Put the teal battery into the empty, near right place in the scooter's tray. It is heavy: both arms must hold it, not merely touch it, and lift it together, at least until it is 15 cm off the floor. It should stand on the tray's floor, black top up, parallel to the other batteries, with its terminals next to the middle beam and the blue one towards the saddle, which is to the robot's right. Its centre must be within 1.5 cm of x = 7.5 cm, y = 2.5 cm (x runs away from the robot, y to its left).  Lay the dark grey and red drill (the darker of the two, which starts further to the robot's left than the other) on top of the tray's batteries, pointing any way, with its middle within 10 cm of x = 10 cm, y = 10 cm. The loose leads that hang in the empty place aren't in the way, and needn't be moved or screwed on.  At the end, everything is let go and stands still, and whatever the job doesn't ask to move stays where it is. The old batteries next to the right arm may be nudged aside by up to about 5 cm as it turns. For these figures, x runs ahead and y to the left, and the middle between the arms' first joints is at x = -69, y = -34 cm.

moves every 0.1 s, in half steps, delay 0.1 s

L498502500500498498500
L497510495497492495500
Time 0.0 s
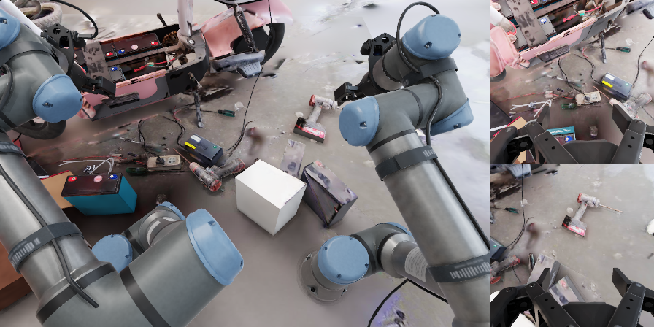C556 R579633389498589545600501501087 L399630390500587549600501499088

L493524491493482491500
L490538484490472486500
L487550482489464482500
L484556477487456480500
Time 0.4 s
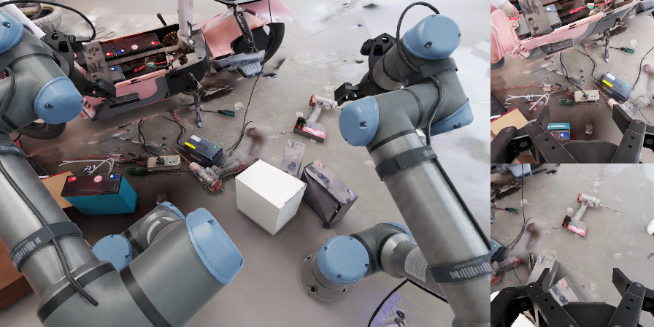C556 R579633389498589545600501501087 L398635388500590544599493514088

L483564471484450477500
L482572464482442475500
L484576461480438474500
L485580459478434474500
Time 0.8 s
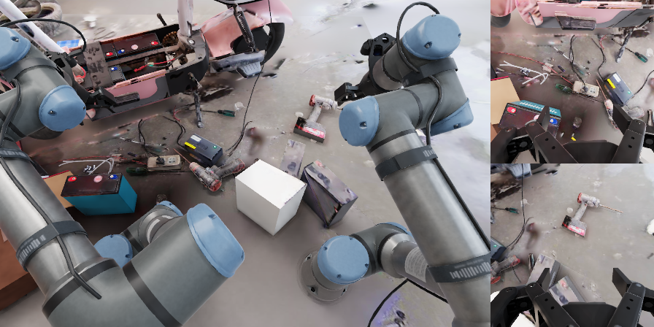C556 R579633389498589545600501501087 L395646383500593536589484542088

L487580455478434476500
L488580453477432478500
L490578452477432480500
L492574450477432482500
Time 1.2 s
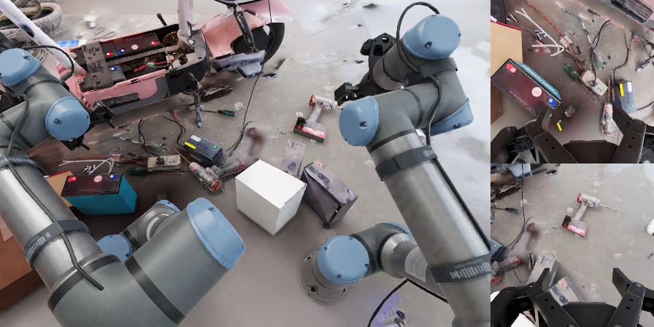C556 R579633389498589545600501501087 L392662374502598521556481580088

L494570450478434484500
L498564453480438487500
L499558455479442490500
L501552460481448491500
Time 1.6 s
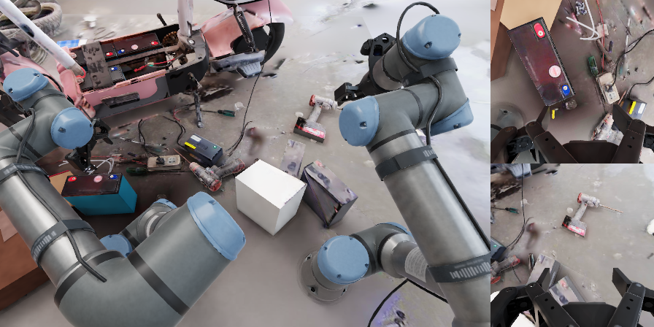C556 R579633389498589545600501501087 L392674366505599509519490598088

L500546464483456493500
L501536470487464496500
L502526478490474498500
L502516486494484499500
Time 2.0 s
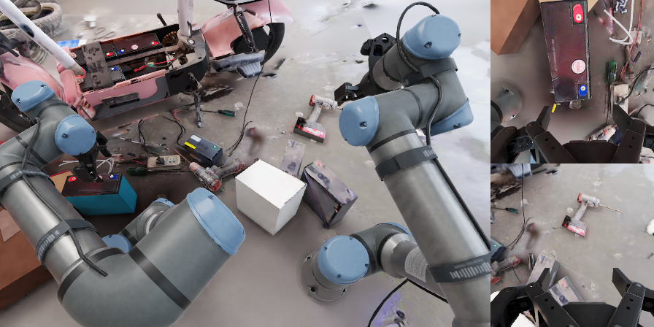C556 R579633389498589545600501501087 L392680360506600501495499600088

L501508494498494498500
hold
hold
hold
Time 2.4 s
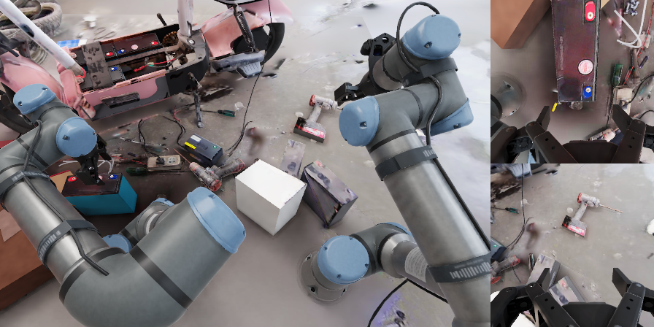C556 R579633389498589545600501501087 L392681359507600501492500600088

hold
L502512498
R498498500498498500500 L505524497
L505528495500502500500
L503528496
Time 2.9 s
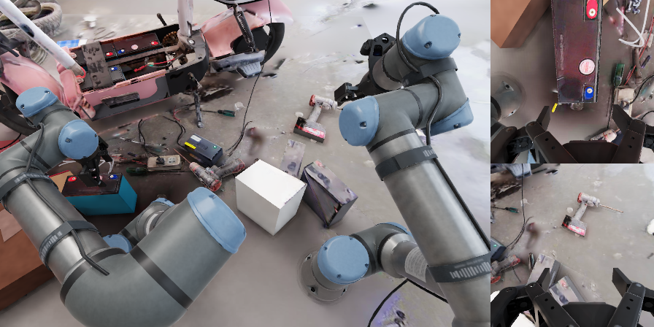C556 R578633389498590545600501502087 L393685359508600501492500600088

L500530498
L500534500
L500532500
L500524500
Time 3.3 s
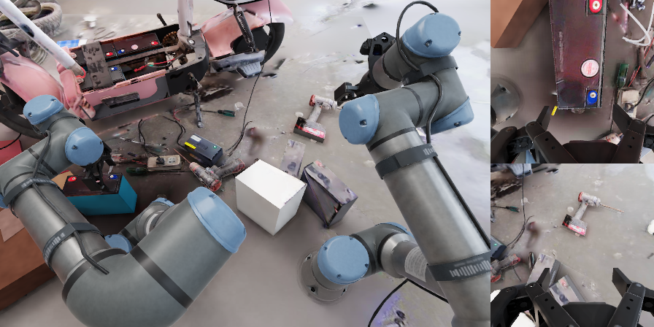C556 R578633389498589545600501502087 L393690359507600501493500600088

L500520500
L500520500
L500522500
L500522500
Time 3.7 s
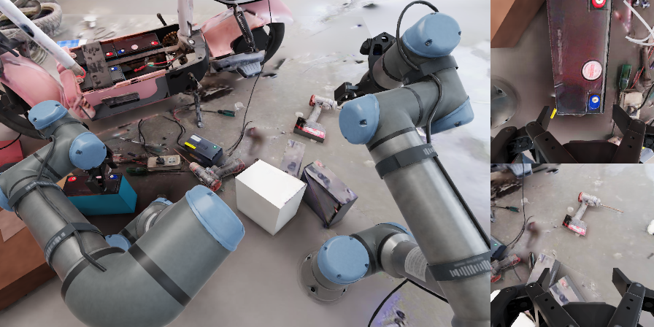C556 R578633389498589545600501502087 L393693359507600501493500600088

L500518500
L500518500
L500514500
L500512500
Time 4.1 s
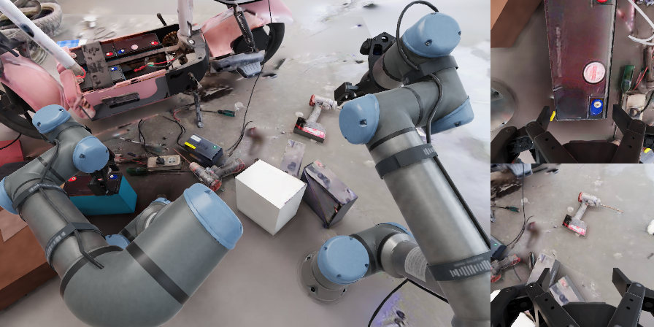C556 R578633389498589545600501502087 L393697359507600501493500600088

L500510500
L500512500
L500512500
L500510500
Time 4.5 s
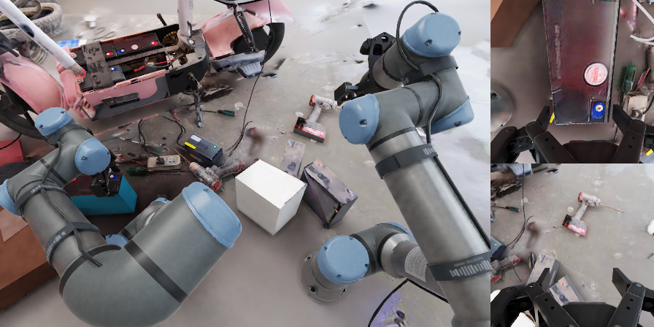C556 R578633389498589545600501502087 L393699359507600501493500600088

L500508500
L500508500
L500506500
L500506500
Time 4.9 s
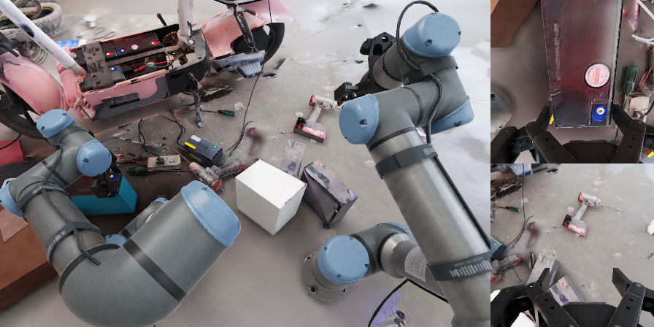C556 R578633389498589545600501502087 L393700358507600501493500600088

L500506500
L500506500
L500506500
L500506500
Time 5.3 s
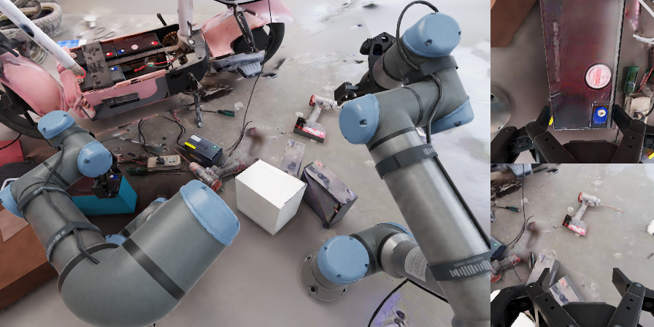C556 R578633389498589545600501502087 L393701358507600501493500600088

L500506500
L500506500
L500506500
L500506500
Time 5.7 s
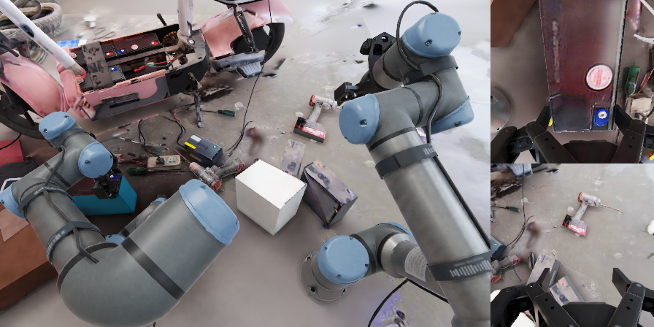C556 R578633389498589545600501502087 L393702358507600501493500600088

L500506500
L500504500
hold
hold
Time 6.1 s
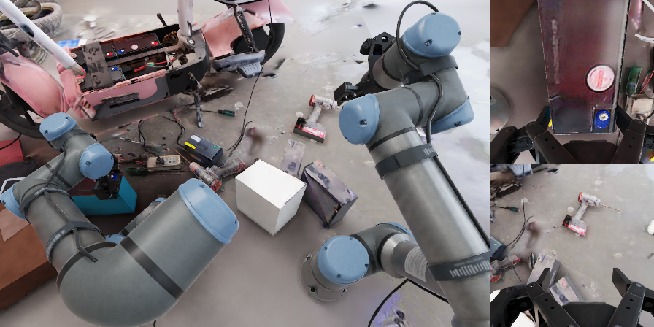C556 R578633389498589545600501502087 L393703358507600501493500600088

hold
R500498502500498502500 L500500500500500500478
R500496502500496502500 L500500500500500500478
L500500500500500500478
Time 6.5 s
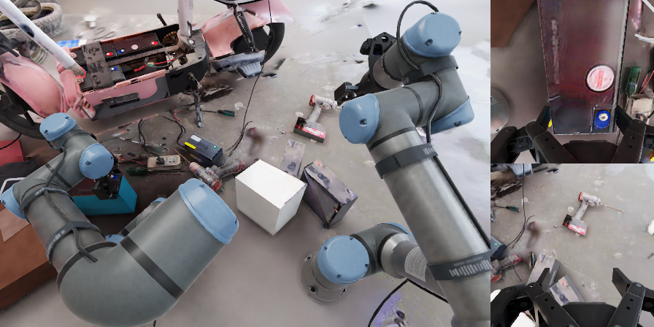C556 R578633390497590544600502503087 L393703359507600501493499600077

L500500498498500500489
L500500498498500500489
L500500498498500500489
hold
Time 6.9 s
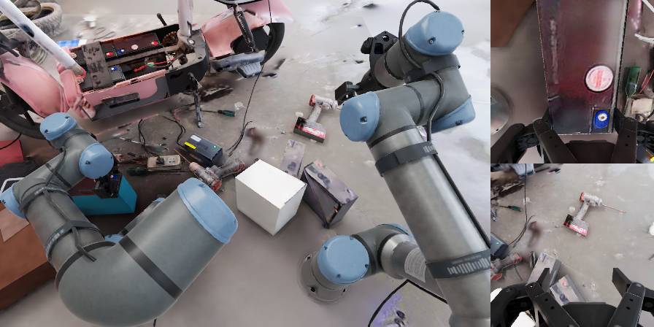C556 R578633390496590544600502504087 L393703359507600501493500600077

hold
L498498498
L498496498
L496494499
L494492501
L491490503
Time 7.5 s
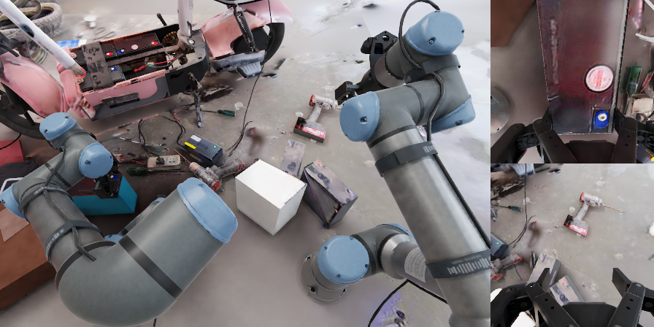C556 R578633390496590544600502504087 L393703358508600500493501600077

L489490502
L488488502
L488488502
L489488504
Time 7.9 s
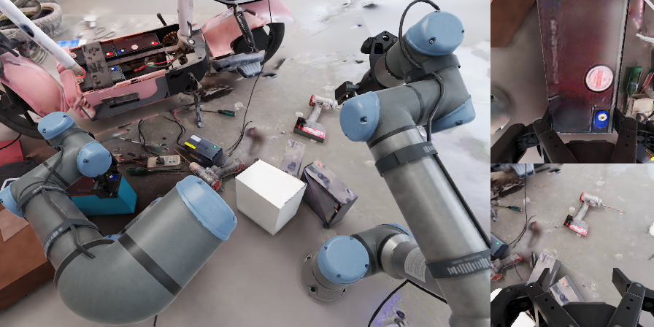C556 R578633390496590544600502504087 L392702358509600500493501600077

L491490505
L491492505
L491492503
L493492503
L493492503
L493492503
L493492503
L491492505
L489492504
L491492507500498502490
L492492509500496502490
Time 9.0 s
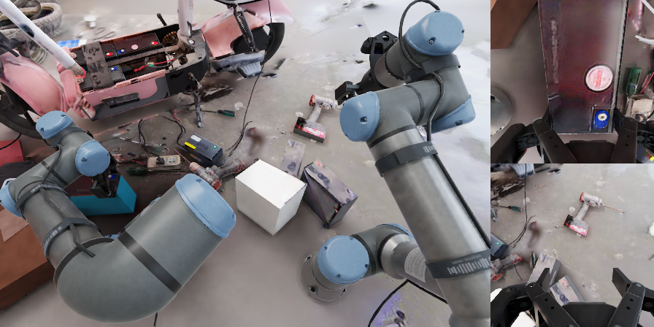C556 R578633390496590544600502504087 L391702358509600499493501600077

L494494509
L494494509501496504490
L500500500500500500490
L500500500
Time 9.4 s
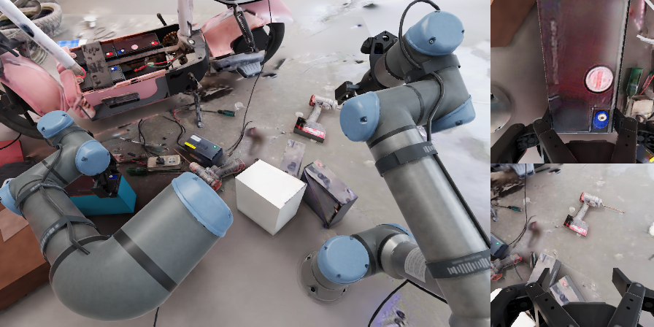C556 R578633390496590544600502504087 L392702359509600499491502600077

L500502488
L500496488
L497496493
L498496502
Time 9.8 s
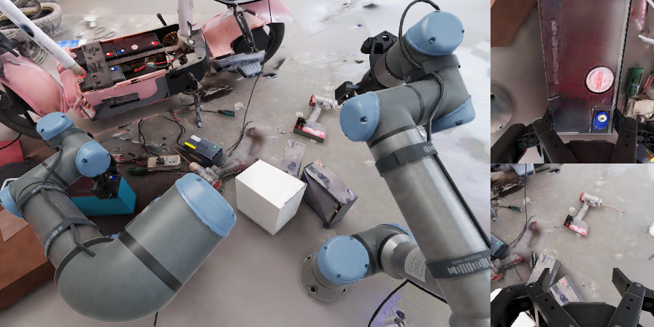C556 R578633390496590544600502504087 L392703358509600499492502600077

L497496504
L495494493
L495490493
L495488483
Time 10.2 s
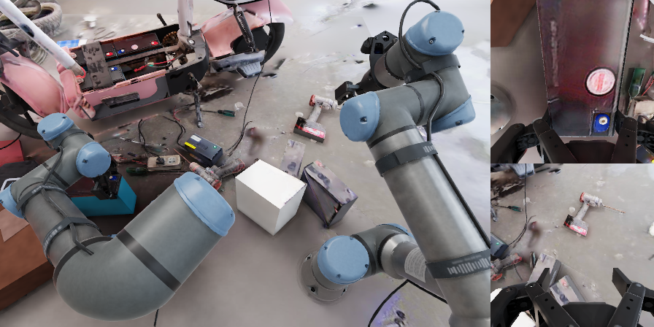C556 R578633390496590544600502504087 L392704357510600499492502600077

L492488488
L489484478
L489476480
L484478475
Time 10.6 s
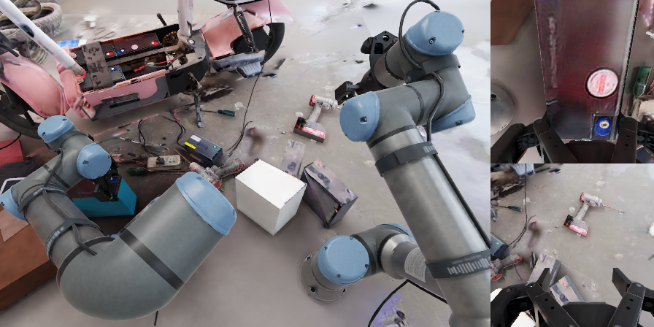C556 R578633390496590544600502504087 L393705355511599497493504600077

L485474481504500503514
L500500500500500500511
L500500500500500500511
L500494498500500500505
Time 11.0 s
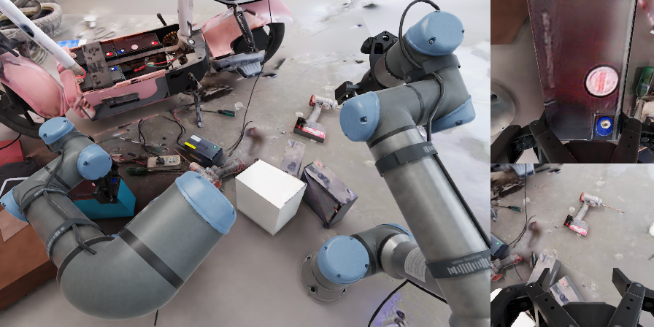C556 R578633390496590544600502504087 L394706355512599496493505600087

L496492499
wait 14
R496500499500498500500 L500500502
R494500501502494500500 L498500502502500500500
R492500501504492501500 L498498502504498503500
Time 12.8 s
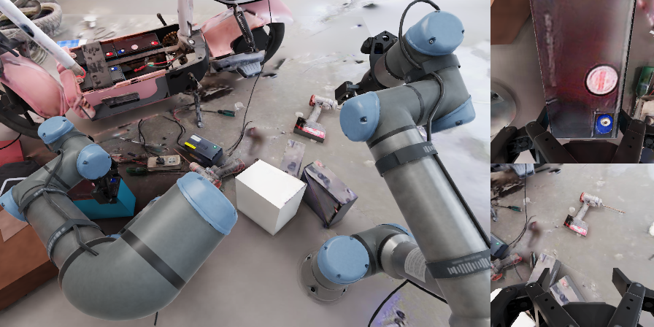C556 R578633390496589545600502505087 L393705355511599497492504600087

R496500499504494501500
R496502497 L500500500
R496502499502496500500 L500500502
R494502499502494500500 L500500502502500500500
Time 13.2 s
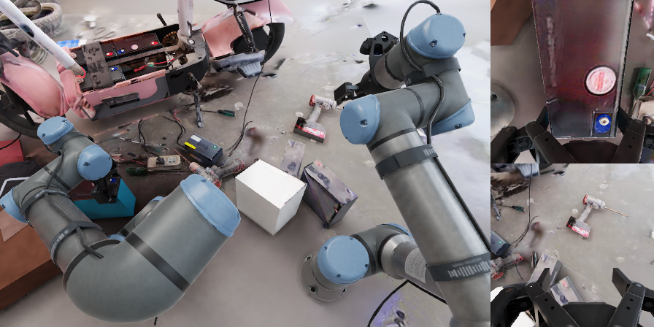C556 R577633390495589546600502508087 L393705355510599498492502600087

R494500499504492501500 L498498502
hold
R496500499 L500502500502498500500
R496502499502496498500 L500500502
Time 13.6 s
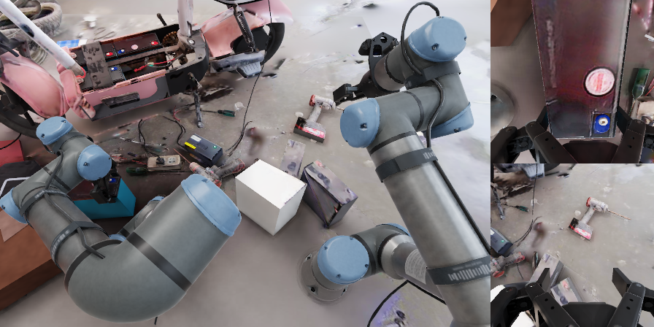C556 R576633390493588547599502511087 L392704355510600499491502600087

R494502499 L500500502504498503500
R494502499502494498500
hold
hold
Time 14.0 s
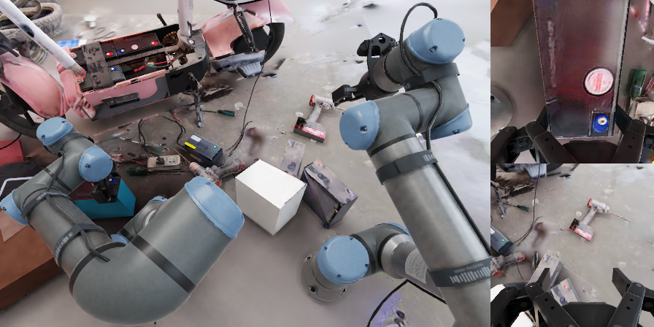C556 R575633390492587548599501514087 L392704356508600501491500600087

hold
hold
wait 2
R500498500 L500500500500500500478
R498496500500498500500 L500500500500500500478
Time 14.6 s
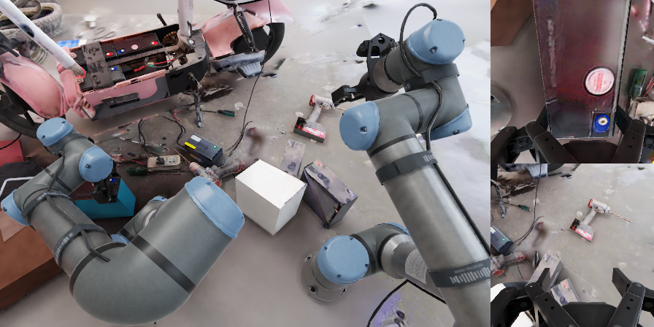C556 R575633390492587548599501514087 L392704356508600501491500600087

R498494500 L500500500500500500478
R498492502 L500500502502500500489
R498492502 L500500502502500500489
R498494502500498500500 L500500502502500500489
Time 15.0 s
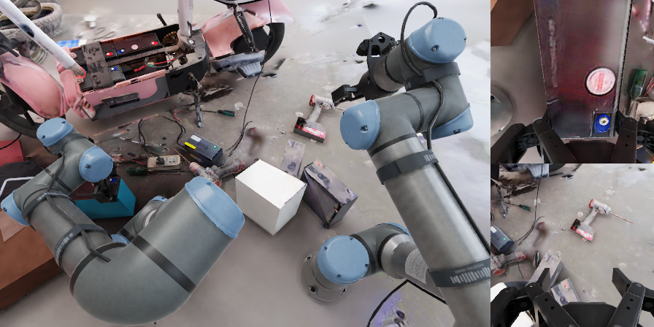C556 R575632390491587548599501515087 L392704356508600501490500600077

R498494500
R498494500
R498492500500498500500
R498494500
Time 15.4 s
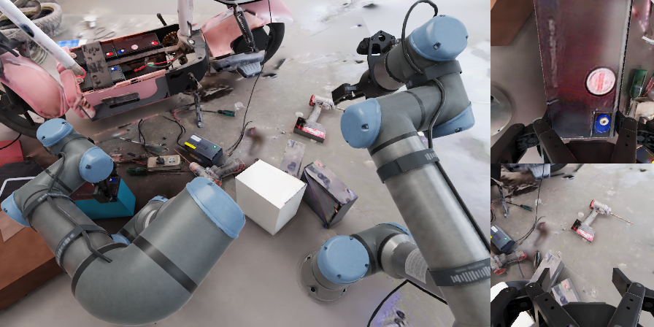C556 R575631390491587548599501516087 L392704356508600501490499600077

R498494502
R498494502500498500500
R498494502
R498496500
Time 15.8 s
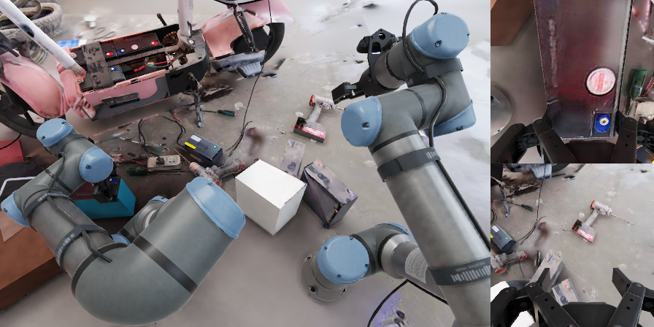C556 R574630390490587548598501518087 L392704356508600501490499600077

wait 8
L500498500
hold
hold
hold
hold
L500498500
L500496500
hold
hold
L500500500
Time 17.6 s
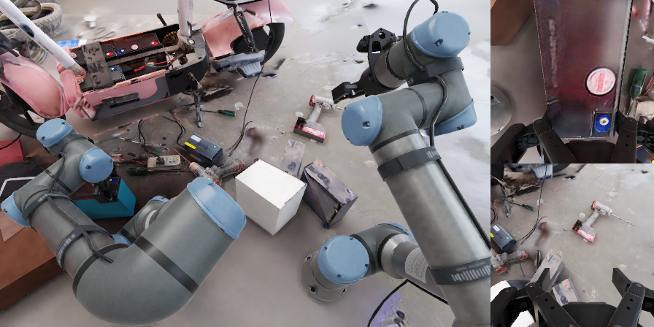C556 R574630390490587548598501518087 L392705356509600502490499600077

L500500500
L498500502
L498496502
L498496502
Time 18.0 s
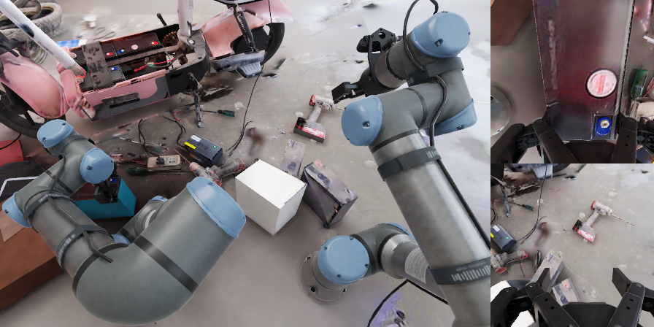C556 R574630390490587548598501518087 L392705355509600501490499600077

L498506502
L498506502500500500514
L498506502500500500511
L500500500500500500511
L500500500500500500505
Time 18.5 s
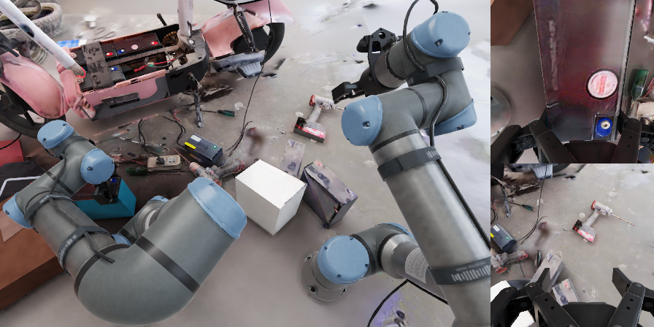C556 R574630390490587548598501518087 L392706355508600502490499600087

L502496498
L500496498
hold
hold
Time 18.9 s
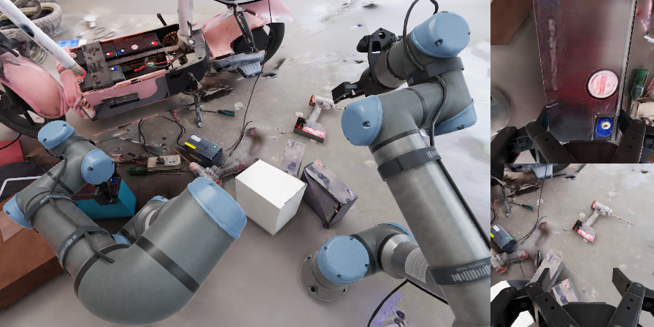C556 R574630390490587548598501518087 L392705355508600502490499600087

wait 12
L506500501499500506500
L510500500498500510500
L520506501498500522500
L526510500497500528500
L528512503497500528500
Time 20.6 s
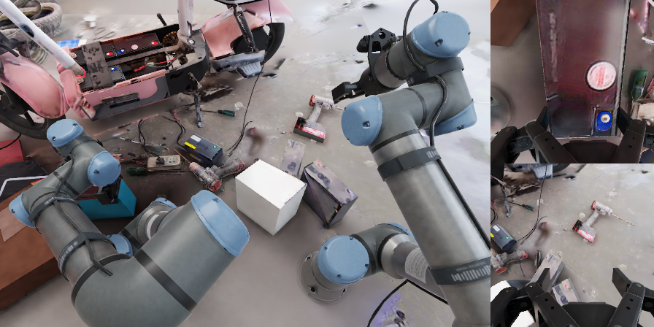C556 R574630390490587548598501518087 L395706356497600501491499600087

L524514502495498528500
L520520501497498530500
L518520501498498526500
L514522500498500526500
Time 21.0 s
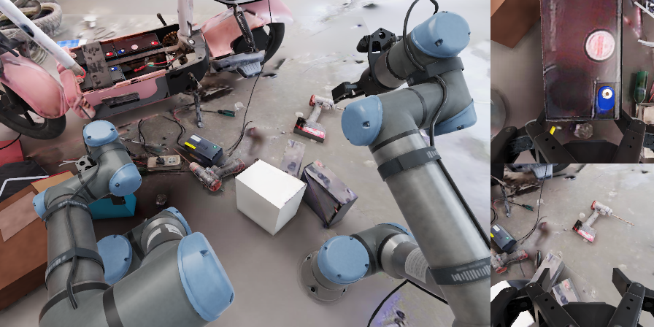C556 R574630390490587548598501518087 L399708356479598499490499599087

L512526500495500528500
L512526500495500528500
L508526499495498528500
L504528499497498530500
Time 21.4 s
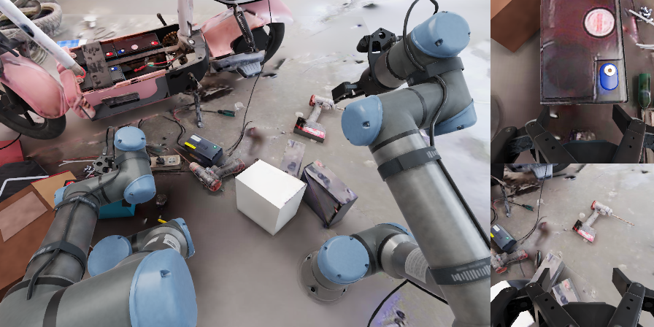C556 R574630390490587548598501518087 L400712357463593497490500599087

L504526499496500526500
L498526498497500528500
L494526497497500530500
L496526497497500528500
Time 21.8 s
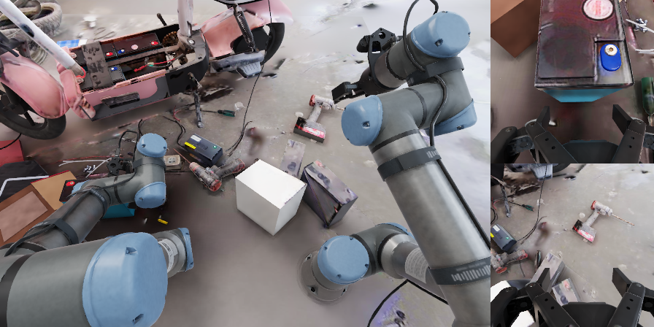C556 R574630390490587548598501518087 L400717357447584495489500599087

L490524496496498526500
L486524498495498528500
L487522496497498528500
L487518496499500520500
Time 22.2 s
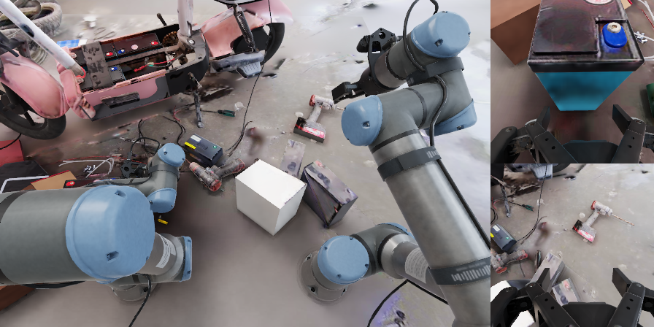C556 R574630390490587548598501518087 L398721356433574492489500599087

L485514495498500512500
L483514495499500508500
L483512495
L483510495
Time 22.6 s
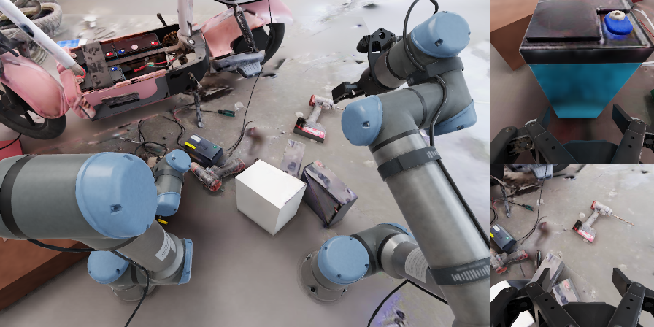C556 R574630390490587548598501518087 L395723356429570492489499599087

L487508496
L490504496
L494502497
L494502501
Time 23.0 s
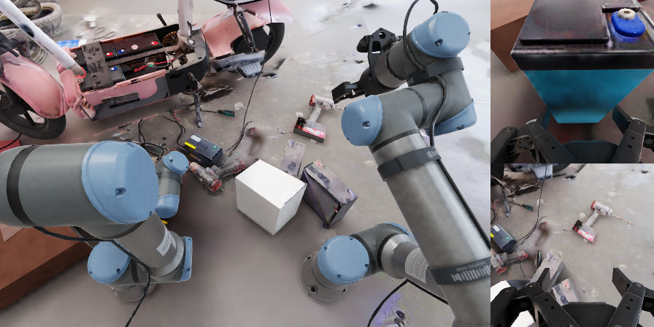C556 R574630390490587548598501518087 L393724356429570492489500599087

L497502506
L499502506
L501500508500496500500
L501500508500494500500
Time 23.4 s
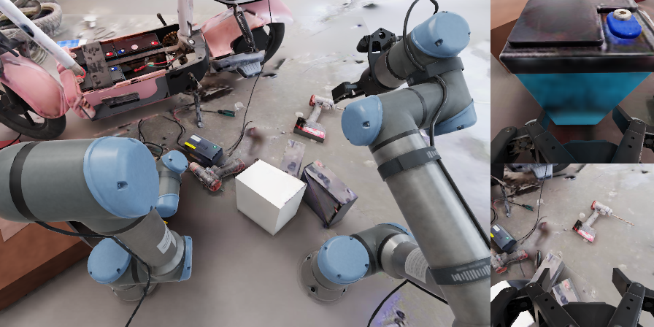C556 R574630390490587548598501518087 L392724357429569492488500599088

L502500511500492500500
L502500511
L502500511500496500500
L501500508502496500500
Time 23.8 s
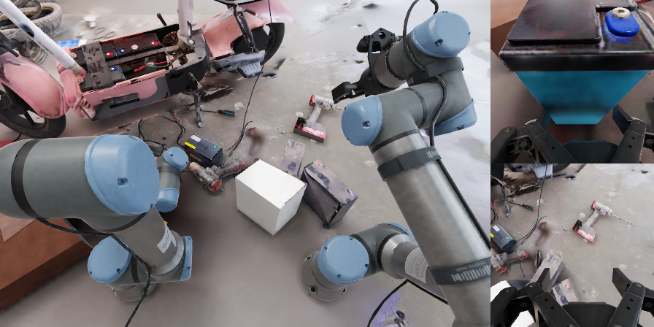C556 R574630390490587548598501518087 L393724358429569488485501599088

L501500508502494500500
L501500506
L503500509500496498500
L501500508
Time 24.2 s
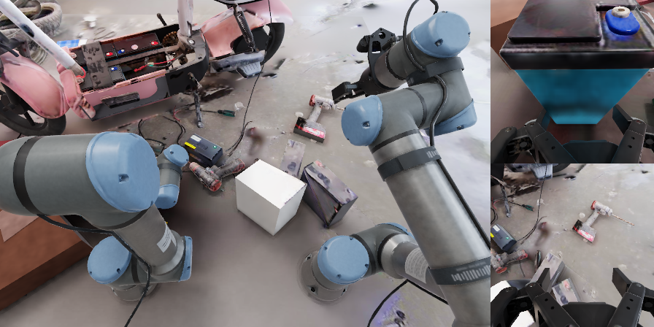C556 R574630390490587548598501518087 L393724359429569487482501598088

L501498508500496500500
L501498506
L501498506502496500500
L501500506
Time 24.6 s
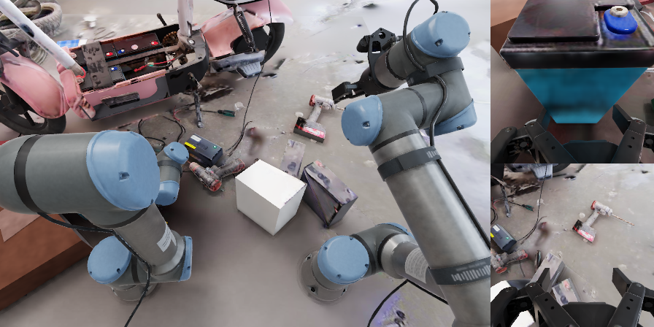C556 R574630390490587548598501518087 L393724360429569485480501598088

L501500508502496498500
L501500508502496500500
L501500508502494500500
L501500506
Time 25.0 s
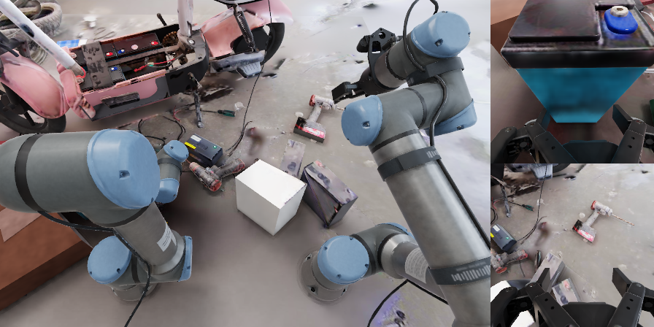C556 R574630390490587548598501518087 L393724361430569484478500597088

L501500506
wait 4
L499498504500498498500
L499496508500496498500
L498496512500492498500
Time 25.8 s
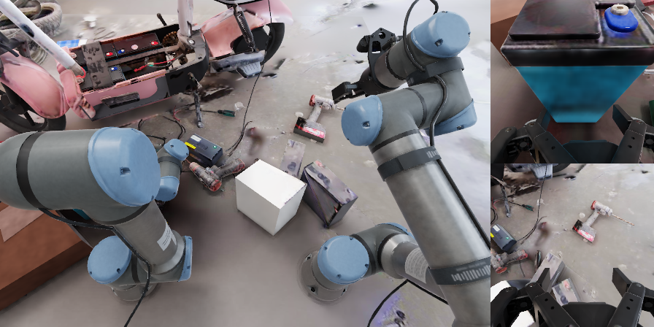C556 R574630390490587548598501518087 L393724361431570482476501597088

L499498518502490500500
L499500520502488500500
L499500520502488500500
L498498514502490498500
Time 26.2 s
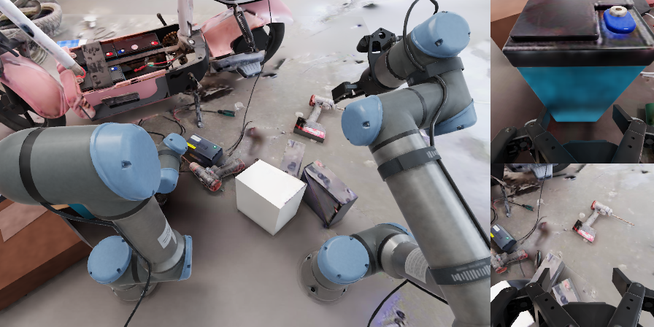C556 R574630390490587548598501518087 L392724364432570478470501596088

L498500514502492500500
L498500512500492500500
L497500516500490500500
L498498514500490500500
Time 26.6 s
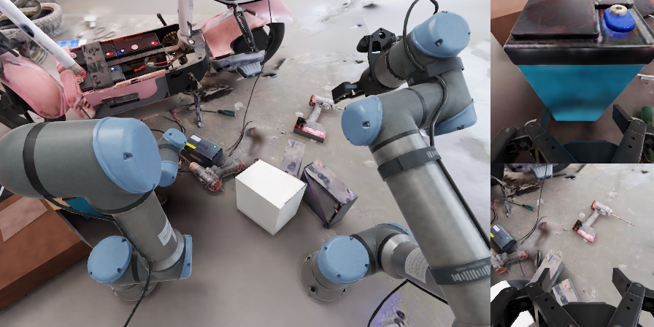C556 R574630390490587548598501518087 L392724366433570474464501593088

L498500514502492500500
L498500512502494500500
L498500510502494500500
L499500508
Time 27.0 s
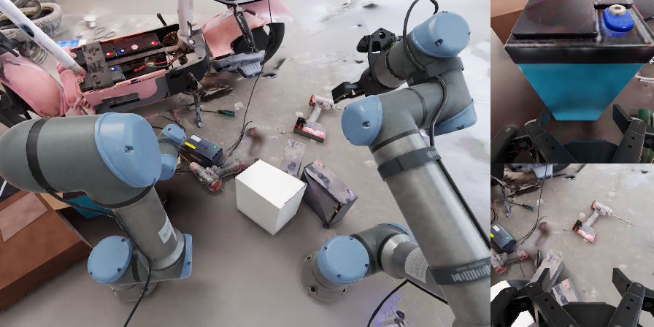C556 R574630390490587548598501518087 L391724368434570472461501592088

L499500508502496500500
L499500508502496498500
L499500508
L499500508500496500500
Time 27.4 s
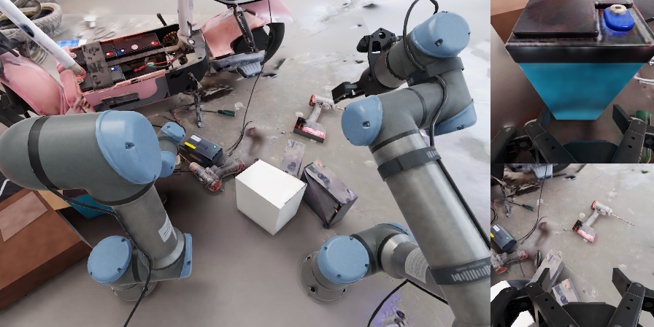C556 R574630390490587548598501518087 L391724369435570470458500591088

L499500508500496500500
L499498508
L499498506502496500500
L499498506
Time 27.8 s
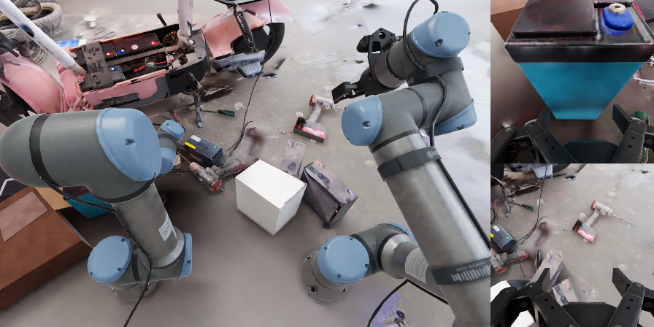C556 R574630390490587548598501518087 L391724370436570469457501590088

L499500508502494500500
L499500508
L499500508500494500500
L499500508
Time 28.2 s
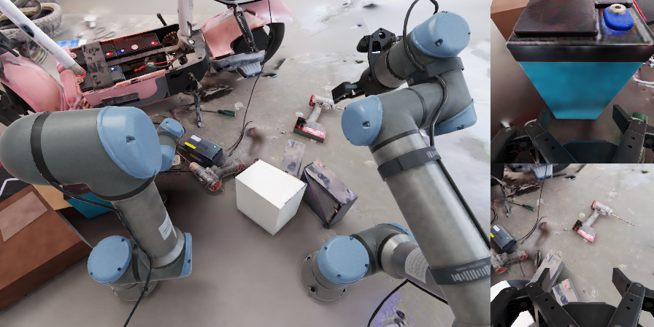C556 R574630390490587548598501518087 L391724371437570467454500589088

L499500508500496500500
L499500506
hold
hold
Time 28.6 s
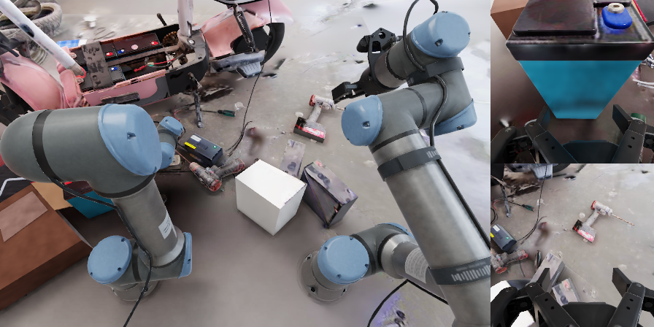C556 R574630390490587548598501518087 L391724372437570466453501588088

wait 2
L502496500
L506492499
L510472500505500497500
L514458500505500493500
L514438502511500482500
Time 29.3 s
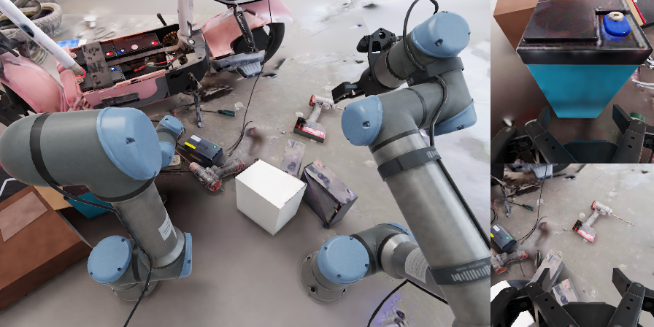C556 R574630390490587548598501518087 L392720372439572467453500588088

L512432502515502472500
L506420499520502463500
L503416496521502461500
L497410493521502459500
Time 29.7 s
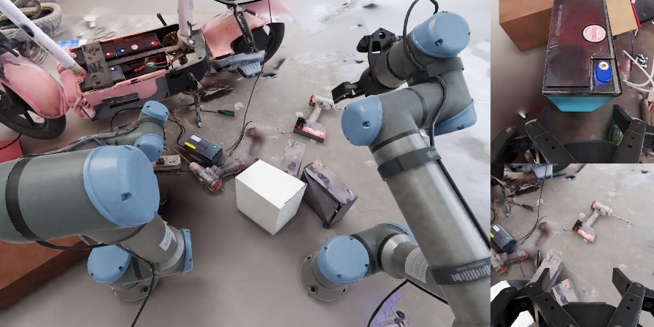C556 R574630390490587548598501518087 L393708372451583474453500589088

L493408495523504459500
L485408491520504463500
L480410488518502466500
L481432491512500478500
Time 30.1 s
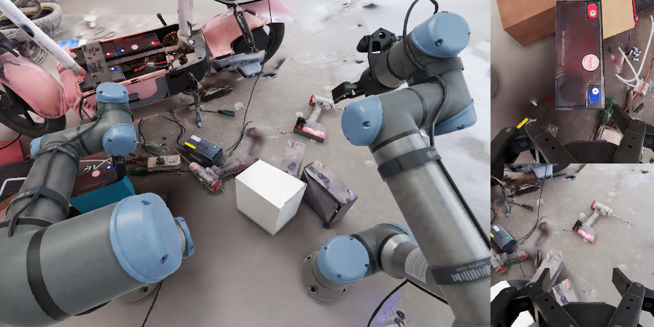C556 R574630390490587548598501518087 L391690370476596487455500589088

L485454493509500485500
L494482497
L496492499
hold
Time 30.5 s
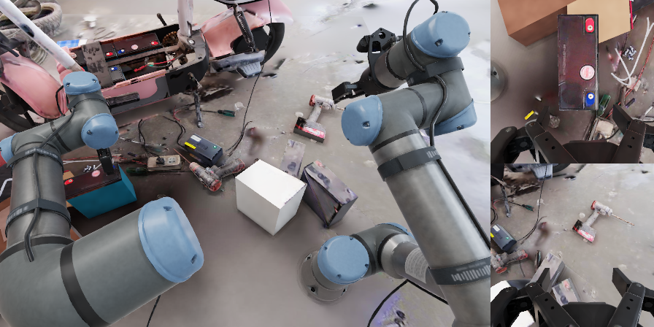C556 R574630390490587548598501518087 L389684369482598491455500589088

hold
L494502499
L477502494499500494500
L450504485498500488500
L425504477499500482500
L406504468502500478500
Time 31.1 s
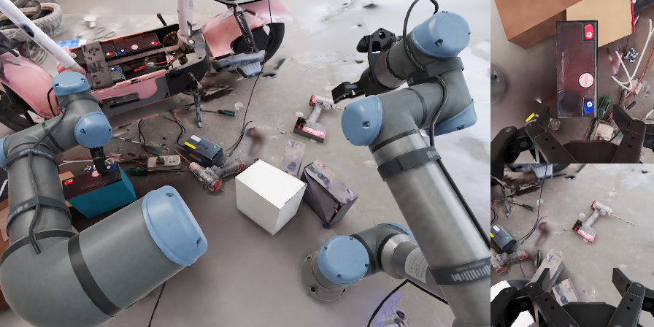C556 R574630390490587548598501518087 L382685367488599490456504590088

L395502460506498475500
L391500449510498475500
L392498443514498478500
L399498438517500483500
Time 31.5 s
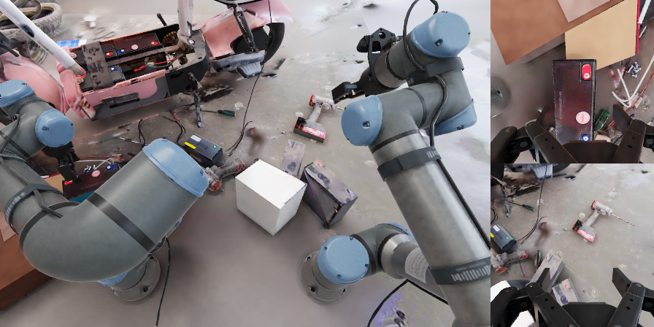C556 R574630390490587548598501518087 L365685360501600494455506589088

L414496443516500487500
L433496452513500492500
L459496469509500495500
L482498485
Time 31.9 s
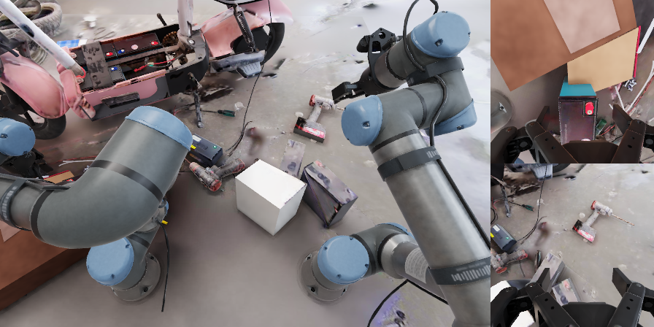C556 R574630390490587548598501518087 L349685350509599504456501590088

L496498497
hold
hold
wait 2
L500512500500498500461
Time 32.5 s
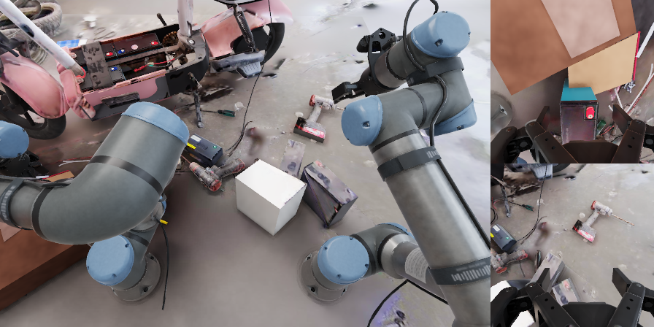C556 R574630390490587548598501518087 L349684349510599505456500590088

L500524500500500500461
L502536500500500500461
L502528500500500500477
L502528498500500500493
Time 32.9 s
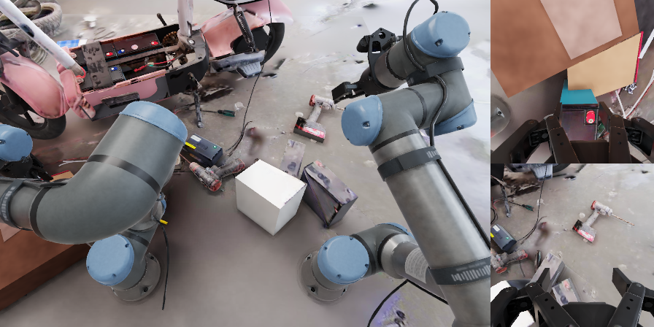C556 R574630390490587548598501518087 L349689349509599505456500590048

L502530498
L502536498
L502536500
L502526500
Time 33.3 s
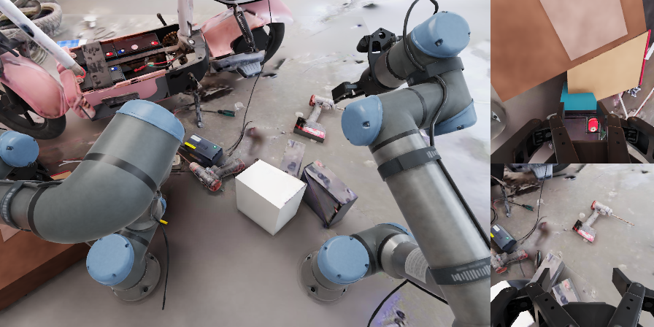C556 R574630390490587548598501518087 L349694349509599505456500590048

L502526498
L502528498
L502536498
L502534500
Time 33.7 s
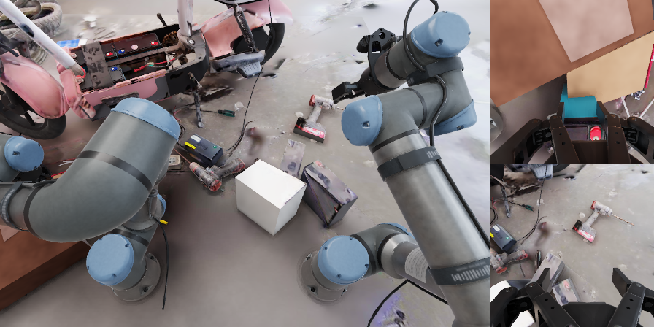C556 R574630390490587548598501518087 L349699349509599505456500590048

L502526500
L504524501
L504522501
L504524501
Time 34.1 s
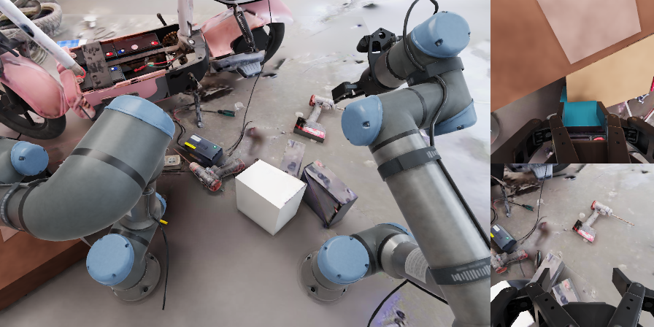C556 R574630390490587548598501518087 L349703349509599505456500590048

L504520501
L504516501
L508510501
L510508502
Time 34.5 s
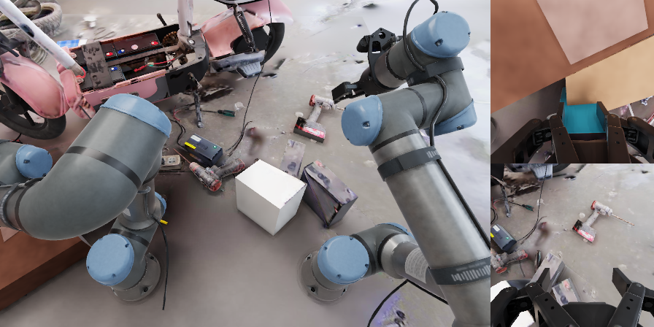C556 R574630390490587548598501518087 L349705350509599505456500590048

L512506504
L512504504
L510500504
L510500504
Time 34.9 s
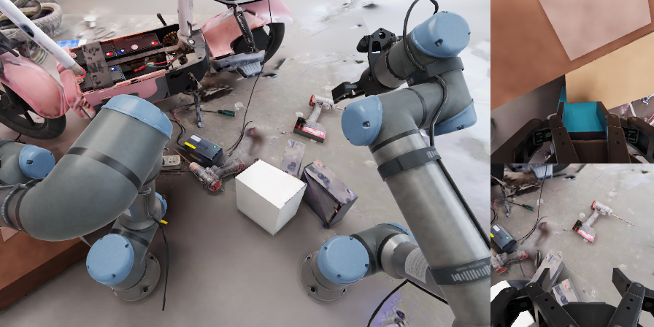C556 R574630390490587548598501518087 L350706350509600505456500590048

L513500504
L513500504
L513500504
L512502504
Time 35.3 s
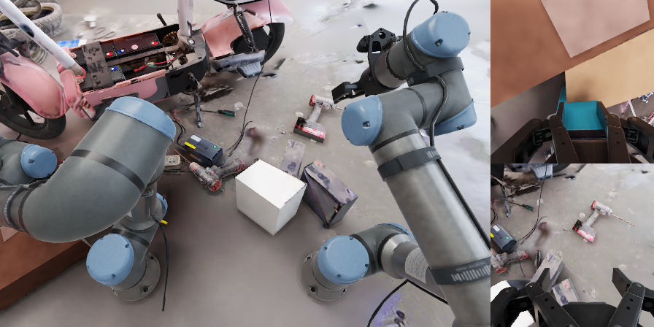C556 R574630390490587548598501518087 L351705351508600505455500590048

L513502504
L512502504
L514502502
L512504502
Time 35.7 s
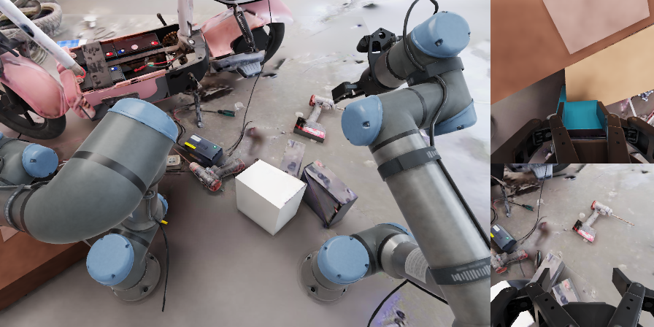C556 R574630390490587548598501518087 L352705351508600505455500590048

L512504502
L512504504
L512504504
L512502504
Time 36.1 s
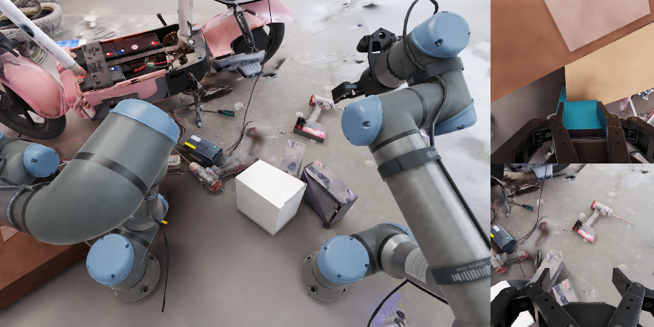C556 R574630390490587548598501518087 L353705352508600505455500590048

L512502502
L514502502
L512504502
L512504502
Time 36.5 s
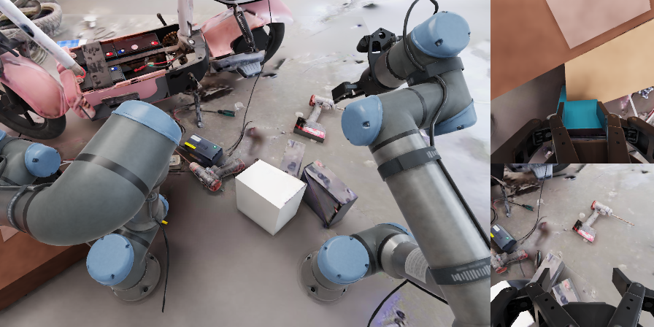C556 R574630390490587548598501518087 L354705352508600505455500590048

L508504501
L508504501
L506504501
L506504501
L506504501
L506504501
L506504501
L506504501
L510502502
L513502504
L521502508
L525502508
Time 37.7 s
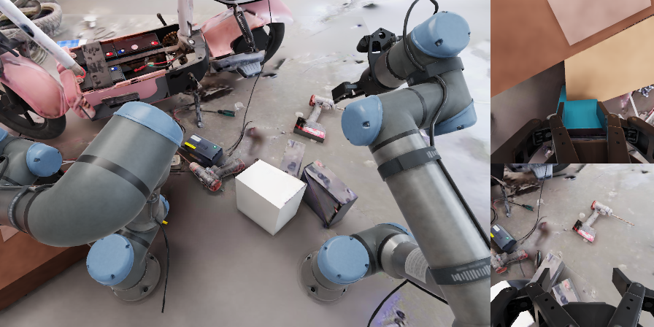C556 R574630390490587548598501518087 L355705353508600505455500590048

L531502511
L531502511
L532502514
L530502513
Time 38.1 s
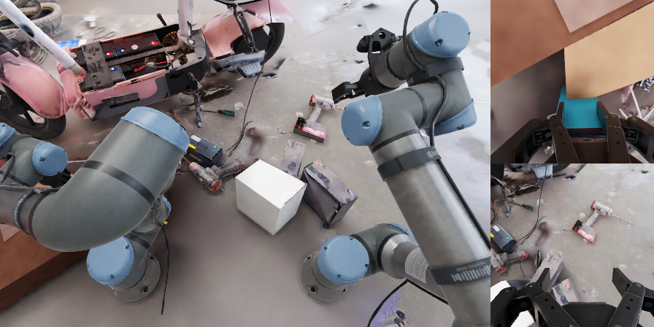C556 R574630390490587548598501518087 L359705355508600505455500590048

L523502510
L521502508
L521502508
L523502508
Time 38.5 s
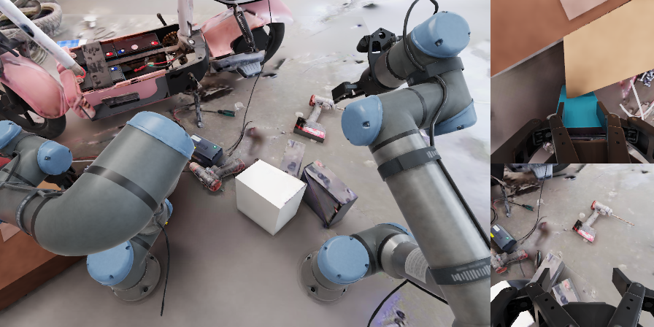C556 R574630390490587548598501518087 L362704356508600505455500590048

L521504508
L519502505
L521502508
L519502505
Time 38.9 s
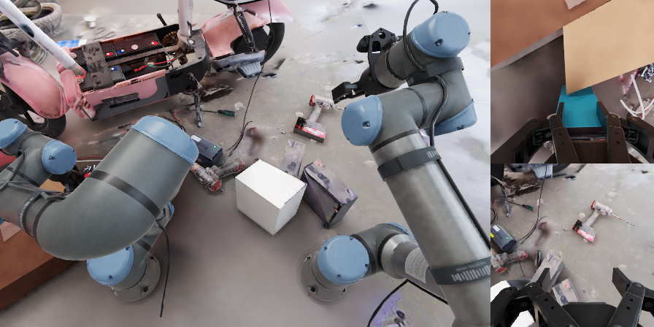C556 R574630390490587548598501518087 L365704358508600505455500590048

L517504507
L515504505
L515504505
L516504503
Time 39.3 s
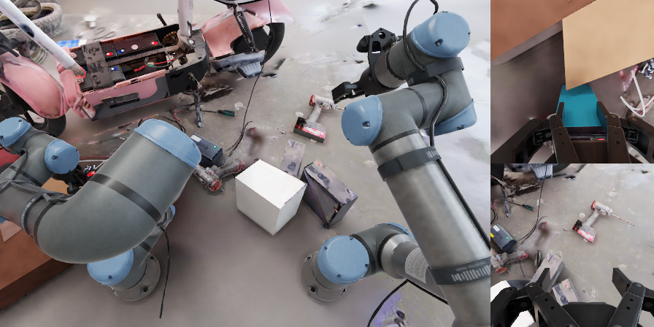C556 R574630390490587548598501518087 L367704359508600505455499590048

L514502502
L514502502
L510502502
L510504504
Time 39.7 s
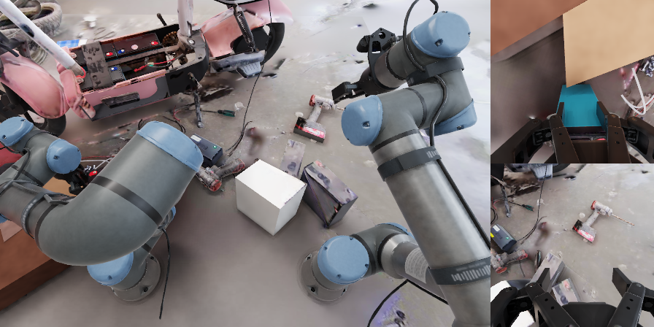C556 R574630390490587548598501518087 L368704359508600505455500590048

L510504504
L512504504
L512502502
L512502502
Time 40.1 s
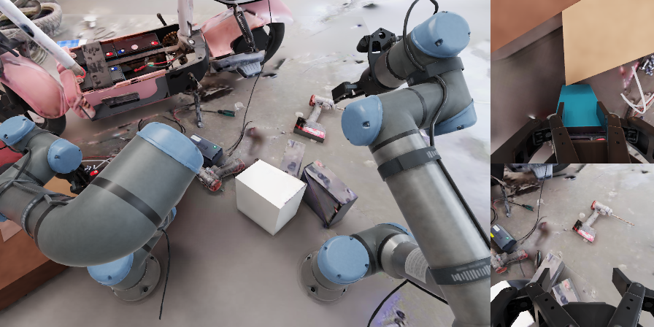C556 R574630390490587548598501518087 L368704360508600505455500590048

L512502502
L512504502
L510504502
L510504502
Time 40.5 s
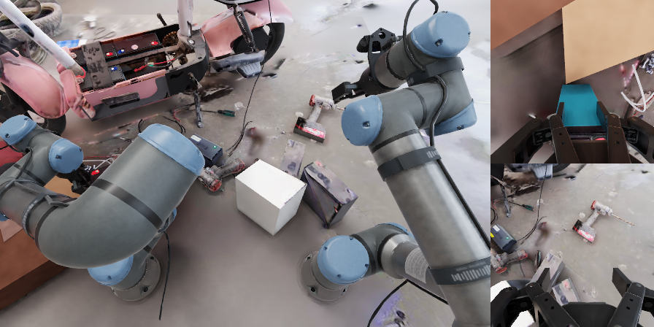C556 R574630390490587548598501518087 L369704360508600505455499590048

L510504502
L512504502
L510504502
L508504499
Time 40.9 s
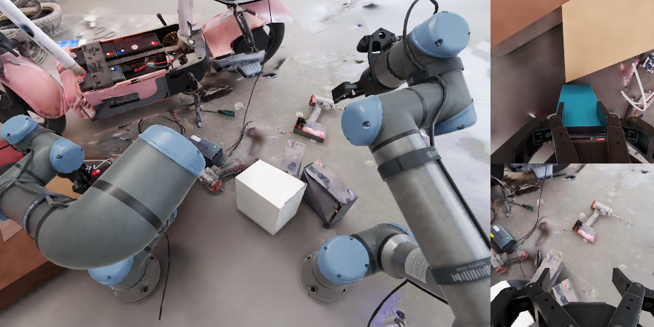C556 R574630390490587548598501518087 L370704360508600505455499590048

L506502499
L506502499
L506502499
L506504499
L506504499
L506504501
L506502501
L499502496498500500539
L493500493498500502539
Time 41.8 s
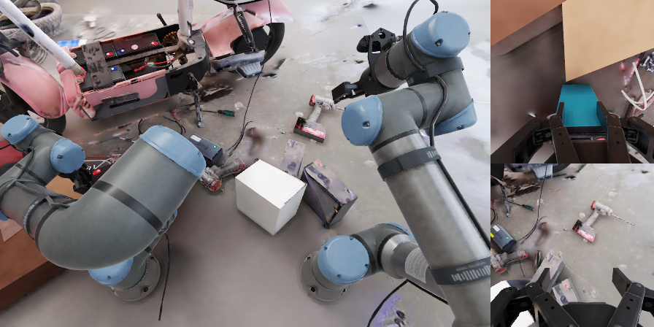C556 R574630390490587548598501518087 L370704360508600505455500590048

L489500492495500505539
L489498494496500512526
L494500497494500513513
L498502498494500513500
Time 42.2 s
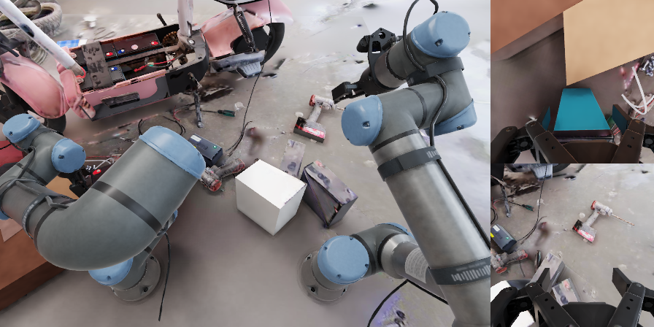C556 R574630390490587548598501518087 L369704359504600502455500590087

L506502501492500511500
L510502502494500511500
L515502505494500509500
L515502505497500506500
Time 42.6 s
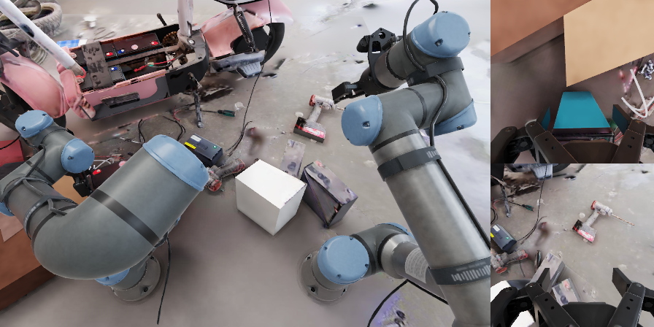C556 R574630390490587548598501518087 L370704360496600498456500590087

L517502507
L515502505498500502500
L513504504
L510504502
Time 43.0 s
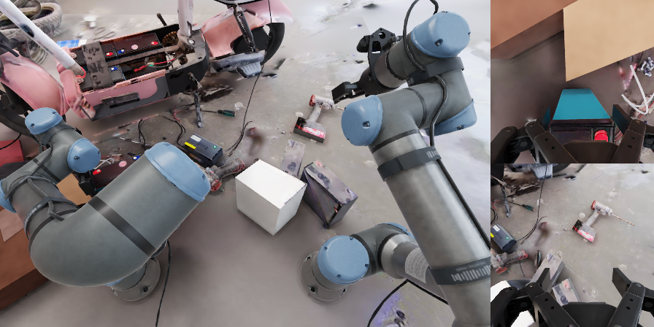C556 R574630390490587548598501518087 L372704361494600497456500590087

L510504502
L512502502
L512502502
L510502502
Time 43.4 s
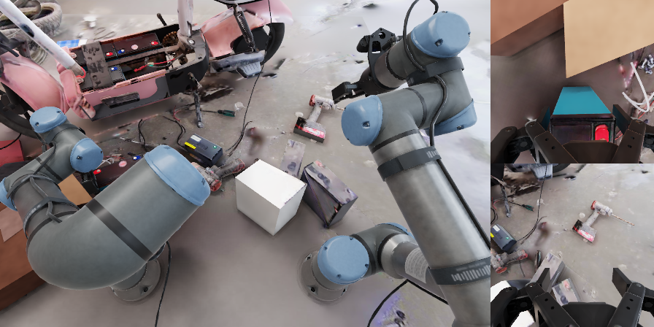C556 R574630390490587548598501518087 L374704362495600497456500590087

L508502501
L506502501
L506502501
L506502501
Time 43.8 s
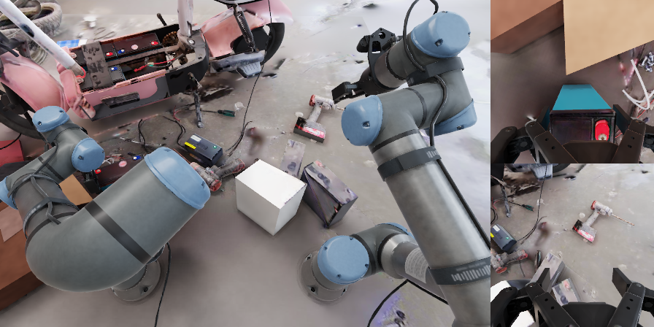C556 R574630390490587548598501518087 L375704363494600497456500590087

L506502501
L506502501
L506502499
L506502499
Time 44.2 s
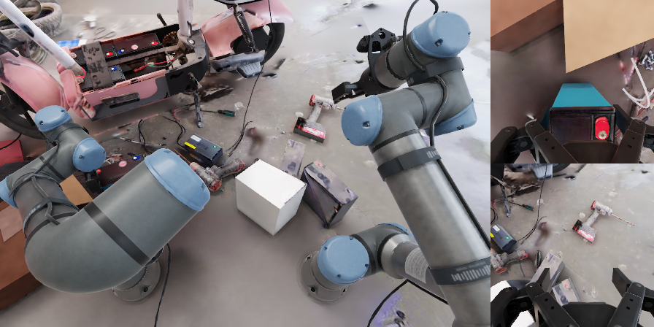C556 R574630390490587548598501518087 L376704363494600497456500590087

L506502501
L508502501
L508502501
L506500501
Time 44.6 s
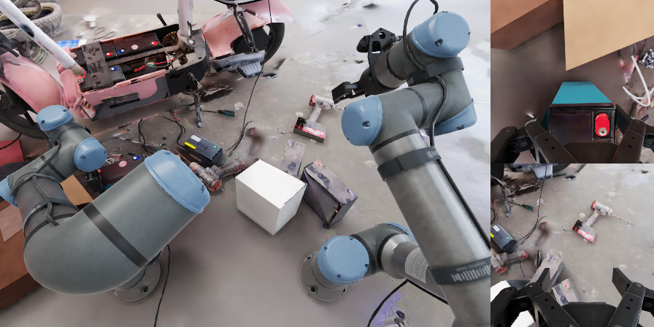C556 R574630390490587548598501518087 L377704363495600497456500590087

hold
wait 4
R491498505500494498500
R465496516499482496500
R426490532497462493500
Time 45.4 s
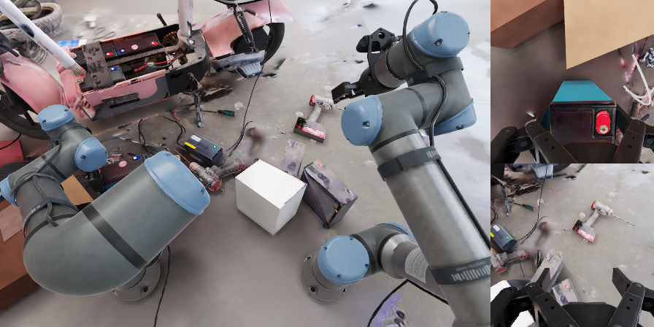C556 R573630390489587548598500521087 L377704364495600497456501590087

R381486543497444491500
R344484547498428489500
R310486545498416489500
R287486537498406489500
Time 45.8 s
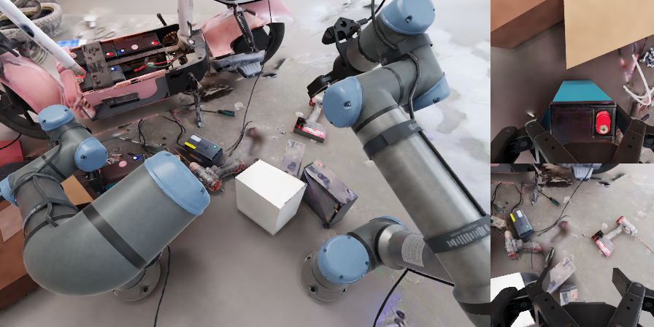C556 R547627399477589539581496558087 L377704364495600497456501590087

R269492522500400490500
R260498504504400490500
R261504486505402493500
R272508470505408495500
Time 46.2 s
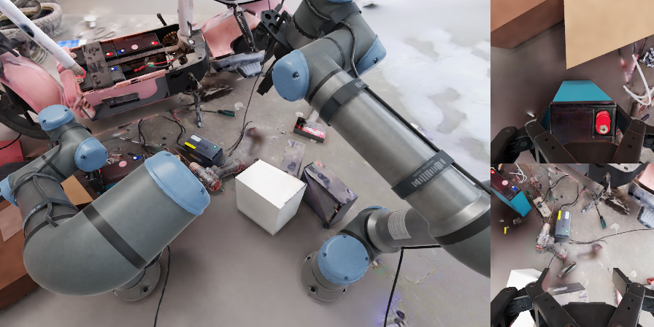C556 R505627400463591521532491594087 L377704364495600497455501590087

R294510459505416497500
R327512455504430499500
R369510460504448501500
R418506470502468500500
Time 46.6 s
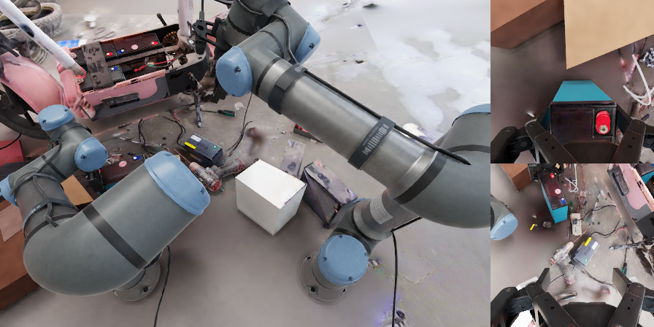C556 R472629393459591505486488598087 L377704364495600497455501590087

R462502486500486500500
R490500496
hold
hold
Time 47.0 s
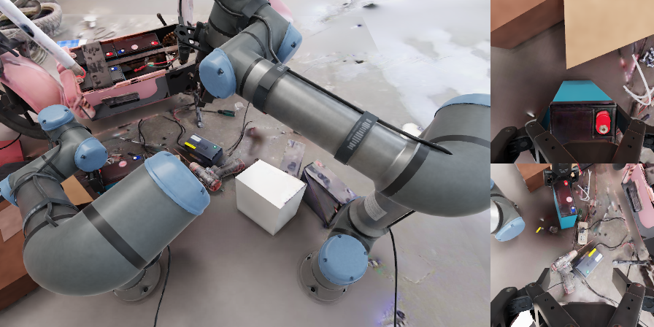C556 R468629391458591502480488597087 L377704364495600497455501590087

hold
R481500481500494500500
R445500440500484500500
R430500421500478500500
R452500445500486500500
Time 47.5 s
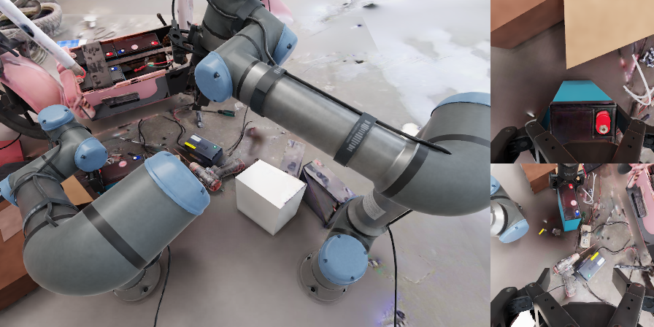C556 R464629387458591501476488596087 L377704364495600497455501590087

R463500457500488500500
R474500473500492500500
hold
R491498492
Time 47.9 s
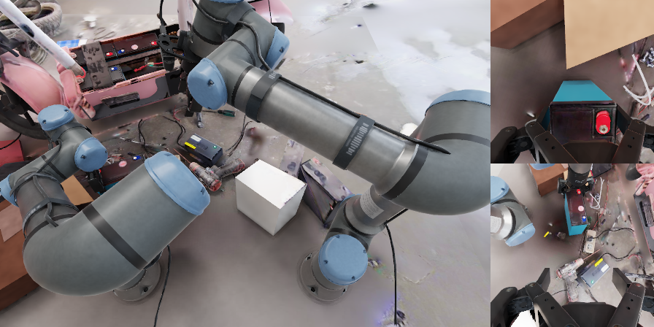C556 R459629381458591498470488595087 L377704364495600497455501590087

hold
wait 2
R482500477500494500500
R450500433500482500500
R438500412500478500500
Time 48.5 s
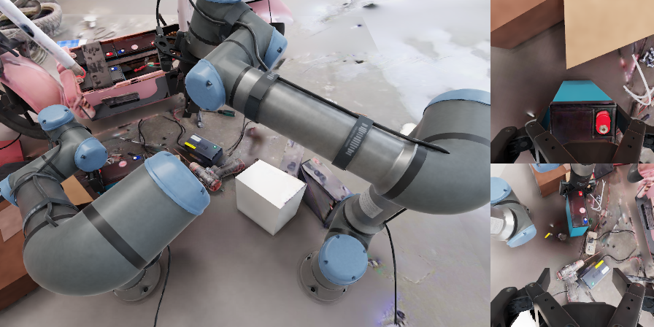C556 R456629377458591497467488594087 L377704364495600497455501590087

R500500500500500500500
R500500500500500500500
R506500511
R510500512
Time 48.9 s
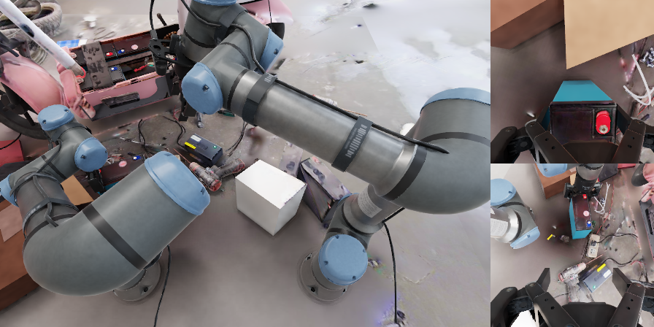C556 R457629379459591497468489594087 L377704364495600497455501590087

hold
hold
R484500477500494500500
R452500433500484500500
R440500413500478500500
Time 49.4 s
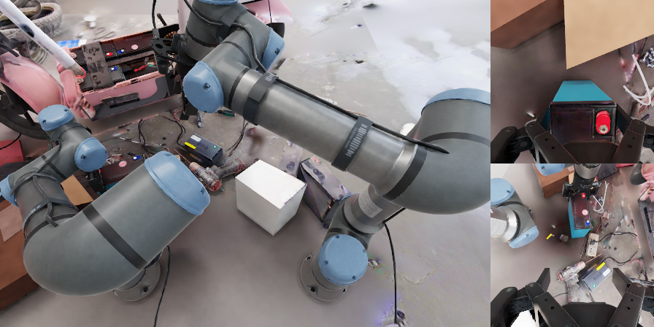C556 R454629375459591496465489593087 L377704364495600497455501590087

R461500441500486500500
R489500482
R491500490
R491500490
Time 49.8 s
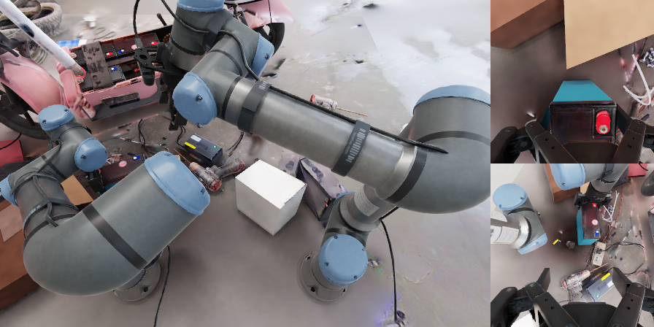C556 R450629368459591493460489591087 L377704364495600497455501590087

R498500500
hold
hold
R487500480500494500500
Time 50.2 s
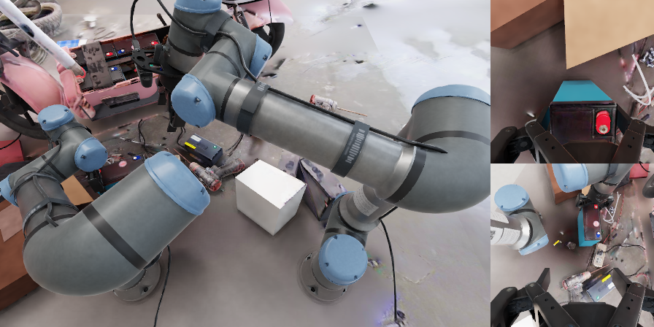C556 R450629368459591493460489591087 L377704364495600497455501590087

R463500443500486500500
R500500500500500500500
R500500500
R528500539500510500500
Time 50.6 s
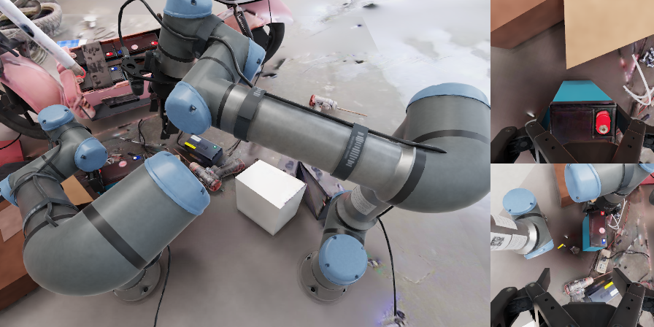C556 R446629362460591491455489589087 L377704364495600497455501590087

R526500541500510500500
hold
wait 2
R489500482500496500500
R470500448500488500500
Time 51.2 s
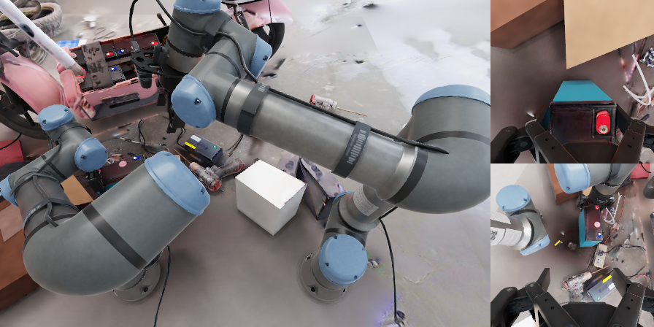C556 R449629367459591493459489590087 L377704364495600497455501590087

R461500433500484500500
R475500455500490500500
R492500487
R485500471500494500500
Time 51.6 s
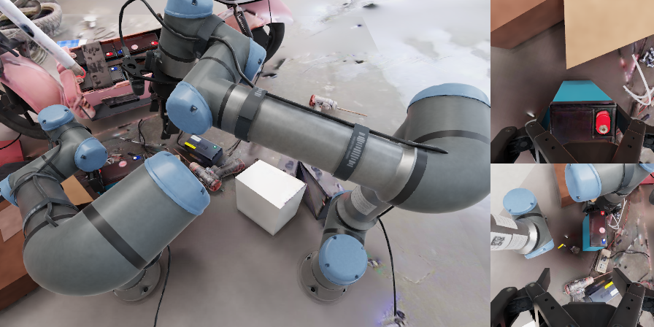C556 R446629361460591491455489588087 L377704364495600497455501590087

R487500480
hold
R496500499
hold
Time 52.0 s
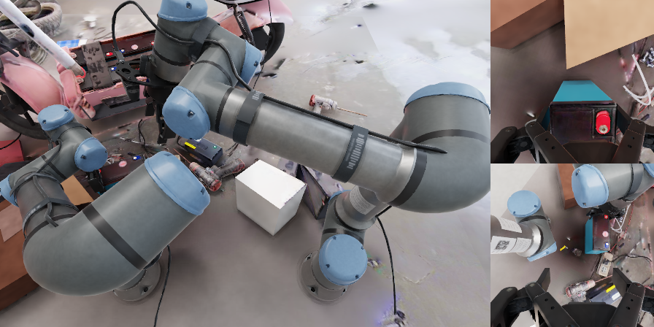C556 R444629358460591490453489587087 L377704364495600497455501590087

hold
R487514508
R457552527
R422608554
R398664576500504500500
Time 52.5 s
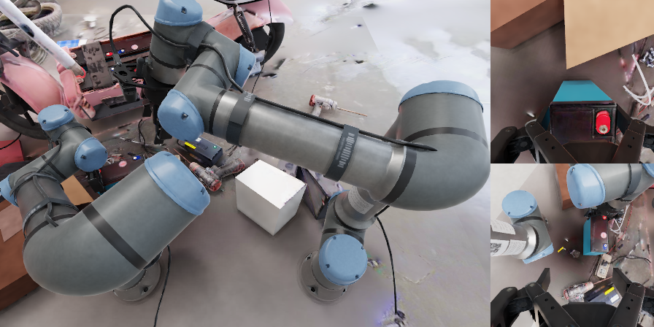C556 R438636362459591490453489587087 L377704364495600497455501590087

R394700586
R407716586500506500500
R428710579
R453678561500504500500
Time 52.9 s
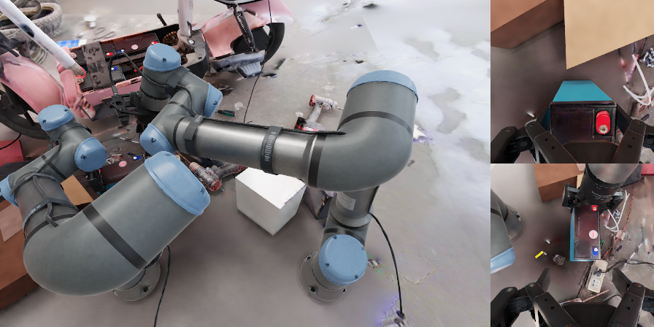C556 R420673377459591491456488589087 L377704364495600497455501590087

R475620540
R493556517
R501516506
hold
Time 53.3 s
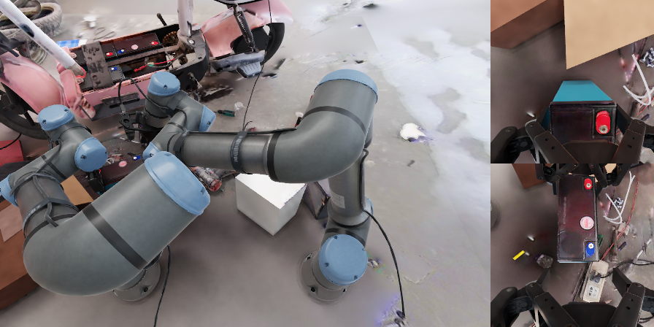C556 R417688382459591492456488589087 L377704364495600497455501590087

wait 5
R492508497 L500500500500500502500
R485518493 L500500502
R485518493 L500500502500502502500
R487520494
R487520494
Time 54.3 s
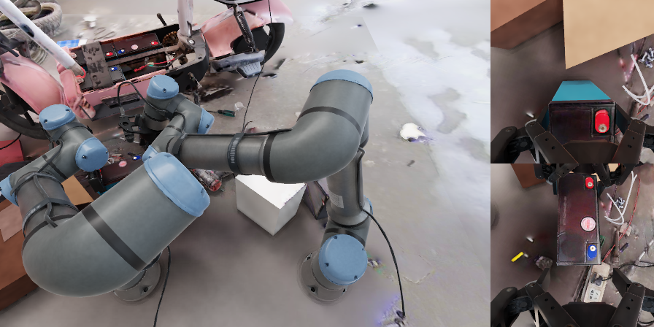C556 R415690381459591492456488589087 L377704364494600497456500590087

R483524493
R485522493
R487518496
R487514496
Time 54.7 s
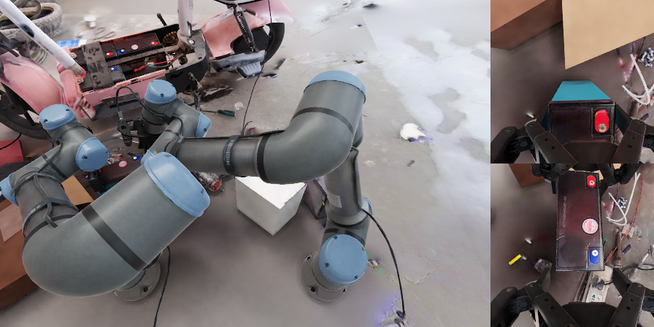C556 R413694380459591492456488589087 L377704364493600497456500590087

R488514496
R488514496
R490512498
R490512496
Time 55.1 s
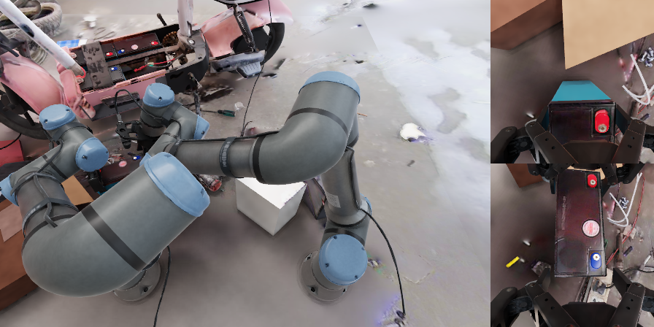C556 R411696380459591492456488589087 L377704364494600497456500590087

R500500500
R500500500
R509492508
R503498505
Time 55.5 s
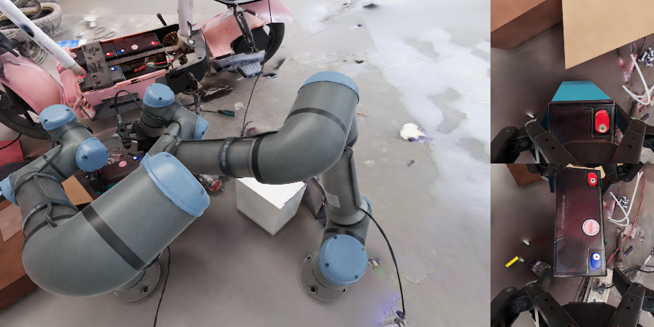C556 R412696381459591492456488589087 L377704364494600497456500590087

hold
hold
R500498500497500504500
R500498500496500510500
R496502497493500515500
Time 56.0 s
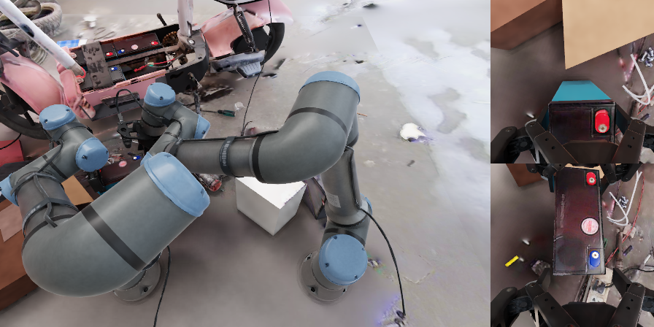C556 R412696381457590491457488589087 L377704364494600497456500590087

R494504497491498519500
R491506494491498517500
R490510496494498511500
R491510494497500508500
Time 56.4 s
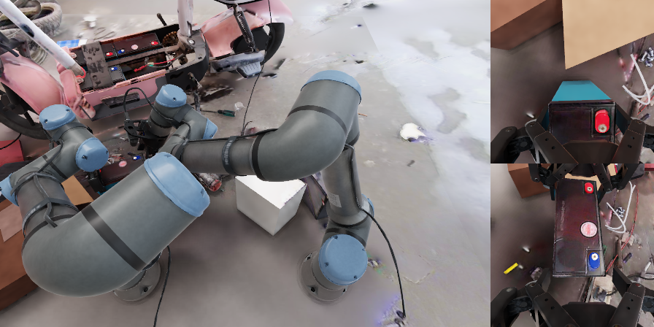C556 R411696380449585486457488589087 L377704364494600497456500590087

R492510497497500508500
R493510495
R492510497
R492508497
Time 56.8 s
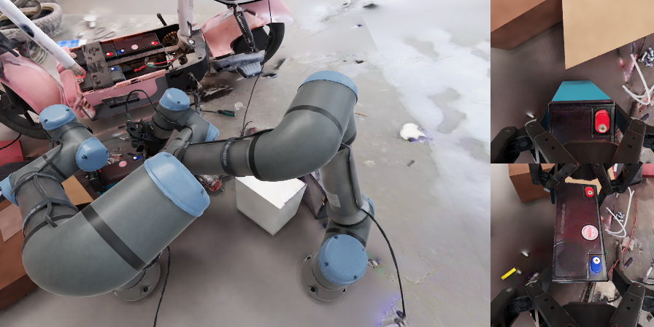C556 R409698380445582485457488589087 L377704364494600497456500590087

R492508497
R492506497
R492506497
R494504497
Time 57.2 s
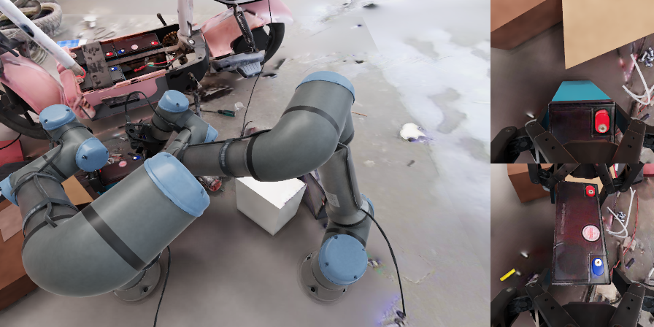C556 R408699379445582485457488590087 L377704364494600497456500590087

R494504497
R494504497
R494504497
R494504499
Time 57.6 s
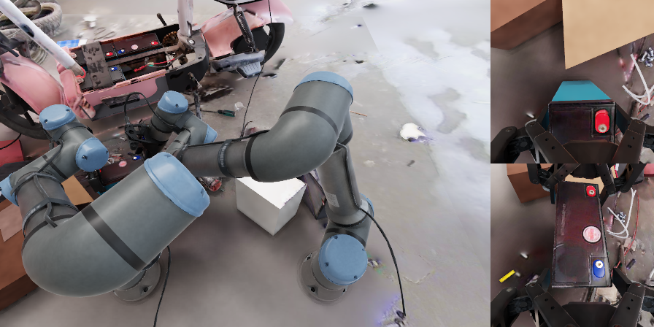C556 R408699379445582485457488590087 L377704364494600497456500590087

R492504499
R492504499
R492504497
R494504497
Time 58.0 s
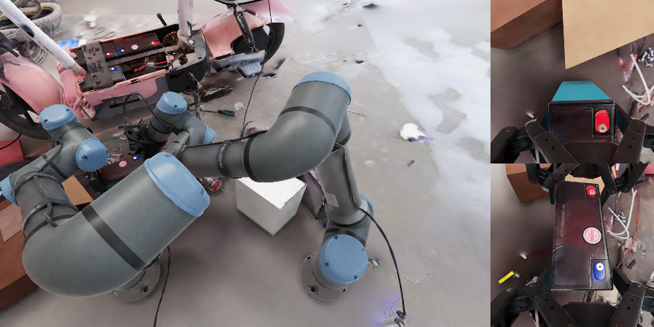C556 R407700379445582485457488590087 L377704364494600497456500590087

R494504497
R496502497
R496502499
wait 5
R500500502
hold
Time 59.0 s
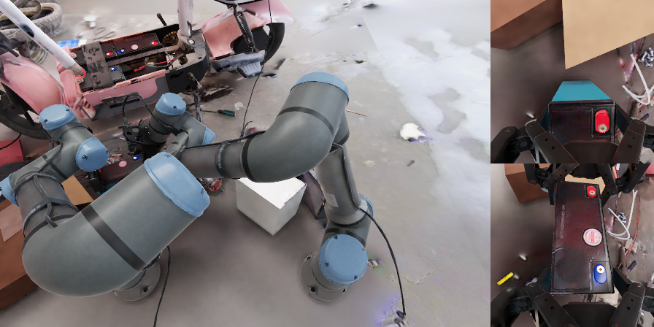C556 R406700378445582485457488590087 L377704364494600497456500590087

hold
R502500500500500500460 L500500500500500500460
R502500500500500500460 L500500500500500500460
R502500500500500500460 L500500500500500500460
R504500499500502500460 L503496496500500500460
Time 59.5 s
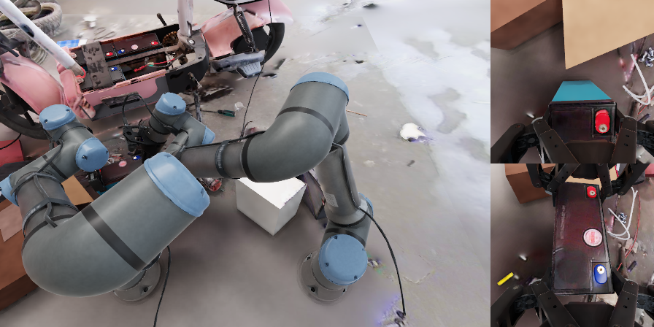C556 R406700378445582485457488589079 L378704363494600496456500590077

R502500500500502500460 L500498500500500500460
R502500500500502500460 L500496498500500500460
R500500500 L500500500
L500500500
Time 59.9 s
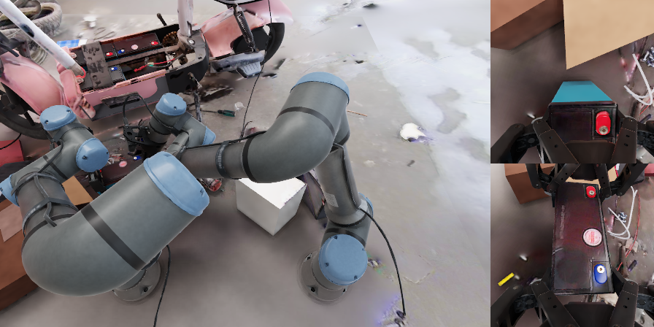C556 R406700378445582485458488590079 L377705363494600496457501590077

L500494500
R502498500 L500492500
R511494498 L492494509
R511492496 L490494511
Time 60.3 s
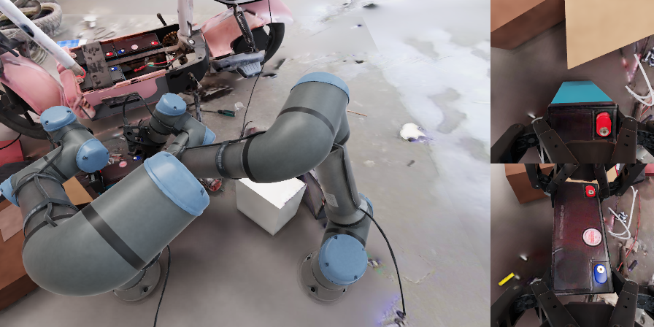C556 R407700378445582485458488590079 L378706363494600495456502590077

R507492497 L490488511
R490494500 L492476511
R503488496 L483478519
R502486498 L483474517
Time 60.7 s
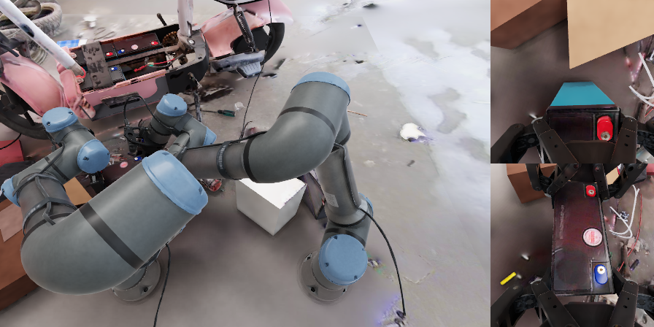C556 R407700377446583485458489590079 L378706363494600495456502590077

R503488496 L485472516
R498490502 L481470517
R498490500 L483472515
R500492498 L485466516
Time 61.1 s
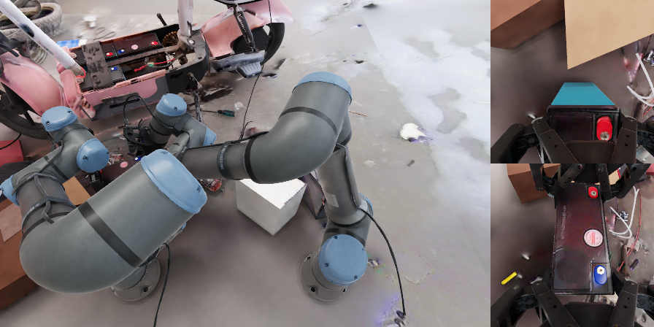C556 R407700377446583485458489590079 L378706363495600495457503590077

R500492500500500502514 L483464515504500503514
R500500500500500500509 L500500500500500500511
R500500500500500500509 L500500500500500500510
R500500500500500500507 L498498502500500500508
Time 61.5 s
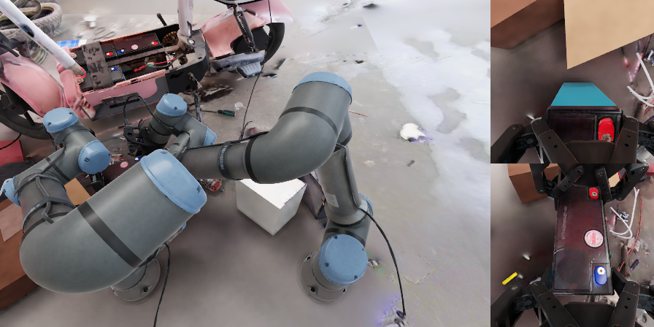C556 R408700377446583485458489590087 L378707363495600495457502590088

L495492503
L497496504
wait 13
L500496500
L500492500502502498500
L502488500
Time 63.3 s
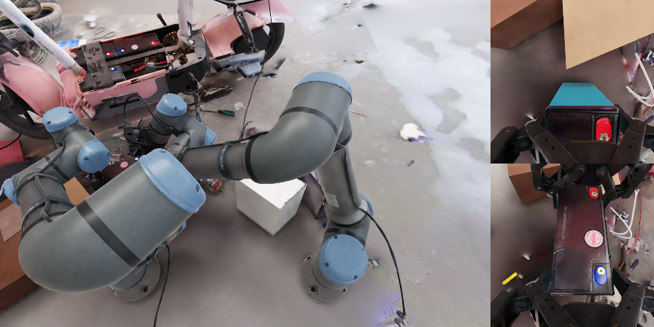C556 R407700377446583485458489590087 L378706364494600495457501590087

L502490500
R500500502502498500500 L502490500502502500500
L500492498
L500492498
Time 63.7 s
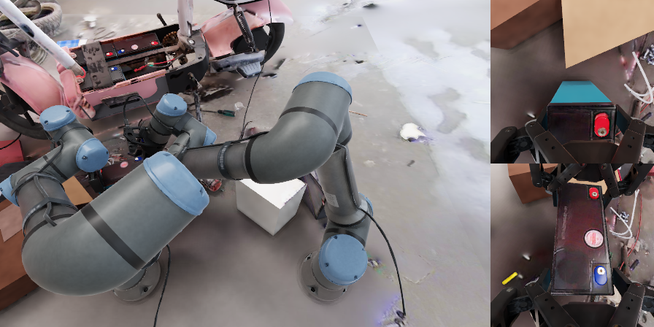C556 R407700377446583485457488589087 L378704364494600497458500591087

L502496498506502499500
R500498500 L502494500511506498500
L502496500512508498500
R500498500500498500500 L502498500509506497500
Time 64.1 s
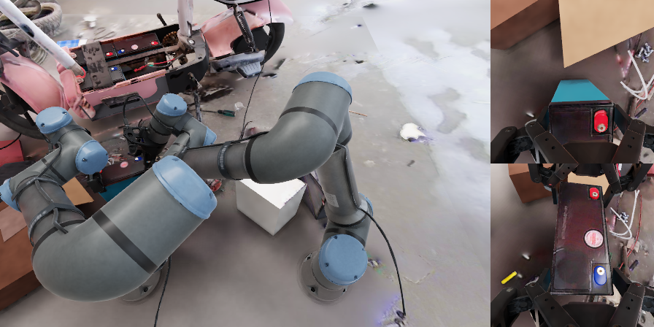C556 R407700377446583485457488589087 L378703364495600503461496592087

L502498498506504499500
L502498498
L502498498504502499500
L504498499
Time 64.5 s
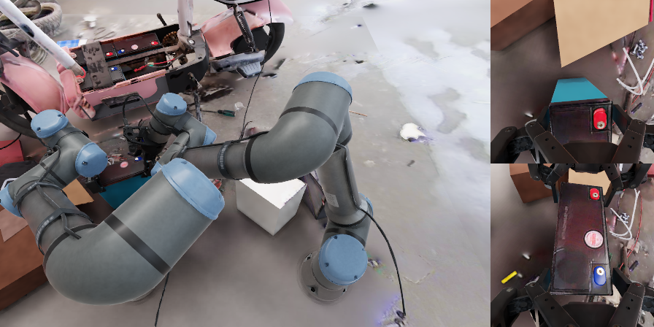C556 R407700377446583485456488589087 L378702364495600506462493592087

R500500500502498500500 L502496498504502499500
L504496499502504498500
L502496498504504499500
hold
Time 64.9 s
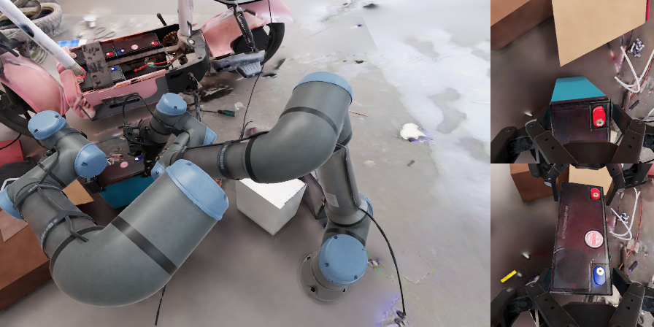C556 R407700377446583485456487589087 L378701364497600509464491593087

hold
hold
hold
hold
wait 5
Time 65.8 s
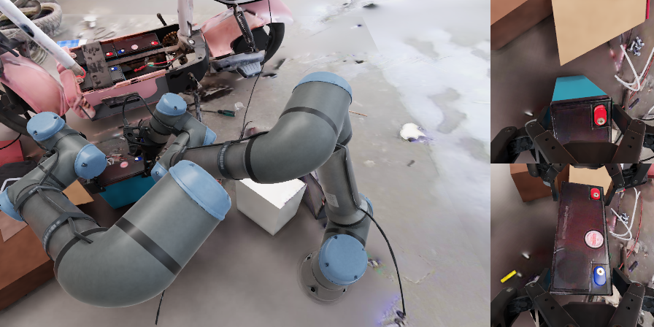C556 R407700377446583485456487589087 L378701364497600509464490593087

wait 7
R500500502500500500493 L500500500500500500494
R500500502500500500493 L500500500500500500494
R500500500500500500494 L500500500500500500494
hold
hold
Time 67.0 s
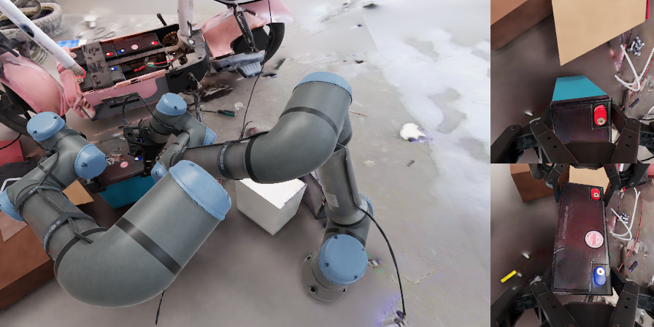C556 R407700377446583485455487589081 L378701364497600509464490593081

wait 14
R500500502500500500493 L500500500500500500493
R500500502500500500493 L500500500500500500493
R500500500500500500494 L500500500500500500493
R500500502500500500495
R500500502500500500495
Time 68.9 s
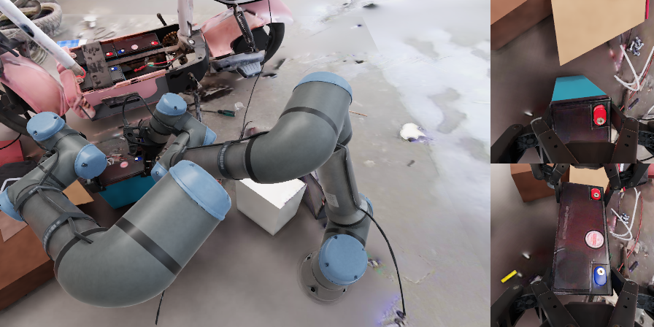C556 R407700377446583485455487589079 L378701364497599510464490593079

R500500502500500500495
hold
hold
hold
hold
R500500502500500500490 L500500500500500500490
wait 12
R500498502
R498496502 L498498502
R498496502
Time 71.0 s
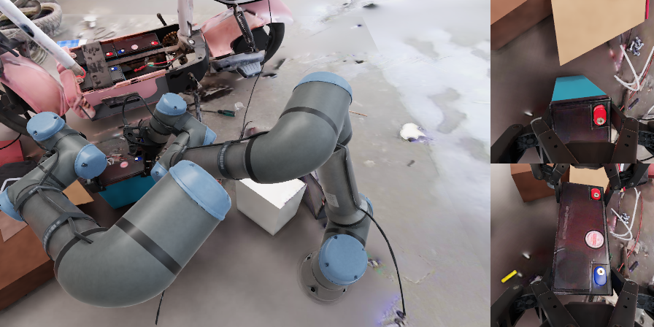C556 R407700377446583484455488589079 L378701364497599510464490593079

R498496502
R498496502
R498496502
R498496502
R498496502
R498496502
R498496502
R498496502
R498496502
R498494502 L498496502
R498494502 L498496502
R498494502
R498494502
R498494502
R498494502
R498494502
R498494502
R498494502
R498492502 L498496502
R498490502 L498496502
R498490502 L498494502
R498490502 L498494502
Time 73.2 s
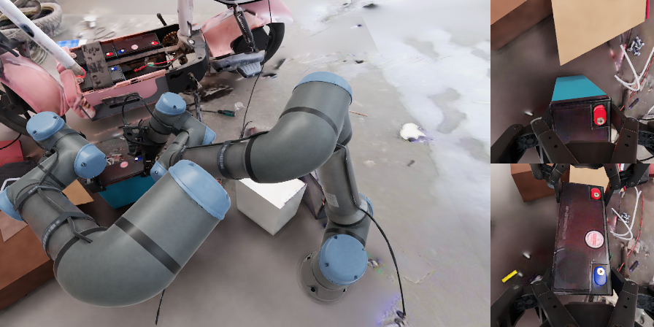C556 R407700377446583484455488589079 L378701364497600509464490593079

R498490502 L497496504
R498490502 L495496503
R498490502 L495496503
R498490502 L495496503
R498490502 L495496503
R498490502 L495496503
R498490502 L495496503
R496490501 L495494503
R496490501 L495492505
R496490501 L493492505
R496490501 L493492505
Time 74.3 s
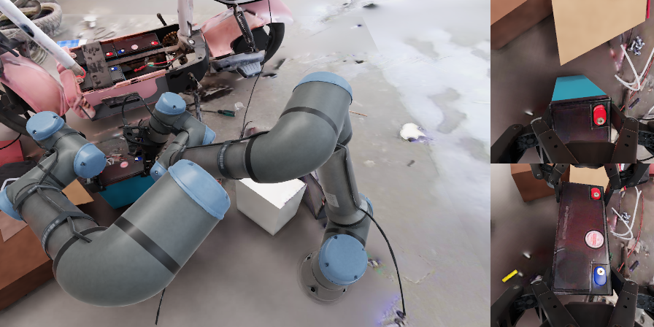C556 R408700377447583484455488589079 L379701364497600509464491593079

R496490501 L493492505
R496490501 L493492505
R496490501 L493492505
R496490501 L493492505
R496490501 L493492505
R496490501 L493492505
R496490501 L495492505
R494490501 L493490505
R494488501 L493488505
R494488501 L493488505
R494490499 L495490503
R494490499 L495492503
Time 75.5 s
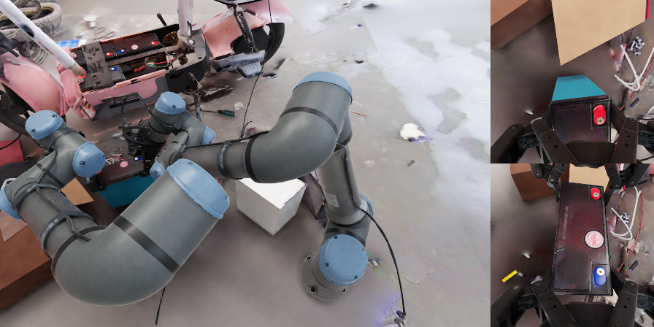C556 R407699377447583484455488589079 L378701364498600509464491593078

R500500500500500500490 L500500500500500500490
hold
R502500500 L498500502
L497498504
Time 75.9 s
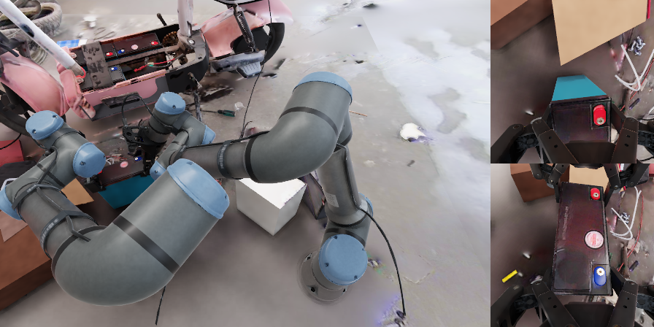C556 R407699377447583484455488589079 L378701364498600509464491593078

L497496506
R500500500 L504488503
R498500502 L504488501
L502488500
R494500501 L500498502
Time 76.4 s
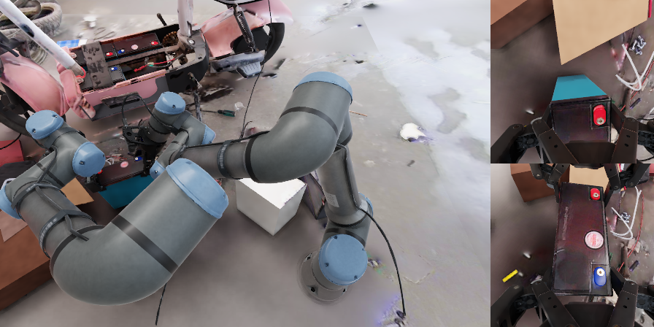C556 R407699377447583484455488589079 L379701364498600508464492593078

R498498500 L502496502
R506506501 L499502504
R508506499 L490500511
R506506499 L492494511
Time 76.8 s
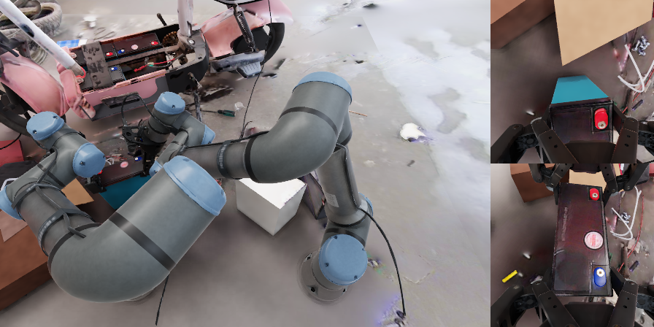C556 R407699377446583484455488589079 L379702363499600507463493593078

R504506501 L492494511
R502506500500500500514 L490494512504502503514
R500500500500500500509 L500500500500500500509
R500500500500500500509 L500500500500500500509
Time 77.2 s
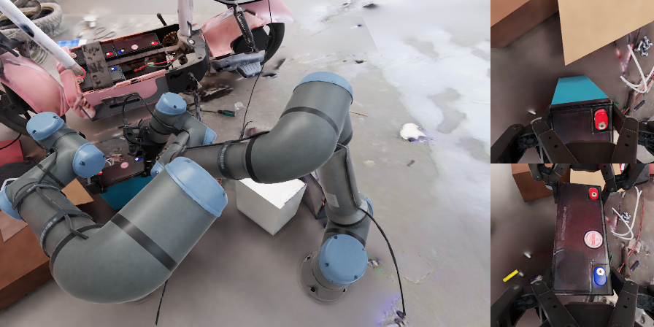C556 R408699377446583484455488589085 L379703363499600506462494593084

hold
R500506500 L502496500
R500506500
R500504500
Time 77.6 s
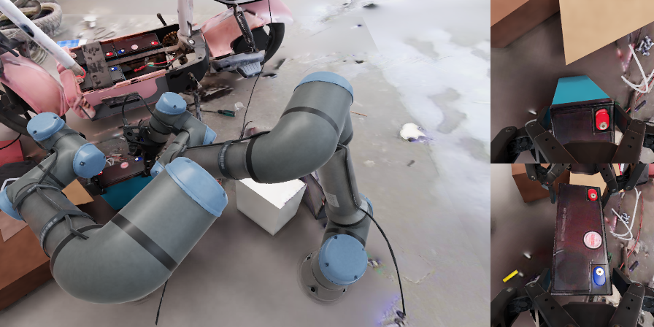C556 R408699377446583484455488589087 L379703362499600506463494593087

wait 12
R502500500 L500498500502500500500
R502500500500498502500 L500496502504498503500
R502500498500496502500 L500494502
L502498500504498503500
R502502498502496500500 L502498498504498503500
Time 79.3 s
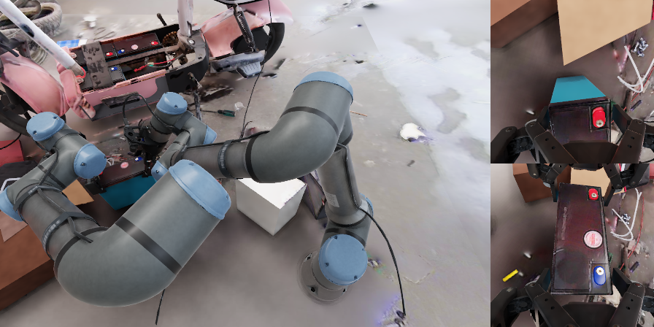C556 R408699377446582483454488588087 L379701363498600508462491592087

R502502500502496500500 L502498498
hold
hold
hold
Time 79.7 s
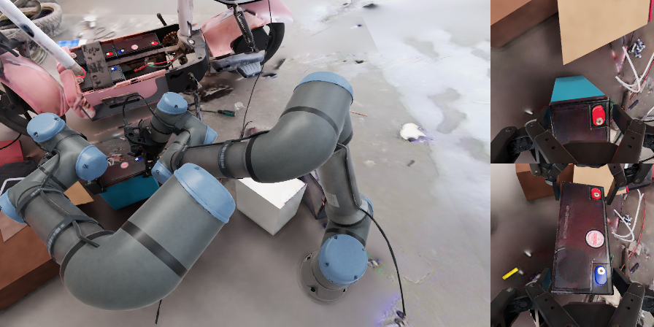C556 R408700377446582483452487587087 L379701363496599510461489592087

hold
R500500500500500500493 L502502498500500500494
R500500500500500500493 L502500500500500500494
R500500500500500500494 L500500500500500500494
hold
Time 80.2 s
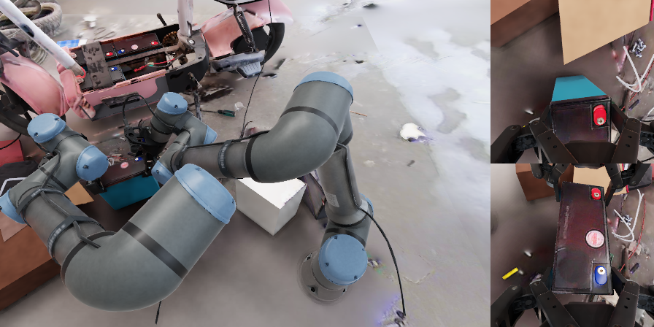C556 R408700377446582483452487587080 L379701363496599510461490592081

hold
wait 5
R500500500500500500490 L500500500500500500490
R500500500500500500490 L500500500500500500490
R500500500500500500490 L500500500500500500490
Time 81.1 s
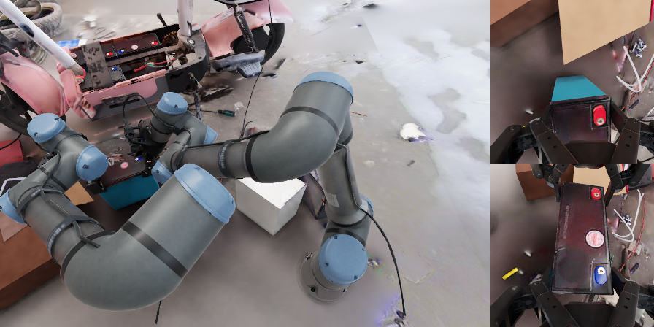C556 R408700377446582483453487587079 L379701363496599510461490592079

R500500500500500500492 L500500500500500500492
R500500500500500500492 L500500500500500500492
R500500500500500500492 L500500500500500500492
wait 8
R498498498 L498498502
R498496498 L498496502
R498496498 L498496502
R498496498 L498496502
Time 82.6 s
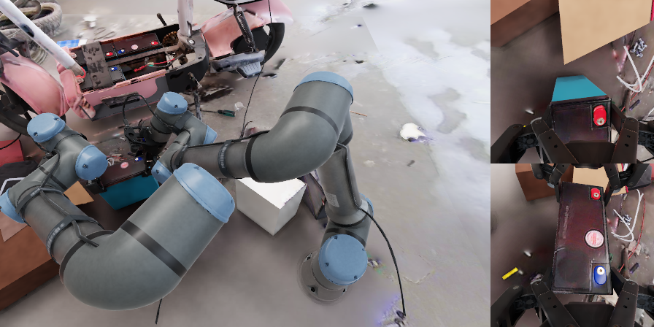C556 R408700377446583483453487587079 L379701363497600509461490592079

R498496498 L498496502
R498496498 L498496502
R498496498 L498496502
R498496498 L498496502
R498496498 L498496502
R498496498 L498496502
R498496498 L498496502
R498496498 L498496502
R498496498 L498496502
R498496498 L498496502
R498496498 L498496502
R498496498 L498496502
R498496498 L498496502
R498496498 L498496502
R498496498 L498496502
R498496498 L498496502
R498496498 L498496502
R498496498 L498496502
R498496498 L498496502
R498496498 L498496502
R498496498 L498496502
R498496498 L498496502
R498496498 L498496502
R498496498 L498496502
R498496498 L498496502
R498496498 L498496502
R498496498 L498496502
R498496498 L498496502
R498496498 L498496502
R498496498 L498496502
R498496498 L498496502
R498496498 L498496502
R498496498 L498496502
R498496498 L498496502
R498496498 L498496502
R498496498 L498496502
R498496498 L498496502
R498496498 L498496502
R498496498 L498496502
R498496498 L498496502
R498494498 L498496502
R498494498 L498496502
R498494498 L498496502
R498494498 L498496502
R498494498 L498496502
R498494500 L498496502
R498494500 L498496502
R498494498 L498496502
R498494498 L498496502
R498494500 L498496502
R496492499 L498496502
R496492499 L498496502
R496492499 L498496502
R496492499 L497496504
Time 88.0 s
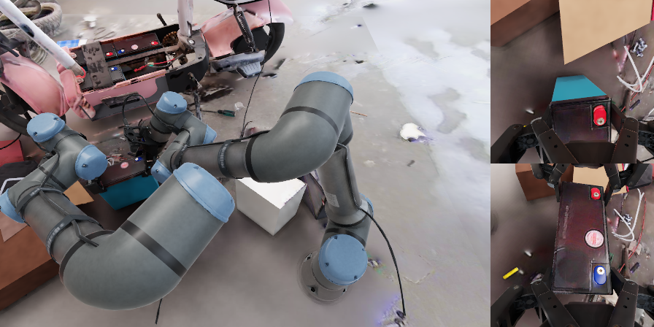C556 R408700377447583483453488587079 L379701363497600509461490592079

R496492499 L497496504
R496492499 L498496502
R496492497 L498496502
R496492497 L498496502
R498492500 L497496504
R498492500 L497498504
R496492499 L497498504
R496490499 L498496502
R496490499 L498496502
R496490499 L498496502
R496492499 L497498504
R496492499 L497498504
R498492500 L497498504
R498492500 L497496504
R498492500 L497496504
R498492500 L498496502
R496490499 L498496502
R496490499 L498496502
R498490502 L497496504
R498490502 L499496504
R498490502 L497496504
R498490500 L498496502
R496492499 L498496502
R496492499 L498496502
R498492502 L498498502
R498492502 L498498502
R498492502 L497496504
R498490502 L497496504
R498490502 L498496502
R496490501 L498496502
R496490501 L498496502
R498492502 L500496502
R498492502 L498496502
R498492502 L498496502
R498492502 L500498502
R498492502 L500498502
R498490502 L500496502
R498490502 L498496502
R498490502 L500496502
R498490502 L497496504
R498490502 L499496504
R498490502 L497496504
R498490502 L498496502
R500500500500500500490 L500500500
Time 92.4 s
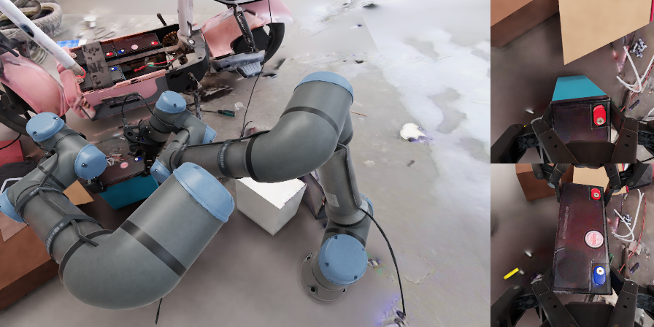C556 R408699377447583483453488587079 L379701363497600509461490592078

R500500500
R498500500 L502498498
R497500504 L505498497
R500500502 L505498497
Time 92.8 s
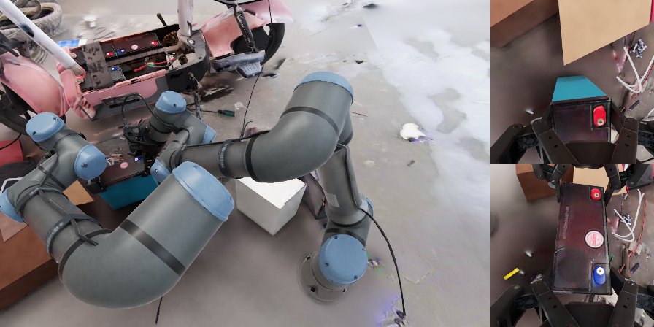C556 R408699376447583483453488587079 L379701363497600509461490592078

R502512502 L505506497
R504512501 L505506497
R504520501 L507502495
R512514500 L509512495
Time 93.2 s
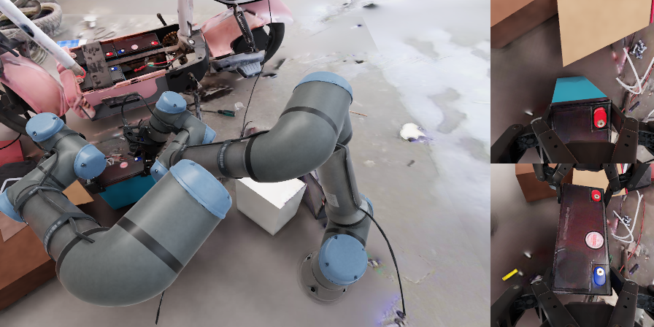C556 R407699377446582483452487587079 L378701363497600508461491592078

R512512502 L511512496
R514510500 L513508492
R512510502 L513522494
R500510502 L515520492
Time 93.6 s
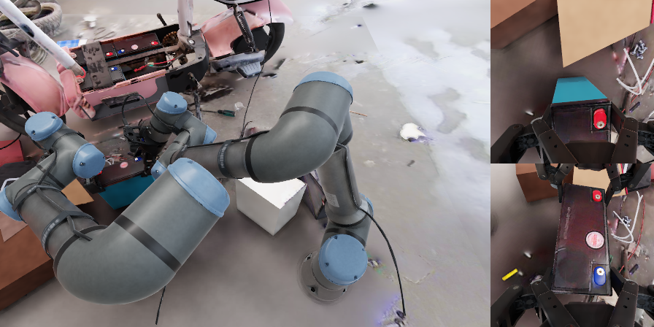C556 R408699376446582482452487587079 L378701363495599510461488591079

R497508504 L511516496
R497508504 L509510493
R500508502500500498514 L509508493497500495514
R500500500500500500508 L500500500500500500508
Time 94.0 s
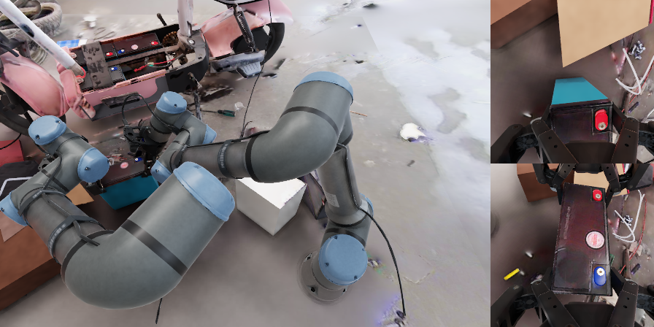C556 R408699376446582482452488587079 L378702363495599510461488591079

R500500500500500500508 L500500500500500500508
hold
R502506500 L500504500
R502508500
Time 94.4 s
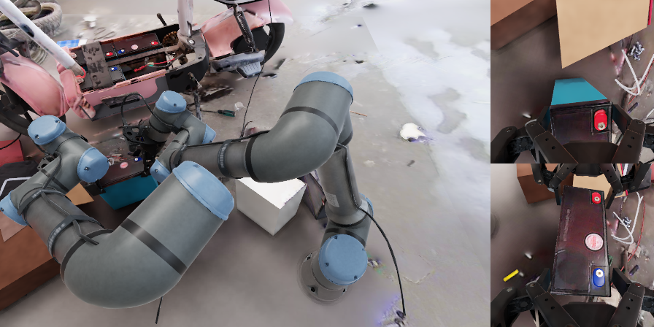C556 R407698376446582482452487587087 L378702363495599511461488591087

R502508500
R502506500
R502506500
R502506500
R502506500
R502506500
R502506500
R502506500
R502504500
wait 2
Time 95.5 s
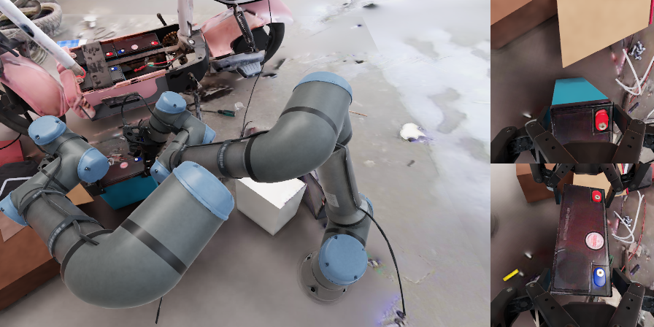C556 R407699376446582482452488587087 L378702363495599510461488591087

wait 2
R500502500496502497500 L500500500496498501500
R500504500494504497500 L502500500491498503500
R498504500492504497500 L500498500489498502500
R498502502492504497500 L500496502489498504500
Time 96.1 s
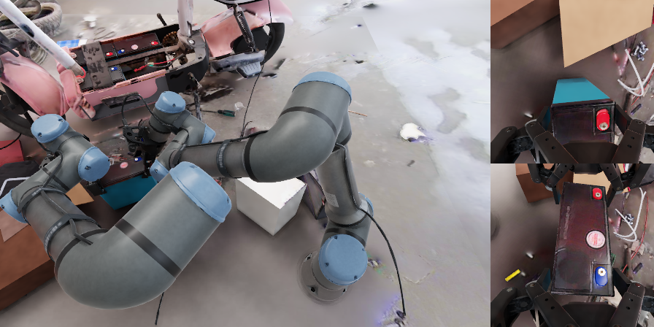C556 R408700376447583481454491588087 L378703363494600506460492591087

R498502502490506496500 L498496502489496504500
R498502502492506497500 L500498502491498505500
R498502500492506497500 L498498502491498503500
R498502500492504497500 L500498500489498502500
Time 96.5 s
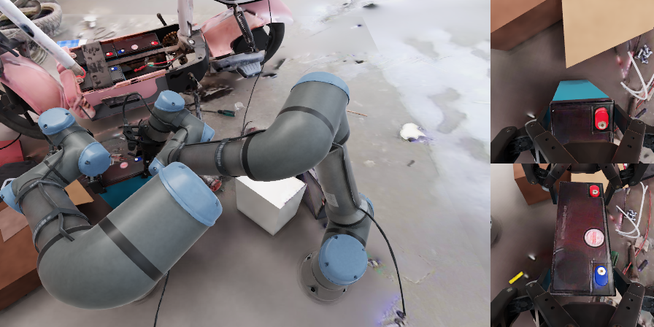C556 R407701376449583478456496590087 L379703363492600500459496591087

R498502502492504497500 L500496502489496502500
L500496500493498503500
hold
hold
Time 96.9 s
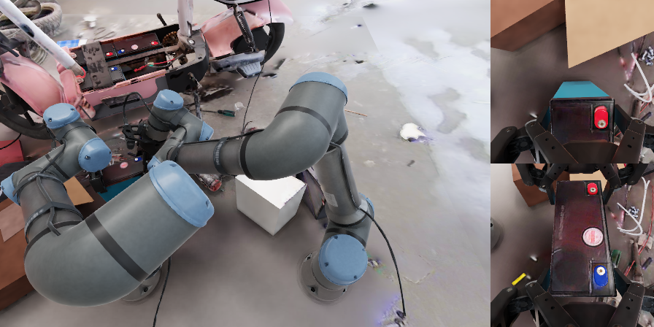C556 R407701376450583477458500591087 L379702363491599495458501591087

hold
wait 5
R500500500500500500492 L500500502500500500492
R500500500500500500492 L500500502500500500492
R500500500500500500492 L500500500500500500492
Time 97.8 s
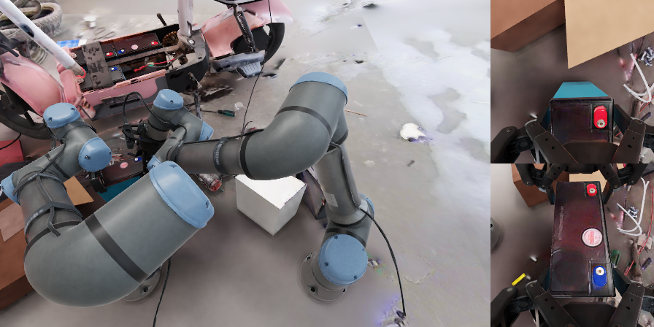C556 R407701376450583477458500591079 L379702363491599495458500591080

hold
hold
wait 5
R500500500500500500489 L500502500500500500489
R500500500500500500489 L500502500500500500489
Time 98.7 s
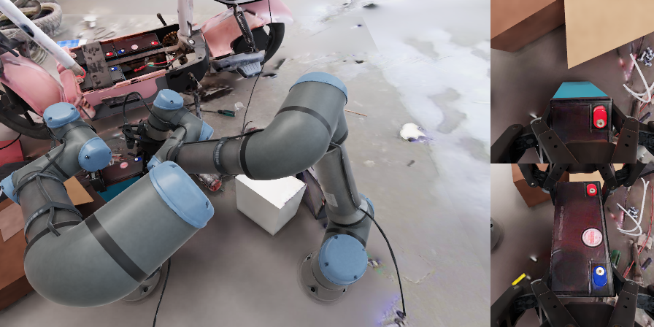C556 R407701376450583476458500591079 L379702363491599495458500591079

R500500500500500500489 L500500500500500500489
R500500500500500500491 L502496500500500500491
R500500500500500500491 L500500500500500500491
R500500500500500500491 L500500500500500500491
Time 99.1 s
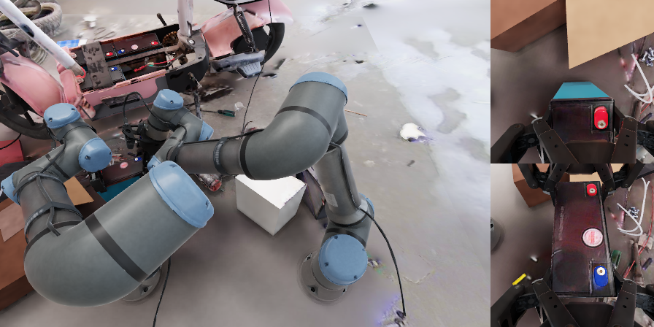C556 R407701376450583476458500591077 L379703362491599494458501591077

R498500502 L502494500
R500498500 L492496509
L492492509
R502498498 L492492511
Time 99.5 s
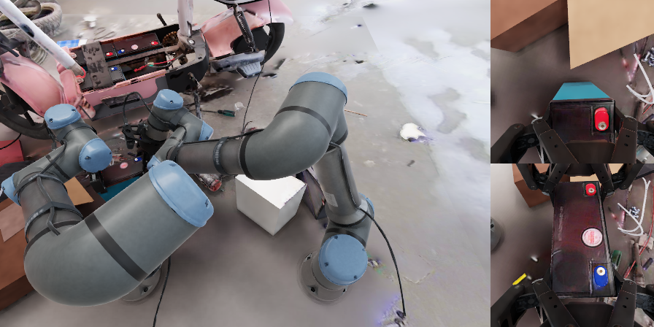C556 R407701376450583476458501591077 L379703362491599494458502591077

L494488509
R503496496 L492488513
R500496498 L492486513
R501496496 L492486511
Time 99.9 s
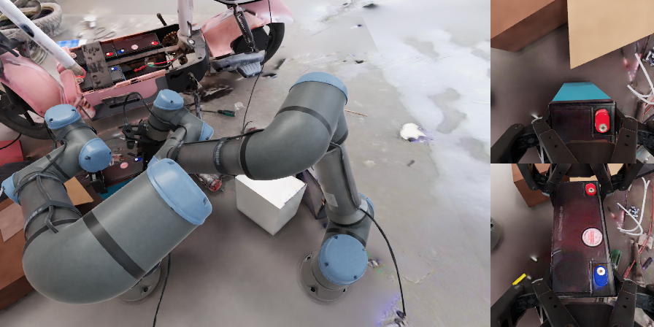C556 R407701376450583476458500591077 L379704362492599493458502591077

R500496498 L492482513
R500496498500500500514 L492482513504500503514
R500500500500500500511 L500500500500500500511
R500500500500500500511 L500500500500500500511
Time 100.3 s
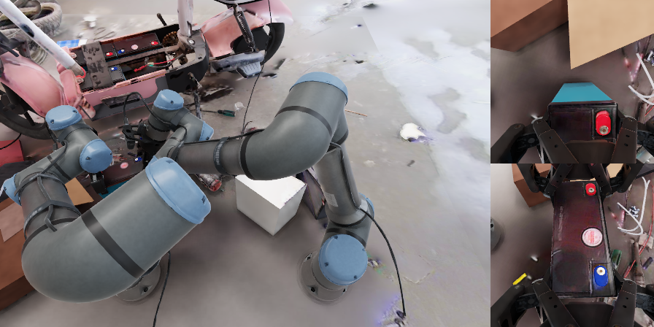C556 R408701376450583476458501591084 L379705362492599493458503591083

hold
hold
hold
hold
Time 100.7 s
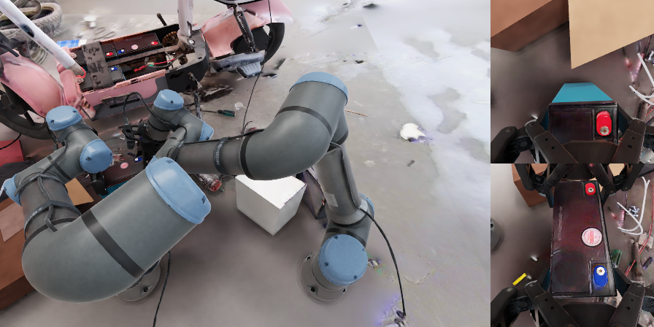C556 R407701376450583476458501591087 L379705362491599493458502591088

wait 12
L500498500
L500494500
L500492500500498502500
L502492500
R500500500500498500500 L500494500
L500494500
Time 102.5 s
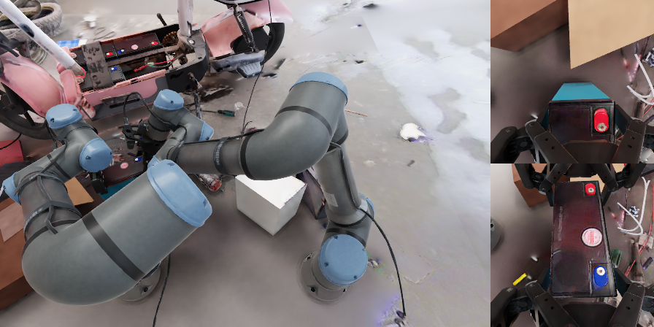C556 R407701376450583476458501591087 L379703362491599493457502590088

hold
L500496498502500500500
R502500502
L500496498
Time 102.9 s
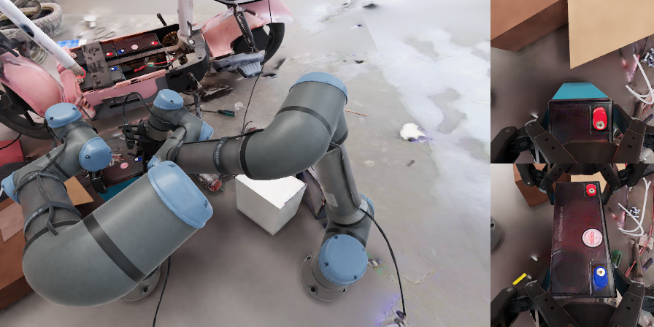C556 R407701376450583476457501590087 L379702362490599495457501590088

L502498498500498502500
R500500500500498500500 L502496498
L500496500
R500498500 L500496498
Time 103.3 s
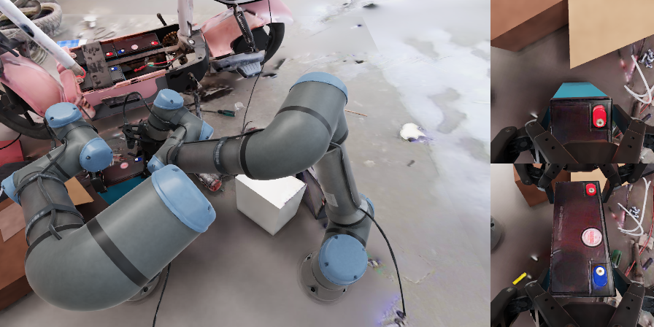C556 R407701376450583476457501590087 L379702362489599495456500590088

L500496498
hold
hold
hold
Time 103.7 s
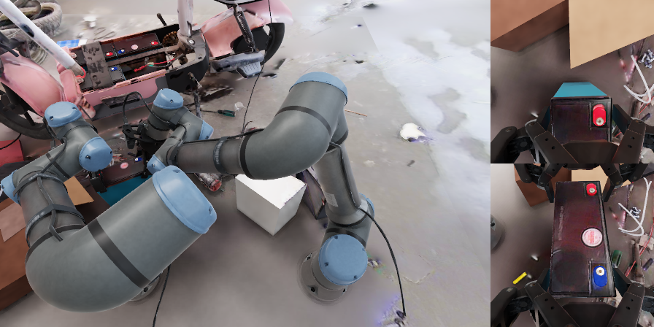C556 R408701376450583475456501590087 L379701362489599494456500590088

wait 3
R500500500500500502494 L500500500500500500494
R500500500500500502494 L500500500500500500494
R500500500500500500494 L500500500500500500494
hold
hold
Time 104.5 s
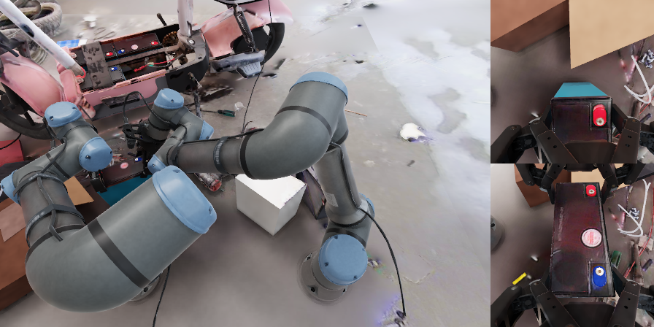C556 R408701376450583475456501590081 L379701362489599494456500590082

hold
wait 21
L500500500500500500494
L500500500500500500494
L500500500500500500494
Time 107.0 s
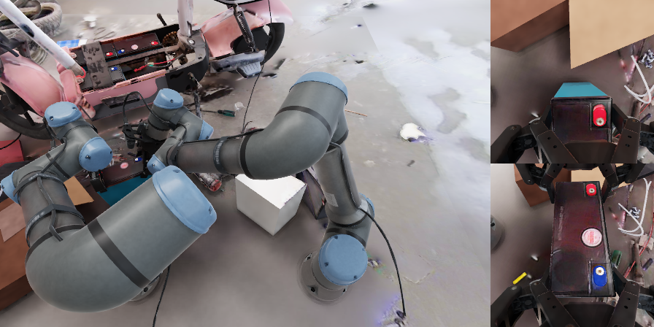C556 R408701376450583475456501590081 L379701362489599494456501590077

hold
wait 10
L500500500500500500495
L500500500500500500495
L500500500500500500495
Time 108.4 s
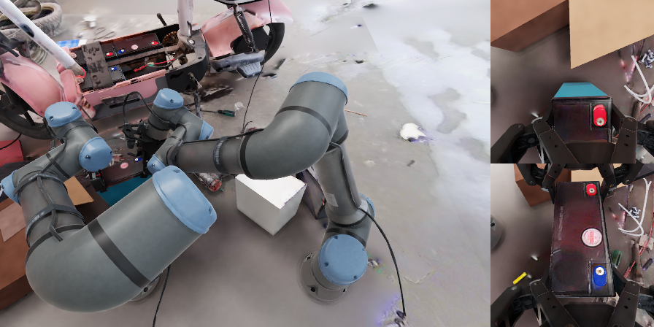C556 R408701376450583475456501590081 L379701362489599494456501590077

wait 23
R500500500500500500494
R500500500500500500494
R500500500500500500495
hold
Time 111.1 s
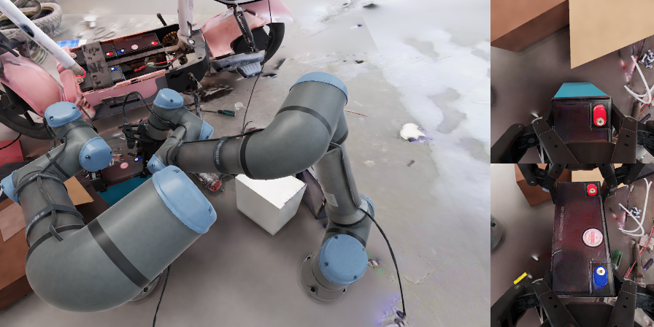C556 R408701376450583475456501590077 L379701362489599494456500590077

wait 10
R500500502500500500495
R500500502500500500495
R500500502500500500495
hold
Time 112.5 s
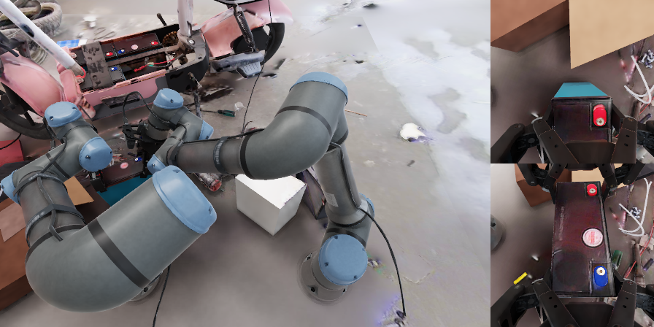C556 R408701376450583475456501590077 L379701362489599494456500590077

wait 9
R500500502500500500488 L500500500500500500488
R500498502 L500500502
R498496502 L498498502
R498494502
R498494502
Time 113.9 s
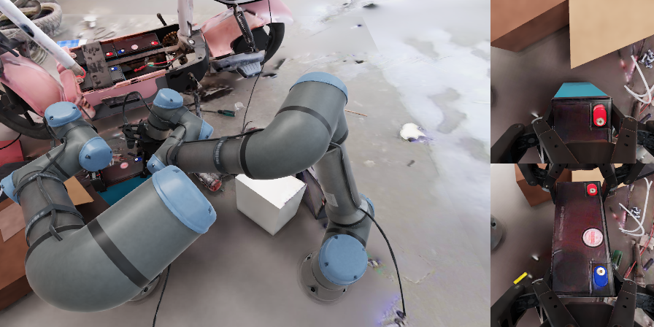C556 R408701376451583475456501590077 L379701362490599494456501590077

R496492501 L498496502
R496490501 L498496502
R496490501 L498494502
R496488501 L498494502
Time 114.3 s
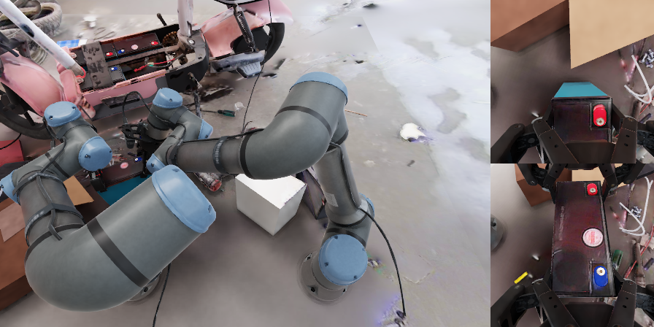C556 R408701376451584475456502590077 L379701362490599494456501590077

R496486501 L498492502
R496486501 L495492503
R494484501 L495492503
R494484501 L495490503
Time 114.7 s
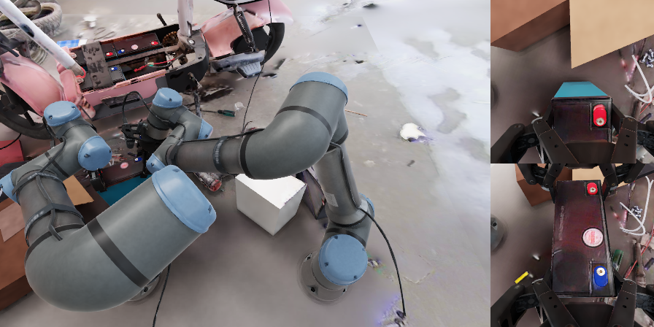C556 R408701376452584475456502590077 L379701362490599494456501590077

R494482501 L495490503
R496482501 L496490501
R496482501 L495490503
R496482501 L495490503
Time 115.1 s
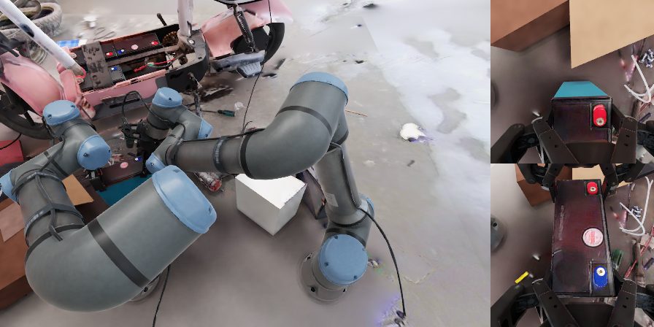C556 R408700376452584475456502590077 L379700362490599494456501590077

R493482503 L495490503
R494482501 L495492503
R494482501 L495492503
R496484501 L497494504
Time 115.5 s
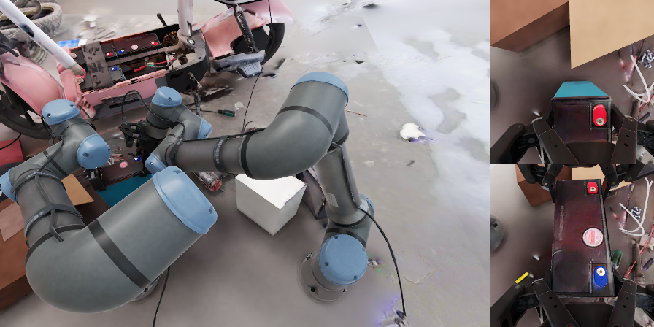C556 R408700376452584475456502590077 L379699362490599494456501590077

R496484501 L497494504
R496484501 L495494503
R496484501 L496494501
R494484501 L496494501
R494484501 L496494501
R496486501 L495496503
R496486501 L495496503
R496486501 L497496504
R496486501 L495494503
R496486501 L495494503
R496486501 L495496503
R496486501 L497496504
R496486501 L497496504
R496486501 L495496503
R496486501 L495496503
R496486501 L495496503
R496486501 L495496503
R494486501 L495496503
R494486501 L495496503
R496486501 L495494503
R496486501 L495494503
R496486501 L495494503
R494486501 L495496503
R494486501 L495496503
R496484501 L495494503
R496484501 L496492501
R496482501 L496492501
R494480501 L495490503
R495480503503500505490 L495490503504500503490
R493478503507500507490 L495488503507500505490
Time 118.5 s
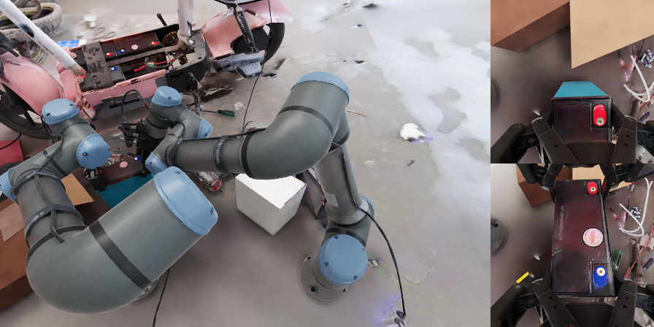C556 R408699376452584475456502590077 L379698362490599494456501590077

R495478503509500508490 L495488503509500506490
R496480501507500507490 L498490502507500505490
R496480501505500505490 L497492504
R496482501 L496492501
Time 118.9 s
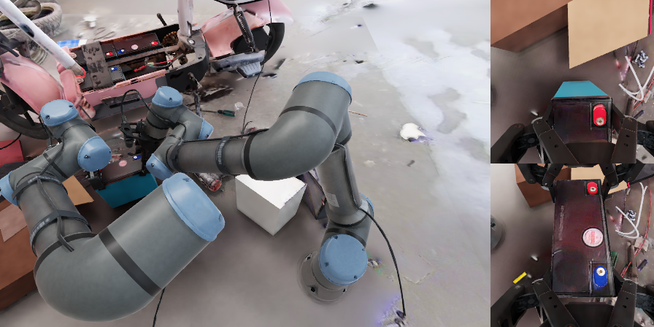C556 R408698376450583478456497590077 L379697362488599498456497590077

R496482501 L496494501
R500500500500500500490 L500500500
L500500500500500500490
R498506502 L499502504
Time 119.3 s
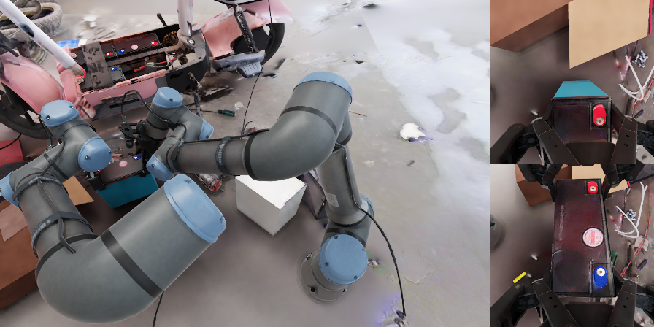C556 R408699376451584478456498590077 L380698362489599498457497590077

R495506503 L495506503
R493514503 L495514505
R498520502 L497524504
R500528500 L500528502
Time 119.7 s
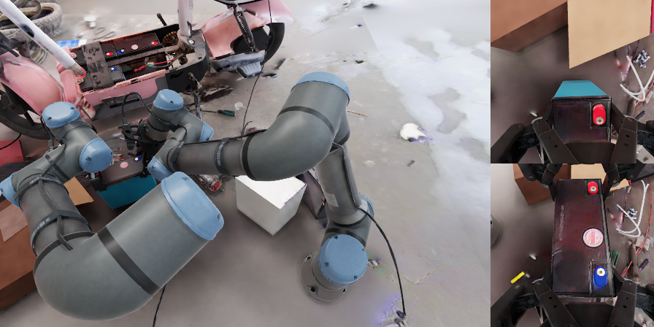C556 R407701376449583478456497590077 L379699362488599498457497590077

R504524501 L502520500
R504518499 L503512496
R502510502 L504498499
R502506502 L503490505
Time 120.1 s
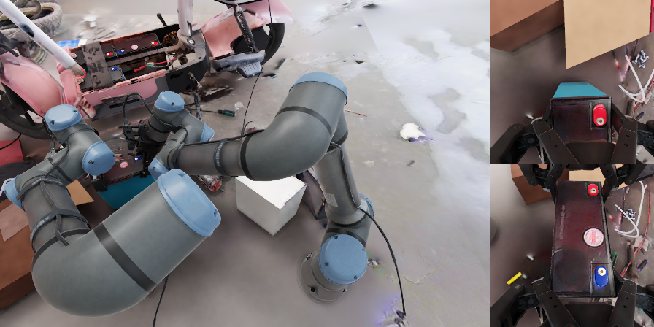C556 R407702377448583479456496590077 L379701363487599499457496590077

R508496503 L501490506
R504508503 L497492506
R502508502 L497488508
R501508504 L497488508
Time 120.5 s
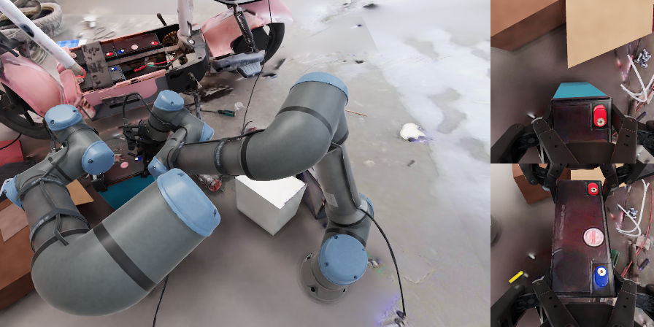C556 R407702376449583478456497590077 L379701363488599498457497590077

R501508504500500498514 L496486510500500500514
R500500500500500500510 L500500500500500500511
R500500500500500500511 L500500500500500500511
L502498498500500500505
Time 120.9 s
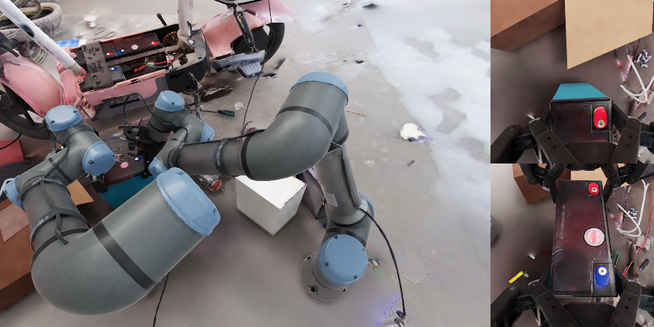C556 R407701376449583478456497590085 L379702363488599498457496590085

L500502502
hold
hold
hold
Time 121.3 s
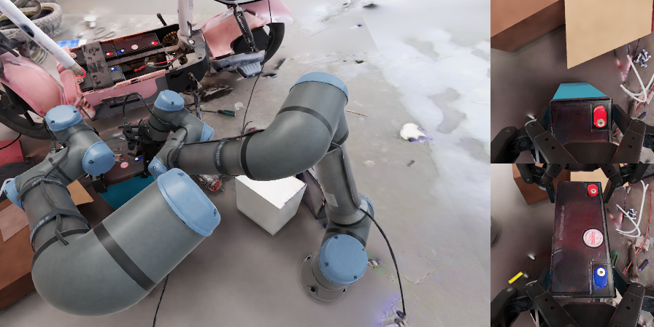C556 R407701376449583478456497590087 L379702363488599498457496590087

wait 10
R498500500498502500500 L498500498500498500500
R496500497496502497500
R494500497494504497500 L498498498500496500500
R494498497492504497500 L498498500500496500500
R495500495492504499500 L496498499502494500500
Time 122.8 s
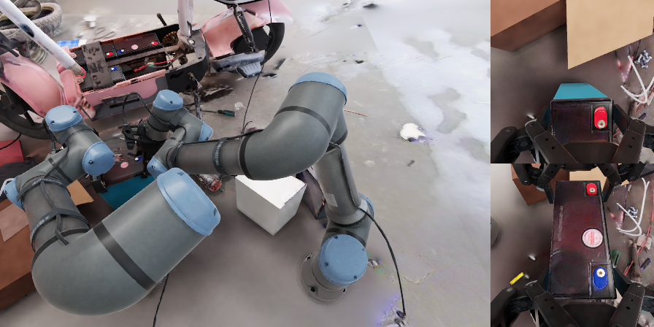C556 R407702376450583477458500591087 L379702362488599498455496589087

R494498497494504499500 L496498499
R494500497494504499500 L496498499502494502500
R494498497494504499500 L498500500
R495500495494502497500 L496498499500494500500
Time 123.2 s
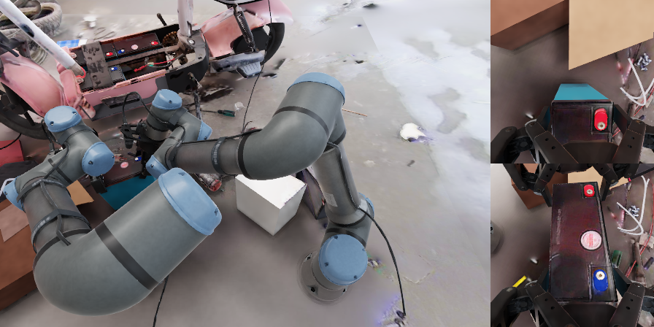C556 R406702376450583475460504591087 L378702362487599498453495588087

hold
hold
hold
hold
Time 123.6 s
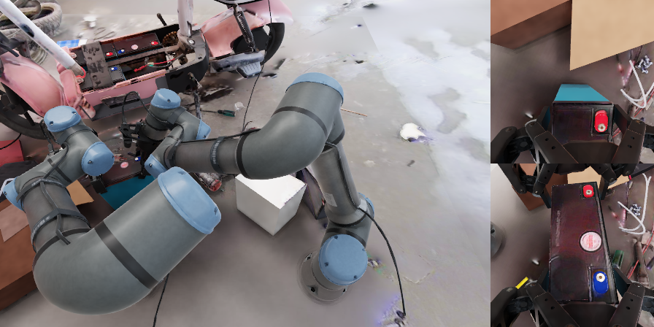C556 R406702375451583474460505592087 L378701362488599498451495587087

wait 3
R500498500500500502494 L500500500500500500494
R500500500500500502494 L500500500500500500494
R500500500500500500494 L500500500500500500494
hold
hold
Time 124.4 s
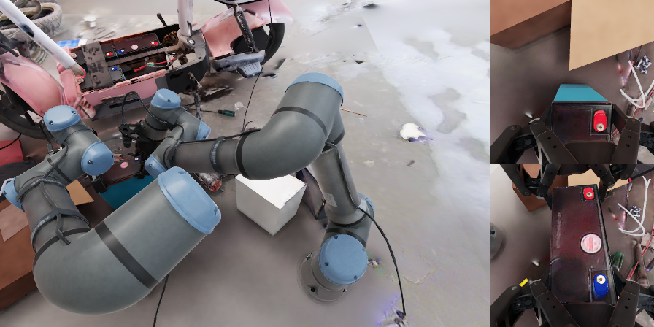C556 R406702375451583474460505592081 L378701362488599498451495587082

hold
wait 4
R500500500500500500495 L500500500500500500495
R500500500500500500495 L500500500500500500495
L500500500500500500495
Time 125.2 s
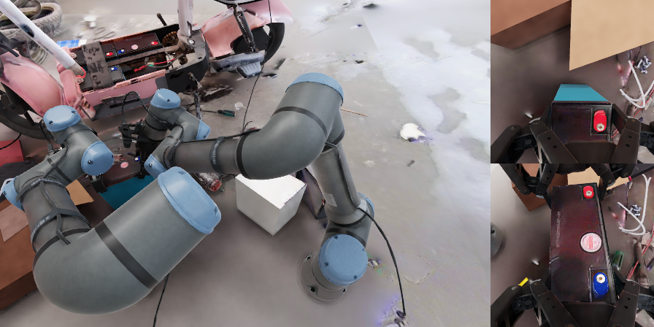C556 R406702375451583474460505592078 L378701362488599498451495587077

R502498500
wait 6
R502500500500500500493 L500500500500500500493
R502500500500500500493 L500500500500500500494
R502500500500500500493 L500500500500500500494
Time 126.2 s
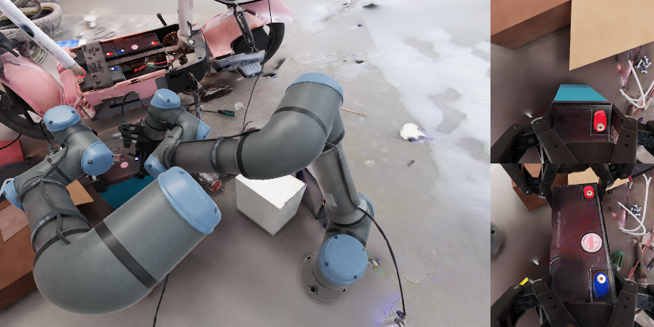C556 R406702375451583474460505592078 L378701362488599498451495587078

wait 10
R502498500
R500496500
R500494500 L500498500
R500492500 L500498502
R498490500 L498496502
R498490502 L498496502
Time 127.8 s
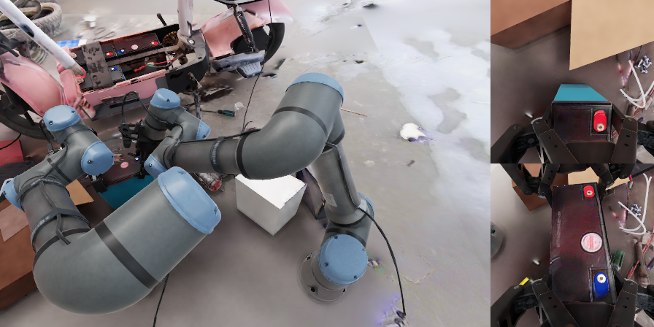C556 R406702375451583474460506592078 L378701362488599498451496587077

R496488501 L498496502
R496488501 L498496502
R496486501 L498494502
R496486501 L496494501
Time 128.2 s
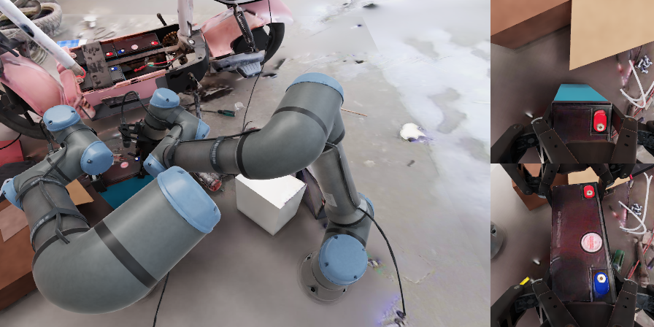C556 R406701375452584474460506592078 L378701362488599498451496587077

R496484501 L496492501
R494482501 L495490503
R494480501 L495488503
R493478503 L495488503
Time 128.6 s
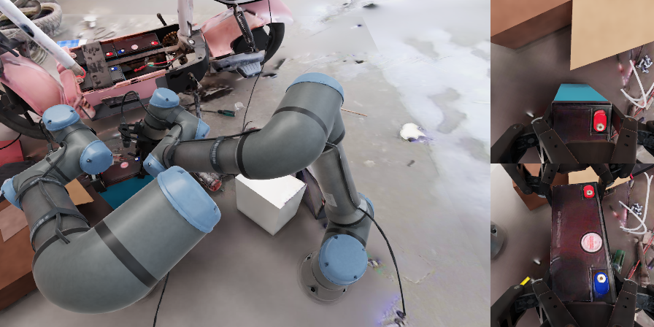C556 R406701375452584473460506591078 L378701362488599497451497587077

R496478501 L497488504
R495478503 L497488504
R496478501 L497488504
R494478501 L495488503
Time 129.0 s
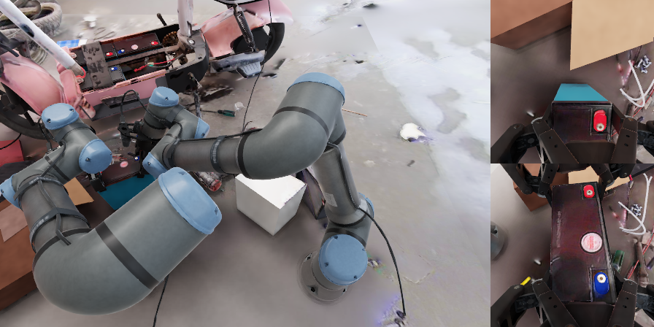C556 R406700375452584473460506591078 L378700362488599498451497587077

R494480501 L495488503
R493480503 L495490503
R496482501 L495492503
R496482501 L497492504
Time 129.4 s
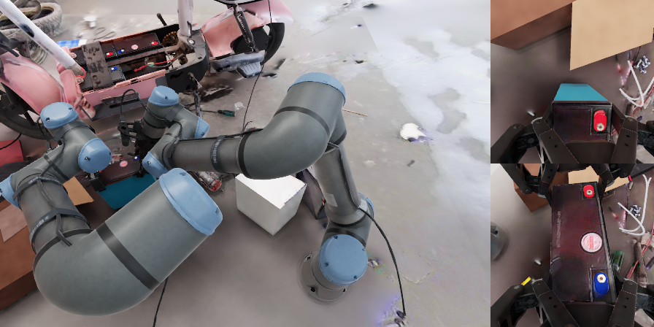C556 R406699375452584474460506592078 L378699362488599497451496587077

R496484501 L497494504
R496484501 L497494504
R496484501 L495494503
R496484501 L495494503
R496484501 L495494503
R496484501 L497494504
R496482501 L497492504
R496480501 L495490503
R494476501 L495486503
R494474501 L495484503
R493468503 L495478503
R496464501 L497474504
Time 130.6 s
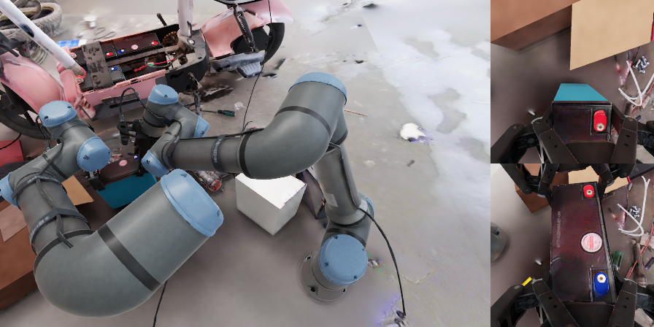C556 R406698375452584473460506592078 L378698362489599497451497587077

R494458501 L495468503
R496458501 L497468504
R493456505 L495466505
R495456505 L497466508
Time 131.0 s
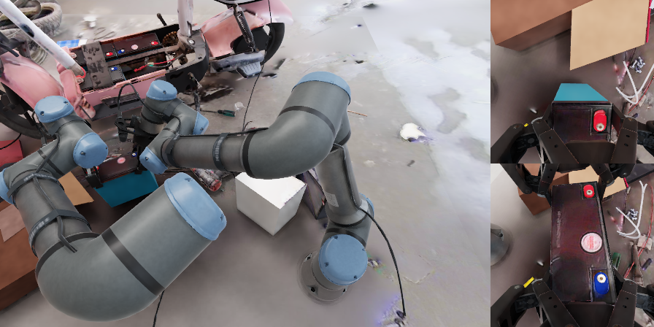C556 R406693375452584473460506592078 L378693362488599497451497587077

R496456512 L498466514
R499460516 L501470518
R499468516 L501478518
R500474512 L502486514
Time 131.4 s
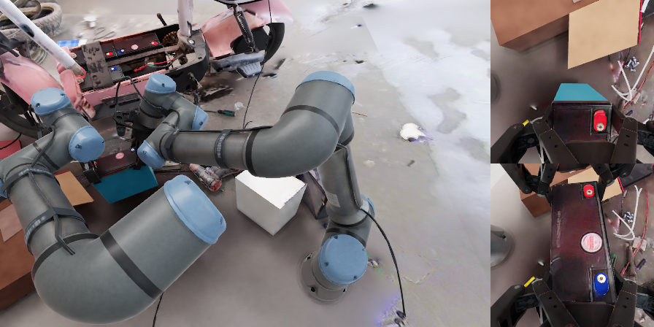C556 R406689377452584474460506592078 L378689364488599498451496587077

R499480508 L500490510
R496480510 L498490510
R497480508 L498490510
R497480508 L498492510
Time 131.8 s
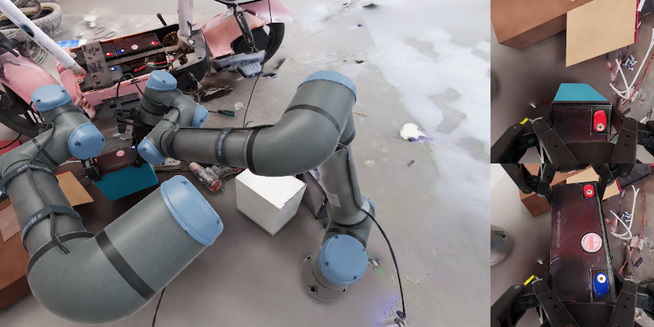C556 R407688378452584474460506592078 L379688365488599498451496587077

R497482508 L498492510
R495482507 L499492508
R495482507 L499492508
R497484506 L499494508
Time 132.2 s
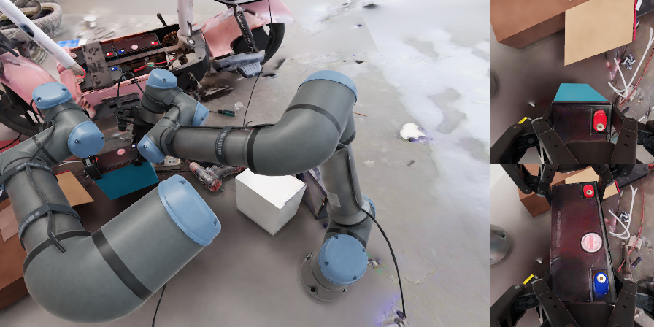C556 R407688379452584474460506592078 L379687366488599498451496587077

R497484508 L499494508
R497484508 L499494508
R497482508 L499492508
R497482506 L499492508
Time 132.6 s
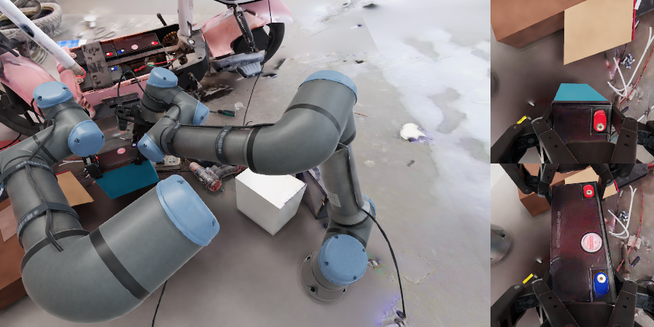C556 R407687380452584474460506592078 L379687367488599498451496587077

R495484505 L497494508
R495484507 L496494510
R495484505 L497494508
R495484505 L497494506
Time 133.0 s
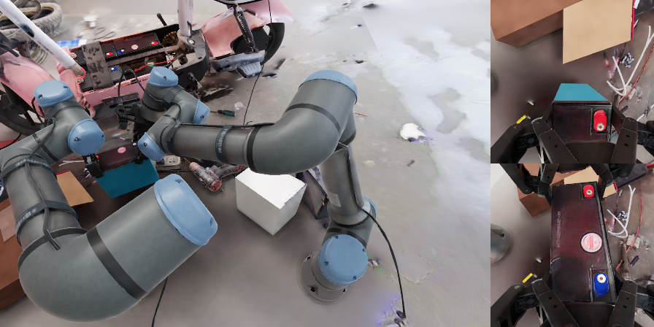C556 R407687381452584474460506592078 L379687368488599498451496587077

R494486501 L495496503
R494486501 L495496503
R494486501 L495496503
R494486501 L495494503
R494486501 L495494503
R494486501 L495494503
R494486501 L495494503
R495486503 L497494506
R495486505 L497494506
R496486510 L498494512
R497486516 L499494516
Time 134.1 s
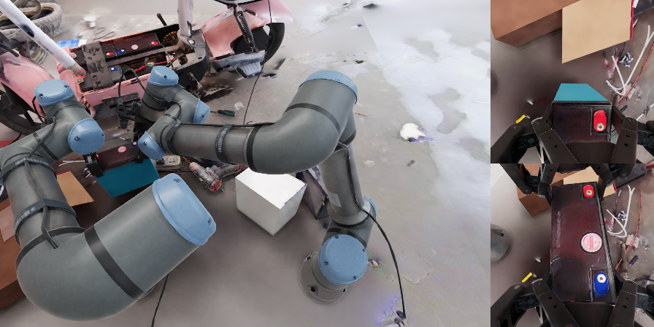C556 R407687382452584474460506592078 L379687368488599497451497587077

R502486525 L504496527
R503486529 L505494531
R502486523 L504496525
R500484522 L502494525
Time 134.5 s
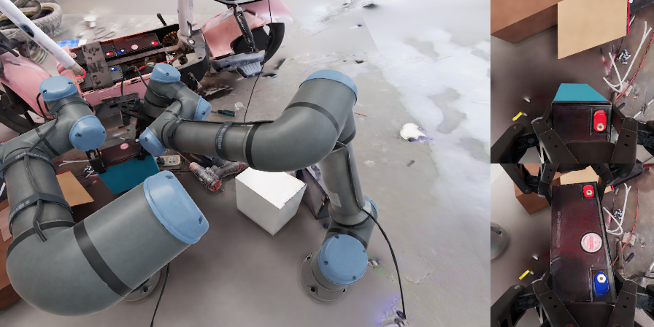C556 R409687385452584474460506592078 L381687372488599498451497587077

R502486527 L503496529
R501484529 L503494531
R501484529 L503494531
R501484529 L503494531
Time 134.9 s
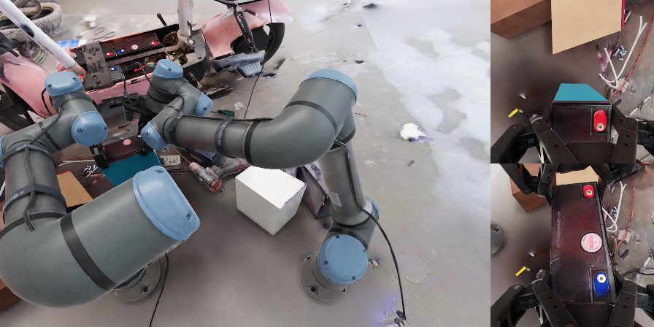C556 R410687390452584474460506592078 L382687377488599497451497587077

R502486535 L504494537
R500486526 L501494529
R500486526 L503494529
R503486529 L505494529
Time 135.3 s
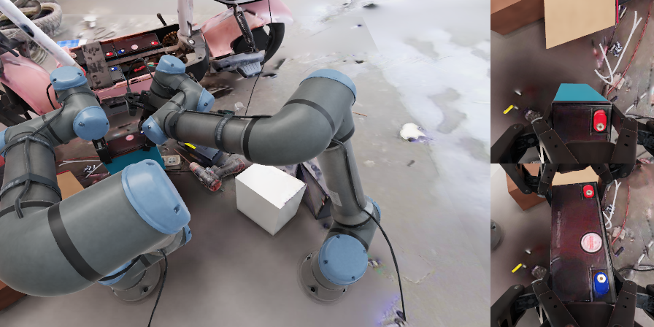C556 R411687395452584474460506592078 L383687382488599497451497587077

R505486533 L508494536
R502486525 L504496525
R502486525 L504496527
R502486525 L504496527
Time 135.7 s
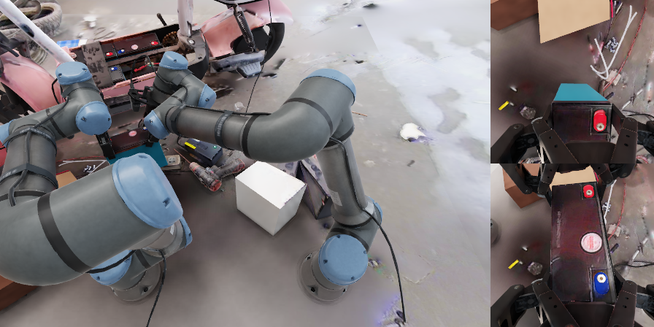C556 R412687399452584474460506592078 L384687386488599497451497587077

R503484529 L505494531
R502484525 L504494527
R501484520 L503494521
R499484518 L503494521
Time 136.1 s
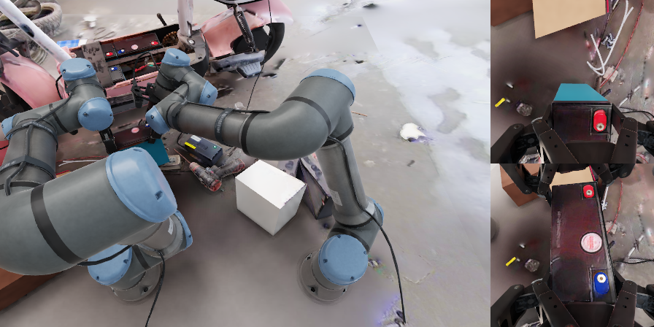C556 R414687404452584474460506592078 L386687391488599497451497587077

R499484518 L501494520
R499484520 L502494523
R499486518 L501494520
R499486516 L501494516
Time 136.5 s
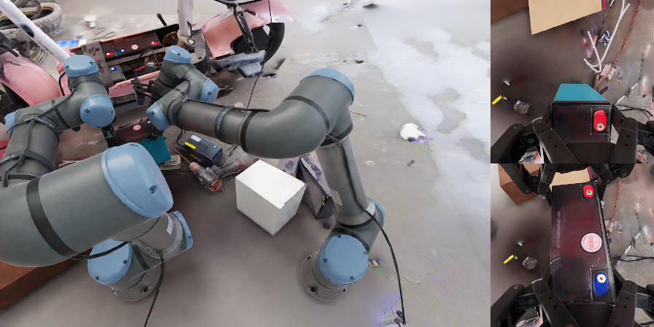C556 R414687407452584474460506592078 L386687394488599497451497587077

R498486510 L500494512
R496486510 L500494512
R496486510 L498494512
R496486512 L500494514
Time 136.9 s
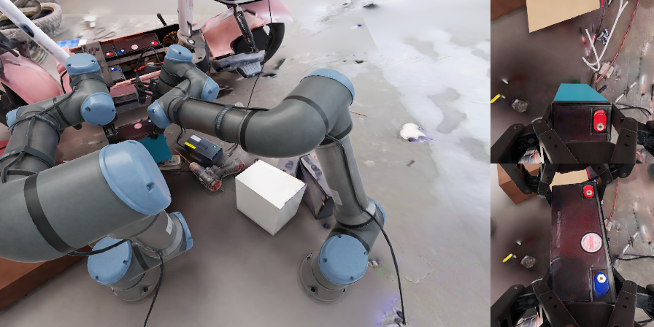C556 R415687408452584474460506592078 L387687395488599497451497587077

R498486512 L500494514
R498486512 L500496514
R496486510 L498494512
R496486510 L498494512
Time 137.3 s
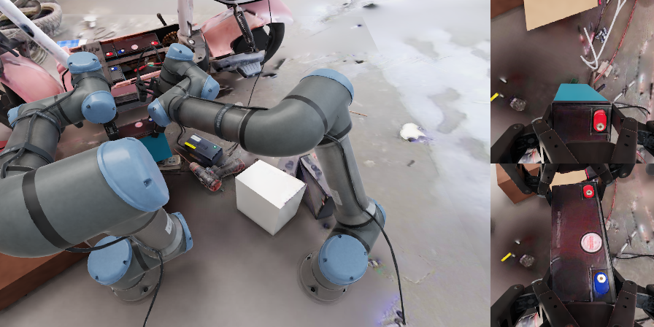C556 R415687410452584473460506592078 L387687397488599497451497587077

R497484508 L498494510
R497486508 L498494510
R497484506 L499494508
R497484508 L498494510
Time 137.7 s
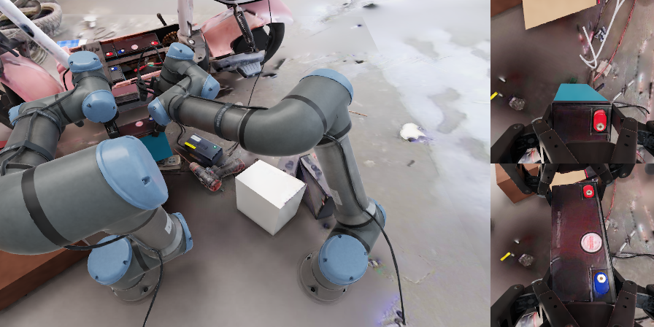C556 R415687411452584474460506592078 L387687398488599497451497587077

R497486508 L500494510
R497486508 L498494510
R497484508 L498494510
R497486508 L498494510
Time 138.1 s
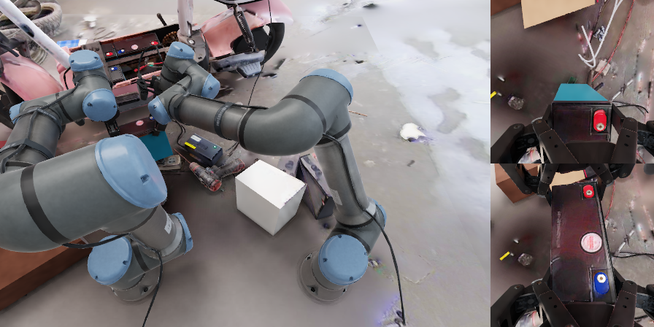C556 R415687411452584473460506592078 L387687398488599497451497587077

R497486508 L500494510
R497486508 L498494510
R497486506 L499494508
R495486505 L497494508
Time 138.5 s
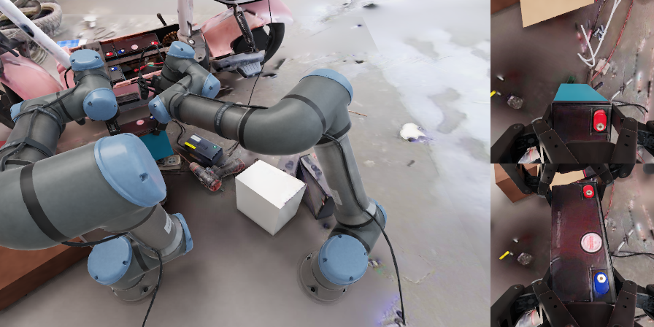C556 R416687412452584473460506592078 L387687399488599497451497587077

R495486503 L497494506
R495486503 L497494506
R495486503 L497494506
R495486503 L497494506
R495484503 L497494504
R496484501 L497494504
R496484501 L497494504
R496486501 L497494504
R495486503 L499494506
R495484505 L499494508
R498484512 L500494514
R499484516 L501494518
R502486523 L506494527
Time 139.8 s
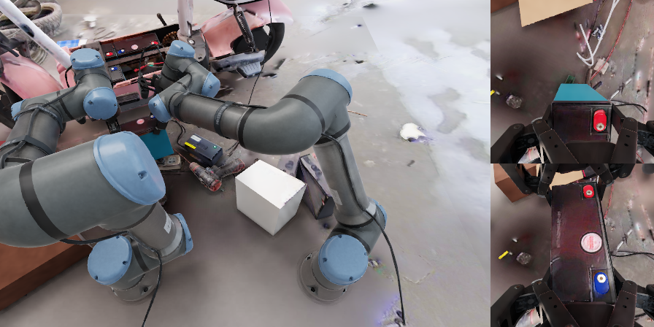C556 R416687414452584473460506592077 L388687401488599497451497587077

R506486527 L507494530
R507486532 L509494534
R507486532 L509494534
R507486532 L508494536
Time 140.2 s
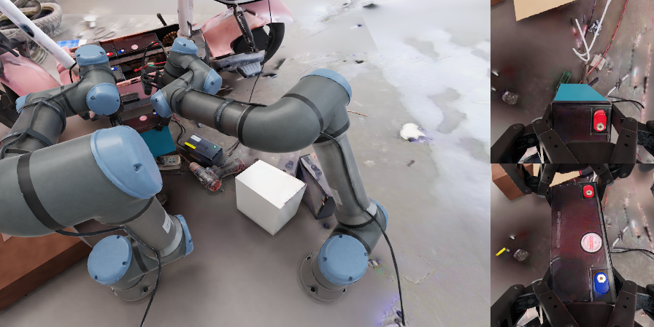C556 R418687419452584474460506592077 L390687406488599497451497587077

R507486532 L508494536
R505486531 L508494536
R505486533 L508494536
R502484525 L506494527
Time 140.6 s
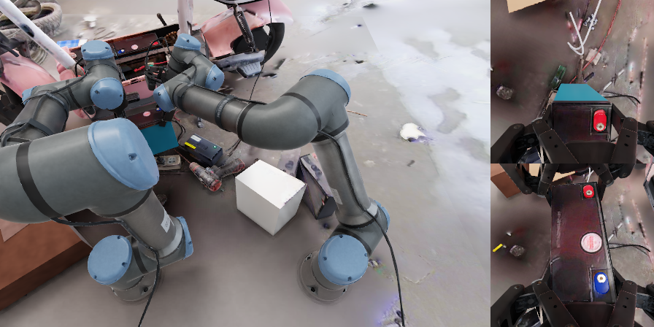C556 R420687424452584474460506592077 L391687411488599497451497587077

R502486523 L506494527
R504486525 L506494527
R507484534 L508494536
R502484523 L506494527
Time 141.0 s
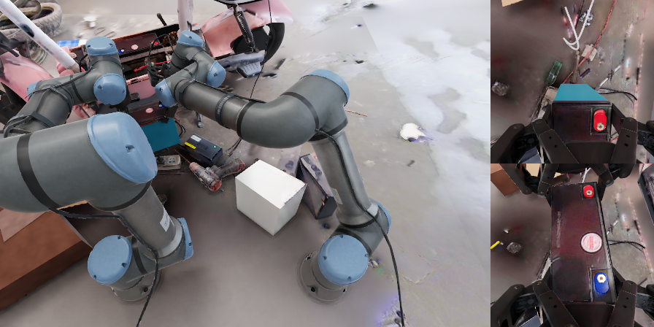C556 R421687429452584473460506592077 L393687416488599497451497587077

R502484523 L506494527
R502486523 L506494525
R503484529 L507492532
R504486525 L506494527
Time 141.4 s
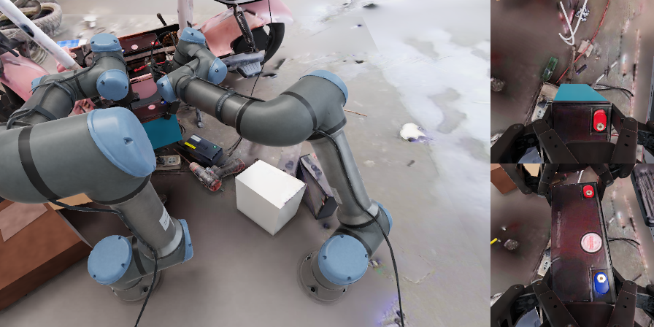C556 R422687433452584473460506592077 L394687420488599497451497587077

R502486523 L506494525
R503486521 L506494523
R503484519 L504494523
R501484516 L505494521
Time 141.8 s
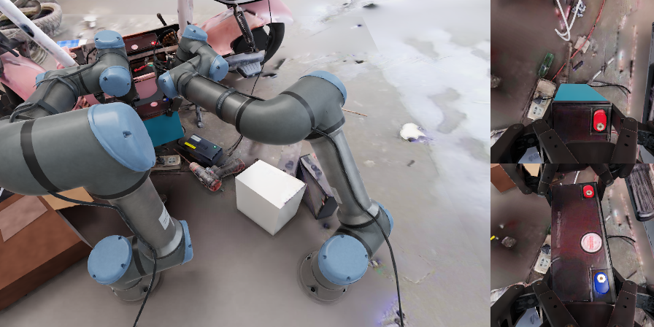C556 R423687436452584473460506592077 L395687423488599497451497587077

R500486514 L503494519
R500484514 L503492517
R498484512 L502494514
R498486512 L502494514
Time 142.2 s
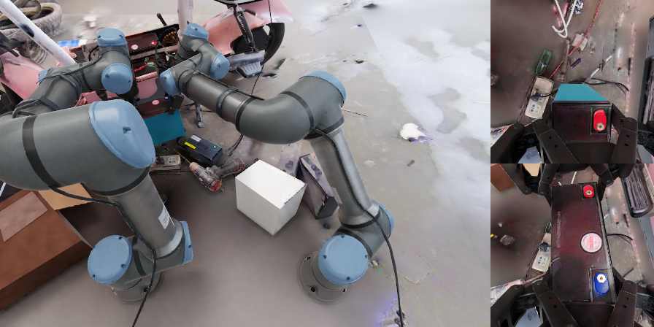C556 R424687439452584473460506592077 L396687426488599497451497587077

R498486512 L500494514
R498484510 L502492514
R496484510 L500492512
R497486508 L500494512
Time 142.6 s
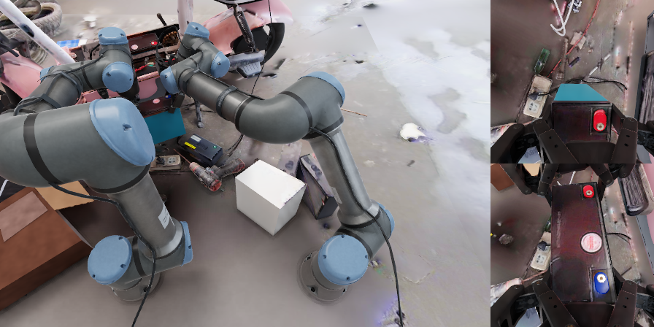C556 R425687440452584473460506592077 L397687427488599497451497587077

R497486508 L498494512
R497486506 L500494510
R497484506 L501492508
R497484506 L501494508
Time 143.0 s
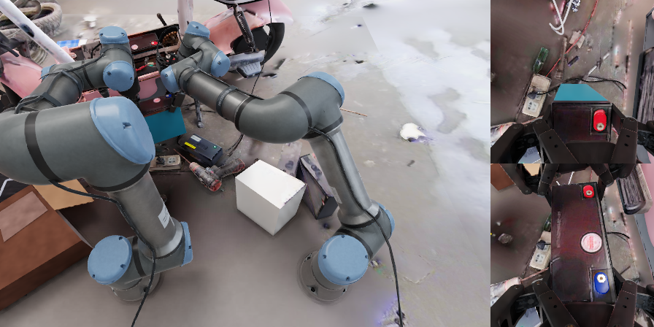C556 R425687441452584473460506592077 L397687428488599497451497587077

R499484506 L502494511
R499486506 L502494511
R499484506 L502492511
R497484506 L501492508
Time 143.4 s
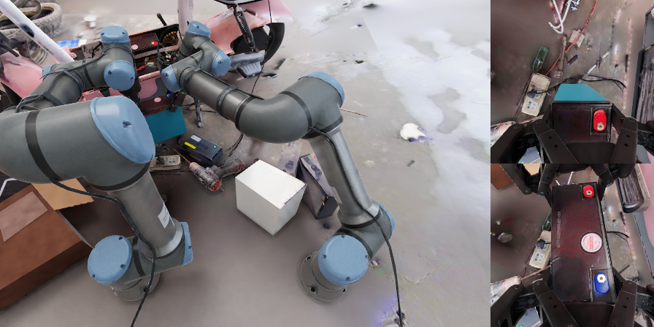C556 R426687442452584473460506592077 L397687429488599497451497587077

R499484506 L502492511
R497486504 L501494508
R497486506 L501494508
R495486505 L499494508
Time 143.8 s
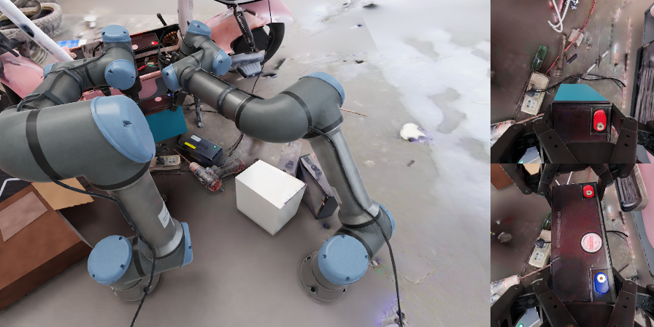C556 R426687443452584473460506592077 L398687430488599497451497587077

R495486505 L499494508
R495484503 L499492508
R496484501 L499492506
R496484501 L499492506
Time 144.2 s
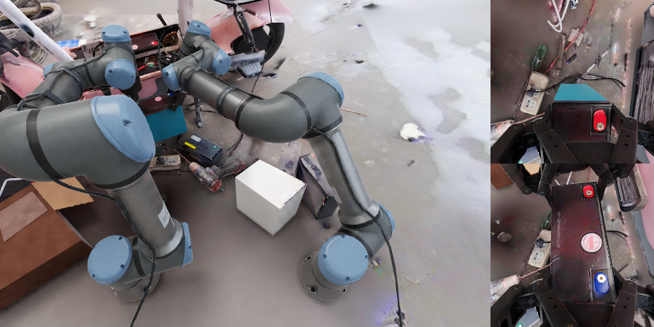C556 R426688444452584474460506592077 L398687430488599497451497587077

R496486501 L499494506
R496486501 L499494506
R496486501 L499494506
R496486501 L499494506
R496486501 L499494506
R496488501 L499494506
R496488501 L499496506
R496492501 L499500506
R496496501 L499504504
R496504497 L498512502
R495508495 L498516500
R495504495 L498512500
R494500499 L498508502
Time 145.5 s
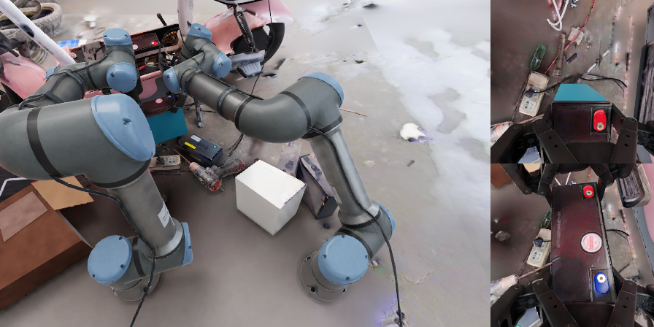C556 R426690443452584473460506592077 L398690430488599497451497587077

R496500499 L497510504
R496504499 L499512504
R496500499 L499508504
R496498499 L499506504
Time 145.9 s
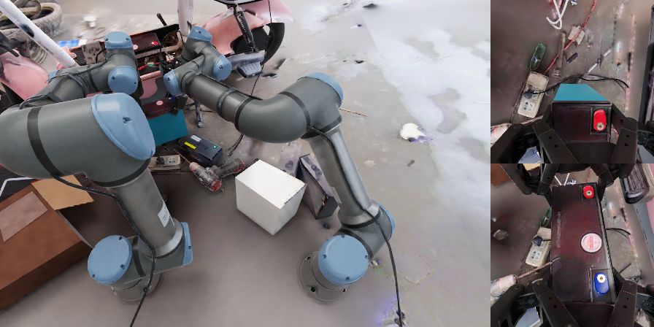C556 R426693443452584474460506592077 L398693430488599497451497587077

R498500500 L499506504
R498502500 L501508504
R498500502 L501508504
R498498502 L501506504
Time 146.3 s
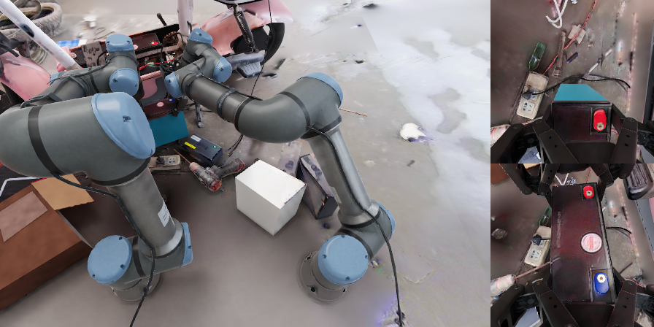C556 R426695443452584474460506592077 L398695430488599497451497587077

R498494500 L499502504
R496494499 L499502504
R496494499 L499502504
R496494499 L500502502
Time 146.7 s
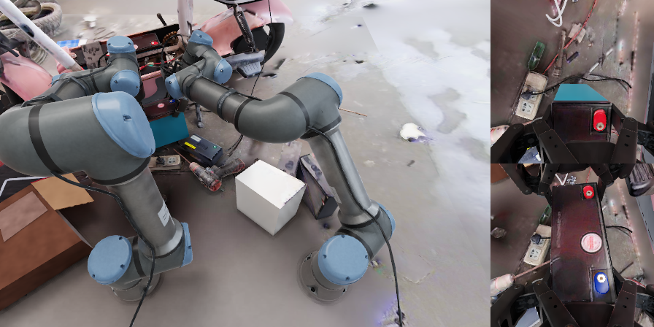C556 R426696443452584474460506592077 L398696430488599497451497587077

R496494497 L498502502
R496494497 L498502502
R494494499 L498502502
R494492499
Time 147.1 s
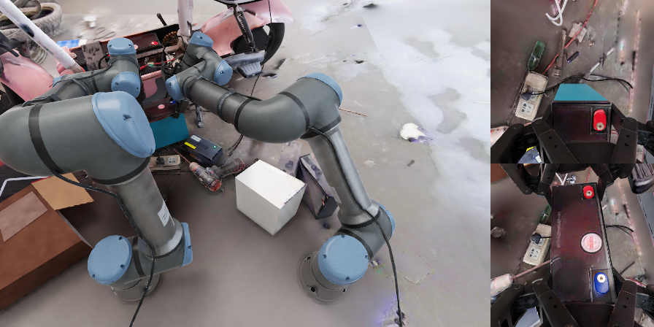C556 R426697443452584473460506592077 L398697429488599497451497587077

R494492499 L497500504
R496492499 L497500504
R496494499 L499502504
R496494499 L499502504
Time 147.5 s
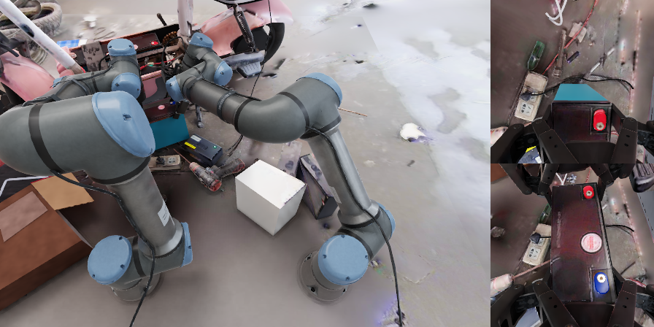C556 R426698442452584474460506592077 L398698429488599497451497587078

R496494499 L497502504
R496494499 L497502504
R494494501 L497502504
R494492501 L497500504
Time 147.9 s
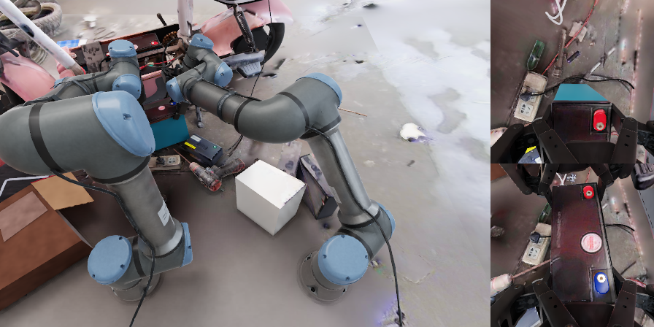C556 R427699442452584474460506592077 L398699429488599497451497587077

R494490501 L497498504
R496488499 L497496504
R496488499 L497496504
R496488499 L497496504
R496486501 L497494504
R496486501 L497494504
R496486501 L497494504
R496486501 L497494504
R496486497501500504490 L500494502506500503490
R499484496505500505490 L500492498507500505490
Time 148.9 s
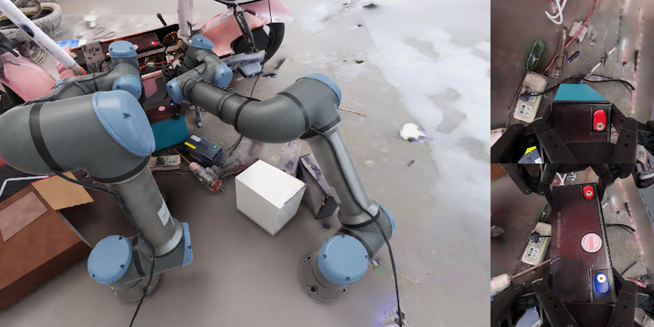C556 R426699442452584473460506592077 L398699429488599497451496587078

R499484492507500507490 L503492496509500506490
R500500500500500500490 L500500500500500500490
R500500500500500500490 L500500500500500500490
R500502502 L499506506
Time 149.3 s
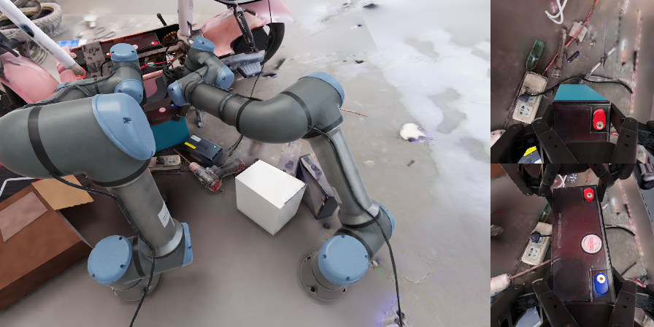C556 R426700442452583474460506592077 L399700428486599499451494587078

R505498497 L497502504
R502498498 L499500504
R500498500 L499500492
R492498509 L500500490
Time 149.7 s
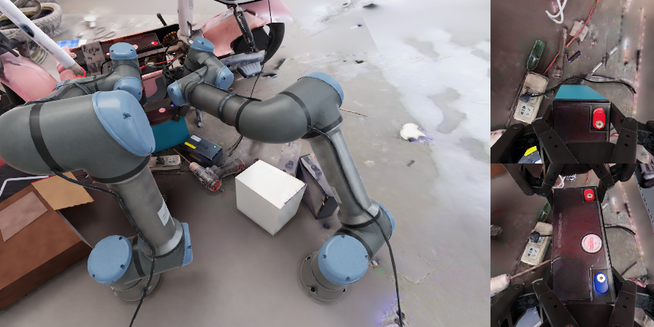C556 R427700441451584475460504592077 L399700429488599497452497587077

R490498509 L500500490
R492498509 L501500496
R505498495 L502500490
R512496488 L501500494
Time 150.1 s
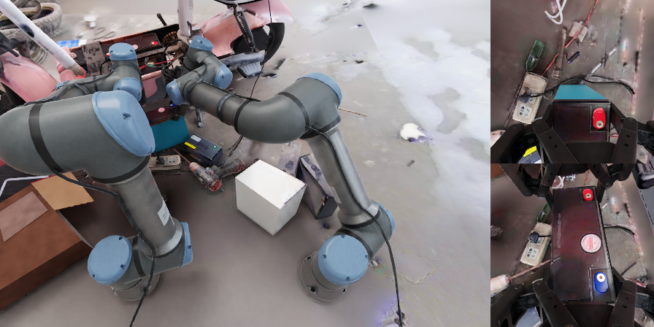C556 R426700442451584475460505592077 L398700428488599498451496587077

R519494485
R507494495 L501498496
R507492495 L497500508
R498494502500500500514 L494500509502500500514
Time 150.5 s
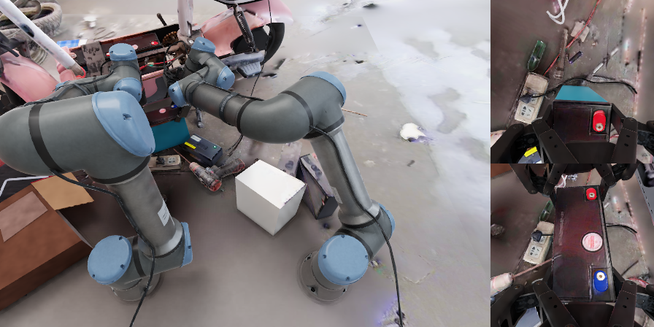C556 R427700441451584475460504592077 L398700428488599498451496587078

R505492497500500500510 L497500506500500500510
R500500500500500500510 L500500500500500500510
R500500500 L500500500500500500505
hold
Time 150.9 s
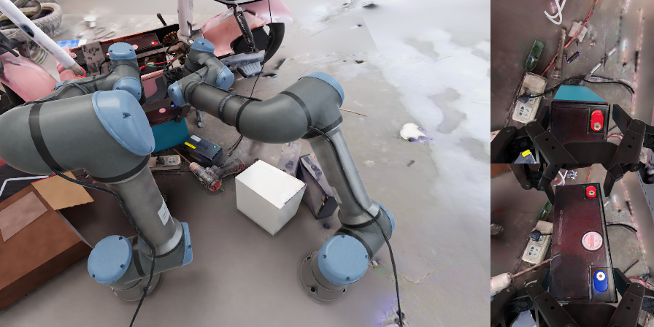C556 R428700441452584475461505592087 L398700429488599497451496587088

hold
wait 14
L501500496
R498500500498498502500 L501500494
R498500502 L501500492502500502500
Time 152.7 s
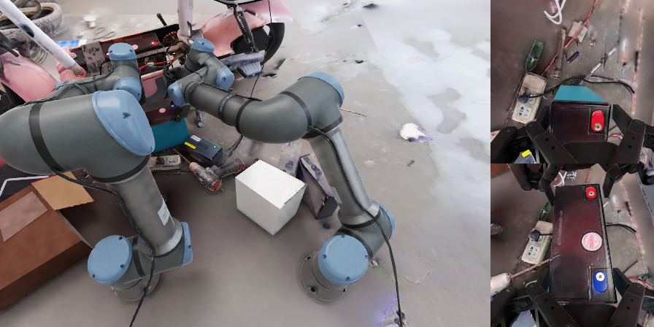C556 R427700441451584475460504592087 L398701429488599498451496587087

R498500502 L501500492
R502500500502500502500 L503500492
L503498494504500501500
R505500495508500501500 L503496496
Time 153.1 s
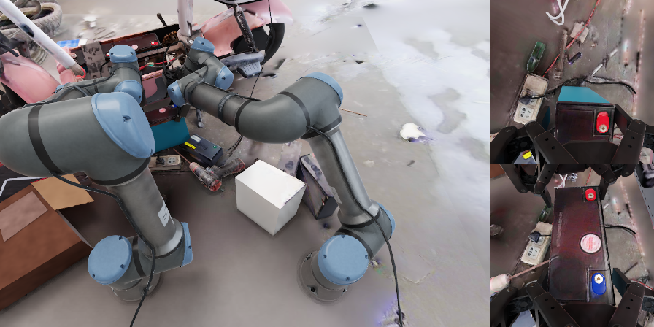C556 R427701441450583475459504591087 L398701427487599499452495587087

R505494495510500500500 L505496495508500501500
R508494491516502499500 L507496493508500503500
R508494491518502499500 L508498489512500504500
R510496488524504500500 L511498486512500504500
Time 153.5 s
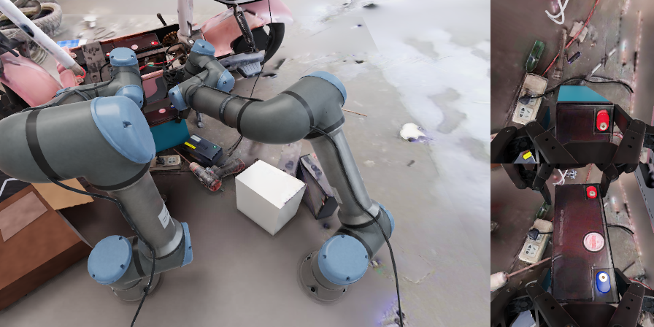C556 R428701440451585482460496592087 L399700426485599504452489587088

R510496488526504500500 L513498484514500502500
R511496486528504501500 L513498482514500502500
R511496486526504500500 L513500486514500502500
R508494487522504500500 L510500488512500504500
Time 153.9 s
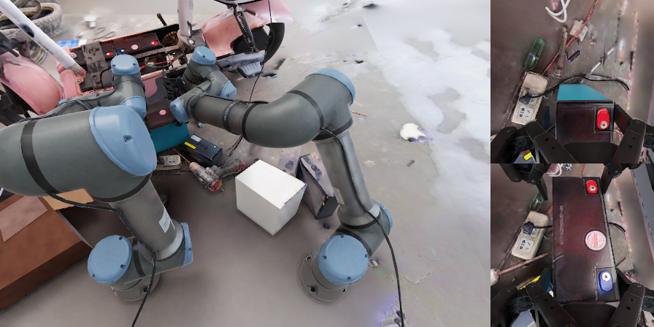C556 R429701438450587498462480590087 L401700423483598513452481586088

R508494489518504499500 L510500489510500504500
R508496491518504499500 L508498489510500504500
R508496489518504501500 L508498489510500502500
R506496491514504500500 L506500491508500501500
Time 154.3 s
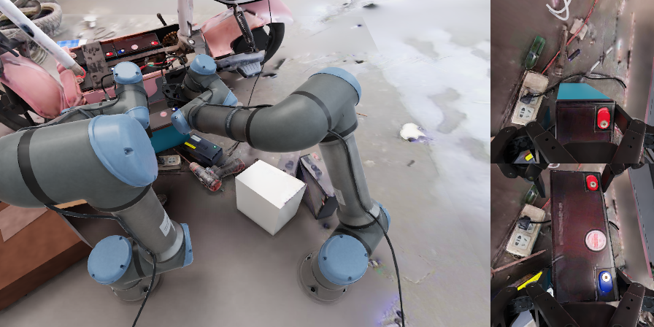C556 R430700436451586510464470588087 L402700422481596519453475584088

R506496491512502500500 L505500493508500501500
R505498493512502500500 L505500495508500501500
R505498493512502502500 L505500493506500501500
R505498493510504502500 L505500495506500501500
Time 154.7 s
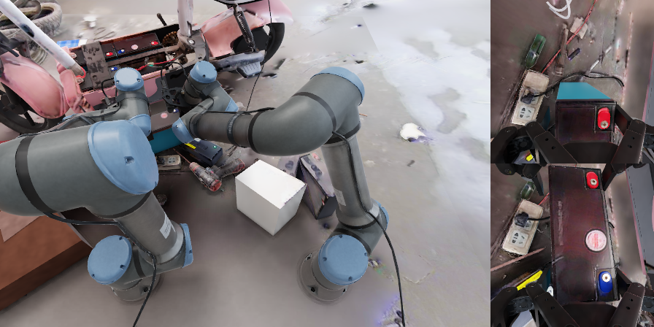C556 R431700435450585517465463586087 L403700420480595523453470583088

R505498493508504499500 L505500495
R505498495506502499500 L503500496504500501500
R505498497506502499500 L503498496504500501500
R505498495506502501500 L503498496
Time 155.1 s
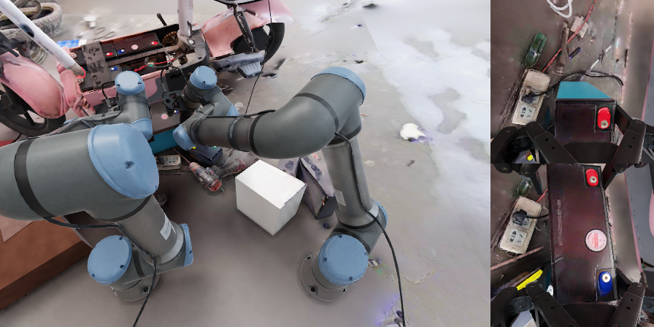C556 R432700435451584522467459585087 L404700419480595525453468583088

R505498495508502501500 L503498496504500501500
R505498495508502501500 L505500497504500501500
R505498495508502499500 L505500497506500501500
R503498494 L503500496
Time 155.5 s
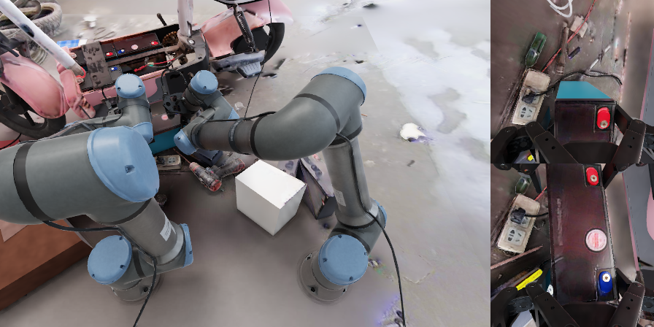C556 R432700434451583527468454583087 L404700419479594528454466582088

R503498496504502501500 L502500498504500501500
R503498496506502501500 L503500496504500503500
R505498495508502501500 L503500496
R505498495
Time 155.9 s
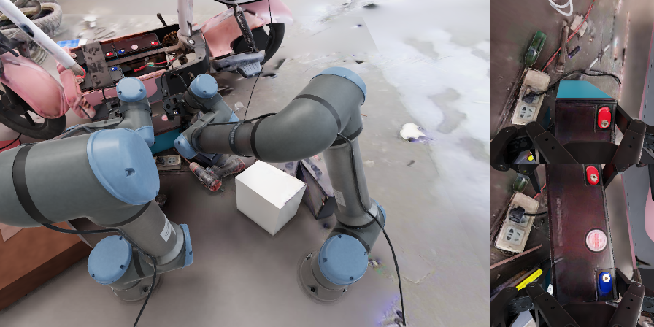C556 R433700433451582530469451582087 L405701418478593530454463581088

R503498496504502501500 L502498498502500500500
R503498496504502501500 L502500498504500501500
R503498496
R503498496
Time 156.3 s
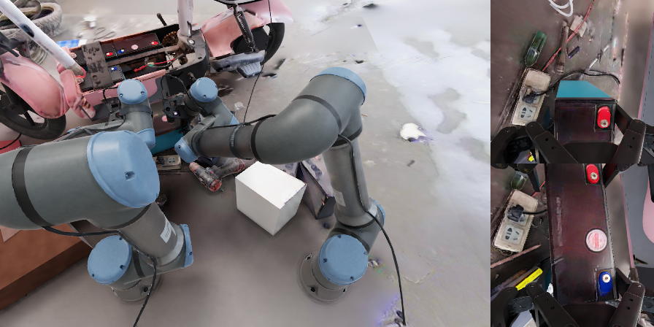C556 R433700433451581533470449580087 L405701418478592531455462581088

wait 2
R502498498 L500498498
R503498496 L501498496
R505498497 L501498496
R505498495502500500500 L503498496
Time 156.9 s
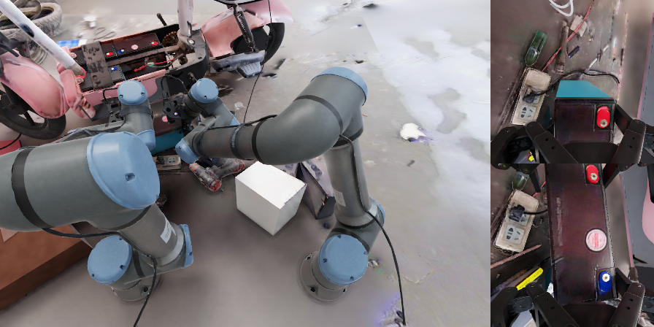C556 R433700432451581533470449581087 L405700417478592531454462580088

R503498496 L503498496502500500500
R503498496 L503498496
hold
hold
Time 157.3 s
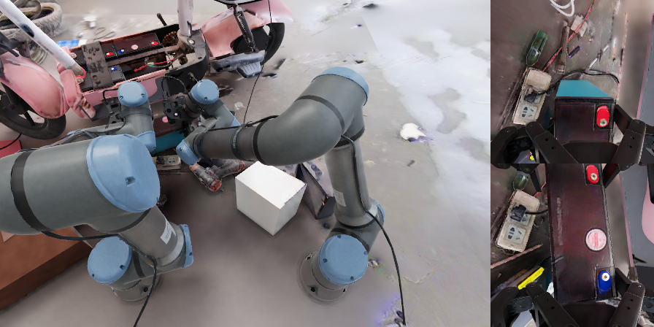C556 R434700432451580533470448580087 L406700417478592532455461580088

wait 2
R500500500500500500494 L500500500500500500494
R500500500500500500494 L500500500500500500494
R500500500500500500494 L500500500500500500494
hold
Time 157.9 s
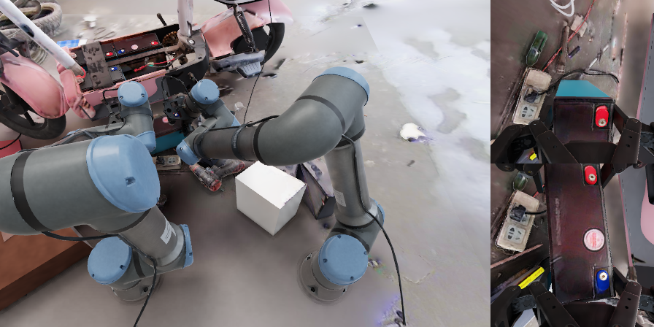C556 R434699432451580534470448580083 L406700417478592532455461580082

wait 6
R500502498500500500494 L500500500500500500495
R500502498500500500494 L500500500500500500495
R500502498500500500494 L500500500500500500495
hold
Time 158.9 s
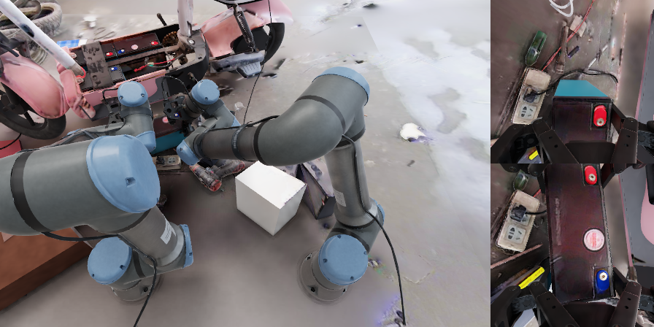C556 R434699432451580534470448580083 L405700417478592533455461580078

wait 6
R500502500500500500488 L500502498500500500493
L500502498500500500493
L500502498500500500493
hold
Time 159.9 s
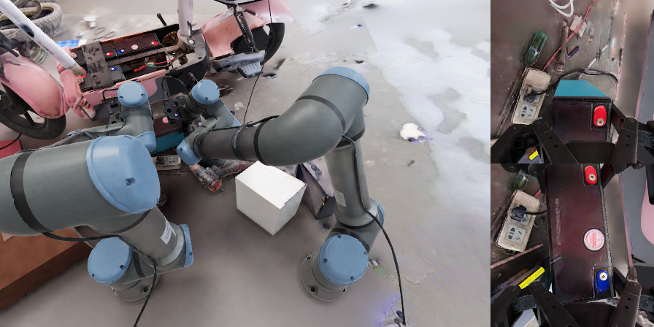C556 R434699432451580534470448580083 L405700417478592533455460580078

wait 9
R500500502
R498498502 L500500500
R498496502 L500498502
R497494504
R497492504 L497496504
R495490503 L497496504
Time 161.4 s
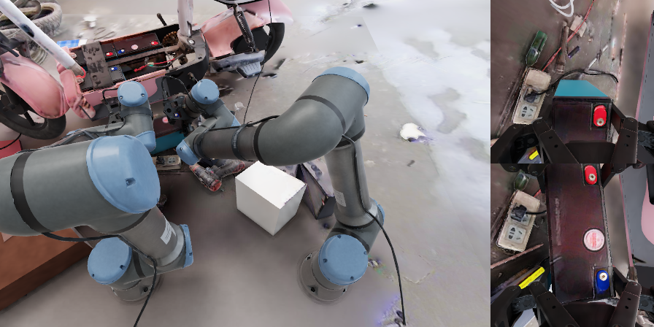C556 R434699432451581533470448580083 L405700417478592532454461580078

R495488503 L499494504
R495488505 L499494506
R495486505 L499492506
R495484505 L499492506
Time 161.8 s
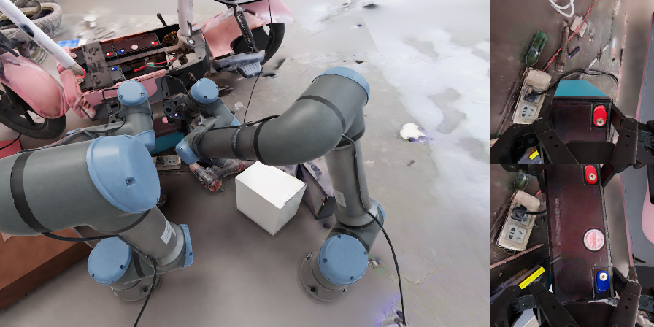C556 R434699432451581533469449580082 L405700417478592532454461580078

R495482503 L499490506
R495482503 L499488506
R495480503 L499486506
R495478505 L499484506
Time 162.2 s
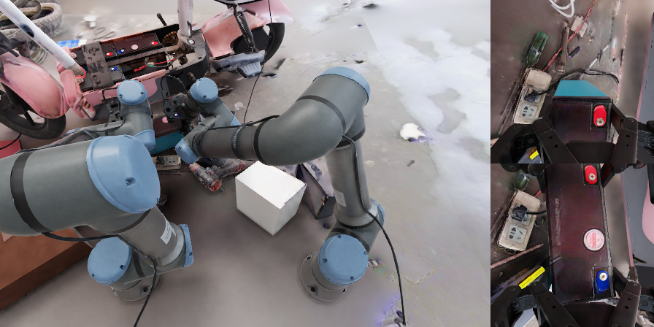C556 R434699432452581533469449580082 L405699417478592531454462580078

R495476505 L499484506
R495474505 L497482508
R495474507 L497482508
R493472507 L496480510
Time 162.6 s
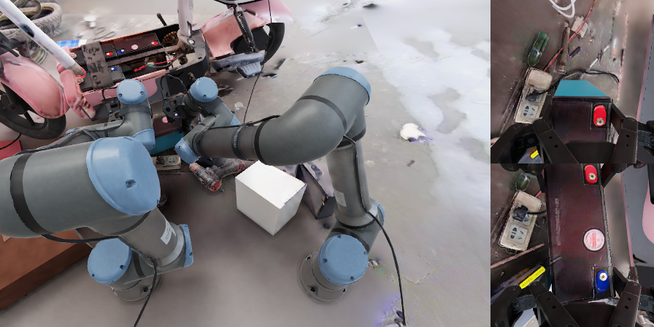C556 R434699431452581533469450581082 L406699416478593531454462581078

R493474507 L496482510
R495474507 L496482510
R495476507 L497484508
R495476507 L497484508
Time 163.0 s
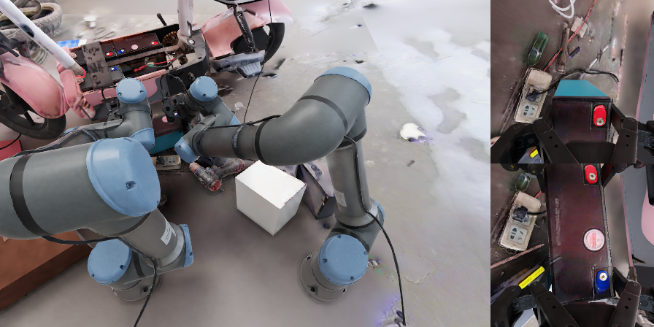C556 R434698431452582532469450581082 L406698417478593531454462581078

R495478507 L496486510
R495478507 L496486510
R495478507 L496486510
R495478507 L496486510
R495478507 L496486510
R495478507 L496486510
R495476507 L496484510
R495474507 L496482510
R495466507 L496474510
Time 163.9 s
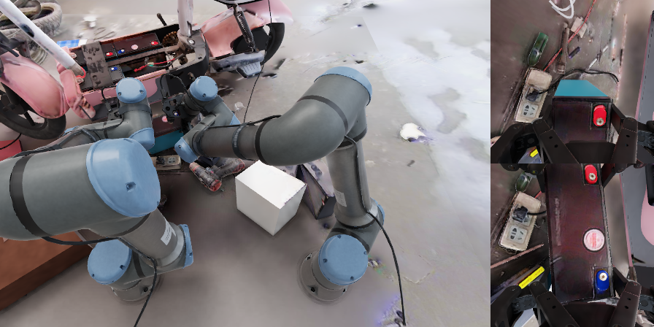C556 R434698431452582532469450581082 L406698417478593531454462581078

R495460507 L496468510
R497452508 L498460510
R498450510 L502458512
R498440512 L502448514
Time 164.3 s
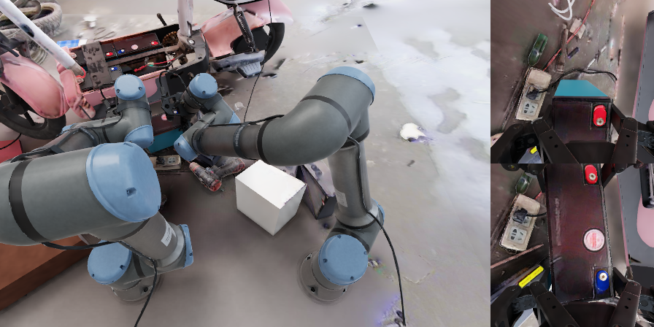C556 R434694431452582532469450581082 L406694417478593531454463581078

R496432513 L499442516
R496424513 L500432514
R498422512 L502430514
R498420512 L502428514
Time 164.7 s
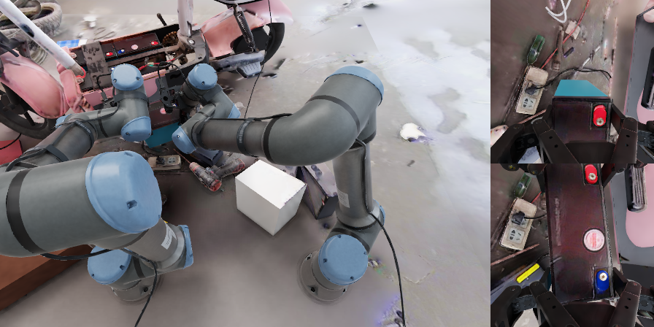C556 R435686433452582532469450581082 L406686418478593531454462581078

R498420512 L500430514
R496420512 L500428514
R498420512 L502428512
R500418512 L504428515
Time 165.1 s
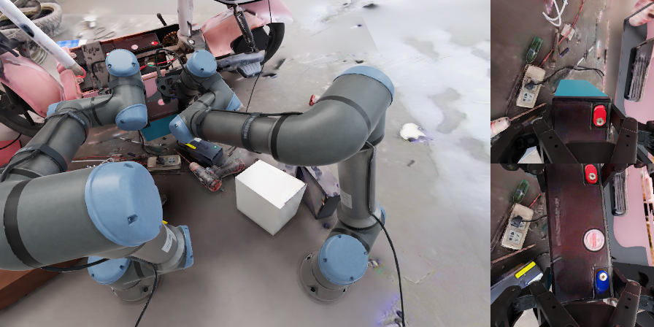C556 R435676434452582532469450581082 L407676419478593531454462581078

R502420511 L504430513
R500422510 L502432512
R496422510 L500432512
R498432512 L500440512
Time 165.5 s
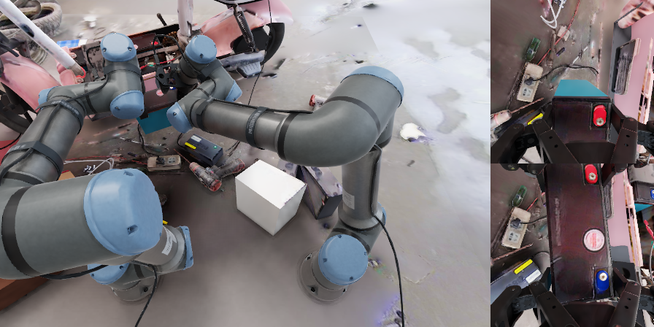C556 R436666435452582532469450581082 L407666420478593531454462581078

R500440512 L502450512
R501450508 L503460509
R497450506 L501460508
R497458504 L499468506
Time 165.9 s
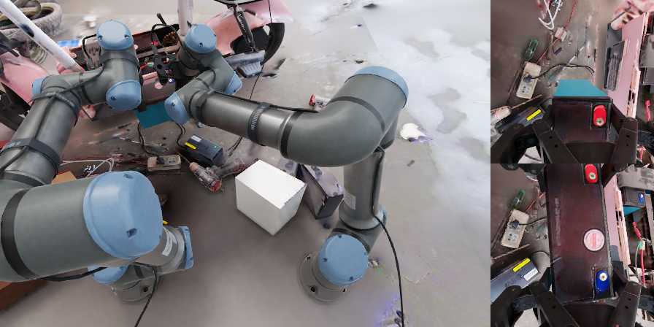C556 R436661436452582532469450581082 L408661421478593531454462581078

R497462506 L499474506
R495470505 L499480506
R495472505 L499482506
R495474505 L499484506
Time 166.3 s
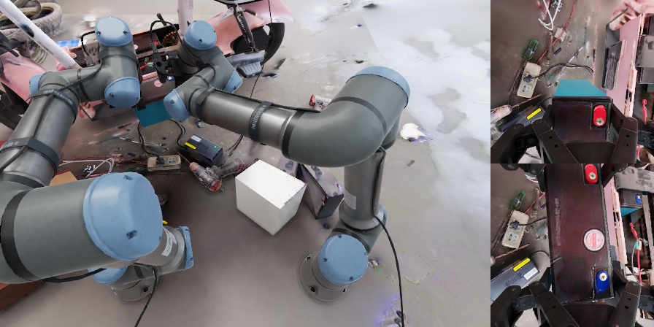C556 R436659436452582532469450581082 L408659421478593531454462581077

R497474504 L499486506
R497474506 L499486506
R497474506 L499486506
R495474503 L499486506
R495474503 L499486506
R497472506 L499482508
R497470508 L498480510
R494464511 L496476512
R492462511 L494472513
R491454515 L493464517
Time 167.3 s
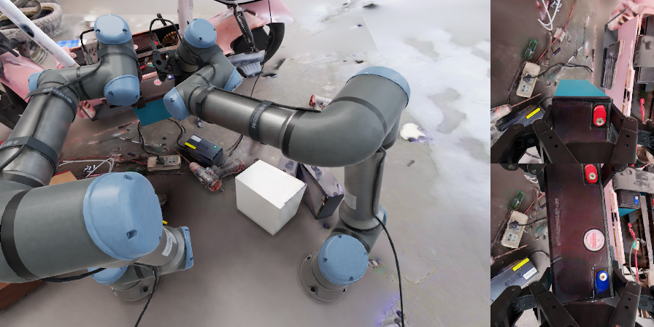C556 R436657436452582533469450581082 L408657422478592531454462580078

R491450519 L493458519
R489442527 L493452527
R489442531 L493450531
R490436533 L492444535
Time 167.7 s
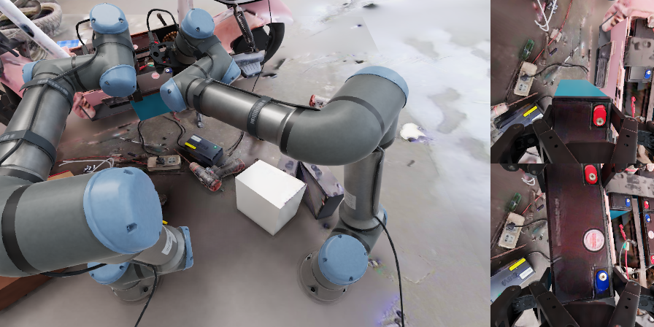C556 R435652439452582533469450581082 L407652424478592531454462580078

R490432533 L492440533
R488426533 L490434533
R486426532 L488434533
R486426532 L488434533
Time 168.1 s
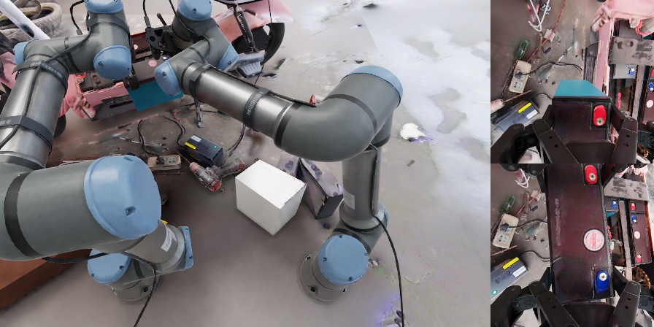C556 R434642445452582533469450581082 L405643430478592531454462580078

R486428532 L488436533
R488432533 L490442533
R490436533 L492446533
R491442527 L495452530
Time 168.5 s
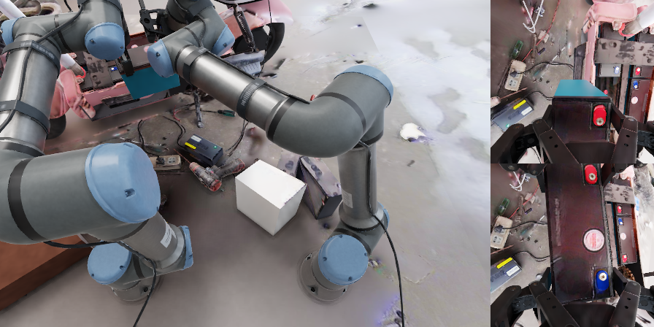C556 R432634450452582532469450581082 L403634435478592531454462580078

R492444523 L494452525
R493452515 L495460515
R496458512 L498466512
R499466508 L500474510
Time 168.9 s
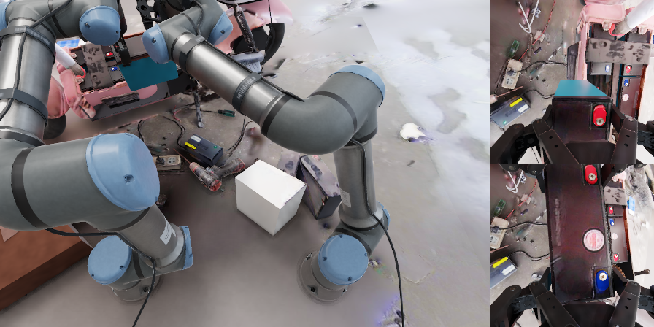C556 R431629452452582533469450581082 L402629438478592531454462580078

R498470510 L500478510
R499474508 L499482508
R497478506 L499486506
R497478504 L499486504
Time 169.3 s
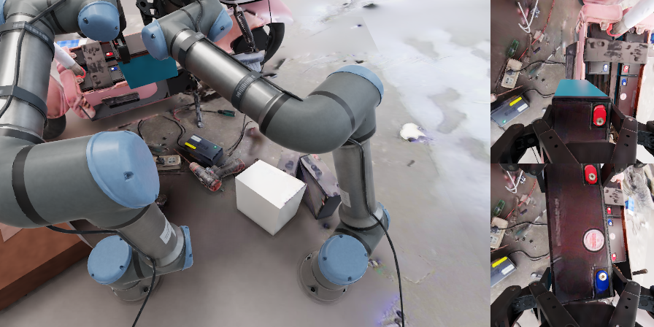C556 R431628453452582532469450581082 L403628438478592531454462580078

R497478504 L499486504
R497478504 L499486504
R497478504 L499486504
R497478504 L499486504
R497478504 L499486504
R499478504 L499486506
R499478506 L499486508
R496478510 L494486513
R492478513 L489486514
R489480518 L487486520
R486480522 L486486524
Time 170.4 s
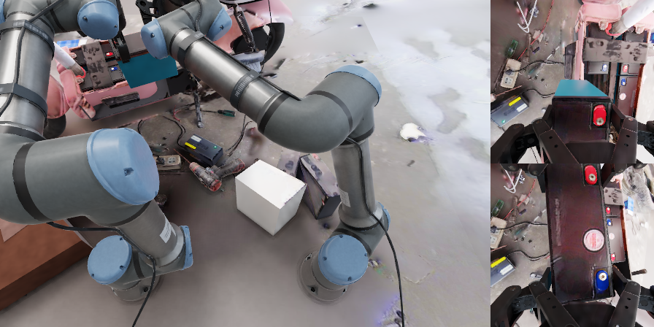C556 R430628455452581532469450581082 L401628440478593531454462581078

R489480527 L487484528
R490480525 L487484526
R492480521 L490484525
R493480519 L490484521
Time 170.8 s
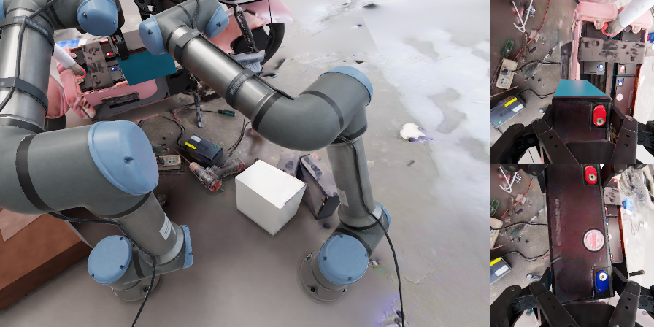C556 R428627458452581533469449581082 L400628444478593531454462581078

R493480517 L491484519
R491480517 L491484519
R493480515 L491484517
R494480513 L491484517
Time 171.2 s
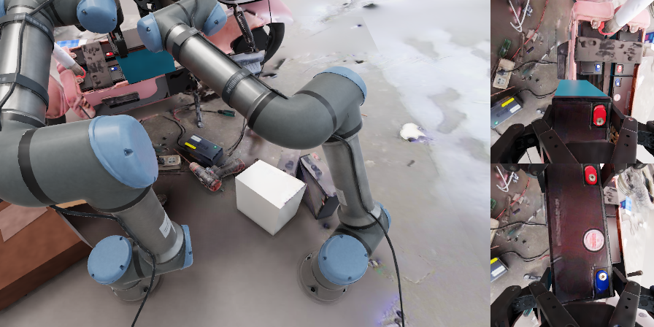C556 R427627461452581533469449581082 L399628446478593531454462581078

R494480511 L494484513
R494482511 L492486513
R494482509 L492486511
R496484510 L494488511
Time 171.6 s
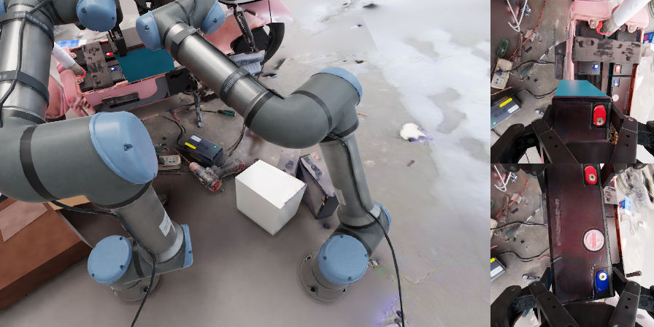C556 R426628462452581533469450581082 L398628448478593531454463581078

R496482510 L494486511
R496482510 L494486511
R497480508 L494484511
R499480508 L496484512
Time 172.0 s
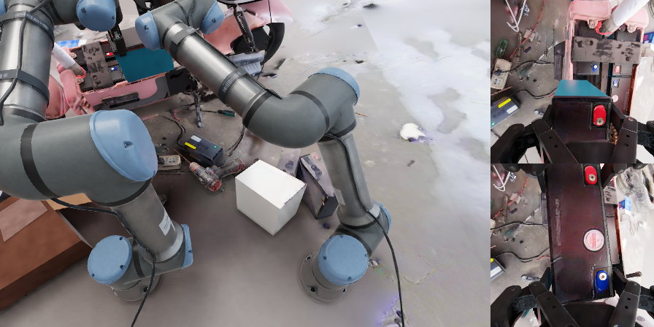C556 R426628463452581533469450581082 L397628449478593531454463581078

R499480508 L496484512
R496480510 L494484511
R497480508 L494484509
R497480508 L494484509
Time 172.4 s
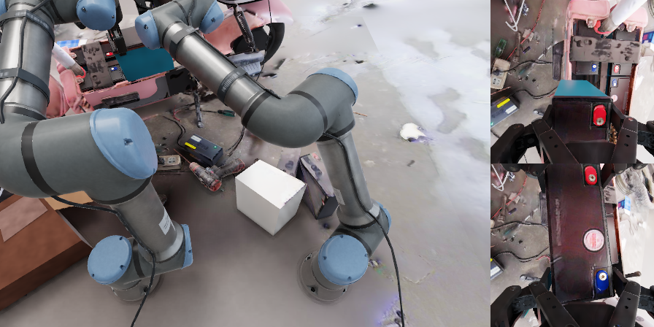C556 R425628464452581533469449581082 L397628450478593531454463581078

R499480508 L496484512
R499480508 L496484510
R499480508 L496484510
R497480506 L494484509
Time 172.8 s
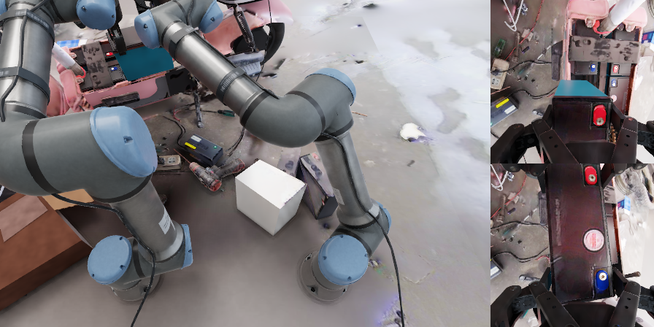C556 R425628465452581533469450581082 L396628450478593531454463581078

R497480508 L494484509
R497480506 L495484507
R499480504 L497484506
R499480504 L497482506
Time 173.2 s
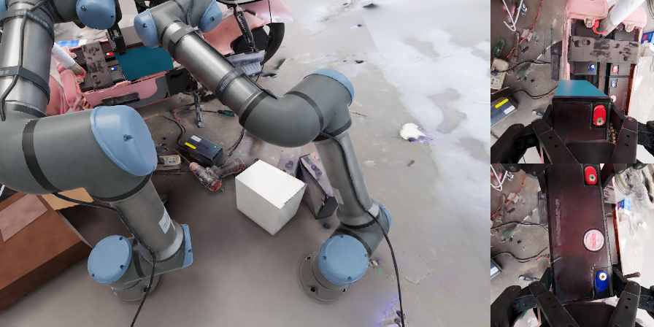C556 R425628465452581532469450581082 L396628451478593531454462581078

R499480504 L497484506
R499480504 L497484506
R500480502 L497484506
R500480502 L497484506
R500480502 L497484506
R501480506 L497484508
R501480508 L498484510
R496480512 L494484513
R492480513 L489484514
R491482515 L489484516
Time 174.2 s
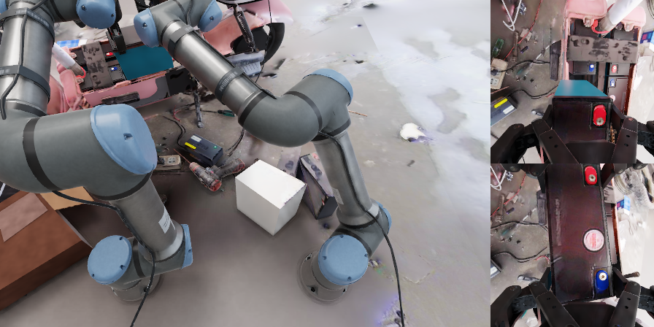C556 R424628467452581533469449581082 L395628452478593531454462581078

R493484517 L491486519
R497484518 L493488519
R495484517 L493486519
R495482515 L491484517
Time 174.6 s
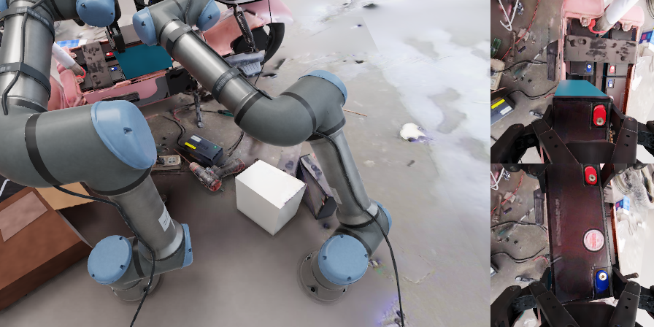C556 R423629469452581532469450581082 L394629454478593531454463581078

R494480513 L491482515
R494480509 L492484511
R496480510 L494484511
R496482510 L494484511
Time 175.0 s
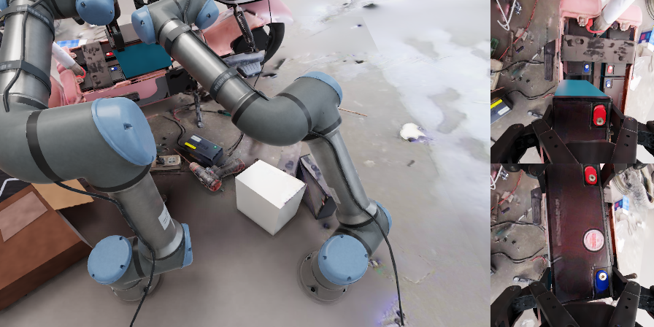C556 R422628470452581533469450581082 L393629456478593531454462581078

R496480512 L494482513
R496480510 L494484511
R496480510 L494484511
R499482508 L494484509
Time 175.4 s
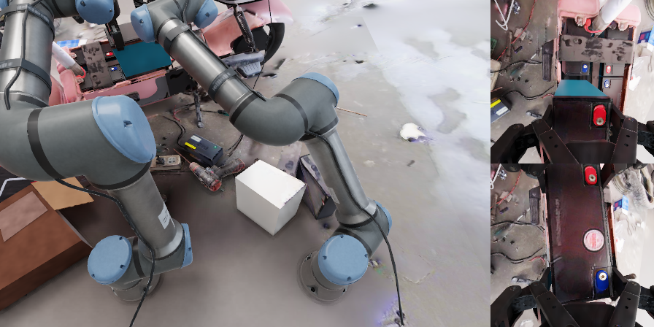C556 R421628472452581533469450581082 L393629457478593531454462581078

R499480508 L494482511
R499480506 L497482508
R499482506 L495484507
R499482508 L495484507
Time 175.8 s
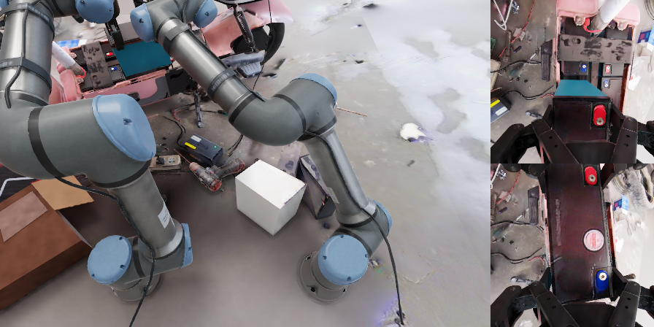C556 R421628472452581533469449581082 L392629458478593531454463581078

R499482508 L494484509
R498480510 L494482511
R499480508 L496482510
R499482508 L494484509
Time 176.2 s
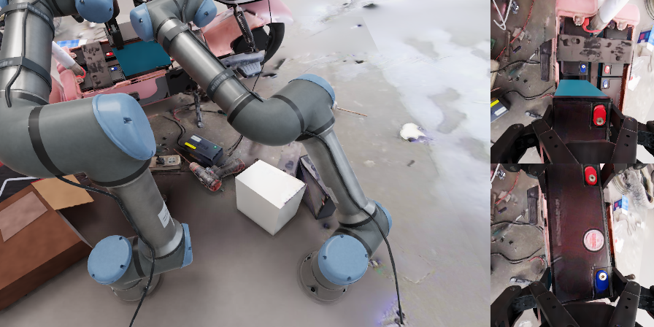C556 R421628473452581533469449581082 L392629459478593531454463581078

R499484506 L495486507
R497486506 L495488507
R497484506 L495486507
R499482506 L495484507
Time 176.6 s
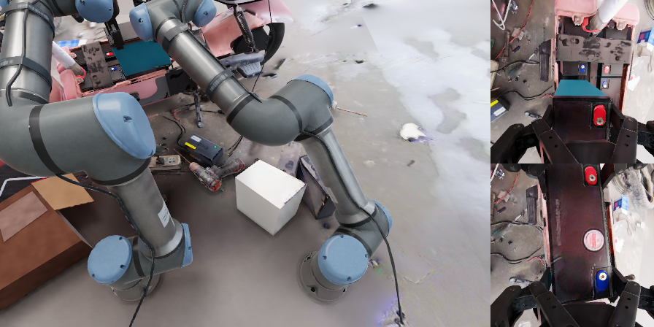C556 R420629474452581533469449581082 L392629459478593531454463581078

R499482504 L495484505
R501482504 L497484506
R502482502 L497484504
R502482502 L497484504
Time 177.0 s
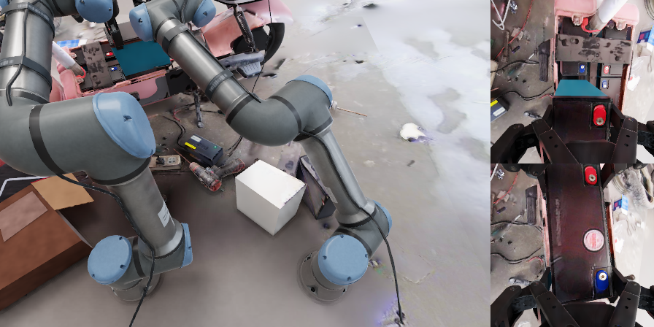C556 R420629474452581533469449581082 L391629459478593531454463581078

R502480502 L497484504
R500500500500500500490 L500500500500500500490
R500500500500500500490 L500500500500500500490
R498500502 L500496500
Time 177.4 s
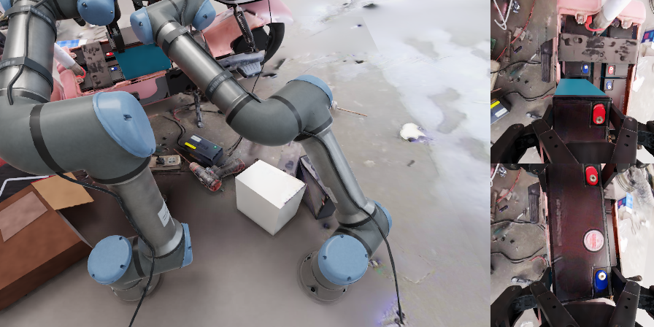C556 R420633474453583531468451581082 L392633459479593529454464581078

R505490497 L500494502
R502488500 L497494506
R504488499 L497494504
R502488500 L497494504
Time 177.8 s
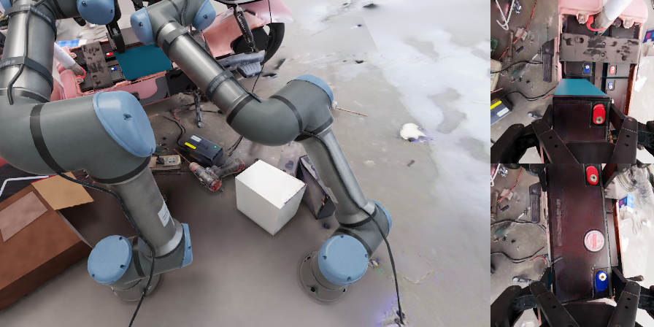C556 R420633473453583531468452582082 L392633459479594528454466582078

R500488502 L498494502
R499488504 L498494500
R497490506 L498494498
R497490504 L498494498
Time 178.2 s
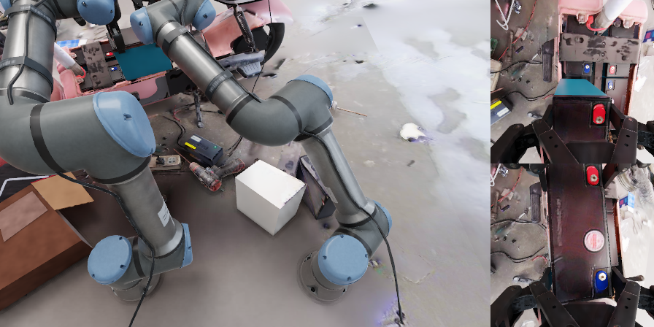C556 R420633473454583530468452582082 L392633459479594528454465582078

R500490502 L498494500
R502490500 L498494502
R504490501 L500494502
R502490500 L500494502
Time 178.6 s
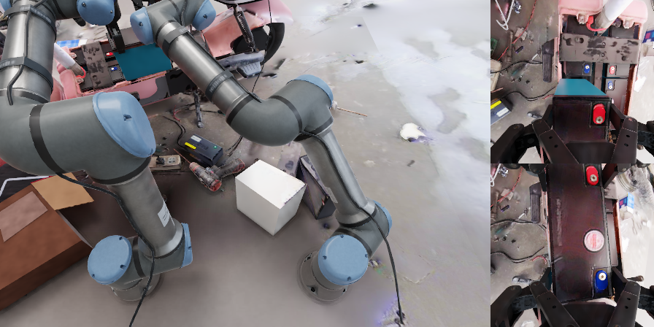C556 R420633473453583531468452582082 L392633458479594528454465582078

R502490500 L497494504
R502488502 L497494504
R502488500 L498494502
R502488500 L498494502504500503490
R502488498504500503490 L500494500
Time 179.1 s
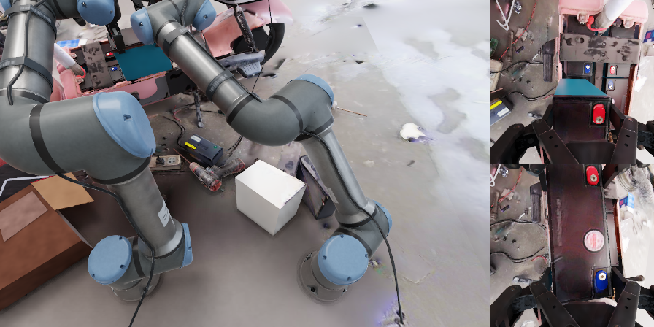C556 R421633473453583531468452582082 L392633458479594528454465582078

R505488497 L500492498508500503490
R505488497506500503490 L500494498
R502488498 L498494498506500503490
R502488498506500503490 L498494500504500503490
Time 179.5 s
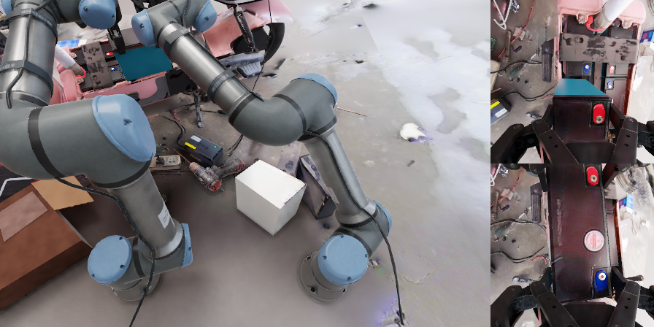C556 R421633472453582532468450581082 L392633458478593530455463581078

R502488498506500503490 L498494498506500503490
R503488496506500503490 L500494498506500503490
R503488496506500503490 L500494498506498503490
R503488496506500503490 L498494498
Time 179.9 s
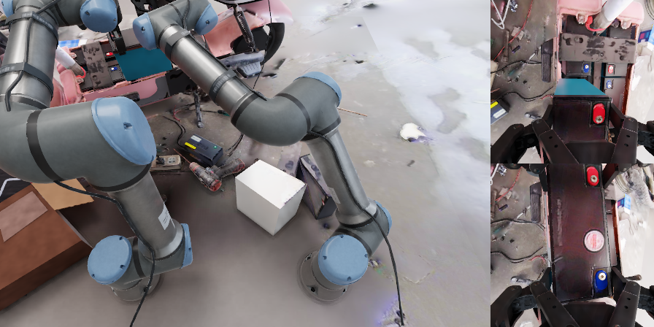C556 R421633472452581533469449580082 L393633457477592532455461580078

R503488496506500503490 L498494498506500503490
R503488496506500503490 L500492498506500501490
R502488498506500503490 L498492500506500501490
R502488498 L498492500
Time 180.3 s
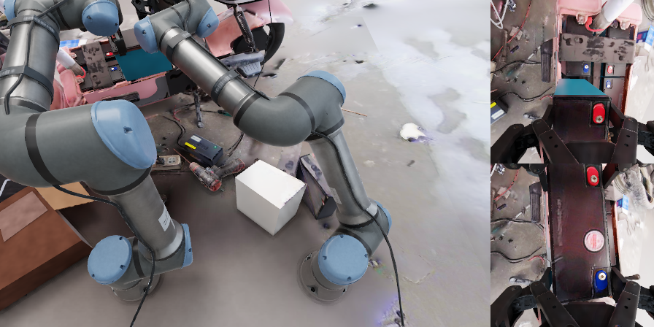C556 R422633471451580535469447579082 L393633456477591534455459580078

R502488500 L498492502
R500488500 L498492502
R500488502 L498492502
R500488502 L498492502
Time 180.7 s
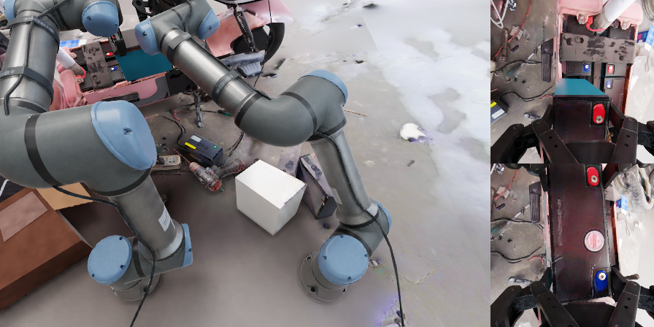C556 R422633471451580535469446578082 L393633456477591534455459579078

R500488502 L498492502
R500488502 L497492504
R500488502 L497492504
R500488502 L497492504
R500486502 L497490504
R500484502 L498488502
R500482502 L498486502
R499480504 L498484502
R497476506 L495480505
R497472508 L495478507
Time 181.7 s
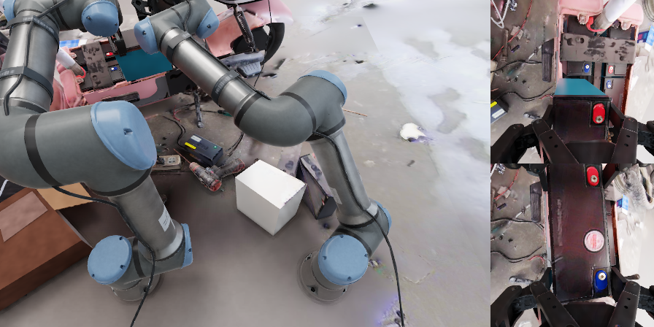C556 R422633471452580535469447579081 L393632456477591534455459579078

R498474512 L494478511
R498476512 L496480513
R495480515 L493484515
R493482515 L491486517
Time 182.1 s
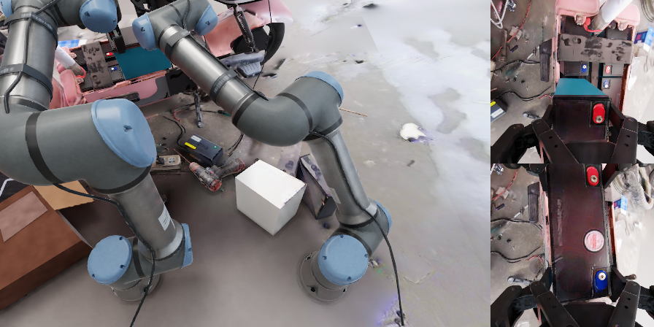C556 R421631472452580535469447579082 L392631458477591534455459579078

R493484517 L491490517
R495486517 L493490519
R496490513 L493494515
R498492512 L496496513
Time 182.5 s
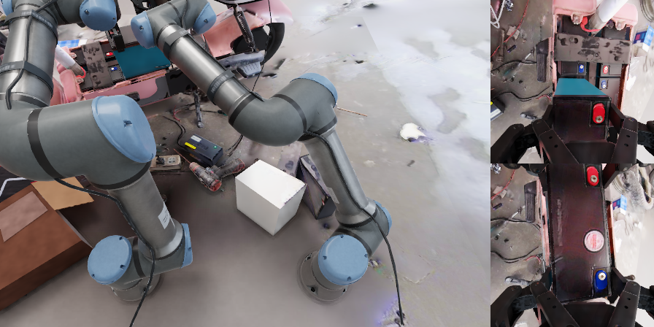C556 R420632475452580535469447579081 L391631460477591534455459579078

R500500500500500500490 L500500500500500500490
R500500500 L500500500
R503492494 L503492494
R503492496 L503492496
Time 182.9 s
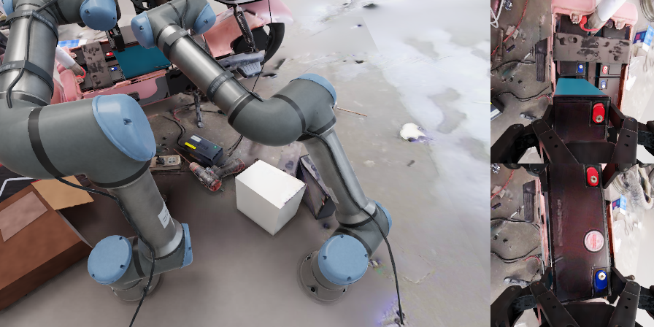C556 R420632475452580535469447579082 L391631460477591534455459579078

R503492496 L501492496
R500490500 L500490500
R500490500 L500490500
R500490500 L500490500
R500490500 L500490500
R500490500 L500490500
R500490500 L500490500
R500490500 L500490500
R502490500 L500490502
R502488500 L500490502
R502486500 L499488504
R502484502 L497486506
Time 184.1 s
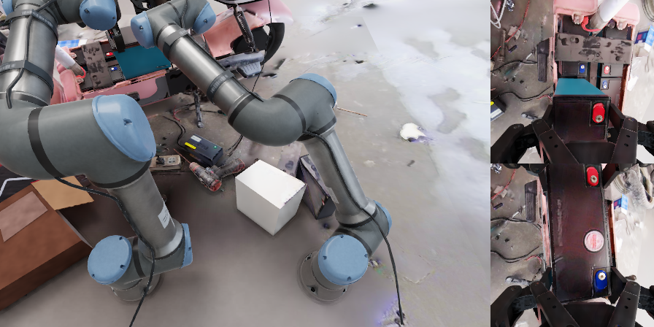C556 R420632474452581535468447579082 L392632459477592533455460580078

R499482504 L494482509
R497482508 L494484511
R496486510 L494486513
R496490510 L494488513
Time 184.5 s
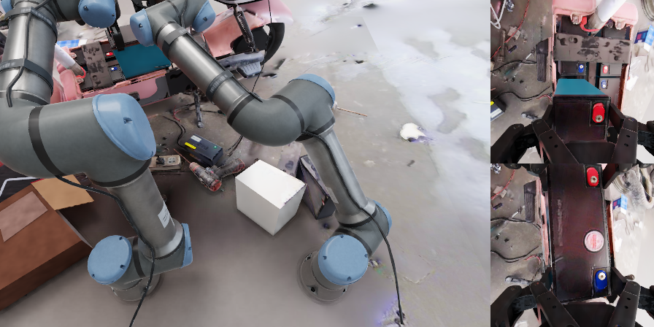C556 R420631475452581535468447579082 L391631460477592533455460580078

R496492510 L494492511
R496494510 L494494511
R496496510 L494496511
R498498510 L496498512
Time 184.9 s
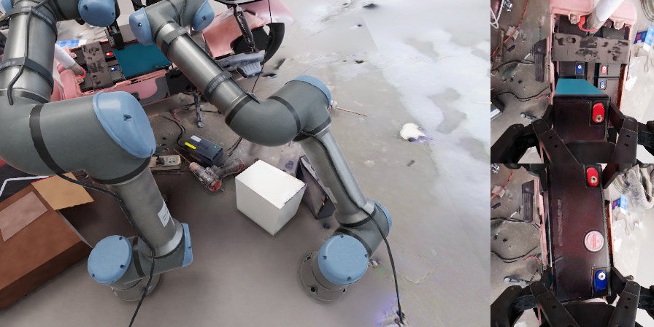C556 R419631476452581535468447579082 L390631462477592533455460580078

R499500508 L496500512
R499502508 L496502512
R497506508 L494506509
R497510506 L495510507
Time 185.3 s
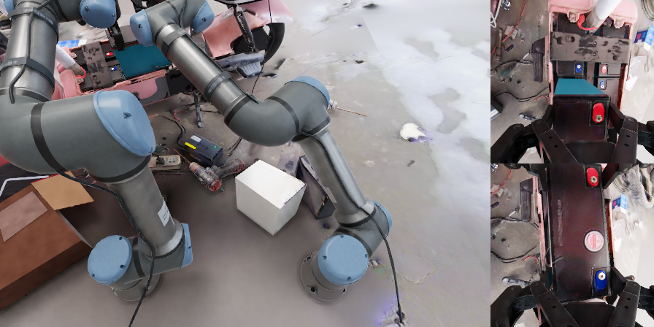C556 R419633477452581535469447579082 L390633463477592533455460580078

R497516506 L494516509
R497518508 L494518511
R498516510 L494520513
R500500500500500500490 L500500500500500500490
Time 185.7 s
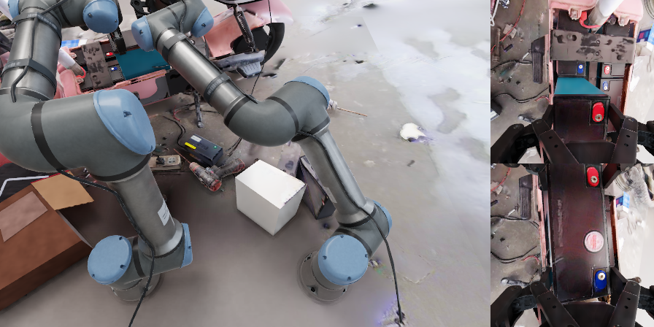C556 R418638478453581534468448579081 L390637464477592533455460580078

R500500500 L500500500
R505480495 L503480496
R502476498500500500491 L503466494
R503466494502500502495 L503470492
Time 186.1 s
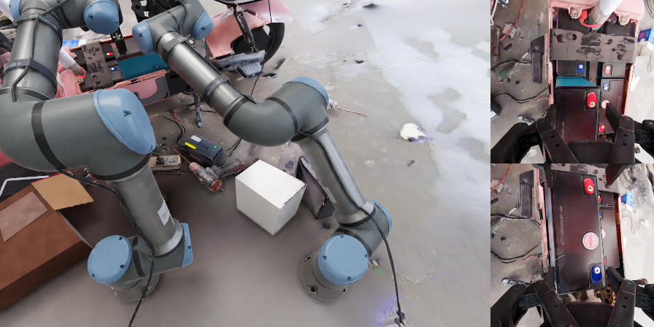C556 R418640478453582534468449580073 L390636464477592533455460580069

R503474496 L503486494
R500516498 L500496498
R500504500
R500506500
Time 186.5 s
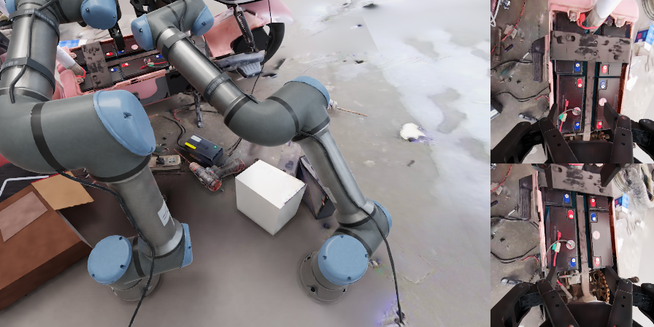C556 R418636478452581535468447579070 L390633463477592533455460580067

R500506500
R500508500
R500508500
R506506489498502498517 L500504500500500500514
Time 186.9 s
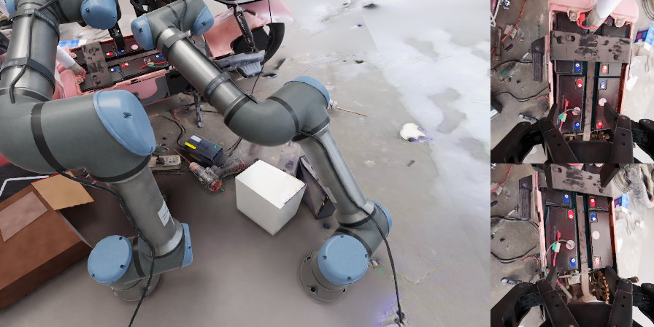C556 R418636478452581535468447579070 L390633463477592533455460580067

R513506480498504498517 L500504500500500500514
R511502482500502498516 L500502500500500500513
R513496482500502500505 L503500496
R513498480 L503500492
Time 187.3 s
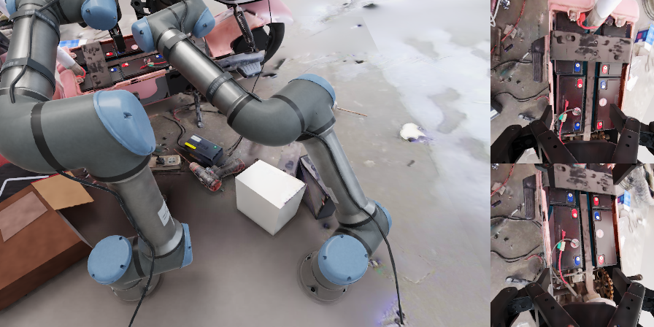C556 R420636475453581535469448579087 L390634463477592533455460580081

R521500471500504500500 L506500491
R519498473 L506498489
R519498471500506500500 L506498489
R519498473 L506498489
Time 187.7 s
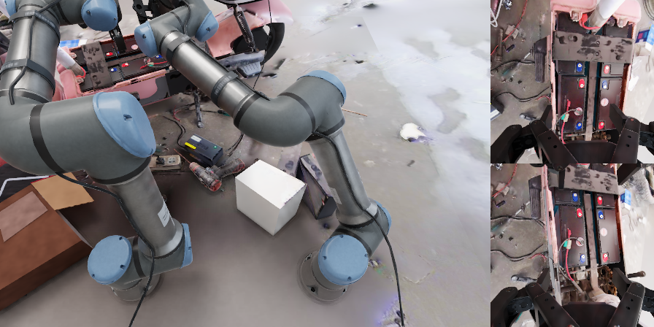C556 R423636470454581536471448580087 L391634461477592533455460580081

R513498482 L505498495
R515498484500502500500 L508498489498500498500
R517498483 L509498483
R523498473500504500500 L512498478
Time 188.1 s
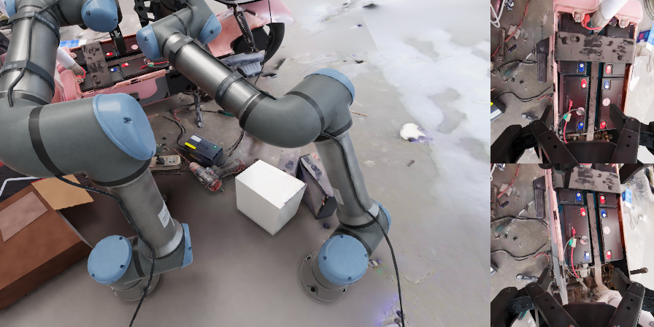C556 R426636467455581537472448581087 L392634459478592532455461580081

R522498475 L512500478498498500500
R523498473500506500500 L513500480
R524498476 L514500478
R525498474 L514500478498500498500
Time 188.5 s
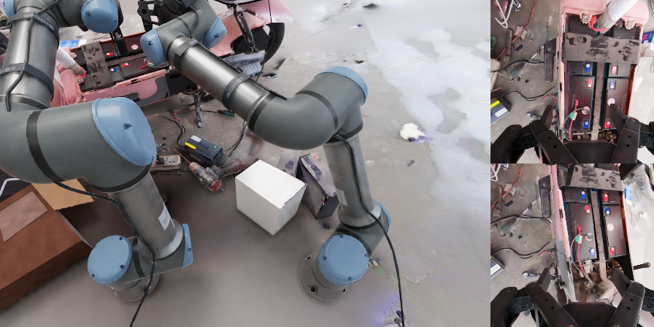C556 R430636462456581538475448582087 L394634456478593531454462580081

R524498476500504500500 L512498478
R515498484 L509498485
R516498487 L511500484
R519500485500502500500 L515502480498500498500
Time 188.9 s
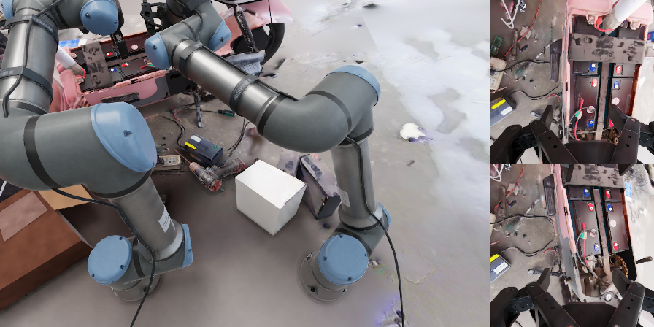C556 R433635459456581539476448582087 L395634453479593530453463580081

R528500478 L521502473
R528498478500504500500 L519500473
R528498478500504500500 L519502473498498498500
R528498480 L519502473
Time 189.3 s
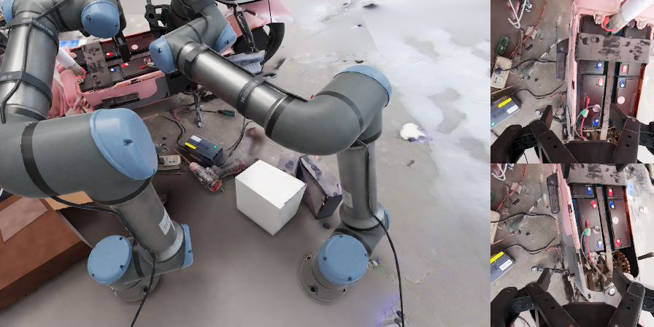C556 R437635456457581539477448583087 L398634448480593529453464581081

R526498480500504500500 L521502473
R526498480500504500500 L521502473498500500500
R518498487 L513500482
R520498487500504500500 L513502482
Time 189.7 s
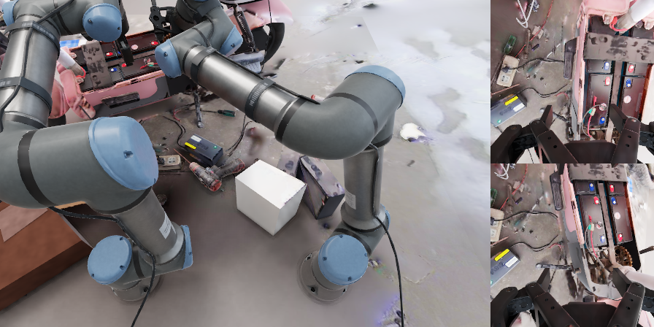C556 R442635452458581540480448583087 L402634443480594528452466581081

R522498488 L515504480498500498500
R531498483500504500500 L520504475
R529498485 L520504475496498497500
R531500485500504500500 L522504475
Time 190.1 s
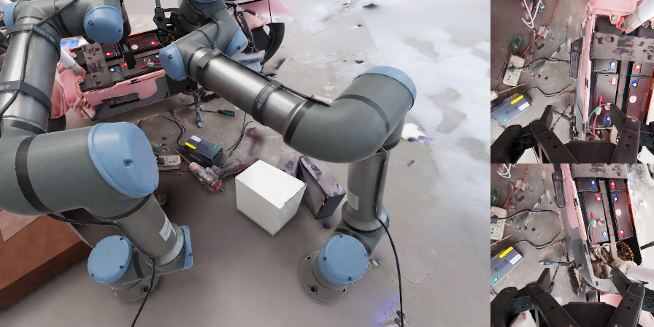C556 R447634449459581541481448583087 L404635440481594527452467581081

R531500485500504500500 L522504475
R533498485500506500500 L522504475498500498500
R533498485 L520504475
R522498491 L513504482
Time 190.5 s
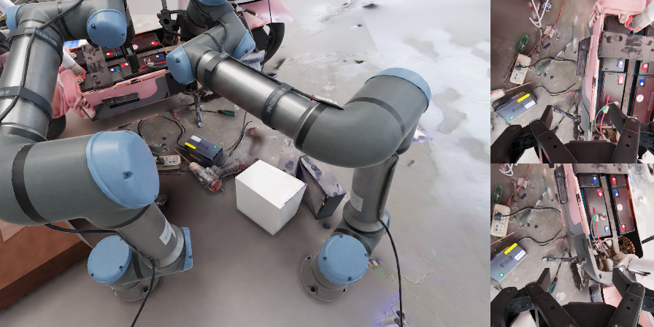C556 R451634447459581542483448584087 L408636436481595526451469581081

R522500491500504500500 L515504482
R524498492 L517504483498500498500
R534498490500504500500 L524506478
R534498490500504500500 L524508478496498497500
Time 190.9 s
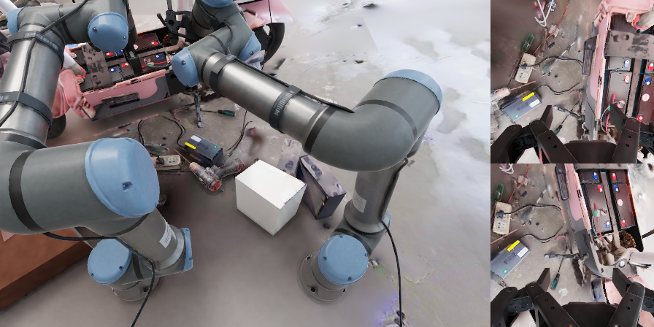C556 R456633445460581543485448584087 L411637432483595524450470581081

R534500490 L524508478
R534500490500504498500 L522506477
R534498490500504498500 L522506477498500498500
R534498490 L524506478
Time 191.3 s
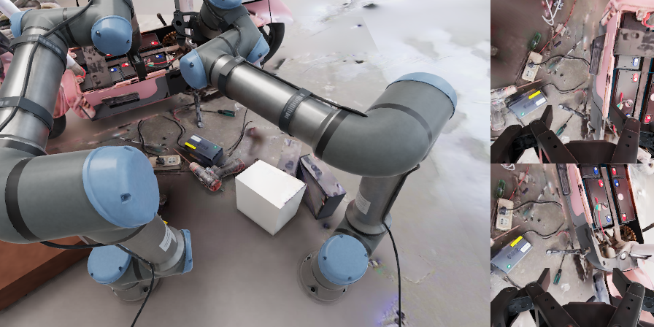C556 R462633443462581544486448584087 L415638429483596523449471581081

R523500494 L517506485
R523500496500504500500 L517506485
R525500494 L517508485498498500500
R536498492500506500500 L524510480
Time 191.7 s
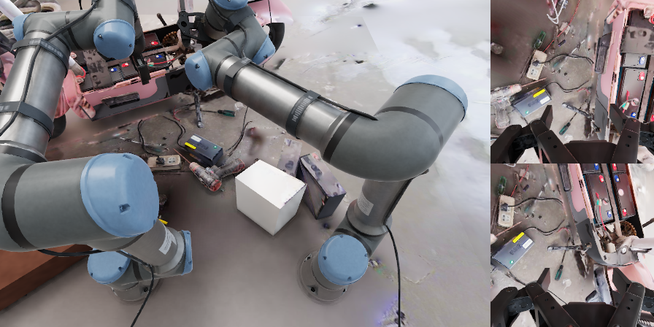C556 R466633441463581545488448585087 L418639426484596523449472581081

R536498494 L524510480496498497500
R534498493500504500500 L524510478
R536500494 L524510480
R536500492500504500500 L526510478
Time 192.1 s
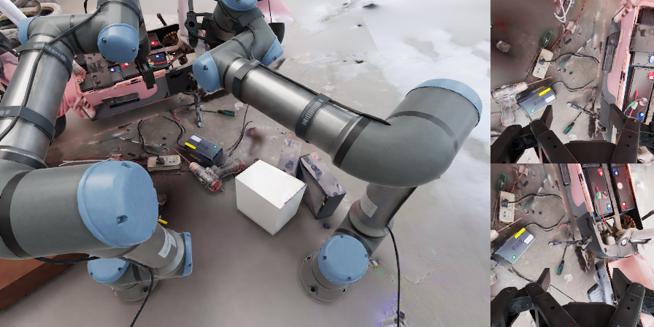C556 R472632440463581545490448585087 L422641422485597521448474581081

R536500494 L524508480498500498500
R523500496 L516506487
R525500498500504500500 L516508489
R527500496 L518510487498500500500
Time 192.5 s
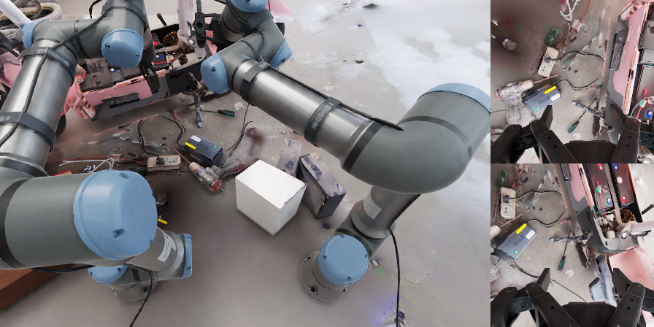C556 R476632439464581546491448585087 L425642419486597520448475582081

R535500496500506500500 L525512482
R535498496 L523512482498498498500
R535498496500504500500 L526512480
R537498496 L523512482498498498500
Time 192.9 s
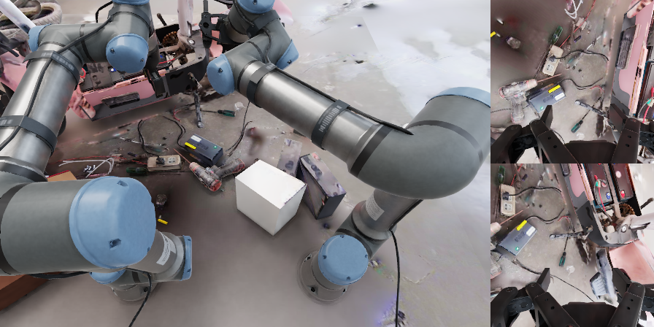C556 R481632438465581547493448585087 L428644417486597519447476582081

R535500496500504500500 L525512482
R535500496500504500500 L523514482496500497500
R523500498 L516510487
R525500498500504500500 L516510489
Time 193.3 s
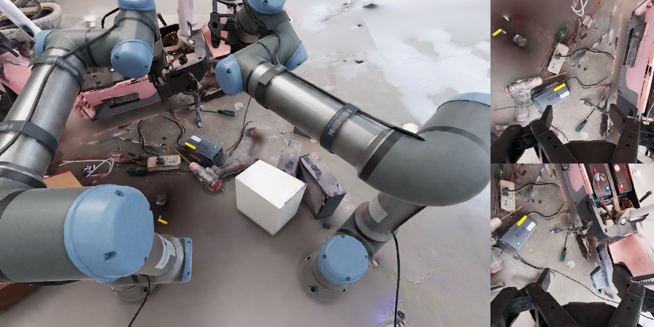C556 R488631437466581548496448585087 L433647413487598517447479582081

R527500498 L518512489
R537500498500504498500 L525514484498498500500
R536500500500504498500 L525514484
R537500498 L525514484496498497500
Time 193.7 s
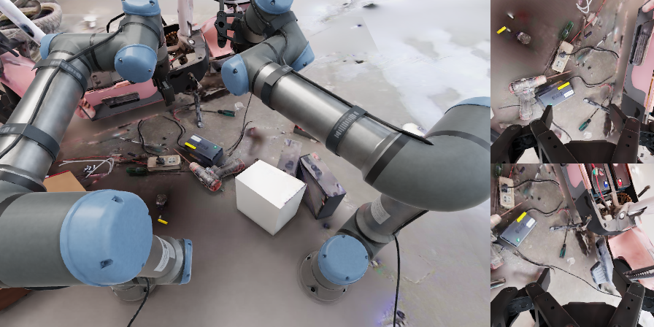C556 R493631437467581549497448585087 L436649411487598516446479581081

R537500498498504500500 L525518484
R535500498498504500500 L525516484
R535500500 L525516484498500498500
R524502500 L516508490
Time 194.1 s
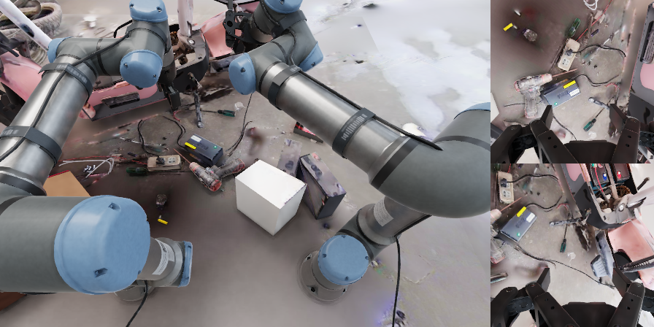C556 R499630437469581549499448585087 L441652408489598515445481582081

R524502500500504500500 L516510490
R527502498 L518514489
R536498500 L525520486498500500500
R536498500500504500500 L524518488496498497500
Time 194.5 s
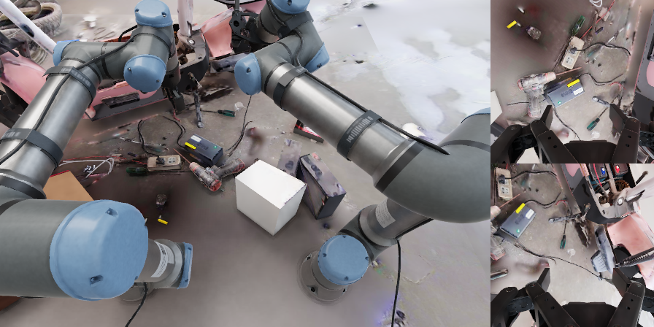C556 R503630437469581550501448585087 L444654407489598514445482582081

R535500500 L524518488
R535500500500506500500 L522520488
R536500502 L525520486
R536500500 L523518486498500498500
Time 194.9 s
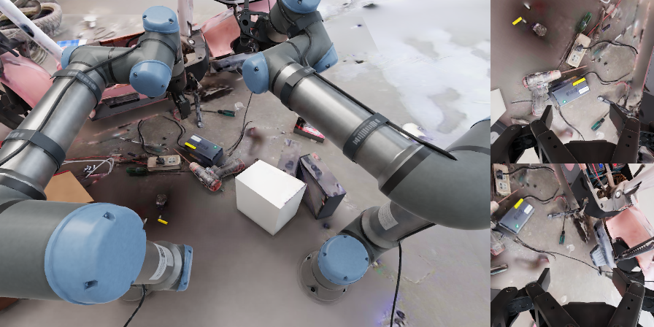C556 R509629437470581551503448585087 L447657405490599513444484581081

R524502500500502498500 L516512490
R524502500498504500500 L515514492
R526502502 L518516491498500500500
R536500502498504500500 L524522490
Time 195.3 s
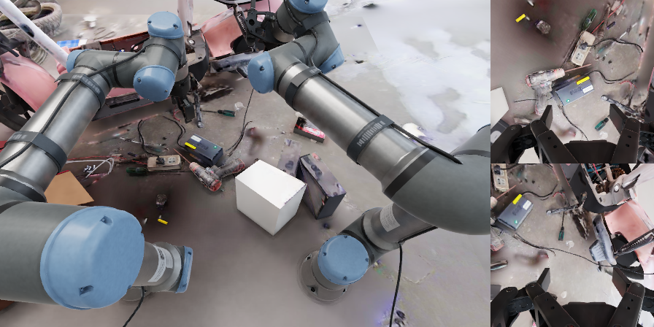C556 R514629437471581551505448586087 L451660403491599512444485582081

R534496502 L522522489496498499500
R536500502500504498500 L522522489
R536502502 L522522489496498497500
R536502502500506500500 L522524489
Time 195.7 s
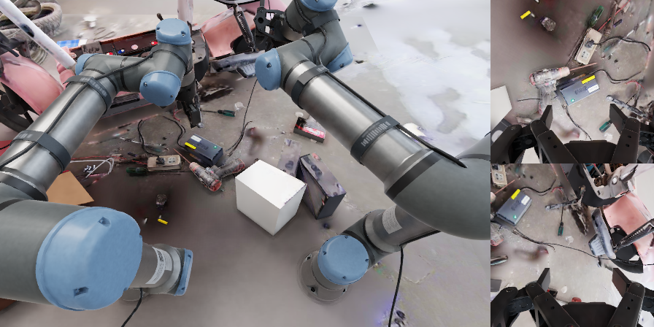C556 R520629438473581551506448585087 L455663401491599510443487581081

R536500502 L522524489
R524500500 L515516492
R524500500 L515516492498500498500
R526500502500504500500 L515518494
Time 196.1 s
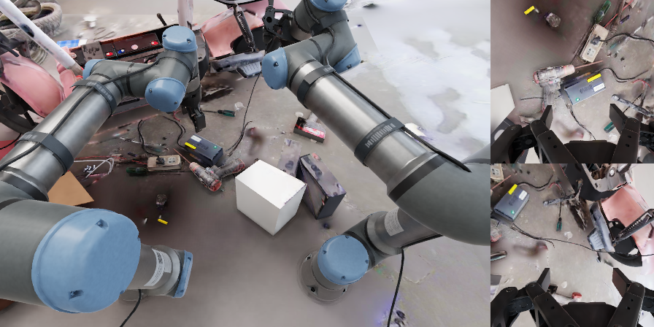C556 R525628438473581552508448585087 L457666400492599510443488581081

R536500504 L522524491
R534500504 L522524491498498498500
R536500502500504500500 L522526491
R534502502 L522526491496498497500
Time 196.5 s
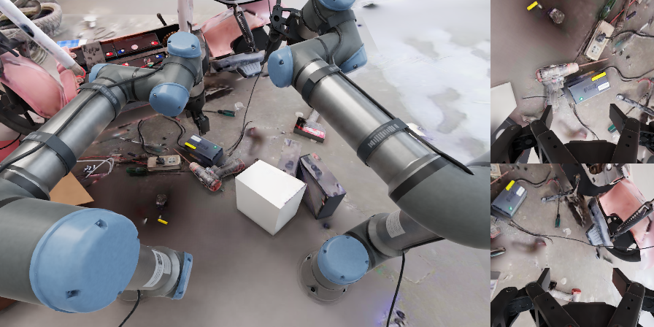C556 R531628439474581553510448585087 L461671398494599509442489581081

R536502502500506500500 L522526491
R534500504 L520524491
R524500502 L513518494
R520500501 L513518494498500498500
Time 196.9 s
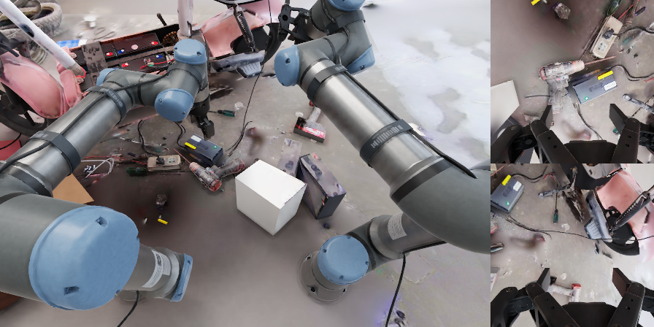C556 R536628439476581554512448584087 L464674397494600508442490581081

R518500501498502500500 L515522494
R522500502 L519530493496500497500
R522498502500504500500 L521530493
R522500504 L519528493496498497500
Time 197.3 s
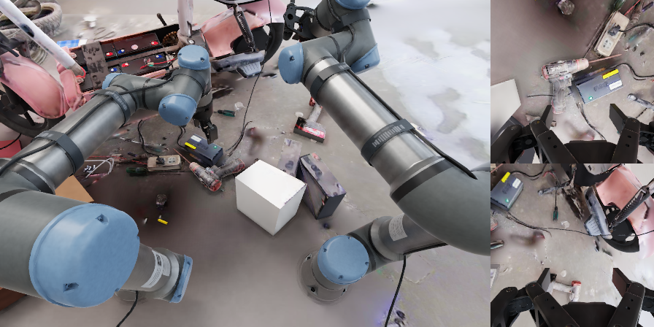C556 R539627439476581553513448585087 L467679396495600506442492581081

R524500504 L522528491
R524502504500502498500 L519528493496498497500
R520502503 L517526493
R514502502 L515526494
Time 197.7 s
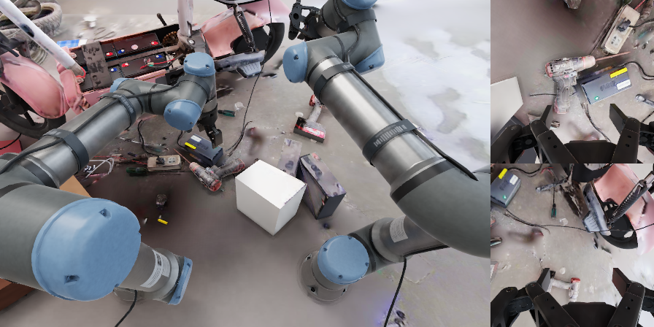C556 R543627440477581554514448584087 L470683395496600505441494581081

R510502500498502500500 L515528494498500498500
R508502499 L517530497
R508500501 L517530497496498497500
R510500502 L517530495
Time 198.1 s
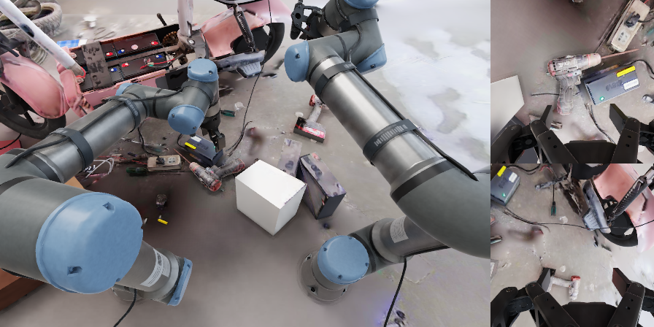C556 R545627440478581554514448584087 L473688395497600504441495580081

R508500501 L515530494
R508502501 L515528494498500498500
R506502501 L513526496
R506502501 L511518496
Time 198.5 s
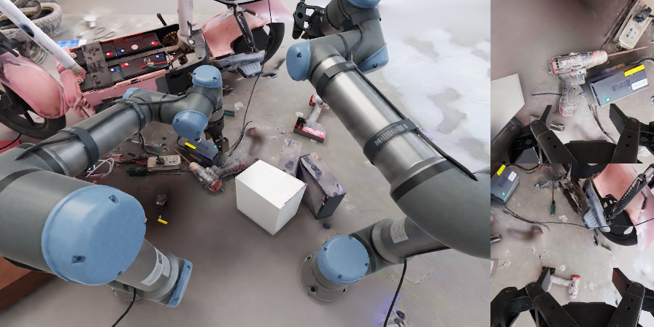C556 R546627440478581554514448584087 L475692394498600503440497580081

L509516497498500500500
L509516497
L509518497
L507516497498500498500
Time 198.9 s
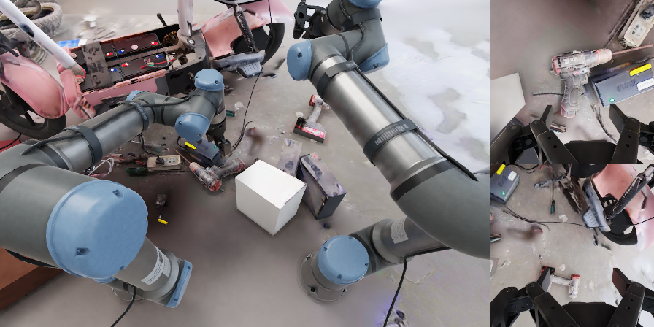C556 R546627440478581554514448584087 L477696394498600502440498580081

L507516497
L506514499
L506514499
L504512499
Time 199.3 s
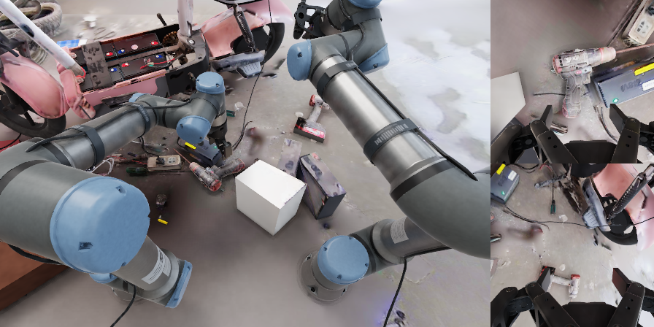C556 R546627440478581554514448584087 L477698394499600501440499580081

L505512497
L505510497498498500500
L505508497
L504508499
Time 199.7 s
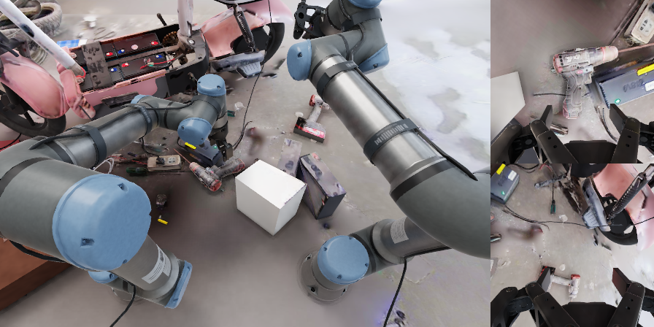C556 R546627440478581554514448584087 L478700393499600501440499580081

L504506501
L504504501
L502504498
L502506498
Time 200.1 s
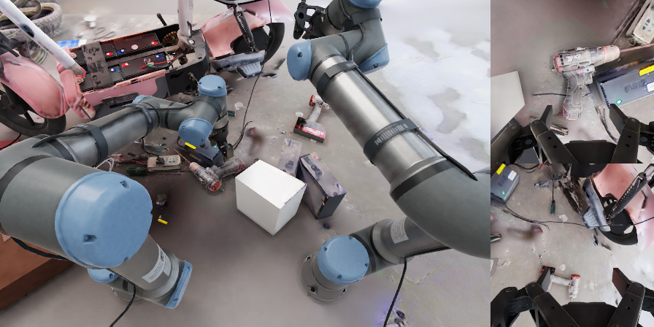C556 R546627440478581554514448584087 L478700393499600501440499580081

L502506498
L504506499
L505506497
L504508499
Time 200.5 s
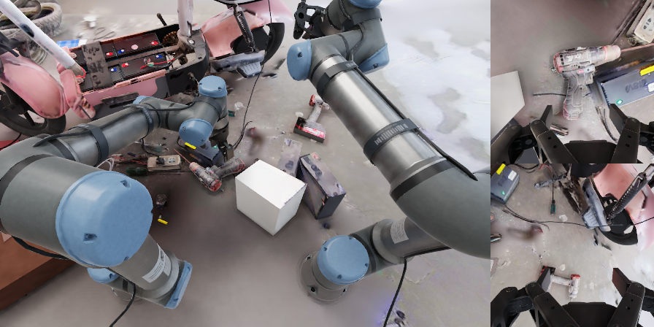C556 R546627440478581554514448584087 L479701393499600501440499580081

L502508498
L502508498498500498500
L503506496
L502506498
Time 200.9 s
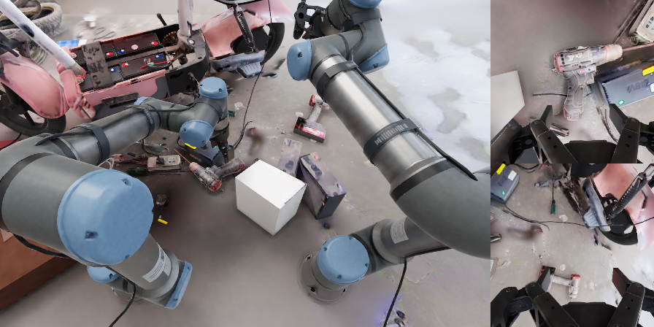C556 R546627440478581554514448584087 L479702393500600500439500580081

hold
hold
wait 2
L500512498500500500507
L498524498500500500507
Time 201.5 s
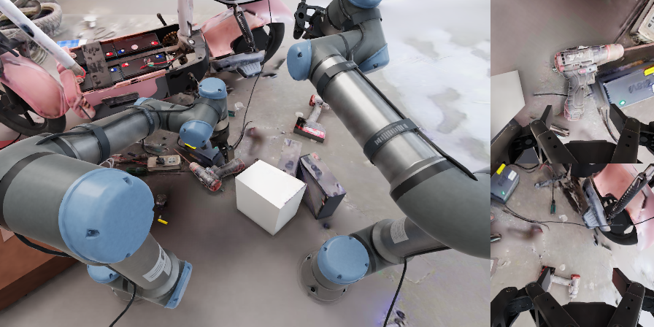C556 R546627440478581554514448584087 L479703393500600500439500580081

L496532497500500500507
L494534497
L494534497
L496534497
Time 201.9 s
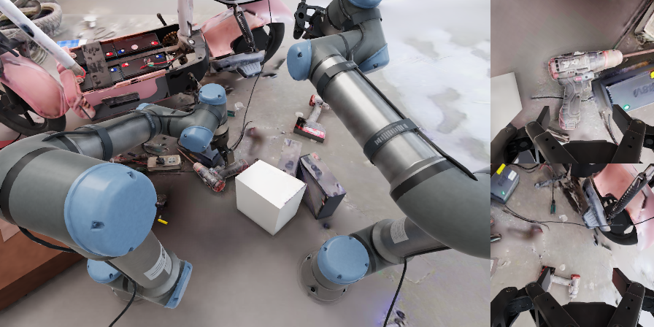C556 R546627440478581554514448584087 L478709392500600500439500580088

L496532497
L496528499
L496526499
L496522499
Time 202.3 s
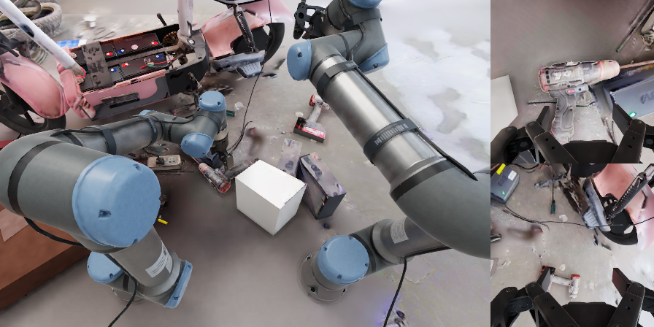C556 R546627440478581554514448584087 L478714392500600500439500580088

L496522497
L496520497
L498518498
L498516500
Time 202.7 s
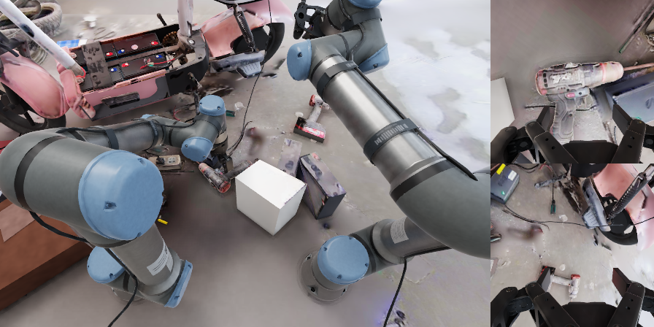C556 R546627440478581554514448584087 L477718392500600500439500580088

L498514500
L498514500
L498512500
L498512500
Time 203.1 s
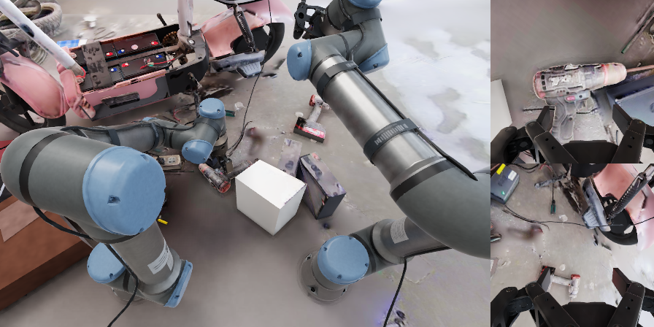C556 R546627440478581554514448584087 L477720392500600500439500580088

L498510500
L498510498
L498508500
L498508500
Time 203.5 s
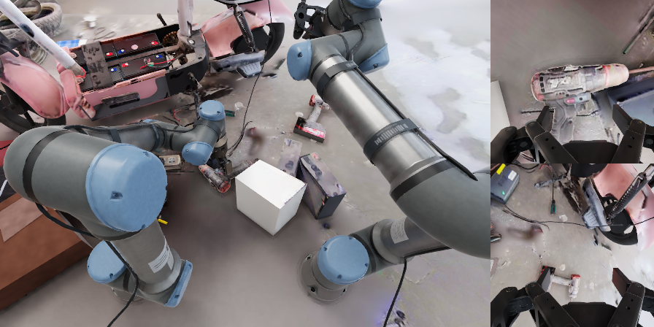C556 R546627440478581554514448584087 L477722391500600500439500580088

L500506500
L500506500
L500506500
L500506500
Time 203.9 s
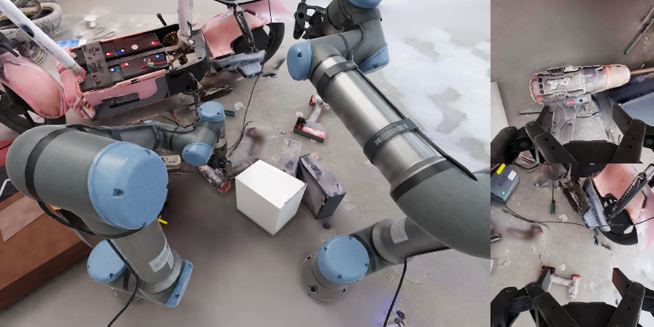C556 R546627440478581554514448584087 L477723392500600500439500580088

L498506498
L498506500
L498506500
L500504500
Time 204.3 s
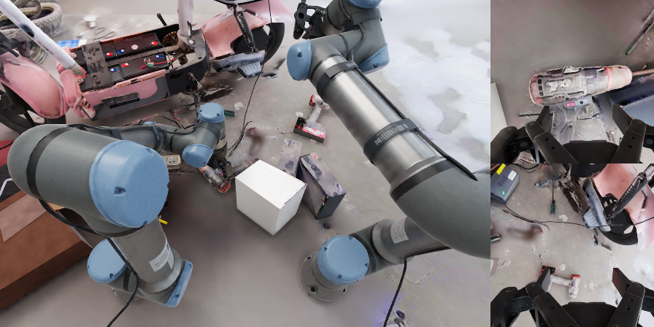C556 R546627440478581554514448584087 L476724391500600500439500580088

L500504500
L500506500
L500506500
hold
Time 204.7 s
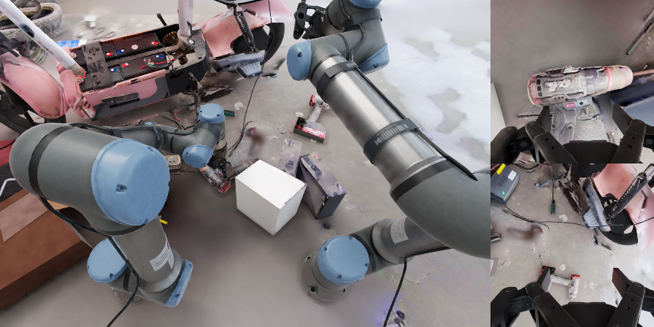C556 R546627440478581554514448584087 L476725391500600500439500580088

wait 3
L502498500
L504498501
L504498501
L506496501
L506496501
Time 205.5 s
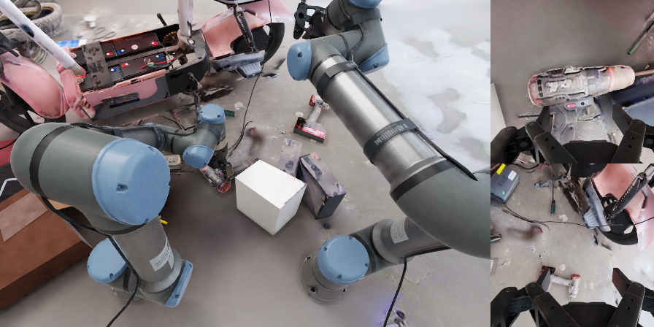C556 R546627440478581554514448584087 L477725391500600500439500580088

L508496503
L506496503
L506496503
L506496501
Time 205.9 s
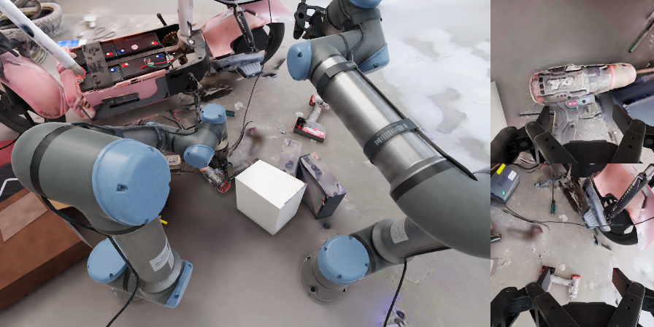C556 R546627440478581554514448584087 L478725391500600500440500580088

L508494503
L508494503
L506496503
L506496501
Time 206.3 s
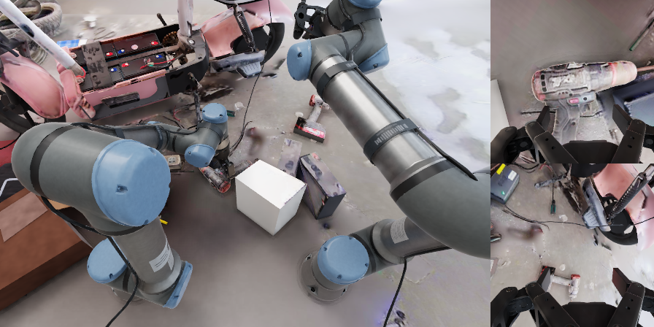C556 R546627440478581554514448584087 L479724391500600500440500580088

L506496501
L508496503
L506496503
L506496503
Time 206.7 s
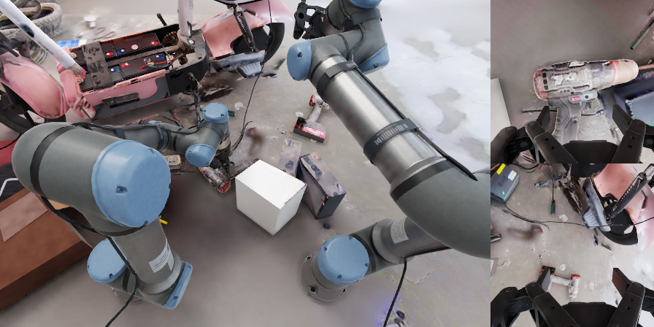C556 R546627440478581554514448584087 L480724391500600500440500580088

L506496501
L508494503
L508496503
L508498503
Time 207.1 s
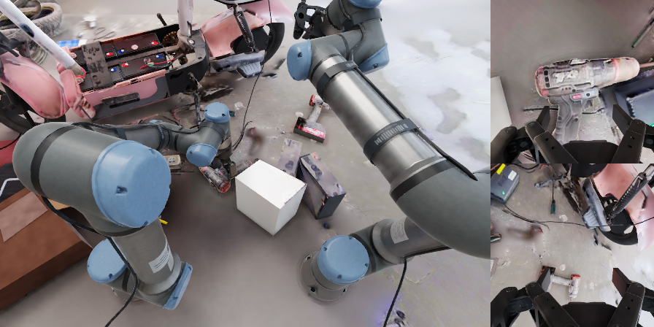C556 R546627440478581554514448584087 L481724391500600500440500580088

L506500501
L506500503
L506498503
L508498503
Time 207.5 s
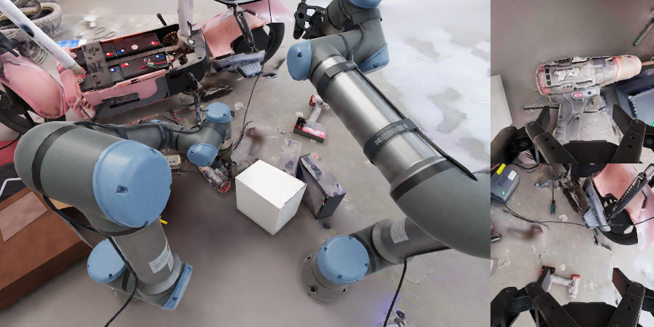C556 R546627440478581554514448584087 L482724391500600500439500580088

L508498503
L508500503
L506500503
L508500503
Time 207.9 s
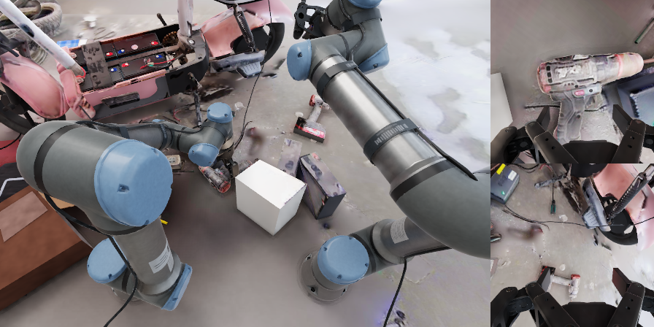C556 R546627440478581554514448584087 L483724391500600500440500580088

L508498503
L508498503
L506498503
L506500501
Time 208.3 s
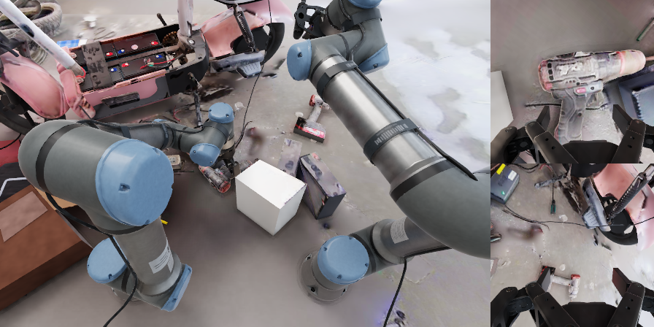C556 R546627440478581554514448584087 L484724392500600500440500580088

L506500501
L506500503
L503502505
L501502504
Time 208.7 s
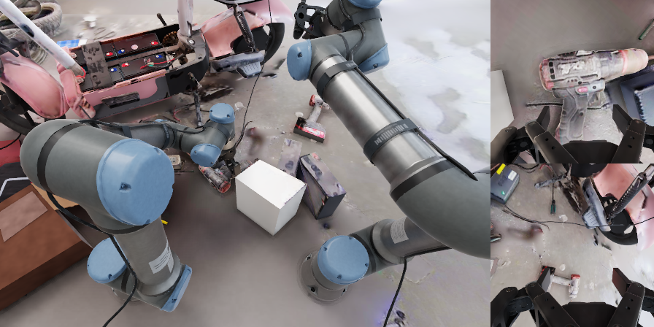C556 R546627440478581554514448584087 L484725392500600500440500580088

L502504502
L502504500
L500506500
L500506500
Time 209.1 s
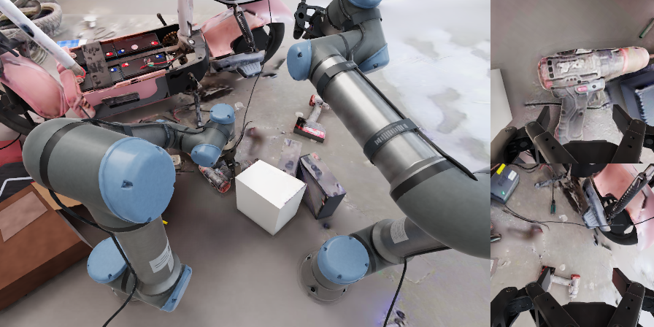C556 R546627440478581554514448584087 L484725392500600500440500580088

L500506500
L500506500
L500504500
L500506500
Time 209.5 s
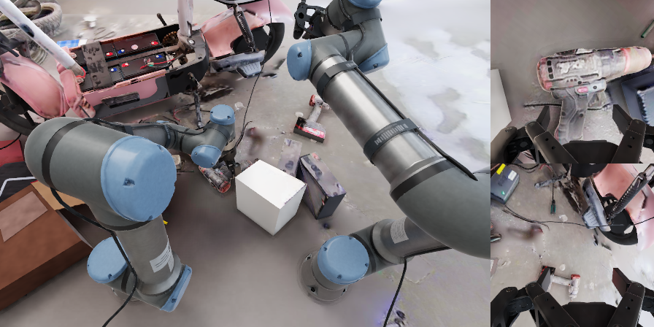C556 R546627440478581554514448584087 L484727392500600500439500580088

L500506500
L500506500
L500504500
L500506500
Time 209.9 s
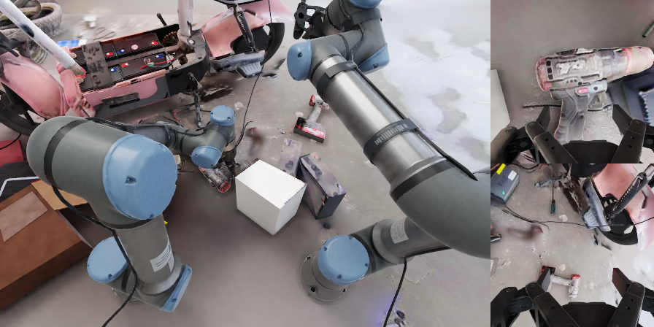C556 R546627440478581554514448584087 L484727392500600500439500580088

L500506500
L500506500
L500504500
L500506500
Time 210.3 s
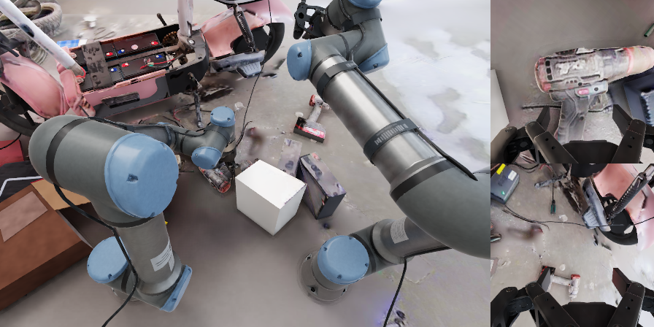C556 R546627440478581554514448584087 L484728392500600500439500580088

L500506500
L500506500
L500506500
L500506500
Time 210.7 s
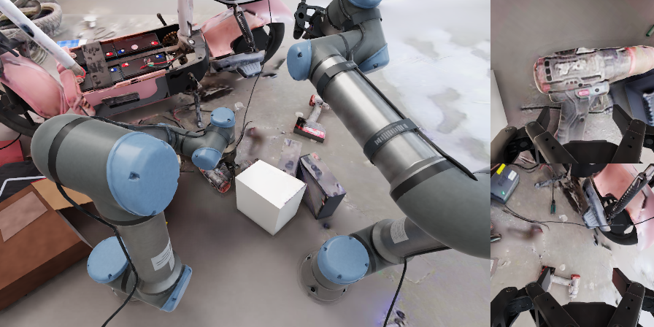C556 R546627440478581554514448584087 L484729392500600500439500580088

L500506500
L500506500
L500506500
L500506500
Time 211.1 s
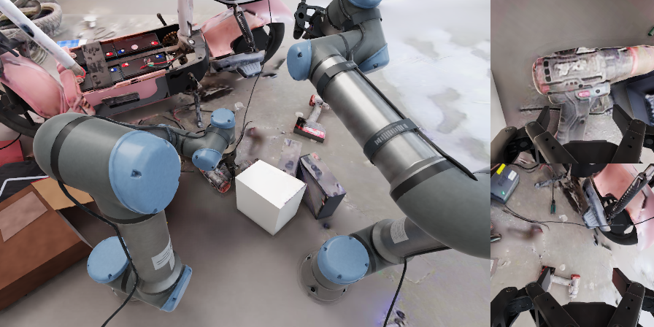C556 R546627440478581554514448584087 L484731392500600500439500580088

L500504500
L500504500
L500506500
L500506500
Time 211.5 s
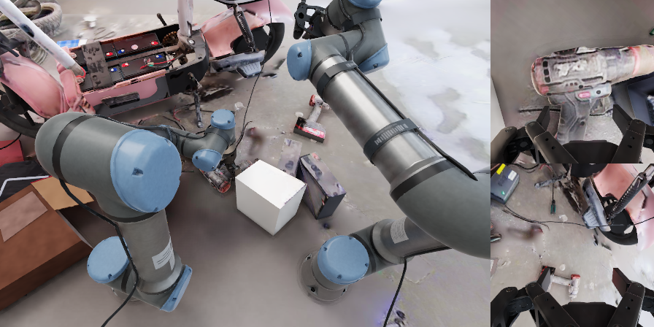C556 R546627440478581554514448584087 L484731392500600500439500580088

L500506500
L500506500
L500506500
L500506500
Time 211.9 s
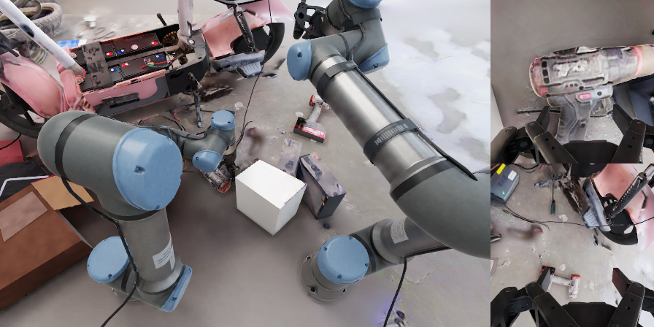C556 R546627440478581554514448584087 L484733392500600500439500580088

L500504500
L500506500
L500506500
L500506500
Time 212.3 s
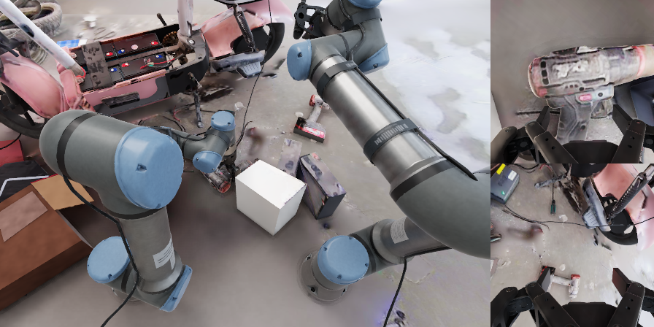C556 R546627440478581554514448584087 L484733392500600500439500580088

L500506500
L500506500
L500506500
hold
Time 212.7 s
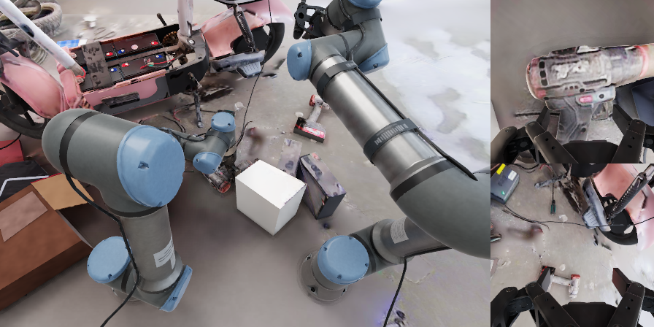C556 R546627440478581554514448584087 L484735392500600500439500580088

hold
hold
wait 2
L500500500500500500460
L500500500500500500460
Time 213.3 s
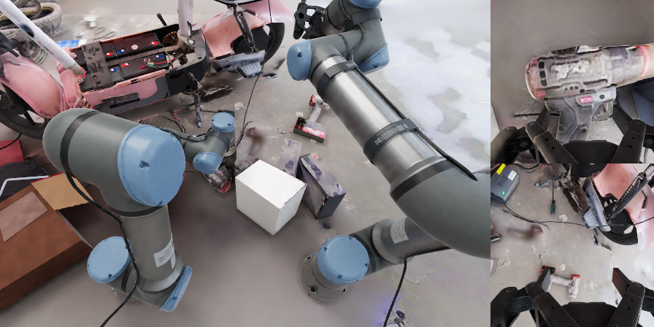C556 R546627440478581554514448584087 L484735392500600500439500580087

L500500500500500500460
L498500500500500502467
L498500500500500502473
L500500500500500500473
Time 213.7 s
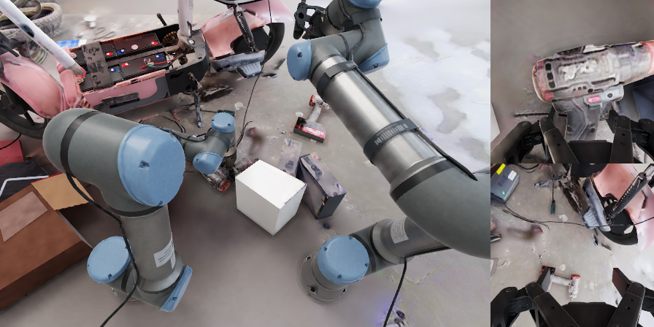C556 R546627440478581554514448584087 L484735392500600500440500580067

L500500500500500500473
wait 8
L500488500
L500478500
L499444504
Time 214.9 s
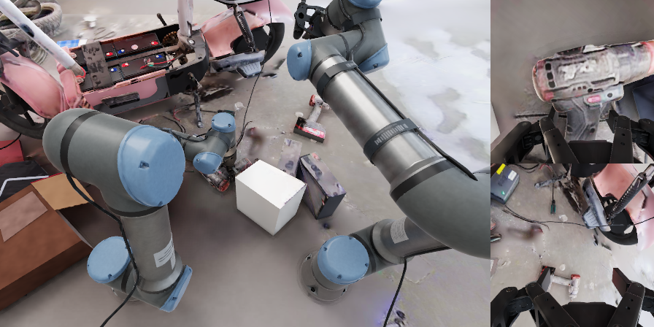C556 R546627440478581554514448584087 L484734391500600499440500580066

L498418510504502501490
L492388513506502501490
L486378512508504501490
L479370517506504501490
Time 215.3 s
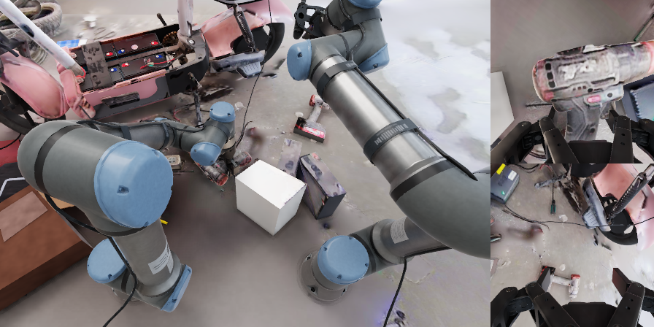C556 R546627440478581554514448584087 L483718392499600501440499580066

L474372520506504501490
L465376525506502503490
L460378524508502501490
L451382528506502501490
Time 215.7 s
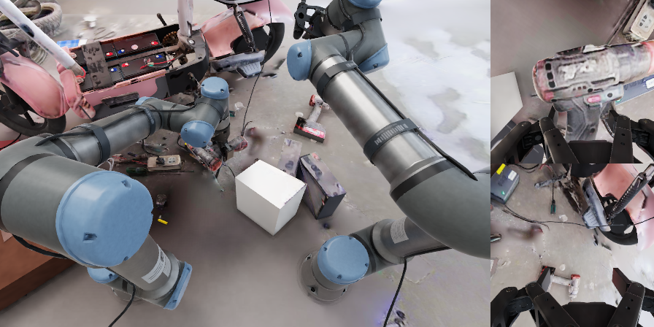C556 R546627440478581554514448584087 L477696395497600504442495581066

L446384530506502501490
L440388533506502503490
L434392532506504503490
L427396534506504501490
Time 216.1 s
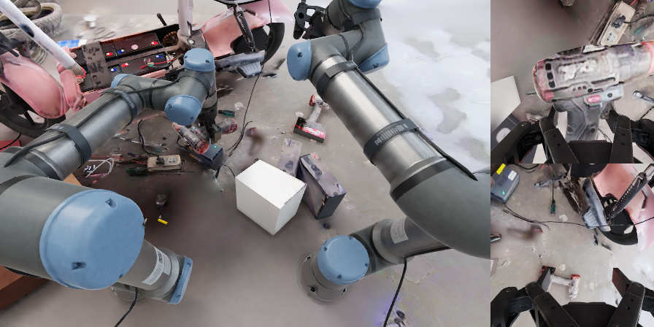C556 R546627440478581554514448584087 L468679399496600506443493582066

L425400536506504501490
L421404537508502501490
L419406537506502503490
L426420530506502503490
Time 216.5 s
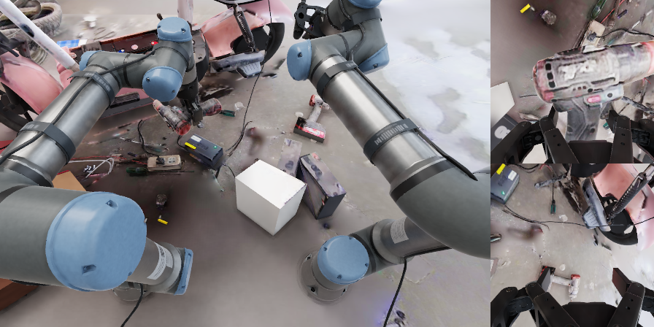C556 R546627440478581554514448584087 L452661406495599509445490583066

L437432526
L459456515
L471466513
L491484505
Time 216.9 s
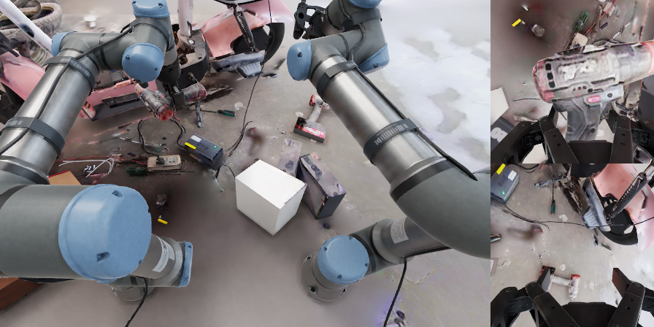C556 R546627440478581554514448584087 L443652409494599510446489583066

L495490503
L500496502
L500494502
L502494502
L502494502
L502494502
L500494502
L495492515
L481486552504502501490
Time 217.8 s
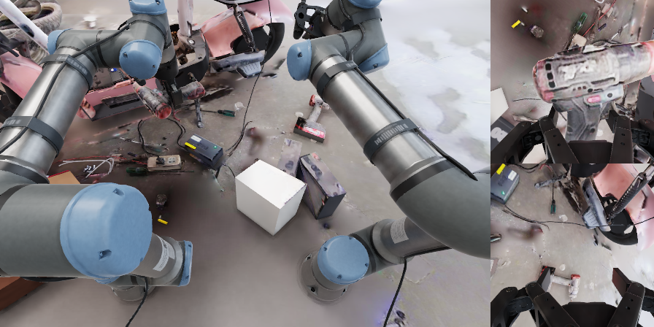C556 R546627440478581554514448584087 L443651410494599510446488583066

L456478606
L429476658506504501490
L401482694504504501490
L377496713504506501490
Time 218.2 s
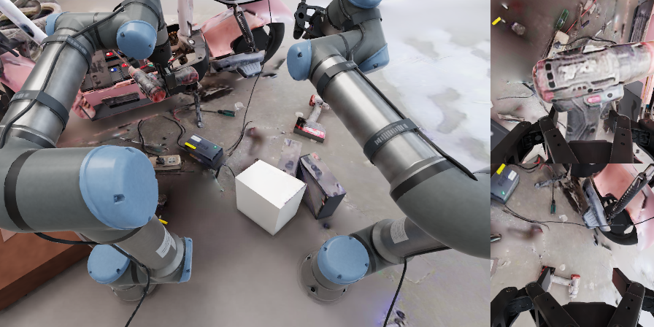C556 R546627440478581554514448584087 L432648434494599513447486584066

L355510715504506503490
L342528705506506503490
L340540682506504503490
L353544650504504503490
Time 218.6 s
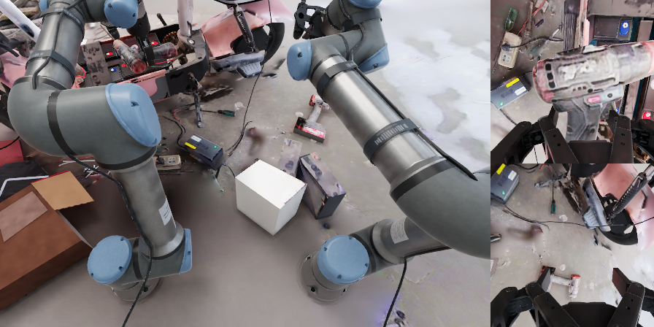C556 R546627440478581554514448584087 L408651467493599515450484585066

L380542612
L422530566
L464514531
L493500507
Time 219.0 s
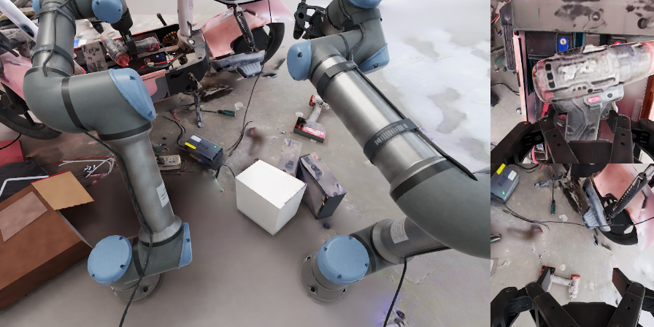C556 R546627440478581554514448584087 L389658486492598515452483586066

L500496502
L500496502
L500496502
L500496502
L500496502
L500496502
L500496500
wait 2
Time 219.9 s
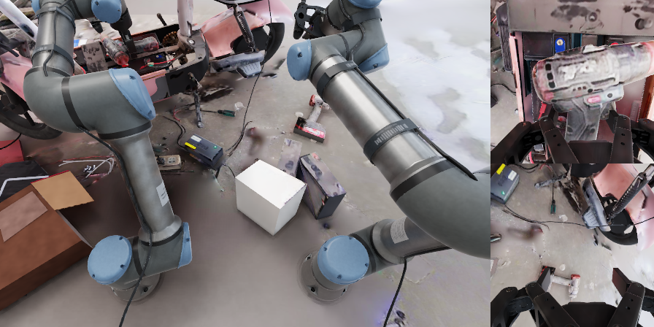C556 R546627440478581554514448584087 L388658486492598516452482586066

hold
L500500500
L500502500
L500504500
L500506500
L500504500
L500504502
L500506500
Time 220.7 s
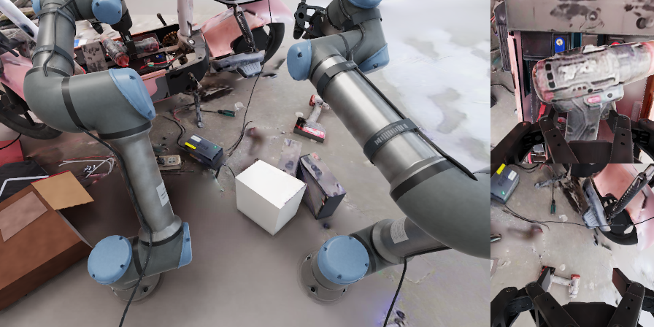C556 R546627440478581554514448584087 L388659486492598516452482586066

L500508500
L500508500
hold
L500504502
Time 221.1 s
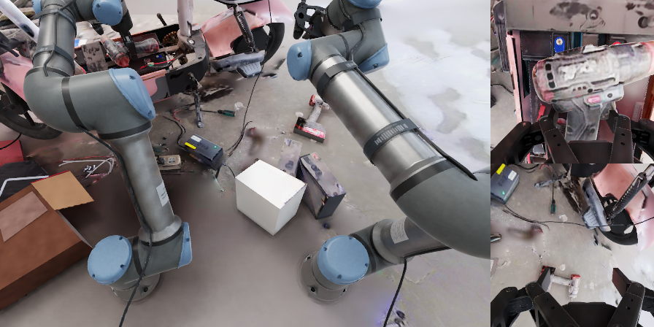C556 R546627440478581554514448584087 L388660487492598516452482586066

L500506502
L500508502
L500510500
L500510500
L500510502
L500508502
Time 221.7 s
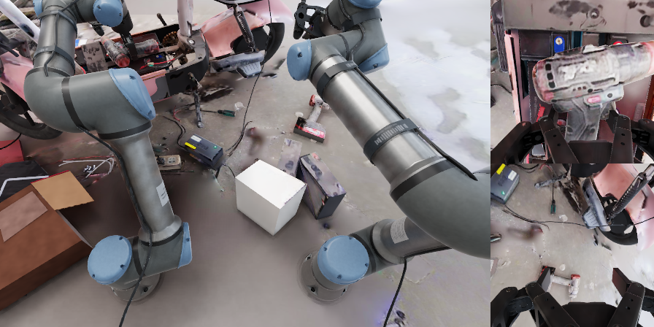C556 R546627440478581554514448584087 L388661487492598516452482586066

L500510502
L500510500
L500510500
L500510500
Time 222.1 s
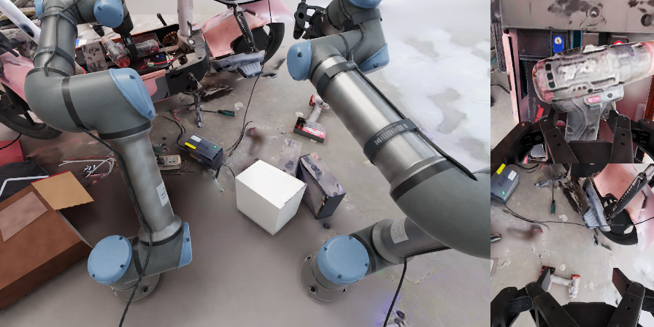C556 R546627440478581554514448584087 L388662487492598516452482586066

L500508502
L500508502
L500510502
L500510500
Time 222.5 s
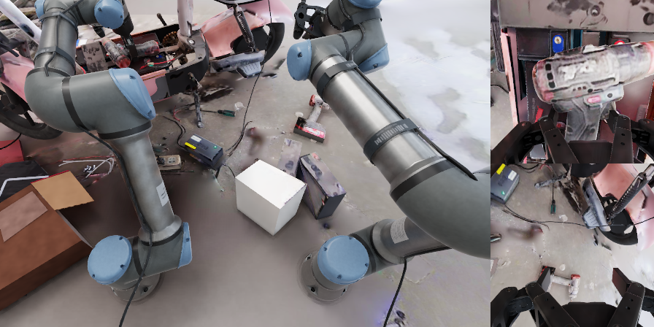C556 R546627440478581554514448584087 L388663487492598516452482586066

L500508500
L500506500
L500500500
hold
hold
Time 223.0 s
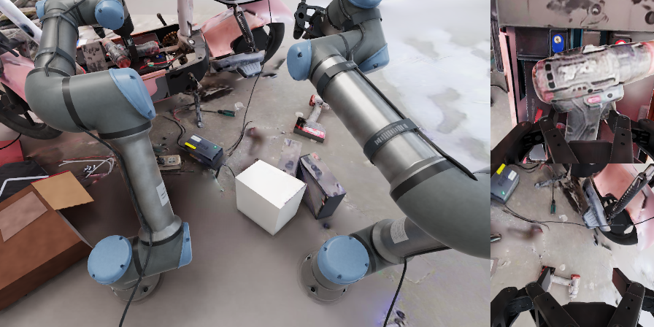C556 R546627440478581554514448584087 L388663487492598516452482586066

hold
hold
L500502500500500500521
L500502500500500500521
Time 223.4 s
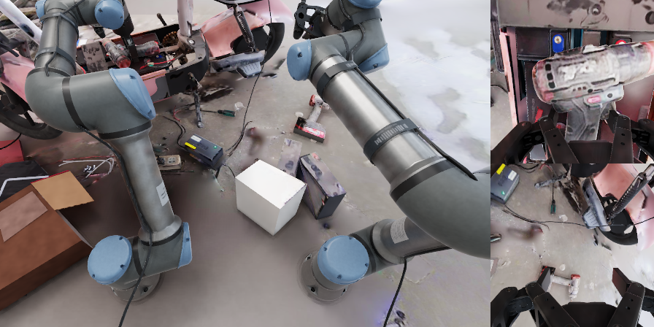C556 R546627440478581554514448584087 L388663487492598516452482586066

L500502500500500500521
L500502500500500500515
L501490496
L503478494
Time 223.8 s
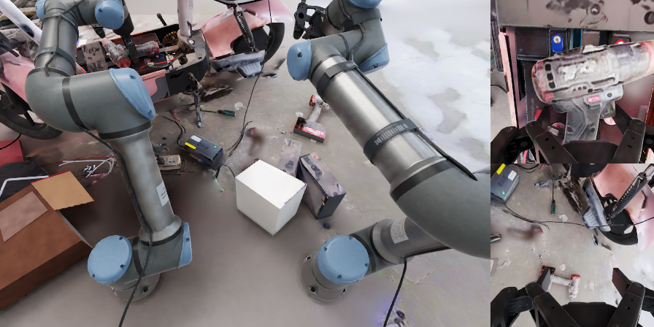C556 R546627440478581554514448584087 L388663487492598516452482586087

L506448489
L506428489
L512400478
L515388470
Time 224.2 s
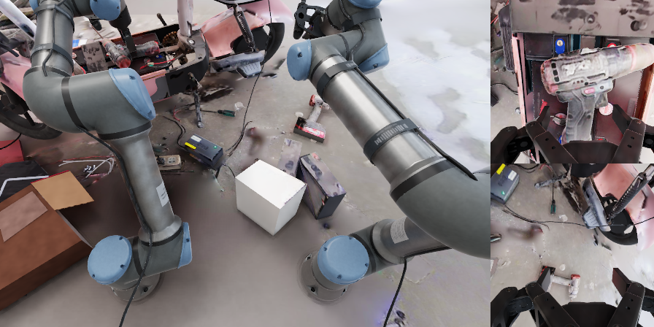C556 R546627440478581554514448584087 L389652485492598516452482586087

L521378459
L521380457
L521400459
L518416466
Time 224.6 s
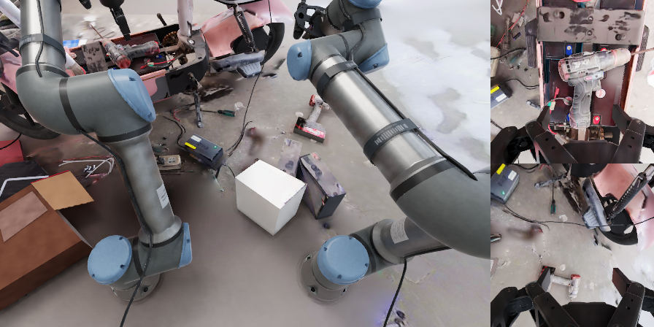C556 R546627440478581554514448584087 L392631478492598516452482586087

L512450476
L509466485
L503488492
L503492496
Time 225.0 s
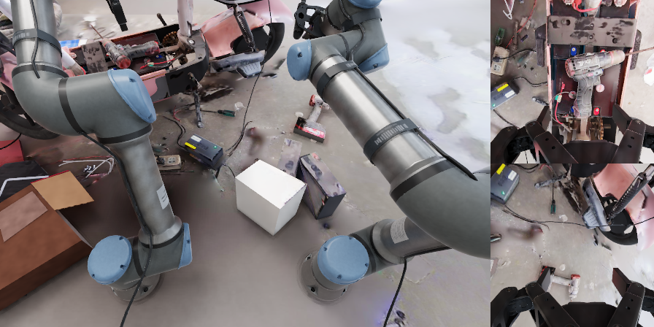C556 R546627440478581554514448584087 L394624475492598516452482586087

hold
hold
hold
hold
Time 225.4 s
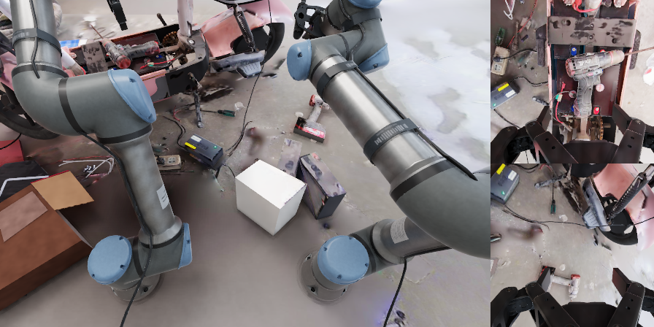C556 R546627440478581554514448584087 L394624475492598516452482586087

hold
hold
hold
hold
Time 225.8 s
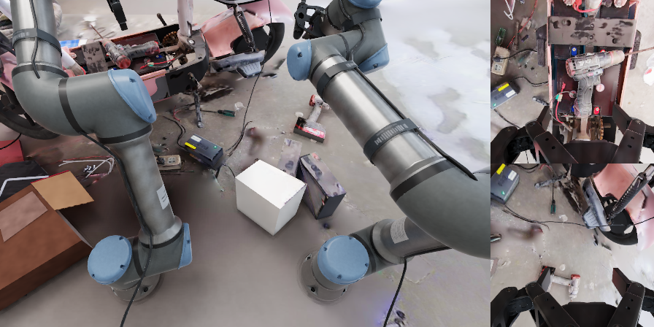C556 R546627440478581554514448584087 L394624475492598516452482586087

hold
hold
hold
hold
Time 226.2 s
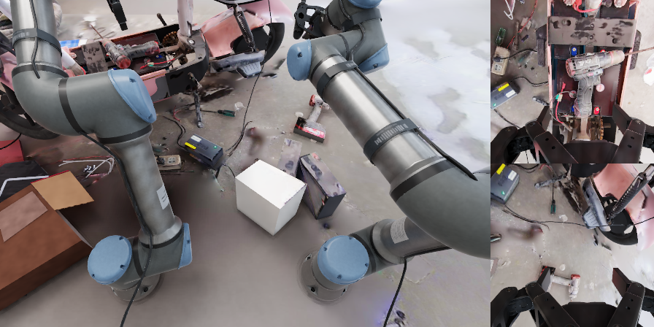C556 R546627440478581554514448584087 L394624475492598516452482586087

done
